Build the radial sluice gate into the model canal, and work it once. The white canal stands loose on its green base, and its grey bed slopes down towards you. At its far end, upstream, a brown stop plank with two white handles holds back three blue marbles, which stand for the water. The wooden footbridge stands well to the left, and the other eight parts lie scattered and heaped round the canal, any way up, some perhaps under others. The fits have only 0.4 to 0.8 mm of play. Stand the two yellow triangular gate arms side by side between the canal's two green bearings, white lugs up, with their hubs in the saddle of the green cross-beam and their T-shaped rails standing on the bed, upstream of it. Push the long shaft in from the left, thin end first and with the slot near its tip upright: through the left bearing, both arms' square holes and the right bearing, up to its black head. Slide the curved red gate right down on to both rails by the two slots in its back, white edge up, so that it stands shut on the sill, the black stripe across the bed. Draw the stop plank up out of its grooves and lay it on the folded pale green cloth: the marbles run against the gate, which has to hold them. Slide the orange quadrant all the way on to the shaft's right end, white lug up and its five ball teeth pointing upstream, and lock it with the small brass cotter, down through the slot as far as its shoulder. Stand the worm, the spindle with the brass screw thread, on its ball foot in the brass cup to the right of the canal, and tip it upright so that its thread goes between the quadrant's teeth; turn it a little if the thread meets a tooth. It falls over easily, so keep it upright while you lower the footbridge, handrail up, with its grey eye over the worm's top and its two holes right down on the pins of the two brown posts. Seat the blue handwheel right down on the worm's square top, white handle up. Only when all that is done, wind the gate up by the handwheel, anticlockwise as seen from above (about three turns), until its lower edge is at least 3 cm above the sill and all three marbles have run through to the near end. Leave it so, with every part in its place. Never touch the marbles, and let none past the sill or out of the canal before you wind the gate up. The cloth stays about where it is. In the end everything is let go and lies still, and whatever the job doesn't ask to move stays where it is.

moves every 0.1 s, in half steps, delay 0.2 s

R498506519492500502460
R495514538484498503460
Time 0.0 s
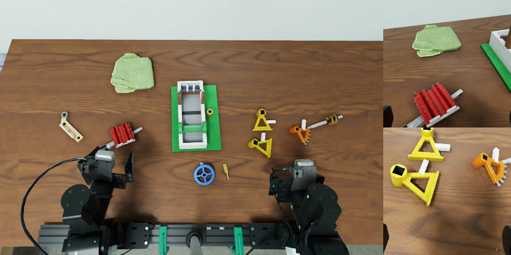C569 R576673277509559580599486499092 L449659287508531595599506489091

R495526548476498503478
R493526548474498503500
R490518553476498505500
R490504561479500506500
R487490576479500506500
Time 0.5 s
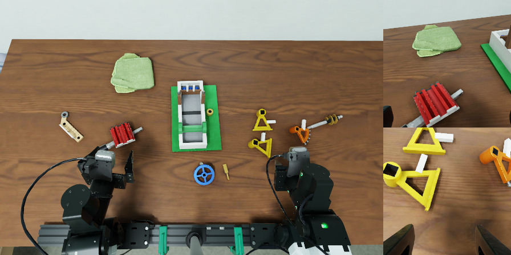C569 R576679285509571570599486501049 L449659287508531595599506489091

R484488585479500508500
R484490595475500509500
R483492599473502509500
R483484581485500507500
R483484577483502507500
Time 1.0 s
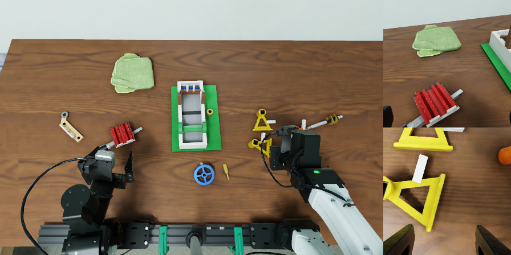C569 R575684297507587549599489504049 L449659287508531595599506489091

R479486582473502507500
R483486577481502508500
R481482581483502507500
R479482578475502507500
R478478594471504508500
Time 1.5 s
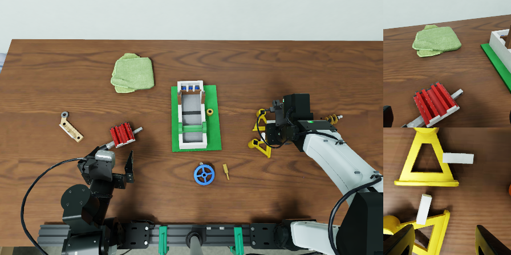C569 R573685310506595530600492506049 L449659287508531595599506489091

R477478590475504507500
R481480569487504507500
R481482559491504506500
R481482549489504504500
R481484551489502504500
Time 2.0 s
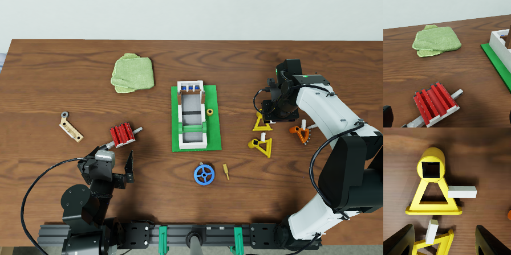C569 R571682323504600508600495506049 L449659287508531595599506489091

R484488542493502504500
R485490538495502503500
R486490533495502503500
R486492533495502503500
R486492531495502505500
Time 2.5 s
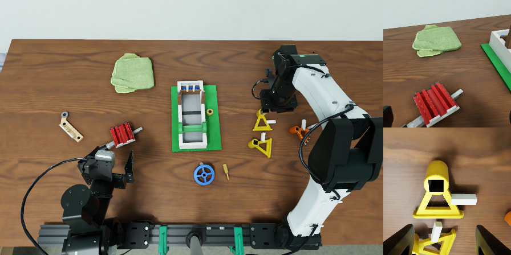C569 R570680328504600498600496506049 L449659287508531595599506489091

R486492531495504505500
R485494529497504505500
R486496523
R489500516
R488500513
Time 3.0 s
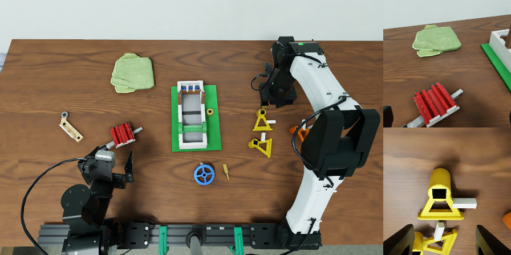C569 R569679332503600493600497505049 L449659287508531595599506489091

R488500513
R490500512
R490500512
R491500508
R493500504
hold
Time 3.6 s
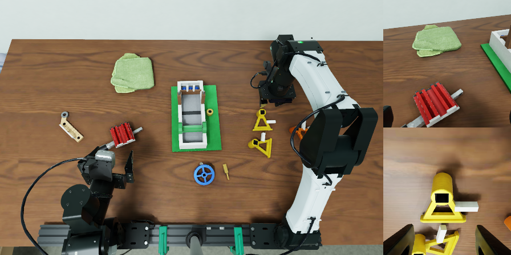C569 R568678333502600493600498504049 L449659287508531595599506489091

hold
hold
hold
R500522512506498499500
R498544523513498502500
R499560504506498501500
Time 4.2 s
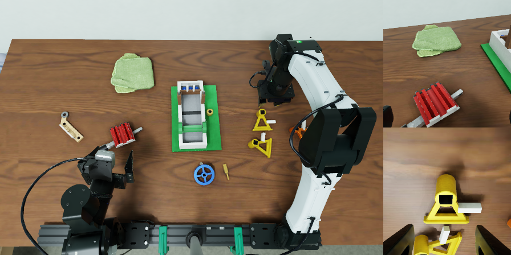C569 R568678334502600494600499504049 L449659287508531595599506489091

R500566471490498500500
R502552467488496500500
R502542477492498500500
R502540479494498499500
R502534481494498499500
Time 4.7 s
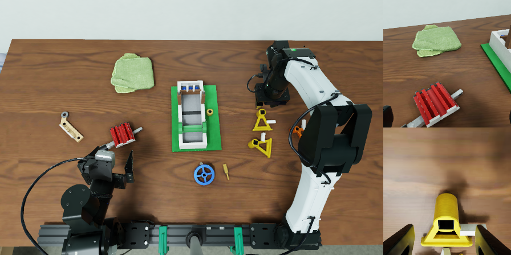C569 R567686336501600497600499504049 L449659287508531595599506489091

R502536481494498499500
R503534483
R502534481
R502534477494498499500
R502534477492496500500
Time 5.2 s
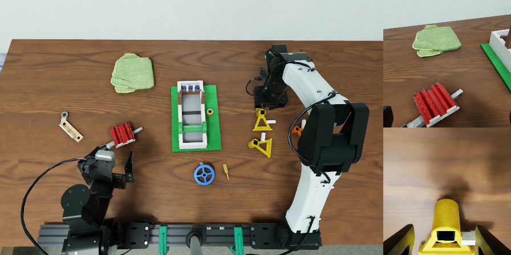C569 R567690335501600497600499504049 L449659287508531595599506489091

R503534475492498500500
R502530477492498500500
R502524479494498499500
R502518481494498499500
R503516483
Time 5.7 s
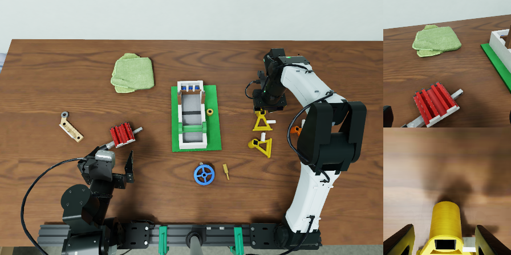C569 R567693334501600495600499504049 L449659287508531595599506489091

R501516484
R501516484
R501514485
R500508492
R502504498
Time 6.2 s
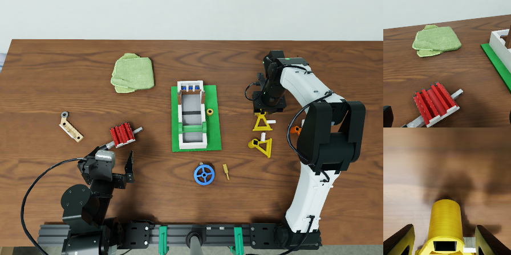C569 R568694332501600493600499504049 L449659287508531595599506489091

hold
hold
hold
hold
R500500500502498500460
R500500500502498500460
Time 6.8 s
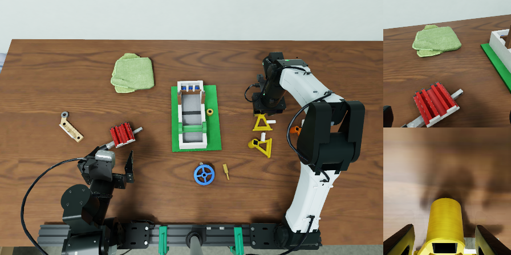C569 R568695332501600493600499504049 L449659287508531595599506489091

R500498500500500500474
R500498500500500500475
R500498500500500500475
R500498500500500500475
hold
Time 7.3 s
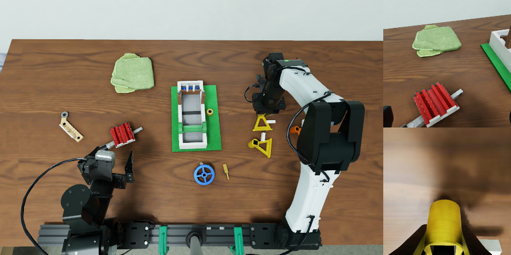C569 R568696332501600493600499504026 L449659287508531595599506489091

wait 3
R500478492496500501490 L508476519498504500460
R501460484492498500490 L515454536498508498460
R498440502502496500490 L523430553491512498460
R493424538519494502490 L529408562493512497476
R485428556529486504490 L533406565491512496487
R478434555532480506490 L535414562489512494500
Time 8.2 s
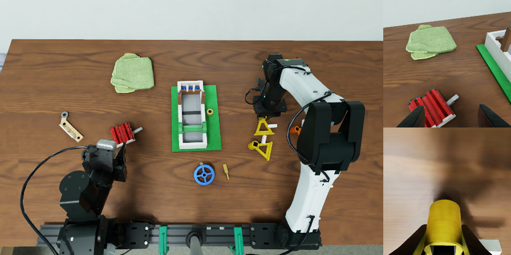C569 R568694328502599486600499506026 L451654293513537592599505484035

R476442552532476506490 L529422555489508494500
R470446555534470508490 L537426552482508493500
R464450554536466507490 L545426550476508494500
R469454541530472506490 L535436544483506495500
R466456533528468507490 L534438538481502496500
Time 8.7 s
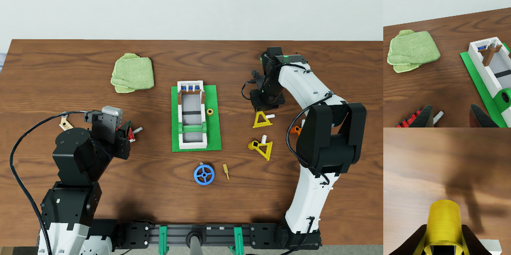C569 R564690335501600499598500519026 L458642304523550583597498475028

R462460536530464506490 L537446531473502495500
R457456539534458506490 L543434530471502498500
R452452538534454506490 L542436526469500498500
R450448536536454505490 L540442515467500500500
R450446536536454505490 L536446509467498500500
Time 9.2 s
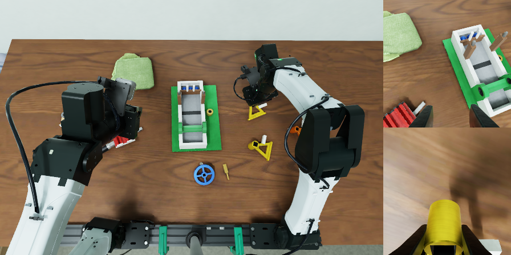C569 R557689343496599516591497541026 L467635309527571565595490471028

R449444530535454503490 L533446502468496502500
R447442531537454501490 L530448498468496504500
R445440529537454501490 L521460504484496503500
R444438527536454499490 L511474512
R443436523538454499490 L504484509
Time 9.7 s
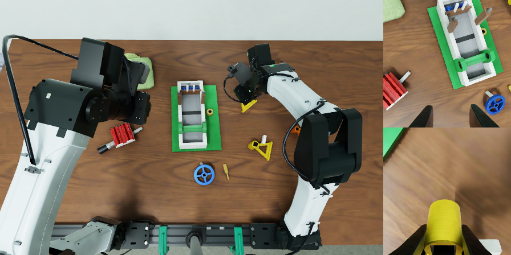C569 R548686349489594533576487564026 L473627307525588540595485474028

R445434521538456499490 L502486508
R444430517538456499490 L502488508
R442428516540456498490 L504488507
R441426512540456496490 L503492505
R440426508540456496490 L501496504
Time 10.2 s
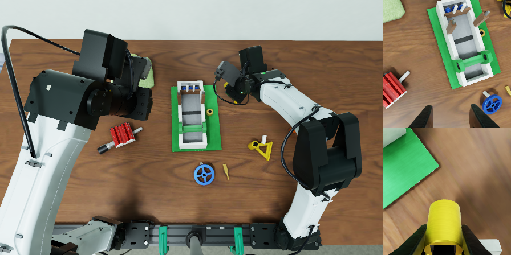C569 R537681354479585548555470578026 L474625308525588540596485475028

R440424506542458496490 L500498502
R440424504542458496490
R440422498542458494490
R440422496542460494490
R439420492544460493490
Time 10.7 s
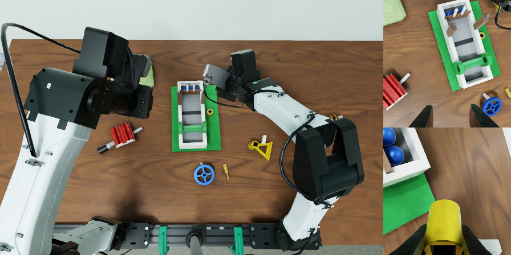C569 R526675355468574559532449580026 L474624309524588541596485476028

R438418488544460493490
R439420481546462493490
R439418479546462493490
R440420473546462493490
R441418469546462493490
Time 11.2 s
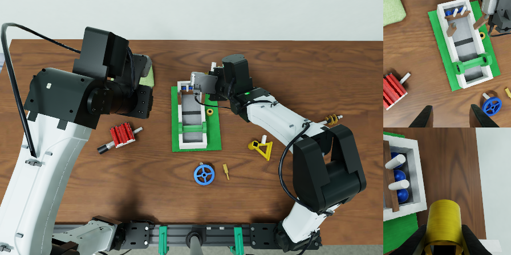C569 R514668354456560567509429570026 L474624309524588541596485476028

R442418463548464495490
R441418459548464495490
R442420452548466495490
R441422448548466495490
R443426440548466495490
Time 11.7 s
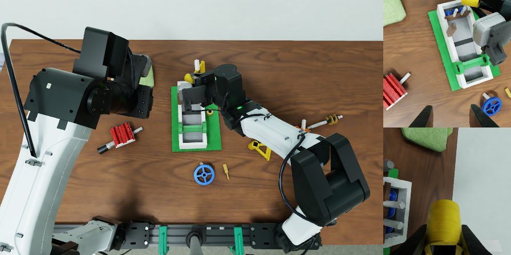C569 R502660347443544569490413548026 L474624309524588541596485476028

R444428434548466497490
R464438452535476499490
R466442450533478500490
R464440442537478501490
R464442444533478502490
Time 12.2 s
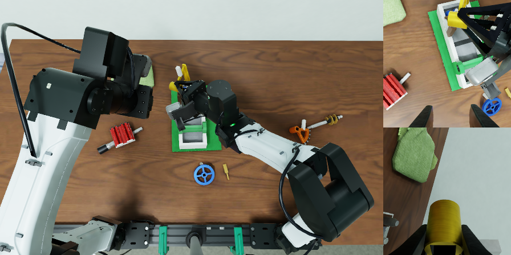C569 R491654337431531566479405522026 L474624309524588541596485476028

R464446434531478502490
R468450429531478504490
R466452423531478504490
R477456447523484504490
R485462456517486505490
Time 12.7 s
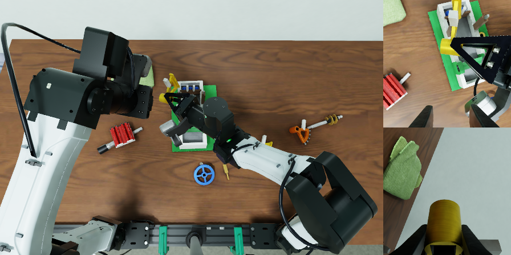C569 R484651324423521560475403501026 L474624309524588541596485476028

R490462461516488507490
R489464455514488507490
R488464460512488508490
R489462467512490508490
R493462473512492510490
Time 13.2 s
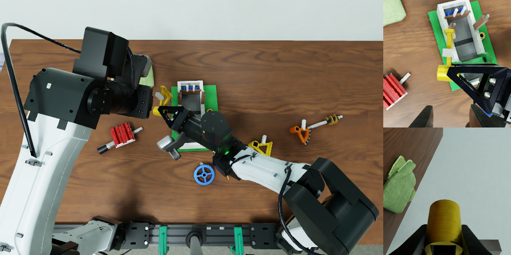C569 R480652315418518554474404493026 L474624309524588541596485476028

R493462475510494510490
R493464477510494508490
R494462479508494509490
R496460480510494508490
R497460484510496508490
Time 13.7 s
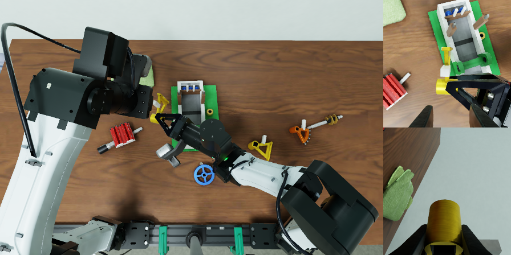C569 R479653310416516551475404489026 L474624309524588541596485476028

R498458488508496509490
R499458494508498509490
R501458496508498509490
R501458496506498509490
R501458496506498509490
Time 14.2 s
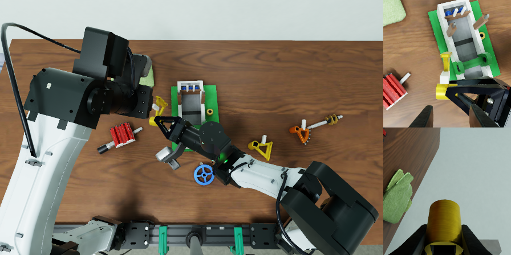C569 R478653309415516550475404488026 L474624309524588541596485476028

R499464496506498509490
R500480498503498505490
R500494500
hold
hold
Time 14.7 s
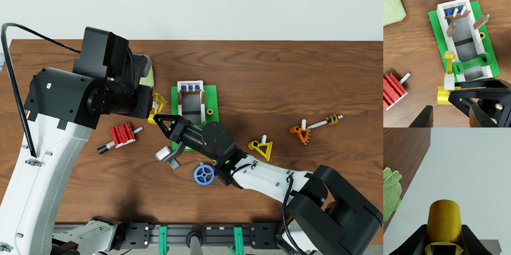C569 R478648308414511550478404484026 L474624309524588541596485476028

hold
hold
L504516509504500497500
L510530520505502497500
L507544515
L504550499
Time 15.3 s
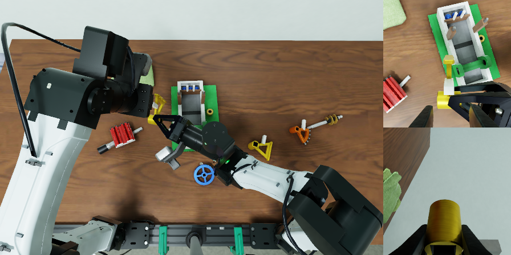C569 R478648308414511549479404484026 L475624311525586544596485475028

L504542497
L505536497
L506530499
L504530499
L502528498
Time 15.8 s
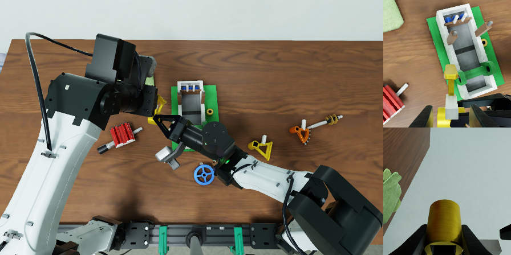C569 R478648308414511549479403484026 L476631313525586544596485474028

L501530496494498499500
L501532494492498500500
L501534494492498502500
L501534494492500502500
L501530494492500502500
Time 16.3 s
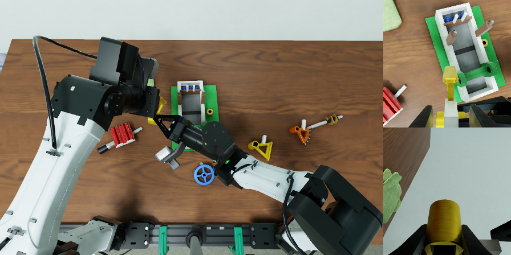C569 R478648308414511549479404484026 L477633314525586544595485474028

L499526496494498501500
L499524496
L499522496
L499522494
L499516494
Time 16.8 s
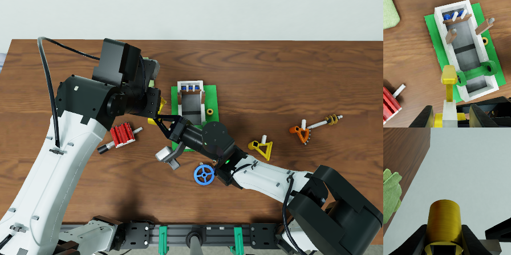C569 R478648308414511549479404484026 L477635314525587543595485474028

L500510498
hold
hold
hold
hold
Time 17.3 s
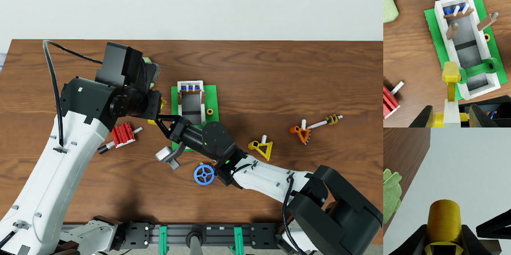C569 R478648308414511549479404484026 L477637313525588541596484475028

L500500500500502500472
L500498500500500500472
L500500500500500500489
L498498500500500500489
L498500500500500500489
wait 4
R500500500500502500514
R500500500500502500514
R500500502500502500512
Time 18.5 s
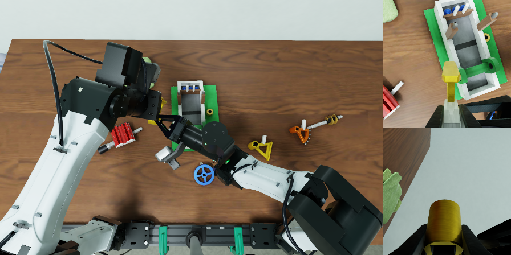C569 R478648308414511549479403484026 L477637313525588541596484475011

hold
R500504502
hold
R522502489
R544502477498500498500
R562506471494502499500
R570510474490504500500
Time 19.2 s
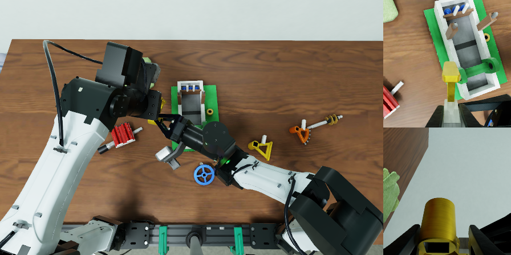C569 R479647307414510549479403484039 L478637313525588541596484475011

R563518490478508500500
R557536501464512501500
R555548511456516503500
R556552513452520503500
R558550513450522506500
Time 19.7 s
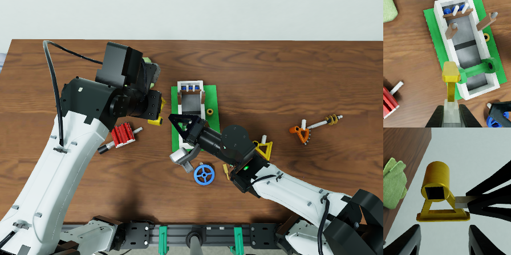C569 R490644306417513554480402494039 L477637313525588541596484475011

R558546513451526508500
R560544515451528510500
R562544514451530510500
R562542514451532512500
R562538512454532513500
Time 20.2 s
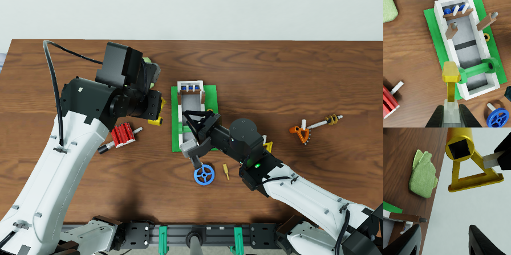C569 R500650309425527560485404525039 L477637313525588541596484475011

R561534510456534513500
R561530508456534513500
R560526506458536514500
R559520509462536516500
R557516509465538517500
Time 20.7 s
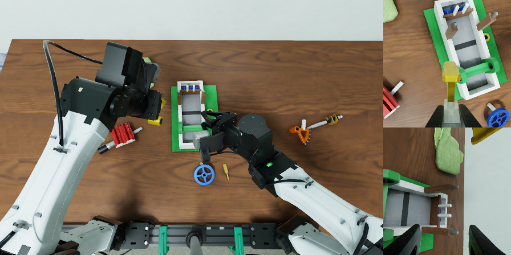C569 R512656311436542564498416554039 L477637313525588541596484475011

R556516507464538515500
R558514505465538517500
R556508505467540517500
R556506503469540518500
R555506501469540518500
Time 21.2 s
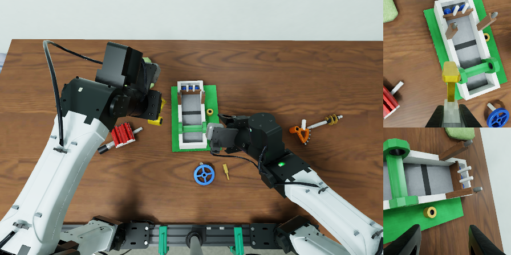C569 R523660311448555566518432571039 L477637313525588541596484475011

R557508499469542516500
R555506497469542516500
R552504496473544518500
R554504493473544518500
R553506490473544516500
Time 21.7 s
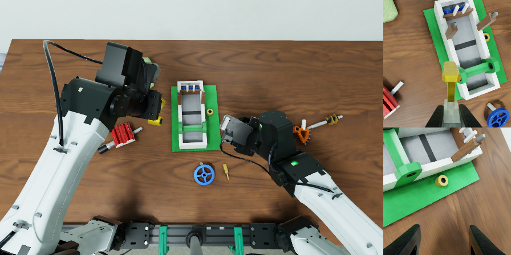C569 R535662309460566564542451576039 L477637313525588541596484475011

R555504489473544516500
R552502486474546515500
R552502486476546515500
R549502482478546514500
R551502482476548515500
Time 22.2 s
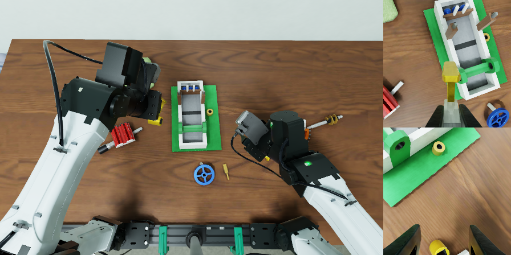C569 R545664304472575559565470569039 L477637313525588541596484475011

R551502478478548514500
R549500478478548513500
R548500474478548513500
R546498477480550512500
R546498473482550512500
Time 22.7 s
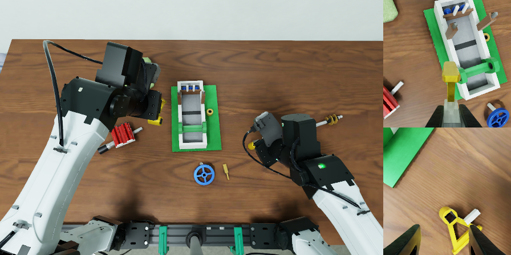C569 R555664298483583552585486551039 L477637313525588541596484475011

R545498471482550510500
R545496469482550510500
R543496469482550510500
R529496482489536506500
R517498495495522503500
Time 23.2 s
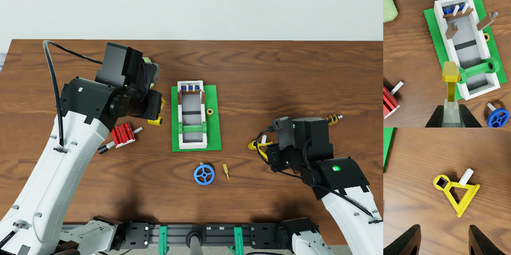C569 R563664290492590543597497524039 L477637313525588541596484475011

R508500500498512502500
R506502501498508500500
R506502501
R506504499
R506504499
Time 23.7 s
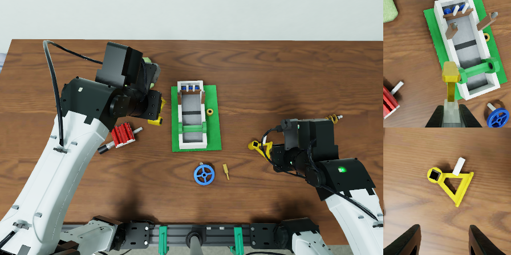C569 R565663289495591542599499513039 L477637313525588541596484475011

R504504499
hold
hold
L518520511493494504490
L537542521485486507490
L544550528481480508490
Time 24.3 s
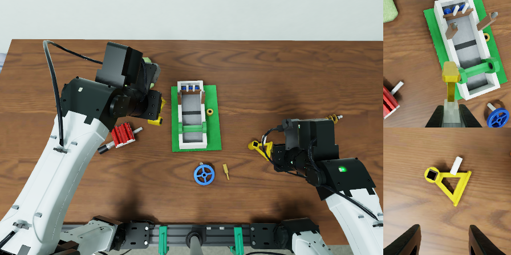C569 R566663289496591542599499511039 L478638313525588541596484475011

L549542533486474511490
L550528537492468512490
L552524535494468511490
L532512526498474509490
L525506524500476508490
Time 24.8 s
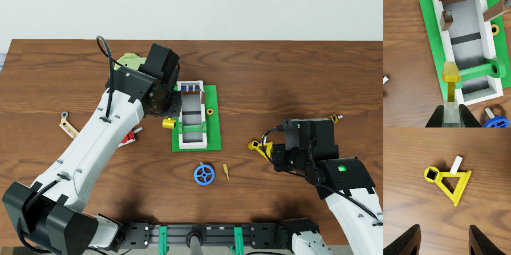C569 R566664289496591541599499511039 L488651317514595529598490484011

L527498523504478507490
L533500524505480507490
L528504517504482507490
L522500516503484505490
L518494517505486505490
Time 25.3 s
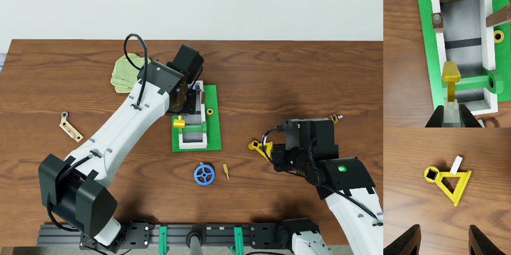C569 R566664289496591541599499511039 L494656319505596526600496495011

L518492517505488503490
L517494515505488503490
L517496515503488504490
L517496513503490504490
L513490514505492503490
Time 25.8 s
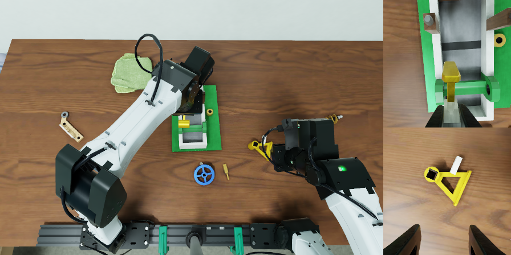C569 R566664289496591541599499511039 L497659320500597525600500500011

L508488511506492501490
L506484511506494501490
L506484511506494501490
L506484511506496499490
L506486511506496499490
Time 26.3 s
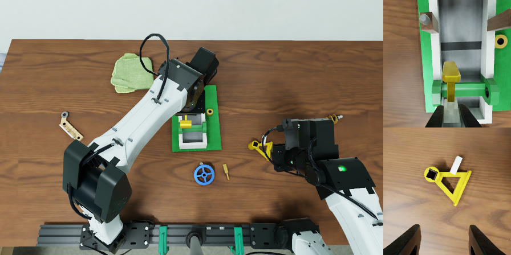C569 R566664289496591541599499511039 L498660321498597524600501502011

L505490507
L503494505
hold
hold
hold
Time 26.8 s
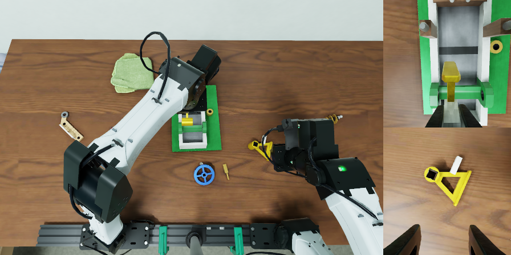C569 R566664289496591541599499511039 L499658322498596526600501504011

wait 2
L500512508504500499490
L501522516505500497490
L498526513
L487538494495500505490
L484542489493502505490
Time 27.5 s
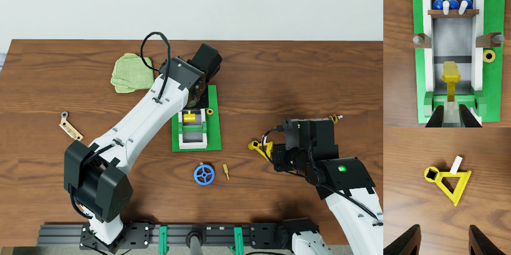C569 R566664289496591541599499511039 L501658325501595531600498504011

L483542487493502505490
L485538485493502505490
L491532485493502505490
L495528487495502503490
L496528489
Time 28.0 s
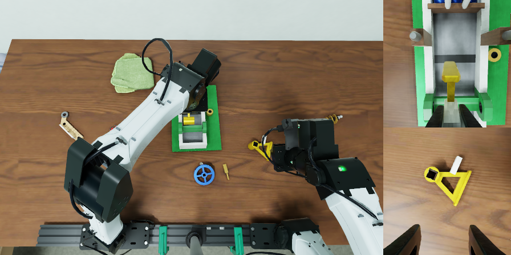C569 R566664289496591541599499511039 L500662324499596529600499504011

L494530489495502503490
L493528487495502503490
L493526487495502503490
L493522487495502503490
L494520489
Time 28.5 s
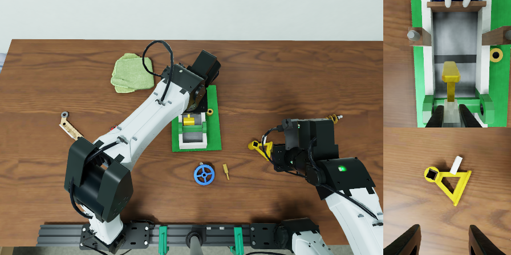C569 R566664289496591541599499511039 L500663324499596529600499504011

L494520489
L496516491
L499508494
hold
hold
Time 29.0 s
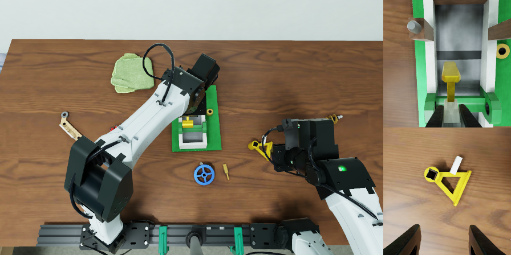C569 R566664289496591541599499511039 L499666323498596527600501504011

hold
L501510504497500496490
L502520508495500493490
L501530506495500495490
L500534502493500495490
L494526501493500497490
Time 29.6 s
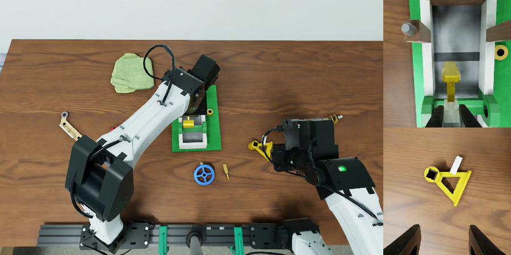C569 R566664289496591541599499511039 L500667324500596528600499504011

L492518500
L489516498
L487518496496498499490
L487510498
L489506504
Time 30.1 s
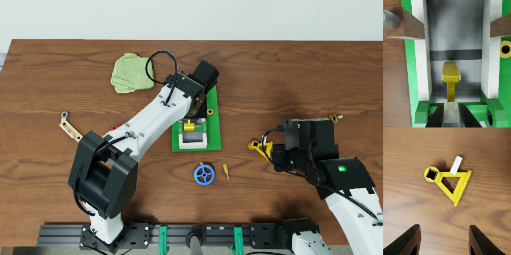C569 R566664289496591541599499511039 L500673323500597525600500502011

L489510506
L489508504
L488506502
L488504500
L488504500
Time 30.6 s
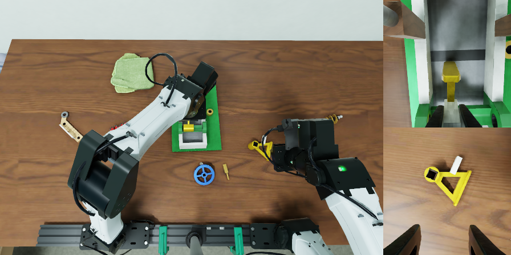C569 R566664289496591541599499511039 L500674323500597526600499502011

L488504500
L489504498
L493502497
L493502497
L493502497
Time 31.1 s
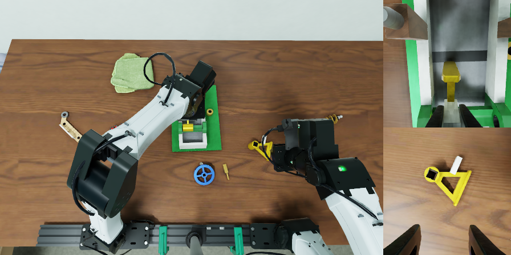C569 R566664289496591541599499511039 L499674323501597525600498503011

L495502497
L495502497
L495502497
L495502497
L496502499
hold
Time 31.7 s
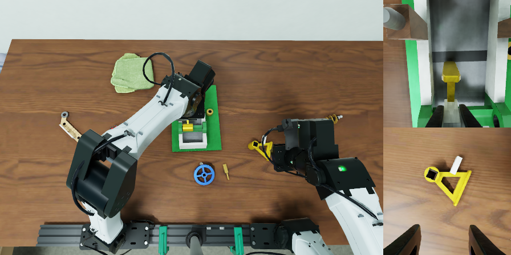C569 R566664289496591541599499511039 L499674323501597525600498503011

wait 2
L498502500498498502514
L498502500498498502512
L498500502500498502509
L510494510
L512494510
L512494510
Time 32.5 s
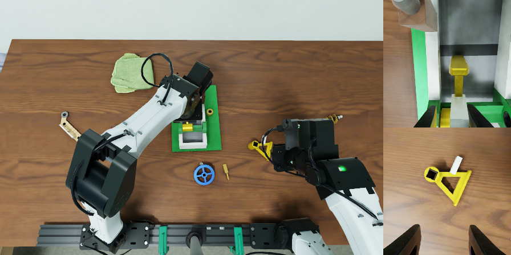C569 R566664289496591541599499511039 L497675322499598522600500504022

L515488501502502498509
L515478495502502498509
L513466491500502498505
L510454490
L518434497507502495507
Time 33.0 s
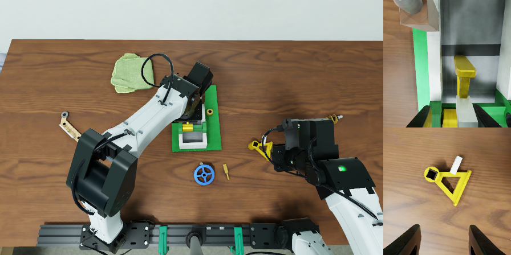C569 R566664289496591541599499511039 L497676321498598521600501504031

L523416502511502492507
L525422505514502489500
L522436508514502489500
L517450503511502492500
L517456503511502492500
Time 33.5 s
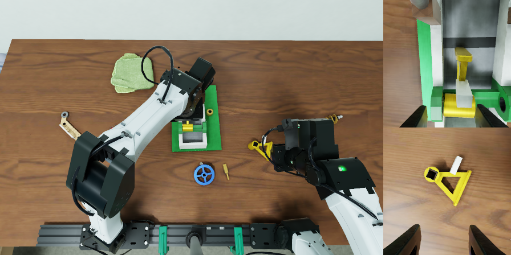C569 R566664289496591541599499511039 L497670320497598519600502504037

L517456503511502492500
L517458503509502492500
L515460503509502494500
L509472502505500495500
L502490498
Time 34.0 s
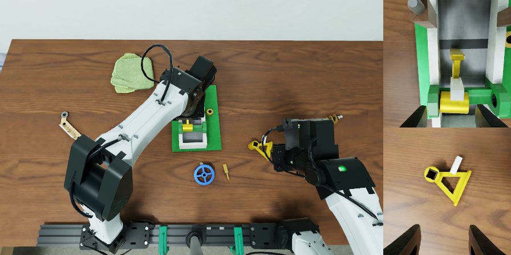C569 R566664289496591541599499511039 L498667320499598522600500503037

L500502498
L500504498
L500504498
L500504498
hold
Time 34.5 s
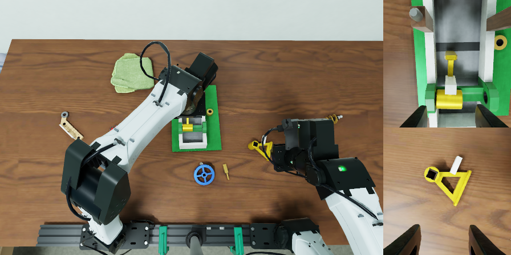C569 R566664289496591541599499511039 L499664321501597524600498504037

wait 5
R502520518487504505500
R503540534473510507500
R504546550465514511500
R499540557466516515500
R498524564473518518500
R499524559471520520500
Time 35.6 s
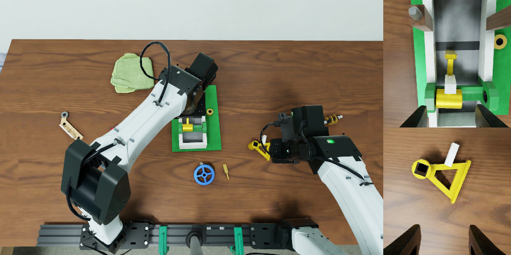C569 R568672292497597523600502506039 L499664320501597524600498504037

R501522557471522520500
R501520557471522520500
R498508541482516514500
R498504541486514513500
R499502537484514513500
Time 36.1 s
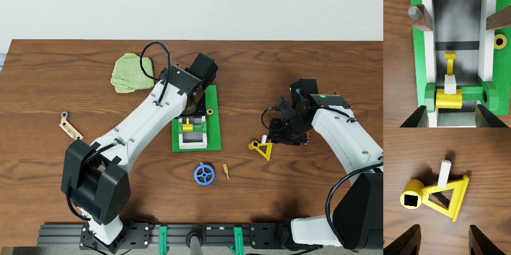C569 R570680303490600500599510491039 L499664320501597524600498504037

R502506542484516513500
R500504529490512510500
R497500527492510510500
R497496525492510510500
R500500529492510510500
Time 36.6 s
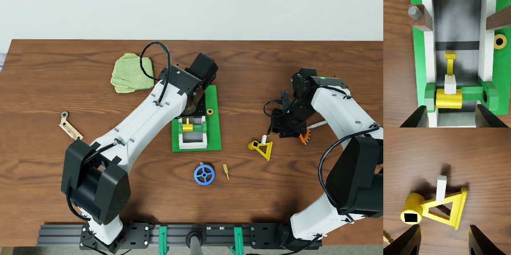C569 R572682308485598489598513482039 L499664320501597524600498504037

R501502524491510508500
R501502524491510508500
R499502527491510508500
R498500521495508507500
R495500515499506506500
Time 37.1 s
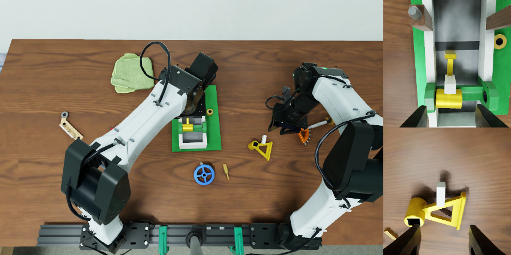C569 R573682311481596482596515477039 L499664320501597524600498504037

R494496509501506504500
R494496509501504504500
R494496509
R494496509
R495498507
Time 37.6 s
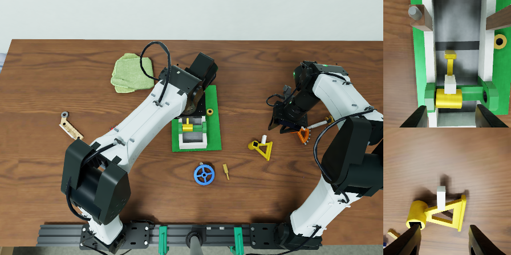C569 R573682312479596481595515474039 L499664320501597524600498504037

R496500503
hold
hold
hold
hold
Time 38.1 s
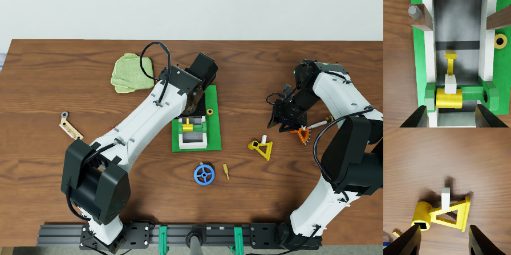C569 R573682313477596481595517473039 L499664320501597524600498504037

R495524505504500501494
R488546513511498502494
R485560495503498504500
R481562465491498504500
R484550462489500504500
R486540468492498502500
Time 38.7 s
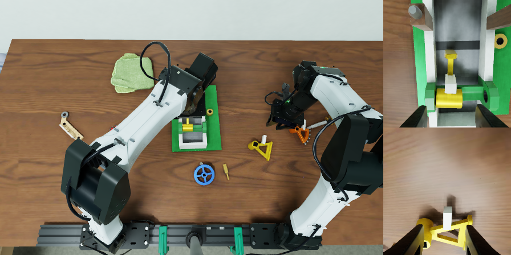C569 R572687316477596486595519474034 L499664320501597524600498504037

R485536474494498501500
R485530476494498501500
R485530476494498501500
R486530478494498501500
R486530478494496501500
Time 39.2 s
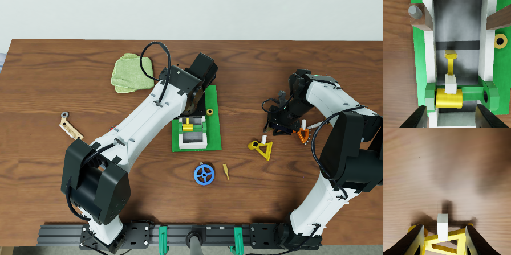C569 R571692313476596484594519472034 L499664320501597524600498504037

R485528474494496501500
R484526471492496502500
R484526469492496500500
R484524473492496500500
R487520476494496499500
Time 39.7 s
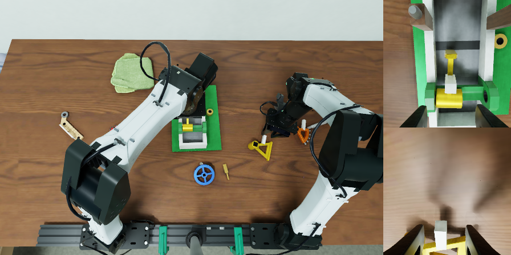C569 R571695312475595483594519472034 L499664320501597524600498504037

R490516480
R490514482
R492514481
R492514481
R493510485
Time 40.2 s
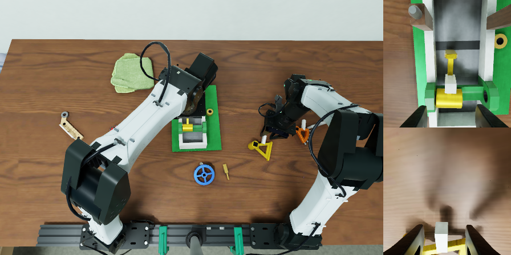C569 R570697311475595482594519472034 L499664320501597524600498504037

R496506493
hold
hold
hold
hold
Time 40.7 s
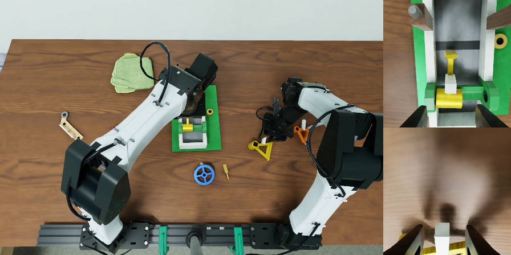C569 R569698309475595480594519473034 L499664320501597524600498504037

R502500500500500500467
R502500500500500500467
R502500500500500500490
R502500500500500500491
R502498500500500500491
R502498500500500500491
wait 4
R499488496498500500491 L471500498502500500500
R498476490496500501491 L440500496504498499500
R498464488494500501491 L417490492506498499500
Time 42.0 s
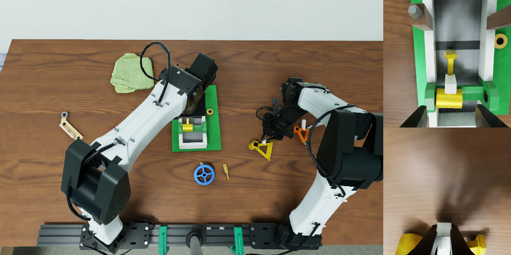C569 R569698309475595480594519473010 L499665320501597524600498504037

R499466496 L433464501511500496500
R500456518508498500491 L436454498515502493500
R498446533516498501491 L435464490515504493500
R498434543520496500491 L417472482511502496500
R498438543523496502491 L441470489509502496500
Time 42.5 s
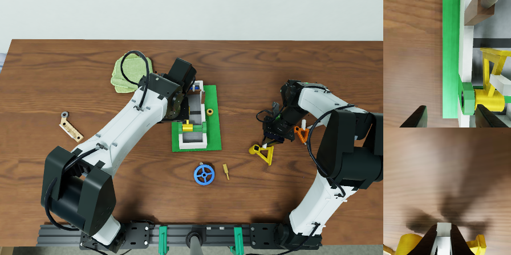C569 R568697304475593473594517472010 L486668318499597524600499506037

R488444541524490506491 L444470487512504498500
R479448537522484510491 L439472481514504497500
R469446541525478513491 L421474473514504497500
R471450536523482514491 L444470485512504498500
R465448538525480515491 L449472478512504500500
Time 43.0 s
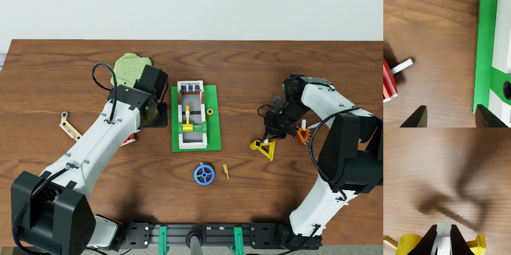C569 R568692308475594477595520476010 L471667314499596527600499508037

R461448538526478519491 L445476470512504500500
R456446543531474520491 L429476459514502499500
R463450540528480517491 L451472477514504499500
R461448540528478519491 L453476470514506499500
R458448543530476518491 L449480461513506502500
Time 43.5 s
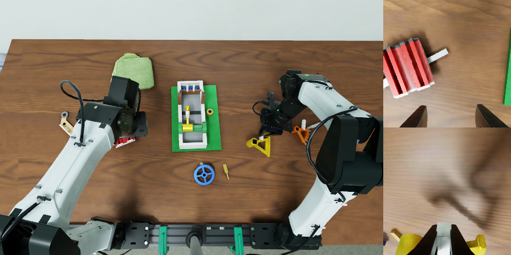C569 R563689310471593480595528489010 L458666307498595531599499511037

R452444548533474522491 L437480447515502503500
R461448540528480519491 L459476467515504501500
R461446542530478518491 L462480463513506504500
R457446541533476520491 L460484453511506504500
R450442545535472522491 L449484439513504506500
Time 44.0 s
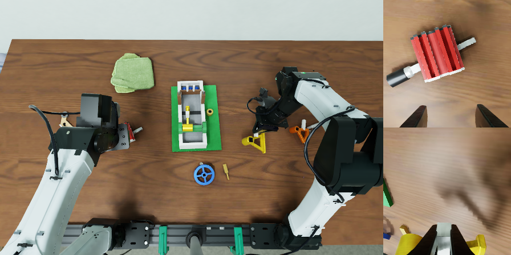C569 R558687312465592483593535502010 L447664299496593536599500512037

R459444539530478518491 L465482458511504504500
R453440542533474522491 L486486480509506502500
R446436545538470525491 L499490496504508501500
R432430548544464528491 L501492496504506499500
R427428545545460530491 L500490498
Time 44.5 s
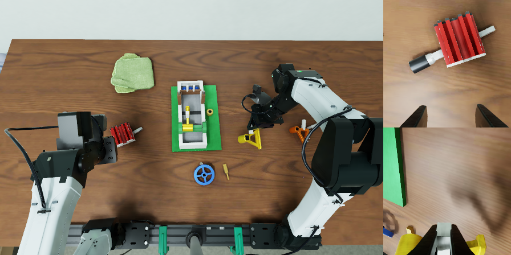C569 R552685315460591486589542518010 L440663291494591540599502512037

R426424539545458532491 L500490498
R426422539547458533491 L500492498
R426422537547458533491 L502496498
R425420535547458533491 L502498498
R425418531547458533491
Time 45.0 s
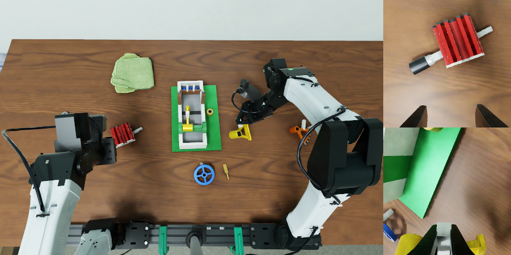C569 R541681319450586492576548545010 L440662291495591542600501510037

R426418529547458533491
R425416525549458533491
R425416525549458533491
R427414521549458533491
R428414518548458535491
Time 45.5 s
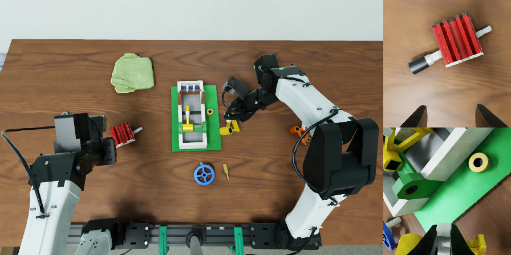C569 R530676322440580495555546570010 L440662290495591542600501510037

R427414514548458535491
R427414512550458535491
R428416508550460535491
R430416506548460535491
R447422502536470529491
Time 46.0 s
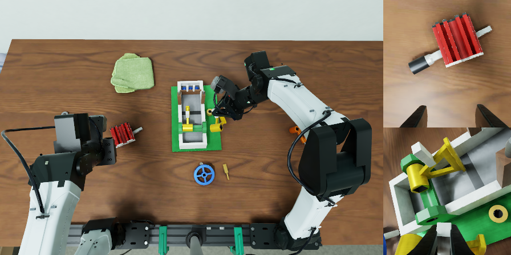C569 R520672323430571496530535589010 L440662290495591542600501510037

R451424501534472528491
R454424503536474528491
R454424503536474528491
R462430501529478525491
R465432501527480523491
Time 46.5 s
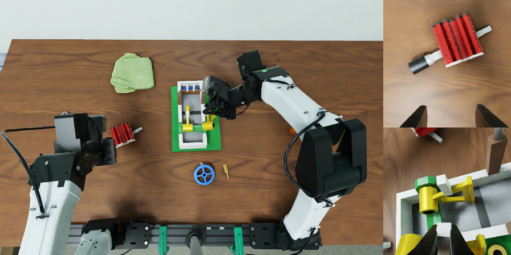C569 R512668323423564495512523597010 L440662290495591542600501510037

R466432503527482523491
R464434501527482523491
R465434499525482524491
R467436496523482522491
R471438496522484520491
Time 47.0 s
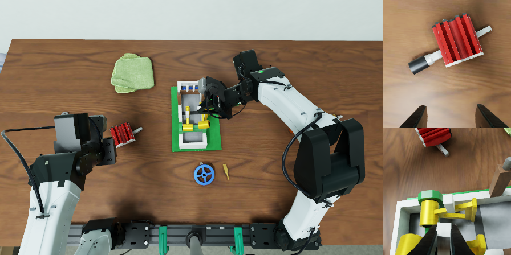C569 R508666323420559493502514599010 L440662290495591542600501510037

R473442499520488518491
R480444500516490517491
R484446499511492514491
R485448499511492514491
R485448499511494514491
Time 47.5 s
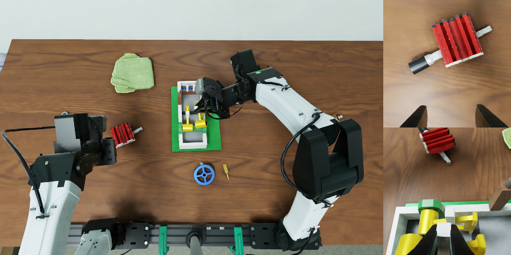C569 R506665322418557493497508600010 L440662290495591542600501510037

R486450501511494512491
R490458500508496509491
R494474501505498505491
R498494498
R500504500
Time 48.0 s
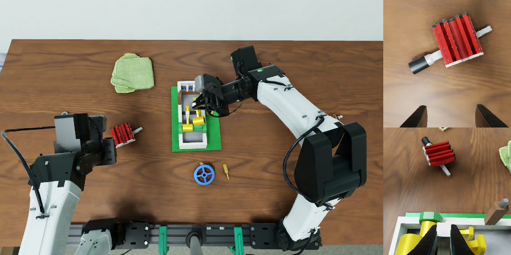C569 R504658322415552493494503600010 L440662290495591542600501510037

R500506500
R502506502
R502506502
R500506502
R500506502
R500504502
R500506502
R500506502
R504518509504502499491
R505528517509502502491
R507530515508502500491
R512544500
R514554489491502496491
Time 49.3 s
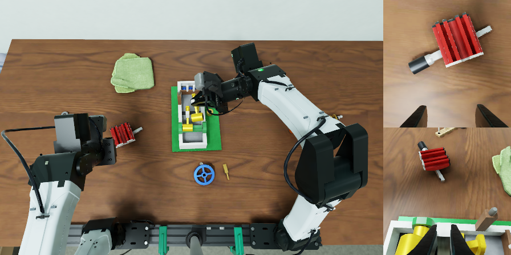C569 R503656325414550496493496600010 L440662290495591542600501510037

R514558487489502496491
R514554489489504496491
R508552488491502496491
R504550487491502496491
R504550489491502496491
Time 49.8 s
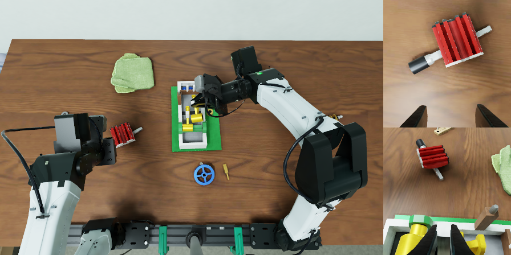C569 R503659324413550496493495600010 L440662290495591542600501510037

R506552489489502494491
R506548489487502494491
R506546489487502494491
R506546489487502494491
R506544489489502494491
R506544489489502494491
R506544489489502494491
R506538491489502496491
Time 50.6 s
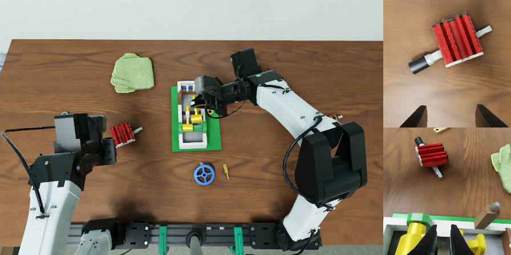C569 R503661324413550497493495600010 L440662290495591542600501510037

R503524495493502497491
R502508498
hold
hold
hold
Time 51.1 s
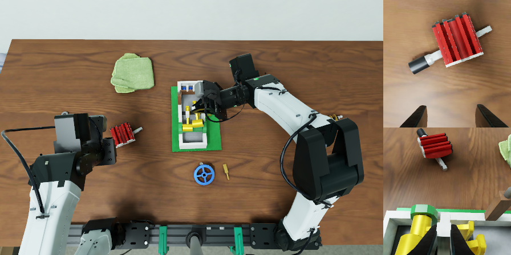C569 R504666323415552495494500600010 L440662290495591542600501510037

hold
R500502500
R500506500
R500510500
R500512500
R498512500
R496512499496500501491
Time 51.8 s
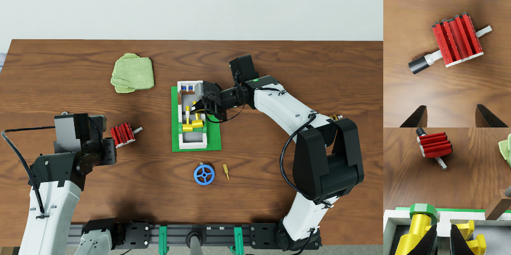C569 R504667323415552496494499600010 L440662290495591542600501510037

R494510499
R489508498496500503491
R487506496
R489504494
R491498498498498513491
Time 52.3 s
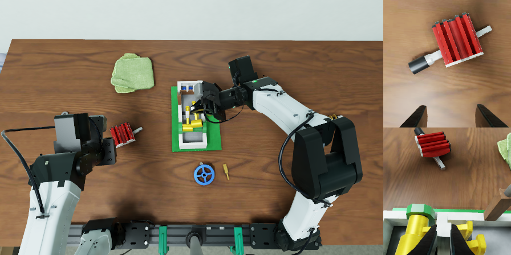C569 R503668324414551496495499600010 L440662290495591542600501510037

R492490500500496522491
R495490497498494529491
R497488495498494531491
R499490494496492529491
R500492488493492528491
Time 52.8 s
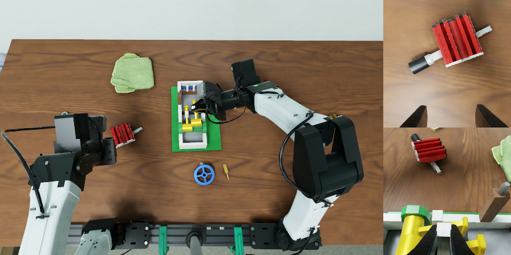C569 R504668325410544499497497600010 L440662290495591542600501510037

R506498487491494526491
R510500488491496524491
R515506491485498517491
R516510491484498511491
R515514491485500509491
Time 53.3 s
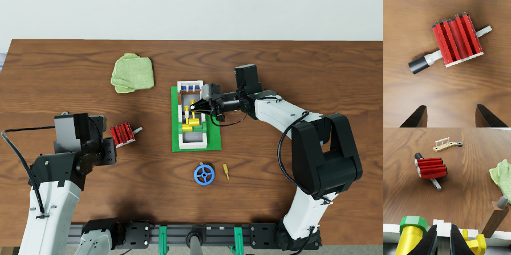C569 R503668324404529496494493600010 L440662290495591542600501510037

R513516493491500506491
R513520495491500504491
R512520498492500502491
R512520498492502500491
R510520500494502499491
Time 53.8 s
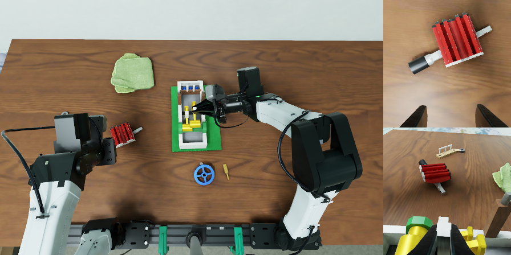C569 R504668323403524495494497600010 L440662290495591542600501510037

R510520500494502499491
R510520500494502499491
R508520500493502497491
R508518500495502497491
R506518501
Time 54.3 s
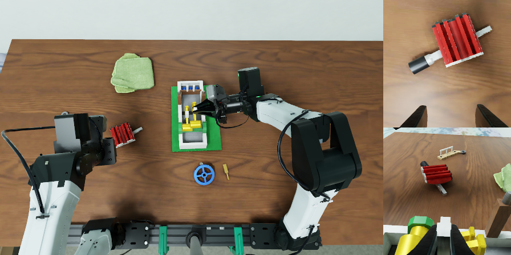C569 R504668323403523494493498600010 L440662290495591542600501510037

R505516503
R505516503499504496491
R503514504499504496491
R502514502497504495491
R502514502497504495491
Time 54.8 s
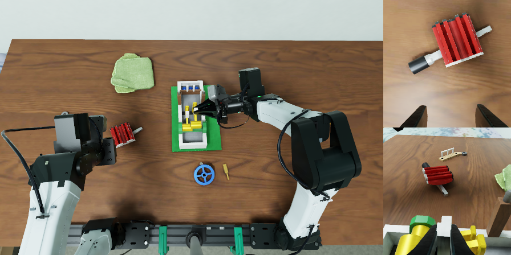C569 R505668323403521493492499600010 L440662290495591542600501510037

R502514502
R500514502
R500514502
R502514502
R502512502
R500512502
R500512502
R500512502
R500506500499502496491
R500500498498500498491
R500492500
R500486500502500500491
R498484502
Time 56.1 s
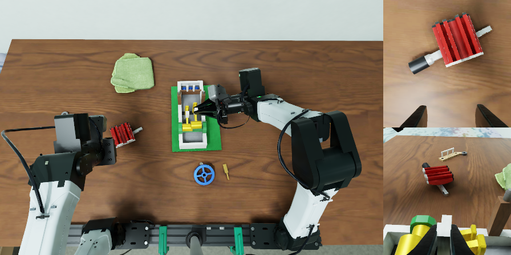C569 R505668323403521493493500600010 L440662290495591542600501510037

R497484505
R497484505506500501491
R497484505506500501491
R496492499504500489491
R495500493500500480491
R493492504511500473491
R489470518524498477491
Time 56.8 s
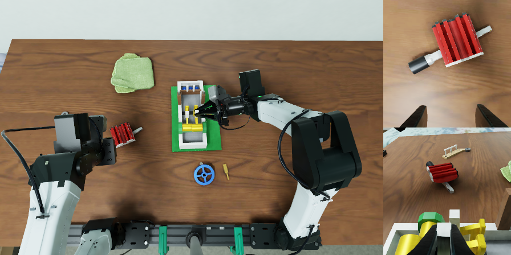C569 R506671320404525492494509599010 L440662290495591542600501510037

R492468520523498473491
R492466520522500469491
R487456525527500470491
R479446529531498473491
R481446528531498484491
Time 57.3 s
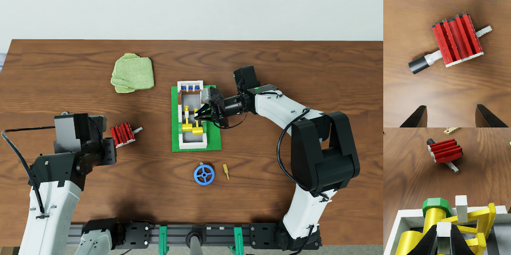C569 R506672320410541490494513599010 L440662290495591542600501510037

R481446528531496492491
R482446524528496498491
R483446526529496500491
R482446524527496501491
R482446524527496501491
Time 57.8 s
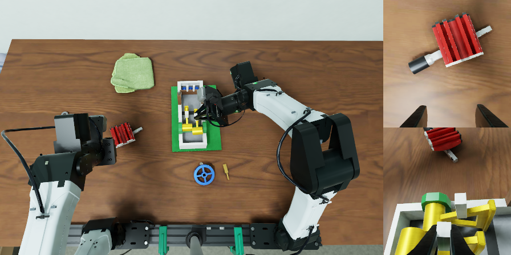C569 R506673320414550490496513599010 L440662290495591542600501510037

R482448524527496503491
R484448524524496506491
R484448524524496508491
R484448524524496508491
R484448524522496510491
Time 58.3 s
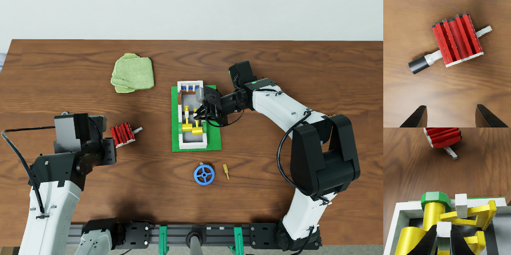C569 R505672320416553490496512599010 L440662290495591542600501510037

R484448524522496510491
R484448524522496510491
R484448524522496510491
R484448524522496510491
R484448524522496510491
R484448524522496510491
R500500500500500500491
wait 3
R498490500
R498484498500500500491
R497476496
R497466496500500500491
R494452501503500504491
R491438506506498509491
R493432514512498520491
R494426522516498529491
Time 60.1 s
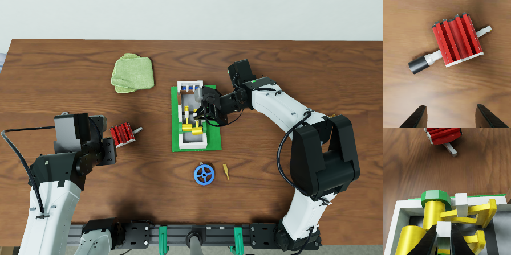C569 R506672319418557490496512599010 L440662290495591542600501510037

R493424518518498537491
R496422521521498545491
R498422523522496549491
R499422525526496548491
R498428523525496542491
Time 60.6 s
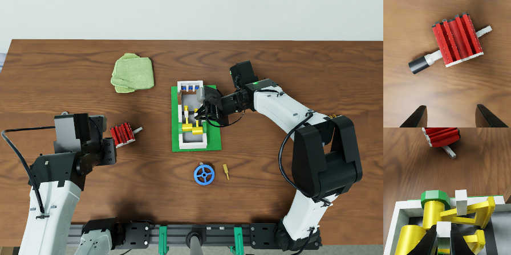C569 R506672320415553492497511599010 L440662290495591542600501510037

R503446485501492536491
R502458469490490531491
R501460473491492528491
R500464478493492528491
R500468478491492526491
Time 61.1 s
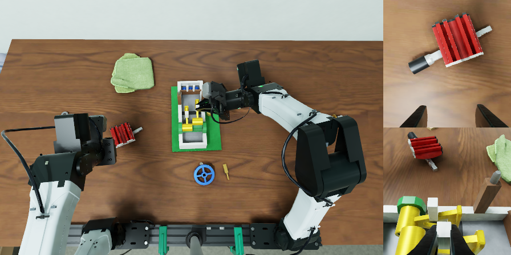C569 R507669326410544501498495600010 L440662290495591542600501510037

R500470478489492525491
R500470478488492523491
R498468478488492523491
R498468478488492523491
R498468478488492523491
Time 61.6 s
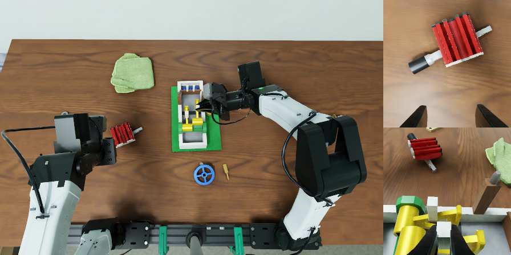C569 R507670326409542501498493600010 L440662290495591542600501510037

R498470478488492523491
R498468478488492523491
R498470478490492522491
R497472482491492518491
R495474485493492516491
R493476487496494513491
R496482493500496508491
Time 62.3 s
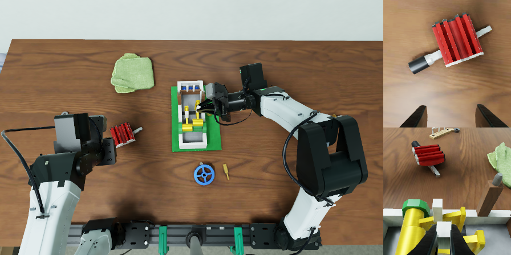C569 R507668325407537499497497600010 L440662290495591542600501510037

R497488496
R500492498
R500494500
R500496500
hold
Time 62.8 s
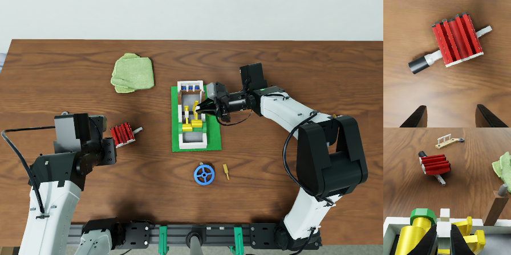C569 R507666323406533496495499600010 L440662290495591542600501510037

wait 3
R500504502
R500508502499500496491
R502512502
R503514504
R503514505499500494491
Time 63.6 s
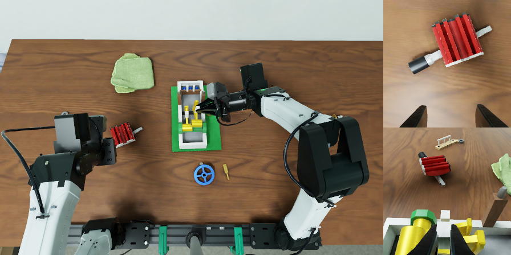C569 R507666323406533496495498600010 L440662290495591542600501510037

R505516505
R505512507
R508510511
R508510511
R507512513
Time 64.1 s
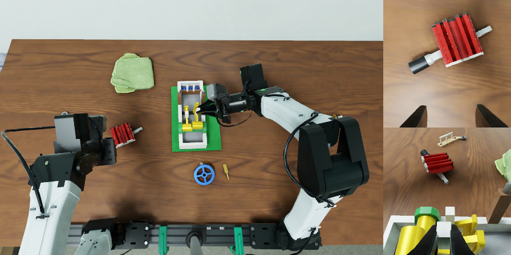C569 R507667322406534495495500600010 L440662290495591542600501510037

R502514510
R498516509503500495491
R498520509503500493491
R498522509503500493491
R495520507
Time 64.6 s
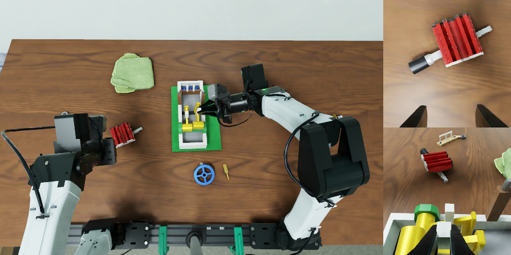C569 R508667322406534496495500600010 L440662290495591542600501510037

R497520507
R497520507
R497520507
R497520507
R497520507
R498518509
R500518508
R500514508
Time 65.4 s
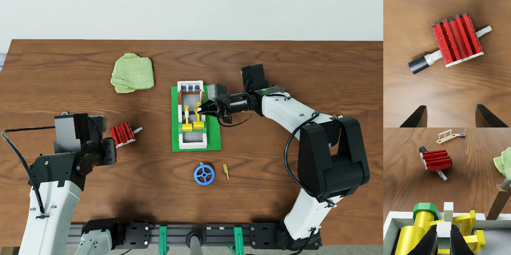C569 R508668322406535496495499600010 L440662290495591542600501510037

R499506506
R499498506
R501496504
R500496502
hold
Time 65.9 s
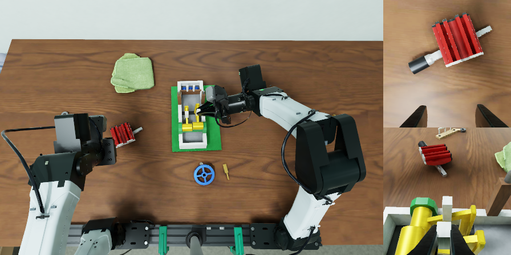C569 R508670323407537496495499600010 L440662290495591542600501510037

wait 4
R498500500
R496502501500498498491
R494504499499498496491
R493508497499500494491
R493512497499500494491
R495516497499500494491
R497518496
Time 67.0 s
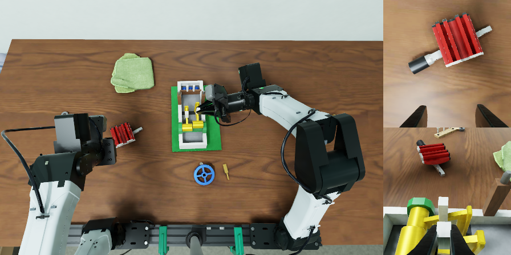C569 R507670324408539496495498600010 L440662290495591542600501510037

R497522496
R497524496
R497524495
R497520495
R498516492
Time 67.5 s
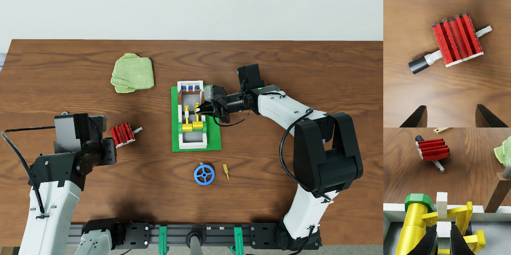C569 R507672324408540497495498600010 L440662290495591542600501510037

R498514490
R498514490
R498514490
R498512490
R498512490
R498510490
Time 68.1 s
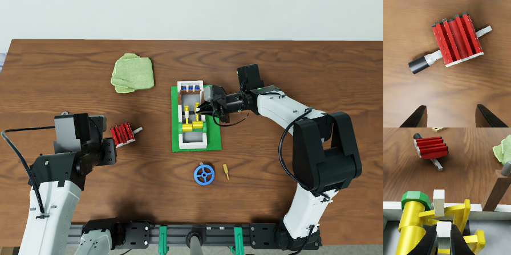C569 R507673325409540497496497600010 L440662290495591542600501510037

R498510490
R498508490
R498504492
R499500496
R499500496
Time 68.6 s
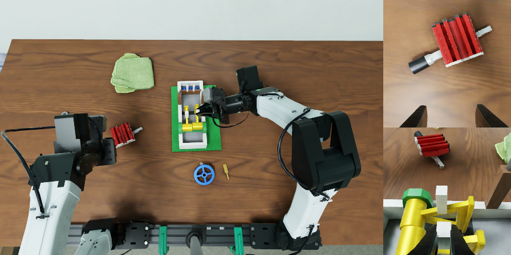C569 R507674324409541497495498600010 L440662290495591542600501510037

R499500496
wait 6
R500498502
R503496505
R503496505502502500514
R501496506502502500512
R501496506502502500509
R503498504
R503498504
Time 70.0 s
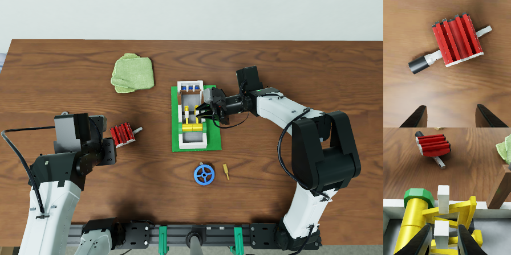C569 R507674324409541496495498600022 L440662290495591542600501510037

R503498504
R512494500500500500509
R519492494498498500509
R529488492498498500512
R535478499504498501507
R530474506509498502500
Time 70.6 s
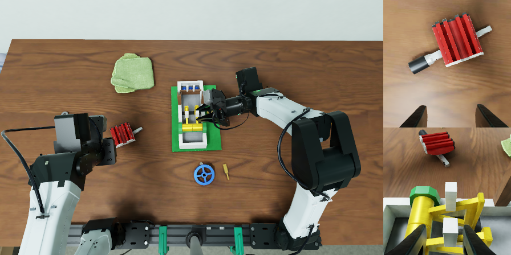C569 R508675321409542494494502600032 L440662290495591542600501510037

R524466518513500506500
R519460523516500507500
R522456526513502506500
R522454526513502506500
R518452531516502507500
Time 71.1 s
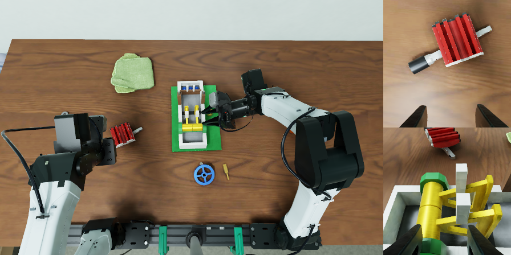C569 R512676320410543492494504600037 L440662290495591542600501510037

R518452529516502507500
R518452529515502505500
R513456526515502505500
R509458525515500505500
R506458521513500506500
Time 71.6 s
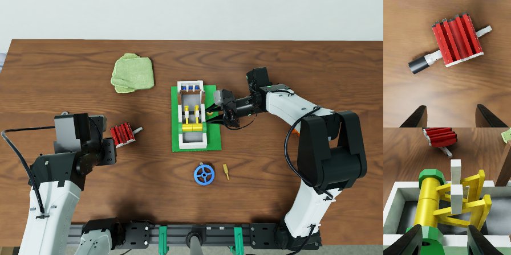C569 R515675321410542494495504600037 L440662290495591542600501510037

R506458521513500506500
R506460521511502506500
R506460521511502506500
R505466517509502504500
R502474510507500503500
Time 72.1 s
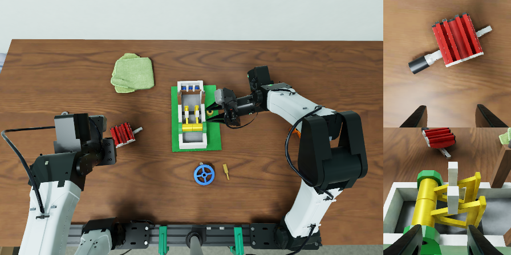C569 R516674322409542495495502600037 L440662290495591542600501510037

R501486504
R500496500
hold
hold
L501512506494514501540
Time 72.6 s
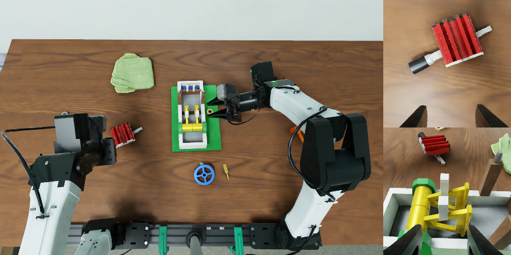C569 R516670324409540496495498600037 L440662290495591542600501510037

L502526512490528500540
L505536517487542498532
L506536521489550496513
L511532522491554494507
L511528524494558491500
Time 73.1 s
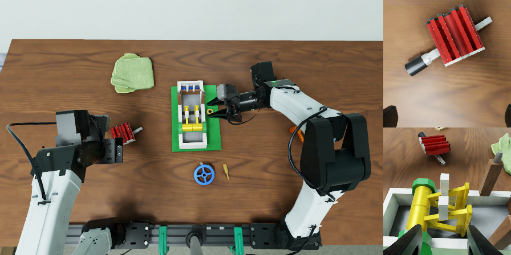C569 R516670324409540496495498600037 L440667291499593536600501499086

L510520529500558490500
L509516533504560489500
L509514535506560487500
L507512535509560484500
L505510536513558483500
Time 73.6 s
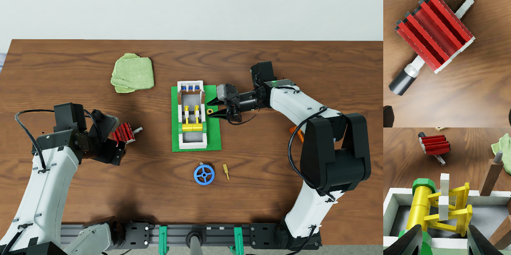C569 R516670324409540496495498600037 L441675294514595526595495468089

L505508536515558481500
L505506538518558480500
L503506538522556479500
L503502536524554477500
L501500535526554477500
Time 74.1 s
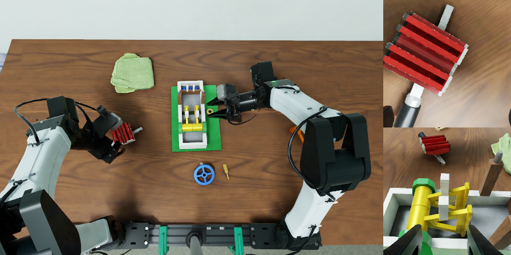C569 R516670324409540496495498600037 L440679299531593521579487440090

L499498537530550476500
L499496535530544478500
L500494531529536480500
L499490527527530482500
L497490525525526483500
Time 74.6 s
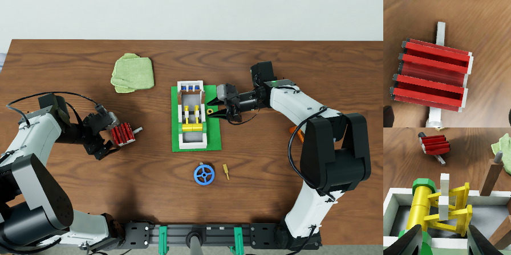C569 R516670324409540496495498600037 L438681304547586520558487419090

L495492525524524485500
L495494525524522485500
L496492521520516486500
L499492516514510489500
L502492512511506492500
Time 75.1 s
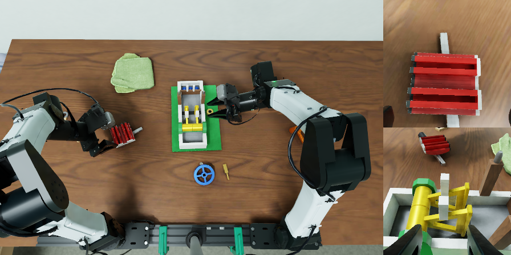C569 R516670324409540496495498600037 L436681307556580522545493411090

L502494510509504492500
L502494510507502493500
L502494510504502491500
L501496506503500493500
L501498504
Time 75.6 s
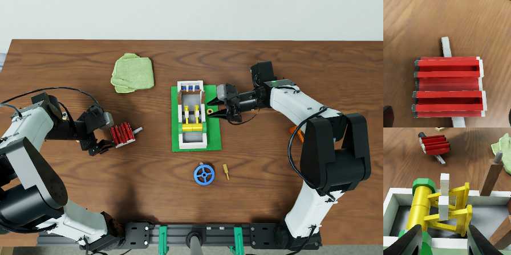C569 R516670324409540496495498600037 L436681308558578523541496409090

hold
hold
hold
hold
L506512509504498497500
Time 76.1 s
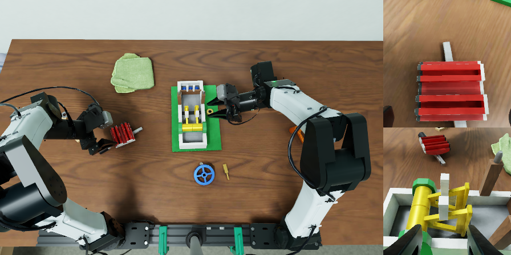C569 R516670324409540496495498600037 L437680309560576524541496409090

L512522520509498496500
L522530510503498493500
L534534487492498489500
L533532483488498490500
L534528487491498494500
L533524489491498496500
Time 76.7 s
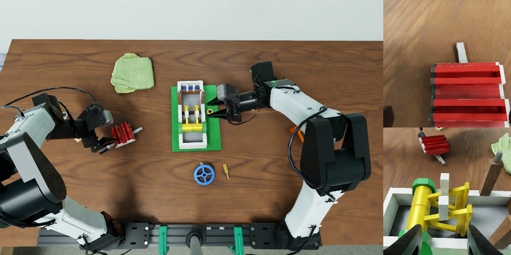C569 R516670324409540496495498600037 L436683312560574529542502409090

L532524488489500494500
L531522490491500494500
L531524490491500496500
L533524489491500496500
L533524489491498496500
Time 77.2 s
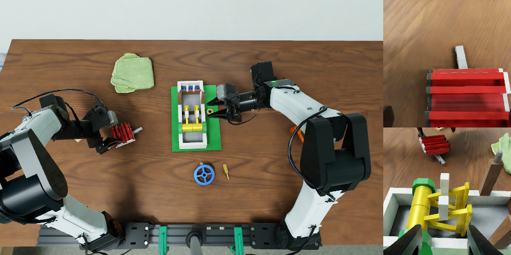C569 R516670324409540496495498600037 L439686313561574529542501409090

L530526488489498496500
L532526488489498496500
L532526488489500496500
L532526486489500496500
L530526486489500496500
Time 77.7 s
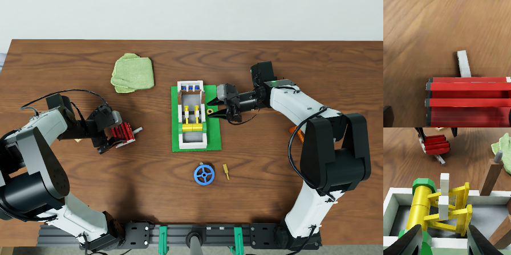C569 R516670324409540496495498600037 L441689315561574530543502410090

L530526486491498496500
L529526484489500496500
L531526480487500496500
L527524480487502496500
L523520481489500498500
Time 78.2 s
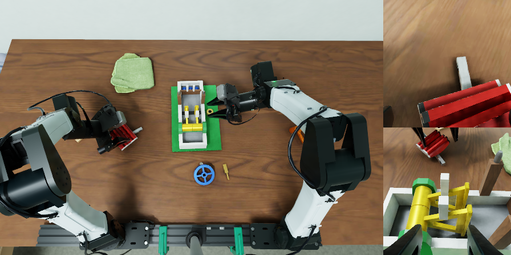C569 R516670324409540496495498600037 L444691315562573530543501410090

L519516482489500498500
L517514482492500500500
L517512482492500500500
L517512482492500500500
L512510487494500499500
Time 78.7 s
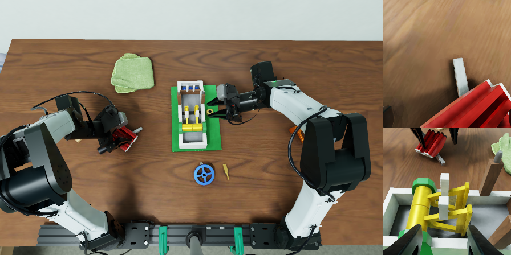C569 R516670324409540496495498600037 L445692315562573528542499409090

L505506493
L501504496
L500502498
hold
hold
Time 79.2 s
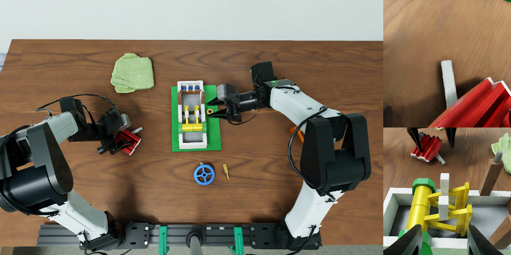C569 R516670324409540496495498600037 L447694313563573526542495410090

hold
L498500500500500502460
L498500500500500502460
L498500500500500502460
L494504499501502506460
L494506499501504506460
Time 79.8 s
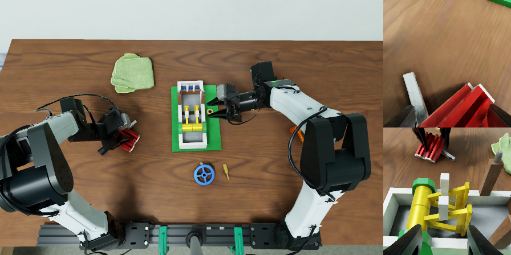C569 R516670324409540496495498600037 L448693313564572526543494410055

L487514496500506512460
L478526494500506520460
L476526494500506520460
L476526494500506520460
L476526494500506520490
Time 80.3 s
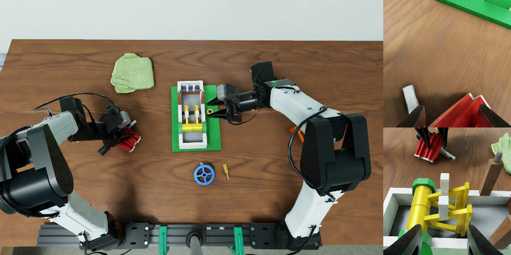C569 R516670324409540496495498600037 L450690314568567528544491411041

L476526494500506520490
L476526494500506520490
L476526494500506520490
L476526494500506520490
L476526494500506520490
L476526494500506520490
L476526494500506520490
L476526494500506520490
L476526494500506520490
L476526494500506520490
L476526494500506520490
L476526494500506520490
L476526494500506520540
L476526494500506520540
L478524494500506518540
L493510497501504504512
L502500500502502498507
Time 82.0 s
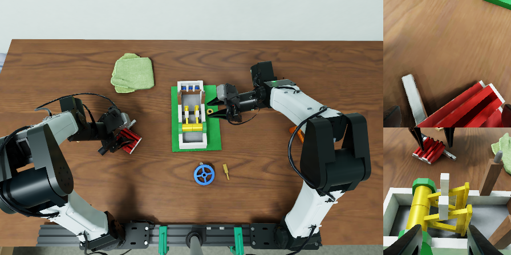C569 R516670324409540496495498600037 L447693313563573526543495410080

L507494503
L507494503
L505494503
L505496503
L493478487497500495500
L480460471495502493500
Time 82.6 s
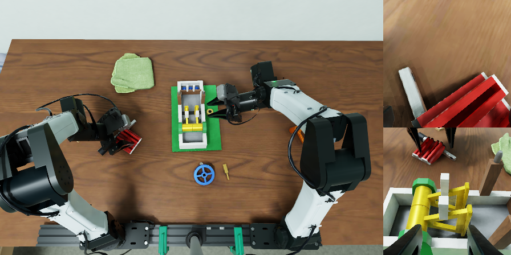C569 R516670324409540496495498600037 L447694312561575525541496409089

L463442477
L447430498513502502500
L440424516522500506500
L436422527526498509500
L452440524522498510500
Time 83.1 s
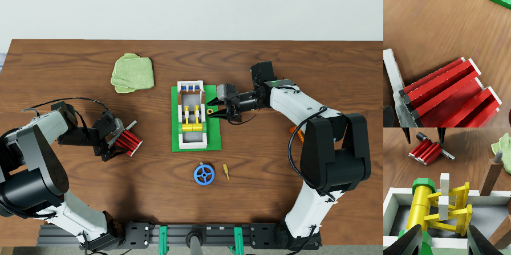C569 R516670324409540496495498600037 L443689305566573517541485410089

L471456520518498507500
L486468513511500506500
L488472513509498504500
L488472513509498504500
L488472513509498504500
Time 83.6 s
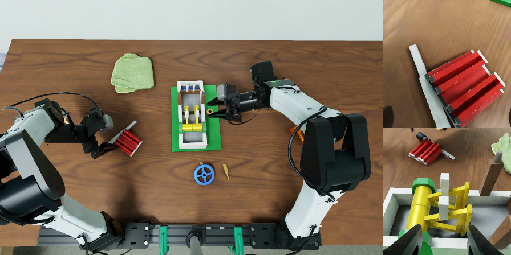C569 R516670324409540496495498600037 L437684307564574522541491409089

L490476510509498504500
L493484507507498503500
L496494503
hold
hold
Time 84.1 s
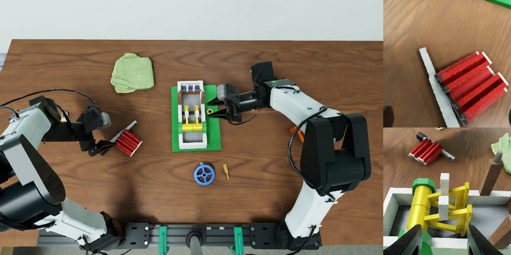C569 R516670324409540496495498600037 L436681308562574525542496409089

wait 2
R478486484500496498540 L488490492498490502500
R457474468499490494540 L476482484497480505500
R440462455498486492534 L469474478495470505500
R448470463499488494515 L481488475490476502500
R445482470499494486507 L483496467484472501500
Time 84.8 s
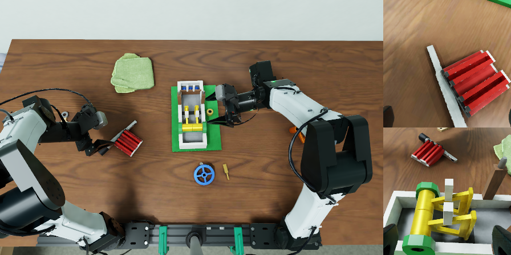C569 R514668322409542494493498600080 L433677308559574531547499411089

R437492470496500478500 L478498460482468502500
R436496466495502474500 L475494456482466503500
R429504471496510468500 L468486453483460505500
R433520483497522462500 L465486448480454504500
R436532494497536462500 L462480444480446502500
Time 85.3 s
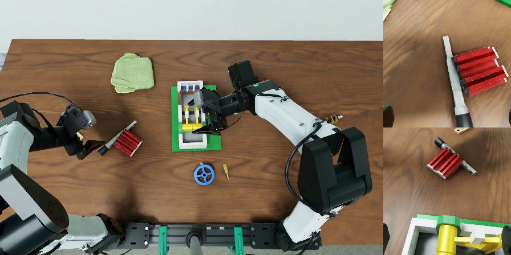C569 R501663313414550489486498599090 L427670305551576541562501421089

R442536503497546464500 L462478442480444500500
R451536512497554472500 L466480440481444498500
R455534519498558478500 L466482441481442498500
R458532516497562486500 L468482441483442497500
R458528514498562492500 L470480441483442495500
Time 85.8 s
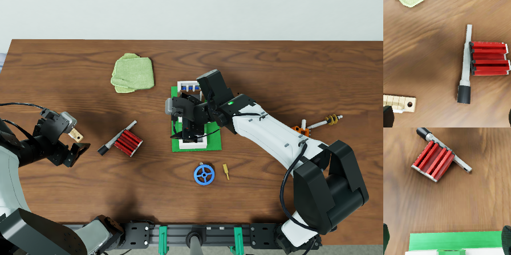C569 R487666312424565505503495600090 L418659297532578553583504445089

R457528509500562500500 L470480441485442495500
R456526505501562506500 L470478443487442494500
R455534490498558513500 L478492460489456494500
R453544479497556517500 L487506476489472494500
R458560465495544515500 L491516487489484494500
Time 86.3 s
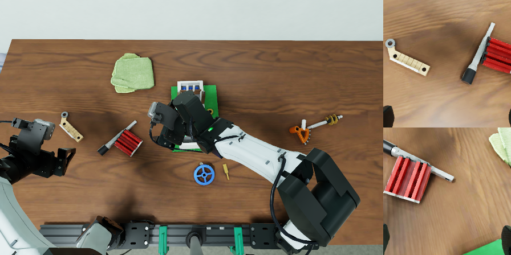C569 R475670311429563532534491594090 L412650287512579560597504476089

R465578458490536512500 L494518489489490494500
R475592458489528506500 L494518491489492496500
R489578474490522500500 L494518491491494496500
R492566479491514498500 L495516493491494498500
R493554483496510499500 L497514495493496497500
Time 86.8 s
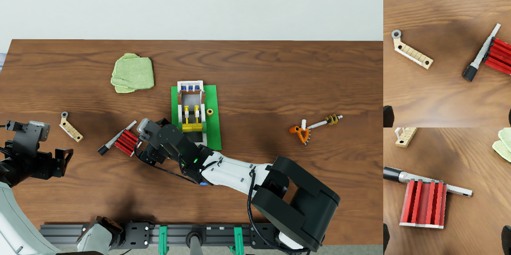C569 R465677302428553545551496586090 L412649286509580559599502483089

R489556478498506498500 L499510496
R493560473495504497500 L502508500
R493556477495502497500 L504504499
R495548483497502496500 L504504499
R495546485 L504502499
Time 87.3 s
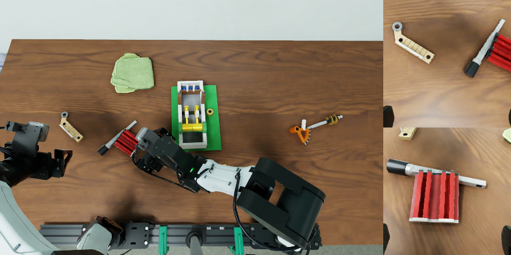C569 R463682299428552546553498585090 L411651285508582556599501486089

R495544485497502495500 L504502501
R497546482497502495500 L504502501
R497544484 L502502502
R497540486 L502502500
R500538492497504496500
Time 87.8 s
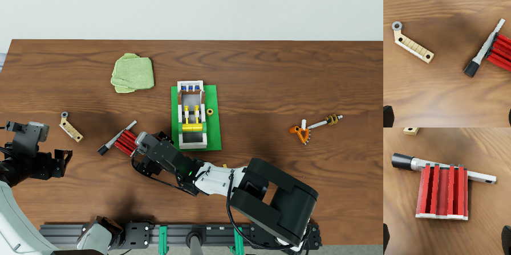C569 R462685296427552545552499586090 L411651285508582556599500486089

R501532494497504496500
R503532495497504496500
R503534495497504495500
R501534496497504495500
R501526496
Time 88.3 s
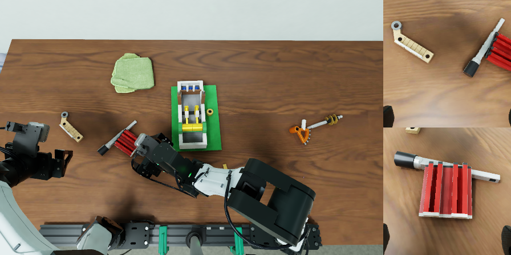C569 R462686295427552545552499586090 L411651285508582556599500486089

R500512498
hold
hold
hold
hold
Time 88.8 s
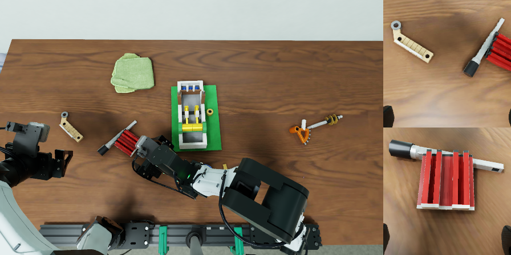C569 R462690295429554545553499585090 L411651285508582556599500486089

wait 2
R484510511
R468520523498502502500
R453524532
R446506537501502506500
R455490531504500507500
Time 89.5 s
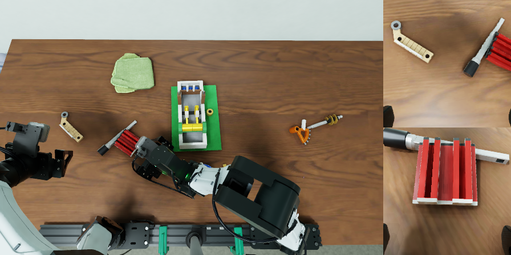C569 R461695296430556545553499584090 L411651285508582556599500486089

R463488528504500507500
R468492525
R474492522
R476490521
R476488523
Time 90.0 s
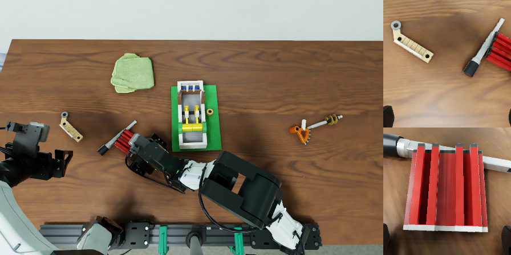C569 R455698299430555545554499584090 L411651285508582556599500486089

R476490523
R476492521
R476494521
R477496519
R483496516
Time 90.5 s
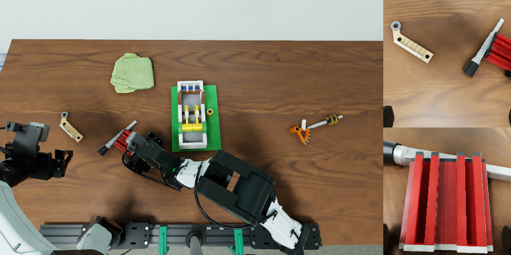C569 R452699301429554546554500584090 L411651285508582556599500486089

R488496513
R492496512
R494496511
R494496509
R493496507
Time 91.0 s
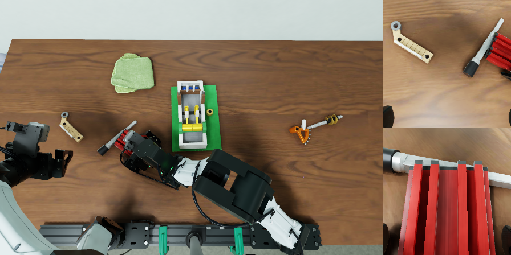C569 R450699302429553546554500584090 L411651285508582556599500486089

R497496507
R499496506
R501498504
R501498504
R499498504
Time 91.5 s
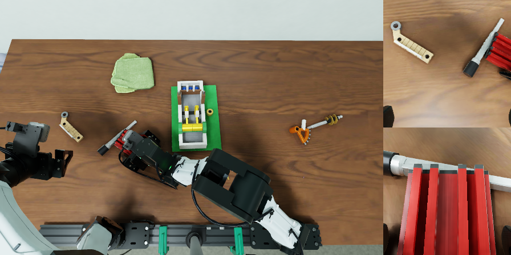C569 R449699303429553546554500584090 L411651285508582556599500486089

hold
hold
hold
hold
R500498498500500500460
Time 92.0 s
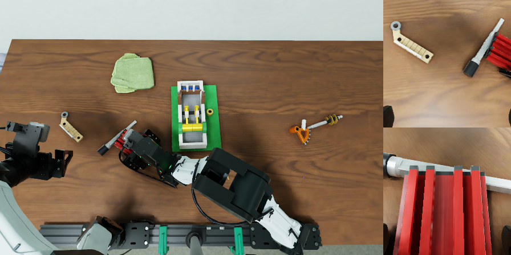C569 R449699303429553546554500584090 L411651285508582556599500486090

R500498498500500500460
R500498500500500500460
R500498500500500500460
R500498500500500500460
R500498500500500500460
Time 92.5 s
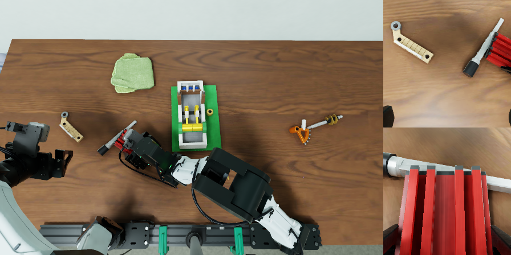C569 R449699303429553546554500584069 L411651285508582556599500486090

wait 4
R504488497500500498490
R507478495497500495490
R511446492499498496490
R512414489502496502490
R528410474504488501490
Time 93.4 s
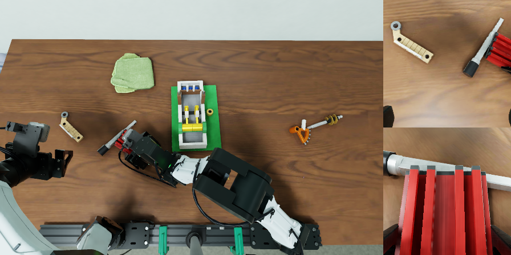C569 R450699303431556545554500584069 L411651285508582556599500486090

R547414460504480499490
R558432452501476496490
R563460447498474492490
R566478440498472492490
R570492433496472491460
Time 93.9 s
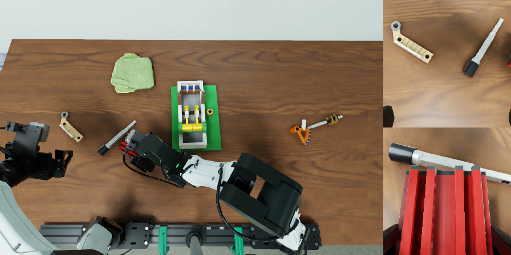C569 R458689297431562538547499588062 L411651285508582556599500486090

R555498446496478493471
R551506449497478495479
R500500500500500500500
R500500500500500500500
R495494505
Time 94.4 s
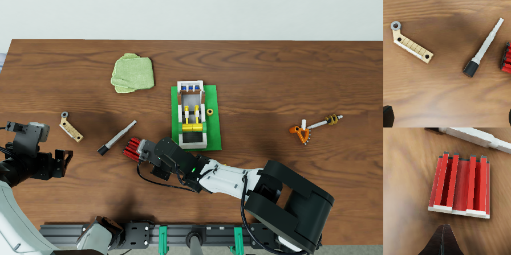C569 R468688288430567526534499594000 L411651285508582556599500486090

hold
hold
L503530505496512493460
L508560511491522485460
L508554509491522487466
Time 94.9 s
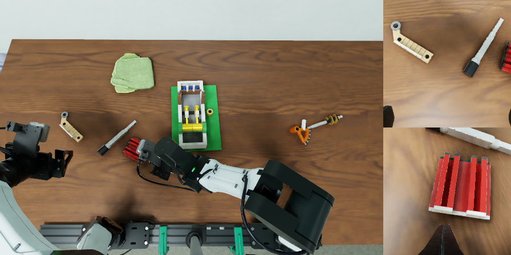C569 R467688289430566526534499594000 L411651285509582556599500485080

L506554511493524487485
L507552515497530486493
L508564519496534480500
L508564521498536480500
L507554523502538479500
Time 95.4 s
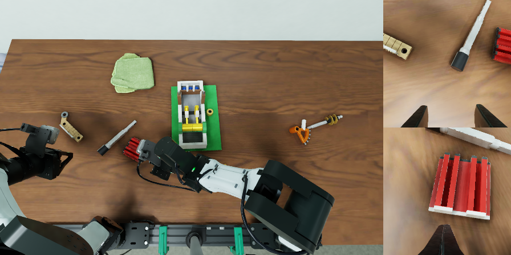C569 R467688289430566526534499594000 L412665286528584546595484473036

L502542528506536480500
L493520528510526490500
L492514530513524491500
L492510530512522489500
L492516530510522488500
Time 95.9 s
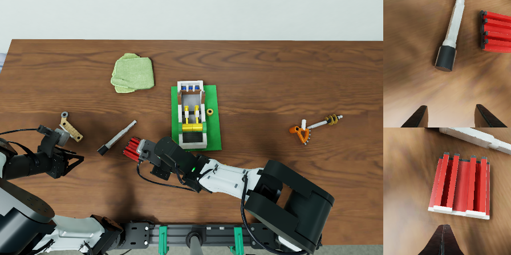C569 R467688289430566526534499594000 L414678287551579535584466457036

L492510524509516492500
L491504524511514494500
L491502524511512494500
L489506525509512494500
L490508522509512492500
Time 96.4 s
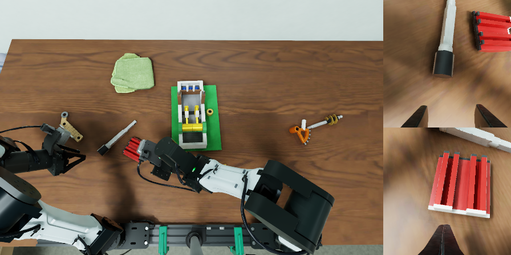C569 R467688289430567526535499594000 L414682290562572531575458449036

L491508524509512492500
L490506522509512494500
L492500520508508498500
L493496516507506503500
L493494514507504503500
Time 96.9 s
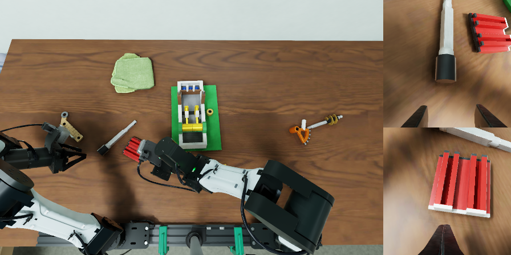C569 R467688288430567526535499594000 L414684291569567528568453444036

L493496514505502503500
L493496514505502503500
L494498509
L497500507
hold
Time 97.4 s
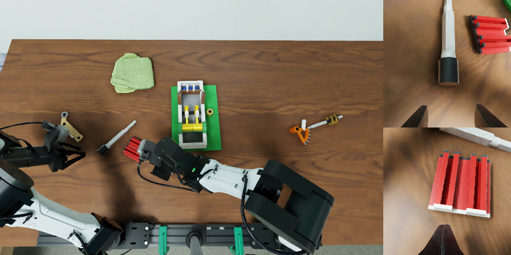C569 R467688288430567526535499594000 L413684293569567529568455442036

hold
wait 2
L502514510503498504500
L506526521505496507500
L524530516501496504500
L543528502493494495500
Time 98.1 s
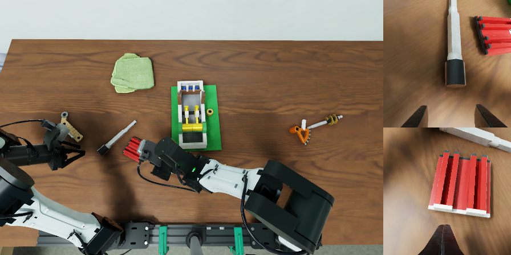C569 R467688288430567526535499594000 L412685295566568531569460440036

L547522493490494492500
L543516491493496493500
L533510493493496495500
L527506495495494495500
L522506496495494497500
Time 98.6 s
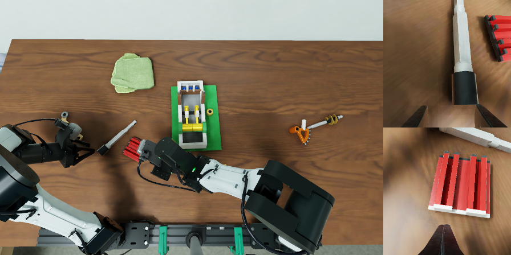C569 R467688289430567526535499594000 L418691298566569530569461439036

L522506496495494497500
L522506498495496497500
L524506495495496497500
L524508495495496497500
L523508493495494497500
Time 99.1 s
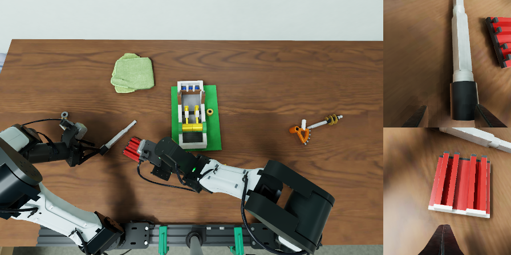C569 R467688289430567526535499594000 L421693299566569530569461439036

L517506493495494497500
L520506488493496497500
L522508486491500498500
L521510484491500498500
L517510482492500500500
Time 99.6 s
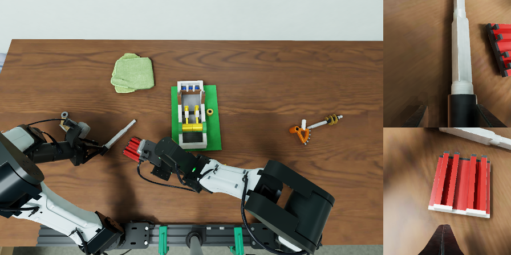C569 R467688289430567526535499594000 L423694300567567532569460440036

L513510481492498500500
L511508482492500502500
L511510482492500502500
L511510482492500502500
L507508482492500502500
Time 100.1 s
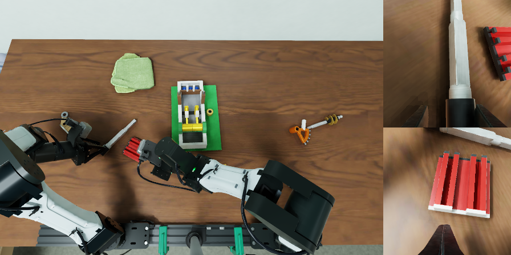C569 R467688289430567526535499594000 L424694300568566532568459440036

L502504489495502503500
L497498496
L497498496
L497498496
L498498498
L498498498
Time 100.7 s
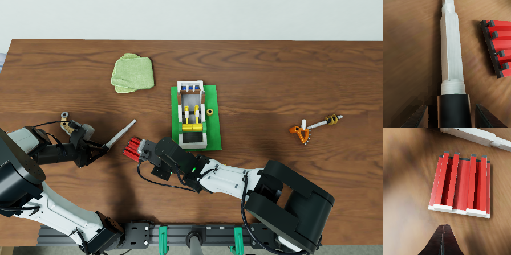C569 R467688289430567526535499594000 L426696298568567530568458440036

hold
hold
hold
hold
hold
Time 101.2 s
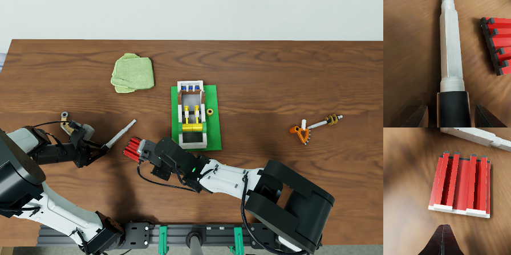C569 R467688289430567526535499594000 L426696298567568529568458440036

L498498502500498500464
L498498502500498500464
L499498504502498500474
L499498504502500500474
L499498504502500500474
L499498504
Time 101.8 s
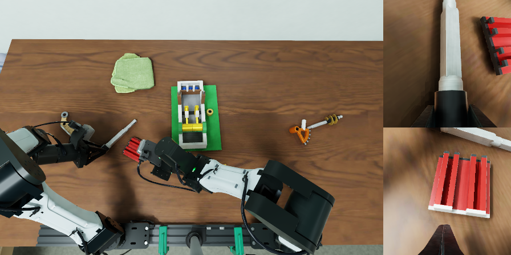C569 R467688289430567526535499594000 L426696298567568529568457441026

L499498504
L499498504
L498498502
L498498502
L499498504
L499498504
hold
L498498502
L498498502
hold
hold
L501498504
L501498504502500500514
L498498502502500500511
L498498502502500500509
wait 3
L491482484498502498500
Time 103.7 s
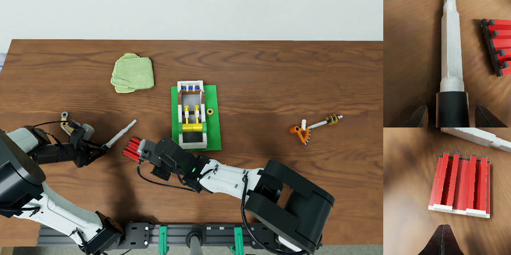C569 R467688289430567526535499594000 L425696298567568529569457441036

L480462469495504497500
L461454469
L444454474503502505500
L437462482506502511500
L434468485507500513500
L453482489505502513500
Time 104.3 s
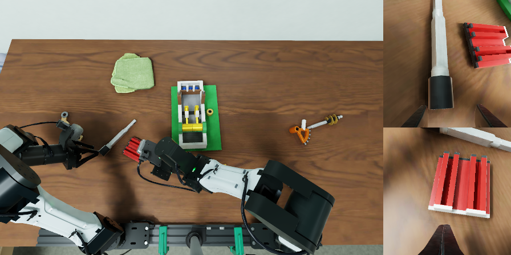C569 R467688289430567526535499594000 L421687295571565528567452443036

L473494489500504510500
L491502487497504507500
L493502487497504505500
L493502487497502505500
L493502487497502505500
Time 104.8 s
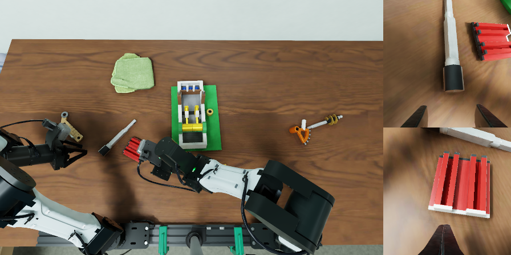C569 R467688289430567526535499594000 L415683294568566531569457441036

L494502489
L496502493
L499502496
hold
hold
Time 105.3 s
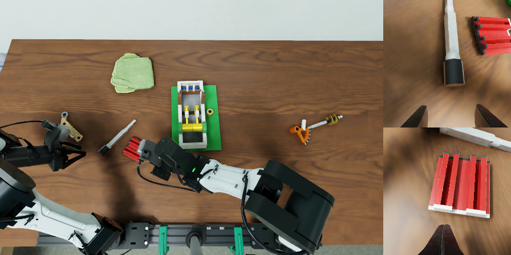C569 R467688289430567526535499594000 L414684293567568530569458441036

hold
L506510511500496500500
L512522520502492502500
L524528520502490500500
L543526512496488493500
L553520510496490489500
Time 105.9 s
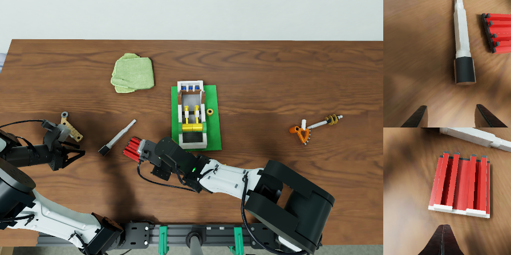C569 R467688289430567526535499594000 L412686295563570533572463441036

L556516507495492487500
L548514507495494487500
L542512506495496487500
L534512509498496488500
L534512509498496490500
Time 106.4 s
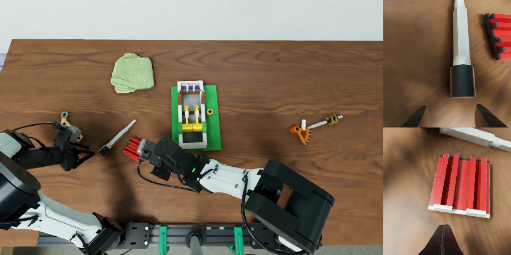C569 R467688289430567526535499594000 L418690295562571533573462444036

L534512509498498490500
L534512509498498490500
L533512510498498490500
L534514508498498490500
L534516508498498488500
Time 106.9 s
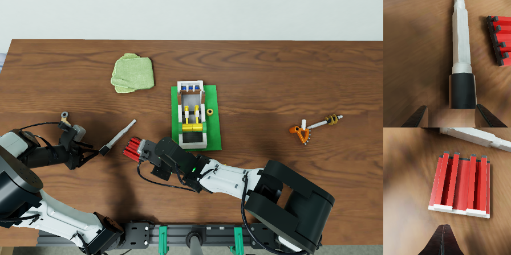C569 R467688289430567526535499594000 L420692297562571534573462444036

L534516508498496488500
L536516505496498489500
L541516500493498487500
L536514499495500487500
L532512498496500489500
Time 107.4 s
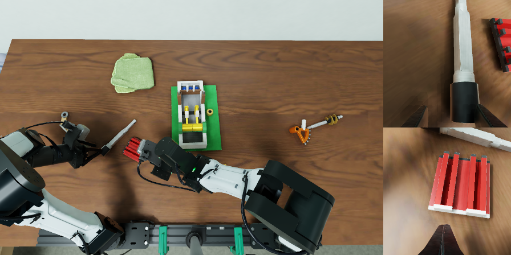C569 R467688289430566526535499594000 L422694298562570534574462444036

L526510499496500489500
L526510497496500489500
L524512499496500491500
L524512499496500491500
L522510498496498491500
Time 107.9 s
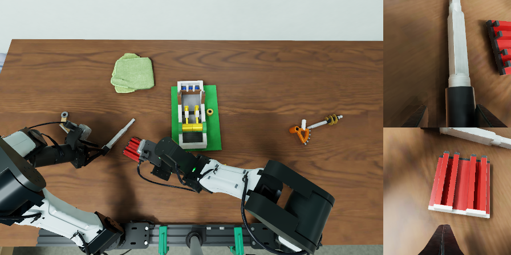C569 R467688289430566526535499594000 L424694298563570534573461444036

L514508497496498493500
L508506498497498495500
L504504499
hold
hold
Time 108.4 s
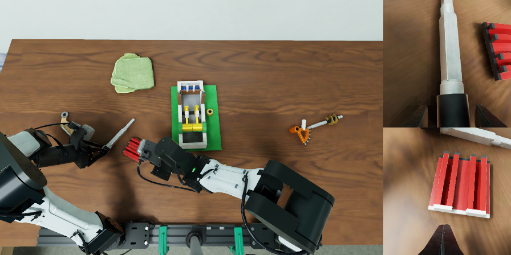C569 R467688289430566526535499594000 L426695298566568533572458445036

hold
L500500500500500500463
L500500500500500500463
L498500500500500502475
L498500500500500502475
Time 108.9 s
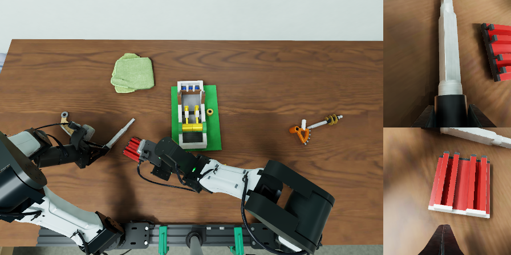C569 R467688289430566526535499594000 L427695298566568533572457445025

L500500498500500500475
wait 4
R513494504484500503500 L503482493498500498490
R525486505470498504500 L506462487493500495490
R538476509457498509500 L500446498500500500490
R533462510452498516500 L486432521516502511490
R527452511451500522500 L477442539533506520490
R525444511452500526500 L477454547542510524490
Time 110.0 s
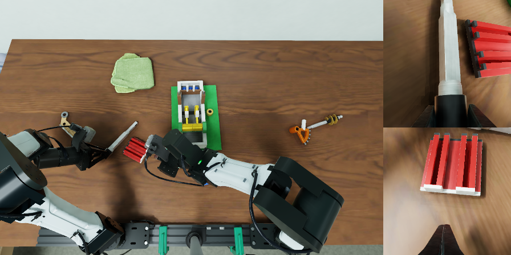C569 R475689290432571518537511592000 L429693295569566529570451448025

R528438519452502528500 L480470553548514525490
R533434524452504528500 L490474551551518522490
R537432531457508529500 L500474543551520521490
R540432537461510530500 L506474540549520519490
R526442528472506526500 L507468533540516515490
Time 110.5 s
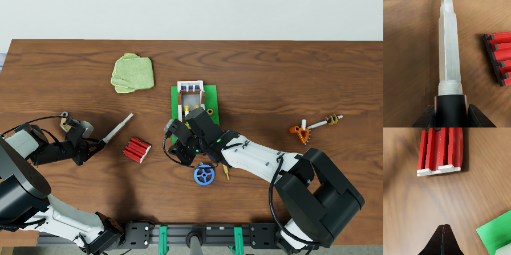C569 R486683294427568502541542581000 L425691302560569540572474435025

R529450533476508525500 L506466531537516513490
R536454538478510523500 L504464532539516513490
R544456546480514522500 L505466534539516513490
R549462551486516521500 L506464531541516512490
R551468553489518518500 L508462531542516514490
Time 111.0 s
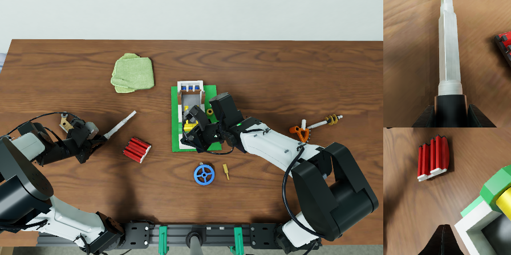C569 R496678302420560499544560567000 L425692306557567547567495426025

R556474554489518516500 L510460531542518514490
R534478536492510512500 L513458534544520518490
R510480518494502509500 L513456536549522519490
R493482507498498509500 L517454533551524521490
R491482506498498509500 L518454531551524521490
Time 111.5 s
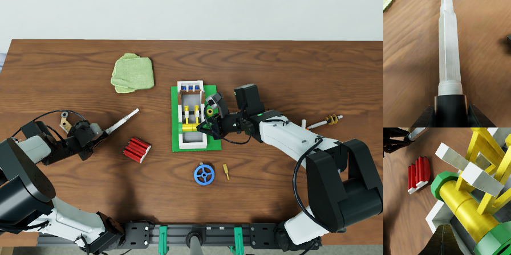C569 R508676311417555507549566557000 L426692310554563556560518422025

R491484506498498509500 L522452528551526521490
R491484506500498508500 L525452526551526521490
R493486507499498506500 L527450523551528522490
R495492507 L531448520551528522490
R499498504 L534448516551528522490
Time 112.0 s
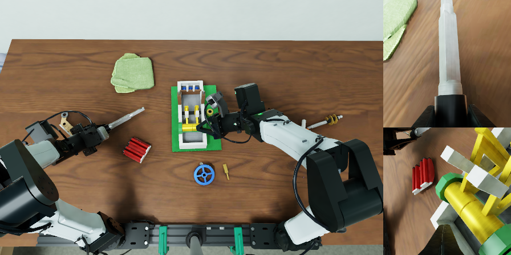C569 R507674311415553506547568556000 L428690315553555564544547424025

R502506500 L537450513551528522490
R502508500 L542452508549530521490
R502508500 L545454503549530521490
R502508502 L552456496549530521490
R502508502 L557458489549530521490
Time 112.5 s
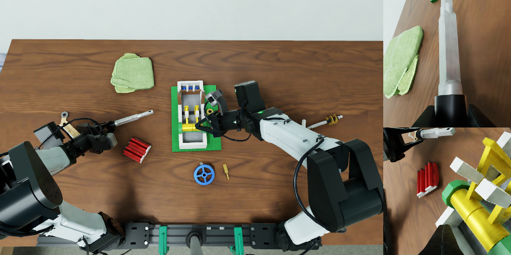C569 R506673312414551506545569557000 L434687317555545570524572435025

R502506500 L543464491535524513490
L537470489526520509490
L531472490524516508490
L533474489522516508490
L529476490519514504490
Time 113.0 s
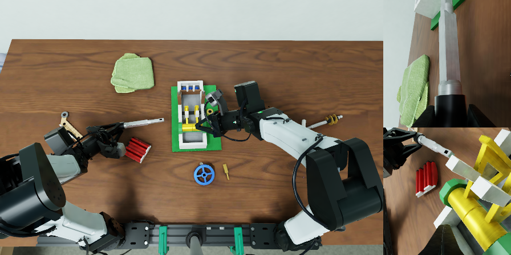C569 R507673312414551506545569556000 L442686314560537571508585449025

L524474495517512505490
L520474496517512505490
L520476496515512505490
L518476497517512505490
L518474498517512505490
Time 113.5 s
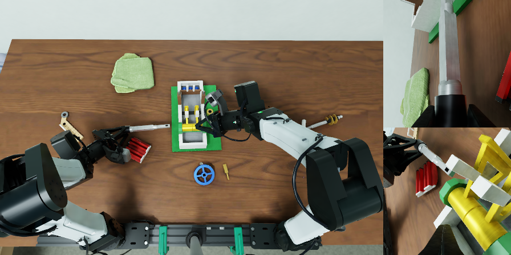C569 R507673312414551505545569556000 L447686311563535569503588452025

L515474501515510503490
L511476502513508502490
L507474505513506502490
L505476505513506502490
L505476505510506500490
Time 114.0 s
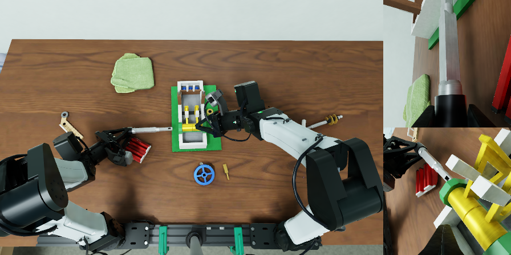C569 R507673312414551505545569556000 L449686310564534569501589455025

L505476505510506500490
L503478505508504500490
L501484504506504501490
L499490504
L499494504
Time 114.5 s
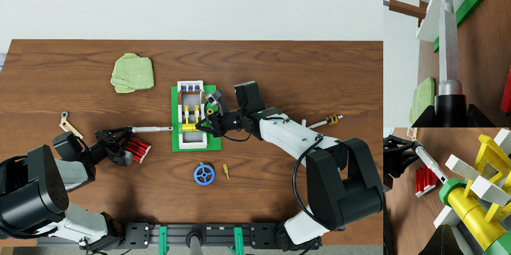C569 R507674312414552505545569556000 L450684310565532569500591458025

L497496507
L495496507
L497498507
L497498505
hold
hold
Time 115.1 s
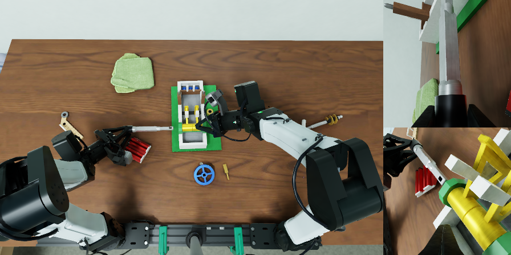C569 R507674312415552506545569556000 L450683311566531568499591459025

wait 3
L502498502502498500490
L506494501502496502490
L513498495
L515508485493496495490
L515516481489494494490
L513516483489494494490
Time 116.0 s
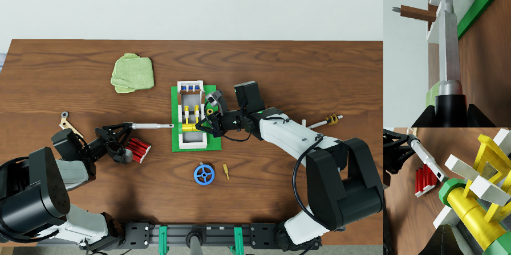C569 R507674312415552506545569556000 L451680312566529569496594465025

L512516487489494496490
L508514488489494496490
L502516489489494498490
L500514490491494498490
L500514490491494498490
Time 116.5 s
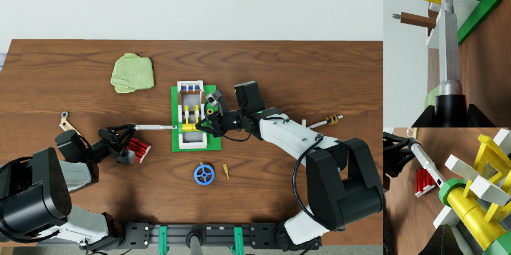C569 R507674312415552506545569556000 L453681311567528569498593464025

L500514490491494498490
L500512492493494497490
L499508496
L500506498
L500506498
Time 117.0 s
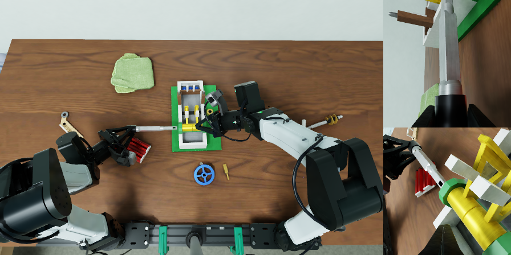C569 R507674312415552506545569556000 L453682310566530569499592462025

L502504498
L502504498
hold
hold
hold
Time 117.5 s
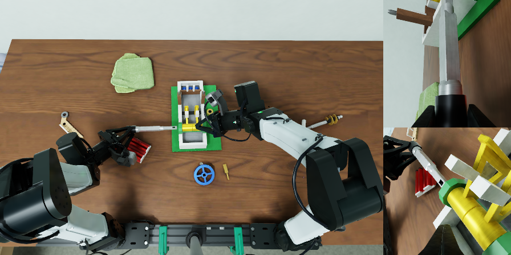C569 R507674312415552506545569556000 L453682310565530570500592461025

L494504499
L486502501
L480500502498498500490
L481494506
L488486511509502504490
L496484513511504504490
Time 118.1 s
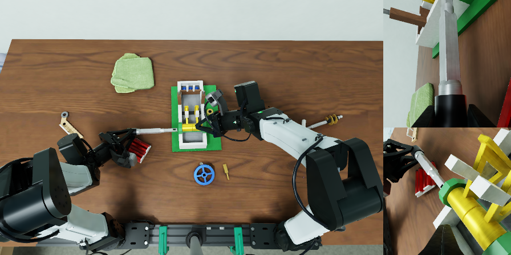C569 R507674312415552506545569556000 L453684309565532568502590456025

L496484513511502504490
L500484512509502504490
L504490507
L504492507
L501492506
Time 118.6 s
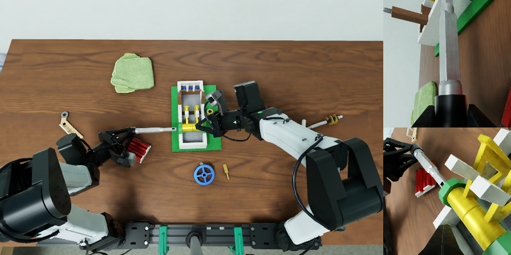C569 R507674312415552506545569556000 L453683309565531569500591458025

L499494504
L497494505
L499494504
L499494504
L499494504
L498494502
L498494502
L498494502
L499494504
L498494502
L498496502
L498496502
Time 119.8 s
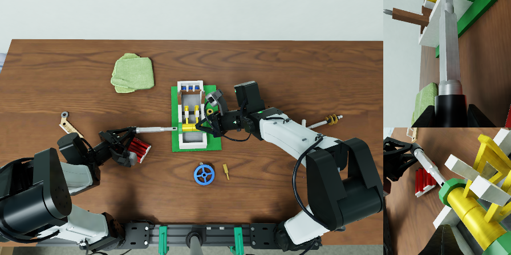C569 R507674312415552506545569556000 L453683310565531569500591459025

hold
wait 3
L493504497493502497490
L488510492487502496490
L484498501496500501490
L476480515509498506490
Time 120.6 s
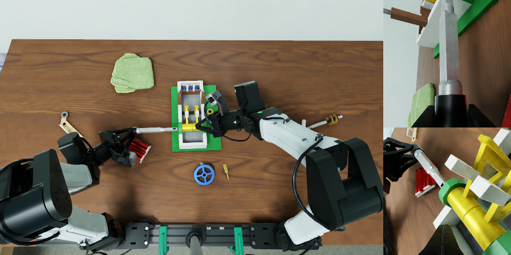C569 R507674312415552506545569556000 L453684309566534567502589454025

L487480515511500504490
L497490507507502503490
L504498499
L508498500
L510498500
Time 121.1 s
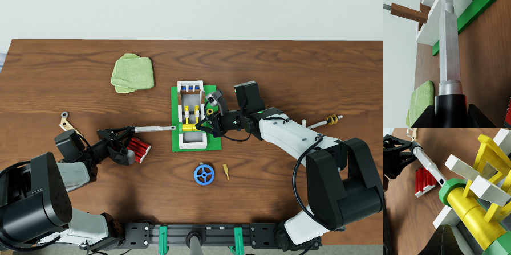C569 R507674312415552506545569556000 L452683310565534567501589454025

L509502496
L507506493
L504506491
L504506491
L505506493
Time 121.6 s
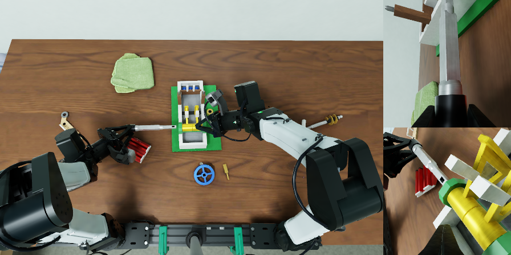C569 R507674312415552506545569556000 L452682311565533568500590457025

L505506493
L504506491
L505506493
L504504497
hold
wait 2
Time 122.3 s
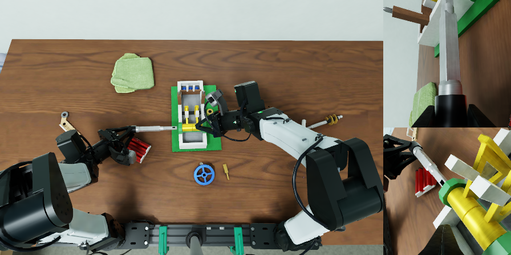C569 R507674312415552506545569556000 L453682310565534568500590456025

L502502498
L504502499
L504502499
L504502499
L504502499
L506502499
L504502499
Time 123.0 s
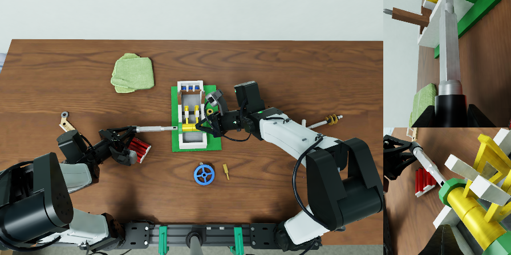C569 R507674312415552506545569556000 L454682310565533568500590456025

L504502499
L504502499
L504502501
L506502501
L506502501
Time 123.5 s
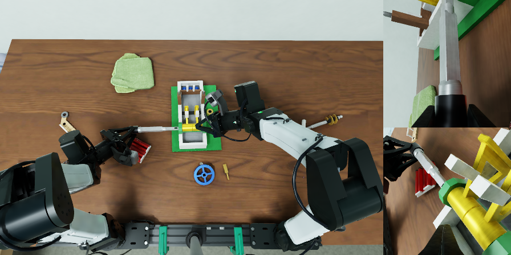C569 R507674312415552506545569556000 L455682310566533568500590456025

L506502501
L506502501
L506502501
L506502501
L507502503
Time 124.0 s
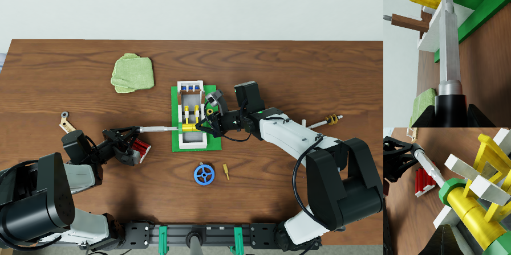C569 R507674312415552506545569556000 L456682310566533568500590456025

L507502503498498498490
L507504503
L506504501
L508506500
L508506500
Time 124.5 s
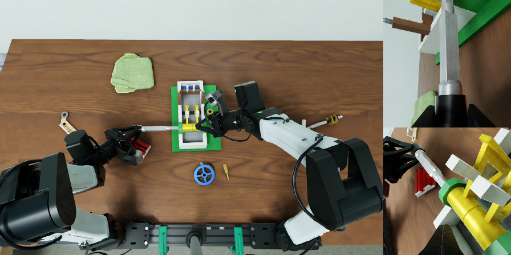C569 R507674312415552506545569556000 L458682310566533568500590456025

L506506501
L504506499
L500506500
L500506500
L500506500
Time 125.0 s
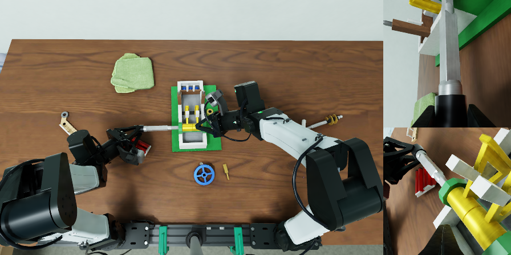C569 R507674312415552506545569556000 L459682311565533568500590456025

L500506500
L500506500
hold
hold
hold
hold
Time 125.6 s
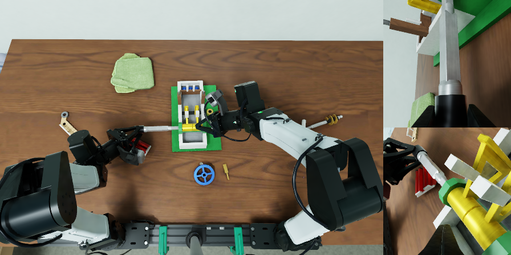C569 R507674312415552506545569556000 L459682310565534568501589455025

hold
L507496507
L516492511502496502490
L524494509
L524502506498494498490
L517506503495494497490
L512506500493494497490
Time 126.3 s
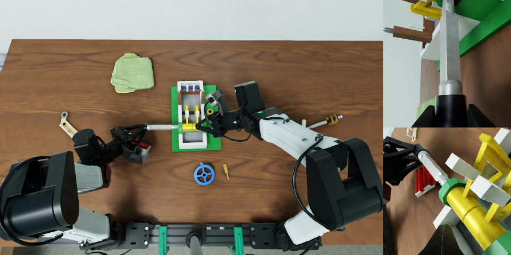C569 R507674312415552506545569556000 L463681312566532568499591458025

L510506498493496497490
L512504498
L512504498
L513506495496500499490
L509506496
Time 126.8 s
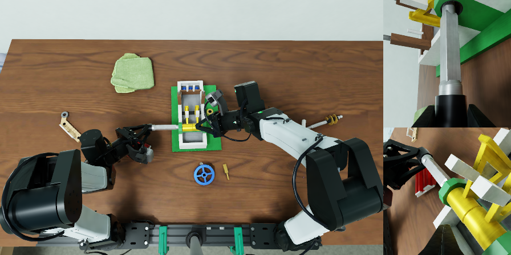C569 R507674312415552506545569556000 L467682312566533568500590456025

L502504498
L500504498
L500504498
L500504498
L500504498
L500504498
L500504498
L498504498
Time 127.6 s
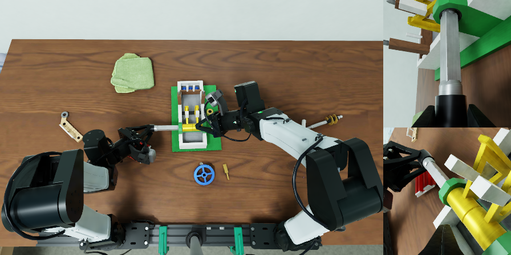C569 R507674312415552506545569556000 L468682311566533567501590456025

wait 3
L507498505500496502490
L516496509502494502490
L524496509502494500490
L524498506
L517498505
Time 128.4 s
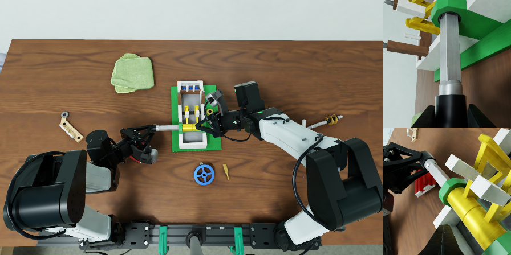C569 R507674312415552506545569556000 L470682311566533568500590456025

L513498506
L513498504500498500490
L513500502
L515498501500500500490
L516500501500502500490
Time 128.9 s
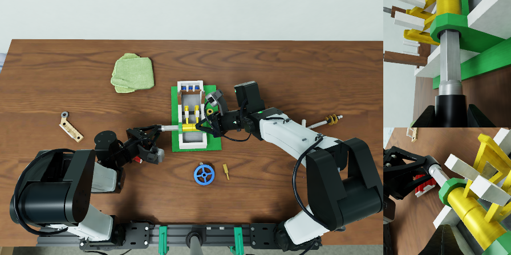C569 R507674312415552506545569556000 L475683311565534568501589454025

L510498500
L508498500
L506498501
L506498501
L504498501
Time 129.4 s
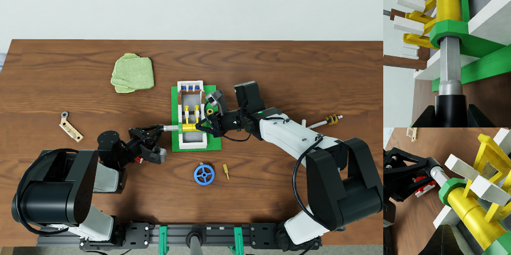C569 R507674312415552506545569556000 L476683311565534568502589454025

L504498501
L504498501
L504498501
L504498501
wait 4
L511498504502500502490
L518496507502496502490
L526498507
L526500507
L526502507498494498490
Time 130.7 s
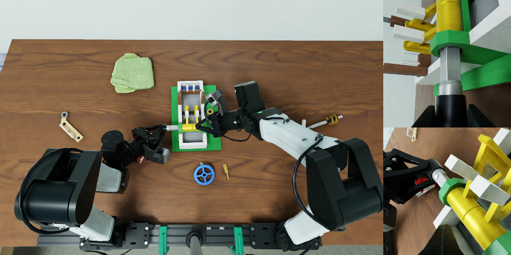C569 R507674312415552506545569556000 L479682312565534568500589455025

L524502506497496496490
L515502505497496496490
L513500504
L511500504
L513500504
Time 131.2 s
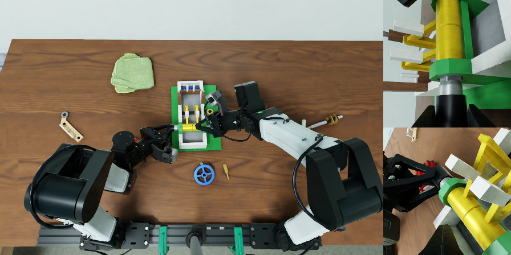C569 R507674312415552506546569556000 L485682312566534567500590456025

L513500502
L516500501500498498490
L515500501500500500490
L508500500
L504500501
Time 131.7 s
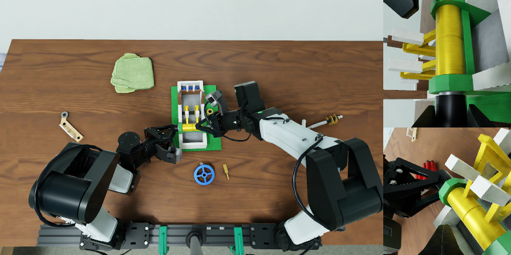C569 R507674312415552506546569556000 L488682312565534568500590455025

L504500501
L504500501
L504500501
L504500501
L504500501
L504500501
L504500501
L504500501
L504500501
L504500501
L504500501
L500500502
L496500503
L498500502500500500514
L498500502500500500512
L498500502500500500510
L491500506
L491500506
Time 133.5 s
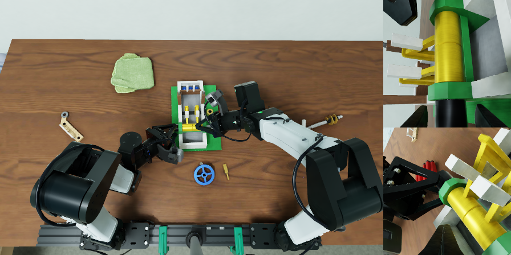C569 R507674312415552506546569556000 L489682312566534567500590455037

L489500506
L487498496
L485498487498498500500
L477496476496500501500
L471492469
L476486472
L470480471504498499500
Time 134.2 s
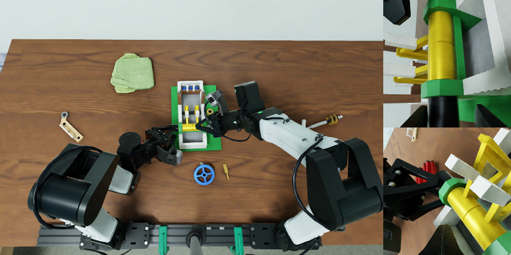C569 R507674312415552506546569556000 L488683310566536566499588453037

L459474467504496499500
L467476476506496499500
L482484483
L491498487
L492498489
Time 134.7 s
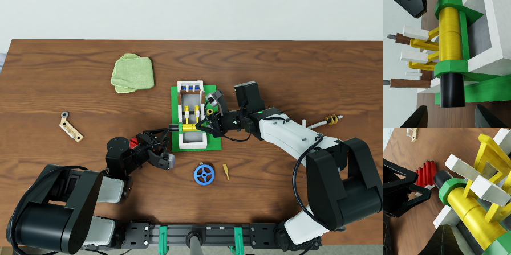C569 R507674312415552506546569556000 L483679306566534567500589455037

L492498489
L490498492
L493496493
L495496497
hold
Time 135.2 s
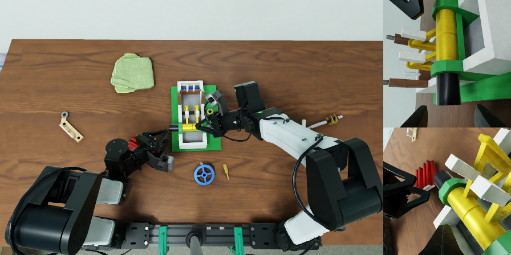C569 R507674312415552506546569556000 L482679305566534567500589455037

hold
hold
hold
L501494504493498504540
L504490507487496507540
L504478520488492511533
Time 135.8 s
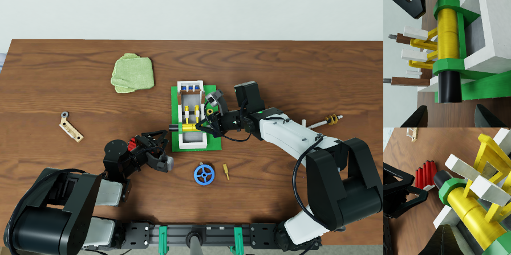C569 R507674312415552506546569556000 L482680304565535567500589454047

L503468536491488514514
L503474534485486519507
L500476533484484522500
L498478529483482526500
L495480525482482530500
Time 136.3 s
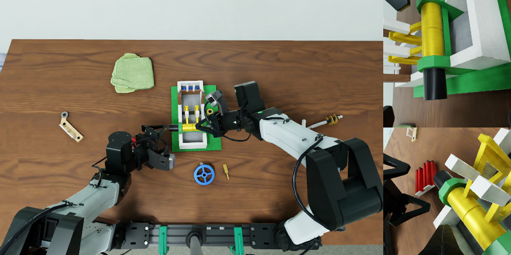C569 R507674312415552506546569556000 L482680303559553561495578437089

L492482522482482534500
L488484521483482536500
L485486515485482538500
L482488512485484540500
L479492506484486542500
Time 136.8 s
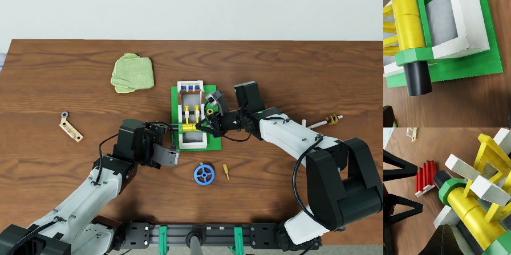C569 R507674312415552506546569556000 L480681302542576550484560422089

L478498502484486544500
L476500501485488546500
L473500497487490547500
L471496500489494549500
L471496500490496551500
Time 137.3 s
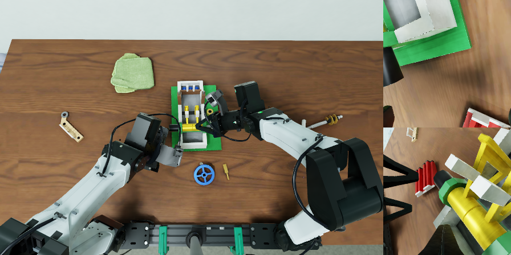C569 R507674312415552506546569556000 L476682298517592536474540412089

L469494500492498551500
L470494502496500550500
L479490508501500536500
L482488512503502534500
L484488509501502535500
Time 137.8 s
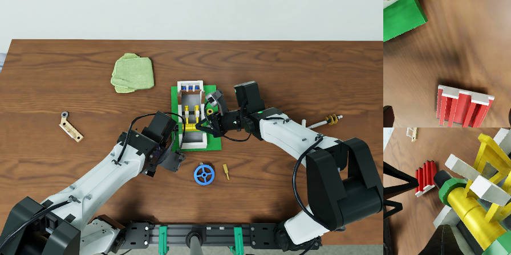C569 R507674312415552506546569556000 L471683293490596524463519409089

L485490507499504535500
L490490510502502528500
L490490512503504528500
L490492510502504530500
L487494509501506535500
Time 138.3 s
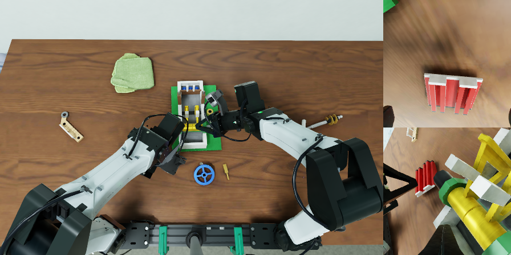C569 R507674312415552506546569556000 L468683291474594521458508410089

L490494512503506528500
L497490517506504519500
L499488516507502513500
L503490516506502511500
L505492513506502509500
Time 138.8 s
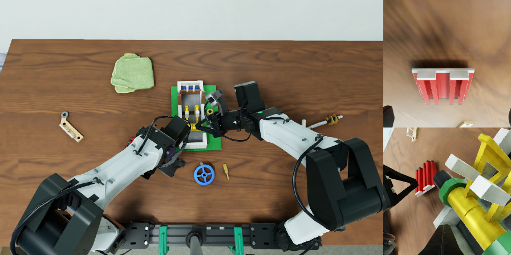C569 R507674312415552506546569556000 L465683290463591519455500411089

L505492513505502507500
L502492510505500505500
L502494508
hold
hold
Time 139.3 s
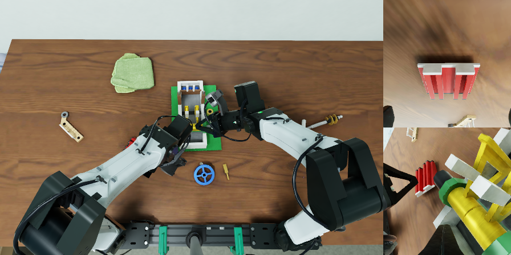C569 R507674312415552506546569556000 L466682292460589522454501411089

hold
hold
L498512511502502500500
L496526521505502497500
L488536521
L474542505496504503500
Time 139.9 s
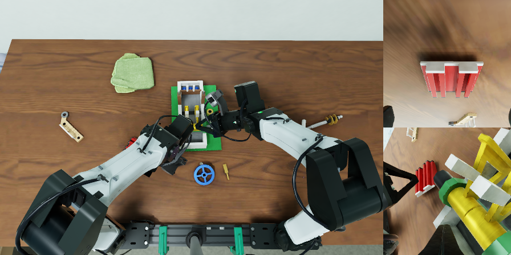C569 R507674312415552506546569556000 L466683294460588524454503411089

L461548489489502508500
L458548486488502511500
L462542485489502508500
L465536487491502506500
L469530488491502506500
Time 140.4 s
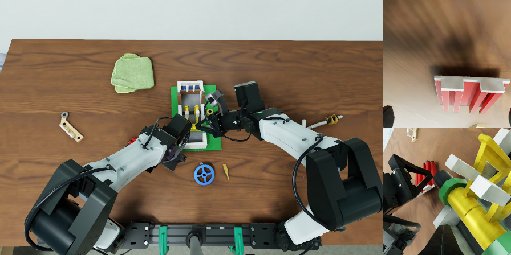C569 R507674312415552506546569556000 L465689297461588526454506411089

L471530487493502505500
L471530487493502505500
L471528487493500505500
L471528487493500504500
L473528489493500504500
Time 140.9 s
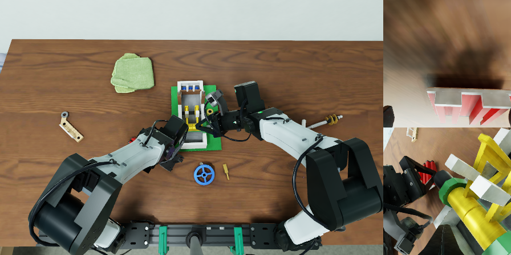C569 R507674312415552506546569556000 L463693298460588526453505412089

L470526483491500504500
L469526480489500506500
L471524479491500504500
L476522480491500504500
L478520480491500504500
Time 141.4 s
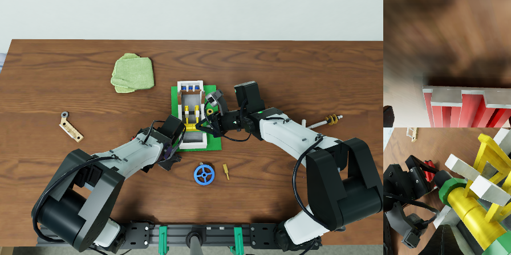C569 R507674312415552506546569556000 L461695298459588525454504411089

L478520480491500504500
L478520480491500504500
L478520480491500504500
L480518480492498502500
L486516480492498502500
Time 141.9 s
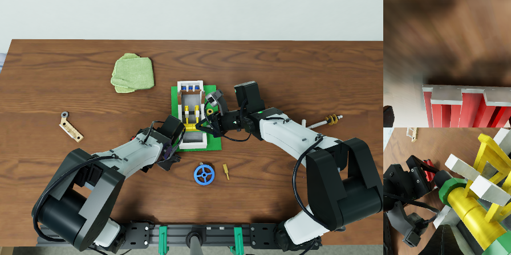C569 R507674312415552506546569556000 L461696298459587526453504412089

L492516481492498500500
L497514482491498498500
L497514482493498497500
L497514482493498497500
L497514482493498497500
L497514482491498498500
L499514484493498495500
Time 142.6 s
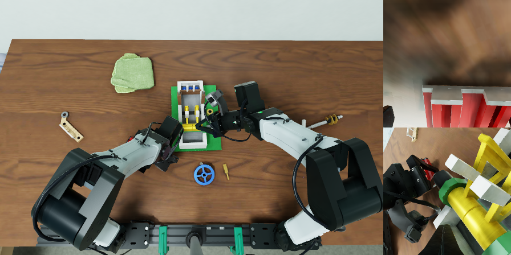C569 R507674312415552506546569556000 L459696298456586526453502412089

L499514484493498495500
L499514484493498495500
L499514484493498495500
L499514484493498495500
L499514484493498495500
L499514484493498495500
L499514484493498495500
L499514484493498495500
L499514484493496495500
L506494468489496498500
L511472453486494501500
L525452460491494498500
L547432491506496491500
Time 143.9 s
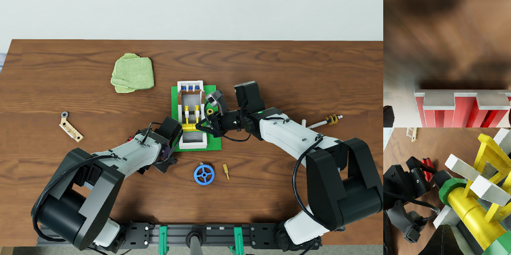C569 R507674312415552506546569556000 L457696295454586520453496412089

L567418521521498484500
L576416534526502478500
L561438531523500481500
L545458522517500484500
L532470516512500487500
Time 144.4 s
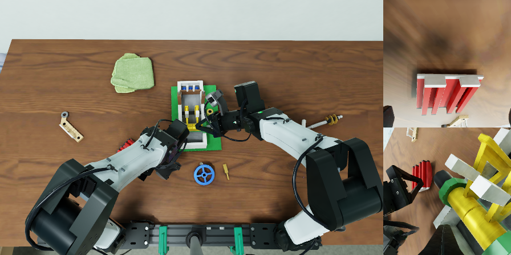C569 R507674312415552506546569556000 L461687290453587517454492412089

L529472513510500488500
L529472513510500488500
L529472515512500487500
L525476513510500490500
L514486507507500495500
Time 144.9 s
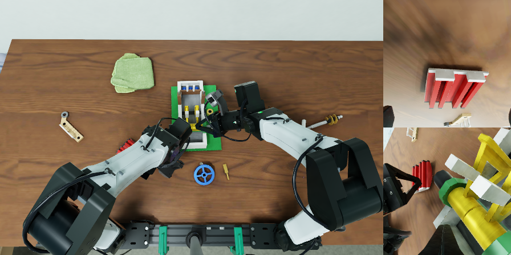C569 R507674312415552506546569556000 L463685291455587519454495411089

L507496503
hold
hold
hold
hold
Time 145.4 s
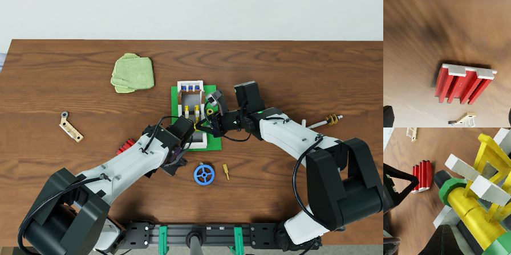C569 R507674312415552506546569556000 L466683292458588522454500411089

L495500503503486495500
L489502504506470489500
L485502505507456484500
L481504506509450484500
L481504506509446484500
L482506503507446484500
L482508503507444484500
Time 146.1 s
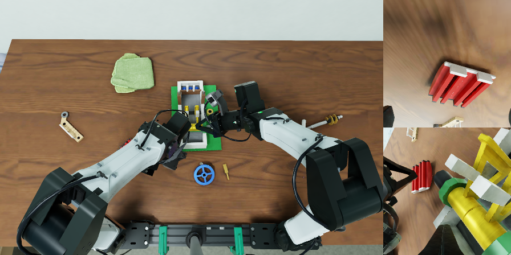C569 R507674312415552506546569556000 L465682293460590519471507404089

L482510502507444484500
L480512502506444487500
L480512502504444487500
L482512502504444487500
L482516502504444487500
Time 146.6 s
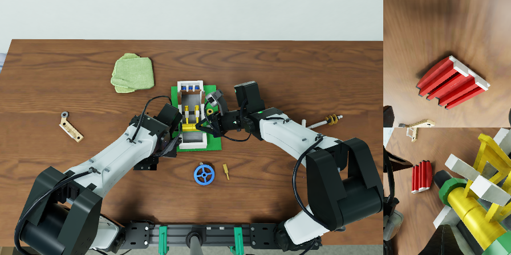C569 R507674312415552506546569556000 L462682294465593513505516401089

L482516500502444489500
L482516500502444489500
L482514502502444489500
L482514502502442489500
L482514502502442489500
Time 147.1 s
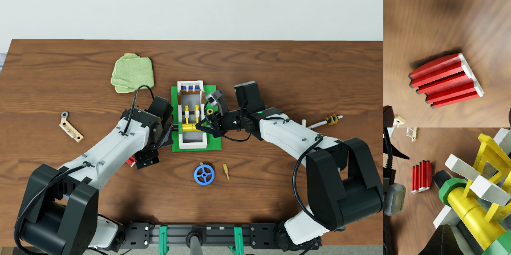C569 R507674312415552506546569556000 L460682295470595507538519409089

L482514500502442489500
L482514500500442490500
L482514502500442490500
L482514502500442490500
L482512502498442490500
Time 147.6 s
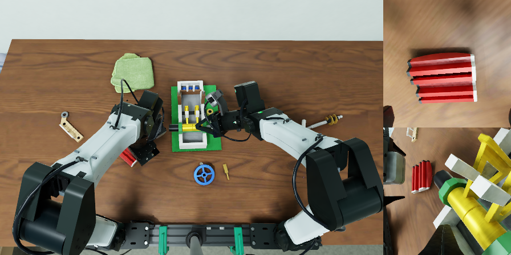C569 R507674312415552506546569556000 L457682296476597502567518428089

L482512500498442490500
L482512502498442492500
L482512502498442492500
L482512502498442492500
L482512502498442490500
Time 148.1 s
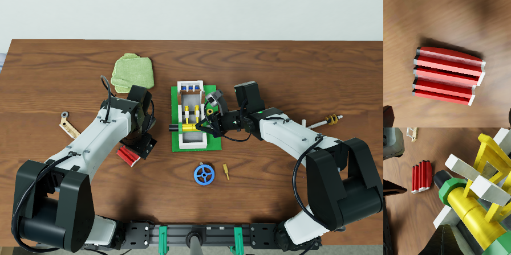C569 R507674312415552506546569556000 L454682297482598498589515456089

L482512502496442491500
L482512502496442491500
L482512502496442493500
L482512502495442493500
L480510502495442493500
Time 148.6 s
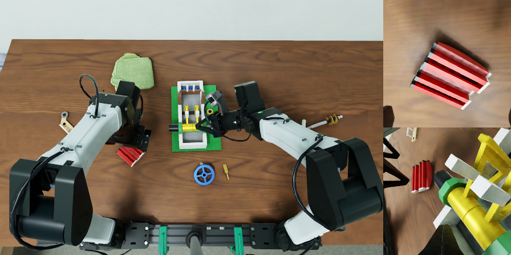C569 R507674312415552506546569556000 L452681298489599495599510489089

L480510502494442491500
L480510502494442491500
L482510502494442491500
L482512502492442491500
L482510502492442491500
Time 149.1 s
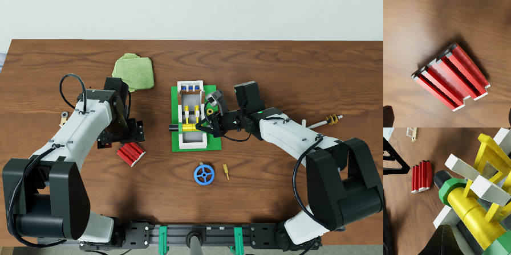C569 R507674312415552506546569556000 L449680300497600493597505523089

L480510502492442491500
L480510502492442491500
L480510502490442492500
L480510502490442492500
L480510502490442492500
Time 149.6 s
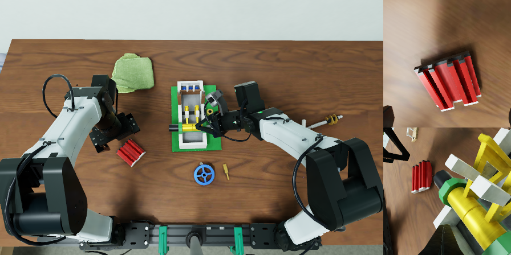C569 R507674312415552506546569556000 L446680301504600493584500555089

L484510501491458494500
L489512498491474496500
L493514497493486497500
L491514496493490497500
L491516496493492497500
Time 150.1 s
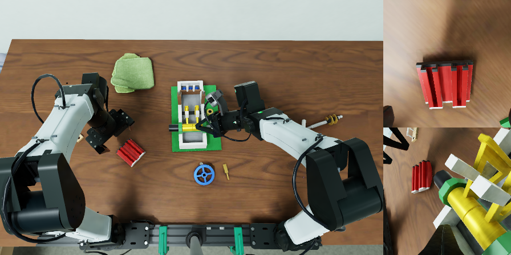C569 R507674312415552506546569556000 L444679302510599493567498574089

L491516496493494497500
L493512495494496499500
L495506497
L498502498
hold
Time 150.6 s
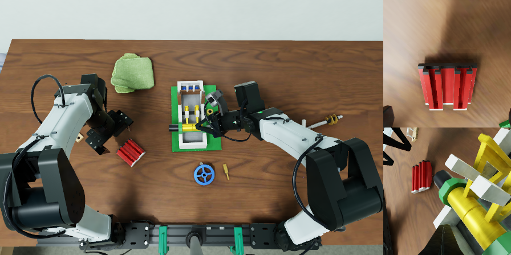C569 R507674312415552506546569556000 L443680301511599491564500577089

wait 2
L502514498
L505528497
L507538493
L510548480496502501500
L511548475
L513546475
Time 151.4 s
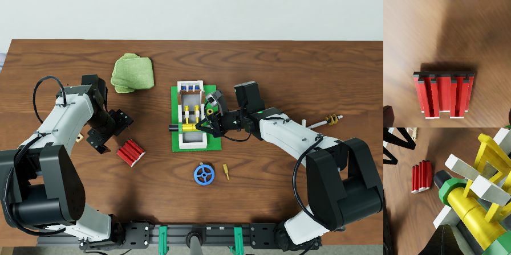C569 R507674312415552506546569556000 L443683303511599493564498577089

L512538477
L512534477
L512530479
L512530479
L512530479
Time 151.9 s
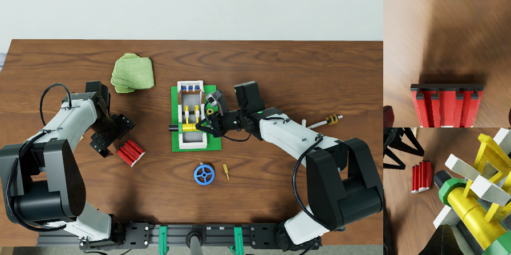C569 R507674312415552506546569556000 L443689302511599493563499578089

L512530479
L514530479
L514530479
L514530479
L514530479
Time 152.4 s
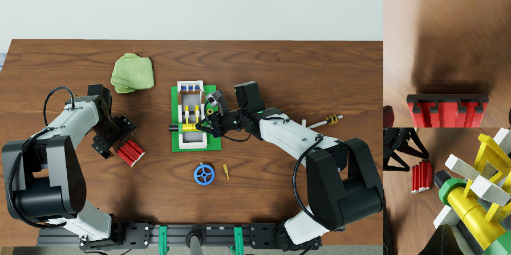C569 R507674312415552506546569556000 L443693302511599493563499578089

L514530479
L514528479
L514524477
L512518479
L512514479
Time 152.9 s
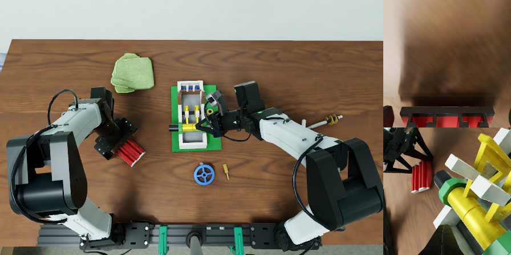C569 R507674312415552506546569556000 L444696302511599493563499578089

L513512481
L513512481
L513512481
L509510484
L504506491
hold
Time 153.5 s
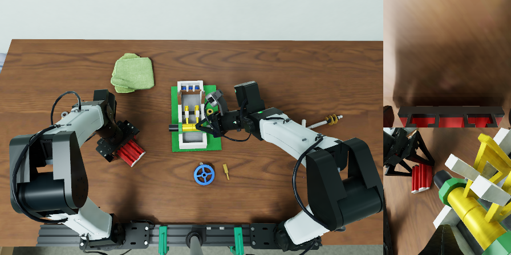C569 R507674312415552506546569556000 L445698300511599491564500577089

hold
hold
L498500500502500500460
L498500500502500500460
L498498500502500500460
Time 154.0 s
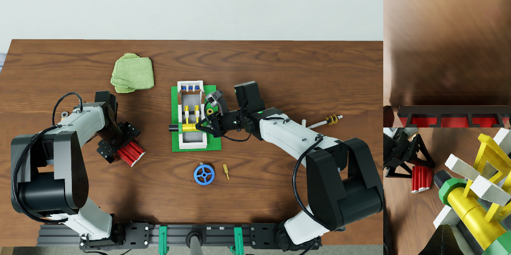C569 R507674312415552506546569556000 L445698299511599490564500577079

L500498500500500500460
L498498500500500500460
L498498500500500500460
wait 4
R510484490490512502500 L498480502
R520466480482524503500 L498462502
R528450478475536507540 L500442510506498501490
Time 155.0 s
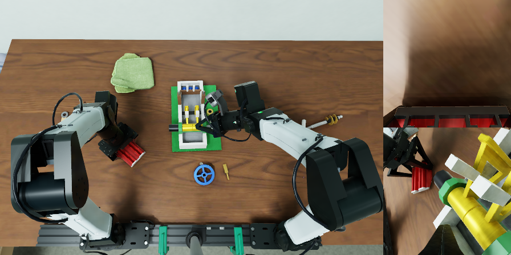C569 R507674312415552506546570555000 L445698299511599490564500577069

R528442488471542508540 L501424535517496503490
R530446498465544509540 L503430569532490506490
R529454502462546512540 L505446589540482508490
R528454509462546512540 L513458597544476508490
R525454511462546514523 L516458601544472508490
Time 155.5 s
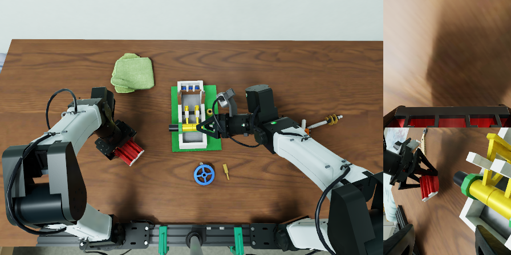C569 R511662308414548515550579536059 L446691300511599494562498578069

R524450520462546516507 L517450598546468505490
R523452526461544518500 L521444598545466503490
R519470523472534512500 L514450569533474502490
R516464531474532513500 L517446564532474498490
R514448540477534517500 L519438574540474496490
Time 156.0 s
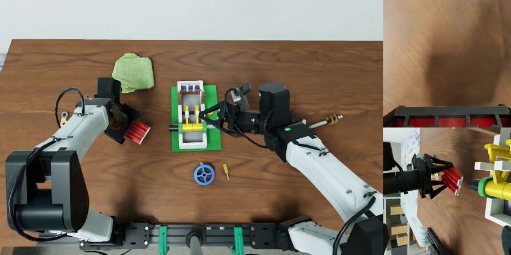C569 R514652309415545527548588505091 L450687317507597522551478583069

R514448538484530513500 L517440564536480497490
R512432549485532517500 L524436558535478493490
R511424557483534520500 L529432562537476489490
R514414571478538525500 L542418567544474483490
R513412577477540527500 L547412564545474481490
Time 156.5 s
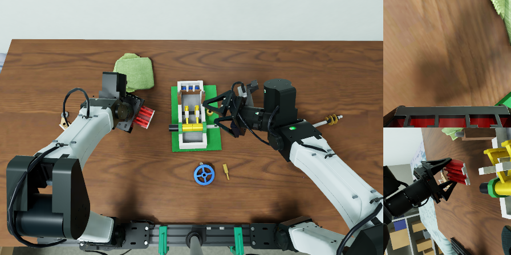C569 R515647313416543534539590482091 L454681328506590542539459582069

R513414585473540530500 L552404557544476477490
R510424592469540531500 L554406546540476474490
R510454571476530523500 L554410534535480473490
R511478547484520513500 L553410528535482471490
R509492527493512505500 L543420520530484476490
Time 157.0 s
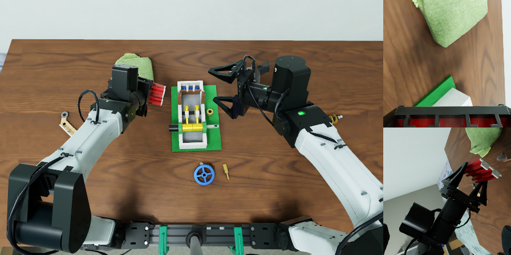C569 R516631326418534545517591463091 L466666341511574567523433570069

R509492525498510502500 L545422511526488475490
R507492523502508500500 L548420507526490475490
R507492523502506500500 L552414504527492472490
R506492519504506499500 L556412497525494473490
R505494513 L557414491523498473490
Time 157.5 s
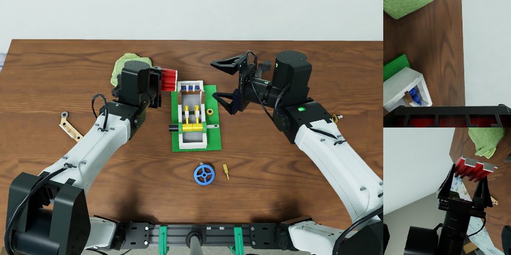C569 R516630328419533548511589456091 L477654344518559579508419558069

R503498505 L557418487521498473490
L541432490517498480490
L536444485513500483490
L531450484512500487490
L531448482512502487490
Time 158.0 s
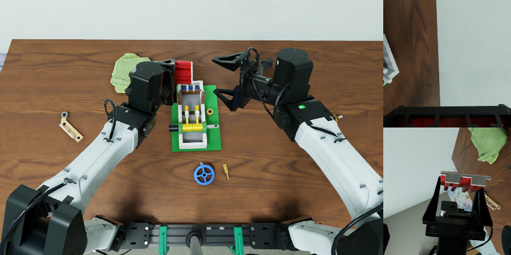C569 R517629330420533550510590457091 L488644343527547584497413549069

L527450482512502489490
L520454488511500492490
L516458489511500492490
L515460491509500492490
L513458491509500492490
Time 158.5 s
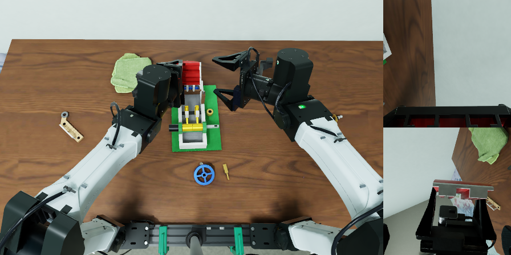C569 R517629331420533550510590457091 L494640340531543584495412547069

L515458491511500492490
L515456491511500492490
L511460492509500494490
L503464495509498494490
L502464498509498496490
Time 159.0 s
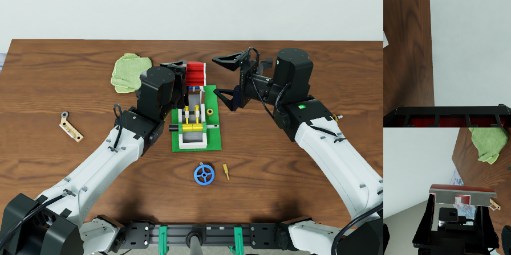C569 R517629331420533550510590457091 L497639338534542584493412547069

L500466498507498496490
L500466498507498496490
L500466498509498494490
L500470498507498496490
L502480500505498497490
L502490502
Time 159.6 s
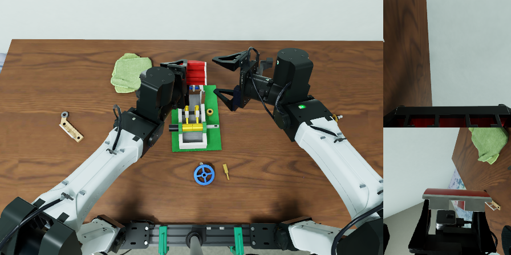C569 R517629331420533550510590457091 L498636338534540585492411545069

L500496502
L500494502
L500496502
L500496502
L500496502
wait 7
R483508507
R468516514
R465520517
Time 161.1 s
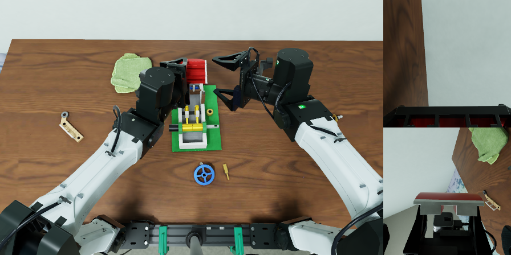C569 R517629331420533550510590458091 L498635338534538586491410543069

R464518513
R468508514
R470504514
R478502511
R479504508
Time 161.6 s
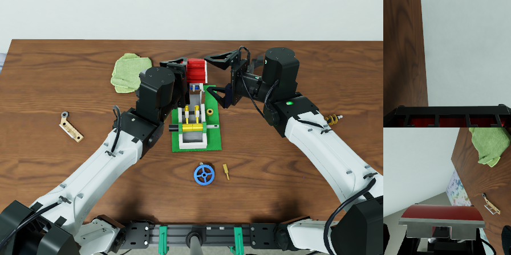C569 R512632334420533550511591459091 L498634338534538586491410543069

R479502508
R477504509
R477504509
R477504509
R475504507
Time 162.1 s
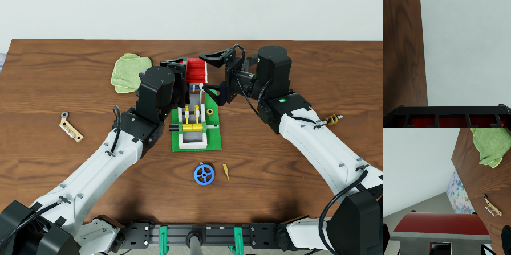C569 R510634336420533550511591459091 L498634338534538586491410543069

R479502506
R484502503
R490500500
R490498500
R490498500
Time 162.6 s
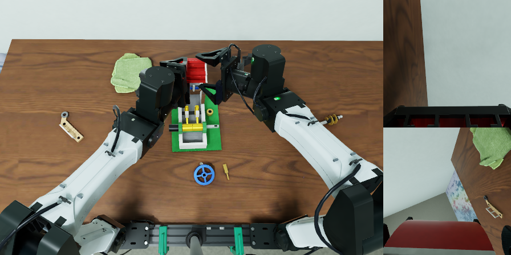C569 R507634337420533550511590459091 L498634338534538586491410543069

R489498498
R491500498
R496500499
hold
hold
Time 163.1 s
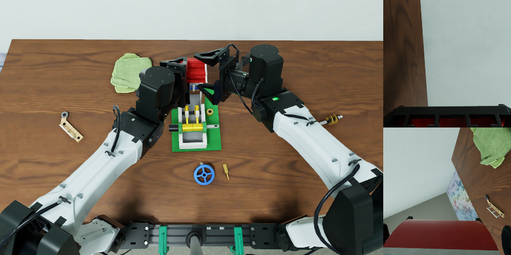C569 R506634337420533550511590458091 L498634338534538586491410543069

hold
R498500500500498498460
R500500500500498498460
R500502500500498498460
R500502498500500500460
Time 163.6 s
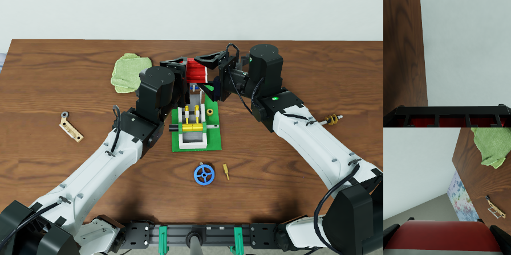C569 R506634338420533550510590458070 L498634338534538586491410543069

R500504500500500500460
R500504500498500498460
hold
hold
hold
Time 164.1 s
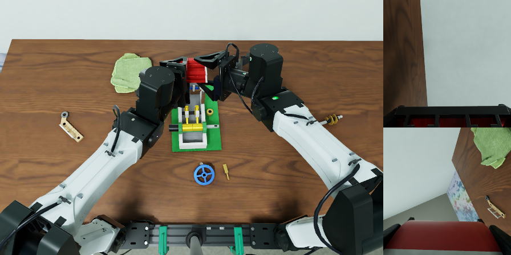C569 R506634338420533550511590458069 L498634338534538586491410543069

hold
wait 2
L500502500500500502514
L500502500500500502514
L500502500500500502513
R502492500
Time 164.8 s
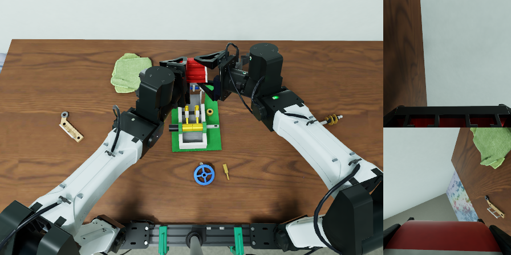C569 R506634338420534550511589457069 L498634338534538586490410543075

R502492498
R502492498
R502494498 L491494477
R502494498 L483484456
R502494498 L464486444
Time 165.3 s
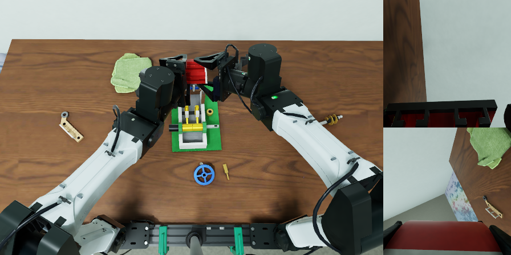C569 R506635338421535550512589456069 L498634338534538586491410543082

R502496498 L452496442500498502500
R497494505506502487490 L442538454498504511500
R490492512509502474490 L438584467494510520500
R487484515513502475490 L451588481492512520500
R486482523522500469490 L474582472494526522500
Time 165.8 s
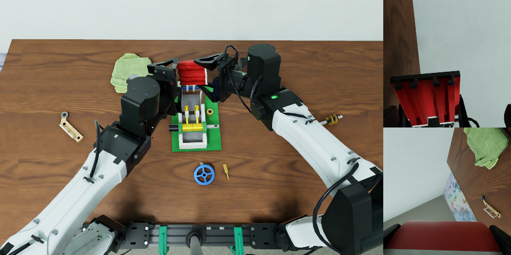C569 R506636337422539549514587454069 L491629329534534588492408538082

R490502522519500460490 L487570466500536522500
R490514522517498452490 L493572456503544526500
R491514524521496449490 L500574451503550526500
R492514522522492449490 L506568446505554526500
R496516521522492447490 L507562444509554523500
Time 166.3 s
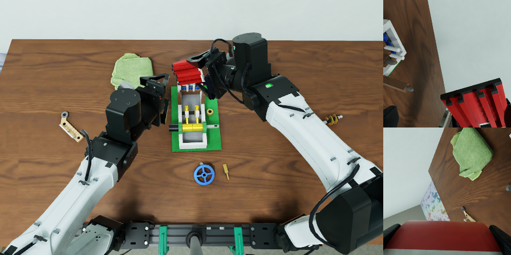C569 R503635338432553550535584458069 L484640326541538583510408537082

R499522516520490447490 L510558439512554520500
R501524514520488447490 L510556437514554518500
R502526512518486447490 L505558434518554517500
R504526511516484448490 L501558431519554515500
R506526509515484450490 L484568430519544513500
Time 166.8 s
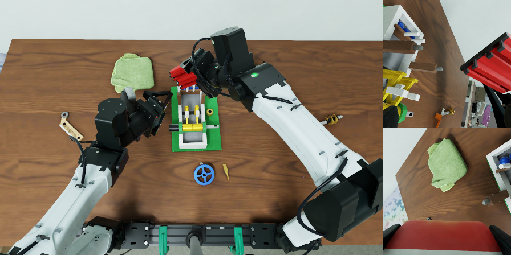C569 R501639338447569550563571468069 L484648318559538572532408522082

R506526509513484453490 L470572431520536510500
R506520509513486461490 L474564440513528506500
R505522507510486459490 L491546453505520503500
R509526502510484455490 L504530467500516500500
R509530502509480451490 L503526473496510499500
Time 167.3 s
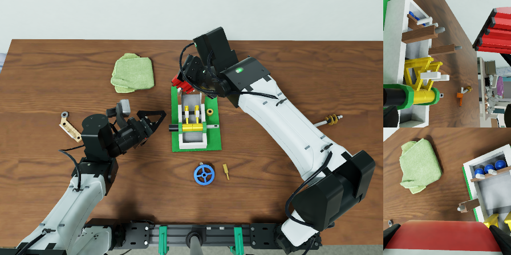C569 R502644337463579549583552479069 L479657310569533564542409502082

R508534500508478449490 L500526478493506497500
R511534502508478449490 L500528478491504498500
R513532502508476449490 L498530480491502498500
R513532502508476449490 L499522484491502498500
R513532502509476451490 L498512492
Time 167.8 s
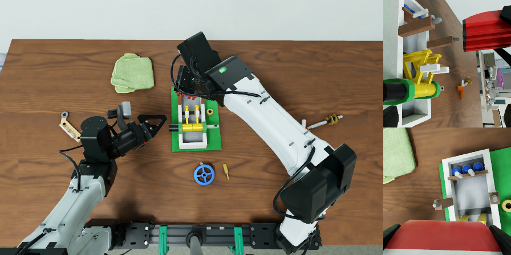C569 R502649335480586547596527492069 L479658308572532561542409498082

R511524504507484464490 L499506496
R511522506505488473490 L500508498
R509520506504492479490 L500508498
R507524505503494483490 L500506498
R504524501501496485490
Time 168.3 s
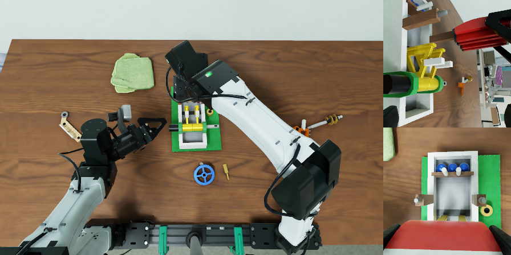C569 R503654334492587548600507504069 L479660307573532560541409499082

R504530501500498488490
R504536501498500490490
R504542499498500490490
R505542497496500491490
R509540494496500489490
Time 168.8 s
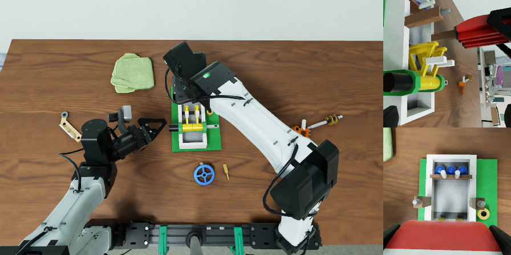C569 R503654334494586550600504506069 L479660307573533560541409500082

R509534496496500491490
R509534496496500491490
R507532496496500491490
R509532496496500491490
R507526496496500493490
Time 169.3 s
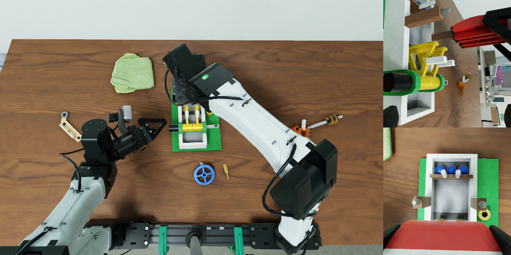C569 R503655334494587550600503506069 L479660307573533560541409500082

R506518499497500495490
R502508500
hold
hold
hold
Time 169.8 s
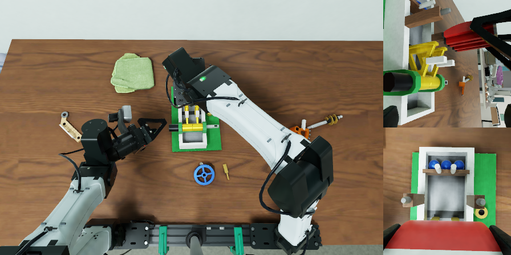C569 R504659334497588548600500506069 L479660307573533560541409500082

R498502498
R496506499502500500490
R495510497
R497512495
R497510496
R498506498502502502490
hold
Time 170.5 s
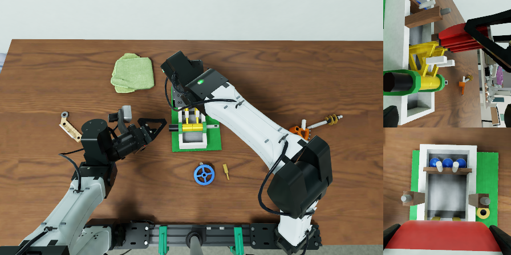C569 R503661333498587549600499507069 L479660307573533560541409500082

hold
R502494500
R500494502
R500494502
R500492502
R500494500
R500494500
R500494500
R502494500
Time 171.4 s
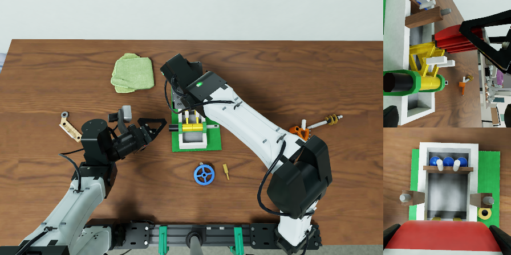C569 R503662333498587549600499507069 L479660307573533560541409500082

R502494500
R502494500
R500494500
R500494500
R500494500
R500496500
R500498502
R500500502
hold
R500502500
R500502500
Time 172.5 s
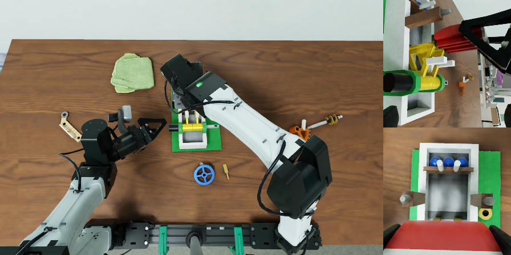C569 R503663333498587549600499506069 L479660307573533560541409500082

R500504500
R502506500
R502508500
R500506500
hold
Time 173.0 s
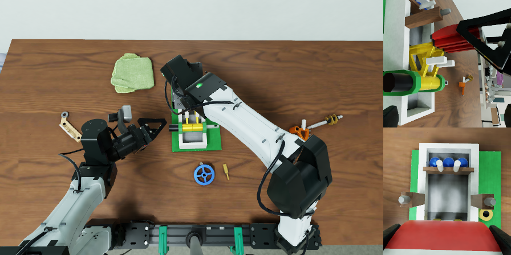C569 R503664333498587550600499506069 L479660307573533560541409500082

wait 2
R500514500
R500528500
R500538498
R500540500
R500542500
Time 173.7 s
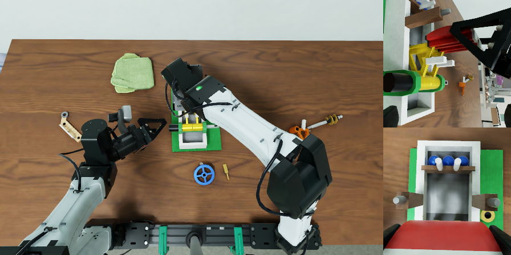C569 R503667333498587550600499506069 L479660307573533560541409500082

R500546500500500498490
R500548500
R500546500
R500542502
R500542500
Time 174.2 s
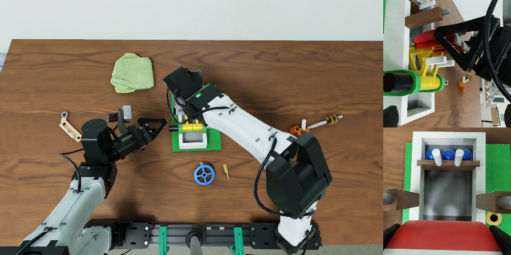C569 R503673333497586551600500506069 L479660307573533560541409500082

R500546500
R500552500
R500550500495500495490
R500550500495500495490
R498554500495500495490
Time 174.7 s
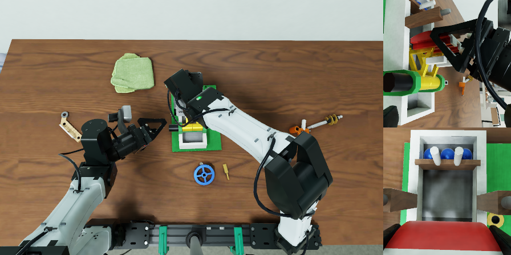C569 R503674333496585552600501506069 L479660307573533560541409500082

R500554500495500495490
R500552500493500495490
R500550500493500495490
R500548500493500495490
R498548500493500495490
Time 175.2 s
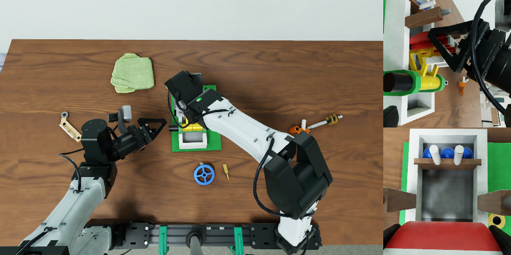C569 R503675333496585553600501506069 L479660307573533560541409500082

R500548500493500495490
R500544500493500495490
R500520498
R500504498
R500504498
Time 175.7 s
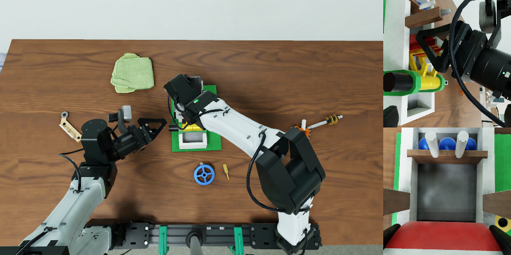C569 R503681334498586551600499506069 L479660307573533560541409500082

R500504498
R500504498
R500504498
R500504498
R500504498
R500504498
R500504498
R500504498
R500502498
R500500500500500500490
R500502500500500500514
R500502500500500500512
R500502498500500500510
R505504493
R505504495
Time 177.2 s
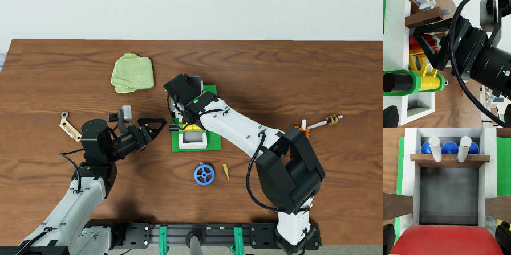C569 R502680334497585552600500506081 L479660307573533560541409500082

R505502495
R504494491
R504486487
R501472484
R498458480
R495438476
R495420474507500505500
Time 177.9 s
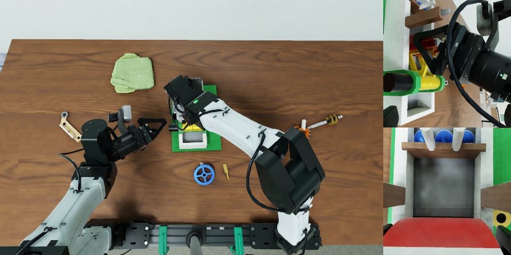C569 R504682332500587549600497505081 L479660307573533560541409500082

R493422487509500506500
R491434498512500508500
R493450505510500508500
R493456505509500506500
R493454505509500506500
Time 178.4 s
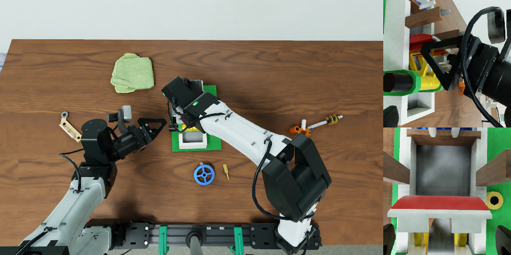C569 R504678328501588547600496506081 L479660307573533560541409500082

R493456505509500506500
R493458504507500507500
R495470503505500505500
R495484503
R495492505
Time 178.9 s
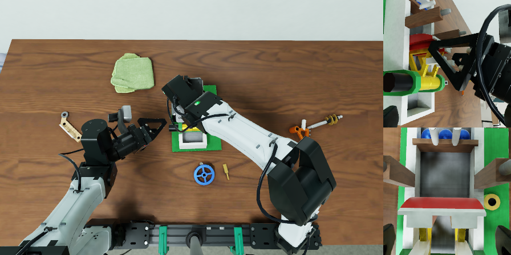C569 R504673328499587550600498505081 L479660307573533560541409500082

R497494505
R495494505
R496496503
hold
hold
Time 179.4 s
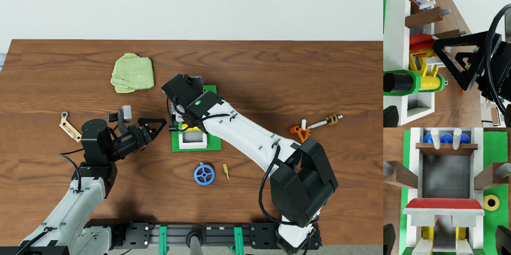C569 R503672328498586551600499505081 L479660307573533560541409500082

hold
R524488508500502500500 L512482520500504502460
R549476513498504498500 L524464540501508504460
R569464517498506498500 L533440565505510505472
R561466519 L530442559509508506491
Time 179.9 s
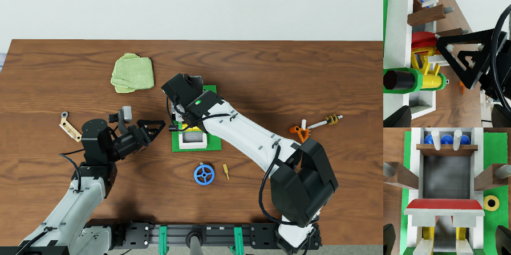C569 R504671328499586550600498505081 L479661307573535559541409503053

R560468517498502502500 L532452561508508511500
R565474508496500501500 L538462566505508515500
R577476507494502499500 L545456581508510519500
R562484502 L533462565511508516500
R563490498493500497500 L533474565513506522500
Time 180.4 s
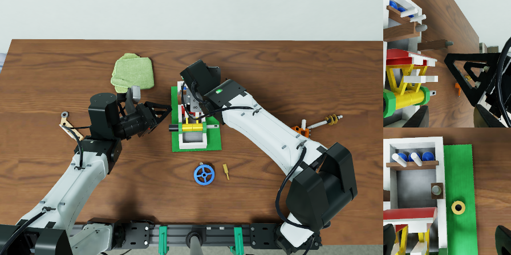C569 R516664332502586551600499498080 L486653318575539553545411503035

R570494492491500498500 L538486568509508527500
R584492494489502498500 L544486579511508533500
R594492490489502498500 L539492576513508536500
R592498482489502498500 L536498570514508538500
R589504478487500498500 L532506567514510538500
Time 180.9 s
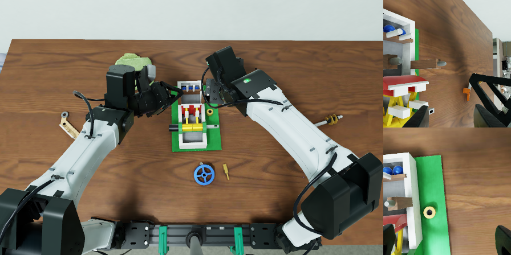C569 R531656334505586550600499493080 L493650329571550549557418501035

R588508472487500498500 L528512560512510538500
R586512471487500498500 L525514554512512538500
R585514467487500498500 L524516550514512538500
R585516465488500500500 L521516547514512538500
R584520461488500500500 L520520541512514538500
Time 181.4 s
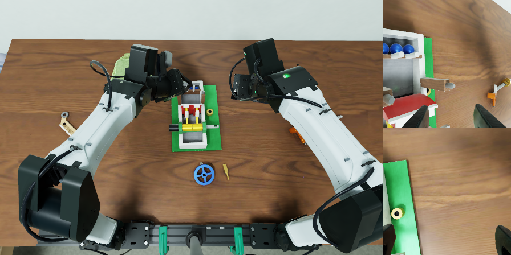C569 R549651332508587549599499486080 L499653338561566545574433498035

R581522457486500501500 L518520539510514539500
R579526454486500501500 L516522538510516539500
R578530450488502502500 L515522534510516539500
R575532448488502502500 L512522532509516537500
R573536445489502504500 L512522530509518537500
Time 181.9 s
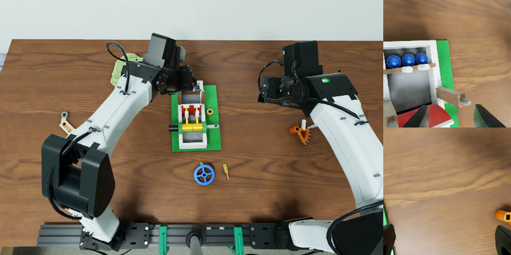C569 R567649327512588546598498479080 L502658342548578540587451491035

R568540442489500504500 L510522529509518537500
R564544441489500504500 L509522527507518537500
R560546441491500504500 L509522523507520535500
R557548440493500505500 L509522523507520535500
R550550441493500505500 L506522521505520534500
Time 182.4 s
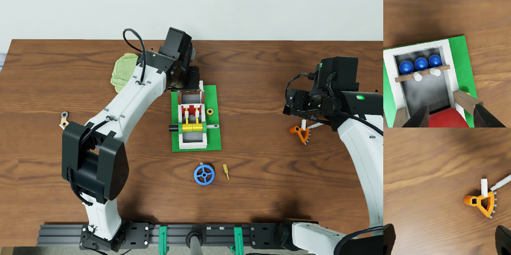C569 R584651317515589543596497471080 L503662345534587536594471483035

R532544457493496505500 L506516519505516526500
R519544464495496505500 L506514519507514523500
R516546466495496505500 L505512515504512522500
R515548462493496505500 L509512515504512520500
R512544467495496505500 L509512515503512516500
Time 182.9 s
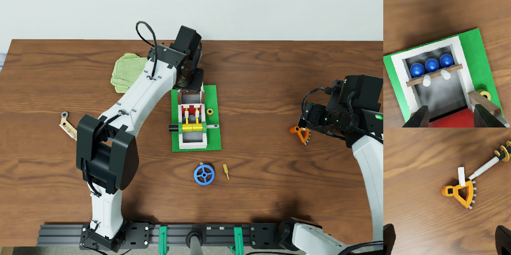C569 R594655309517589542594498467080 L502665346522592533596486475035

R509540472495496505500 L509512513503512514500
R505538475495496507500 L509512513503510514500
R506536476495496507500 L511510512504510511500
R504538477495496507500 L511512512504510511500
R504538477495496505500 L510510510502508510500
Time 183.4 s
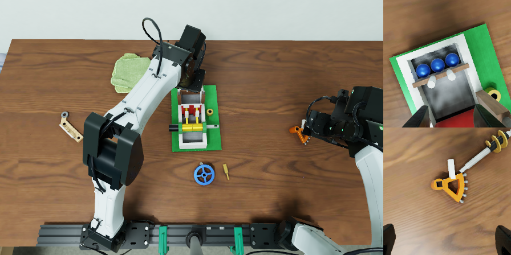C569 R597658305518589541594498465080 L502667346516593532595494471035

R502536479495496505500 L510512510502508510500
R498534482495496505500 L510510510502508508500
R495530487495496505500 L512508510501506506500
R494530489495494507500 L512506510503506505500
R494528489495494507500 L512506510503504504500
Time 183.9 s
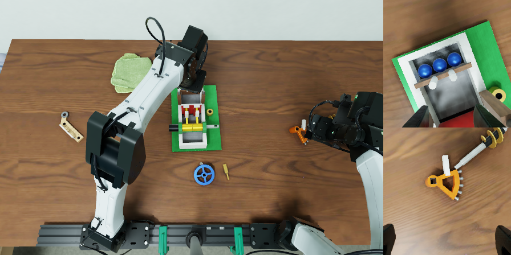C569 R599659303518589541593498464080 L502667346513594532595497469035

R494528489495496507500 L509508506503504504500
R494524491495496505500 L505504507
R497514495 L501500506
R500508498 L501498504
R500506500
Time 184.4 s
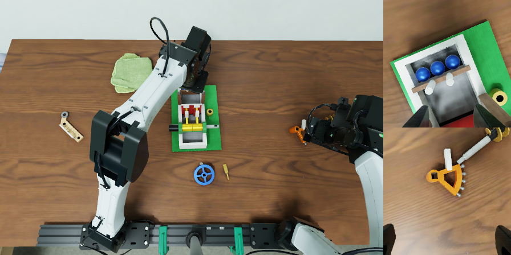C569 R598662301515590540594499466080 L503669347512594532594500466035

R500506500
R500504500
R500504500
hold
hold
hold
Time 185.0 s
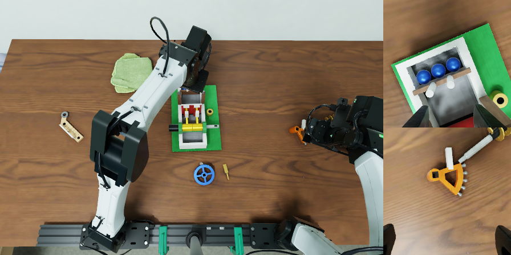C569 R598663301514590540594500467080 L503668348512594533594500466035

hold
hold
L499508504500500500495
L498516511500500500495
L498526511
L498536509
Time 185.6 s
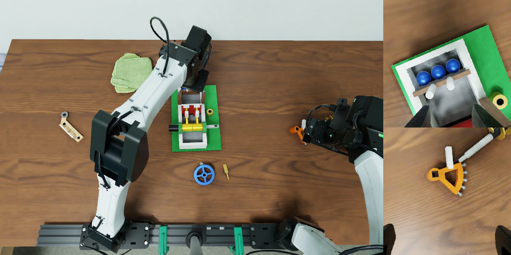C569 R598663301514591540594500467080 L504668348512593534594500466031

L496542509
L495544507
L493544504495498503500
L492542502495498503500
L492538500495498503500
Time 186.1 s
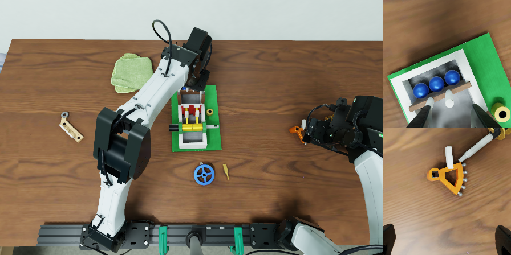C569 R598663301514591540594500467080 L505672351513593535594500466030

L489542498493498504500
L489546498493498504500
L489546498493500504500
L489540496493500504500
L488534492493500504500
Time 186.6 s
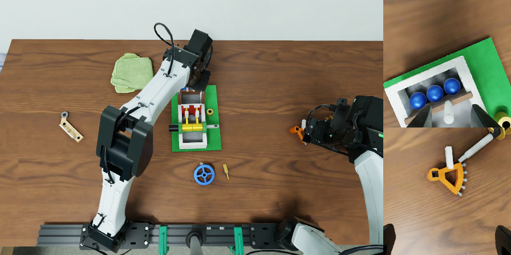C569 R598663301514591540594500467080 L506675353514592536594499466030

L488530492493498504500
L488528492493498504500
L488526492493498504500
L488526492493498504500
L490522492495500503500
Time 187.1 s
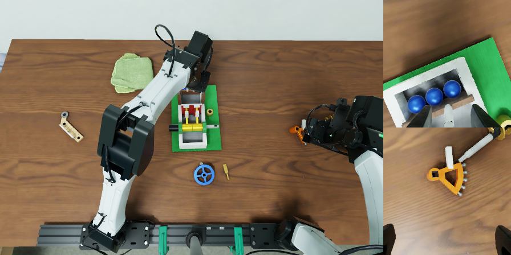C569 R598663301514591540594500467080 L506676353513592536594500466030

L493516493
L494516491
L494514491495500503500
L494512491
L495512493
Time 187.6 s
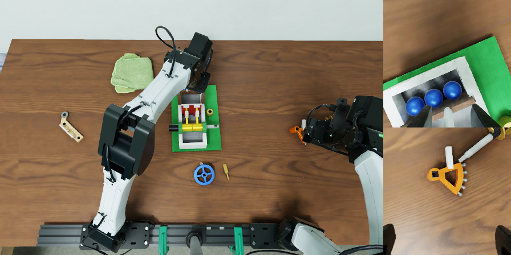C569 R598663301514591540594500467080 L506678353513593535594500466030

L495510493
L495510493
L495510495
L495510495
L497510495
L495510495
L495510495
L495508495
L497508495
L497510495
L497508495
L497508495
L492510491
L489514488
L489514488
L489514488495498503500
L490514490493498504500
L490512490493498504500
L490512490493498504470
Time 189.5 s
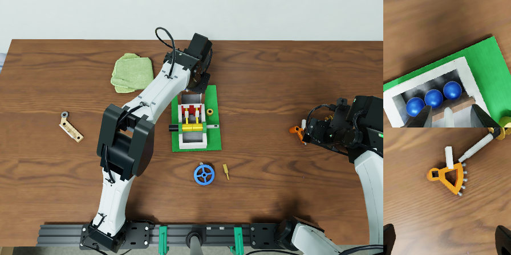C569 R598663301514591540594500467080 L506678353514592536594500465030

L490512490493498504470
L499504504500498498490
L502500510504498497493
L502500510504498497493
L502500510504498497493
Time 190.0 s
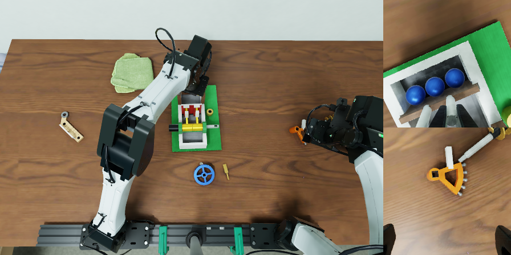C569 R598663301514591540594500467080 L504679350511594532594501465007

L502500508
L502502508
L502502508
L502502508
L502502508
L502502508
L502502508
L502502508
L502502508
L502502508
L502502508
L502502508
L502502508
L502494508
L502488508
L502480510
L502474510
L502466510
L502460510
L502454510504498497493
L504448509505498495493
L502440510507498495493
L502434510507498495493
L502434510507498495493
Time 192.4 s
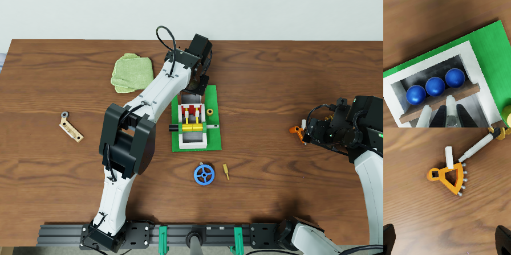C569 R598663301514591540594500467080 L504679350510595530594501465007

L502434510509498494493
L502436510511498494493
L502436510511498494493
L502436510511498494493
L502436510511498494493
L502436510511498494493
L502436510511498494493
L502436510511498494493
L502436510511498494493
L502436510511498494493
L502436510511498494493
L502436510511498494493
L500500500500500500493
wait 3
L500496502502500498493
L503496505504498497493
L504496507505498497493
L504496509507498495493
L506494511509498494493
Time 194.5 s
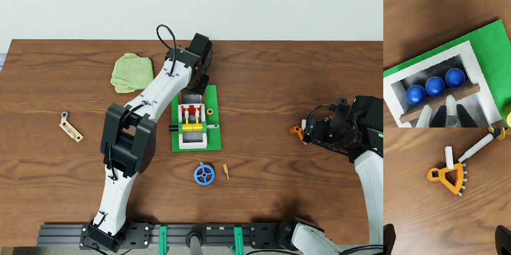C569 R598663301514591540594500467080 L504679350510595529594501465007

L506494511509498494493
L506490511507498495493
L506488511505498495493
L507484513505498495493
L507480513507498495493
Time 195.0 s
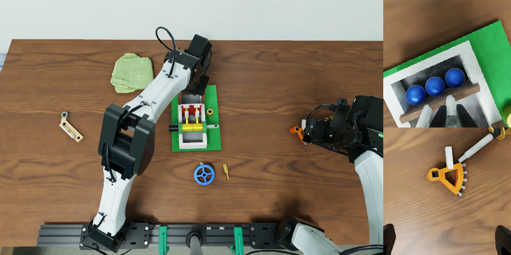C569 R598663301514591540594500467080 L504679350511595531594501465007

L509476515507498495493
L507472515507498495493
L507468515507498495493
L509464515507498495493
L509460515507498495493
L509458515507498495493
L509454515509498494493
L509450515509498494493
L507446515509498494493
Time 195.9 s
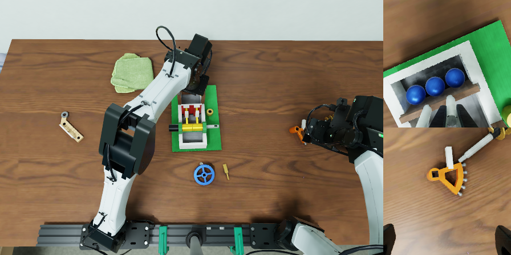C569 R598663301514591540594500467080 L504679350510595530594501465007

L507444515509498494493
L507440515511498494493
L507436515511498492493
L507432515511498492493
L507430515511498492493
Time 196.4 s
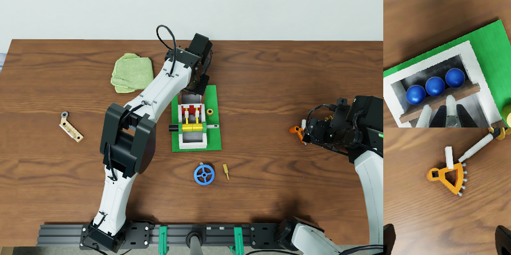C569 R598663301514591540594500467080 L504679350510595529594501465007

L507430515513498491493
L507432515513498491493
L507434515513498491493
L507434515513498491493
L507434515513498491493
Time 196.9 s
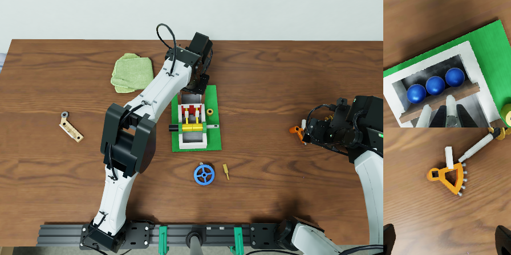C569 R598663301514591540594500467080 L504679350510595529594501465007

L507434515513498491493
L507434515513498491493
L507434515513498493493
L507434515513498493493
L507434515513498491493
L507434515513498491493
L507434515513498493493
L507434515513498493493
L500500500500500500493
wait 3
L500498502502500500493
L503498505504500497493
L504496507505500497493
L506492509507498496493
L506490511509498494493
L507490513509498494493
L506488511509498494493
L507484513507498495493
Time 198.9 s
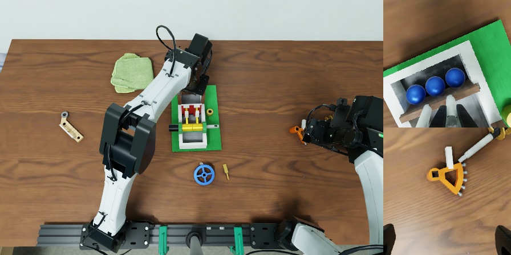C569 R598663301514591540594500467080 L504679350510595530594501465007

L507480513507498495493
L507476513507498495493
L509472515507498495493
L509468515507498495493
L509464515509498494493
L509460515509498494493
L509456515509498494493
L509452515509498494493
L509448515509498494493
L509446515509498494493
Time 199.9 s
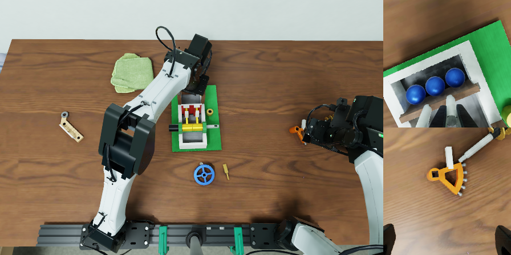C569 R598663301514591540594500467080 L504679350510595530594501465007

L509442515509498494493
L509438515511498494493
L509434515511498494493
L509430515511498494493
L509432515511498494493
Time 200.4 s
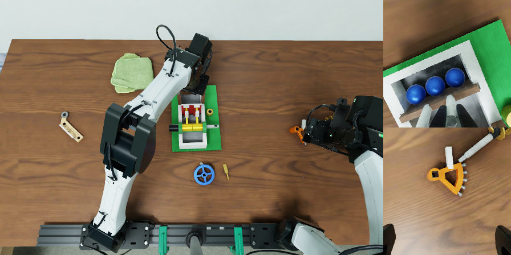C569 R598663301514591540594500467080 L504679350510595529594501465007

L509434515513498493493
L509440515513498493493
L509440515513498493493
L509440515513498493493
L509440515513498493493
L509444515513498493493
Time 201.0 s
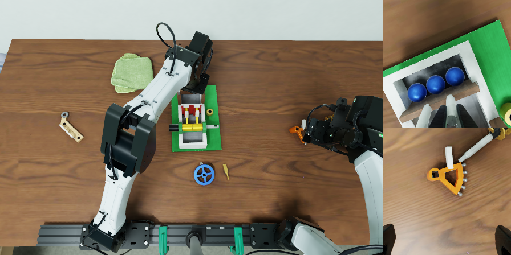C569 R598663301514591540594500467080 L504678350510595529594501465007

L509444515513498493493
L507448515513498493493
L507454513511500494493
L507458513511500494493
L507468513509500494493
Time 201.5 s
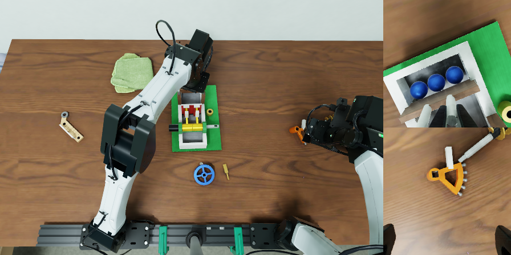C569 R598663301514591540594500467080 L504676350510595529594501466007

L506482511507500496493
L506498509
L504508507
L503508504
L502510502
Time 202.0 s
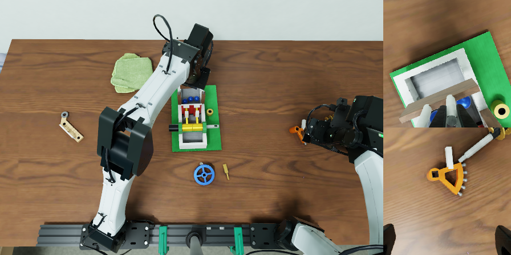C569 R598663301514591540594500467080 L505670351512594533594500466007

L500510500
L500510500
L500510498
L500510498
L500510498
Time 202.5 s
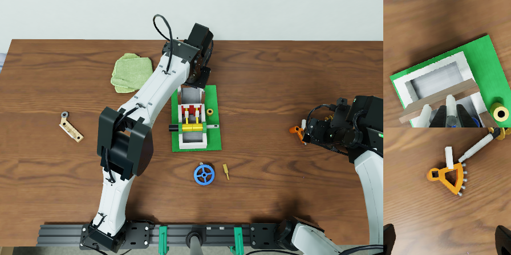C569 R598663301514591540594500467080 L505670352512593534594500466007

L500510498
L499496506501506496493
L499482515504512491493
L496480529513520481493
L490478541519528474493
L478480535519534474493
L476474525521538473493
L480466522526540475493
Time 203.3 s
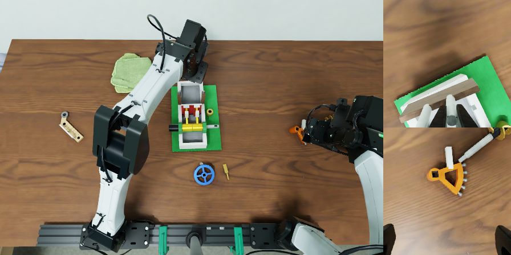C569 R598663301514591540594500467080 L504669359522588542591496460007

L479462516530542476493
L472462512533542479493
L465464509533540481493
L456466505536540485493
L451468501538538486493
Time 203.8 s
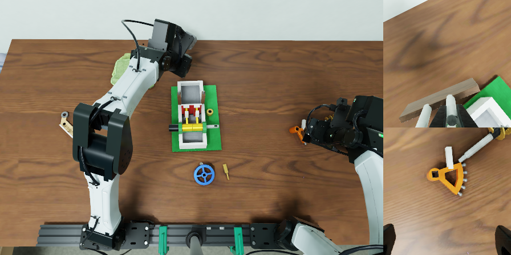C569 R598663301514591540594500467080 L497666368542573553582495443007

L442472493541536490493
L433476489543534491493
L427484482540530496493
L426492476536526499493
L438494474531522500493
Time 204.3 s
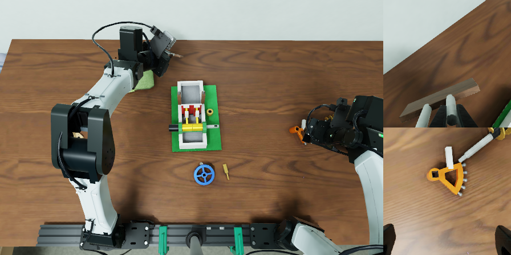C569 R598663301514591540594500467080 L482663373555553564572509431007

L441498471527518501493
L439502469525516501493
L432506467525512501493
L453500470516510501493
L457510470510508500493
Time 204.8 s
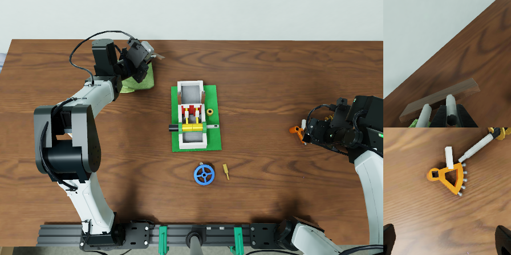C569 R598663301514591540594500467080 L466666372558540571568524431007

L455516470512506500493
L443524469512502500493
L453528469
L468538472
L483544475500506498493
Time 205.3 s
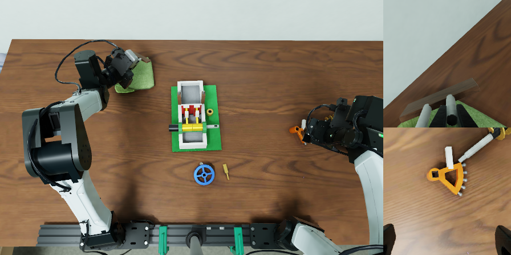C569 R598663301514591540594500467080 L453668370555534577570533436007

L485552476498506498493
L487562474493504497493
L489560476491504496493
L496552478493504495493
L500548482493506495493
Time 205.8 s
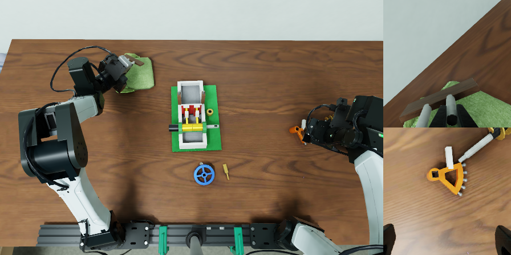C569 R598663301514591540594500467080 L448672369553532579570536438007

L502550481491506496493
L502552481491506496493
L502548481493506495493
L502544481493506495493
L502540479493506495493
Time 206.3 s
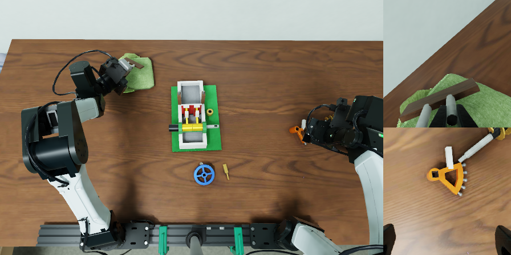C569 R598663301514591540594500467080 L447675368553532579570536439007

L504536479493506495493
L504534479493506495493
L504534479491506496493
L502534479491506496493
L503528483493506497493
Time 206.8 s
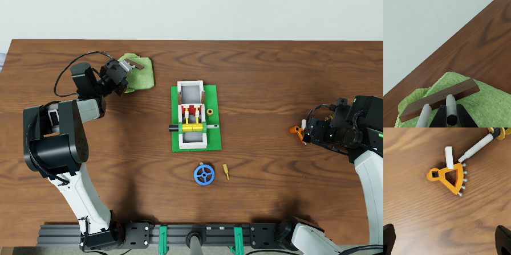C569 R598663301514591540594500467080 L447677368553531579570536439007

L502516489496504499493
L503506493
hold
hold
hold
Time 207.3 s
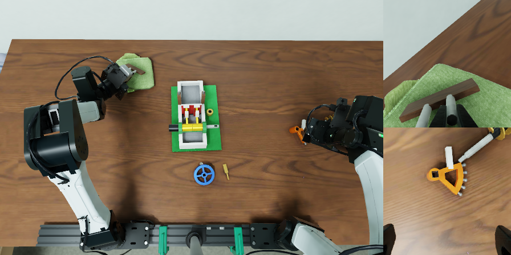C569 R598663301514591540594500467080 L448681366555533576569533436007

hold
L498498502500500500522
L498498502500500500522
L498496502502500500516
L498496502
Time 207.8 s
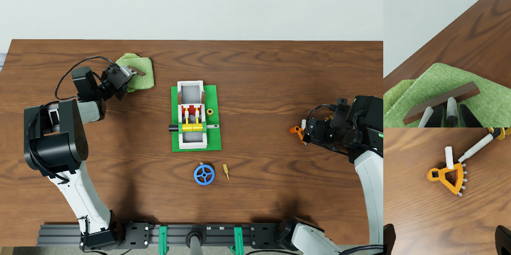C569 R598663301514591540594500467080 L448681366556534576569532435020

L498496502
L498496502
L492478491
L484458479
L477440468
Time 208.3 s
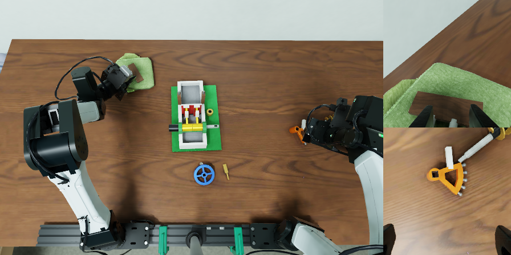C569 R598663301514591540594500467080 L448681366556533576569532435028

L477412466507500503500
L488416482511502504500
L498440492511502504500
L505470495506502501500
L505480495
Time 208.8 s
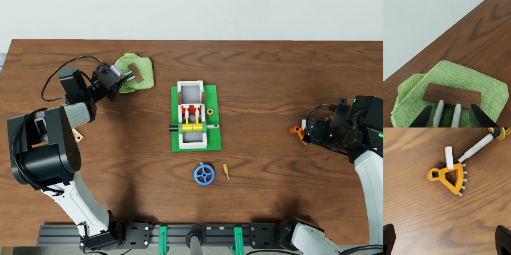C569 R598663301514591540594500467080 L443674361555534576570531436028

L504478497
L504478497
L504478497
L502480500
L502488500
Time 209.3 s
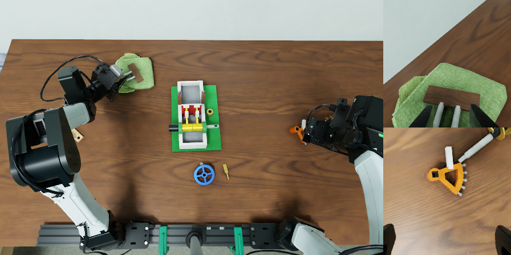C569 R598663301514591540594500467080 L443673360555534576570531436028

L502496500
hold
hold
R510520518491494508460
R518540539483490516460
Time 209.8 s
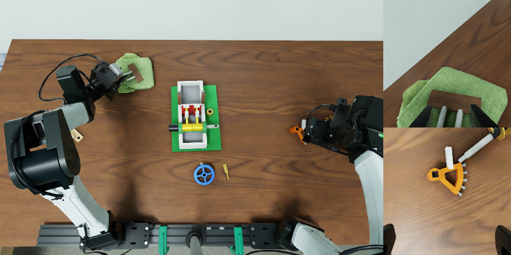C569 R598663301514591540594500467080 L443671360555533577570532436028

R518548541479488518477
R516550542478484525495
R520544549481480528500
R519534545487482525500
R516534542489482527500
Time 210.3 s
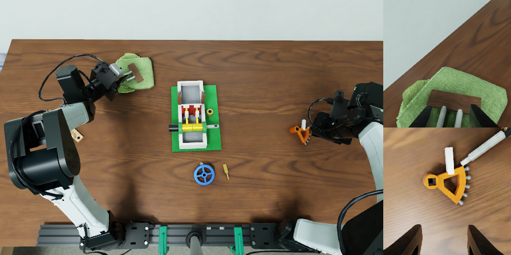C569 R602671309504596527595505469037 L443671360555533577570532436028

R516526540491484526500
R518524541493484526500
R512520528494488522500
R509516523496488519500
R508512521498490519500
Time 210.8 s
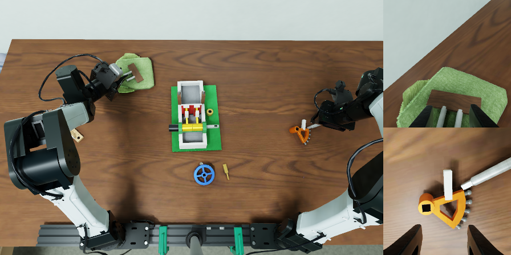C569 R608678318487598517595517475037 L443671360555533577570532436028

R508512519499492516500
R507512513499494516500
R504510511499494515500
R504510511499494515500
R504512511497494515500
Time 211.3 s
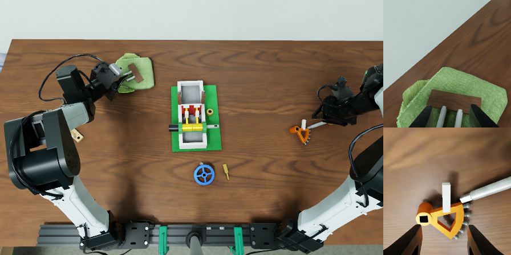C569 R611680322479597514595524478037 L443671360555533577570532436028

R504512507497496515500
R503512504500496510500
R498508500502498508500
R498504498502498508500
R496504499502498508500
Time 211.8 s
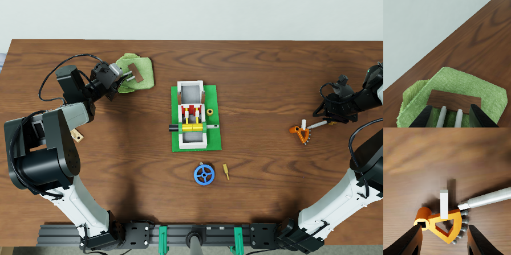C569 R612681324474596511594528479037 L443671360555533577570532436028

R498506498501498506500
R497506496499498506500
R497506496
R498504498
hold
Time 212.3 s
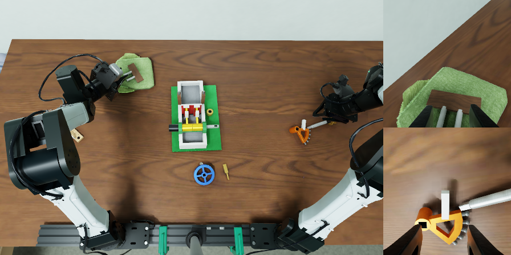C569 R612681324472595512593530479037 L443671360555533577570532436028

hold
hold
hold
hold
R486526489496500503482
R475546478493498505482
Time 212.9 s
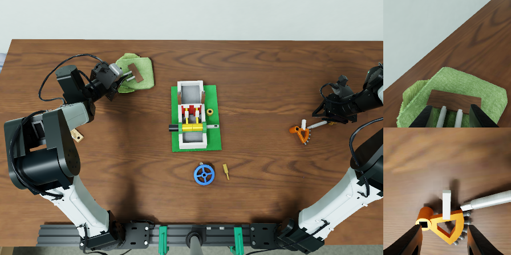C569 R612681324471595511593531480037 L443671360555533577570532436028

R463562469489498508492
R466550472491498506500
R473544487
R477542498500500500500
R476544501
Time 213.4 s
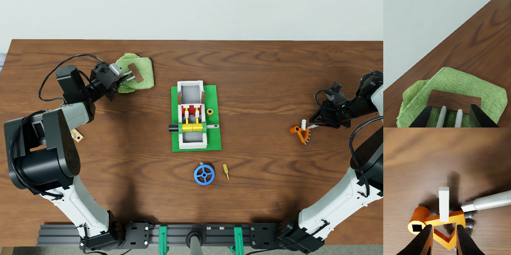C569 R610687322469595509592533479019 L443671360555533577570532436028

R470544492495500503500
R471534489493500505500
R473532489493500505500
R476532491495502503500
R474534491495502503500
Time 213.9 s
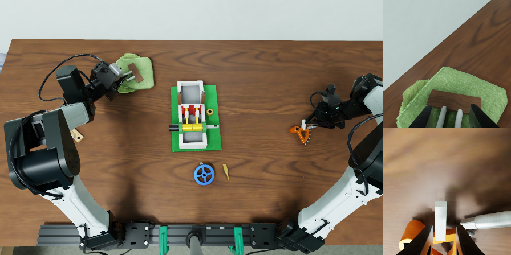C569 R609692323469595511593532481019 L443671360555533577570532436028

R473530489493502504500
R476528492495502503500
R481526498498502500500
R481524496
R480522490495502503500
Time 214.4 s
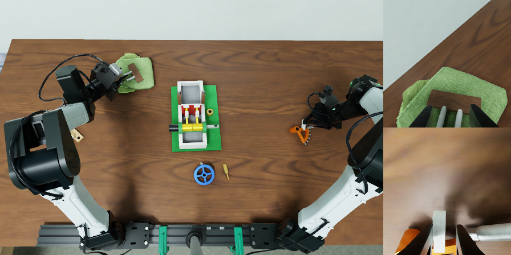C569 R608695324470595512593532481019 L443671360555533577570532436028

R479520488493502504500
R479518488493502504500
R479518488495502503500
R479516488495502503500
R482514489495502503500
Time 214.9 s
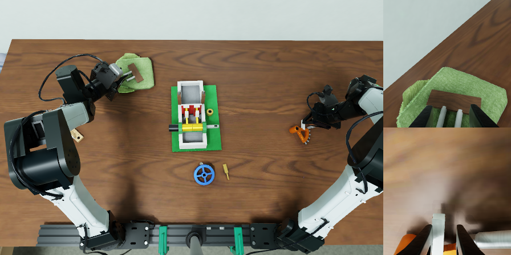C569 R608696325470595513593532481019 L443671360555533577570532436028

R491506496
hold
hold
hold
hold
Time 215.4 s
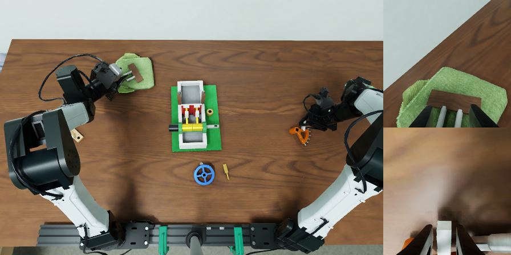C569 R606698323469594511592533480019 L443671360555533577570532436028

hold
R500500500500498500481
R500500500500498500481
R500500500500498500491
R500500500500500500491
R500500500500500500491
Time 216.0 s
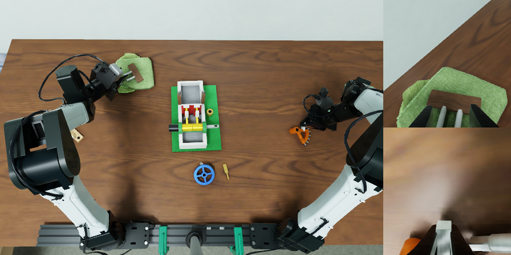C569 R606698323469594511592533479010 L443671360555533577570532436028

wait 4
R504472507504500497491
R507446515507500496491
R506436509505496497491
R505426505505494495491
R507434507510480490491
R509440506515466485491
R513448506518454480491
R515452503518448480491
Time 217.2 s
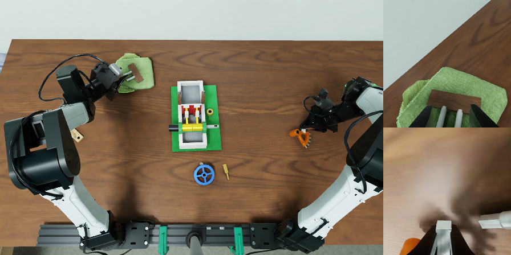C569 R604695320466594504592534481010 L443671360555533577570532436028

R516458497517444480491
R515462493515442481491
R515462493515440481491
R514464489513438481491
R514464487511438484491
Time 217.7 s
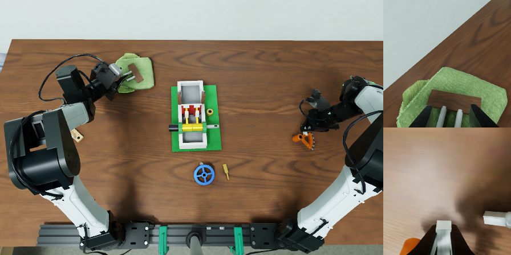C569 R604695317470595498595530510010 L443671360555533577570532436028

R513466483509438484491
R513468481509440486491
R512468479507440486491
R510468478506438489491
R510470478504438489491
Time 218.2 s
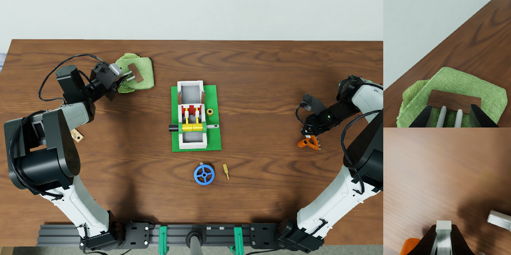C569 R604695314476597491587526543010 L443671360555533577570532436028

R510470478504438489491
R511470475504438491491
R511470475502438491491
R511468475503438493491
R512468477501438494491
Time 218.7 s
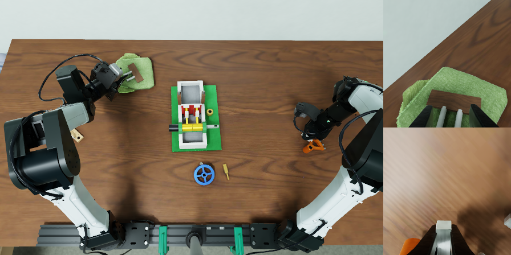C569 R604695310481597483567525570010 L443671360555533577570532436028

R512468477501438494491
R514468477501438494491
R514468477499438496491
R514468477497438496491
R514468477497440496491
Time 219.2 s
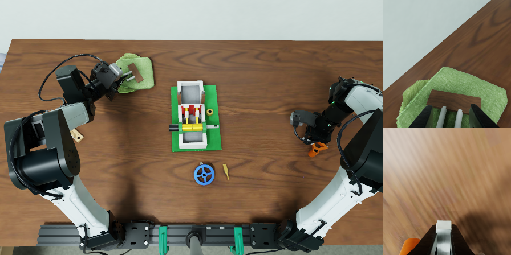C569 R604695305487596475538528588010 L443671360555533577570532436028

R514472477498442498491
R516474478498444498491
R515484483498456498491
R512490487499470496491
R510496490499480496491
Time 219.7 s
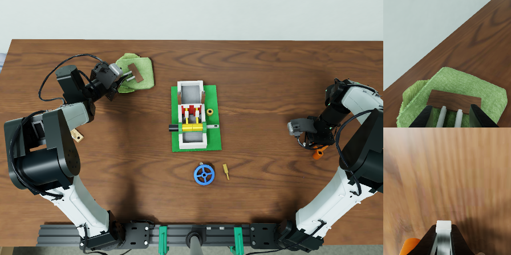C569 R605695301492595469507532594010 L443671360555533577570532436028

R509498494501486494491
R509500496501488494491
R509500494501490494491
R512500500501492494491
R513502502503494493491
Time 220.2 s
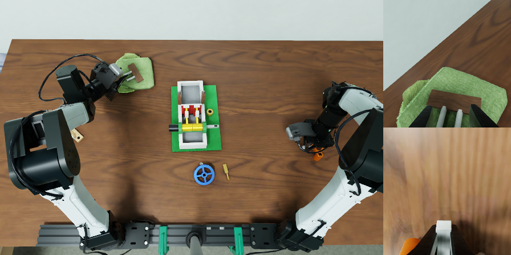C569 R605697300494594467499533594010 L443671360555533577570532436028

R513502504503494493491
R510500500501494494491
R509498496499494494491
R509498496499494494491
R509498496499494494491
R509498496499496494491
R510498498499496496491
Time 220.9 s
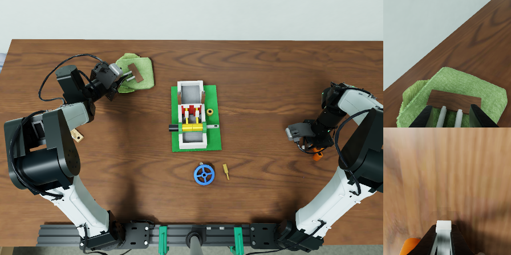C569 R605698300495595468498532595010 L443671360555533577570532436028

R510498498
R506498499
R502498500
hold
hold
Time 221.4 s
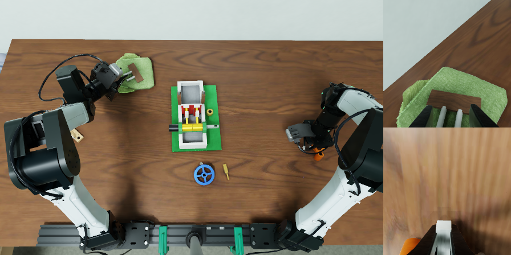C569 R606698300498594467496533594010 L443671360555533577570532436028

hold
R500498502502500500518
R500498502502500500518
R500496500500500500514
R500496500
R500496500
R500496500
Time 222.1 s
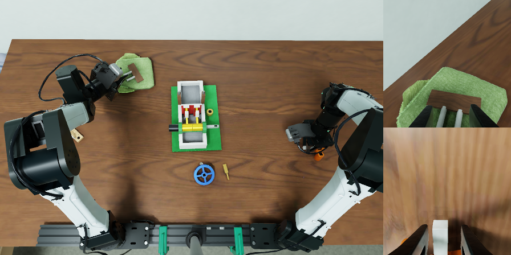C569 R606698300498595468496532595027 L443671360555533577570532436028

R504468520504500499500
R507438537509500496500
R510422553513500495500
R511418555513502495500
R503424536507502496500
R496432523504502499500
R495454517
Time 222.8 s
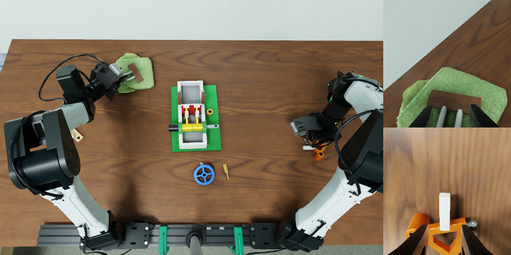C569 R607688303498594467495533594027 L443671360555533577570532436028

R500470520507502496500
R500480518507502496500
R500480518507502496500
R500480518507504496500
R500482518507504496500
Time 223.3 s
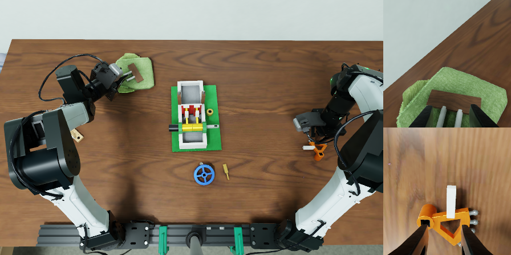C569 R606684304497594465494535594027 L443671360555533577570532436028

R501486514507504496500
R499490506
R501492504
R501496504
hold
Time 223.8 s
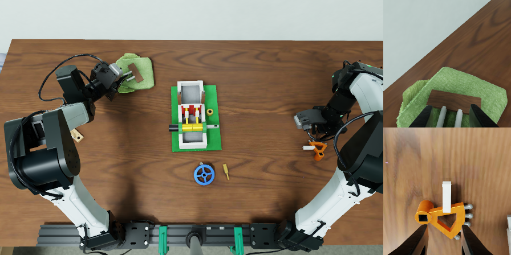C569 R607682305499595467496532595027 L443671360555533577570532436028

hold
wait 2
R491506498498494488509
R483510495495488474509
R478512490493486463500
R479516478490488459500
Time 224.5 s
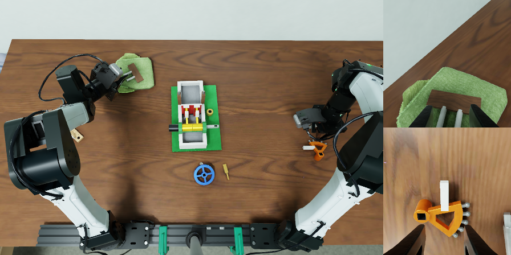C569 R606681307502595469496531595033 L443671360555533577570532436028

R495514476491494467500
R501512475493496467500
R502508479495494466500
R498508480496492468500
R497506482498492468500
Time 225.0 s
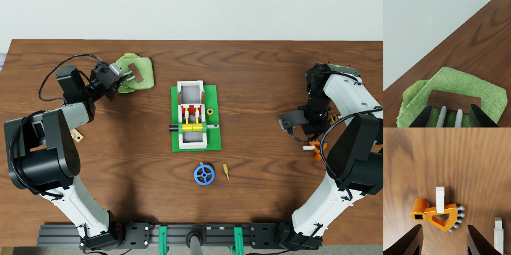C569 R600682307524592469494533594035 L443671360555533577570532436028

R498506482499492465500
R499504484502492467500
R505504483499496476500
R511504482497500484500
R513506483496500491500
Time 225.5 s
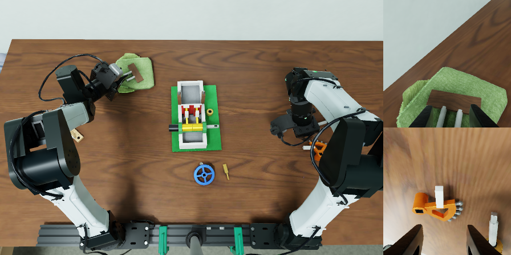C569 R597682307542587474493531595035 L443671360555533577570532436028

R511510484495500493500
R509510482495500495500
R507510482495500495500
R506508487
R505504493
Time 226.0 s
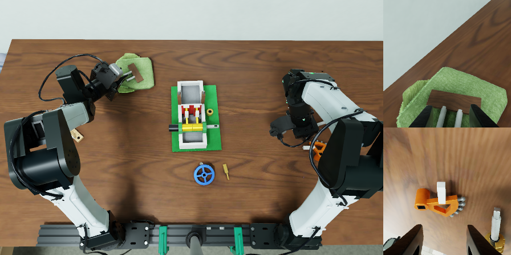C569 R598682306546585474495532595035 L443671360555533577570532436028

R502502498
hold
hold
hold
R510514488498502500489
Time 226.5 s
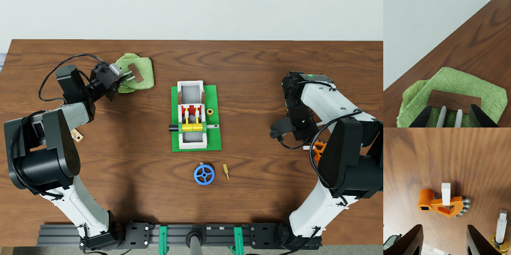C569 R598683305547584473495533594035 L443671360555533577570532436028

R518526476494502501489
R522532475494502501495
R525528481
R522524489498498500500
R519524494
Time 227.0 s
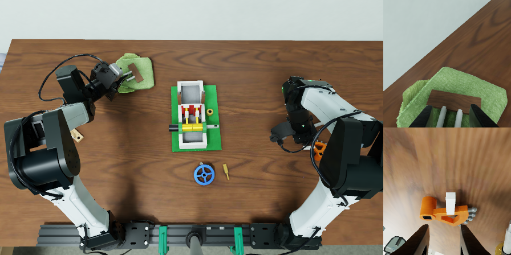C569 R600687302547584472497533594025 L443671360555533577570532436028

R516518499498494500500
R513514502498494500500
R512514498496494501500
R511514496494496501500
R513516491494498501500
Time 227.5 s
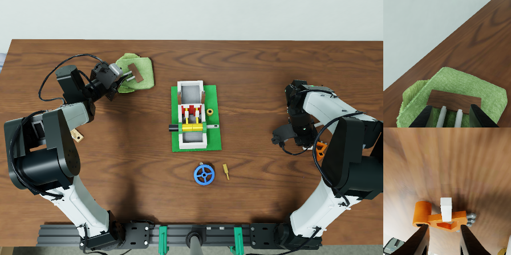C569 R603690302548584475497531595025 L443671360555533577570532436028

R513518491494498501500
R512520489492498502500
R512520489492496502500
R512522489492496502500
R512524487492496502500
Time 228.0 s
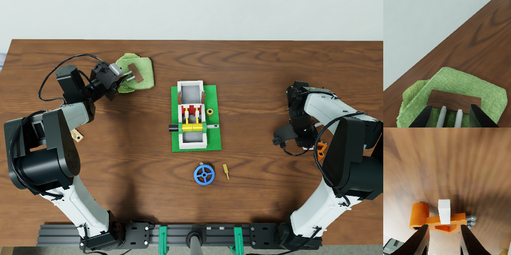C569 R604691302548584475497530595025 L443671360555533577570532436028

R512524487492498502500
R512524487490498502500
R512524487491498504500
R512526487491498504500
R511528486490496502500
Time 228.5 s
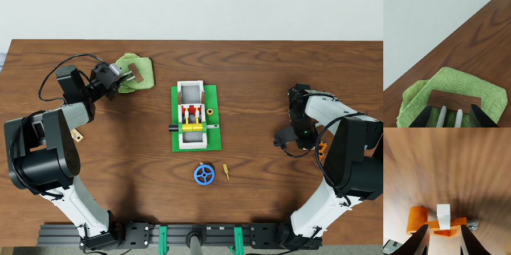C569 R605693302549584476497529596025 L443671360555533577570532436028

R511530486490496502500
R509526486488496502500
R507522486488498502500
R506520489488498502500
R504520489489498504500
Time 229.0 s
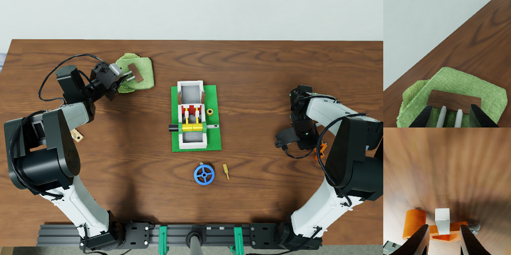C569 R607695301549584477496528596025 L443671360555533577570532436028

R504520491491498504500
R505520493491498504500
R503516493492498502500
R500508498
hold
hold
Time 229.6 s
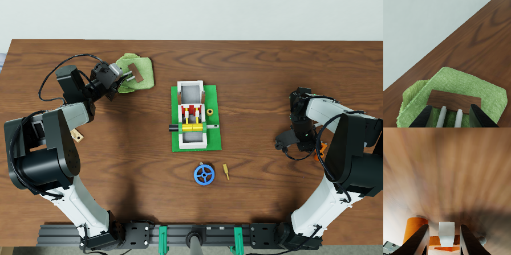C569 R607697300548584473495533594025 L443671360555533577570532436028

hold
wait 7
R501500504502500500476
R501500504502500500476
R500498502500500500491
R500498502500500500491
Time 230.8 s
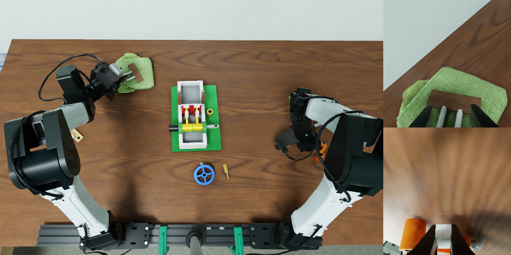C569 R607697300548584473495533594010 L443671360555533577570532436028

R501498504502500500491
R501498504
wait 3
R502478508504500499491 L523510483493512504471
R503456516508500498491 L546520466485522507471
R503450518510500498491 L548512466490526510491
R497446507504500501491 L560498464498534511500
R491444496501500504491 L565494457498538511500
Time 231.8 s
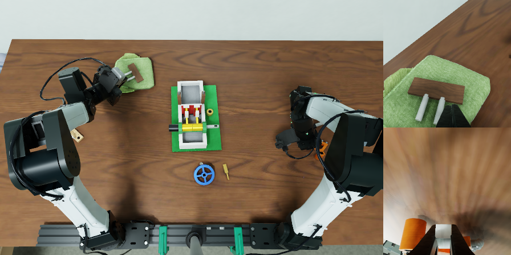C569 R607696301548584474495532595010 L446676356558541571568524431000

R489450494501500506491 L558490462502536508500
R474456505507502515491 L557486460505538507500
R460460514509504525491 L559486456505540503500
R454464517512504528491 L557484458507538503500
R445468519512506532491 L557482456508540500500
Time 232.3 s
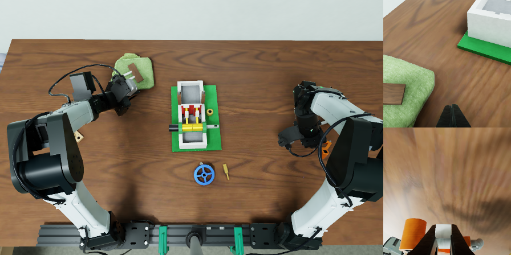C569 R606689300545585471495535594010 L456681344568552552553515416000

R436472517511506537491 L557482450505540497500
R432474519512504538491 L556480452507540495500
R429476520514506538491 L556478452509538492500
R427474521512506540491 L555478448508538490500
R426472519512506540491 L553480447508538488500
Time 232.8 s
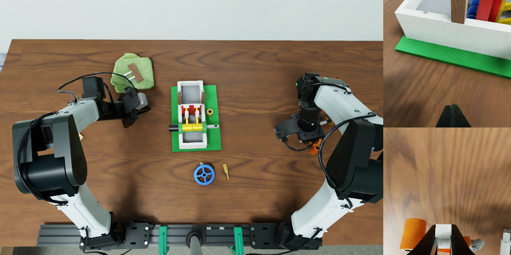C569 R598686304528592473492530595010 L466684330577556530534504406000

R424472519512506540491 L552480443507538486500
R422474517511506543491 L552482441507536482500
R422472517510506541491 L550486441506534480500
R412472521511508547491 L536488464509524484500
R403472523510508553491 L522492486510514488500
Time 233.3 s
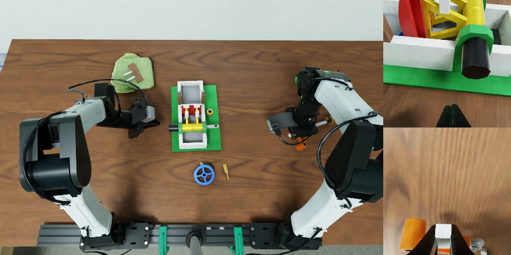C569 R588684307507597477489524596010 L475684316584553509513496401000

R395472527509510557491 L513496495506508491500
R391472526508510562491 L511498496502506491500
R391476526504510562491 L511498496500504492500
R390480522503510565491 L509498496500504492500
R390482522501510565491 L510500498498502492500
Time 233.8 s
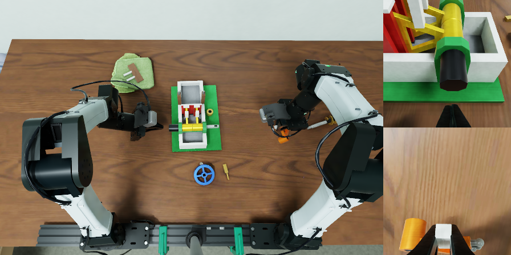C569 R573680313480597484488514598010 L478682314586550505506500400000

R391478524501510565491 L506502499
R394478529503510565491 L504504499
R398476532503510565491
R402474532503510567491
R408472530503510567491
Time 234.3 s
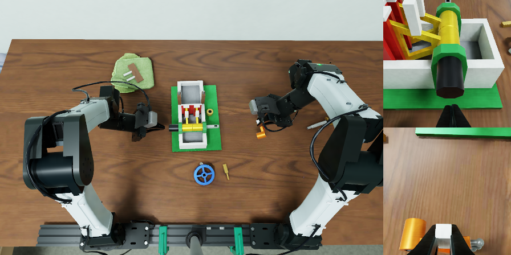C569 R557679317449585486488509599010 L479682313588547504504500400000

R429472520500510551491
R434474517500508549491
R438478516499508547491
R442482514497508545491
R448484504493506538491
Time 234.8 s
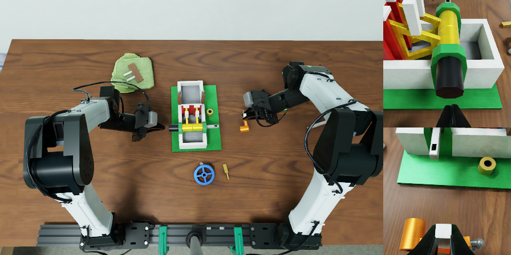C569 R546678322427568491490502599010 L479682313588547504504500400000

R453484497492504532491
R456486492491504526491
R460490492491504524491
R465492489490504520491
R469494486487506519491
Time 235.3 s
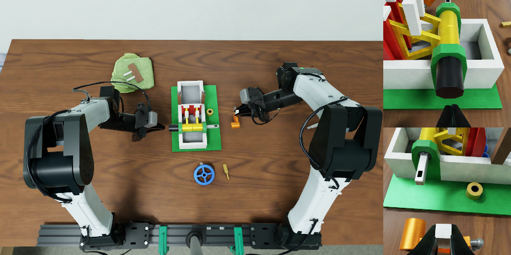C569 R540677325419558493490498600010 L479682313588547504504500400000

R469496488487506517491
R473496485487506515491
R476494484487504515491
R480492482486504513491
R482492483489504514491
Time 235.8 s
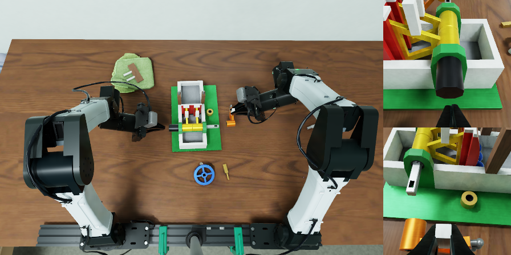C569 R537678326417556495491497600010 L479682313588547504504499400000

R484492483489504514491
R484492483489502514491
R485490487492502512491
R489492494496502509491
R495494495497502505491
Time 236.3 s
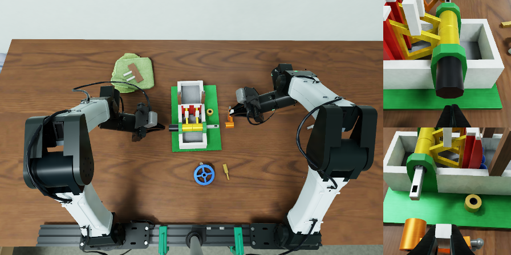C569 R535678325415553494493500600010 L479682313588547504504499400000

R498494498
hold
hold
R502496502
R502496502
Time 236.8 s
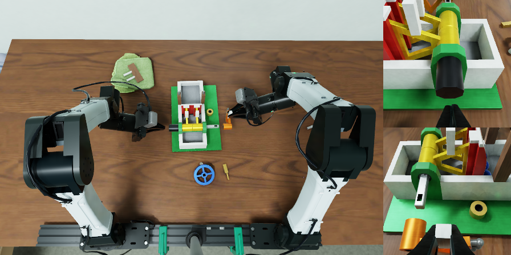C569 R534677324414550493494503600010 L479682313588547504504499400000

R502496502
R502496502
R502496502
R502496502
R502496502
R496494499
R491494496
R488494490502500500491
R487498494
R488498500500502500491
R490500502
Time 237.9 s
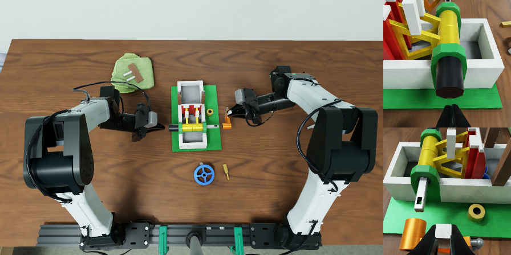C569 R533676323414550495493500600010 L479682313588547504504499400000

R489498498
R491498498
R493498497
R496500499
hold
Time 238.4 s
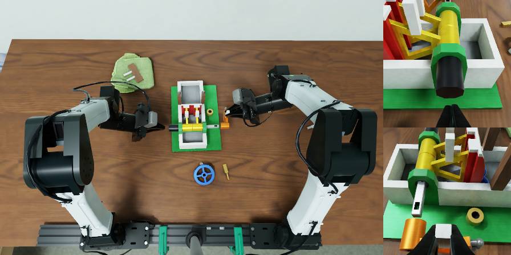C569 R532676324414550496494499600010 L479682313588547504504500400000

hold
hold
hold
hold
hold
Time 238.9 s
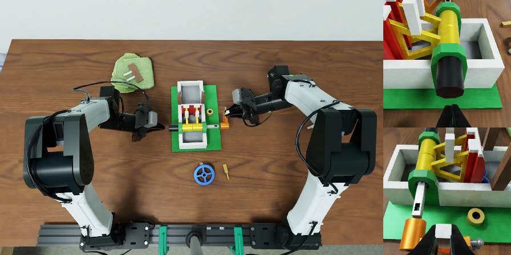C569 R531676324414550495494499600010 L479682313588547504504500400000

hold
hold
R498500500 L506500499
R498500498 L514500497500502500500
R496500499 L518500497
R496500499 L517498495
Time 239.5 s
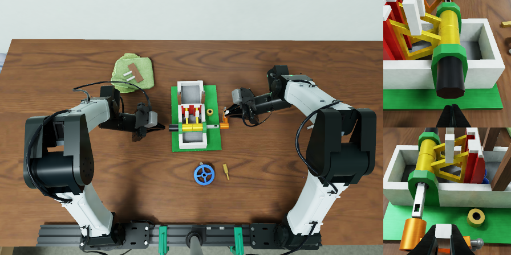C569 R531676324414550495494500600010 L480682313588547504504500400000

R496498499 L512498498500498500500
R496498499 L509498496
R496498499 L504498491
R496498499 L506498487
R496498499 L505498485
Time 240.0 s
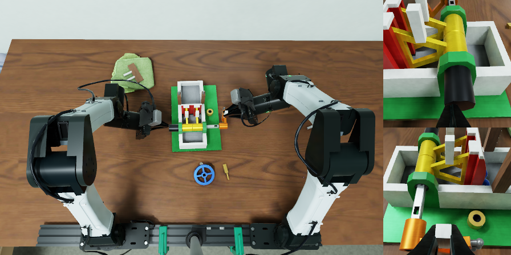C569 R530677324414550495494500600010 L482682315588547504504502400000

R496498499 L505498485
R496498499 L505496485
R496498499 L505496485
R494498499 L506494487
R494498499 L504492491
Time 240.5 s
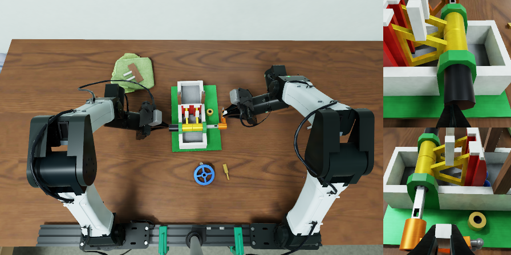C569 R530677323414550495494500600010 L482683315588548504505500400000

R492498500 L504490497
R492498500 L504490499
R492498500 L504492499
R492498500 L504492499
R492498500 L504494499
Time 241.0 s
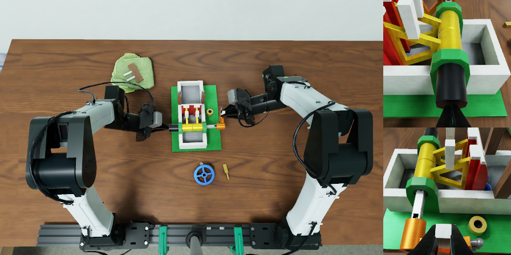C569 R528677323414550495494500600010 L482683313588548504505500400000

R492498500 L504494501
R492498500 L504494501
R492498500 L504494501
R496498499 L504494501
L502494502
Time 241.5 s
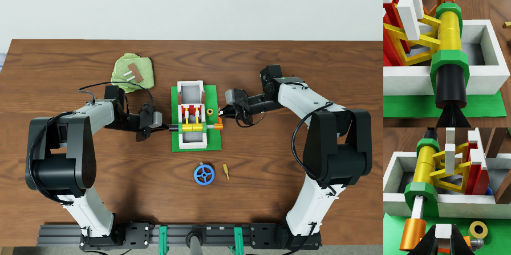C569 R526677323414550495494500600010 L482683313587548504505500400000

L502494502
L502494502
L502496502
L502496502
L502496502
L502496502
L502496502
L502496502
L502496502
L502496502
L502496502
R500500500500500500514 L502496502
R500500500500500500510 L502496502
R500500500500498500507 L502496502
L502496502
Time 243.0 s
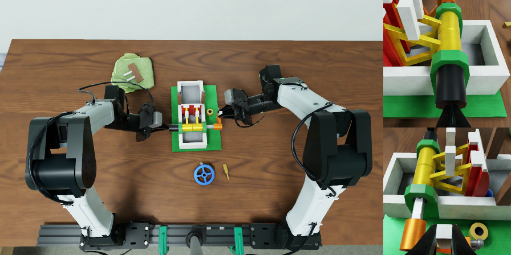C569 R526676323414550495494499600016 L482683313588548504505500400000

R500506502 L502496502
R500506502 L502496502
R500506502 L502496502
R517496503502500498500 L502496502
R531486502503502495500 L502496502
R527496491507500482500 L502496502
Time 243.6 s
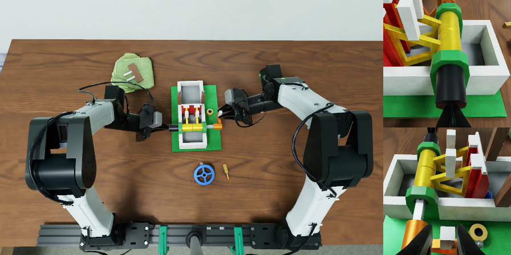C569 R526676323414550495494500600020 L482683313588548504505500400000

R522508479507498472500 L502496502
R516512476505498473500 L502496502
R515526473502498467500 L502496502
R514538467499500464500 L502496502
R515546464498500460500 L502496502
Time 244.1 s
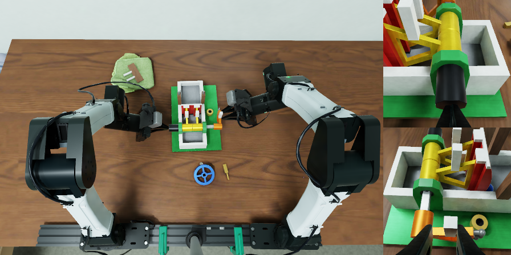C569 R528674322418557496493497600020 L482683313588548504505500400000

R515548464491502463500 L502496502
R520554466487504466500 L502496502
R524560467485506466500 L502496502
R526564466485506464500 L502496502
R528566464484506462500 L502496502
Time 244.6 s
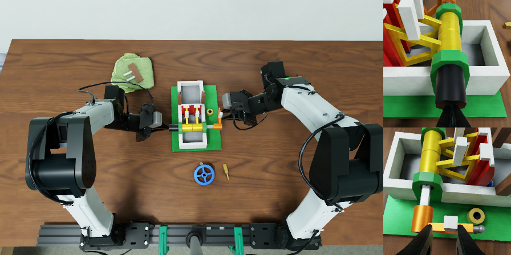C569 R529674321425566501492490599020 L482683313588548504505500400000

R529566464484508460500 L502496502
R529562462485506464500 L502496502
R525558460482506471500 L502496502
R523556461481506475500 L502496502
R515534483491504484500
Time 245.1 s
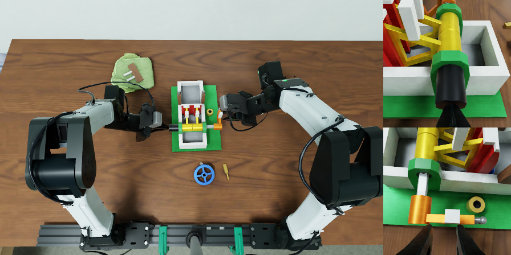C569 R530678320434575502493491599020 L482683313588548504505500400000

R512526487492504489500
R510524488492504491500
R508520490493504493500
R505514493495502495500
R501508496
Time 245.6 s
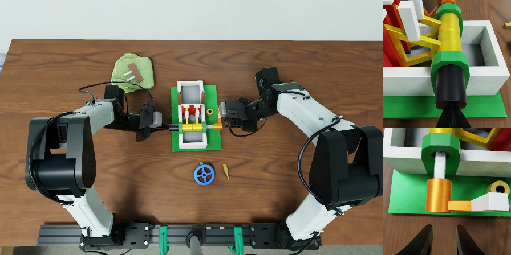C569 R533682317440580499494496600020 L482683313588548504505500400000

R499506496
R500506498
R500504498
hold
hold
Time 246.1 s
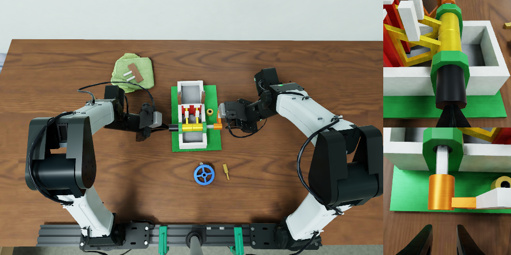C569 R533683317442581499495498600020 L482683313588548504505500400000

hold
R498500498
R493500497
R491500498498500502500
R489500498
R490500500
R487500498
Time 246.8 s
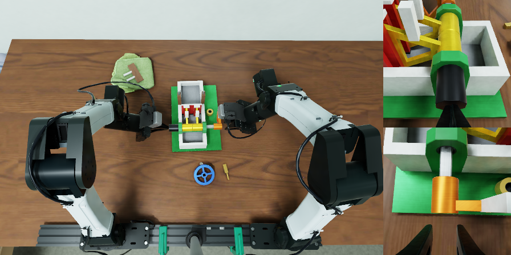C569 R532684316442581498494499600020 L482683313588548504505500400000

R485500499
R484498501498502502500
R482496503
R481496506
R477496507
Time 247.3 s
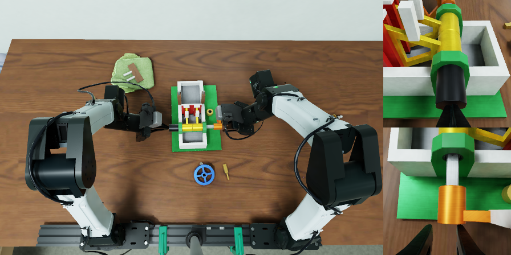C569 R531684314442581496495501600020 L482683313588548504505500400000

R473494505
R471494506503498505500
R471494506503498505500
R471492506503498505500
R469490506504498507500
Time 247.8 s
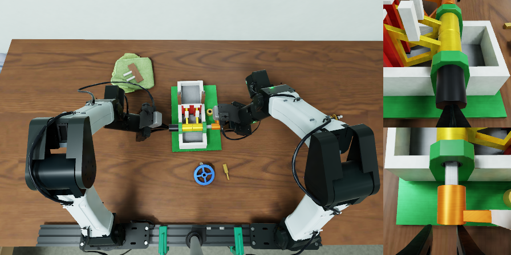C569 R528685314443582496496502600020 L482683313588548504505500400000

R466490505504498507500
R462490503504498507500
R470490504502498508500
R478490504502498508500
R483490505502498508500
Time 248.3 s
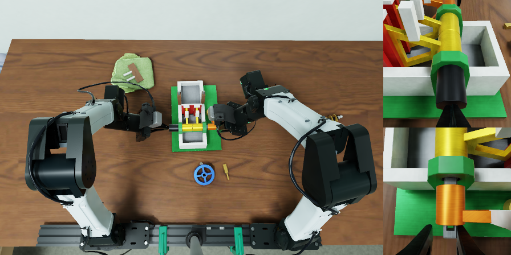C569 R525685314444583496496502600020 L482683313588548504505500400000

R483490505504498507500
R483490505504498507500
R483490505502498508500
R485490505502498508500
R487490505504498507500
R489490504503498505500
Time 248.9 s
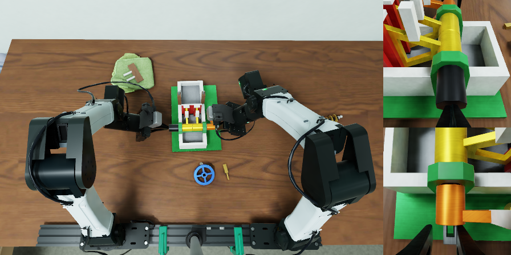C569 R524685314443582496496502600020 L482683313588548504505500400000

R491490504
R491490504
R491490504
R493490504
R493490504
R493490504
R493492504
R493492504
R493492504
R493492504
R493492504
R495492503
R495492503
R495492503
R513494506500502502500 L483484507504498497500
R530496508 L466474515504496499500
R534496509500504502500 L461472520508496498500
R544492514504504499500 L458482516511498504500
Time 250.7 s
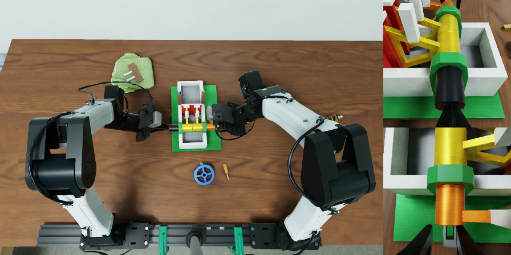C569 R524685314442582496496502600020 L482681313589546503504498400000

R553492512505504493500 L452500505506498511500
R559494511504504489500 L449510500503498516500
R565500512505506483500 L452516503506498519500
R566504505502506479500 L457522509506498519500
R563504500500506480500 L459524508506496519500
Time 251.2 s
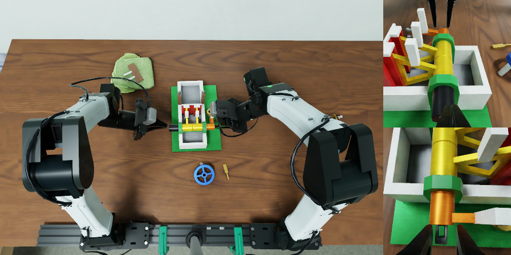C569 R524681316435576497494499600020 L482674312592539501502498400000

R565502497500506480500 L459526510504496520500
R565500497500506480500 L459526508502494520500
R564498495500504478500 L461528508502494520500
R561498498502504479500 L467526507500496520500
R558502503504506479500 L478526500500500518500
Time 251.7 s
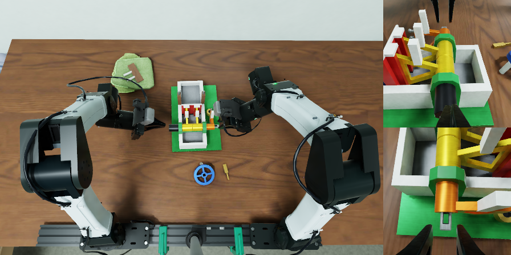C569 R527680315435576494493502600020 L480674312592539503503500400000

R556504503504506479500 L484522499499502515500
R555506501504508479500 L490518500500502512500
R555506501502508479500 L494512499500500508500
R555508501502508479500 L498510498
R549514499502506479500 L500504498
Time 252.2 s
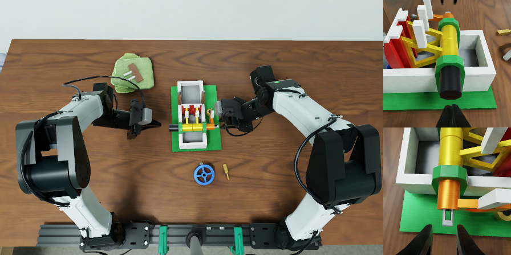C569 R528678315435576494492501600020 L477676313589545504504501400000

R536518497500502480500 L501502496
R525520493498502482500
R520518496499502486500
R514514497498502492500
R507510495
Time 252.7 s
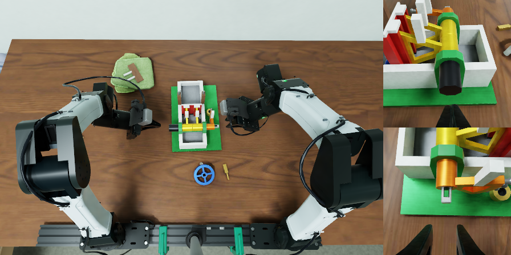C569 R533678316440580497495500600020 L476677313588547504503502400000

R503508493 L501500496
R499504494 L501500496
hold
hold
hold
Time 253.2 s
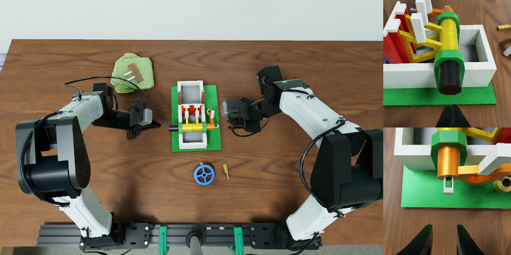C569 R534680315442582497495501600020 L476677313588547504504501400000

hold
hold
R491502487491510494516
R486504472481520487516
R487506464474530483508
R484508460471536479500
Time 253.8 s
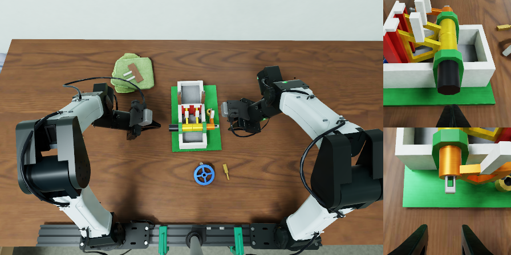C569 R534680314443582496498503600031 L476677313588547504504501400000

R488510462469540478500
R493512463471544475500
R495510462472546473500
R497510462472546473500
R499508464474548472500
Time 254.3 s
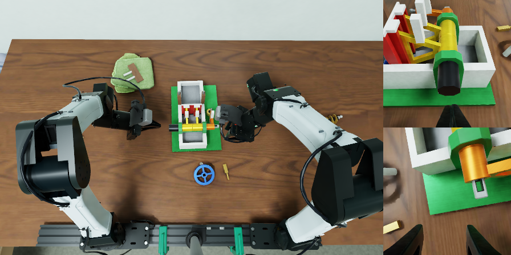C569 R531681306452587493519518596035 L476677313588547504504501400000

R501510463476548472500
R503508463478548472500
R505508464480550471500
R508506466482550471500
R508506466484552471500
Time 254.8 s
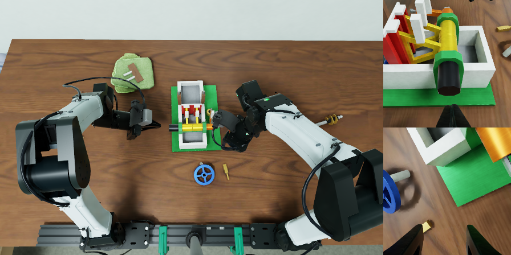C569 R530681299463593491547527584035 L476677313588547504504501400000

R508506468488552470500
R510506467490552469500
R512504469492552471500
R515504471494554471500
R513502483496540478500
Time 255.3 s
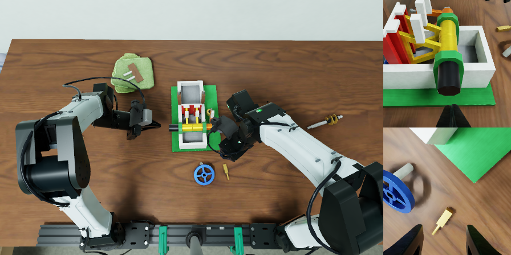C569 R531682291476597491573524565035 L476677313588547504504501400000

R513502485498538480500
R513504485500534480500
R511502482500534480500
R508502490501524484500
R511502492501524485500
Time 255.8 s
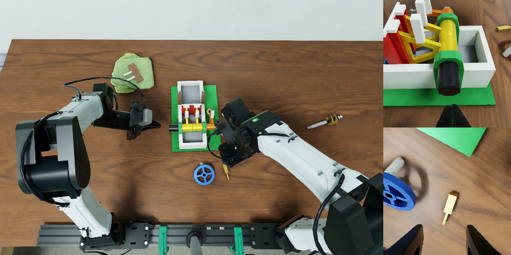C569 R532681286485599493588517545035 L476677313588547504504501400000

R512502489503526483500
R513502485503528483500
R510500488503526485500
R509502494502518487500
R508502498502510489500
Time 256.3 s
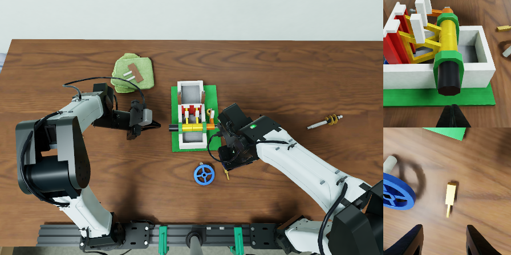C569 R533681284490599495595511531035 L476677313588547504504501400000

R506504501502506491500
R504504501502502491500
R504504501503500493500
R504502501503500493500
R504502501
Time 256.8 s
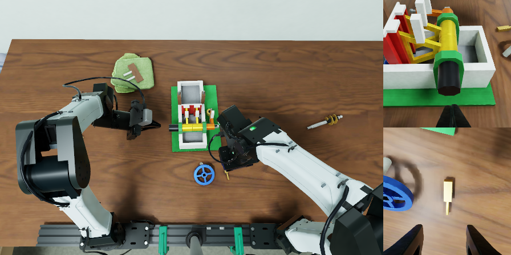C569 R534681283492600496596509525035 L476677313588547504504501400000

hold
hold
hold
hold
hold
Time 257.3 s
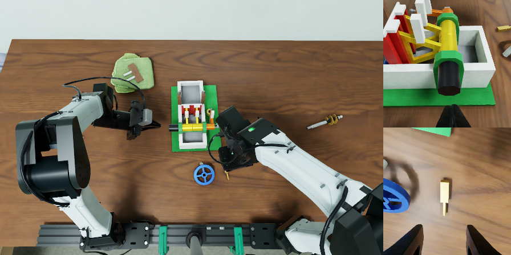C569 R534681283495600497597506525035 L476677313588547504504501400000

R500530492495500497500
R501554485491500494500
R504570481488500492500
R504556487491500494500
R498544498497502496500
R490538510504502501500
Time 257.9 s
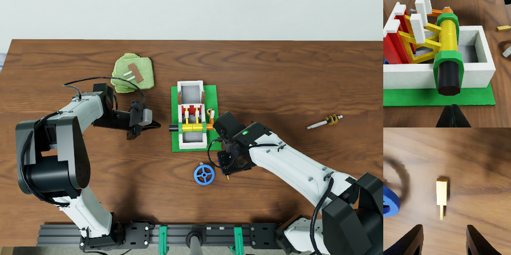C569 R535688280498600493597504525035 L476677313588547504504501400000

R490538512
R497528505
R498524502500502500500
R496524503
R496526503
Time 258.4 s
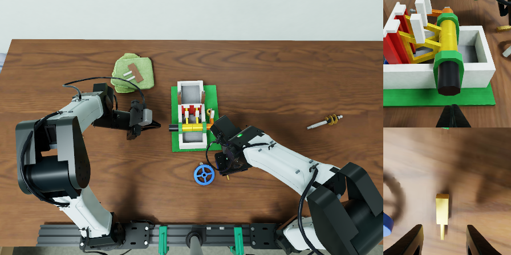C569 R534694282498600495597504524035 L476677313588547504504501400000

R498524502
R497522505500502500500
R494520509502502502500
R494518509504502501500
R497516505
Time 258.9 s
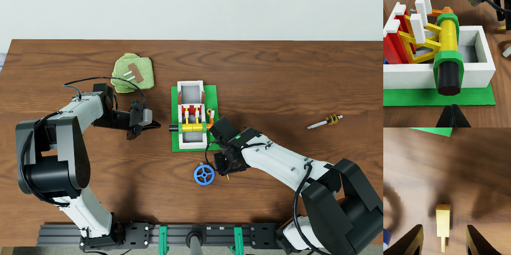C569 R533697282497600496597504524035 L476677313588547504504501400000

R498512500
R498510502
R498510502
R498510502
R498510502
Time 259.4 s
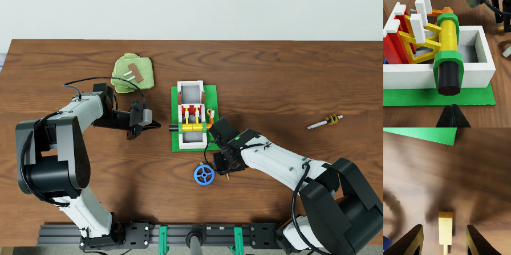C569 R532697283496600498597504523035 L476677313588546504504501400000

R500508502
R500504500
hold
hold
R500504502
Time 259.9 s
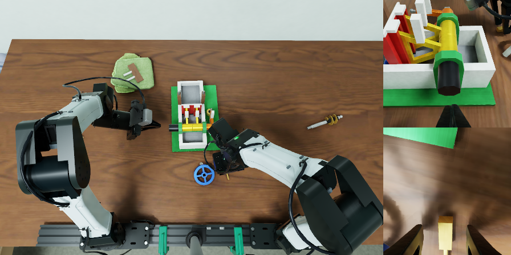C569 R532699283496600498597504523035 L476677313588546504504501400000

R501508504
R502506502
R502504502
hold
hold
R502500502502500500466
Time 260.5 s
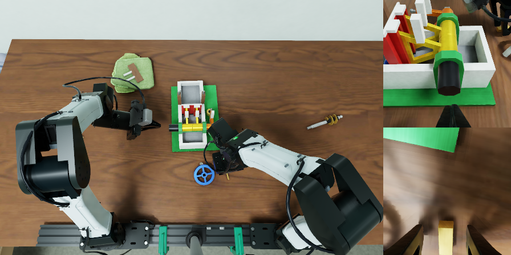C569 R532700284496600497597504523035 L476677313588546504504501400000

R502500502502500500466
R502500500500500500488
R502500500500500500491
R502500500500500500491
R502500500500500500491
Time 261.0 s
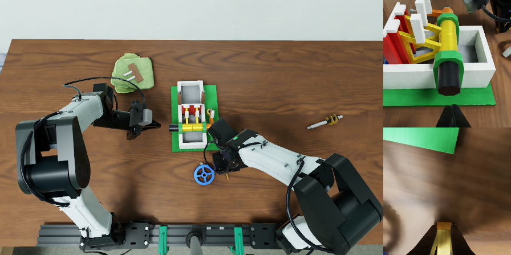C569 R532700284496600498597504523010 L476677313588546504504501400000

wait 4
R496472509505500503491
R491446518509502506491
R501436514505500503491
R507432513502496502491
R527446535507486503491
R546458556511474506491
R537464554514474507491
R544470548513468506491
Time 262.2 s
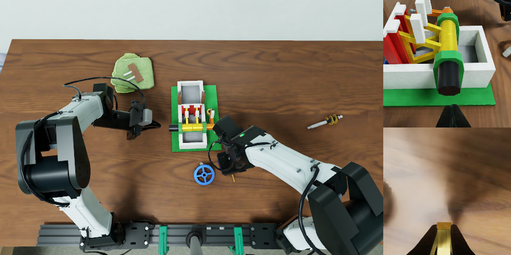C569 R537694283499600494597502524010 L476677313588546504504501400000

R552474547511462504491
R553476542511464504491
R560480537511460502491
R567482532509456502491
R562484524508462500491
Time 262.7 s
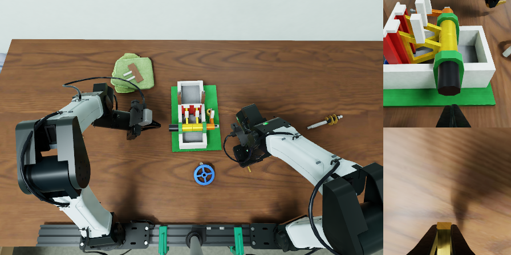C569 R549693289498600497592503538010 L476677313588546504504501400000

R566486515506458499491
R572488512506456499491
R565488512506462501491
R561490508506460501491
R555492508506462501491
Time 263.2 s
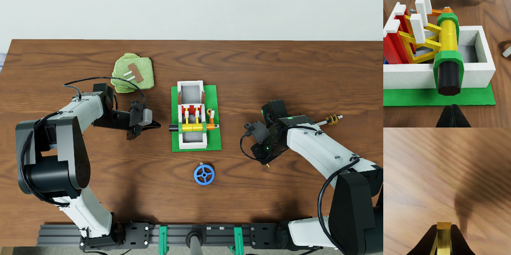C569 R564693292499600497583502555010 L476677313588546504504501400000

R552494506508464500491
R534492508508472500491
R517500505504480501491
R509506506504486501491
R507510503502490502491
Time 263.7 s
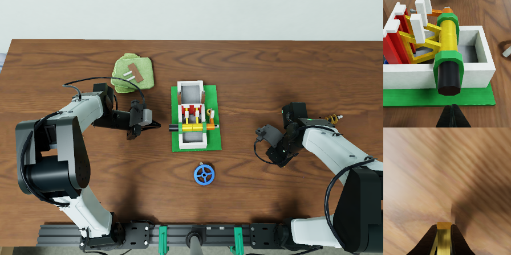C569 R574694291500600497573502569010 L476677313588546504504501400000

R506514499500494502491
R506514499
R506514499498496502491
R505514505
R502512512502498502491
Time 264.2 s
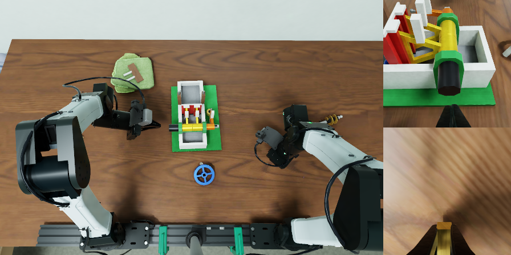C569 R576697291500600499570501572010 L476677313588546504504501400000

R502508512
R501502506
hold
hold
R501500504
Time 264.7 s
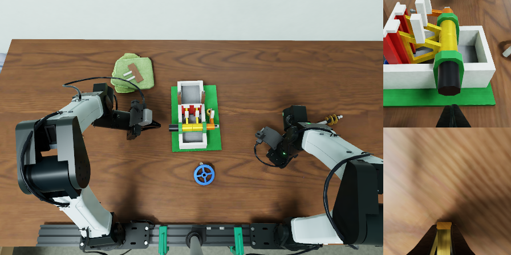C569 R576699292500600500569500572010 L476677313588546504504501400000

R501500504
R501498504
R499498506
R499498506
R499498506
R499496506
R497496507
R497496507
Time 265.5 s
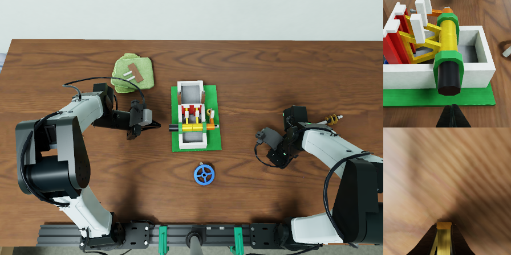C569 R576699292500600499569501573010 L476677313588546504504501400000

R497496507
R497496507502500502518
R497496507502500502518
R499496506502500500514
R499496506
R500498502
hold
R500466510506500499500
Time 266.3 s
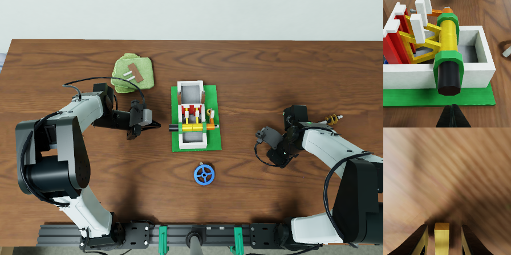C569 R576699292499600500569501573027 L476677313588546504504501400000

R502434520510500500500
R500414522512500500500
R502412520512500500500
R500432498502500500500
R498446482496500501500
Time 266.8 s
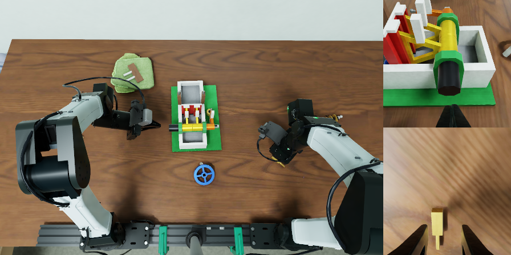C569 R576690295500600502569499573027 L476677313588546504504501400000

R499466486
R500478498
R500486502
R500490498
R500490498
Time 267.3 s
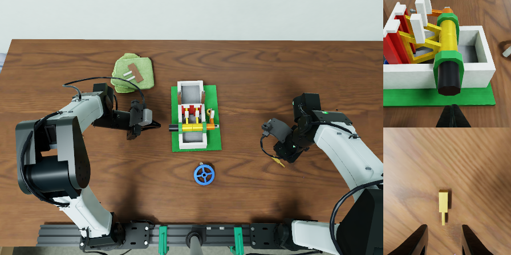C569 R576683293499600500569500573027 L476677313588546504504501400000

R500490498
R500492500
R500494500
hold
hold
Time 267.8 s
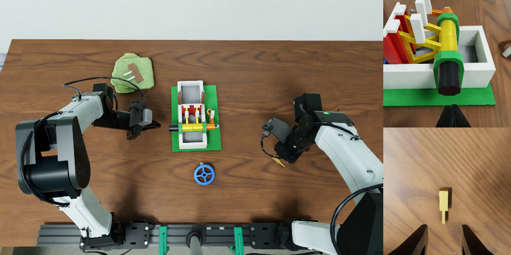C569 R576682293499600501569500573027 L476677313588546504504501400000

hold
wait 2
R494508501486500491508
R489516504474502483508
R487524509466504472500
R489528504462508463500
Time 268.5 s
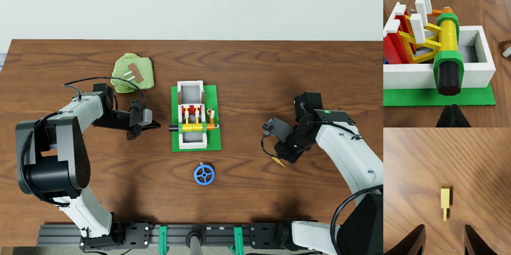C569 R575681293500600498568501573033 L476677313588546504504501400000

R493520507467508458500
R498514513475506456500
R502512512482506463500
R504510509487504466500
R502508508488502468500
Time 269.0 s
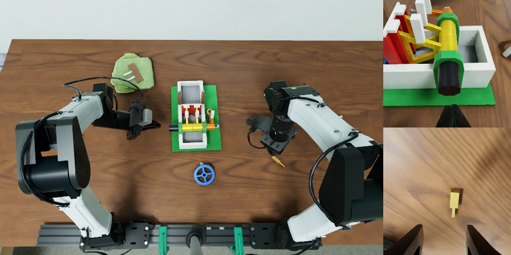C569 R571683295517595476569506572035 L476677313588546504504501400000

R500508508488500468500
R498510511488498468500
R504512507493500473500
R507512503496500480500
R508510498497500486500
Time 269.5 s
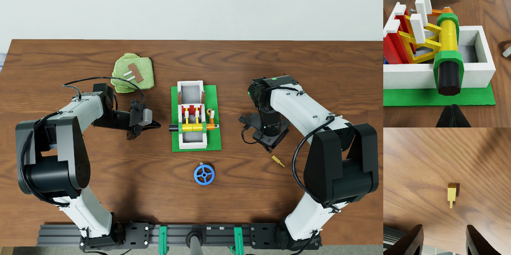C569 R569682297531590468569502572035 L476677313588546504504501400000

R508512498498500488500
R506512499496498489500
R505512497496498489500
R504510497496498493500
R504506497
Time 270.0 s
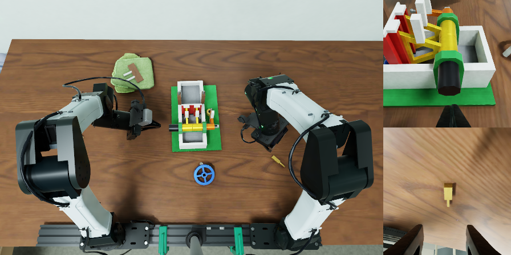C569 R569682297535588468570499572035 L476677313588546504504501400000

R504504497
R502504498
R501504496
R499502496
hold
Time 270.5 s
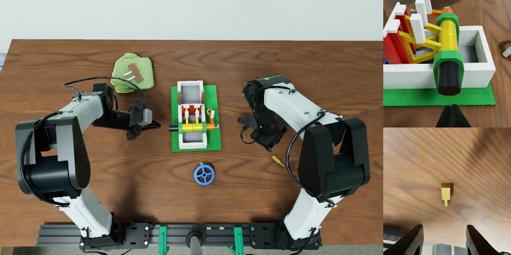C569 R570683297537587467569497572035 L476677313588546504504501400000

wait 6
R514520479494502499500
R526536464491504498500
R524532469492504500500
R524528485
R520528498502500502500
R520530498
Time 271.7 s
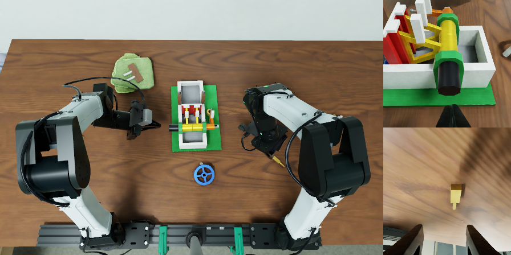C569 R572688292538585464570500571035 L476677313588546504504501400000

R519524494
R519520494
R519520494
R519522494
R519520494
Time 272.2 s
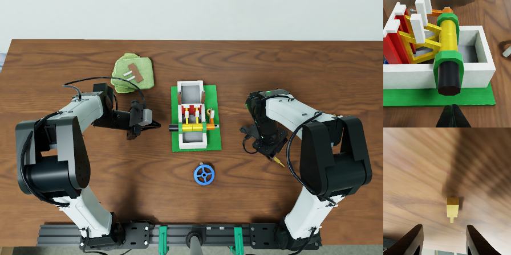C569 R574693292537586465570499571035 L476677313588546504504501400000

R515514495
R515512495
R516514497
R516514497
R514514499500498500500
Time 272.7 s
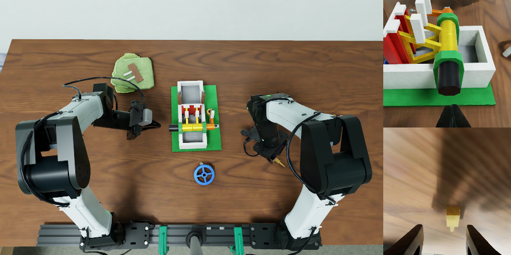C569 R575696291537586465570499571035 L476677313588546504504501400000

R513514504502498500500
R513510504
R513506502
R513504502
R513504502
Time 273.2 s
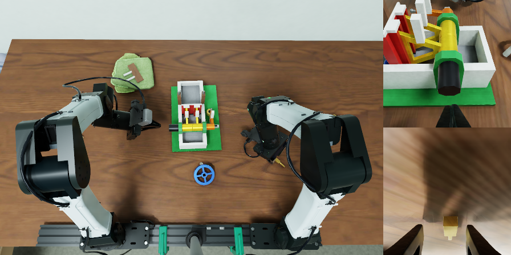C569 R575698291537587466570498571035 L476677313588546504504501400000

R511504502
R508502500
R504502499
hold
hold
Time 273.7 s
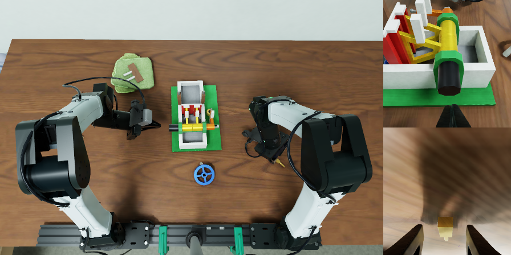C569 R577698291537586466570498572035 L476677313588546504504501400000

hold
hold
R500500500500500500466
R500500500500500502466
R500500500500500500489
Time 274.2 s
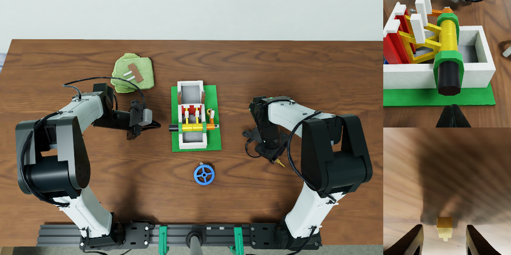C569 R577698291537586466569498572023 L476677313588546504504501400000

R500500500500500500491
R500500500500500500491
R500500500500500500491
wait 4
R499484506504500501491 L522498477500508502500
R498468511506500501491 L542498455499514504500
R497454517509500502491 L557496438500518508500
R496456519511500502491 L546496454502516508500
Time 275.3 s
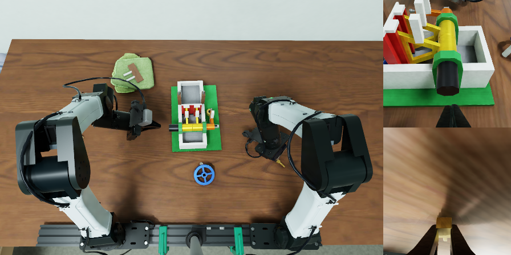C569 R577698291537586466569499572011 L477677311588547503503500400000

R494448522511500504491 L543504451501512516500
R491442516507500507491 L546514444503512524500
R491444514507500507491 L547516440499512525500
R472448526516498519491 L541518451502504530500
R456450533521498533491 L535526462507496537500
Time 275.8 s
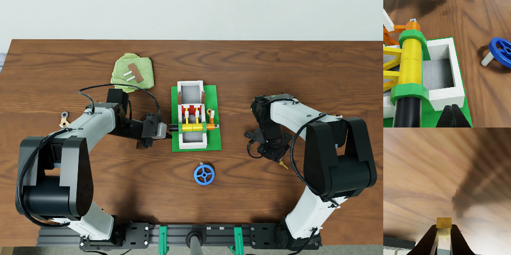C569 R577693288538585463569501572010 L487676301585553496492507401000

R440452538523496544491 L532520475512486538500
R431454542525494552491 L525514493513476536500
R425460543525490554491 L514506511512464530500
R421460546527488556491 L510500520511458524500
R420458548529486555491 L507488527511454516500
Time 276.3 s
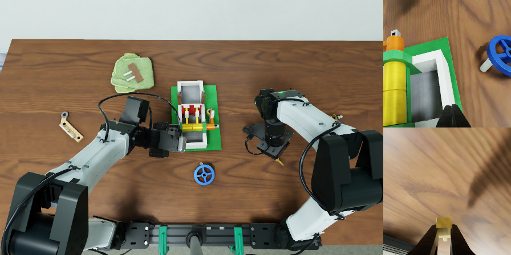C569 R571688291523592470567508574010 L496675297575566508491522403000

R420454548529484555491 L508480531514452511500
R419454547531482555491 L507472533513452504500
R421452544531482555491 L505466534514450497500
R422450540531480555491 L496484523506462499500
R425450533529478553491 L492502510496474503500
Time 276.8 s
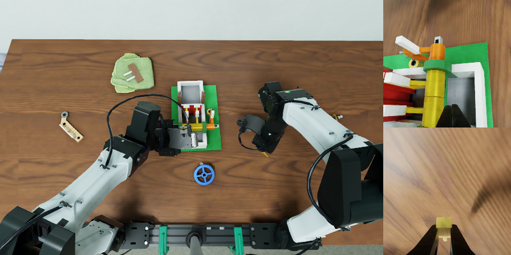C569 R560685298497599484556515581010 L500668304567565536512538408000

R426452527529478551491 L491514504495484505500
R427454521528476549491 L496514501495490505500
R428452518530476549491 L500514498496494503500
R430450518530474549491 L499512496496496503500
R431448514530472549491 L499512496
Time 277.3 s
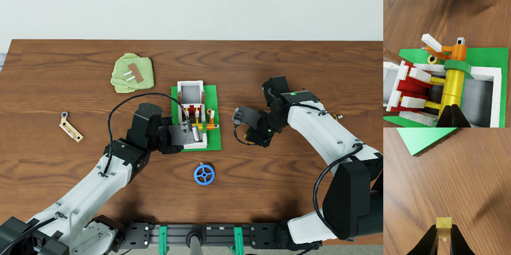C569 R548681305471596499542513590010 L500666306563563545524540411000

R433448513532472547491 L500506500
R436446508534472546491 L500506500
R438444506534472546491 L500504500
R442444503533470544491 L500504500
R443444501533470544491 L502504500
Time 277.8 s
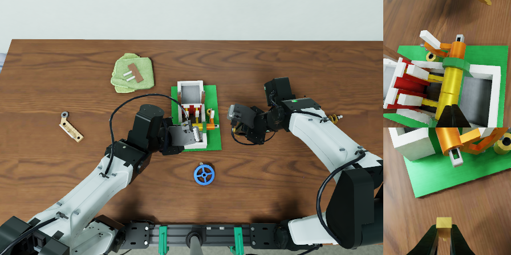C569 R539678309449585511525503597010 L500666306561564546525539411000

R446444496535468544491 L502504500
R448442494535468542491 L500504498
R451442489537468542491
R453444489537468542491
R458448482536468540491
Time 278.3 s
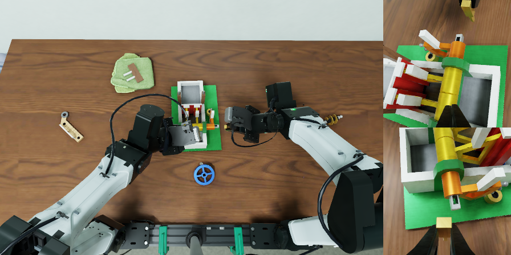C569 R531674311430569517510486599010 L500667306561564546525539411000

R460452481536468540491
R471462485527476531491
R480470490515482524491
R485480495508486519491
R487486496505488515491
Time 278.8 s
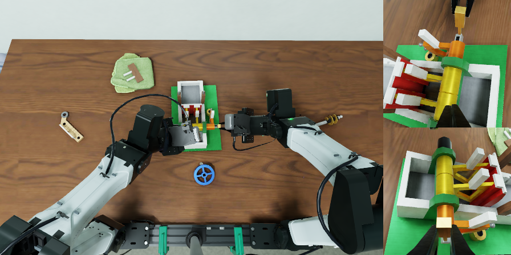C569 R525671311417552518499466594010 L500667306561565545525539411000

R490490500503490514491
R491488504504492511491
R493484505504494511491
R491480504504494511491
R492476502504494509491
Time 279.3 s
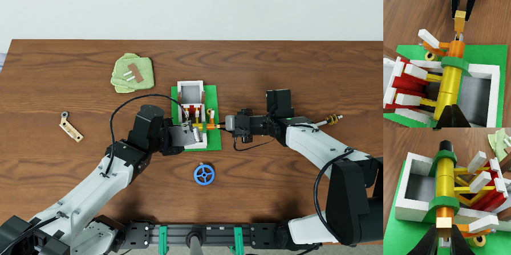C569 R525673311414549517497464593010 L500667306561565545525539411000

R490476500502494510491
R490476500502496510491
R492476500502496510491
R492478502502496508491
R495482503501498506491
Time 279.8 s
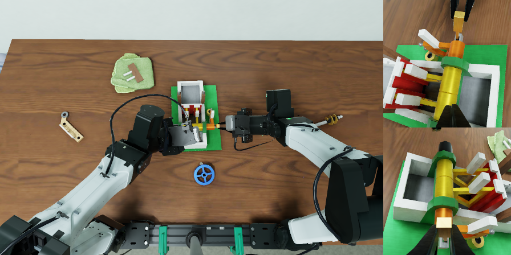C569 R525672312414548516497463593010 L500667306561565545525539411000

R497484505
R497488507
R499490506
R499492504
R500496502
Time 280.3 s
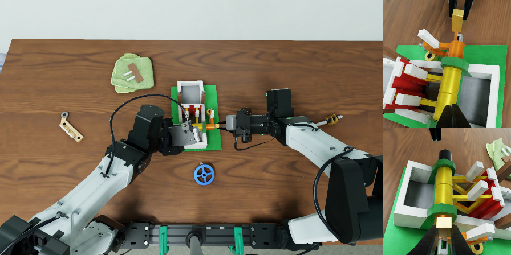C569 R524671311412545515496462593010 L500667306561565545525539411000

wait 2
R502500502
R504502501500500502491
R508504500
R508506500
R506508499501500504491
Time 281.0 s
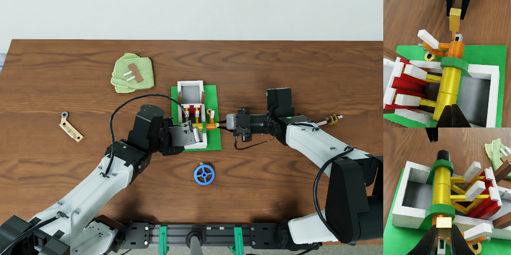C569 R524670312412545515497463593010 L500667306562565545525539411000

R504512497
R503514495
R502518491
R502518489
R502520491
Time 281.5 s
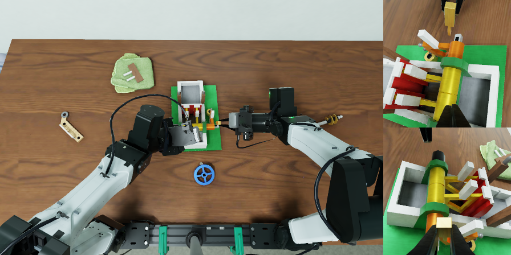C569 R525669313411543517499461592010 L500667306562565545525539411000

R502520491
R502520489
R500518490
R500514490
R501508494
R499504496
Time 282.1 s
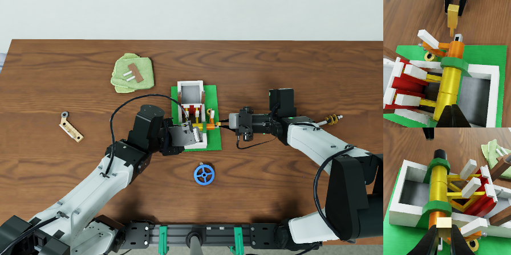C569 R525671312411543516499462593010 L500667306562565545525539411000

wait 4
R500504500
R500506500
R500506500
R500506500
R500504502
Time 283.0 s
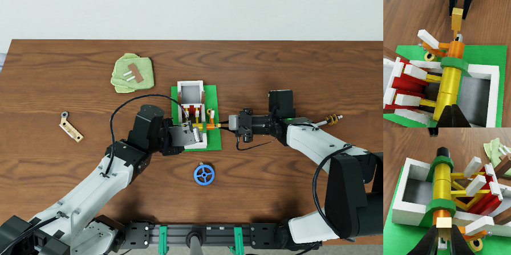C569 R525672312411543516498463593010 L500667306562565545525539411000

R500506500
R500504500
R500504500
R500504500
R500506500
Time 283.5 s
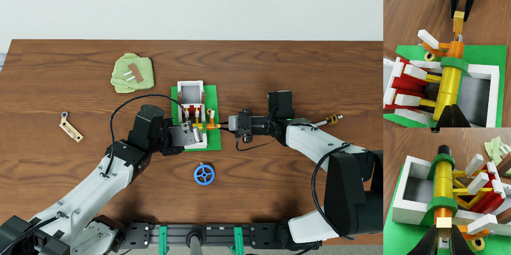C569 R525673312411543516498463593010 L500667306562565545525539411000

R500504502
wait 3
R500502502498500498491
R501500504
R501500504493500497491
R501500504491500498491
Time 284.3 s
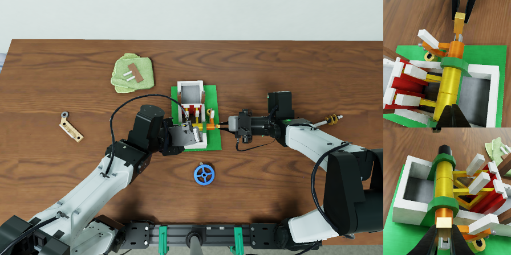C569 R525674312411542515498462593010 L500667306562565545525539411000

R499498506491500498491
R499498504493502497491
R501498504491502498491
R501500506491502498491
R499500506489502498491
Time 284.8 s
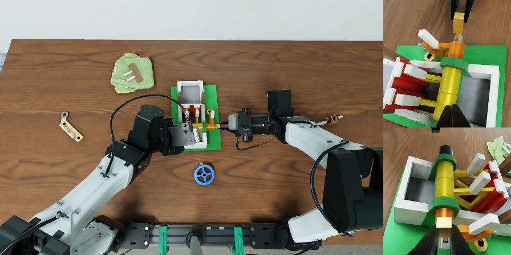C569 R525673312411543514497465594010 L500667306562565545525539411000

R499500506489502498491
R499500506489502498491
R499500506489502496491
R499500506489502496491
R499500506489502496491
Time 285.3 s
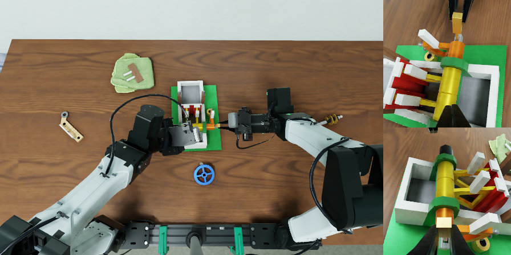C569 R525673312411544512497469595010 L500667306562565545525539411000

R499500506489502496491
R499500506489502496491
R499500506489502496491
R499500506489502496491
R501500506489502496491
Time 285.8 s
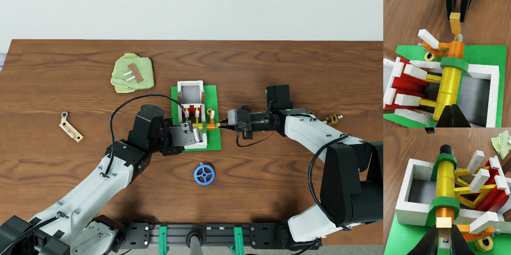C569 R525673313411545509497475597010 L500667306562565545525539411000

R499500506489502496491
R499500506489500496491
R497502505489500496491
R497500505491500496491
R497500505491500496491
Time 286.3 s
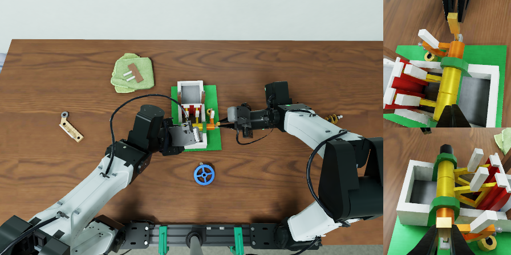C569 R525673313411546506497481598010 L500667306562565545525539411000

R497502505491500496491
R499502506491500496491
R499502506491500496491
R499502506491500496491
R497502505491500498491
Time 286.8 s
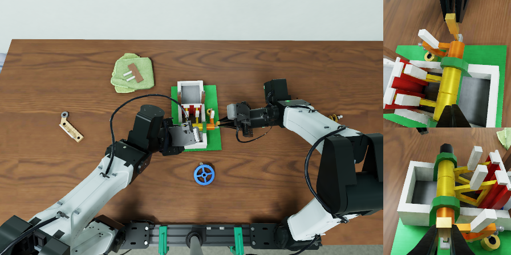C569 R525673314412547504497486599010 L500667306562565545525539411000

R497502505491500498491
R497502507491500496491
R497502507491500496491
R499502504491500496491
R498502502491500496491
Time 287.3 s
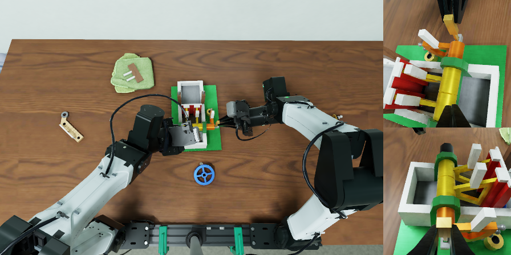C569 R525674315412547501497492600010 L500667306562565545525539411000

R498500502493500495491
hold
hold
hold
R497500507495500495491
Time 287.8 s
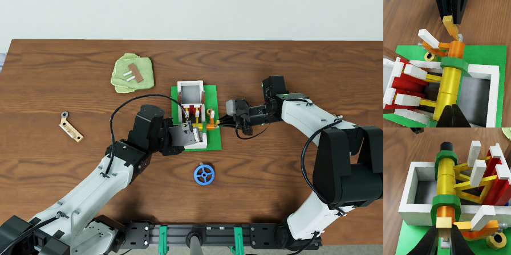C569 R525674315412547500497495600010 L500667306562565545525539411000

R496500513491500496491
R498506509491500496491
R497512505491500494491
R498510502495500495491
R498512502497500495491
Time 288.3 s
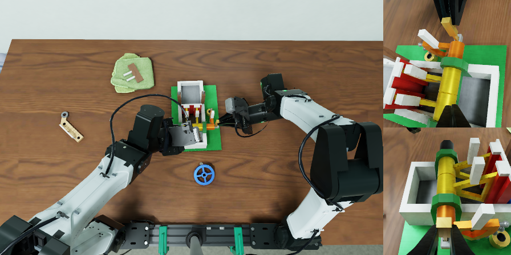C569 R525675315412548497497501600010 L500667306562565545525539411000

R498516502
R498516502
R498516502
R499518504501500496491
R498514502
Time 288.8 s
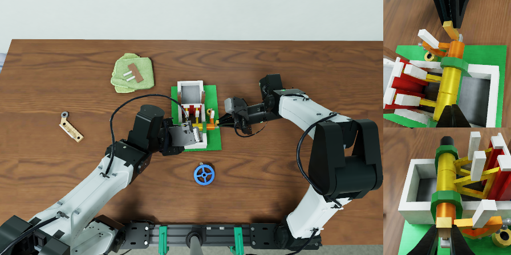C569 R525676315413549496497503600010 L500667306562565545525539411000

R500512502
R500508502
R500506502
R500506502
R500506502
R500506502
R500504500
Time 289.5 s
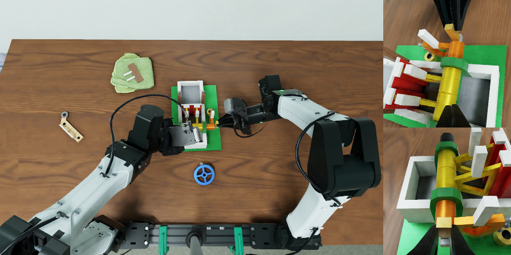C569 R525678316413549495497503600010 L500667306562565545525539411000

hold
hold
hold
R500502500500502500514
R500502500500502500514
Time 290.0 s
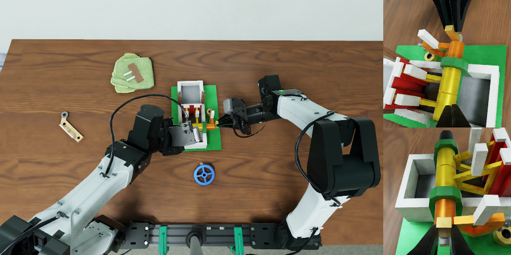C569 R525678316413550495497503600010 L500667306562565545525539411000

R500502498500500498511
R498496492
R497494495
R497494496
R511482504501500504500
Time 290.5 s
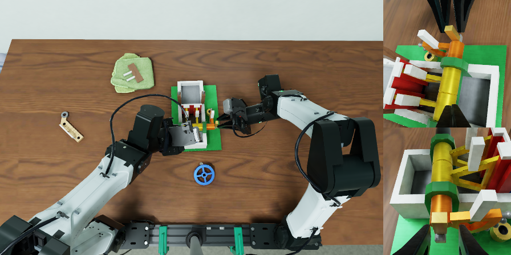C569 R525679317414552497497502600023 L500667306562565545525539411000

R523472512503502504500
R533460522509502504500
R544446536517502505500
R542444526517498505500
R537446513517494505500
R523458512517494505500
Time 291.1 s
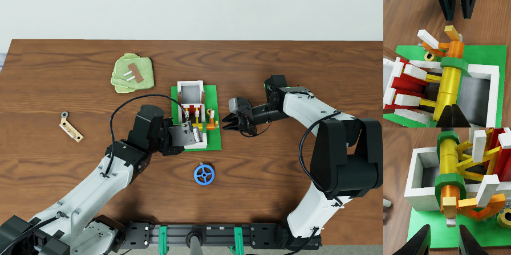C569 R530677315415552494499510600023 L500667306562565545525539411000

R513466522522496506500
R505470526521498504500
R505472524517498505500
R505472524515500505500
R505472524515500505500
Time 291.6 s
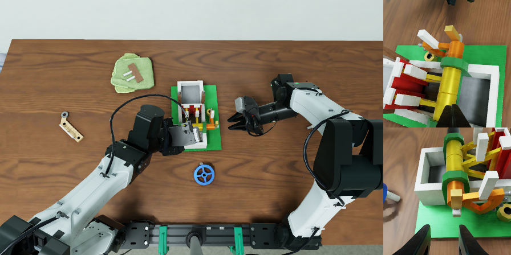C569 R533674314415552492497509600023 L500667306562565545525539411000

R503478516511500504500
R502484510509500502500
R501488504
R500490502
R500492502
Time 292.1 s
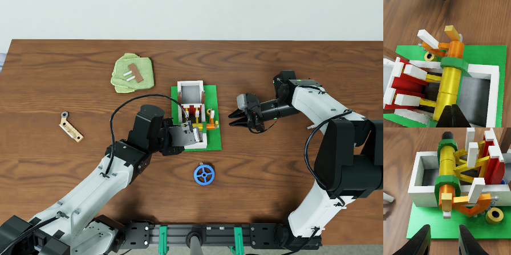C569 R534672316414550495496504600023 L500667306562565545525539411000

R500496502
hold
hold
hold
R513514502490510490513
R525528503482520481513
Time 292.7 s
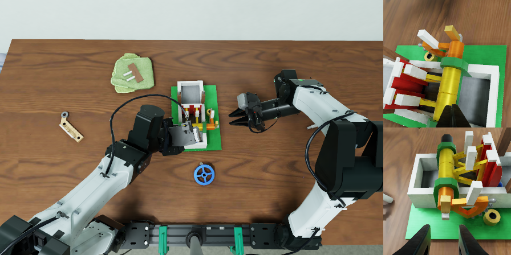C569 R534671316414550496496502600023 L500667306562565545525539411000

R537540503473528475506
R544554493464534471500
R546564487459538467500
R546566485457542468500
R548562486459544469500
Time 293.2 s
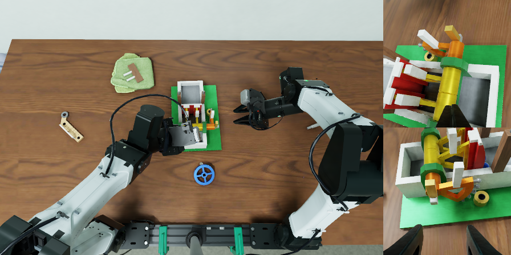C569 R538673319418558503509508599035 L500667306562565545525539411000

R551560488459546469500
R553558488462548471500
R553558488464548472500
R555556487466550474500
R555554487466552474500
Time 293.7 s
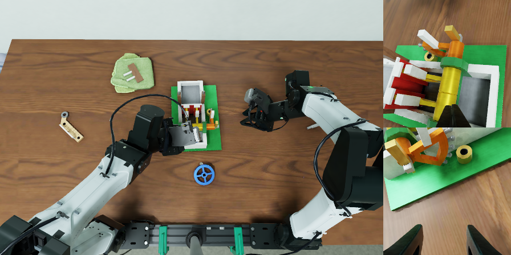C569 R547680321431571512536519591035 L500667306562565545525539411000

R556550485469554476500
R557548487469554478500
R557546487471556477500
R557546487473556479500
R558544484476558480500
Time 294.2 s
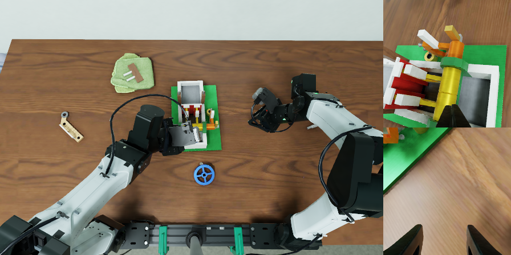C569 R556685323445581521563523574035 L500667306562565545525539411000

R560542484478558482500
R560540484478560482500
R560538482480560483500
R560536482482560483500
R562536482483560485500
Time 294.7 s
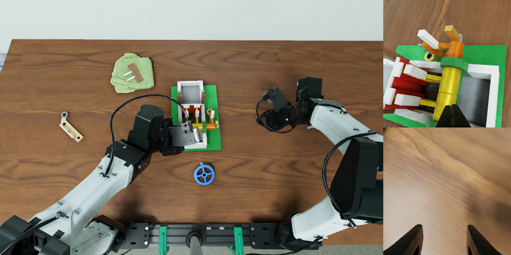C569 R566688325462587531585521548035 L500667306562565545525539411000

R561534480485560487500
R561532480487562486500
R561528478489562488500
R561526480489562488500
R562526475492562489500
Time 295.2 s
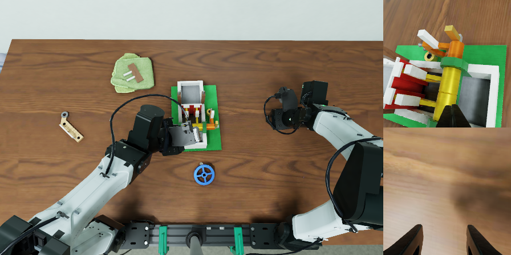C569 R575690326479590538597516517035 L500667306562565545525539411000

R562524475494562489500
R562522473496562491500
R562520473496562491500
R562520471498564490500
R562518471500564492500
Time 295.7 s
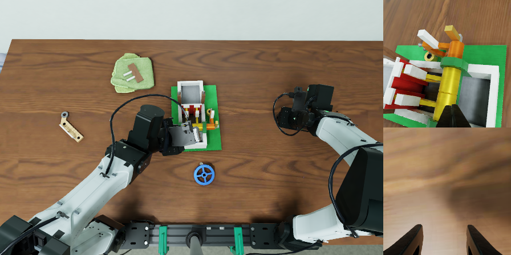C569 R585690326495590544598513484035 L500667306562565545525539411000

R563516469500564492500
R563514467503564493500
R562514465505562493500
R560512464505562493500
R560512462507562493500
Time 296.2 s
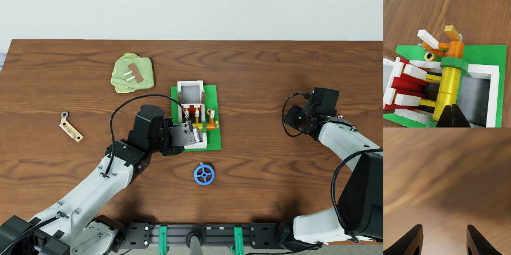C569 R594688326513587548587513453035 L500667306562565545525539411000

R558508464509562492500
R559508460511562494500
R559506458511562494500
R545510460505548495500
R539510462505544495500
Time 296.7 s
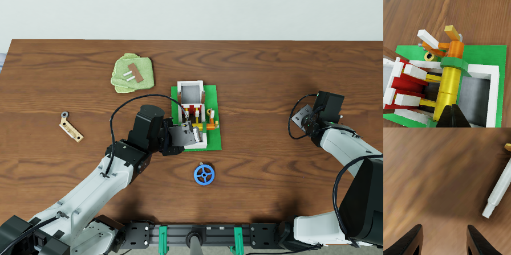C569 R604686324530581550568518429035 L500667306562565545525539411000

R538510464507542495500
R537510462507540495500
R531512463501532494500
R528514464501530494500
R526512466501528494500
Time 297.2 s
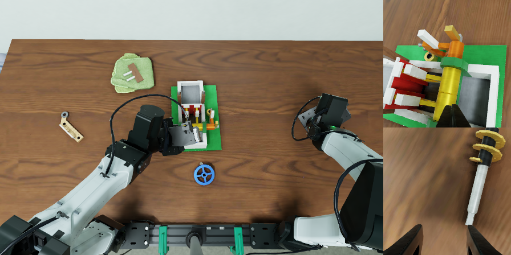C569 R609684322540577549552525418035 L500667306562565545525539411000

R528512464503530493500
R529512464503530493500
R529512464503530493500
R524514465499524494500
R518516466497520495500
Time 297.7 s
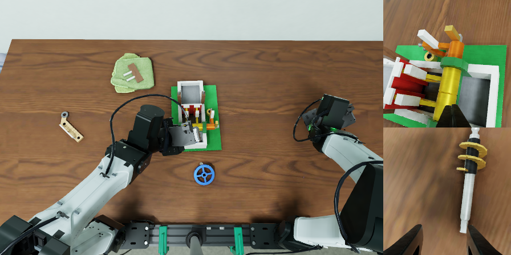C569 R612683321546575548543529414035 L500667306562565545525539411000

R512516469497516495500
R510518469495514495500
R511518471495512495500
R511518471493510495500
R510514478495508495500
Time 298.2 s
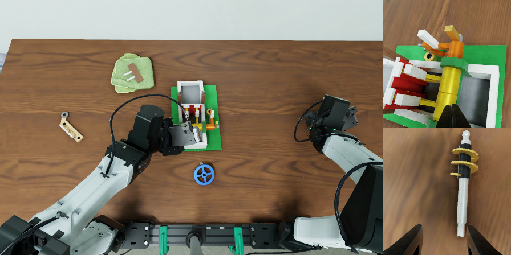C569 R613683320548574547538531413035 L500667306562565545525539411000

R507508486497506496500
R505506493
R502504498
hold
hold
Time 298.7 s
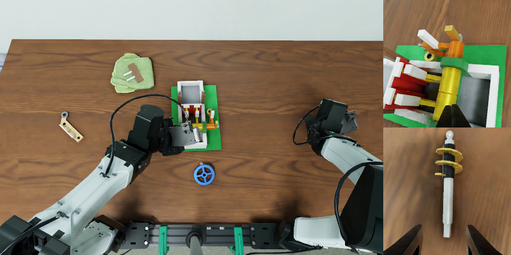C569 R615684317552574544535528411035 L500667306562565545525539411000

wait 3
R498504498
hold
R512530500496502503491
R525550501495502503491
R522554498493502504495
R514542507497498505500
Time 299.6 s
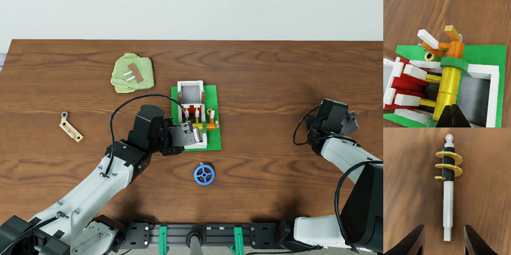C569 R616685317553573544534529410029 L500667306562565545525539411000

R511524522504494501500
R509522525502492502500
R506524521498492502500
R506520521498492502500
R509514525500492500500
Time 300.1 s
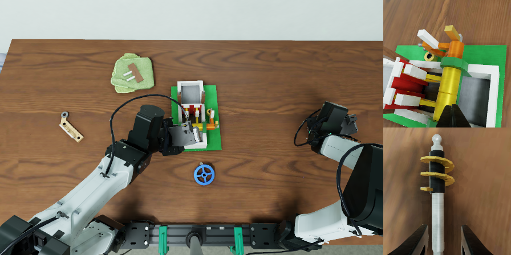C569 R620692319554573543531531410027 L500667306562565545525539411000

R512510528502492500500
R512508530502492500500
R508502529502494500500
R507504527500494500500
R507510527500494500500
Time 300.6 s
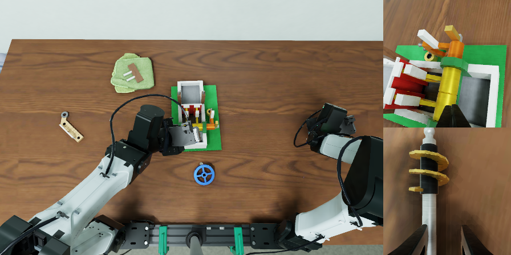C569 R622696320553573544532531410027 L500667306562565545525539411000

R507510525500494500500
R507512523498492500500
R504512522498492500500
R504512520498492502500
R501512514496492503500
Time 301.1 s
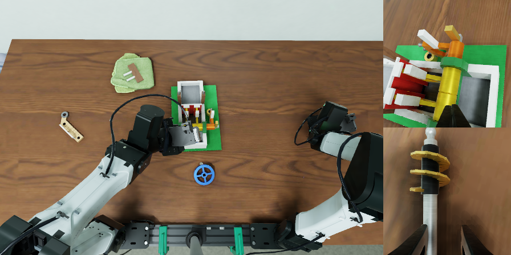C569 R624696323554571545532532411027 L500667306562565545525539411000

R498512513496492503500
R498512513496494503500
R498512511496494503500
R498512513496494503500
R495512507496494503500
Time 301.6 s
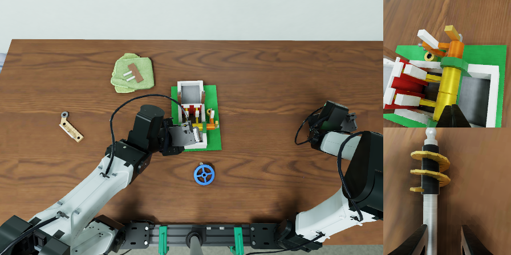C569 R624696323554571546532533411027 L500667306562565545525539411000

R495510503496494503500
R494510501496496503500
R494510501496496503500
R494510499
R493510497
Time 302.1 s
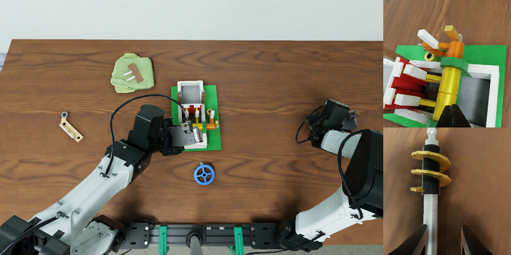C569 R625696325553571546533533412027 L500667306562565545525539411000

R493510497
R493510497
R493508497
R493508497
R495508497
R495508497
R495508497
R493508497
R493508497
R493508497
R475480489500496500500
R457452480502494500500
R451436469
R455416476511498496500
R476416491517504493500
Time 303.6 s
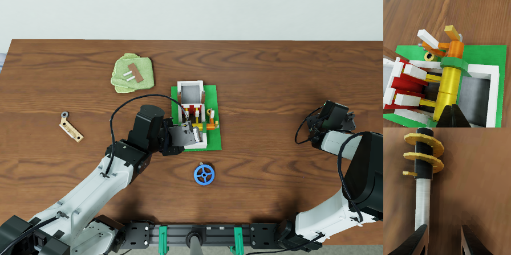C569 R621697321550575544535529411027 L500667306562565545525539411000

R488436490515508493500
R493458485509510494500
R496464480507510495500
R497458484509512492500
R502454489511512492500
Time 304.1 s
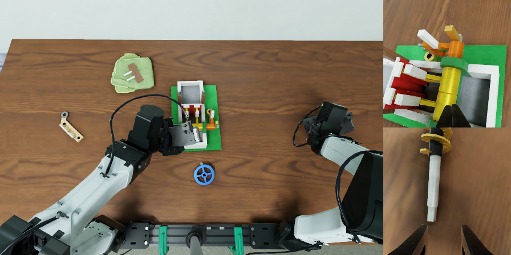C569 R615690318547576545538529412027 L500667306562565545525539411000

R505458495513510491500
R507460496513510491500
R507462496513510491500
R508462498513510491500
R508462498513510491500
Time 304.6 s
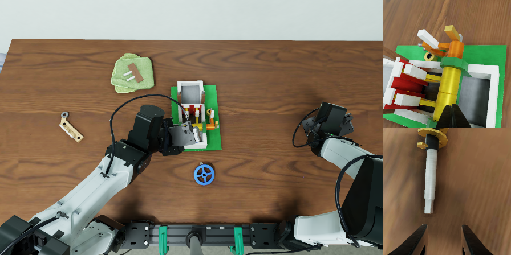C569 R614690317547577544537528412027 L500667306562565545525539411000

R508468500511508492500
R506480501507506495500
R504490499503504495500
R502496500
hold
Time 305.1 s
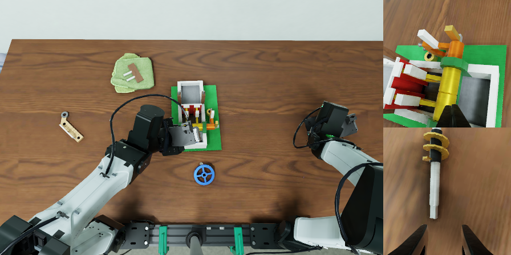C569 R615685316551573546535531412027 L500667306562565545525539411000

hold
hold
hold
R518514519498502502500
R538532535
R536532536
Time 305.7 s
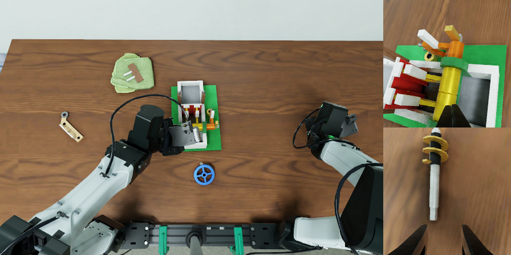C569 R615685316552572546535531411027 L500667306562565545525539411000

R536528540
R534518548
R535518552
R531522541
R525524532
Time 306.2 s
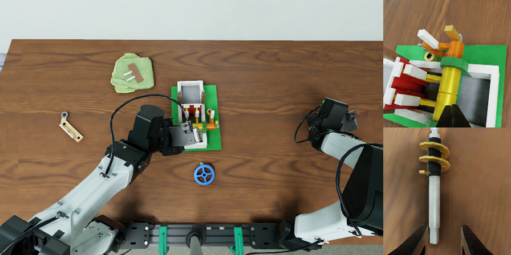C569 R620690322553573544532531410027 L500667306562565545525539411000

R522522530
R522522528
R522520528
R519518523
R519516523
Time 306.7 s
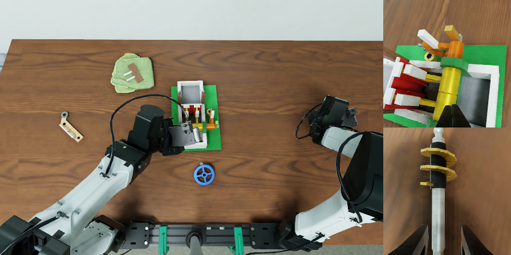C569 R623694325553573544532531410027 L500667306562565545525539411000

R519516523
R521518524
R519516525
R517514525500494502500
R514510522502494502500
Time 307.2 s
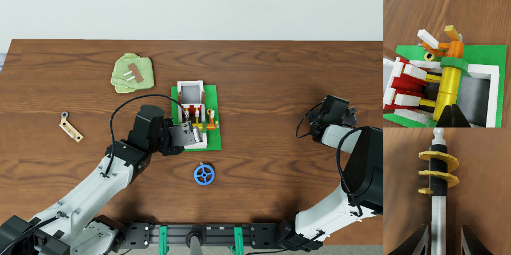C569 R625696327553573544532531410027 L500667306562565545525539411000

R514508518
R511510514
R511512512
R511512512
R511512512
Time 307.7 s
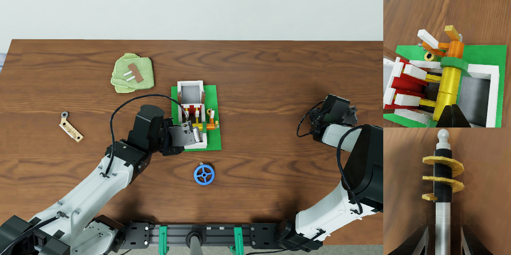C569 R626696329553572546533532411027 L500667306562565545525539411000

R508508511
R504502509
R501500506
hold
hold
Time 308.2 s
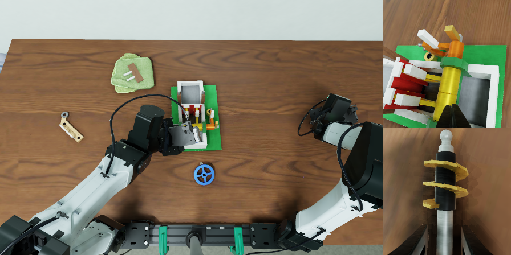C569 R627697330551573546534532412027 L500667306562565545525539411000

hold
hold
R502500498500502500474
R500500498498502500474
R500500498500500500490
R502500500500502500490
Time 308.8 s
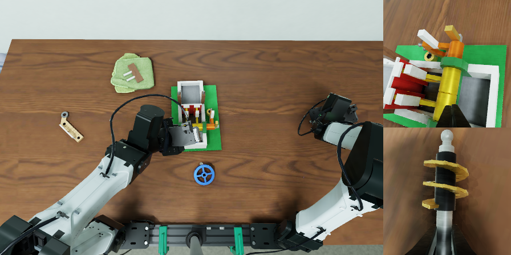C569 R627697330551573546534532412012 L500667306562565545525539411000

R500500498500502500490
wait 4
R503466505504500497490
R507432513507500496490
R496428511504500501490
R486426513505498503490
R464428536511494514490
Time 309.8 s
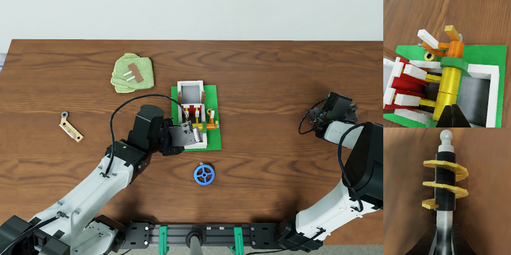C569 R627697329550575544534529411012 L500667306562565545525539411000

R443436552515492526490
R445444554519492523490
R434448558520492529490
R423454556517492535490
R431454552518494531490
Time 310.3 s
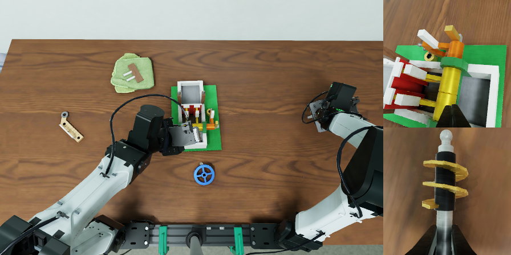C569 R621691332540581542532531410012 L500667306562565545525539411000

R421456554517494535490
R414464548510494541490
R423468542509496537490
R417472543510496539490
R407484537502496542490
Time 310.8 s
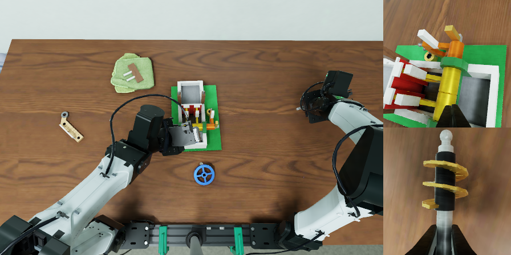C569 R608687339522587545526539412012 L500667306562565545525539411000

R416490531501496538490
R410486530500496541490
R405484527496498544490
R417484525499498537490
R409482524498498539490
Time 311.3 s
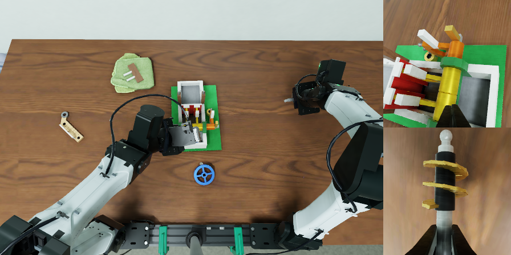C569 R595685343502590543517542411012 L500667306562565545525539411000

R403482517492498544490
R418484516493498538490
R409482516492500540490
R403478513488500543490
R417480512491500536490
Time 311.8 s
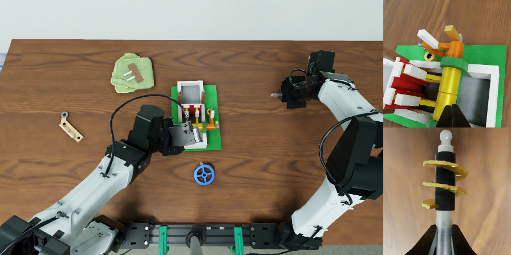C569 R581684346483591538508539408012 L500667306562565545525539411000

R410478510489500539490
R403478505484502544490
R417480504487502537490
R411478503485502540490
R404474499480502543490
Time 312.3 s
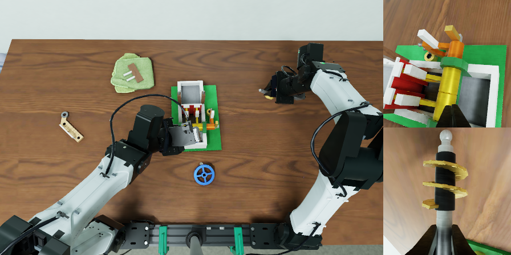C569 R568682347465589529498530405012 L500667306562565545525539411000

R421476501485502536490
R412474497481502538490
R407472494476502542490
R395468492470504545490
R388468492469504547490
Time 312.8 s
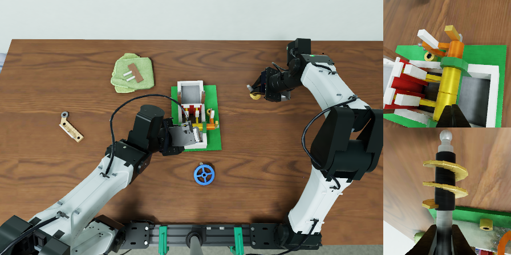C569 R555679347450584519491517402012 L500667306562565545525539411000

R389464487465504548490
R393462486463506548490
R395460486460506547490
R402460487460506543490
R423466491470504534490
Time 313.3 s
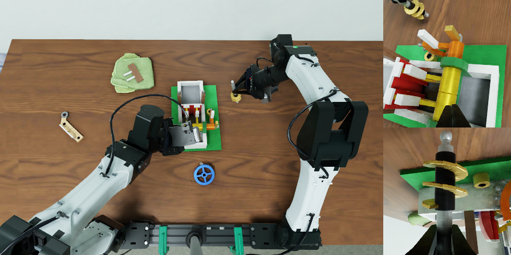C569 R538676346433574504486493401012 L500667306562565545525539411000

R433468491474504532490
R441470489473504530490
R441472489475504527490
R445476489478502525490
R453482487480502522490
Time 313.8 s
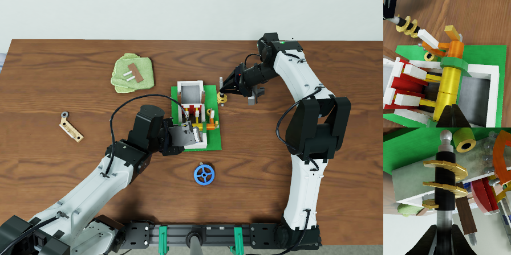C569 R527673345423563494485473405012 L500667306562565545525539411000

R461488487482502520490
R467494488483500518490
R469496488485500517490
R472498491491500516490
R475498495495500515490
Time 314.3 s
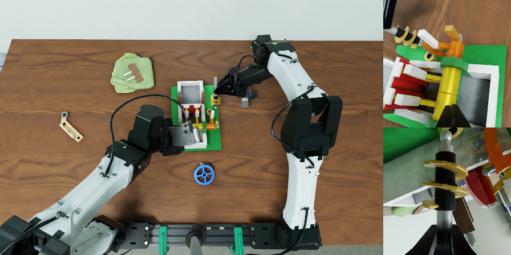C569 R523673343419558489486463408012 L500667306562565545525539411000

R476498492494498513490
R477498488492498512490
R479498488492498512490
R479494488494498511490
R479494488494498511490
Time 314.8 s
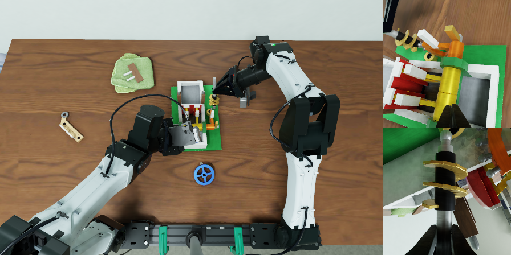C569 R522674344418557489486462409012 L500667306562565545525539411000

R479494488494498511490
R482496489494498511490
R488498490493500507490
R496502493495500505490
R499504496
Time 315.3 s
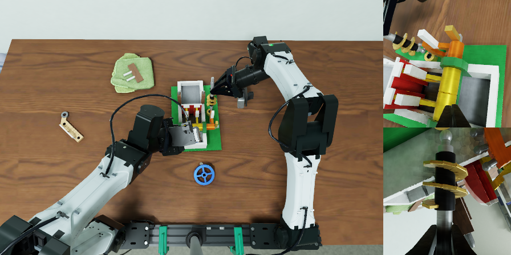C569 R519673343416553488488461409012 L500667305562565545525539411000

R500504498
hold
hold
hold
hold
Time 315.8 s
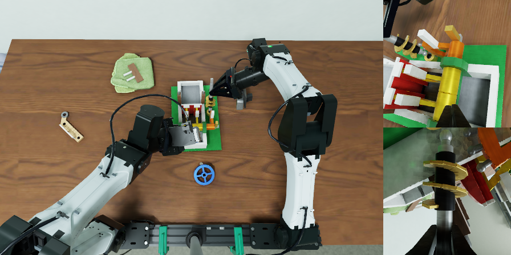C569 R519673342415551487489458410012 L500667305562565545525539411000

R505506503502502498490
R507510505502504498490
R509510502
R509506502500506498490
R507504503
R506500501
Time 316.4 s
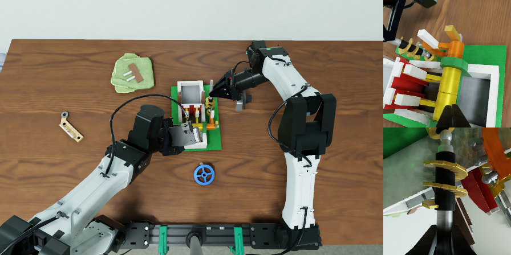C569 R519676342415551487488458410012 L500667305562565545525539411000

R505494503
R504494501506502499490
R503496495505500497490
R500498490507500496490
R500498488509498494490
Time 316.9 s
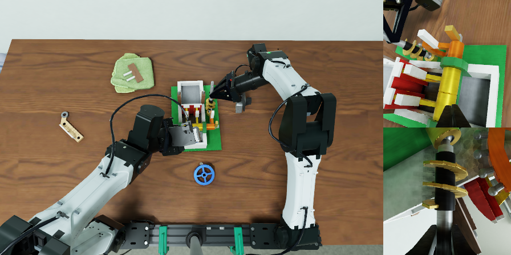C569 R520678342414550489487457411012 L500667305562565545525539411000

R499496486511498494490
R499496486511498494490
R499496486513498493490
R499496484513498493490
R499496484513498491490
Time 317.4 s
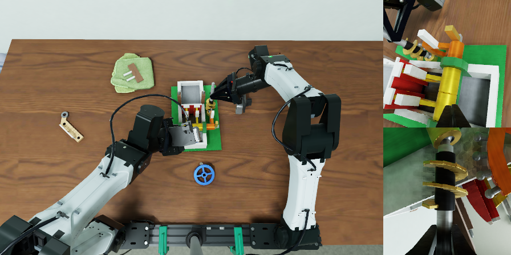C569 R520678341413549492487462408012 L500667305562565545525539411000

R499496484513498491490
R499496484513498491490
R499496484513498491490
R499496484513500491490
R499496484513500491490
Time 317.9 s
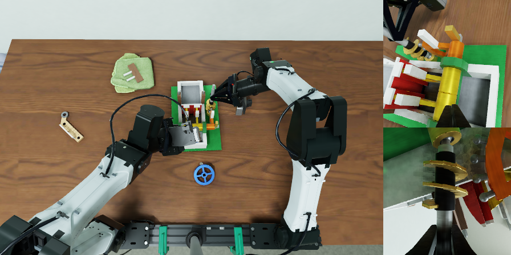C569 R520677340413549496487470406012 L500667305562565545525539411000

R499496484513500491490
R497496484513500491490
R497496484512500489490
R497496486512500489490
R497496486512500489490
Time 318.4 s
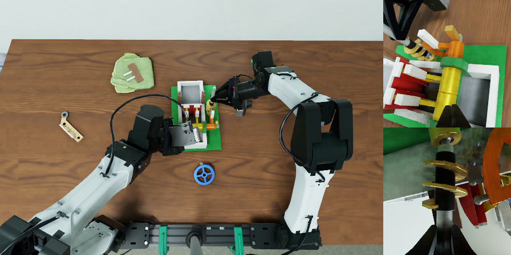C569 R520677338412548500487478403012 L500667305562565545525539411000

R497496486513500491490
R497498484513500491490
R497498484513500491490
R497498486512500489490
R497498486512502489490
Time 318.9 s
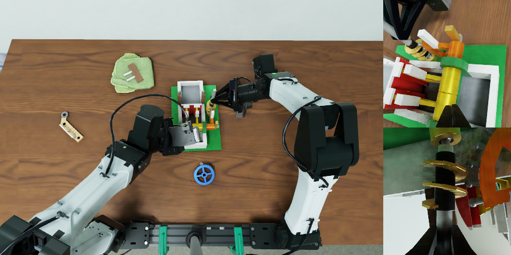C569 R520677337412548504487485402012 L500667305562565545525539411000

R497498486512502489490
R497500486513502491490
R497500486511502492490
R498500488511502492490
R498500490511502492490
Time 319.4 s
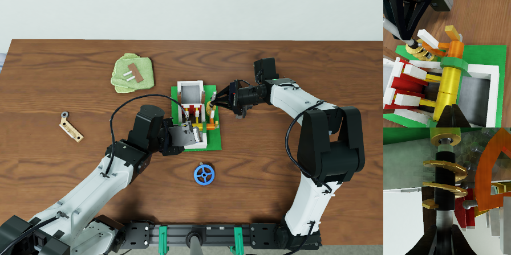C569 R520676335412548508488493401012 L500667305562565545525539411000

R497502495510502490490
R498502498508502490490
R498502498506502491490
R498502498504502491490
R498502498504502491490
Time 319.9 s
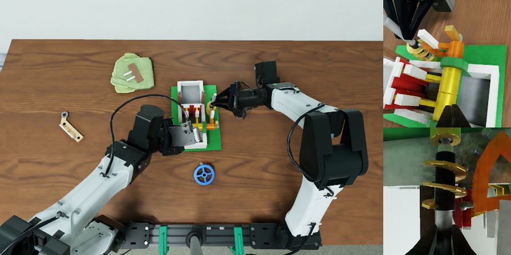C569 R520676335412547510488498401012 L500667305562565545525539411000

R496502499504502491490
R496502499504502491490
R498502500504502491490
R500502500503502493490
hold
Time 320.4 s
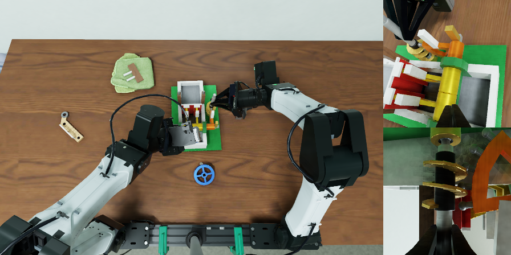C569 R520676334413548511487499401012 L500667305562565545525539411000

hold
hold
hold
L477506519500488500540
L452510536498478500540
L434516548496470501532
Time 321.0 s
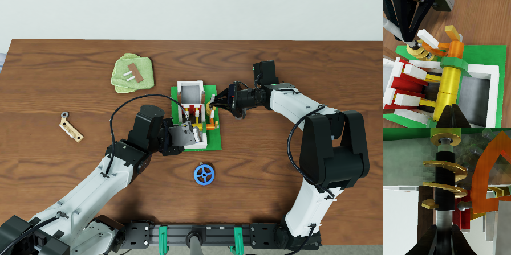C569 R520676334414550511487500401012 L500667306562565545525539411008

L422524550492462500509
L418524551492458500500
L430522538491464498500
L427524535491462498500
L421526534489458496500
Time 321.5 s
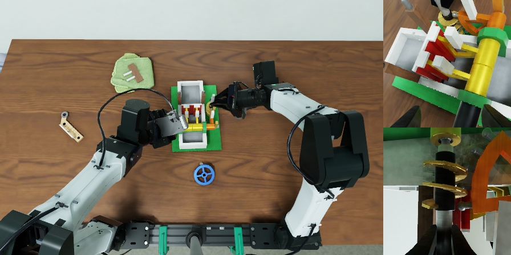C569 R520676334414550511487500401012 L488669314553565555541538417047

L433526523489464498500
L429528520487460496500
L423528521489454496500
L436526517489462496500
L431530514489460496500
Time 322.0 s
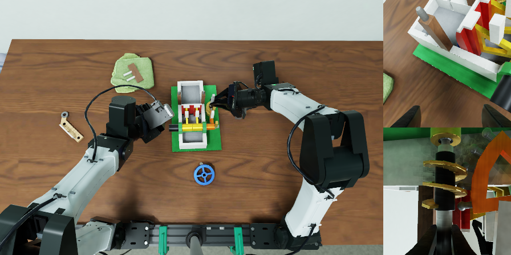C569 R520676334414550511487500401012 L476671321541566563558534426047

L423530513489456494500
L407532512486448493500
L404534509486444491500
L405532506488444490500
L407532504488442490500
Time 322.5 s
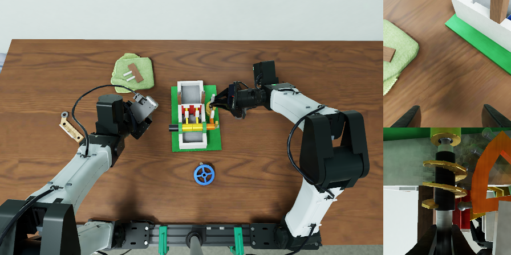C569 R520676334414550511487500401012 L462674325527568568576528442047

L406532498488442490500
L407530496490442490500
L407526494492442491500
L408528490494440491500
L407528486494440489500
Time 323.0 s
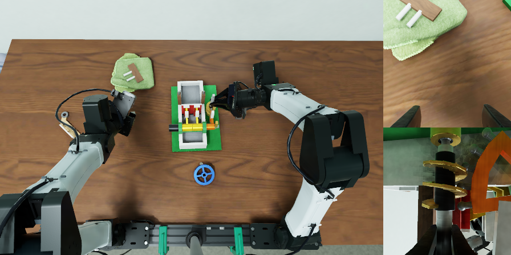C569 R520676334414550511487500401012 L446677327508570571593520469047

L409528481494440489500
L410528477494440489500
L412526477496440491500
L413522474498440490500
L413522470500440490500
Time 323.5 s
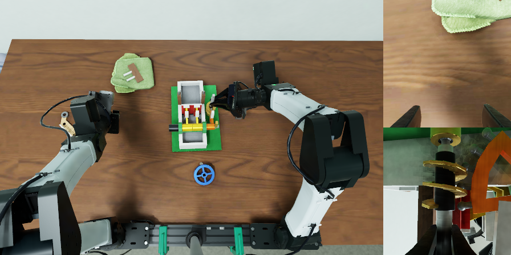C569 R520676334414550511487500401012 L431680326489572569599514501047

L414520468500440492500
L415522464500440492500
L419522461500440492500
L420520459503440493500
L442516467501454496500
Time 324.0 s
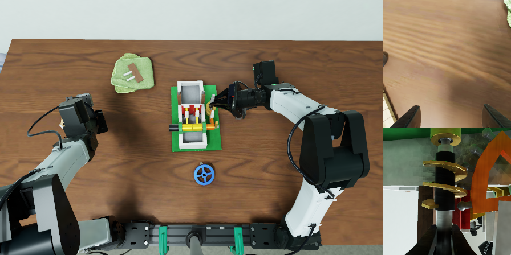C569 R520676334414550511487500401012 L417682322472572563594508533047

L447516468501458496500
L448516465501460496500
L446516466502460498500
L460512471502468500500
L466512472500472500500
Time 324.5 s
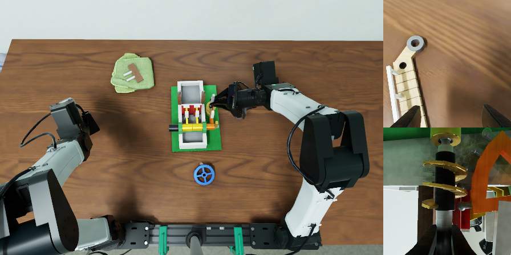C569 R520676334414550511487500401012 L407683318460572556583503556047

L468514472500474500500
L466514470500474500500
L468516470500474500500
L470514471498476500500
L472514471498476498500
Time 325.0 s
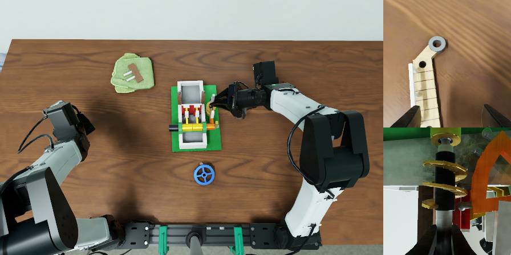C569 R520676334414550511487500401012 L403683316454571553576500565047

L472514473498478500500
L477512476498480500500
L482512479496484501500
L484510481496488501500
L486510482496490501500
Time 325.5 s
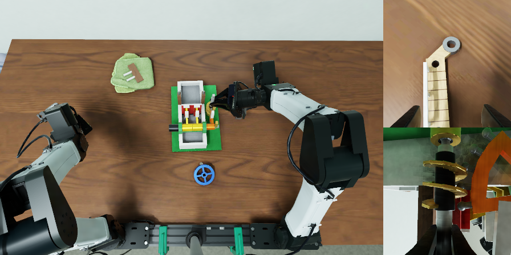C569 R520676334414550511487500401012 L400683315450571550570499571047

L486510482496490501500
L486510482496490501500
L489510484496492501500
L494508489
L498506492
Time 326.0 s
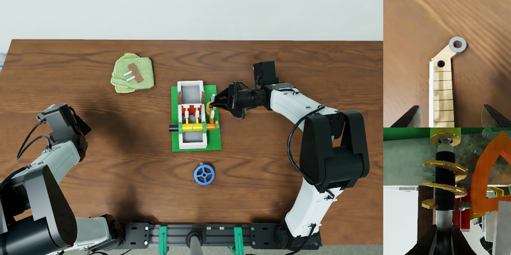C569 R520676334414550511487500401012 L399684314449571548568499574047

L501506494
L501504496
hold
hold
hold
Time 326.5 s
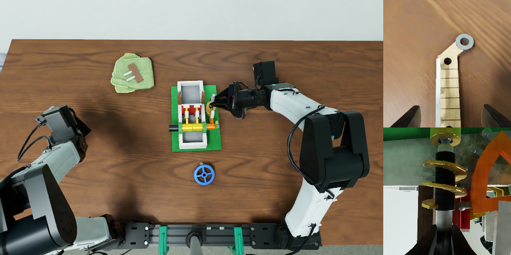C569 R520676334414550511487500401012 L398685312448572546566500575047

L485524507500498500500
L474544513
L476544511498498498500
L483524516
L483504530507504503500
L481498538509504504500
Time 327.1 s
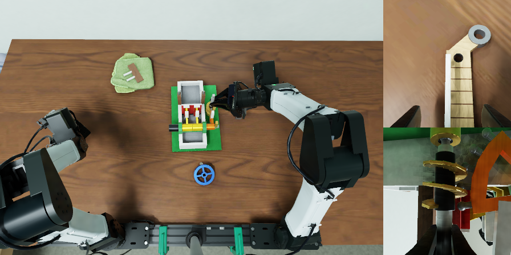C569 R520676334414550511487500401012 L395693312447574542564502577047

L480498541507506503500
L480498541507506503500
L478494543509506504500
L487496537507508503500
L490498533504508501500
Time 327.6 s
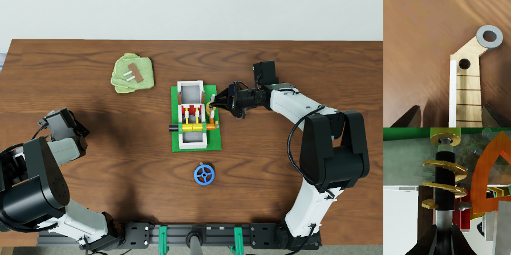C569 R520676334414550511487500401012 L392696314446573542562501578047

L489492535507508503500
L485492538507508503500
L489494535506508501500
L491494534506508501500
L492494534506510501500
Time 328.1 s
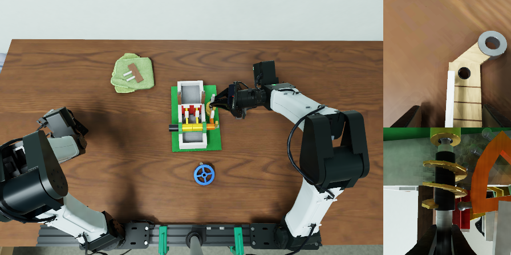C569 R520676334414550511487500401012 L389698316445572542562501578047

L496494531504510501500
L499494527504510501500
L501494524504508499500
L501494524504508499500
L500494522504508499500
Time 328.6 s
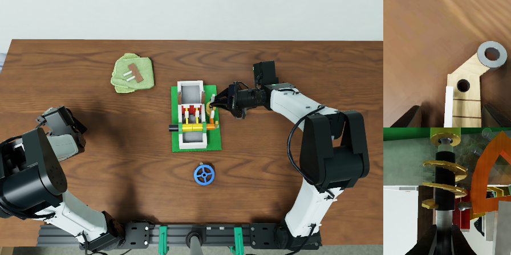C569 R520676334414550511487500401012 L388698317444571543562501578047

L502494522504508499500
L502494520504508499500
L503496516504506499500
L502496510
L499496506
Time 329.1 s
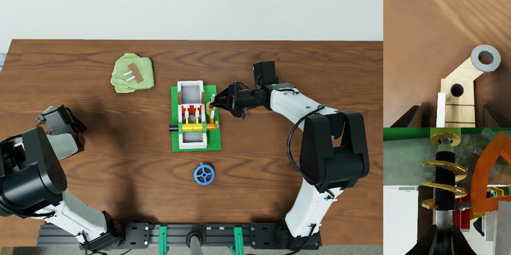C569 R520676334414550511487500401012 L388698319445571545564501577047

L498496502
L498496502
hold
hold
hold
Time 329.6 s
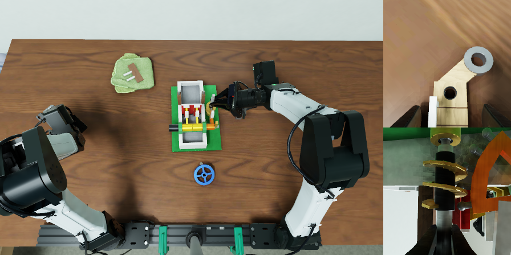C569 R520676334414550511487500401012 L388698320447570547566499575047

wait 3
L496498503500502502500
L493498504502504502500
L493500504
L496504501
L502506500
L502504500
L500504500498502500460
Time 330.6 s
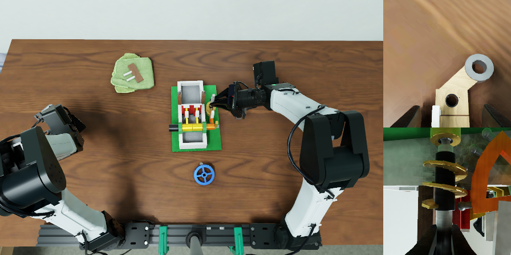C569 R520676334414550511487500401012 L387697321446569548566499575047

L500504498498502500460
L500502498500500500474
L500502498500500500474
L502502498500500500474
hold
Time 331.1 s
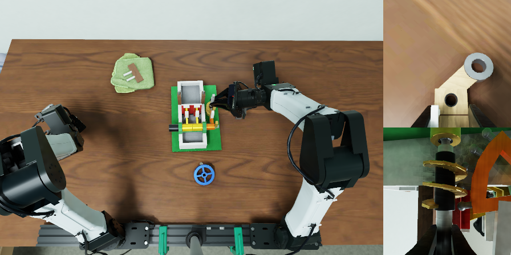C569 R520676334414550511487500401012 L387697321447569549567499574026

L502502498
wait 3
L502502498
L502502498
L502502498
L502502498
L502502498
L502502498
L502502498
hold
L499466504504500501490
L494430511509500504490
L502422512504502501490
L510418518502504502490
L527406552502514502490
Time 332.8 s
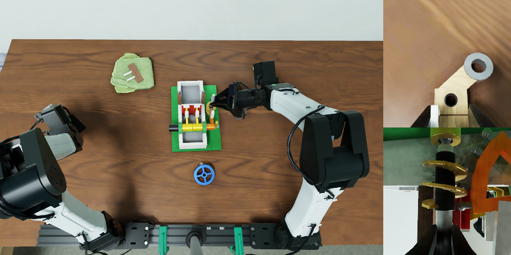C569 R520676334414550511487500401012 L388696320448571547567500574026

L543388583507524505490
L554384599511532506490
L559392594511534506490
L561408582507534505490
L545428560507524505490
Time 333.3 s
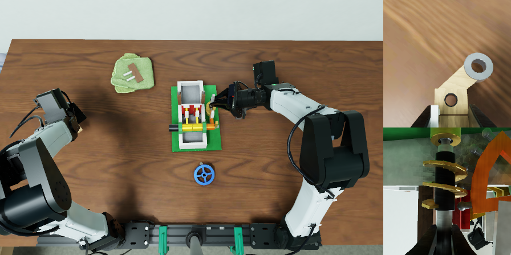C569 R520676334414550511487500401012 L394685327455575548574502567026

L549428562507528505490
L559428560505532503490
L564426565505534505490
L572426567505538503490
L578432564503542504490
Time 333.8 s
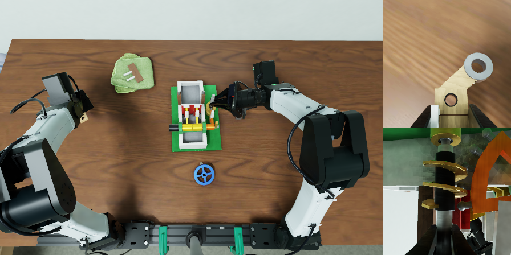C569 R520676334414550511487500401012 L404678336464577553585504553026

L570440555503538504490
L576448552502540502490
L581454549498544502490
L570462543500538502490
L578464542500540500490
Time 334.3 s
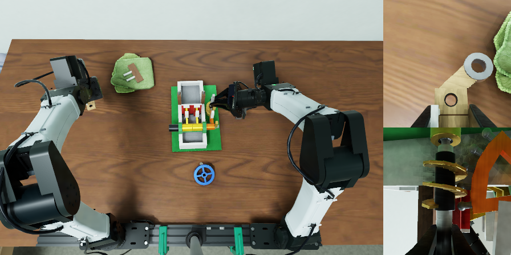C569 R520676334414550511487500401012 L416670344476578557595505532026

L585466538496544501490
L572468537498538500490
L578466535500542500490
L585468530500544500490
L573472526502536500490
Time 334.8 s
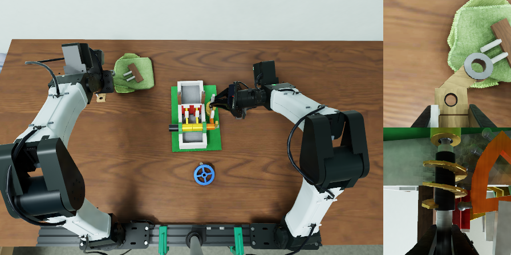C569 R520676334414550511487500401012 L429667349490581557599506509026

L581470527502542500490
L586470524500546498490
L600468523500554498490
L610466521502558498490
L611466515503560495490
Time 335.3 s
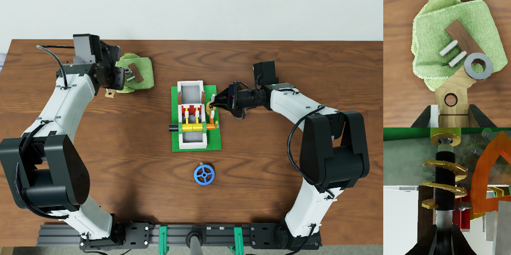C569 R520676334414550511487500401012 L442665352505584554599505484026

L608466511503560495490
L607468507503560495490
L609468505505560493490
L610468499507560493490
L609468495506560491490
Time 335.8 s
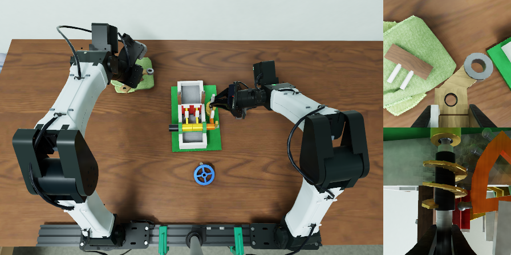C569 R520676334414550511487500401012 L460662353524585546588502452026

L608466491508560490490
L608466489508560488490
L607466483509560486490
L604464481509560484490
L603464476511560484490
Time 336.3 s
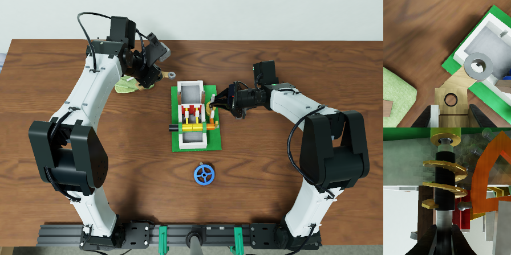C569 R520676334414550511487500401012 L477660351541584534566498425026

L603462474513560481490
L602462470512560479490
L598462468512558479490
L575466477511544482490
L569468476511540482490
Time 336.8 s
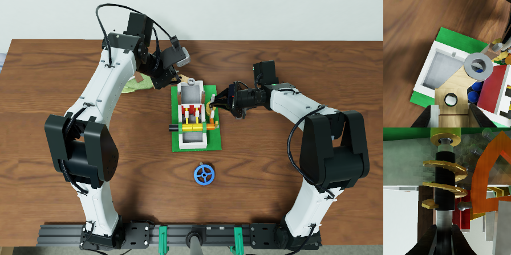C569 R520676334414550511487500401012 L493657346557580519537496407026

L563470477511536482490
L563472477509534482490
L555474479507528484490
L547480480506522487490
L539486482504518489490
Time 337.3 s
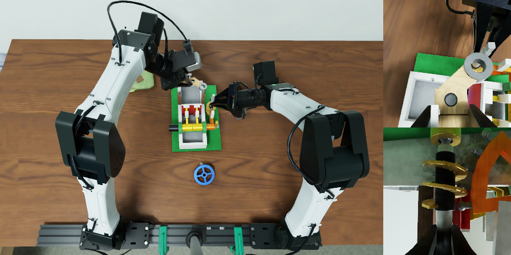C569 R520676334414550511487500401012 L502655342566575509517498401026

L535492483500516490490
L535498481500514492490
L531498484498512492490
L530498488500510492490
L529502492502508491490
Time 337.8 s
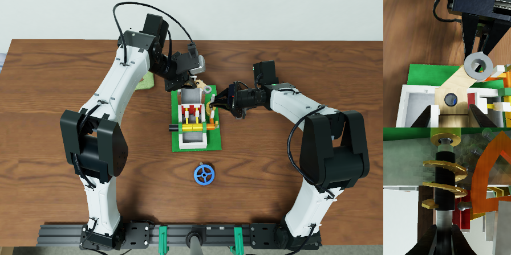C569 R520676334414550511487500401012 L505655341569573506509499400026

L525504491501508494490
L523506483497508495490
L521502484495506495490
L521502484495506495490
L521500484495506495490
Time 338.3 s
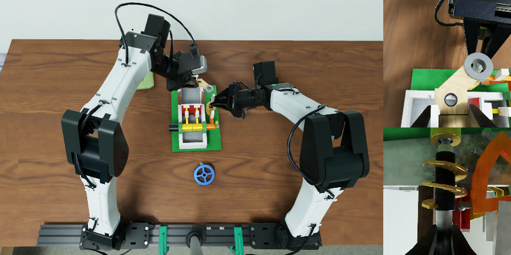C569 R520676334414550511487500401012 L506655342570572507508502400026

L521500484495506495490
L518502486495506495490
L510502490
L503502495
hold
hold
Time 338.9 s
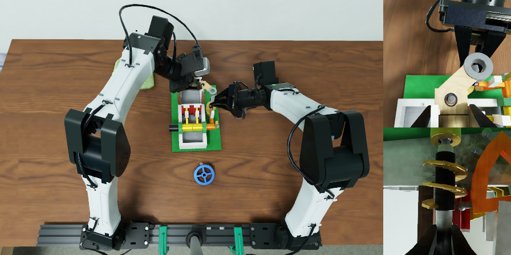C569 R520676334414550511487500401012 L509656340571570503505499400026

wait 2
L502502500
L504508499
L504510499
L505510497502500498490
L504508499
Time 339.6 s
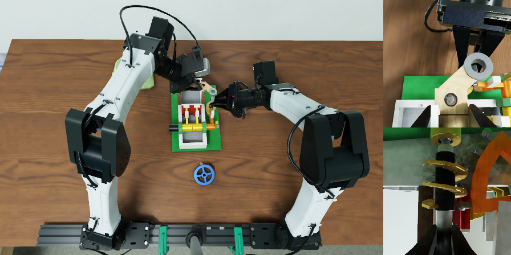C569 R520676334414550511487500401012 L509656339572570503505499400026

L504504499
L502496502
L502496502
L502496502
L502496502
L502496502
L502496500
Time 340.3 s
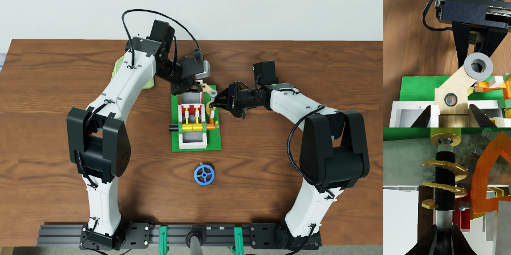C569 R520676334414550511487500401012 L510658339572569503504499400026

hold
hold
L500496498
L500496498
L500494500
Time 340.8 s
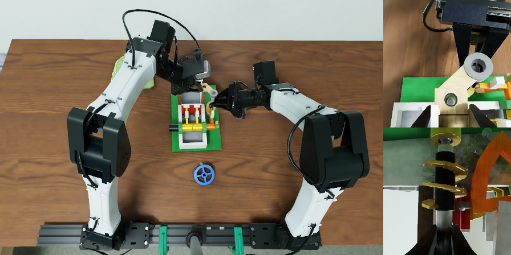C569 R520676334414550511487500401012 L510659339572569503504500400026

L500492500
L500492500
L500492500
L495484503
L489478504
L493480504
L499480506508502498490
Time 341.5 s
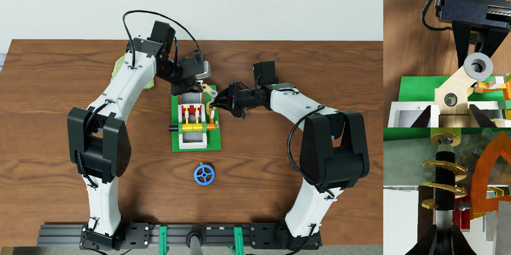C569 R520676334414550511487500401012 L510659339572569502505498400026

L503484505508502498490
L501488506508500498490
L502490508508500498490
L501492504
L500492500
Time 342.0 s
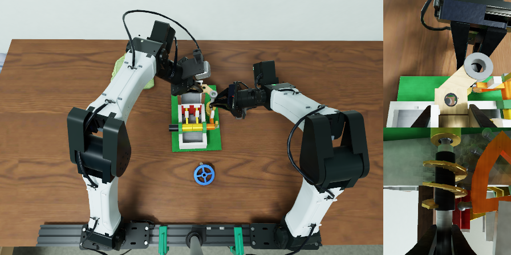C569 R520676334414550511487500401012 L510659339572569502505498400026

L500492500
L500492500
L500492498
L500492500
L500492498
L498492500
L498492500
L498496500
hold
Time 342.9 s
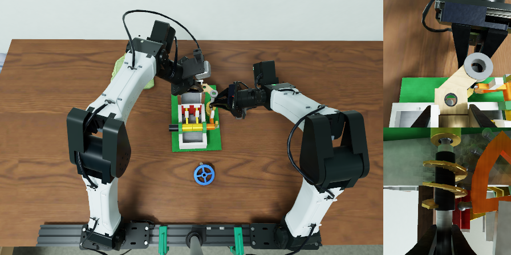C569 R520676334414550511487500401012 L510658339572569503505499400026

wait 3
L498502500
L500504500
L500506500
L498506502
L500506502
L500506502
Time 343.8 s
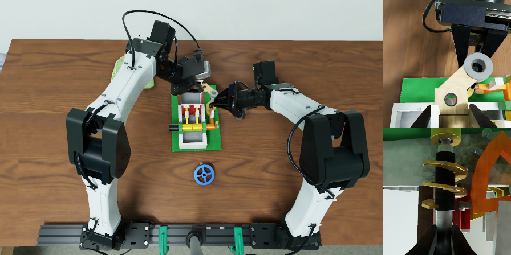C569 R520676334414550511487500401012 L510658339573569503505500400026

L500508502
L500510500
L498512500
L498514498
L500512500
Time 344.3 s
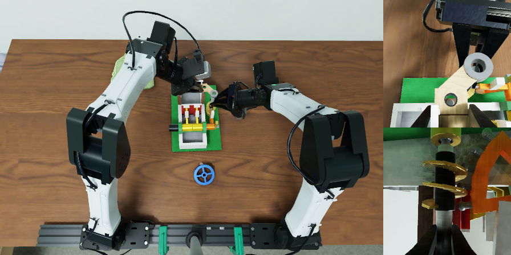C569 R520676334414550511487500401012 L510659339573569504505500400026

L498510500
L500506502
L500506502
L498506502
L498506502
L500506502
L500506500
L498506500
L498506500
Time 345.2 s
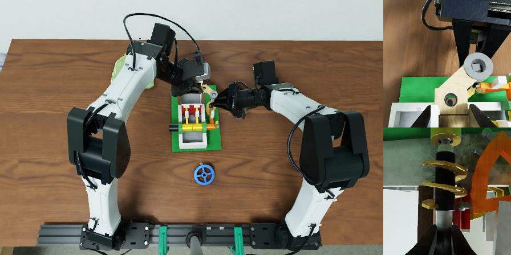C569 R520676334414550511487500401012 L510660339573569504505500400026

L500504500
L500504500
L500504500
L498504500
L500504500
L500508500
L498512498
L500516498
L500514498
L500510500
L500508500
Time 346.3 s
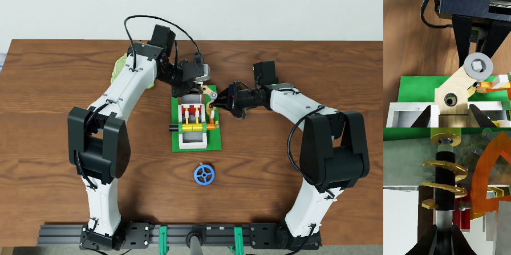C569 R520676334414550511487500401012 L510662339573569504505500400026

R500500502 L500510500
R502500502500498500490 L500512502
R502500502500496500490 L500512500
R501500504502492500490 L500512500
R501500504502492500490 L500514500
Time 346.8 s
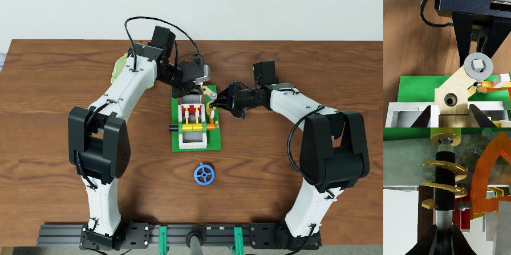C569 R520676334414550511487500401012 L510662339573569504505501400026

R501500504502492502490 L500514500
R501500504502492502490 L500518500
R501500504503494504490 L500522498
R503500504503494504490 L499524496
R503500504503494504490 L500526498
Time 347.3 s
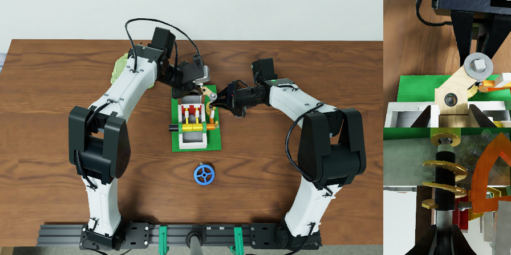C569 R519676334414551507492500400012 L510663339573569504505501400026

R501500504502492502490 L500524500
R501500504500492502490 L500518500
R501500504502494502490 L500516500
R501500504502494502490 L500516500
R501500504502494502490 L500516500
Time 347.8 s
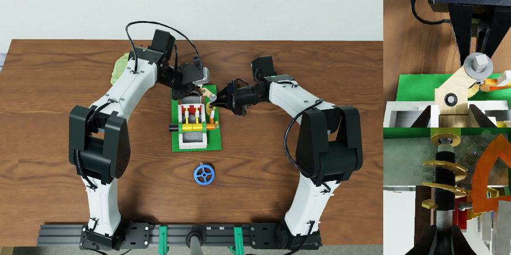C569 R519676334414551504496500400012 L510665339573568504505501400026

R501500504502494502490 L500516500
R500500502502494502490 L500516500
L500514500
L500512500
L500506500
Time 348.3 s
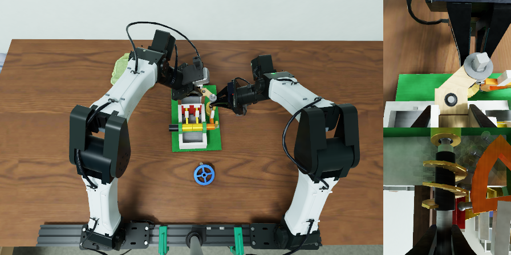C569 R520676334413550501499500400012 L510666339573569504505501400026

L500506500
L500506500
L500506500
L500506500
L500506500
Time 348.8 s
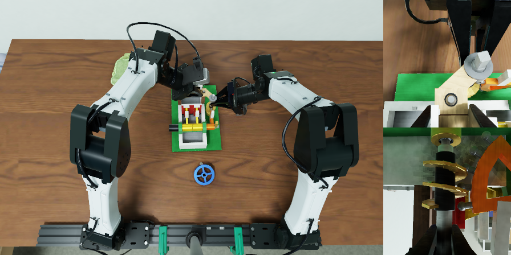C569 R520676334413550500500501400012 L510666339573569504505501400026

L500506500
L500504500
L500504500
L500504500
L500504500
R500502500500500500514
R500502500500500500512 L500502500
R510496498498498500509 L500500500500500500514
R517480495 L500498500500500500510
R530466496 L489488504502500500508
R538460497 L479464508505498497500
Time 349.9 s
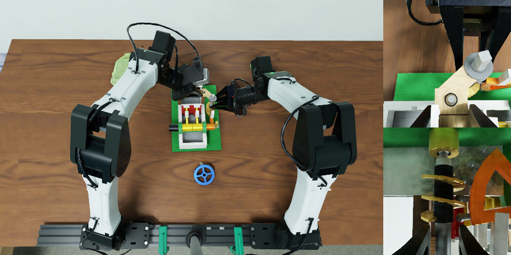C569 R521678334414551499501499400023 L510668339572569503505500400031

R544452504507500505500 L469440510509498496500
R547444511511500506500 L464428513513498495500
R531450512513498506500 L464422515515498493500
R512462510513498506500 L468422514515500493500
R496472503509498506500 L478418511517502493500
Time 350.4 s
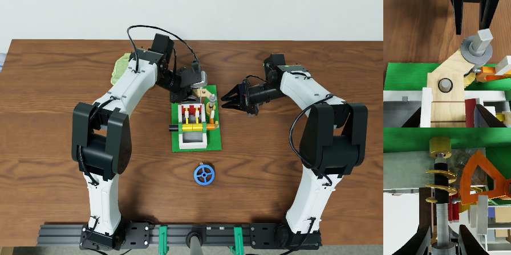C569 R530675334415552499499497400023 L507670338570571500505495400035

R493476497503498505500 L482416510518502490500
R493476495501498506500 L485422509516502491500
R493476497503500505500 L487422509516502491500
R492478500503500505500 L489422508516500491500
R493480497 L492424510516500491500
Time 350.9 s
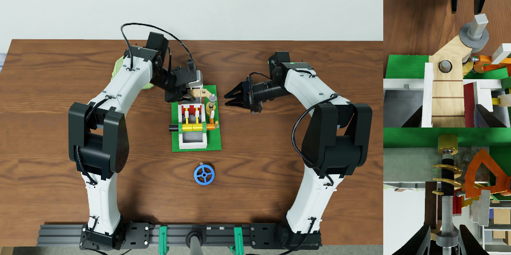C569 R531673334415552500501500400023 L504669338570572499505494400035

R493482497 L492424510516500491500
R496484499 L492424510516500489500
R498486498 L496430509516500491500
R500490498 L502442508515500491500
R500494498 L505466503507502495500
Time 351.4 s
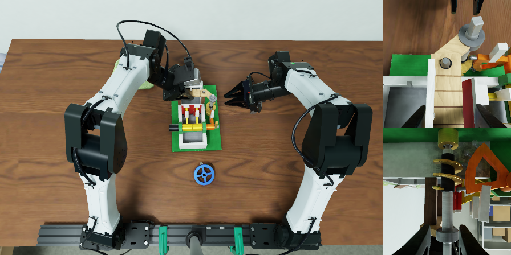C569 R531672335414550500501500400023 L502665338570571501505496400035

L502494502
R502504498 L500508500
R502504498 L498512500
R502504498 L498514500
R500504498 L498514500
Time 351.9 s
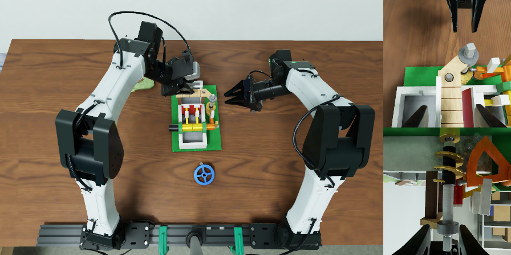C569 R531670335413550500500501400023 L503658339573568504504502400035

R500504498 L498512500
R500504498 L498512500
R502504498 L498512500
R502504498 L500512500
R500504498 L500512502
R500504498 L500510500
L500506500
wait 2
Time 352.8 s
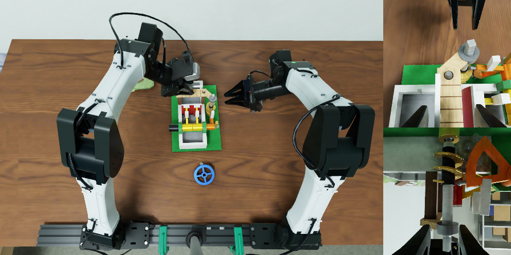C569 R531670334413550500500501400023 L503659339573569503504500400035

hold
L519488482498502502540
L540474464496506503540
L555460448495508505535
L554456453497508505516
L553448451496502509508
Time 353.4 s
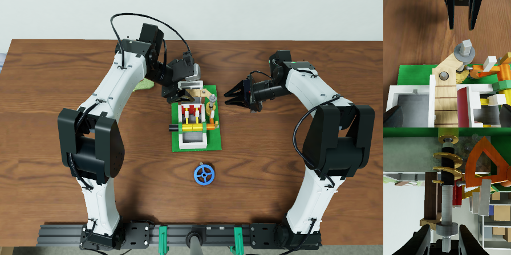C569 R531671334413550500500501400023 L504660336572569500503497400079

L548442446494496511500
L551440439493492514500
L555442420483486518500
L565440395475484519500
L568442379469478518500
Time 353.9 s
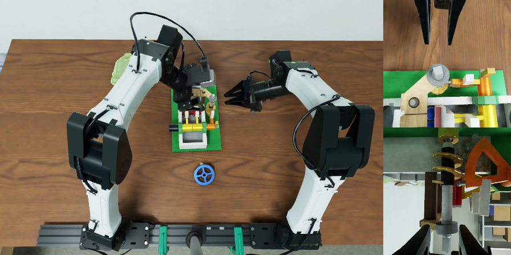C569 R531671334413550500500501400023 L511659331564577497505493400091

L565450387471474518500
L524476424477462527500
L497498444476454533500
L490506449481450536500
L493502444485452536500
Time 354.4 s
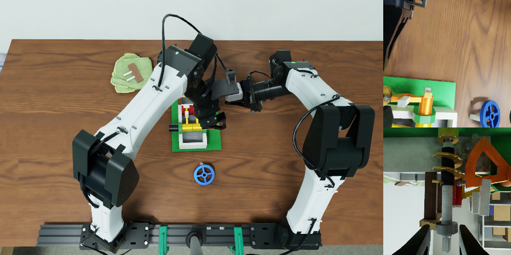C569 R531671334413550500500501400023 L523652312554583489517476405091

L490500447491450534500
L486498452492448534500
L481500457497446535500
L479502457499446535500
L475504458502446532500
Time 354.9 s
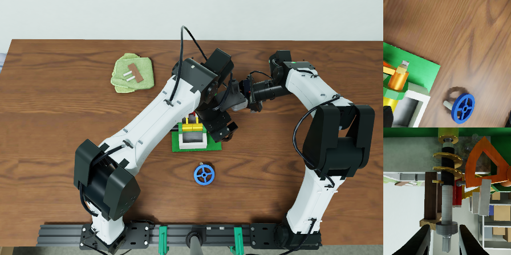C569 R531671334413550500500501400023 L523655303538592491547472416091

L474504460504444532500
L473502465508444531500
L471502467512444528500
L469504467516442527500
L468504470520442527500
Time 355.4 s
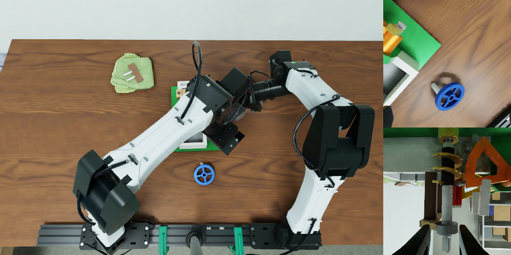C569 R531671334413550500500501400023 L522658296521598497573482434091

L470504473523442524500
L471504475527442521500
L471506475530442518500
L471506475534442516500
L472512473537444511500
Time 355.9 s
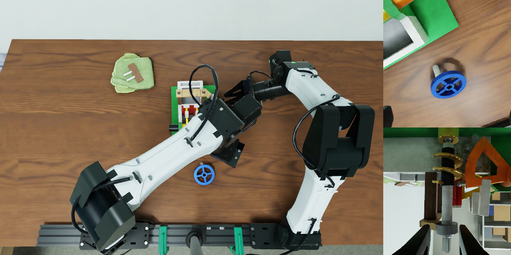C569 R531671334413550500500501400023 L519662288504600507591499459091

L472516471541444510500
L474526462542450506500
L478532460543458502500
L477526466539466500500
L478520474533476500500
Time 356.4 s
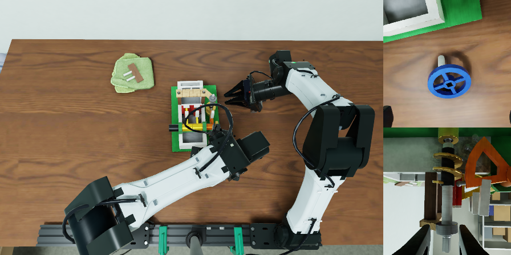C569 R531671334413550500500501400023 L517670279493597523598511485091

L484514483526484497500
L487512484522490498500
L487508488520494498500
L488506490518496498500
L488502492516498499500
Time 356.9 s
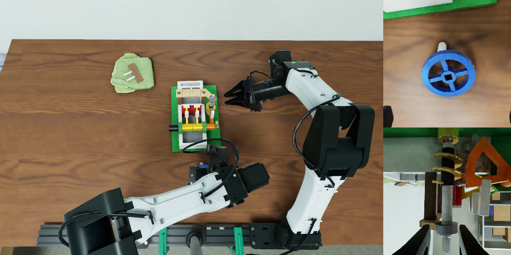C569 R531671334413550500500501400023 L516678272490594532599512496091

L489500494516498499500
L489498494516498497500
L489500494516498497500
L489498494514500499500
L489494496514498499500
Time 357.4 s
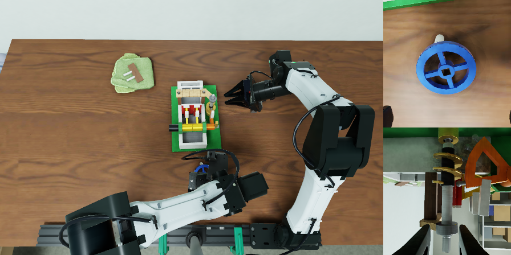C569 R531671334413550500500501400023 L516681270490593534599512496091

L490490500514498499500
L489488504514498499500
L489488504514498497500
L489488504512498498500
L489488504512498500500
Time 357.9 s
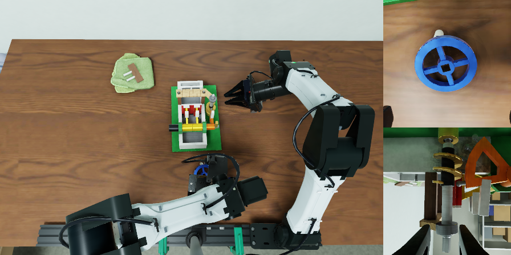C569 R531671334413550500500501400023 L516682269491593535599512496091

L493486505510498500500
L495492503508500500500
L495496503
L496500501
hold
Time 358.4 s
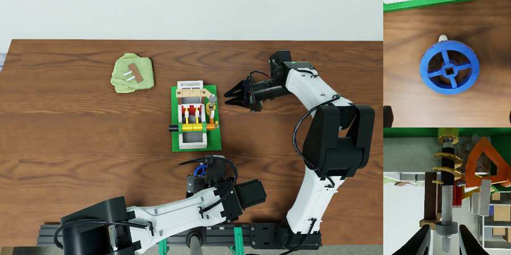C569 R531671334413550500500501400023 L515681269491591540599511497091

hold
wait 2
L495516505498498502500
L486532513
L485540517
L485540519498500509500
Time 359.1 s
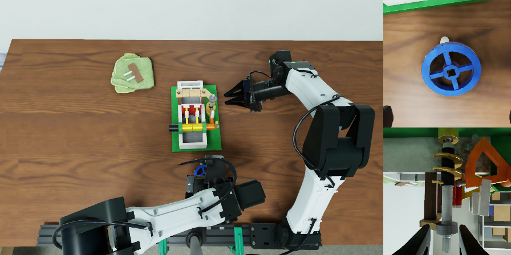C569 R531671334413550500500501400023 L515681269491591541599511497091

L490536522498500509500
L492540522500502508500
L491536518500502508500
L491532516498502509500
L489530516498502509500
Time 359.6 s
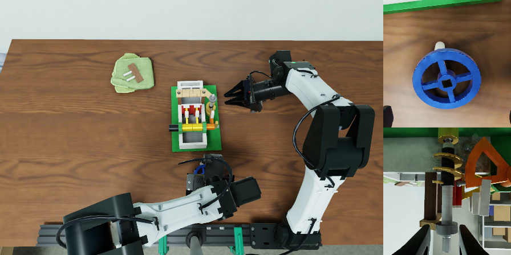C569 R531671334413550500500501400023 L515686272493590542600508498091

L487530515498502509500
L484532513498502511500
L486532513496502511500
L486532513498500509500
L486532513498500509500
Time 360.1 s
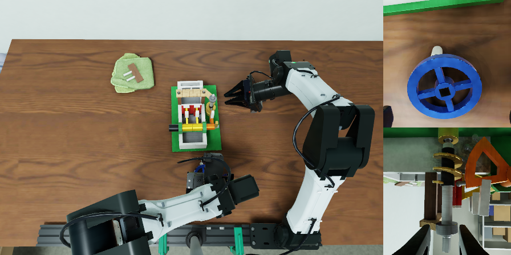C569 R531671334413550500500501400023 L516689273494590543600508497091

L484532511496500509500
L484532513496500511500
L484532513496502509500
L486532513496502509500
L486532511496502509500
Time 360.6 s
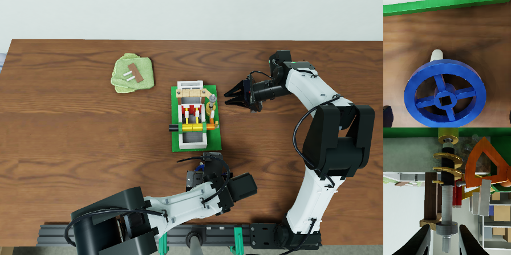C569 R531671334413550500500501400023 L515691275494590543600508498091

L486532511496500509500
L486532511496502509500
L488530511497502507500
L487526509496502509500
L487524507496500509500
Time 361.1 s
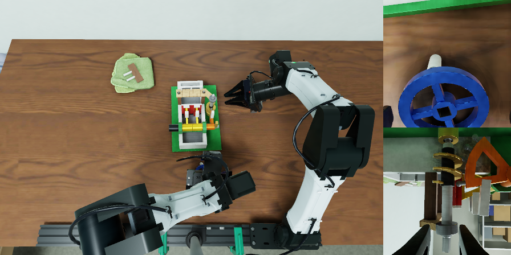C569 R531671334413550500500501400023 L515693276495590543600507497091

L487522507496500509500
L487518507496500509500
L489518506496500509500
L489518506496500509500
L493514505497500505500
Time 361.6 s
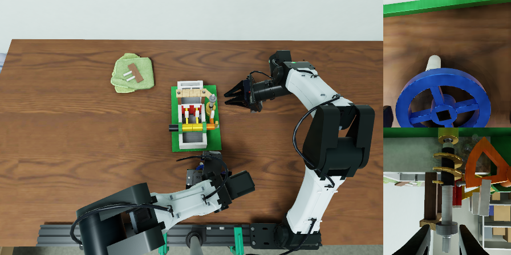C569 R531671334413550500500501400023 L515695276494590543600508497091

L499504504
hold
hold
hold
hold
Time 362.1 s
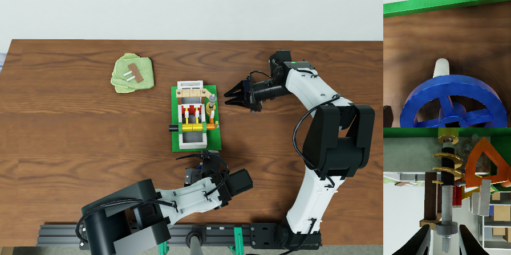C569 R531671334413550500500501400023 L513697277491590542599511497091

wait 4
L502500500500500500460
L502500500500500500460
L502500500500500500460
L502500500500500500460
L504500499500500500460
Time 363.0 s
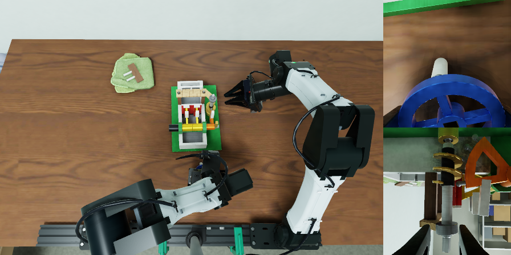C569 R531671334413550500500501400023 L513697277491591542599511497070

hold
hold
hold
hold
hold
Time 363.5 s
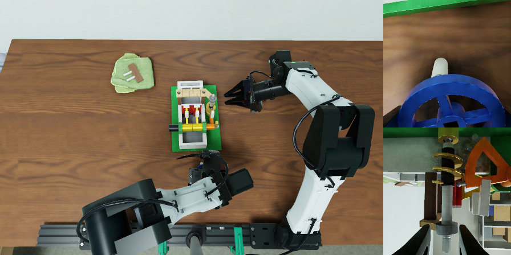C569 R531671334413550500500501400023 L514697277491590542599511497070

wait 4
L509472502501500496490
L516442507504500491490
L515436505502500491490
L513434504500502490490
L531452504494506479490
L552468504488512468490
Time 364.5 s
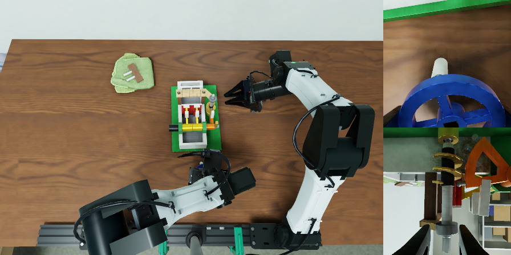C569 R531671334413550500500501400023 L514693277489591540599513497070

L569476507482518459490
L575476508481522455490
L579470507482526453490
L576466505483528454490
L573458506487532454490
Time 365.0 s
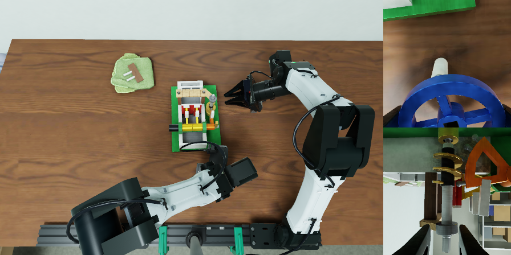C569 R531671334413550500500501400023 L524691278510594532599493490070

L573454508489532453490
L569446509493534453490
L563442510495536452490
L559436511499538451490
L553434510503538453490
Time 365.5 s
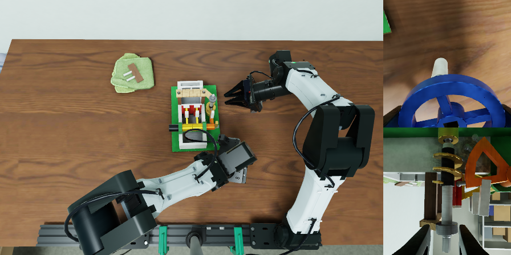C569 R531671334413550500500501400023 L538687282540589521591464477070

L544432508505538454490
L538430507508538456490
L528430507512538457490
L524428506514540456490
L513428506516540458490
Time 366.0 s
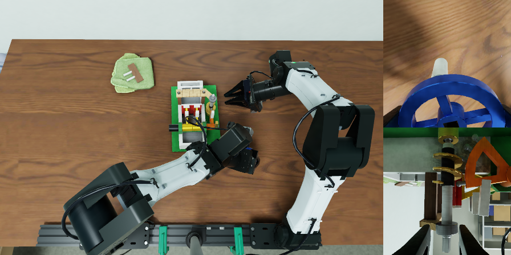C569 R531671334413550500500501400023 L548677287568572514570441461070

L507430505519538460490
L499430504523538461490
L494434501523538463490
L484436501528536464490
L478436504529536464490
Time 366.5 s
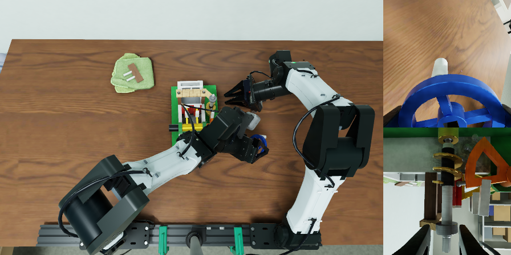C569 R531671334413550500500501400023 L553664294587549507544431442070

L468440504532534465490
L462440505534532467490
L453446507535530471490
L445448509537530470490
R501498496513500502540 L434456515538524474490
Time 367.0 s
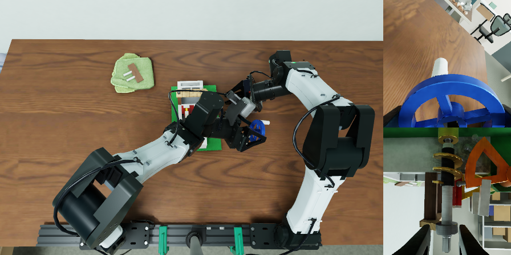C569 R531671334413550500500501400023 L549652300596527501518438423070

R505494493525502501540 L426466519537520479490
R504488489525502503540 L435480511529516484490
R504466489529502502529 L434486515526510487490
R506460491531502504518 L432496519521504492490
R508462488531504504500 L424502529517498495490
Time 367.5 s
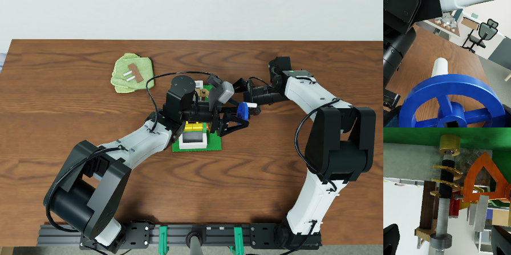C569 R531674333413550505500511401081 L537643309599511499504456410070

R506468491521502504500 L446504517513500495490
R508464488525504505500 L469504500509504496490
R509458486538504505500 L489508484504508499490
R512448477542504506500 L493510483502508500490
R511442473542504506500 L491510485
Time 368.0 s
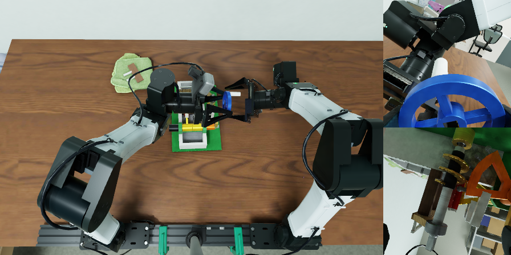C569 R531671332413547516499531405091 L528641316600507503505464407070

R511442471544502508500 L491510487
R509444466542502506500 L492506491
R511442461542502506500 L495502495
R510438459542500506500
R510436455544500506500
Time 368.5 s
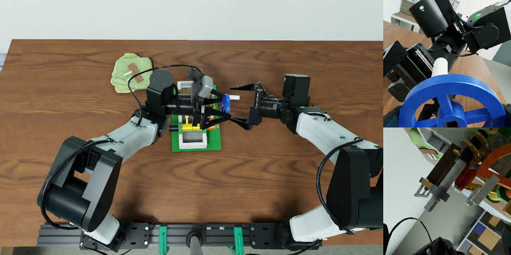C569 R533663327413537532497561421091 L527643314600507500502464407070

R507436452544500506500
R506438448542500504500
R507444452533500504500
R506454460529500502500
R506462466523500502500
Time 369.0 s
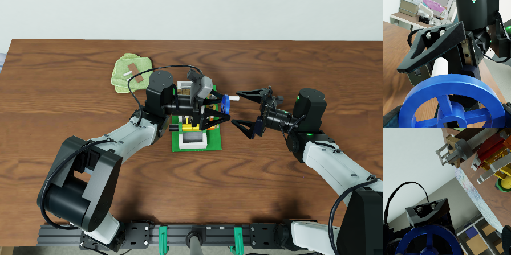C569 R534652318413523543495583444091 L527643314600507499502465407070

R504470471519500502500
R504472477516500501500
R504476481515500501500
R505478483513500502500
R505478483513500502500
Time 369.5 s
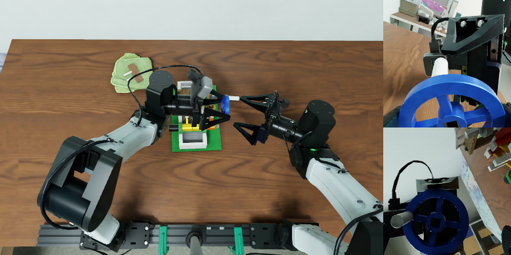C569 R535646312413517546495590457091 L527643314600507499502465407070

R505478483513500502500
R503478483513498502500
R504484487508498500500
R504488491
R503490493
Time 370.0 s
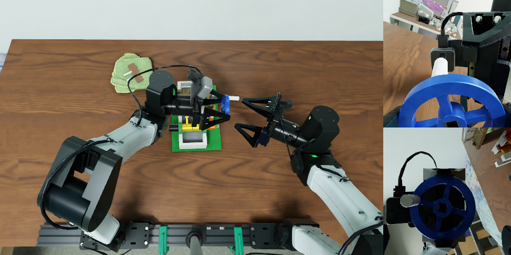C569 R535643310413513547494593463091 L527643314600507499502465407070

R503492495
R503492495
R503494495
R503494495
R502498498
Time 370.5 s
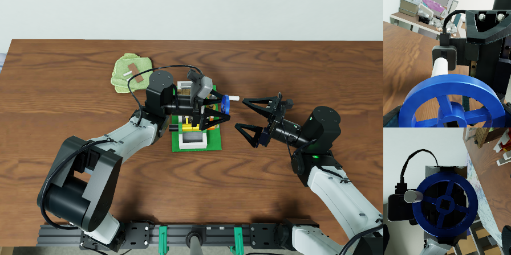C569 R535642309412512547494593464091 L527643314600507499502465407070

hold
hold
hold
R485502509500504502500
R471504518
R467508521496506503500
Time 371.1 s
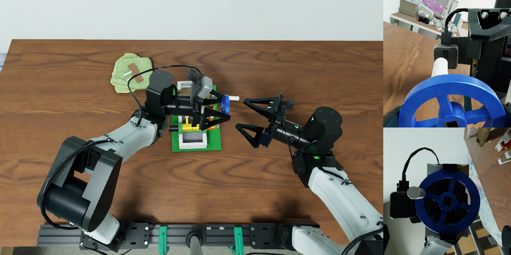C569 R535641309412512546494594465091 L527643314600507499502465407070

R470518522490506502500
R476514523490508502500
R478512523492506502500
R480508524494506501500
R478504525496506501500
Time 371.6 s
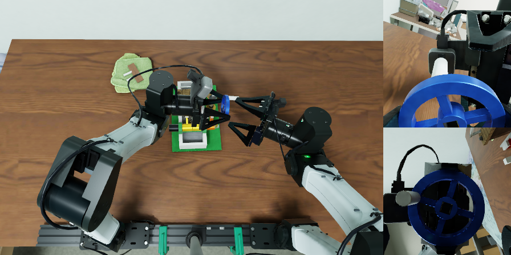C569 R530642310412511546494594466091 L527643314600507499502465407070

R478500525
R479494527
R483494526
R483490526
R481488526
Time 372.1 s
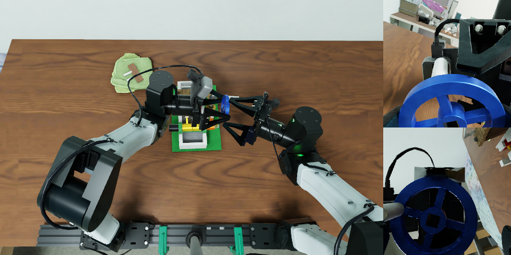C569 R527645311412512546494593464091 L527643314600507499502465407070

R481488526500502502500
R484486524
R488486521
R489484518
R489484518
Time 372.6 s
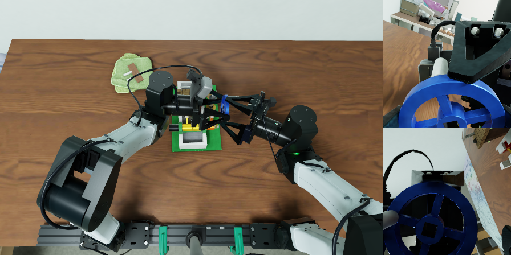C569 R525646312412513547494593464091 L527643314600507500502464407070

R489484518
R495486515
R498490511
R499494506
R499498504
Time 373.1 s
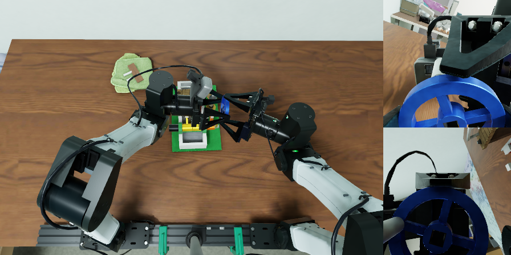C569 R524644314413512547494593464091 L527643314600507500502464407070

hold
hold
hold
hold
R500498500502500500460
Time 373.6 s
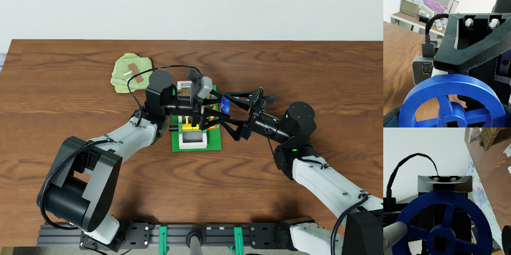C569 R524644315413512548493593464091 L527643314600507500502464407070

R500498500500500500460
R500500498500500500460
R500500498500500500460
R500500498500500500460
hold
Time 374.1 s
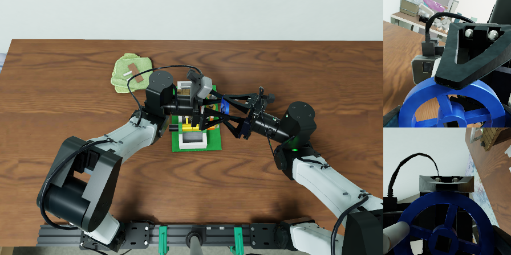C569 R524644315413512548493593464070 L527643314600507500502464407070

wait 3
L500498500500500500514
L500498500500500500514
L502498500500500500513
hold
hold
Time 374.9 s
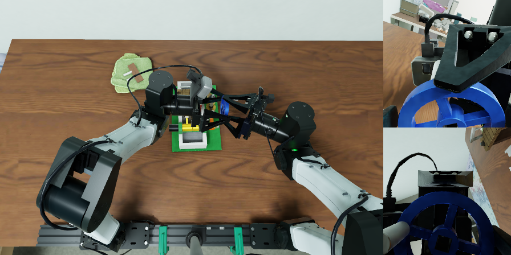C569 R523644315413512548493593464070 L527642314600507500502465406083

hold
L471498506500496500500
L441494512500494500500
L437494510
L449508498499500504500
L464522485497504507500
R500504510512502487490 L468524502503496514500
R498508523522504477490 L467520521508484519500
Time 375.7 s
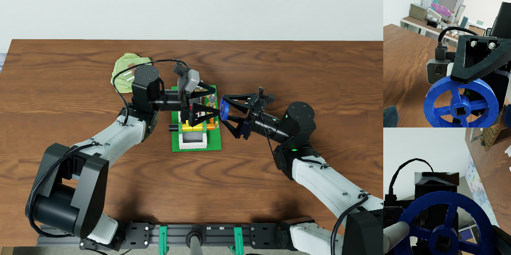C569 R523644315413512548493593464070 L519640317600508505507464407083

R496504533534504467490 L469514537520478527500
R492494542545502460490 L469506551527474533500
R492498544546500456490 L463506552530474539500
R494506542546500454490 L461510549531478543500
R494512542546498454490 L453516540530482547500
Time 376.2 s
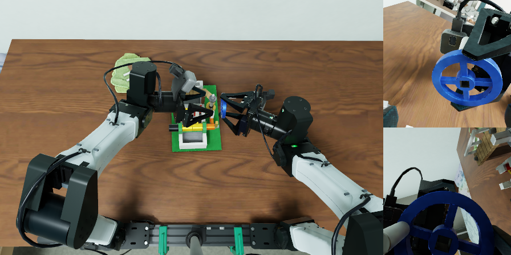C569 R523646318416520551506596473070 L513645319596525513522462410083

R494512540544496453490 L450518534528488549500
R495512538541494451490 L446518525526494550500
R495510538543492451490 L445516519524498550500
R495508536543490451490 L441514510520504551500
R494512534541488449490 L440510504518506551500
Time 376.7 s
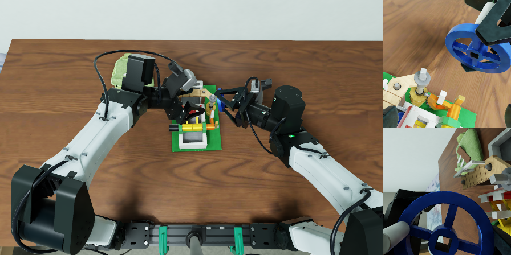C569 R522648324422531555533594494070 L506649322583552522539476411083

R496512531539488449490 L455504509520506537500
R496510531537486450490 L472502514516506521500
R498512529535484450490 L482502510510504510500
R498512529535482450490 L487502507505502505500
R497512527535480450490 L491502504
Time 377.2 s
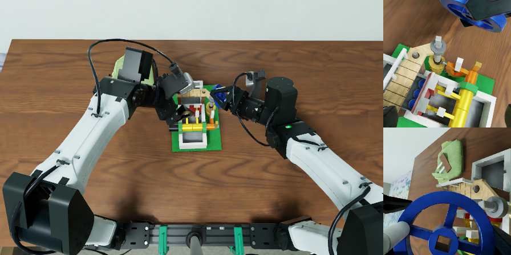C569 R522651328429543556559580514070 L498650322569568524540492409083

R497512525533480449490 L493502504
R496510523531478449490 L495502503
R496510523531476449490
R498510523531474451490
R498512521529474449490
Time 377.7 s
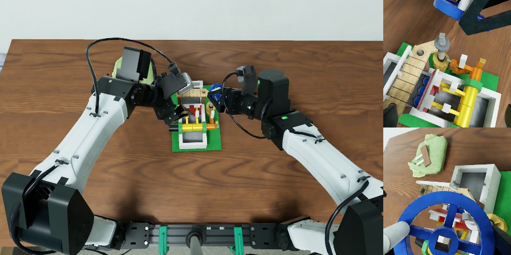C569 R522654330437554556577556532070 L497650322568569525540494408083

R498512519525472450490
R498510519525472452490
R496510521523476461490
R494514520518480470490
R493514516511486482490
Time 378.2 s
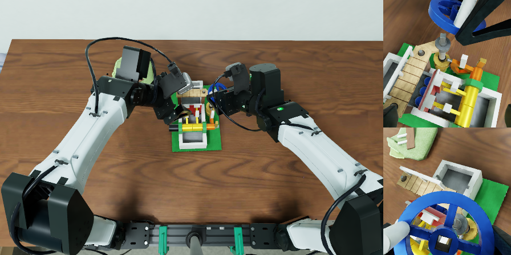C569 R522656332446563555582527550070 L497650322568569525539494408083

R492516512506492489490
R490516510503494493490
R487518509501494496490
R487518509501496496490
R489512508
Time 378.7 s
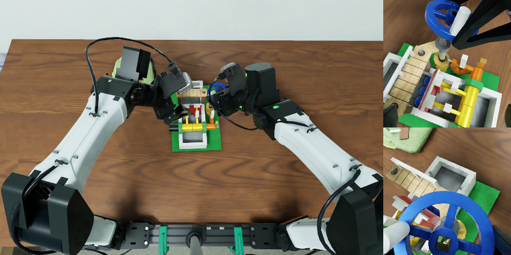C569 R522658333449566555581516556070 L497650322568569525539495408083

R491510506
R493510507
R493510507
R493510505
R493506505
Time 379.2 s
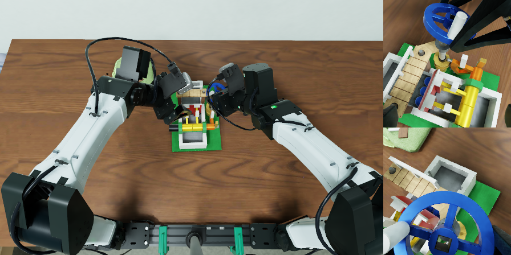C569 R521659333449566555581515556070 L497650322568569525539494408083

R495498505
R497494505
R497492505
R498494502
hold
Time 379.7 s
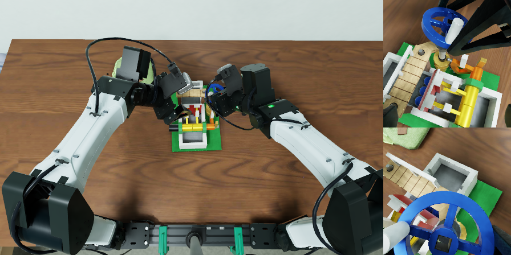C569 R521661334449567555581515557070 L497650322568569525539494408083

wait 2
R498504498
R498506498
R497510496
R499514494
R499518494
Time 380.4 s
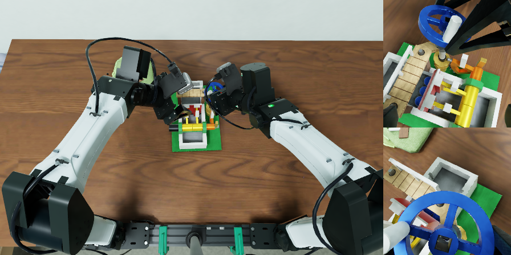C569 R520659335449566556581514558070 L497650322568569525539494408083

R502522491
R504524491494500499490
R504526491494500499490
R504526491494500499490
R506524489494500499490
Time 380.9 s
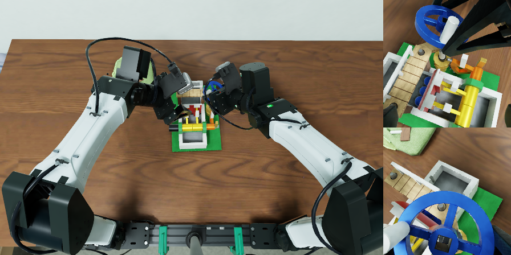C569 R519659335448565556580514558070 L497650322568569525539494408083

R506522489494500499490
R506522489494500499490
R506520489494500499490
R506520489494500499490
R502514491
R501508494
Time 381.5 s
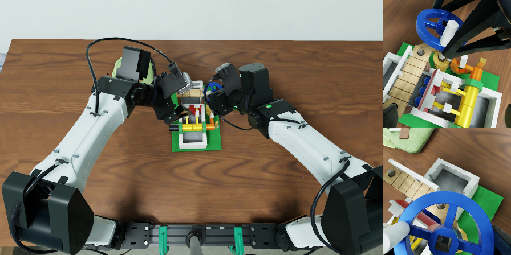C569 R519661335448565556580514558070 L497650322568569525539494408083

R499504496
R499504496
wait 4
R502500502
R505500505
R505500505
R505500505
R501498506
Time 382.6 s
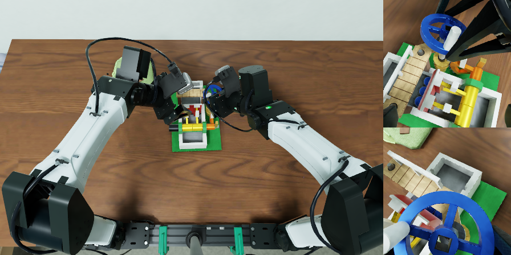C569 R519662334448566554580515558070 L497650322568569525539494408083

R497498505
R495498507
R496498509
R496498511
R496498513
R495500515
R493498516
R493498516
R494500513
R494500511
R494500511
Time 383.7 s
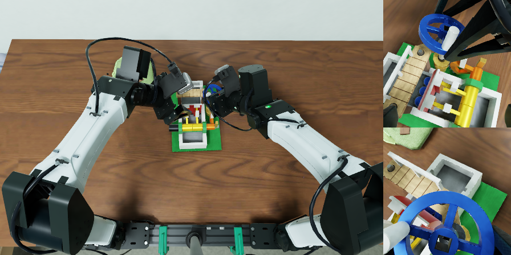C569 R519662334448566554580515558070 L497650322568569525539494408083

R494500511
R496500509
R497502505
hold
hold
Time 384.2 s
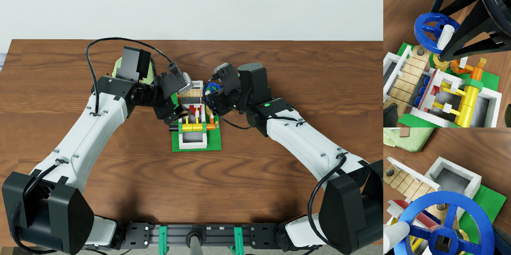C569 R518662336448566554580515558070 L497650322568569525539494408083

hold
R504504499
R504504499
R504502497
R502504498
hold
R502504498
R504498499
R506494501
R507496496492500500490
R511498494486500501490
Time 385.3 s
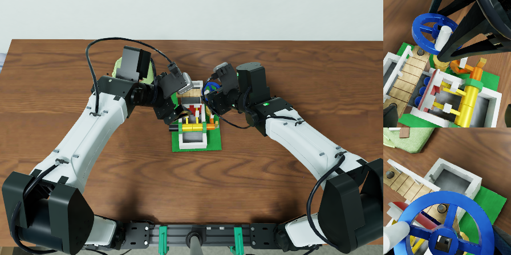C569 R518662336448566555580515558070 L497650322568569525539494408083

R511498496482498502490
R510496498482496503490
R511494502483496505490
R509494502483496505490
R509494504483496507490
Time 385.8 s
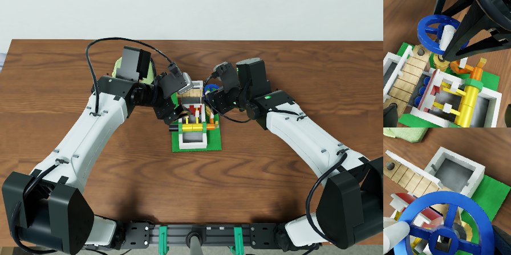C569 R519662334449572547580520557070 L497650322568569525539494408083

R511492504485496507490
R511492504485496507490
R511490504485496505490
R510488508489496506490
R507486513495496505490
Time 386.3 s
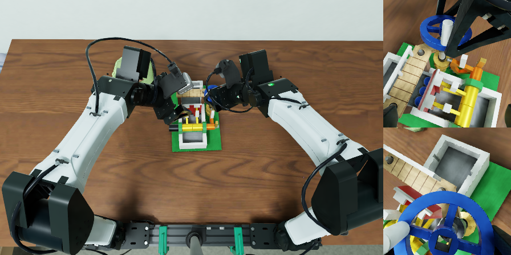C569 R520663334447577536579529554070 L497650322568569525539494408083

R502488510499496504490
R497488507503496504490
R495490505505496503490
R493492504505496503490
R496492503
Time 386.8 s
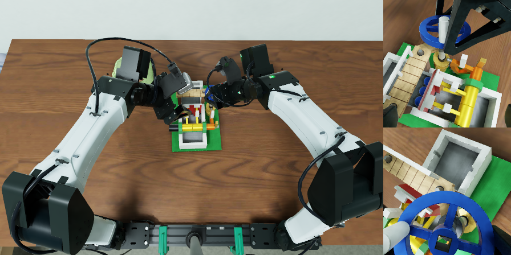C569 R521663334446578531578533552070 L497650322568569525539494408083

R497492505
R497492505
R497492505
R497492505
R497492505
R499492504
R498492502
R498492500
R498492500
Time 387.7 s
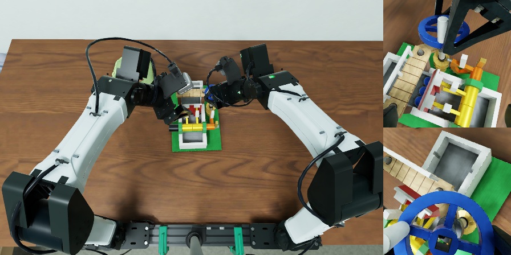C569 R520663335446578531578533553070 L497650322568569525539494408083

R498492500
R500492500
R500494500
R500494500
R500494500
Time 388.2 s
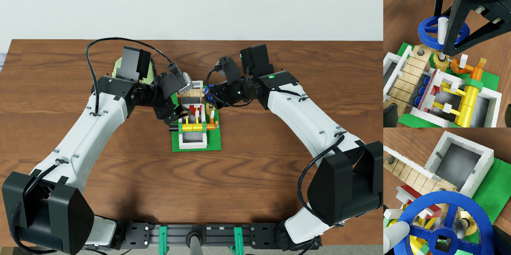C569 R520663335445578531577533554070 L497650322568569525539494408083

R500494500
R500496500
R500496500
R500496500
R500496500
R500496500
R500496500
R502496500
R502492500
R500486500
R502484502500496500490
R505482503
R501480506502490502490
R502482510504486501490
R502484512504482501490
R500492512502480502490
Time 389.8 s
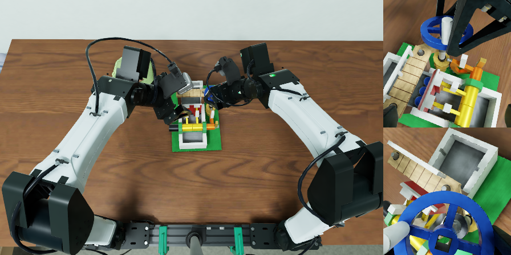C569 R520662333444578528576534556070 L497650322568569525539494408083

R500500510502480502490
R500502510502478502490
R500500508502478502490
R500498510502478502490
R500500510502482502490
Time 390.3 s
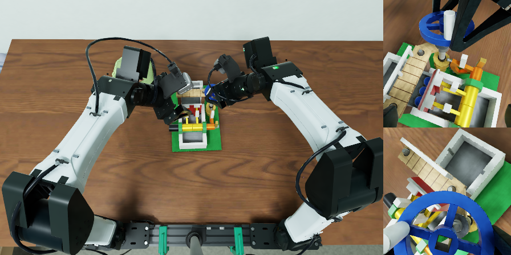C569 R520660334441577522568533565070 L497650322568569525539494408083

R498502511502484502490
R500506510500490502490
R500508510
R502510510
R502510510
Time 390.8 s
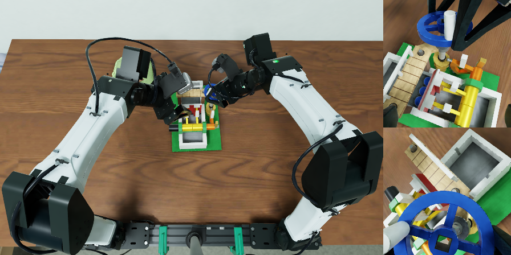C569 R519660334439577517561533572070 L497650322568569525539494408083

R504508507
R504508507
R504508507
R504508507
R504508507
R504506507
R501502506
R499496506
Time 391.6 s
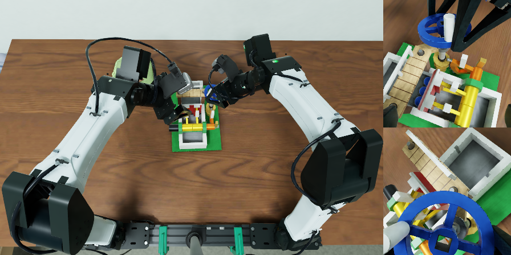C569 R520662334438577516561534572070 L497650322568569525539494408083

R499494504
R498496502
hold
hold
hold
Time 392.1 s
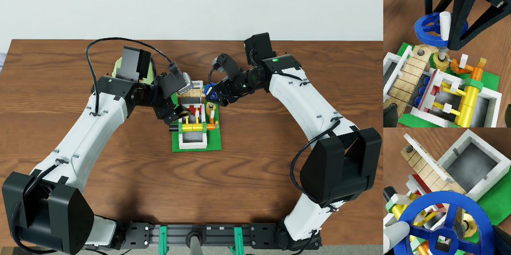C569 R520661335438577517561533572070 L497650322568569525539494408083

R497504496
R495506497
R497508495
R497508495
R497510495
R495512495
R495512493
R494514491
R494516489
R493516487
R493518485
R495518485495500497490
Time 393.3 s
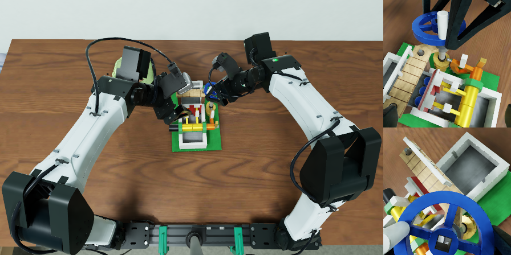C569 R520661336438576518560533573070 L497650322568569525539494408083

R495520483493500497490
R492522481493500497490
R492520481493500497490
R495520483493500497490
R495522483493500497490
R495520483493500497490
R495520483493500497490
R495518485
R498512490
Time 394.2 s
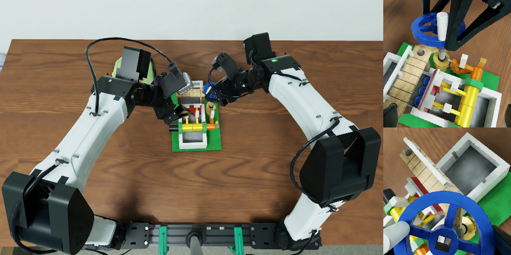C569 R519662336438576517560533573070 L497650322568569525539494408083

R501508494
R500508492
R500508492
R501508494
R501508494
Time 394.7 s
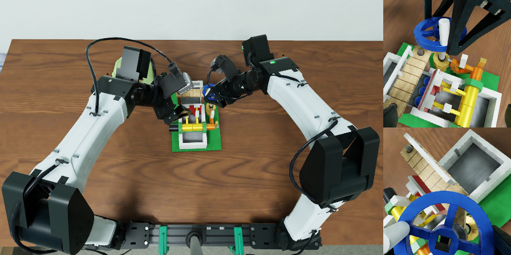C569 R519662335437576517560533573070 L497650322568569525539494408083

R501508494
R501508496
R501508496
R499506496
R499506496
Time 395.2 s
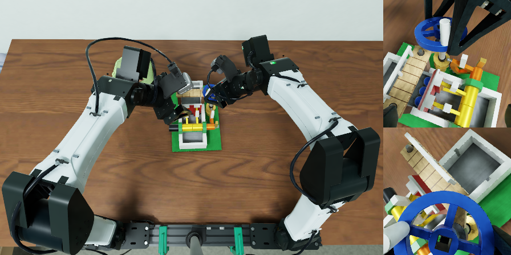C569 R519662335438576517560533573070 L497650322568569525539494408083

R500506498
R500506498
R500506498
R500506498
R500506498
R500506498
R500506498
R500506498
R500504498
R499504496
R504502497
R506502499500502498490
R505502497
R505502497
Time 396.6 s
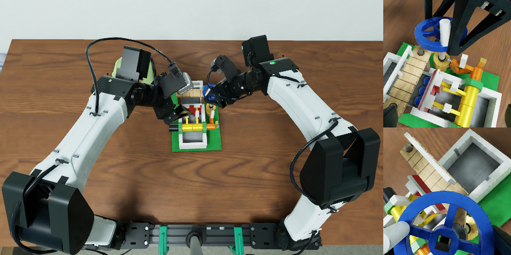C569 R519662335438576517561533573070 L497650322568569525539494408083

R505502497
R504502499
R502496502
R500496502
R502498502
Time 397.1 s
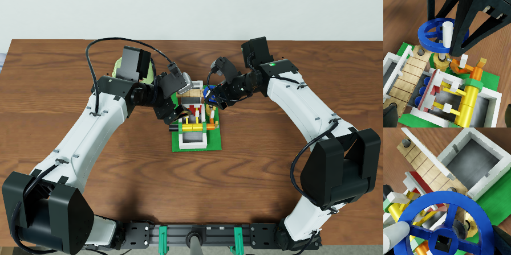C569 R519663334439577518561532572070 L497650322568569525539494408083

R500500502
hold
R500502502
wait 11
R500502498
R498504498502498498490
R498504498503498493490
R498504498504498491490
R498504498506498491490
R498504500508498488490
R498506498507498486490
R498506498507498484490
R498506498509498484490
R498506500509498484490
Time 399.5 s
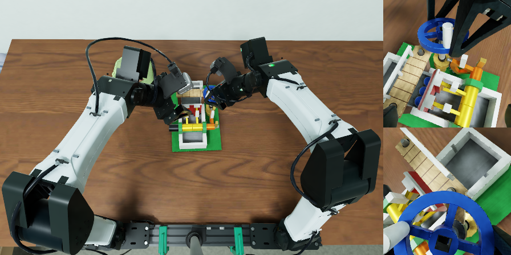C569 R519664334441578519562529573070 L497650322568569525539494408083

R498506498507498486490
R498506498507498486490
R498508498507498486490
R498508498509498486490
R498508498507496486490
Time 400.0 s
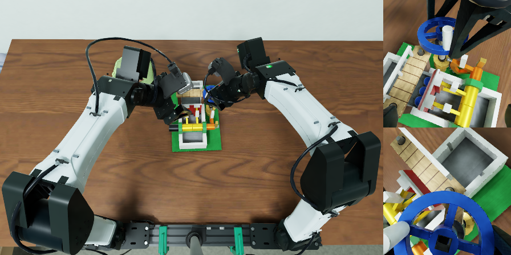C569 R519664334445581522564524573070 L497650322568569525539494408083

R498508498507496484490
R498508500507496484490
R498508500509496486490
R498508500509496486490
R498508498507496486490
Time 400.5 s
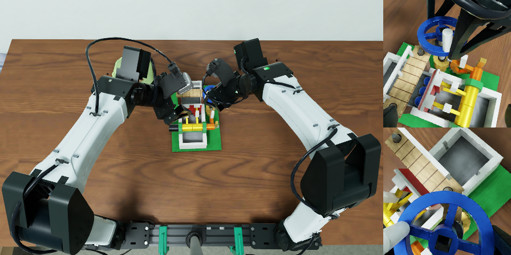C569 R519664334450583525565518574070 L497650322568569525539494408083

R498510498507496484490
R498510498507496486490
R498510500507496486490
R498510498507494486490
R498510498507494486490
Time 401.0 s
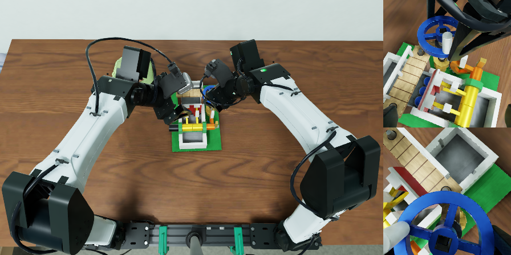C569 R519664334454585528567512574070 L497650322568569525539494408083

R498510498509494486490
R498510500507496486490
R498510502508496488490
R498514500506496491490
R498516498505496493490
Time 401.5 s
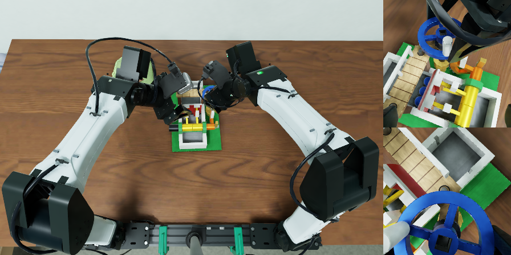C569 R519665334459586531567505574070 L497650322568569525539494408083

R498514498503496493490
R498510498501496496490
R498506498501496496490
R498504500502494498490
R498504500502494498490
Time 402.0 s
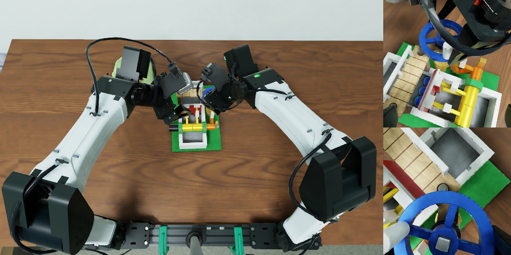C569 R519667334462587532567503574070 L497650322568569525539494408083

R496504501502494498490
R498504500
R498504500
R498504500
R498504500
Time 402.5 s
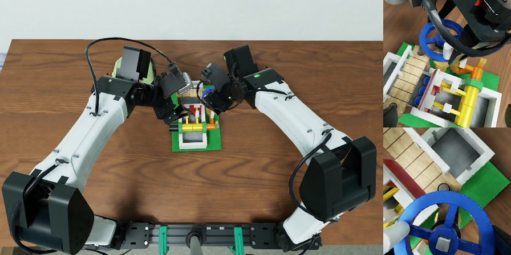C569 R519667334462587532566502575070 L497650322568569525539494408083

R498504500
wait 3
R500502500
R502502502
R502502502500502500514
R502502502500502500512
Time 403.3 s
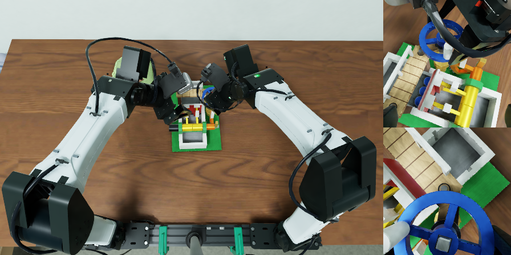C569 R519667334462587532565501576070 L497650322568569525539494408083

R502502502500502500510
R504478509507502503500
R503456518511502506500
R502456518511502506500
R504448511511502504500
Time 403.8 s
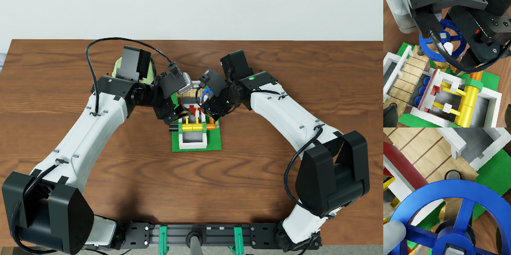C569 R519673332463589526564504576082 L497650322568569525539494408083

R507442507511502504500
R512434500509500504500
R514426497509500504500
R514418499511500506500
R511408506514498507500
R508422511514498507500
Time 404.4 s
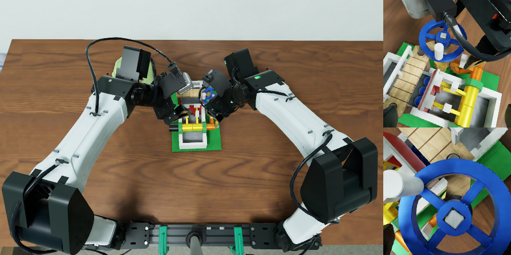C569 R522669329465590526565504576082 L497650322568569525539494408083

R505444515514500507500
R503464514509500506500
R500472512507500505500
R500474512507500505500
R502472512507500505500
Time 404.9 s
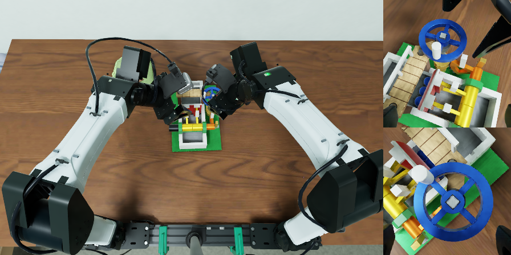C569 R523661329464589529565502576082 L497650322568569525539494408083

R502474510507500505500
R500478508505500503500
R497486505
R498496502
R502504498
R502504498
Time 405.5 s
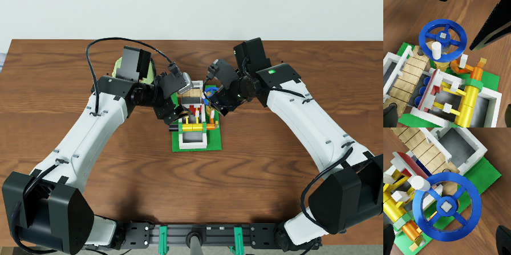C569 R523657331462587532565501576082 L497650322568569525539494408083

R502504498
hold
hold
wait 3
L485526497500500500460
L471552496500502498460
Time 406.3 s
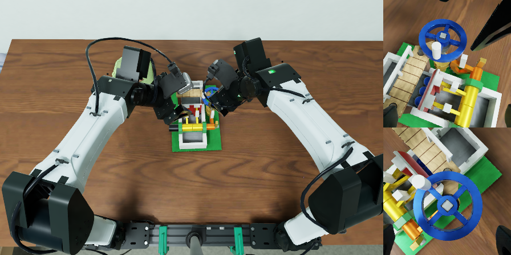C569 R523658330462587531565501576082 L497650322568569525539494408083

L461570489497502496470
L464578491498512492489
L472582493500522488495
L480574494500524488500
R481498496495496493460 L489564498504530481500
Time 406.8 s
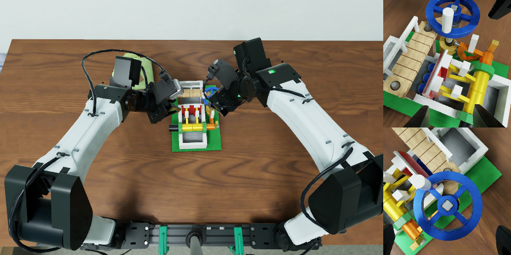C569 R523658330462587531565501576082 L490660323569568525540493409034

R460496492489492484460 L495552507509536474500
R442492514495490487476 L496540519513538465500
R430504528502490489494 L496522533519536462500
R456518523500496492500 L504492530522528469500
R475530517498500492500 L505480536528524466500
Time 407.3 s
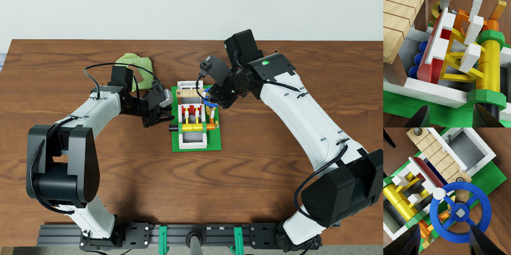C569 R518653330464589527561501579038 L486676324580559510524485404034

R484538513499502494500 L503478538526520464500
R486538511 L499486537522516467500
R485538507 L496488531519512472500
R486542503495500495500 L498482529520510476500
R488546500493502493500 L498480531518508480500
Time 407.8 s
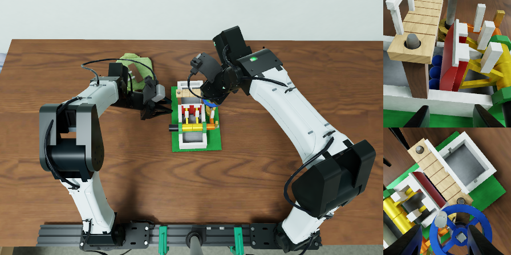C569 R514654333464589528560499580037 L485677331590543505510490401034

R490548500493502493500 L497484527515506483500
R490544500495502495500 L497488525513504483500
R490542500495502495500 L496490523511504484500
R491546496493502493500 L496490521511504484500
R493548493491502494500 L496490519511504486500
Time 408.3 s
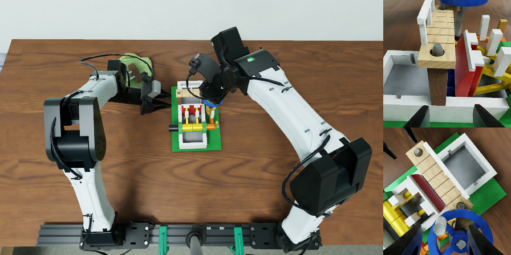C569 R513655334464589529560498580037 L484676336594534504506496400034

R493548495491502494500 L499492515510502490500
R493546495493502493500 L498492511509500492500
R493544495493502493500 L499494506505500495500
R493542495493502493500 L499494504503500495500
R493542495493502493500 L499496504503500495500
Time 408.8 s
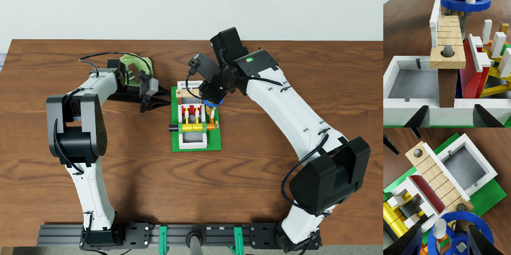C569 R513656334464589528559498580037 L484675337595530504505498400034

R495538495493502495500 L499496504503500495500
R499526496495502497500 L499496504
R502510498 L499498504
hold
hold
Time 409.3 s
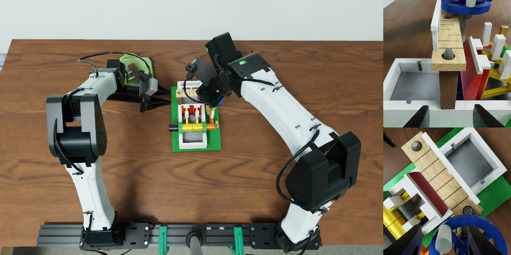C569 R512661333467591526560499580037 L484674338596528504505499400034

hold
hold
R500500498500500500464 L509504496
R500498500500500500464 L519506492500502500500
R500498500500500500488 L524508487494502499500
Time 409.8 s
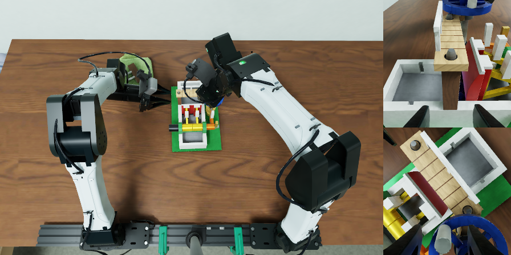C569 R512661333467591526560499580025 L484674339596527505505501400034

R500498500500500500491 L527508482489502498500
R500498500500500500491 L527506482489502498500
R500498500500500500491 L531504482487502498500
L529504480488502500500
L527502480488502500500
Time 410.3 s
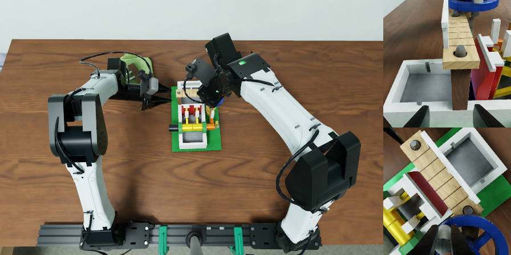C569 R512661333467591526560499580011 L485676340596527506505505400034

L527500480490502500500
L527498480492502500500
L527498480490502500500
L527494480490502500500
L527492482492502502500
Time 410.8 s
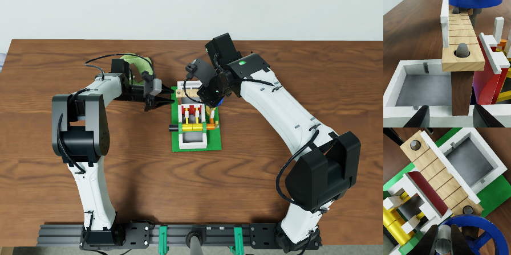C569 R512661333467591526560499580011 L487677340596526506505504400034

L527492480492502502500
L527492480492502502500
L525490481494502501500
L524488485
L522486486
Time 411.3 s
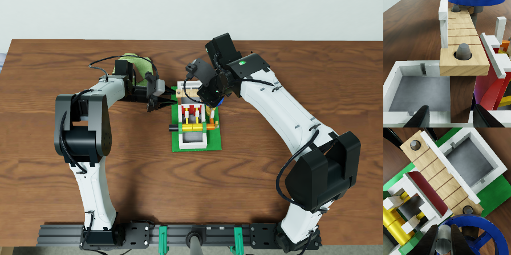C569 R512661333467591526560499580011 L489679340596526506505502400034

L520486486
L519486484
L517486484
L517486482
L517486482
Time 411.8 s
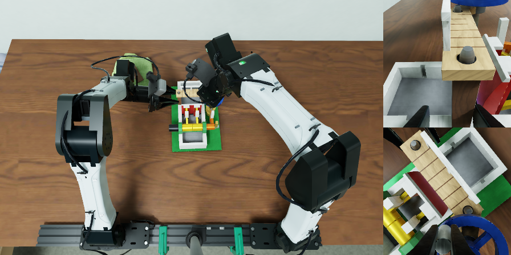C569 R512661333467591526560499580011 L490679341596526506505502400034

L514486487
L505486497
L500492500
hold
L498504500
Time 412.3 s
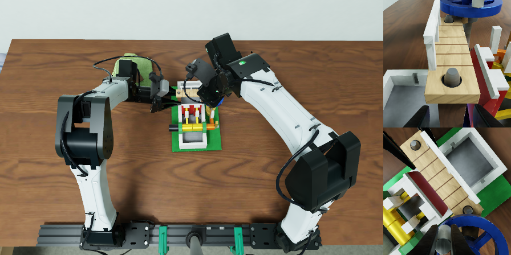C569 R512661333467591526560499580011 L493677338597526504504500400034

L498504500
hold
hold
hold
R499498496502500502491 L500500500500498500475
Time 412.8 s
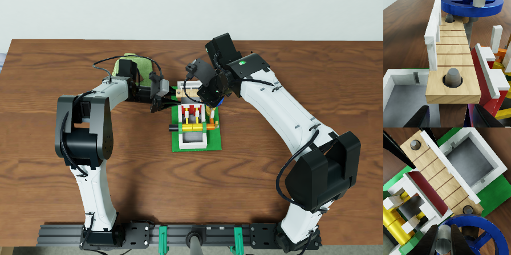C569 R512661333467591526560499580011 L493677339596527504504500400034

R500496490505500505491 L500500500500498500475
R507498484505500505491 L500500500498500500489
R513500475505500507491 L500498500500500500493
R522502465504498507491 L500498502502500500493
R529504460501498506491 L500498500500500500493
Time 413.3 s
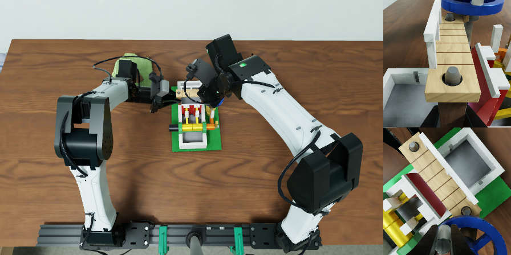C569 R512661333466590528560498580011 L493677339596527505505500400016

R538506464
R545508471
R549506480
R551508490
R549506502
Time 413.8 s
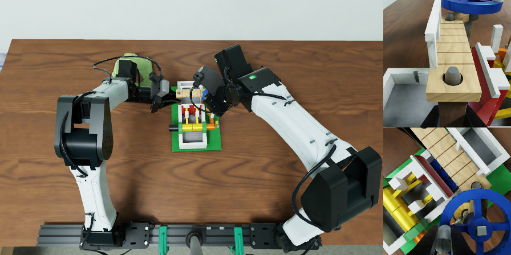C569 R516662328464589529561498579011 L493677339596527505505500400016

R551508510500496500491
R551506521
R549506533
R535504542504500497491
R520502547
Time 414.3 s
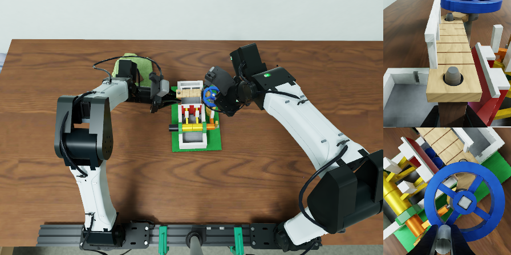C569 R523662328462589527560501580011 L493677339596527505505500400016

R503502544
R490500543
R481500538
R474498534500498502491
R466498525
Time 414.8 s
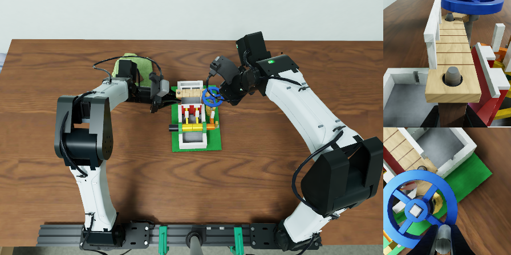C569 R526661337465589529562499579011 L493677339596527505505500400016

R461498520
R460498512
R456498505
R458498494503500504491
R461498487
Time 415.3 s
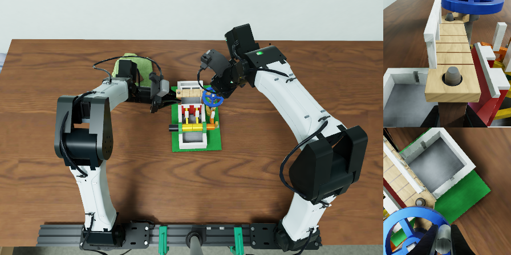C569 R520661342464589529561499579011 L493677339596527505505500400016

R467500478
R474502471
R482504463
R487506456
R496506450
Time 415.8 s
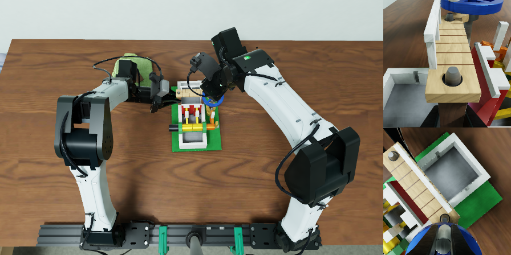C569 R513661339465589529561498579011 L493677339596527505505500400016

R506506448498498502491
R519508451
R530508457
R538508466
R543508471498496500491
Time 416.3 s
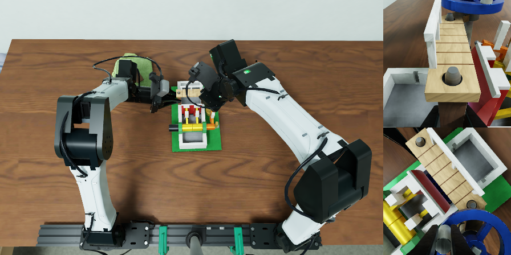C569 R513661331464588530561498580011 L493677339596527505505500400016

R547508480
R553508488
R555508497
R557508509
R555508520
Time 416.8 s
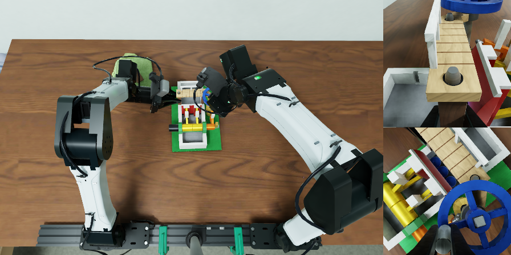C569 R518661327462588528559500580011 L493677339596527505505500400016

R553506530
R543504542503504495491
R531504553
R512502553
R496500552
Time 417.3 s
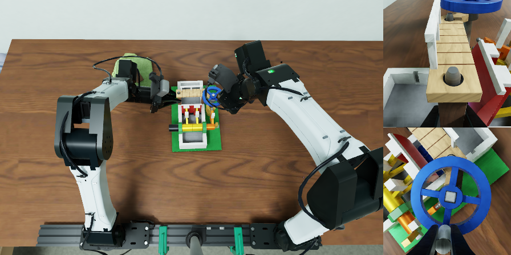C569 R525662330463589526561502580011 L493677339596527505505500400016

R482500542
R475498538
R467498529
R462498522
R458498512503498504491
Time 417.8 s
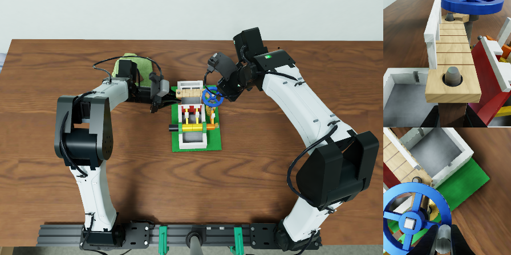C569 R525661340465589528562500579011 L493677339596527505505500400016

R456498505
R454498495
R451498487
R455500476501498506491
R462500471499498506491
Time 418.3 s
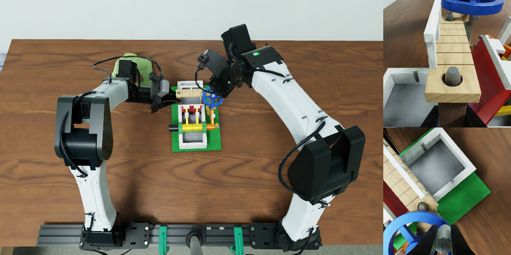C569 R518661342466589530561497579011 L493677339596527505505500400016

R472502471499498506491
R487502474
R491504473
R492504469
R493506467496498503491
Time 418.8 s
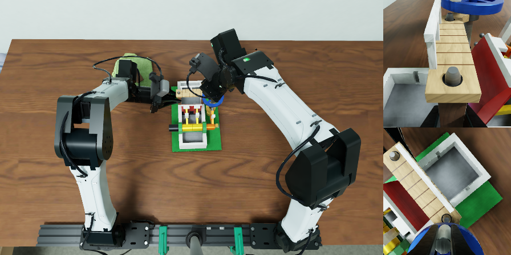C569 R513661338465589530561497579011 L493677339596527505505500400016

R493506467
R497506472
R499506476
R500506482
R501506484
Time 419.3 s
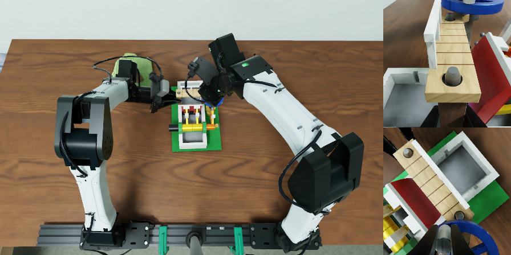C569 R512661336464589530561498579011 L493677339596527505505500400016

R501506484
R501506484
R501506485
R500504492
R501504496
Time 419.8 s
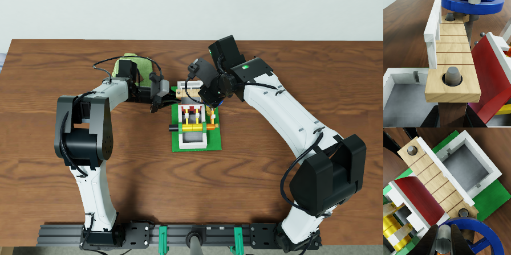C569 R512661334464588530561498579011 L493677339596527505505500400016

R500504498
R500504498
R500504498
R500504498
R500504498
R500504500
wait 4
R501504494
R503504485
R508504480
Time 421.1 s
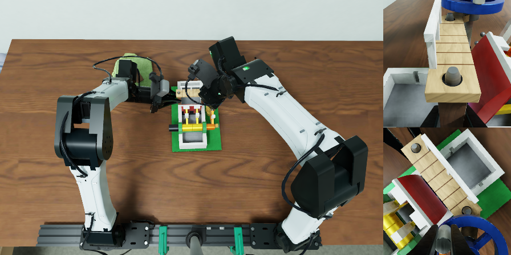C569 R512661333463588529561498580011 L493677339596527505505500400016

R514504479
R520504478
R528506476500498498491
R535506479
R537506480
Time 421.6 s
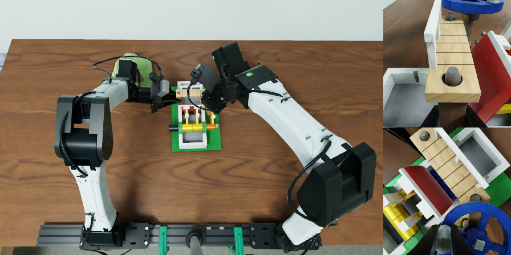C569 R514661329463588529560499580011 L493677339596527505505500400016

R541506492
R544506497
R544506508
R546506515
R544504526
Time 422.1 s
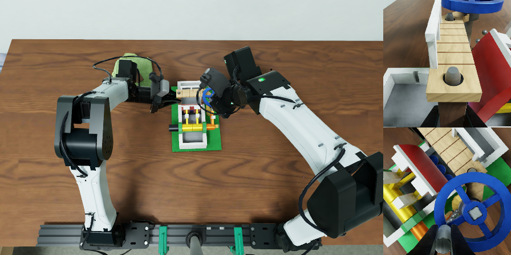C569 R520662327462588529560500580011 L493677339596527505505500400016

R542504537501500494491
R534502546501500494491
R525500554503502493491
R512500559505500493491
R500498561505500493491
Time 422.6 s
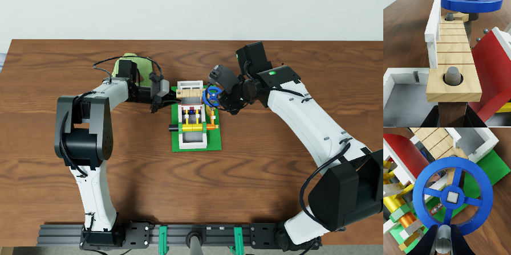C569 R525662329461588526560503580011 L493677339596527505505500400016

R487496560507498495491
R476496552505498497491
R465496540
R457494531
R453494521
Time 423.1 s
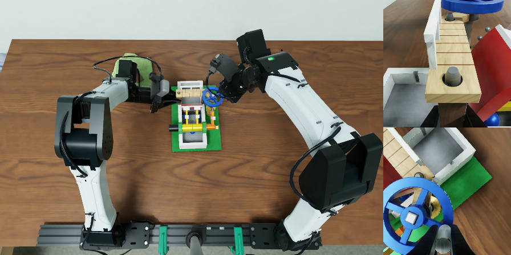C569 R526661339463588528562501579011 L493677339596527505505500400016

R449494512
R447496502504498499491
R447496492
R449498479
R456500472
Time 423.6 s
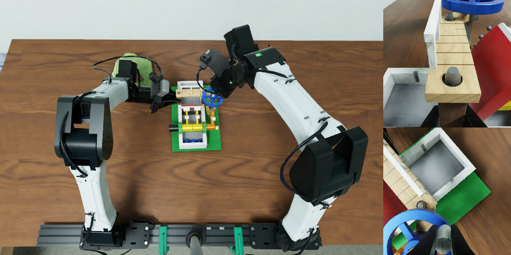C569 R519661342464588530562498579011 L493677339596527505505500400016

R470502463
R485504464
R497504464
R502504461500500498491
R515506464
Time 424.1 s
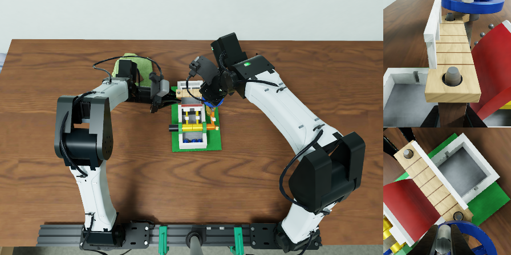C569 R512661335462588529560499580011 L493677339596527505505500400016

R524506469
R531506473
R537506479
R540506484
R543506491498496498491
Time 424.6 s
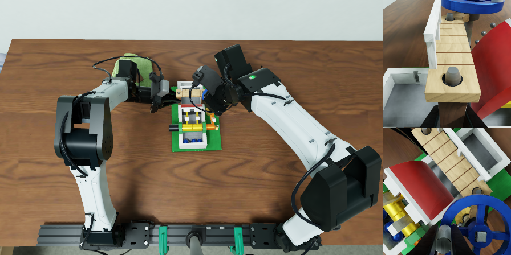C569 R515661328462588530560499580011 L493677339596527505505500400016

R543504502
R545504510
R546504517
R546504528501500494491
R538504537502502491491
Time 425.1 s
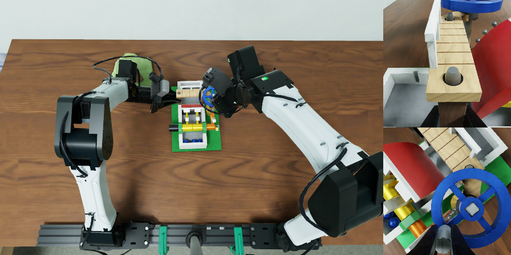C569 R521662327460587528559502580011 L493677339596527505505500400016

R532502547502502491491
R521500555502502491491
R514498562505502493491
R500498561507500495491
R490498553507498495491
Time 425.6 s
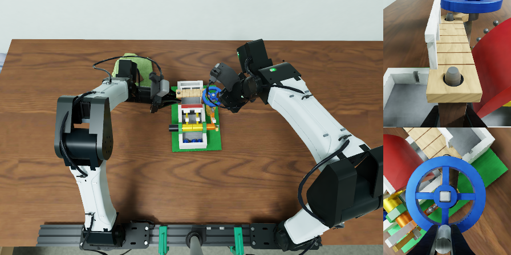C569 R526662331462589526561503579011 L493677339596527505505500400016

R481496540505496495491
R485496527504496497491
R482496522504496497491
R480496520504496497491
R476496521504494497491
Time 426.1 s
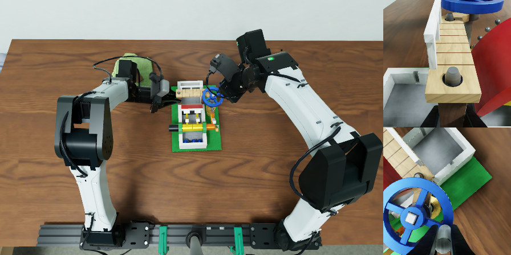C569 R526662338463589528562502578011 L493677339596527505505500400016

R473496520505494497491
R473494520505496497491
R476496515504496497491
R480496512
R484496509
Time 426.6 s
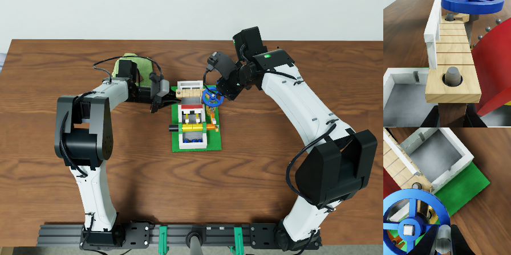C569 R524661340463588528562500579011 L493677339596527505505500400016

R484496509
R485496509
R485496509
R489496508
R493498505
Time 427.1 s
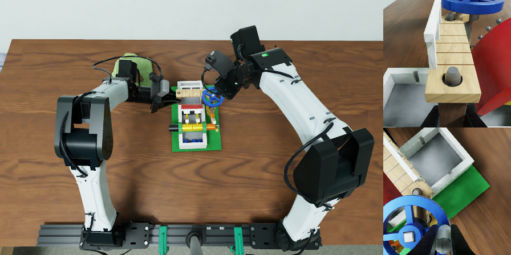C569 R523661341463588529561500579011 L493677339596527505505500400016

R498498502
hold
hold
hold
hold
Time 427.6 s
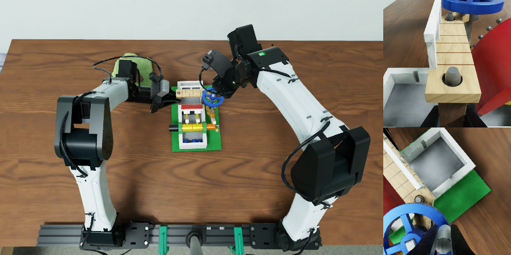C569 R521661341463588529560500580011 L493677339596527505505500400016

R502500502 L500500502502500500514
R500500500 L500500502502500500512
R500500500500500500525 L500502502500500500507
R500500500500500500525 L498512500
R500500502500500500518 L498516502
R503498504 L498516502
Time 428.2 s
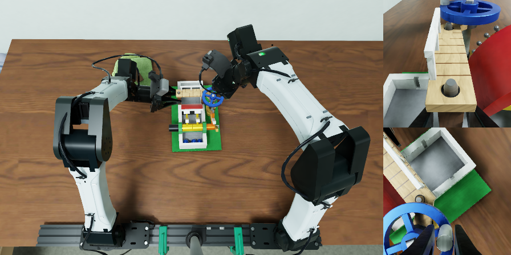C569 R521661341463589528560500580025 L493675338596526505505501400028

R505496503 L498516502
R505496503 L498516502
R512484498 L477508509500498502500
R520472490500500500500 L456500515502496502500
R522458486 L445494511507496503532
R523444483 L436490505511496502532
R522432469507500503526 L439486492513498502516
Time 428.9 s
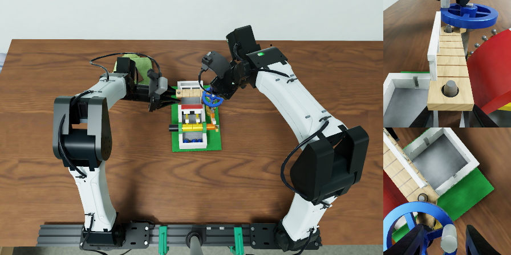C569 R522662340464589526560501580034 L491673338596527504505498400035

R522422459511500504526 L444482487515500501500
R523418451513498506513 L453482481515502501500
R523436442509498504500 L464482483516504501500
R522460445 L472486483516506501500
R517480460 L482492491516504501500
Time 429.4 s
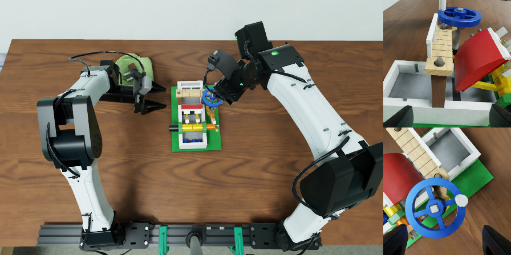C569 R525652333463589527560500580060 L480669334596527505507494400059

R515482464 L486500501515502503500
R516482466 L488504502509500502500
R515478464 L490504502
R514476469 L490504502
R513478471 L490506502
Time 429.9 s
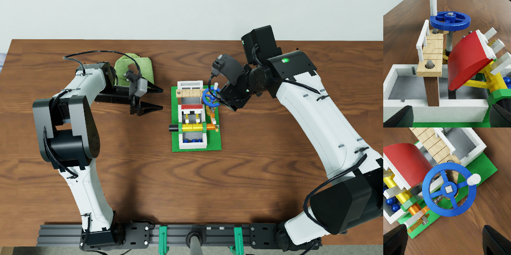C569 R527649328463589527560500580060 L478667332596526504504499400059

R512482469 L492504502
R514484469 L494504501
R513484471 L498504498
R510486478 L498504500
R509490482
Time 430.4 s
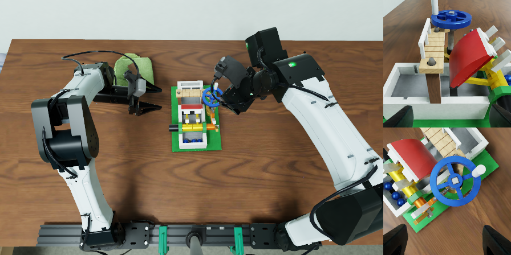C569 R528646324463589528560500580060 L477667333596527505505500400059

R509492484
R509494484
R506490489
R505494493
R504498497
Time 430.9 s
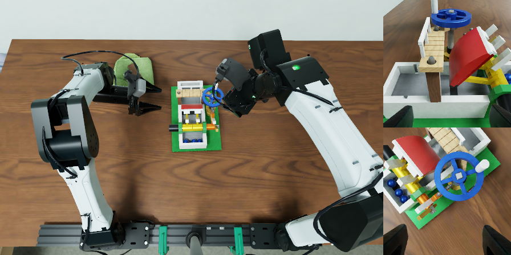C569 R528645322463589528560500580060 L477667333596527505505500400059

hold
hold
hold
hold
hold
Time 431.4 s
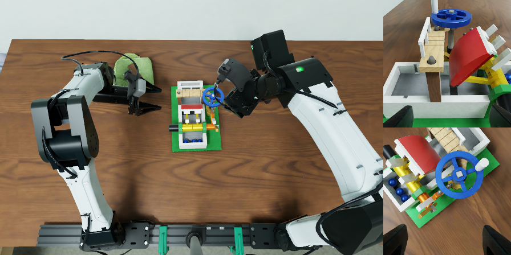C569 R529644322462588528560500580060 L477667333596527505505500400059

hold
hold
hold
hold
hold
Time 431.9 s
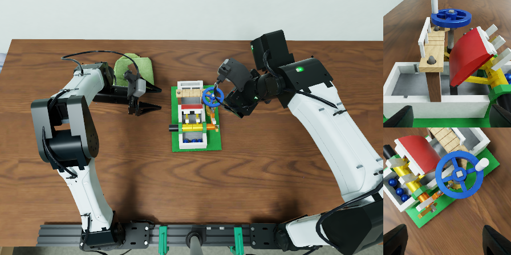C569 R529644322462588528560500580060 L477667333596527505505500400059

hold
hold
hold
hold
hold
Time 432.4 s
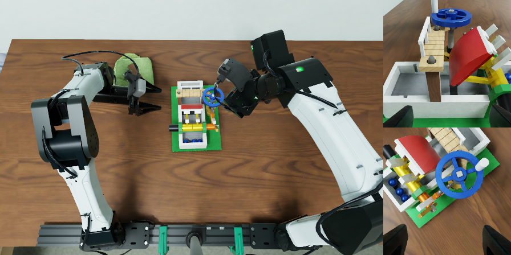C569 R529644322462588528560500580060 L477668333596527505505500400059

done
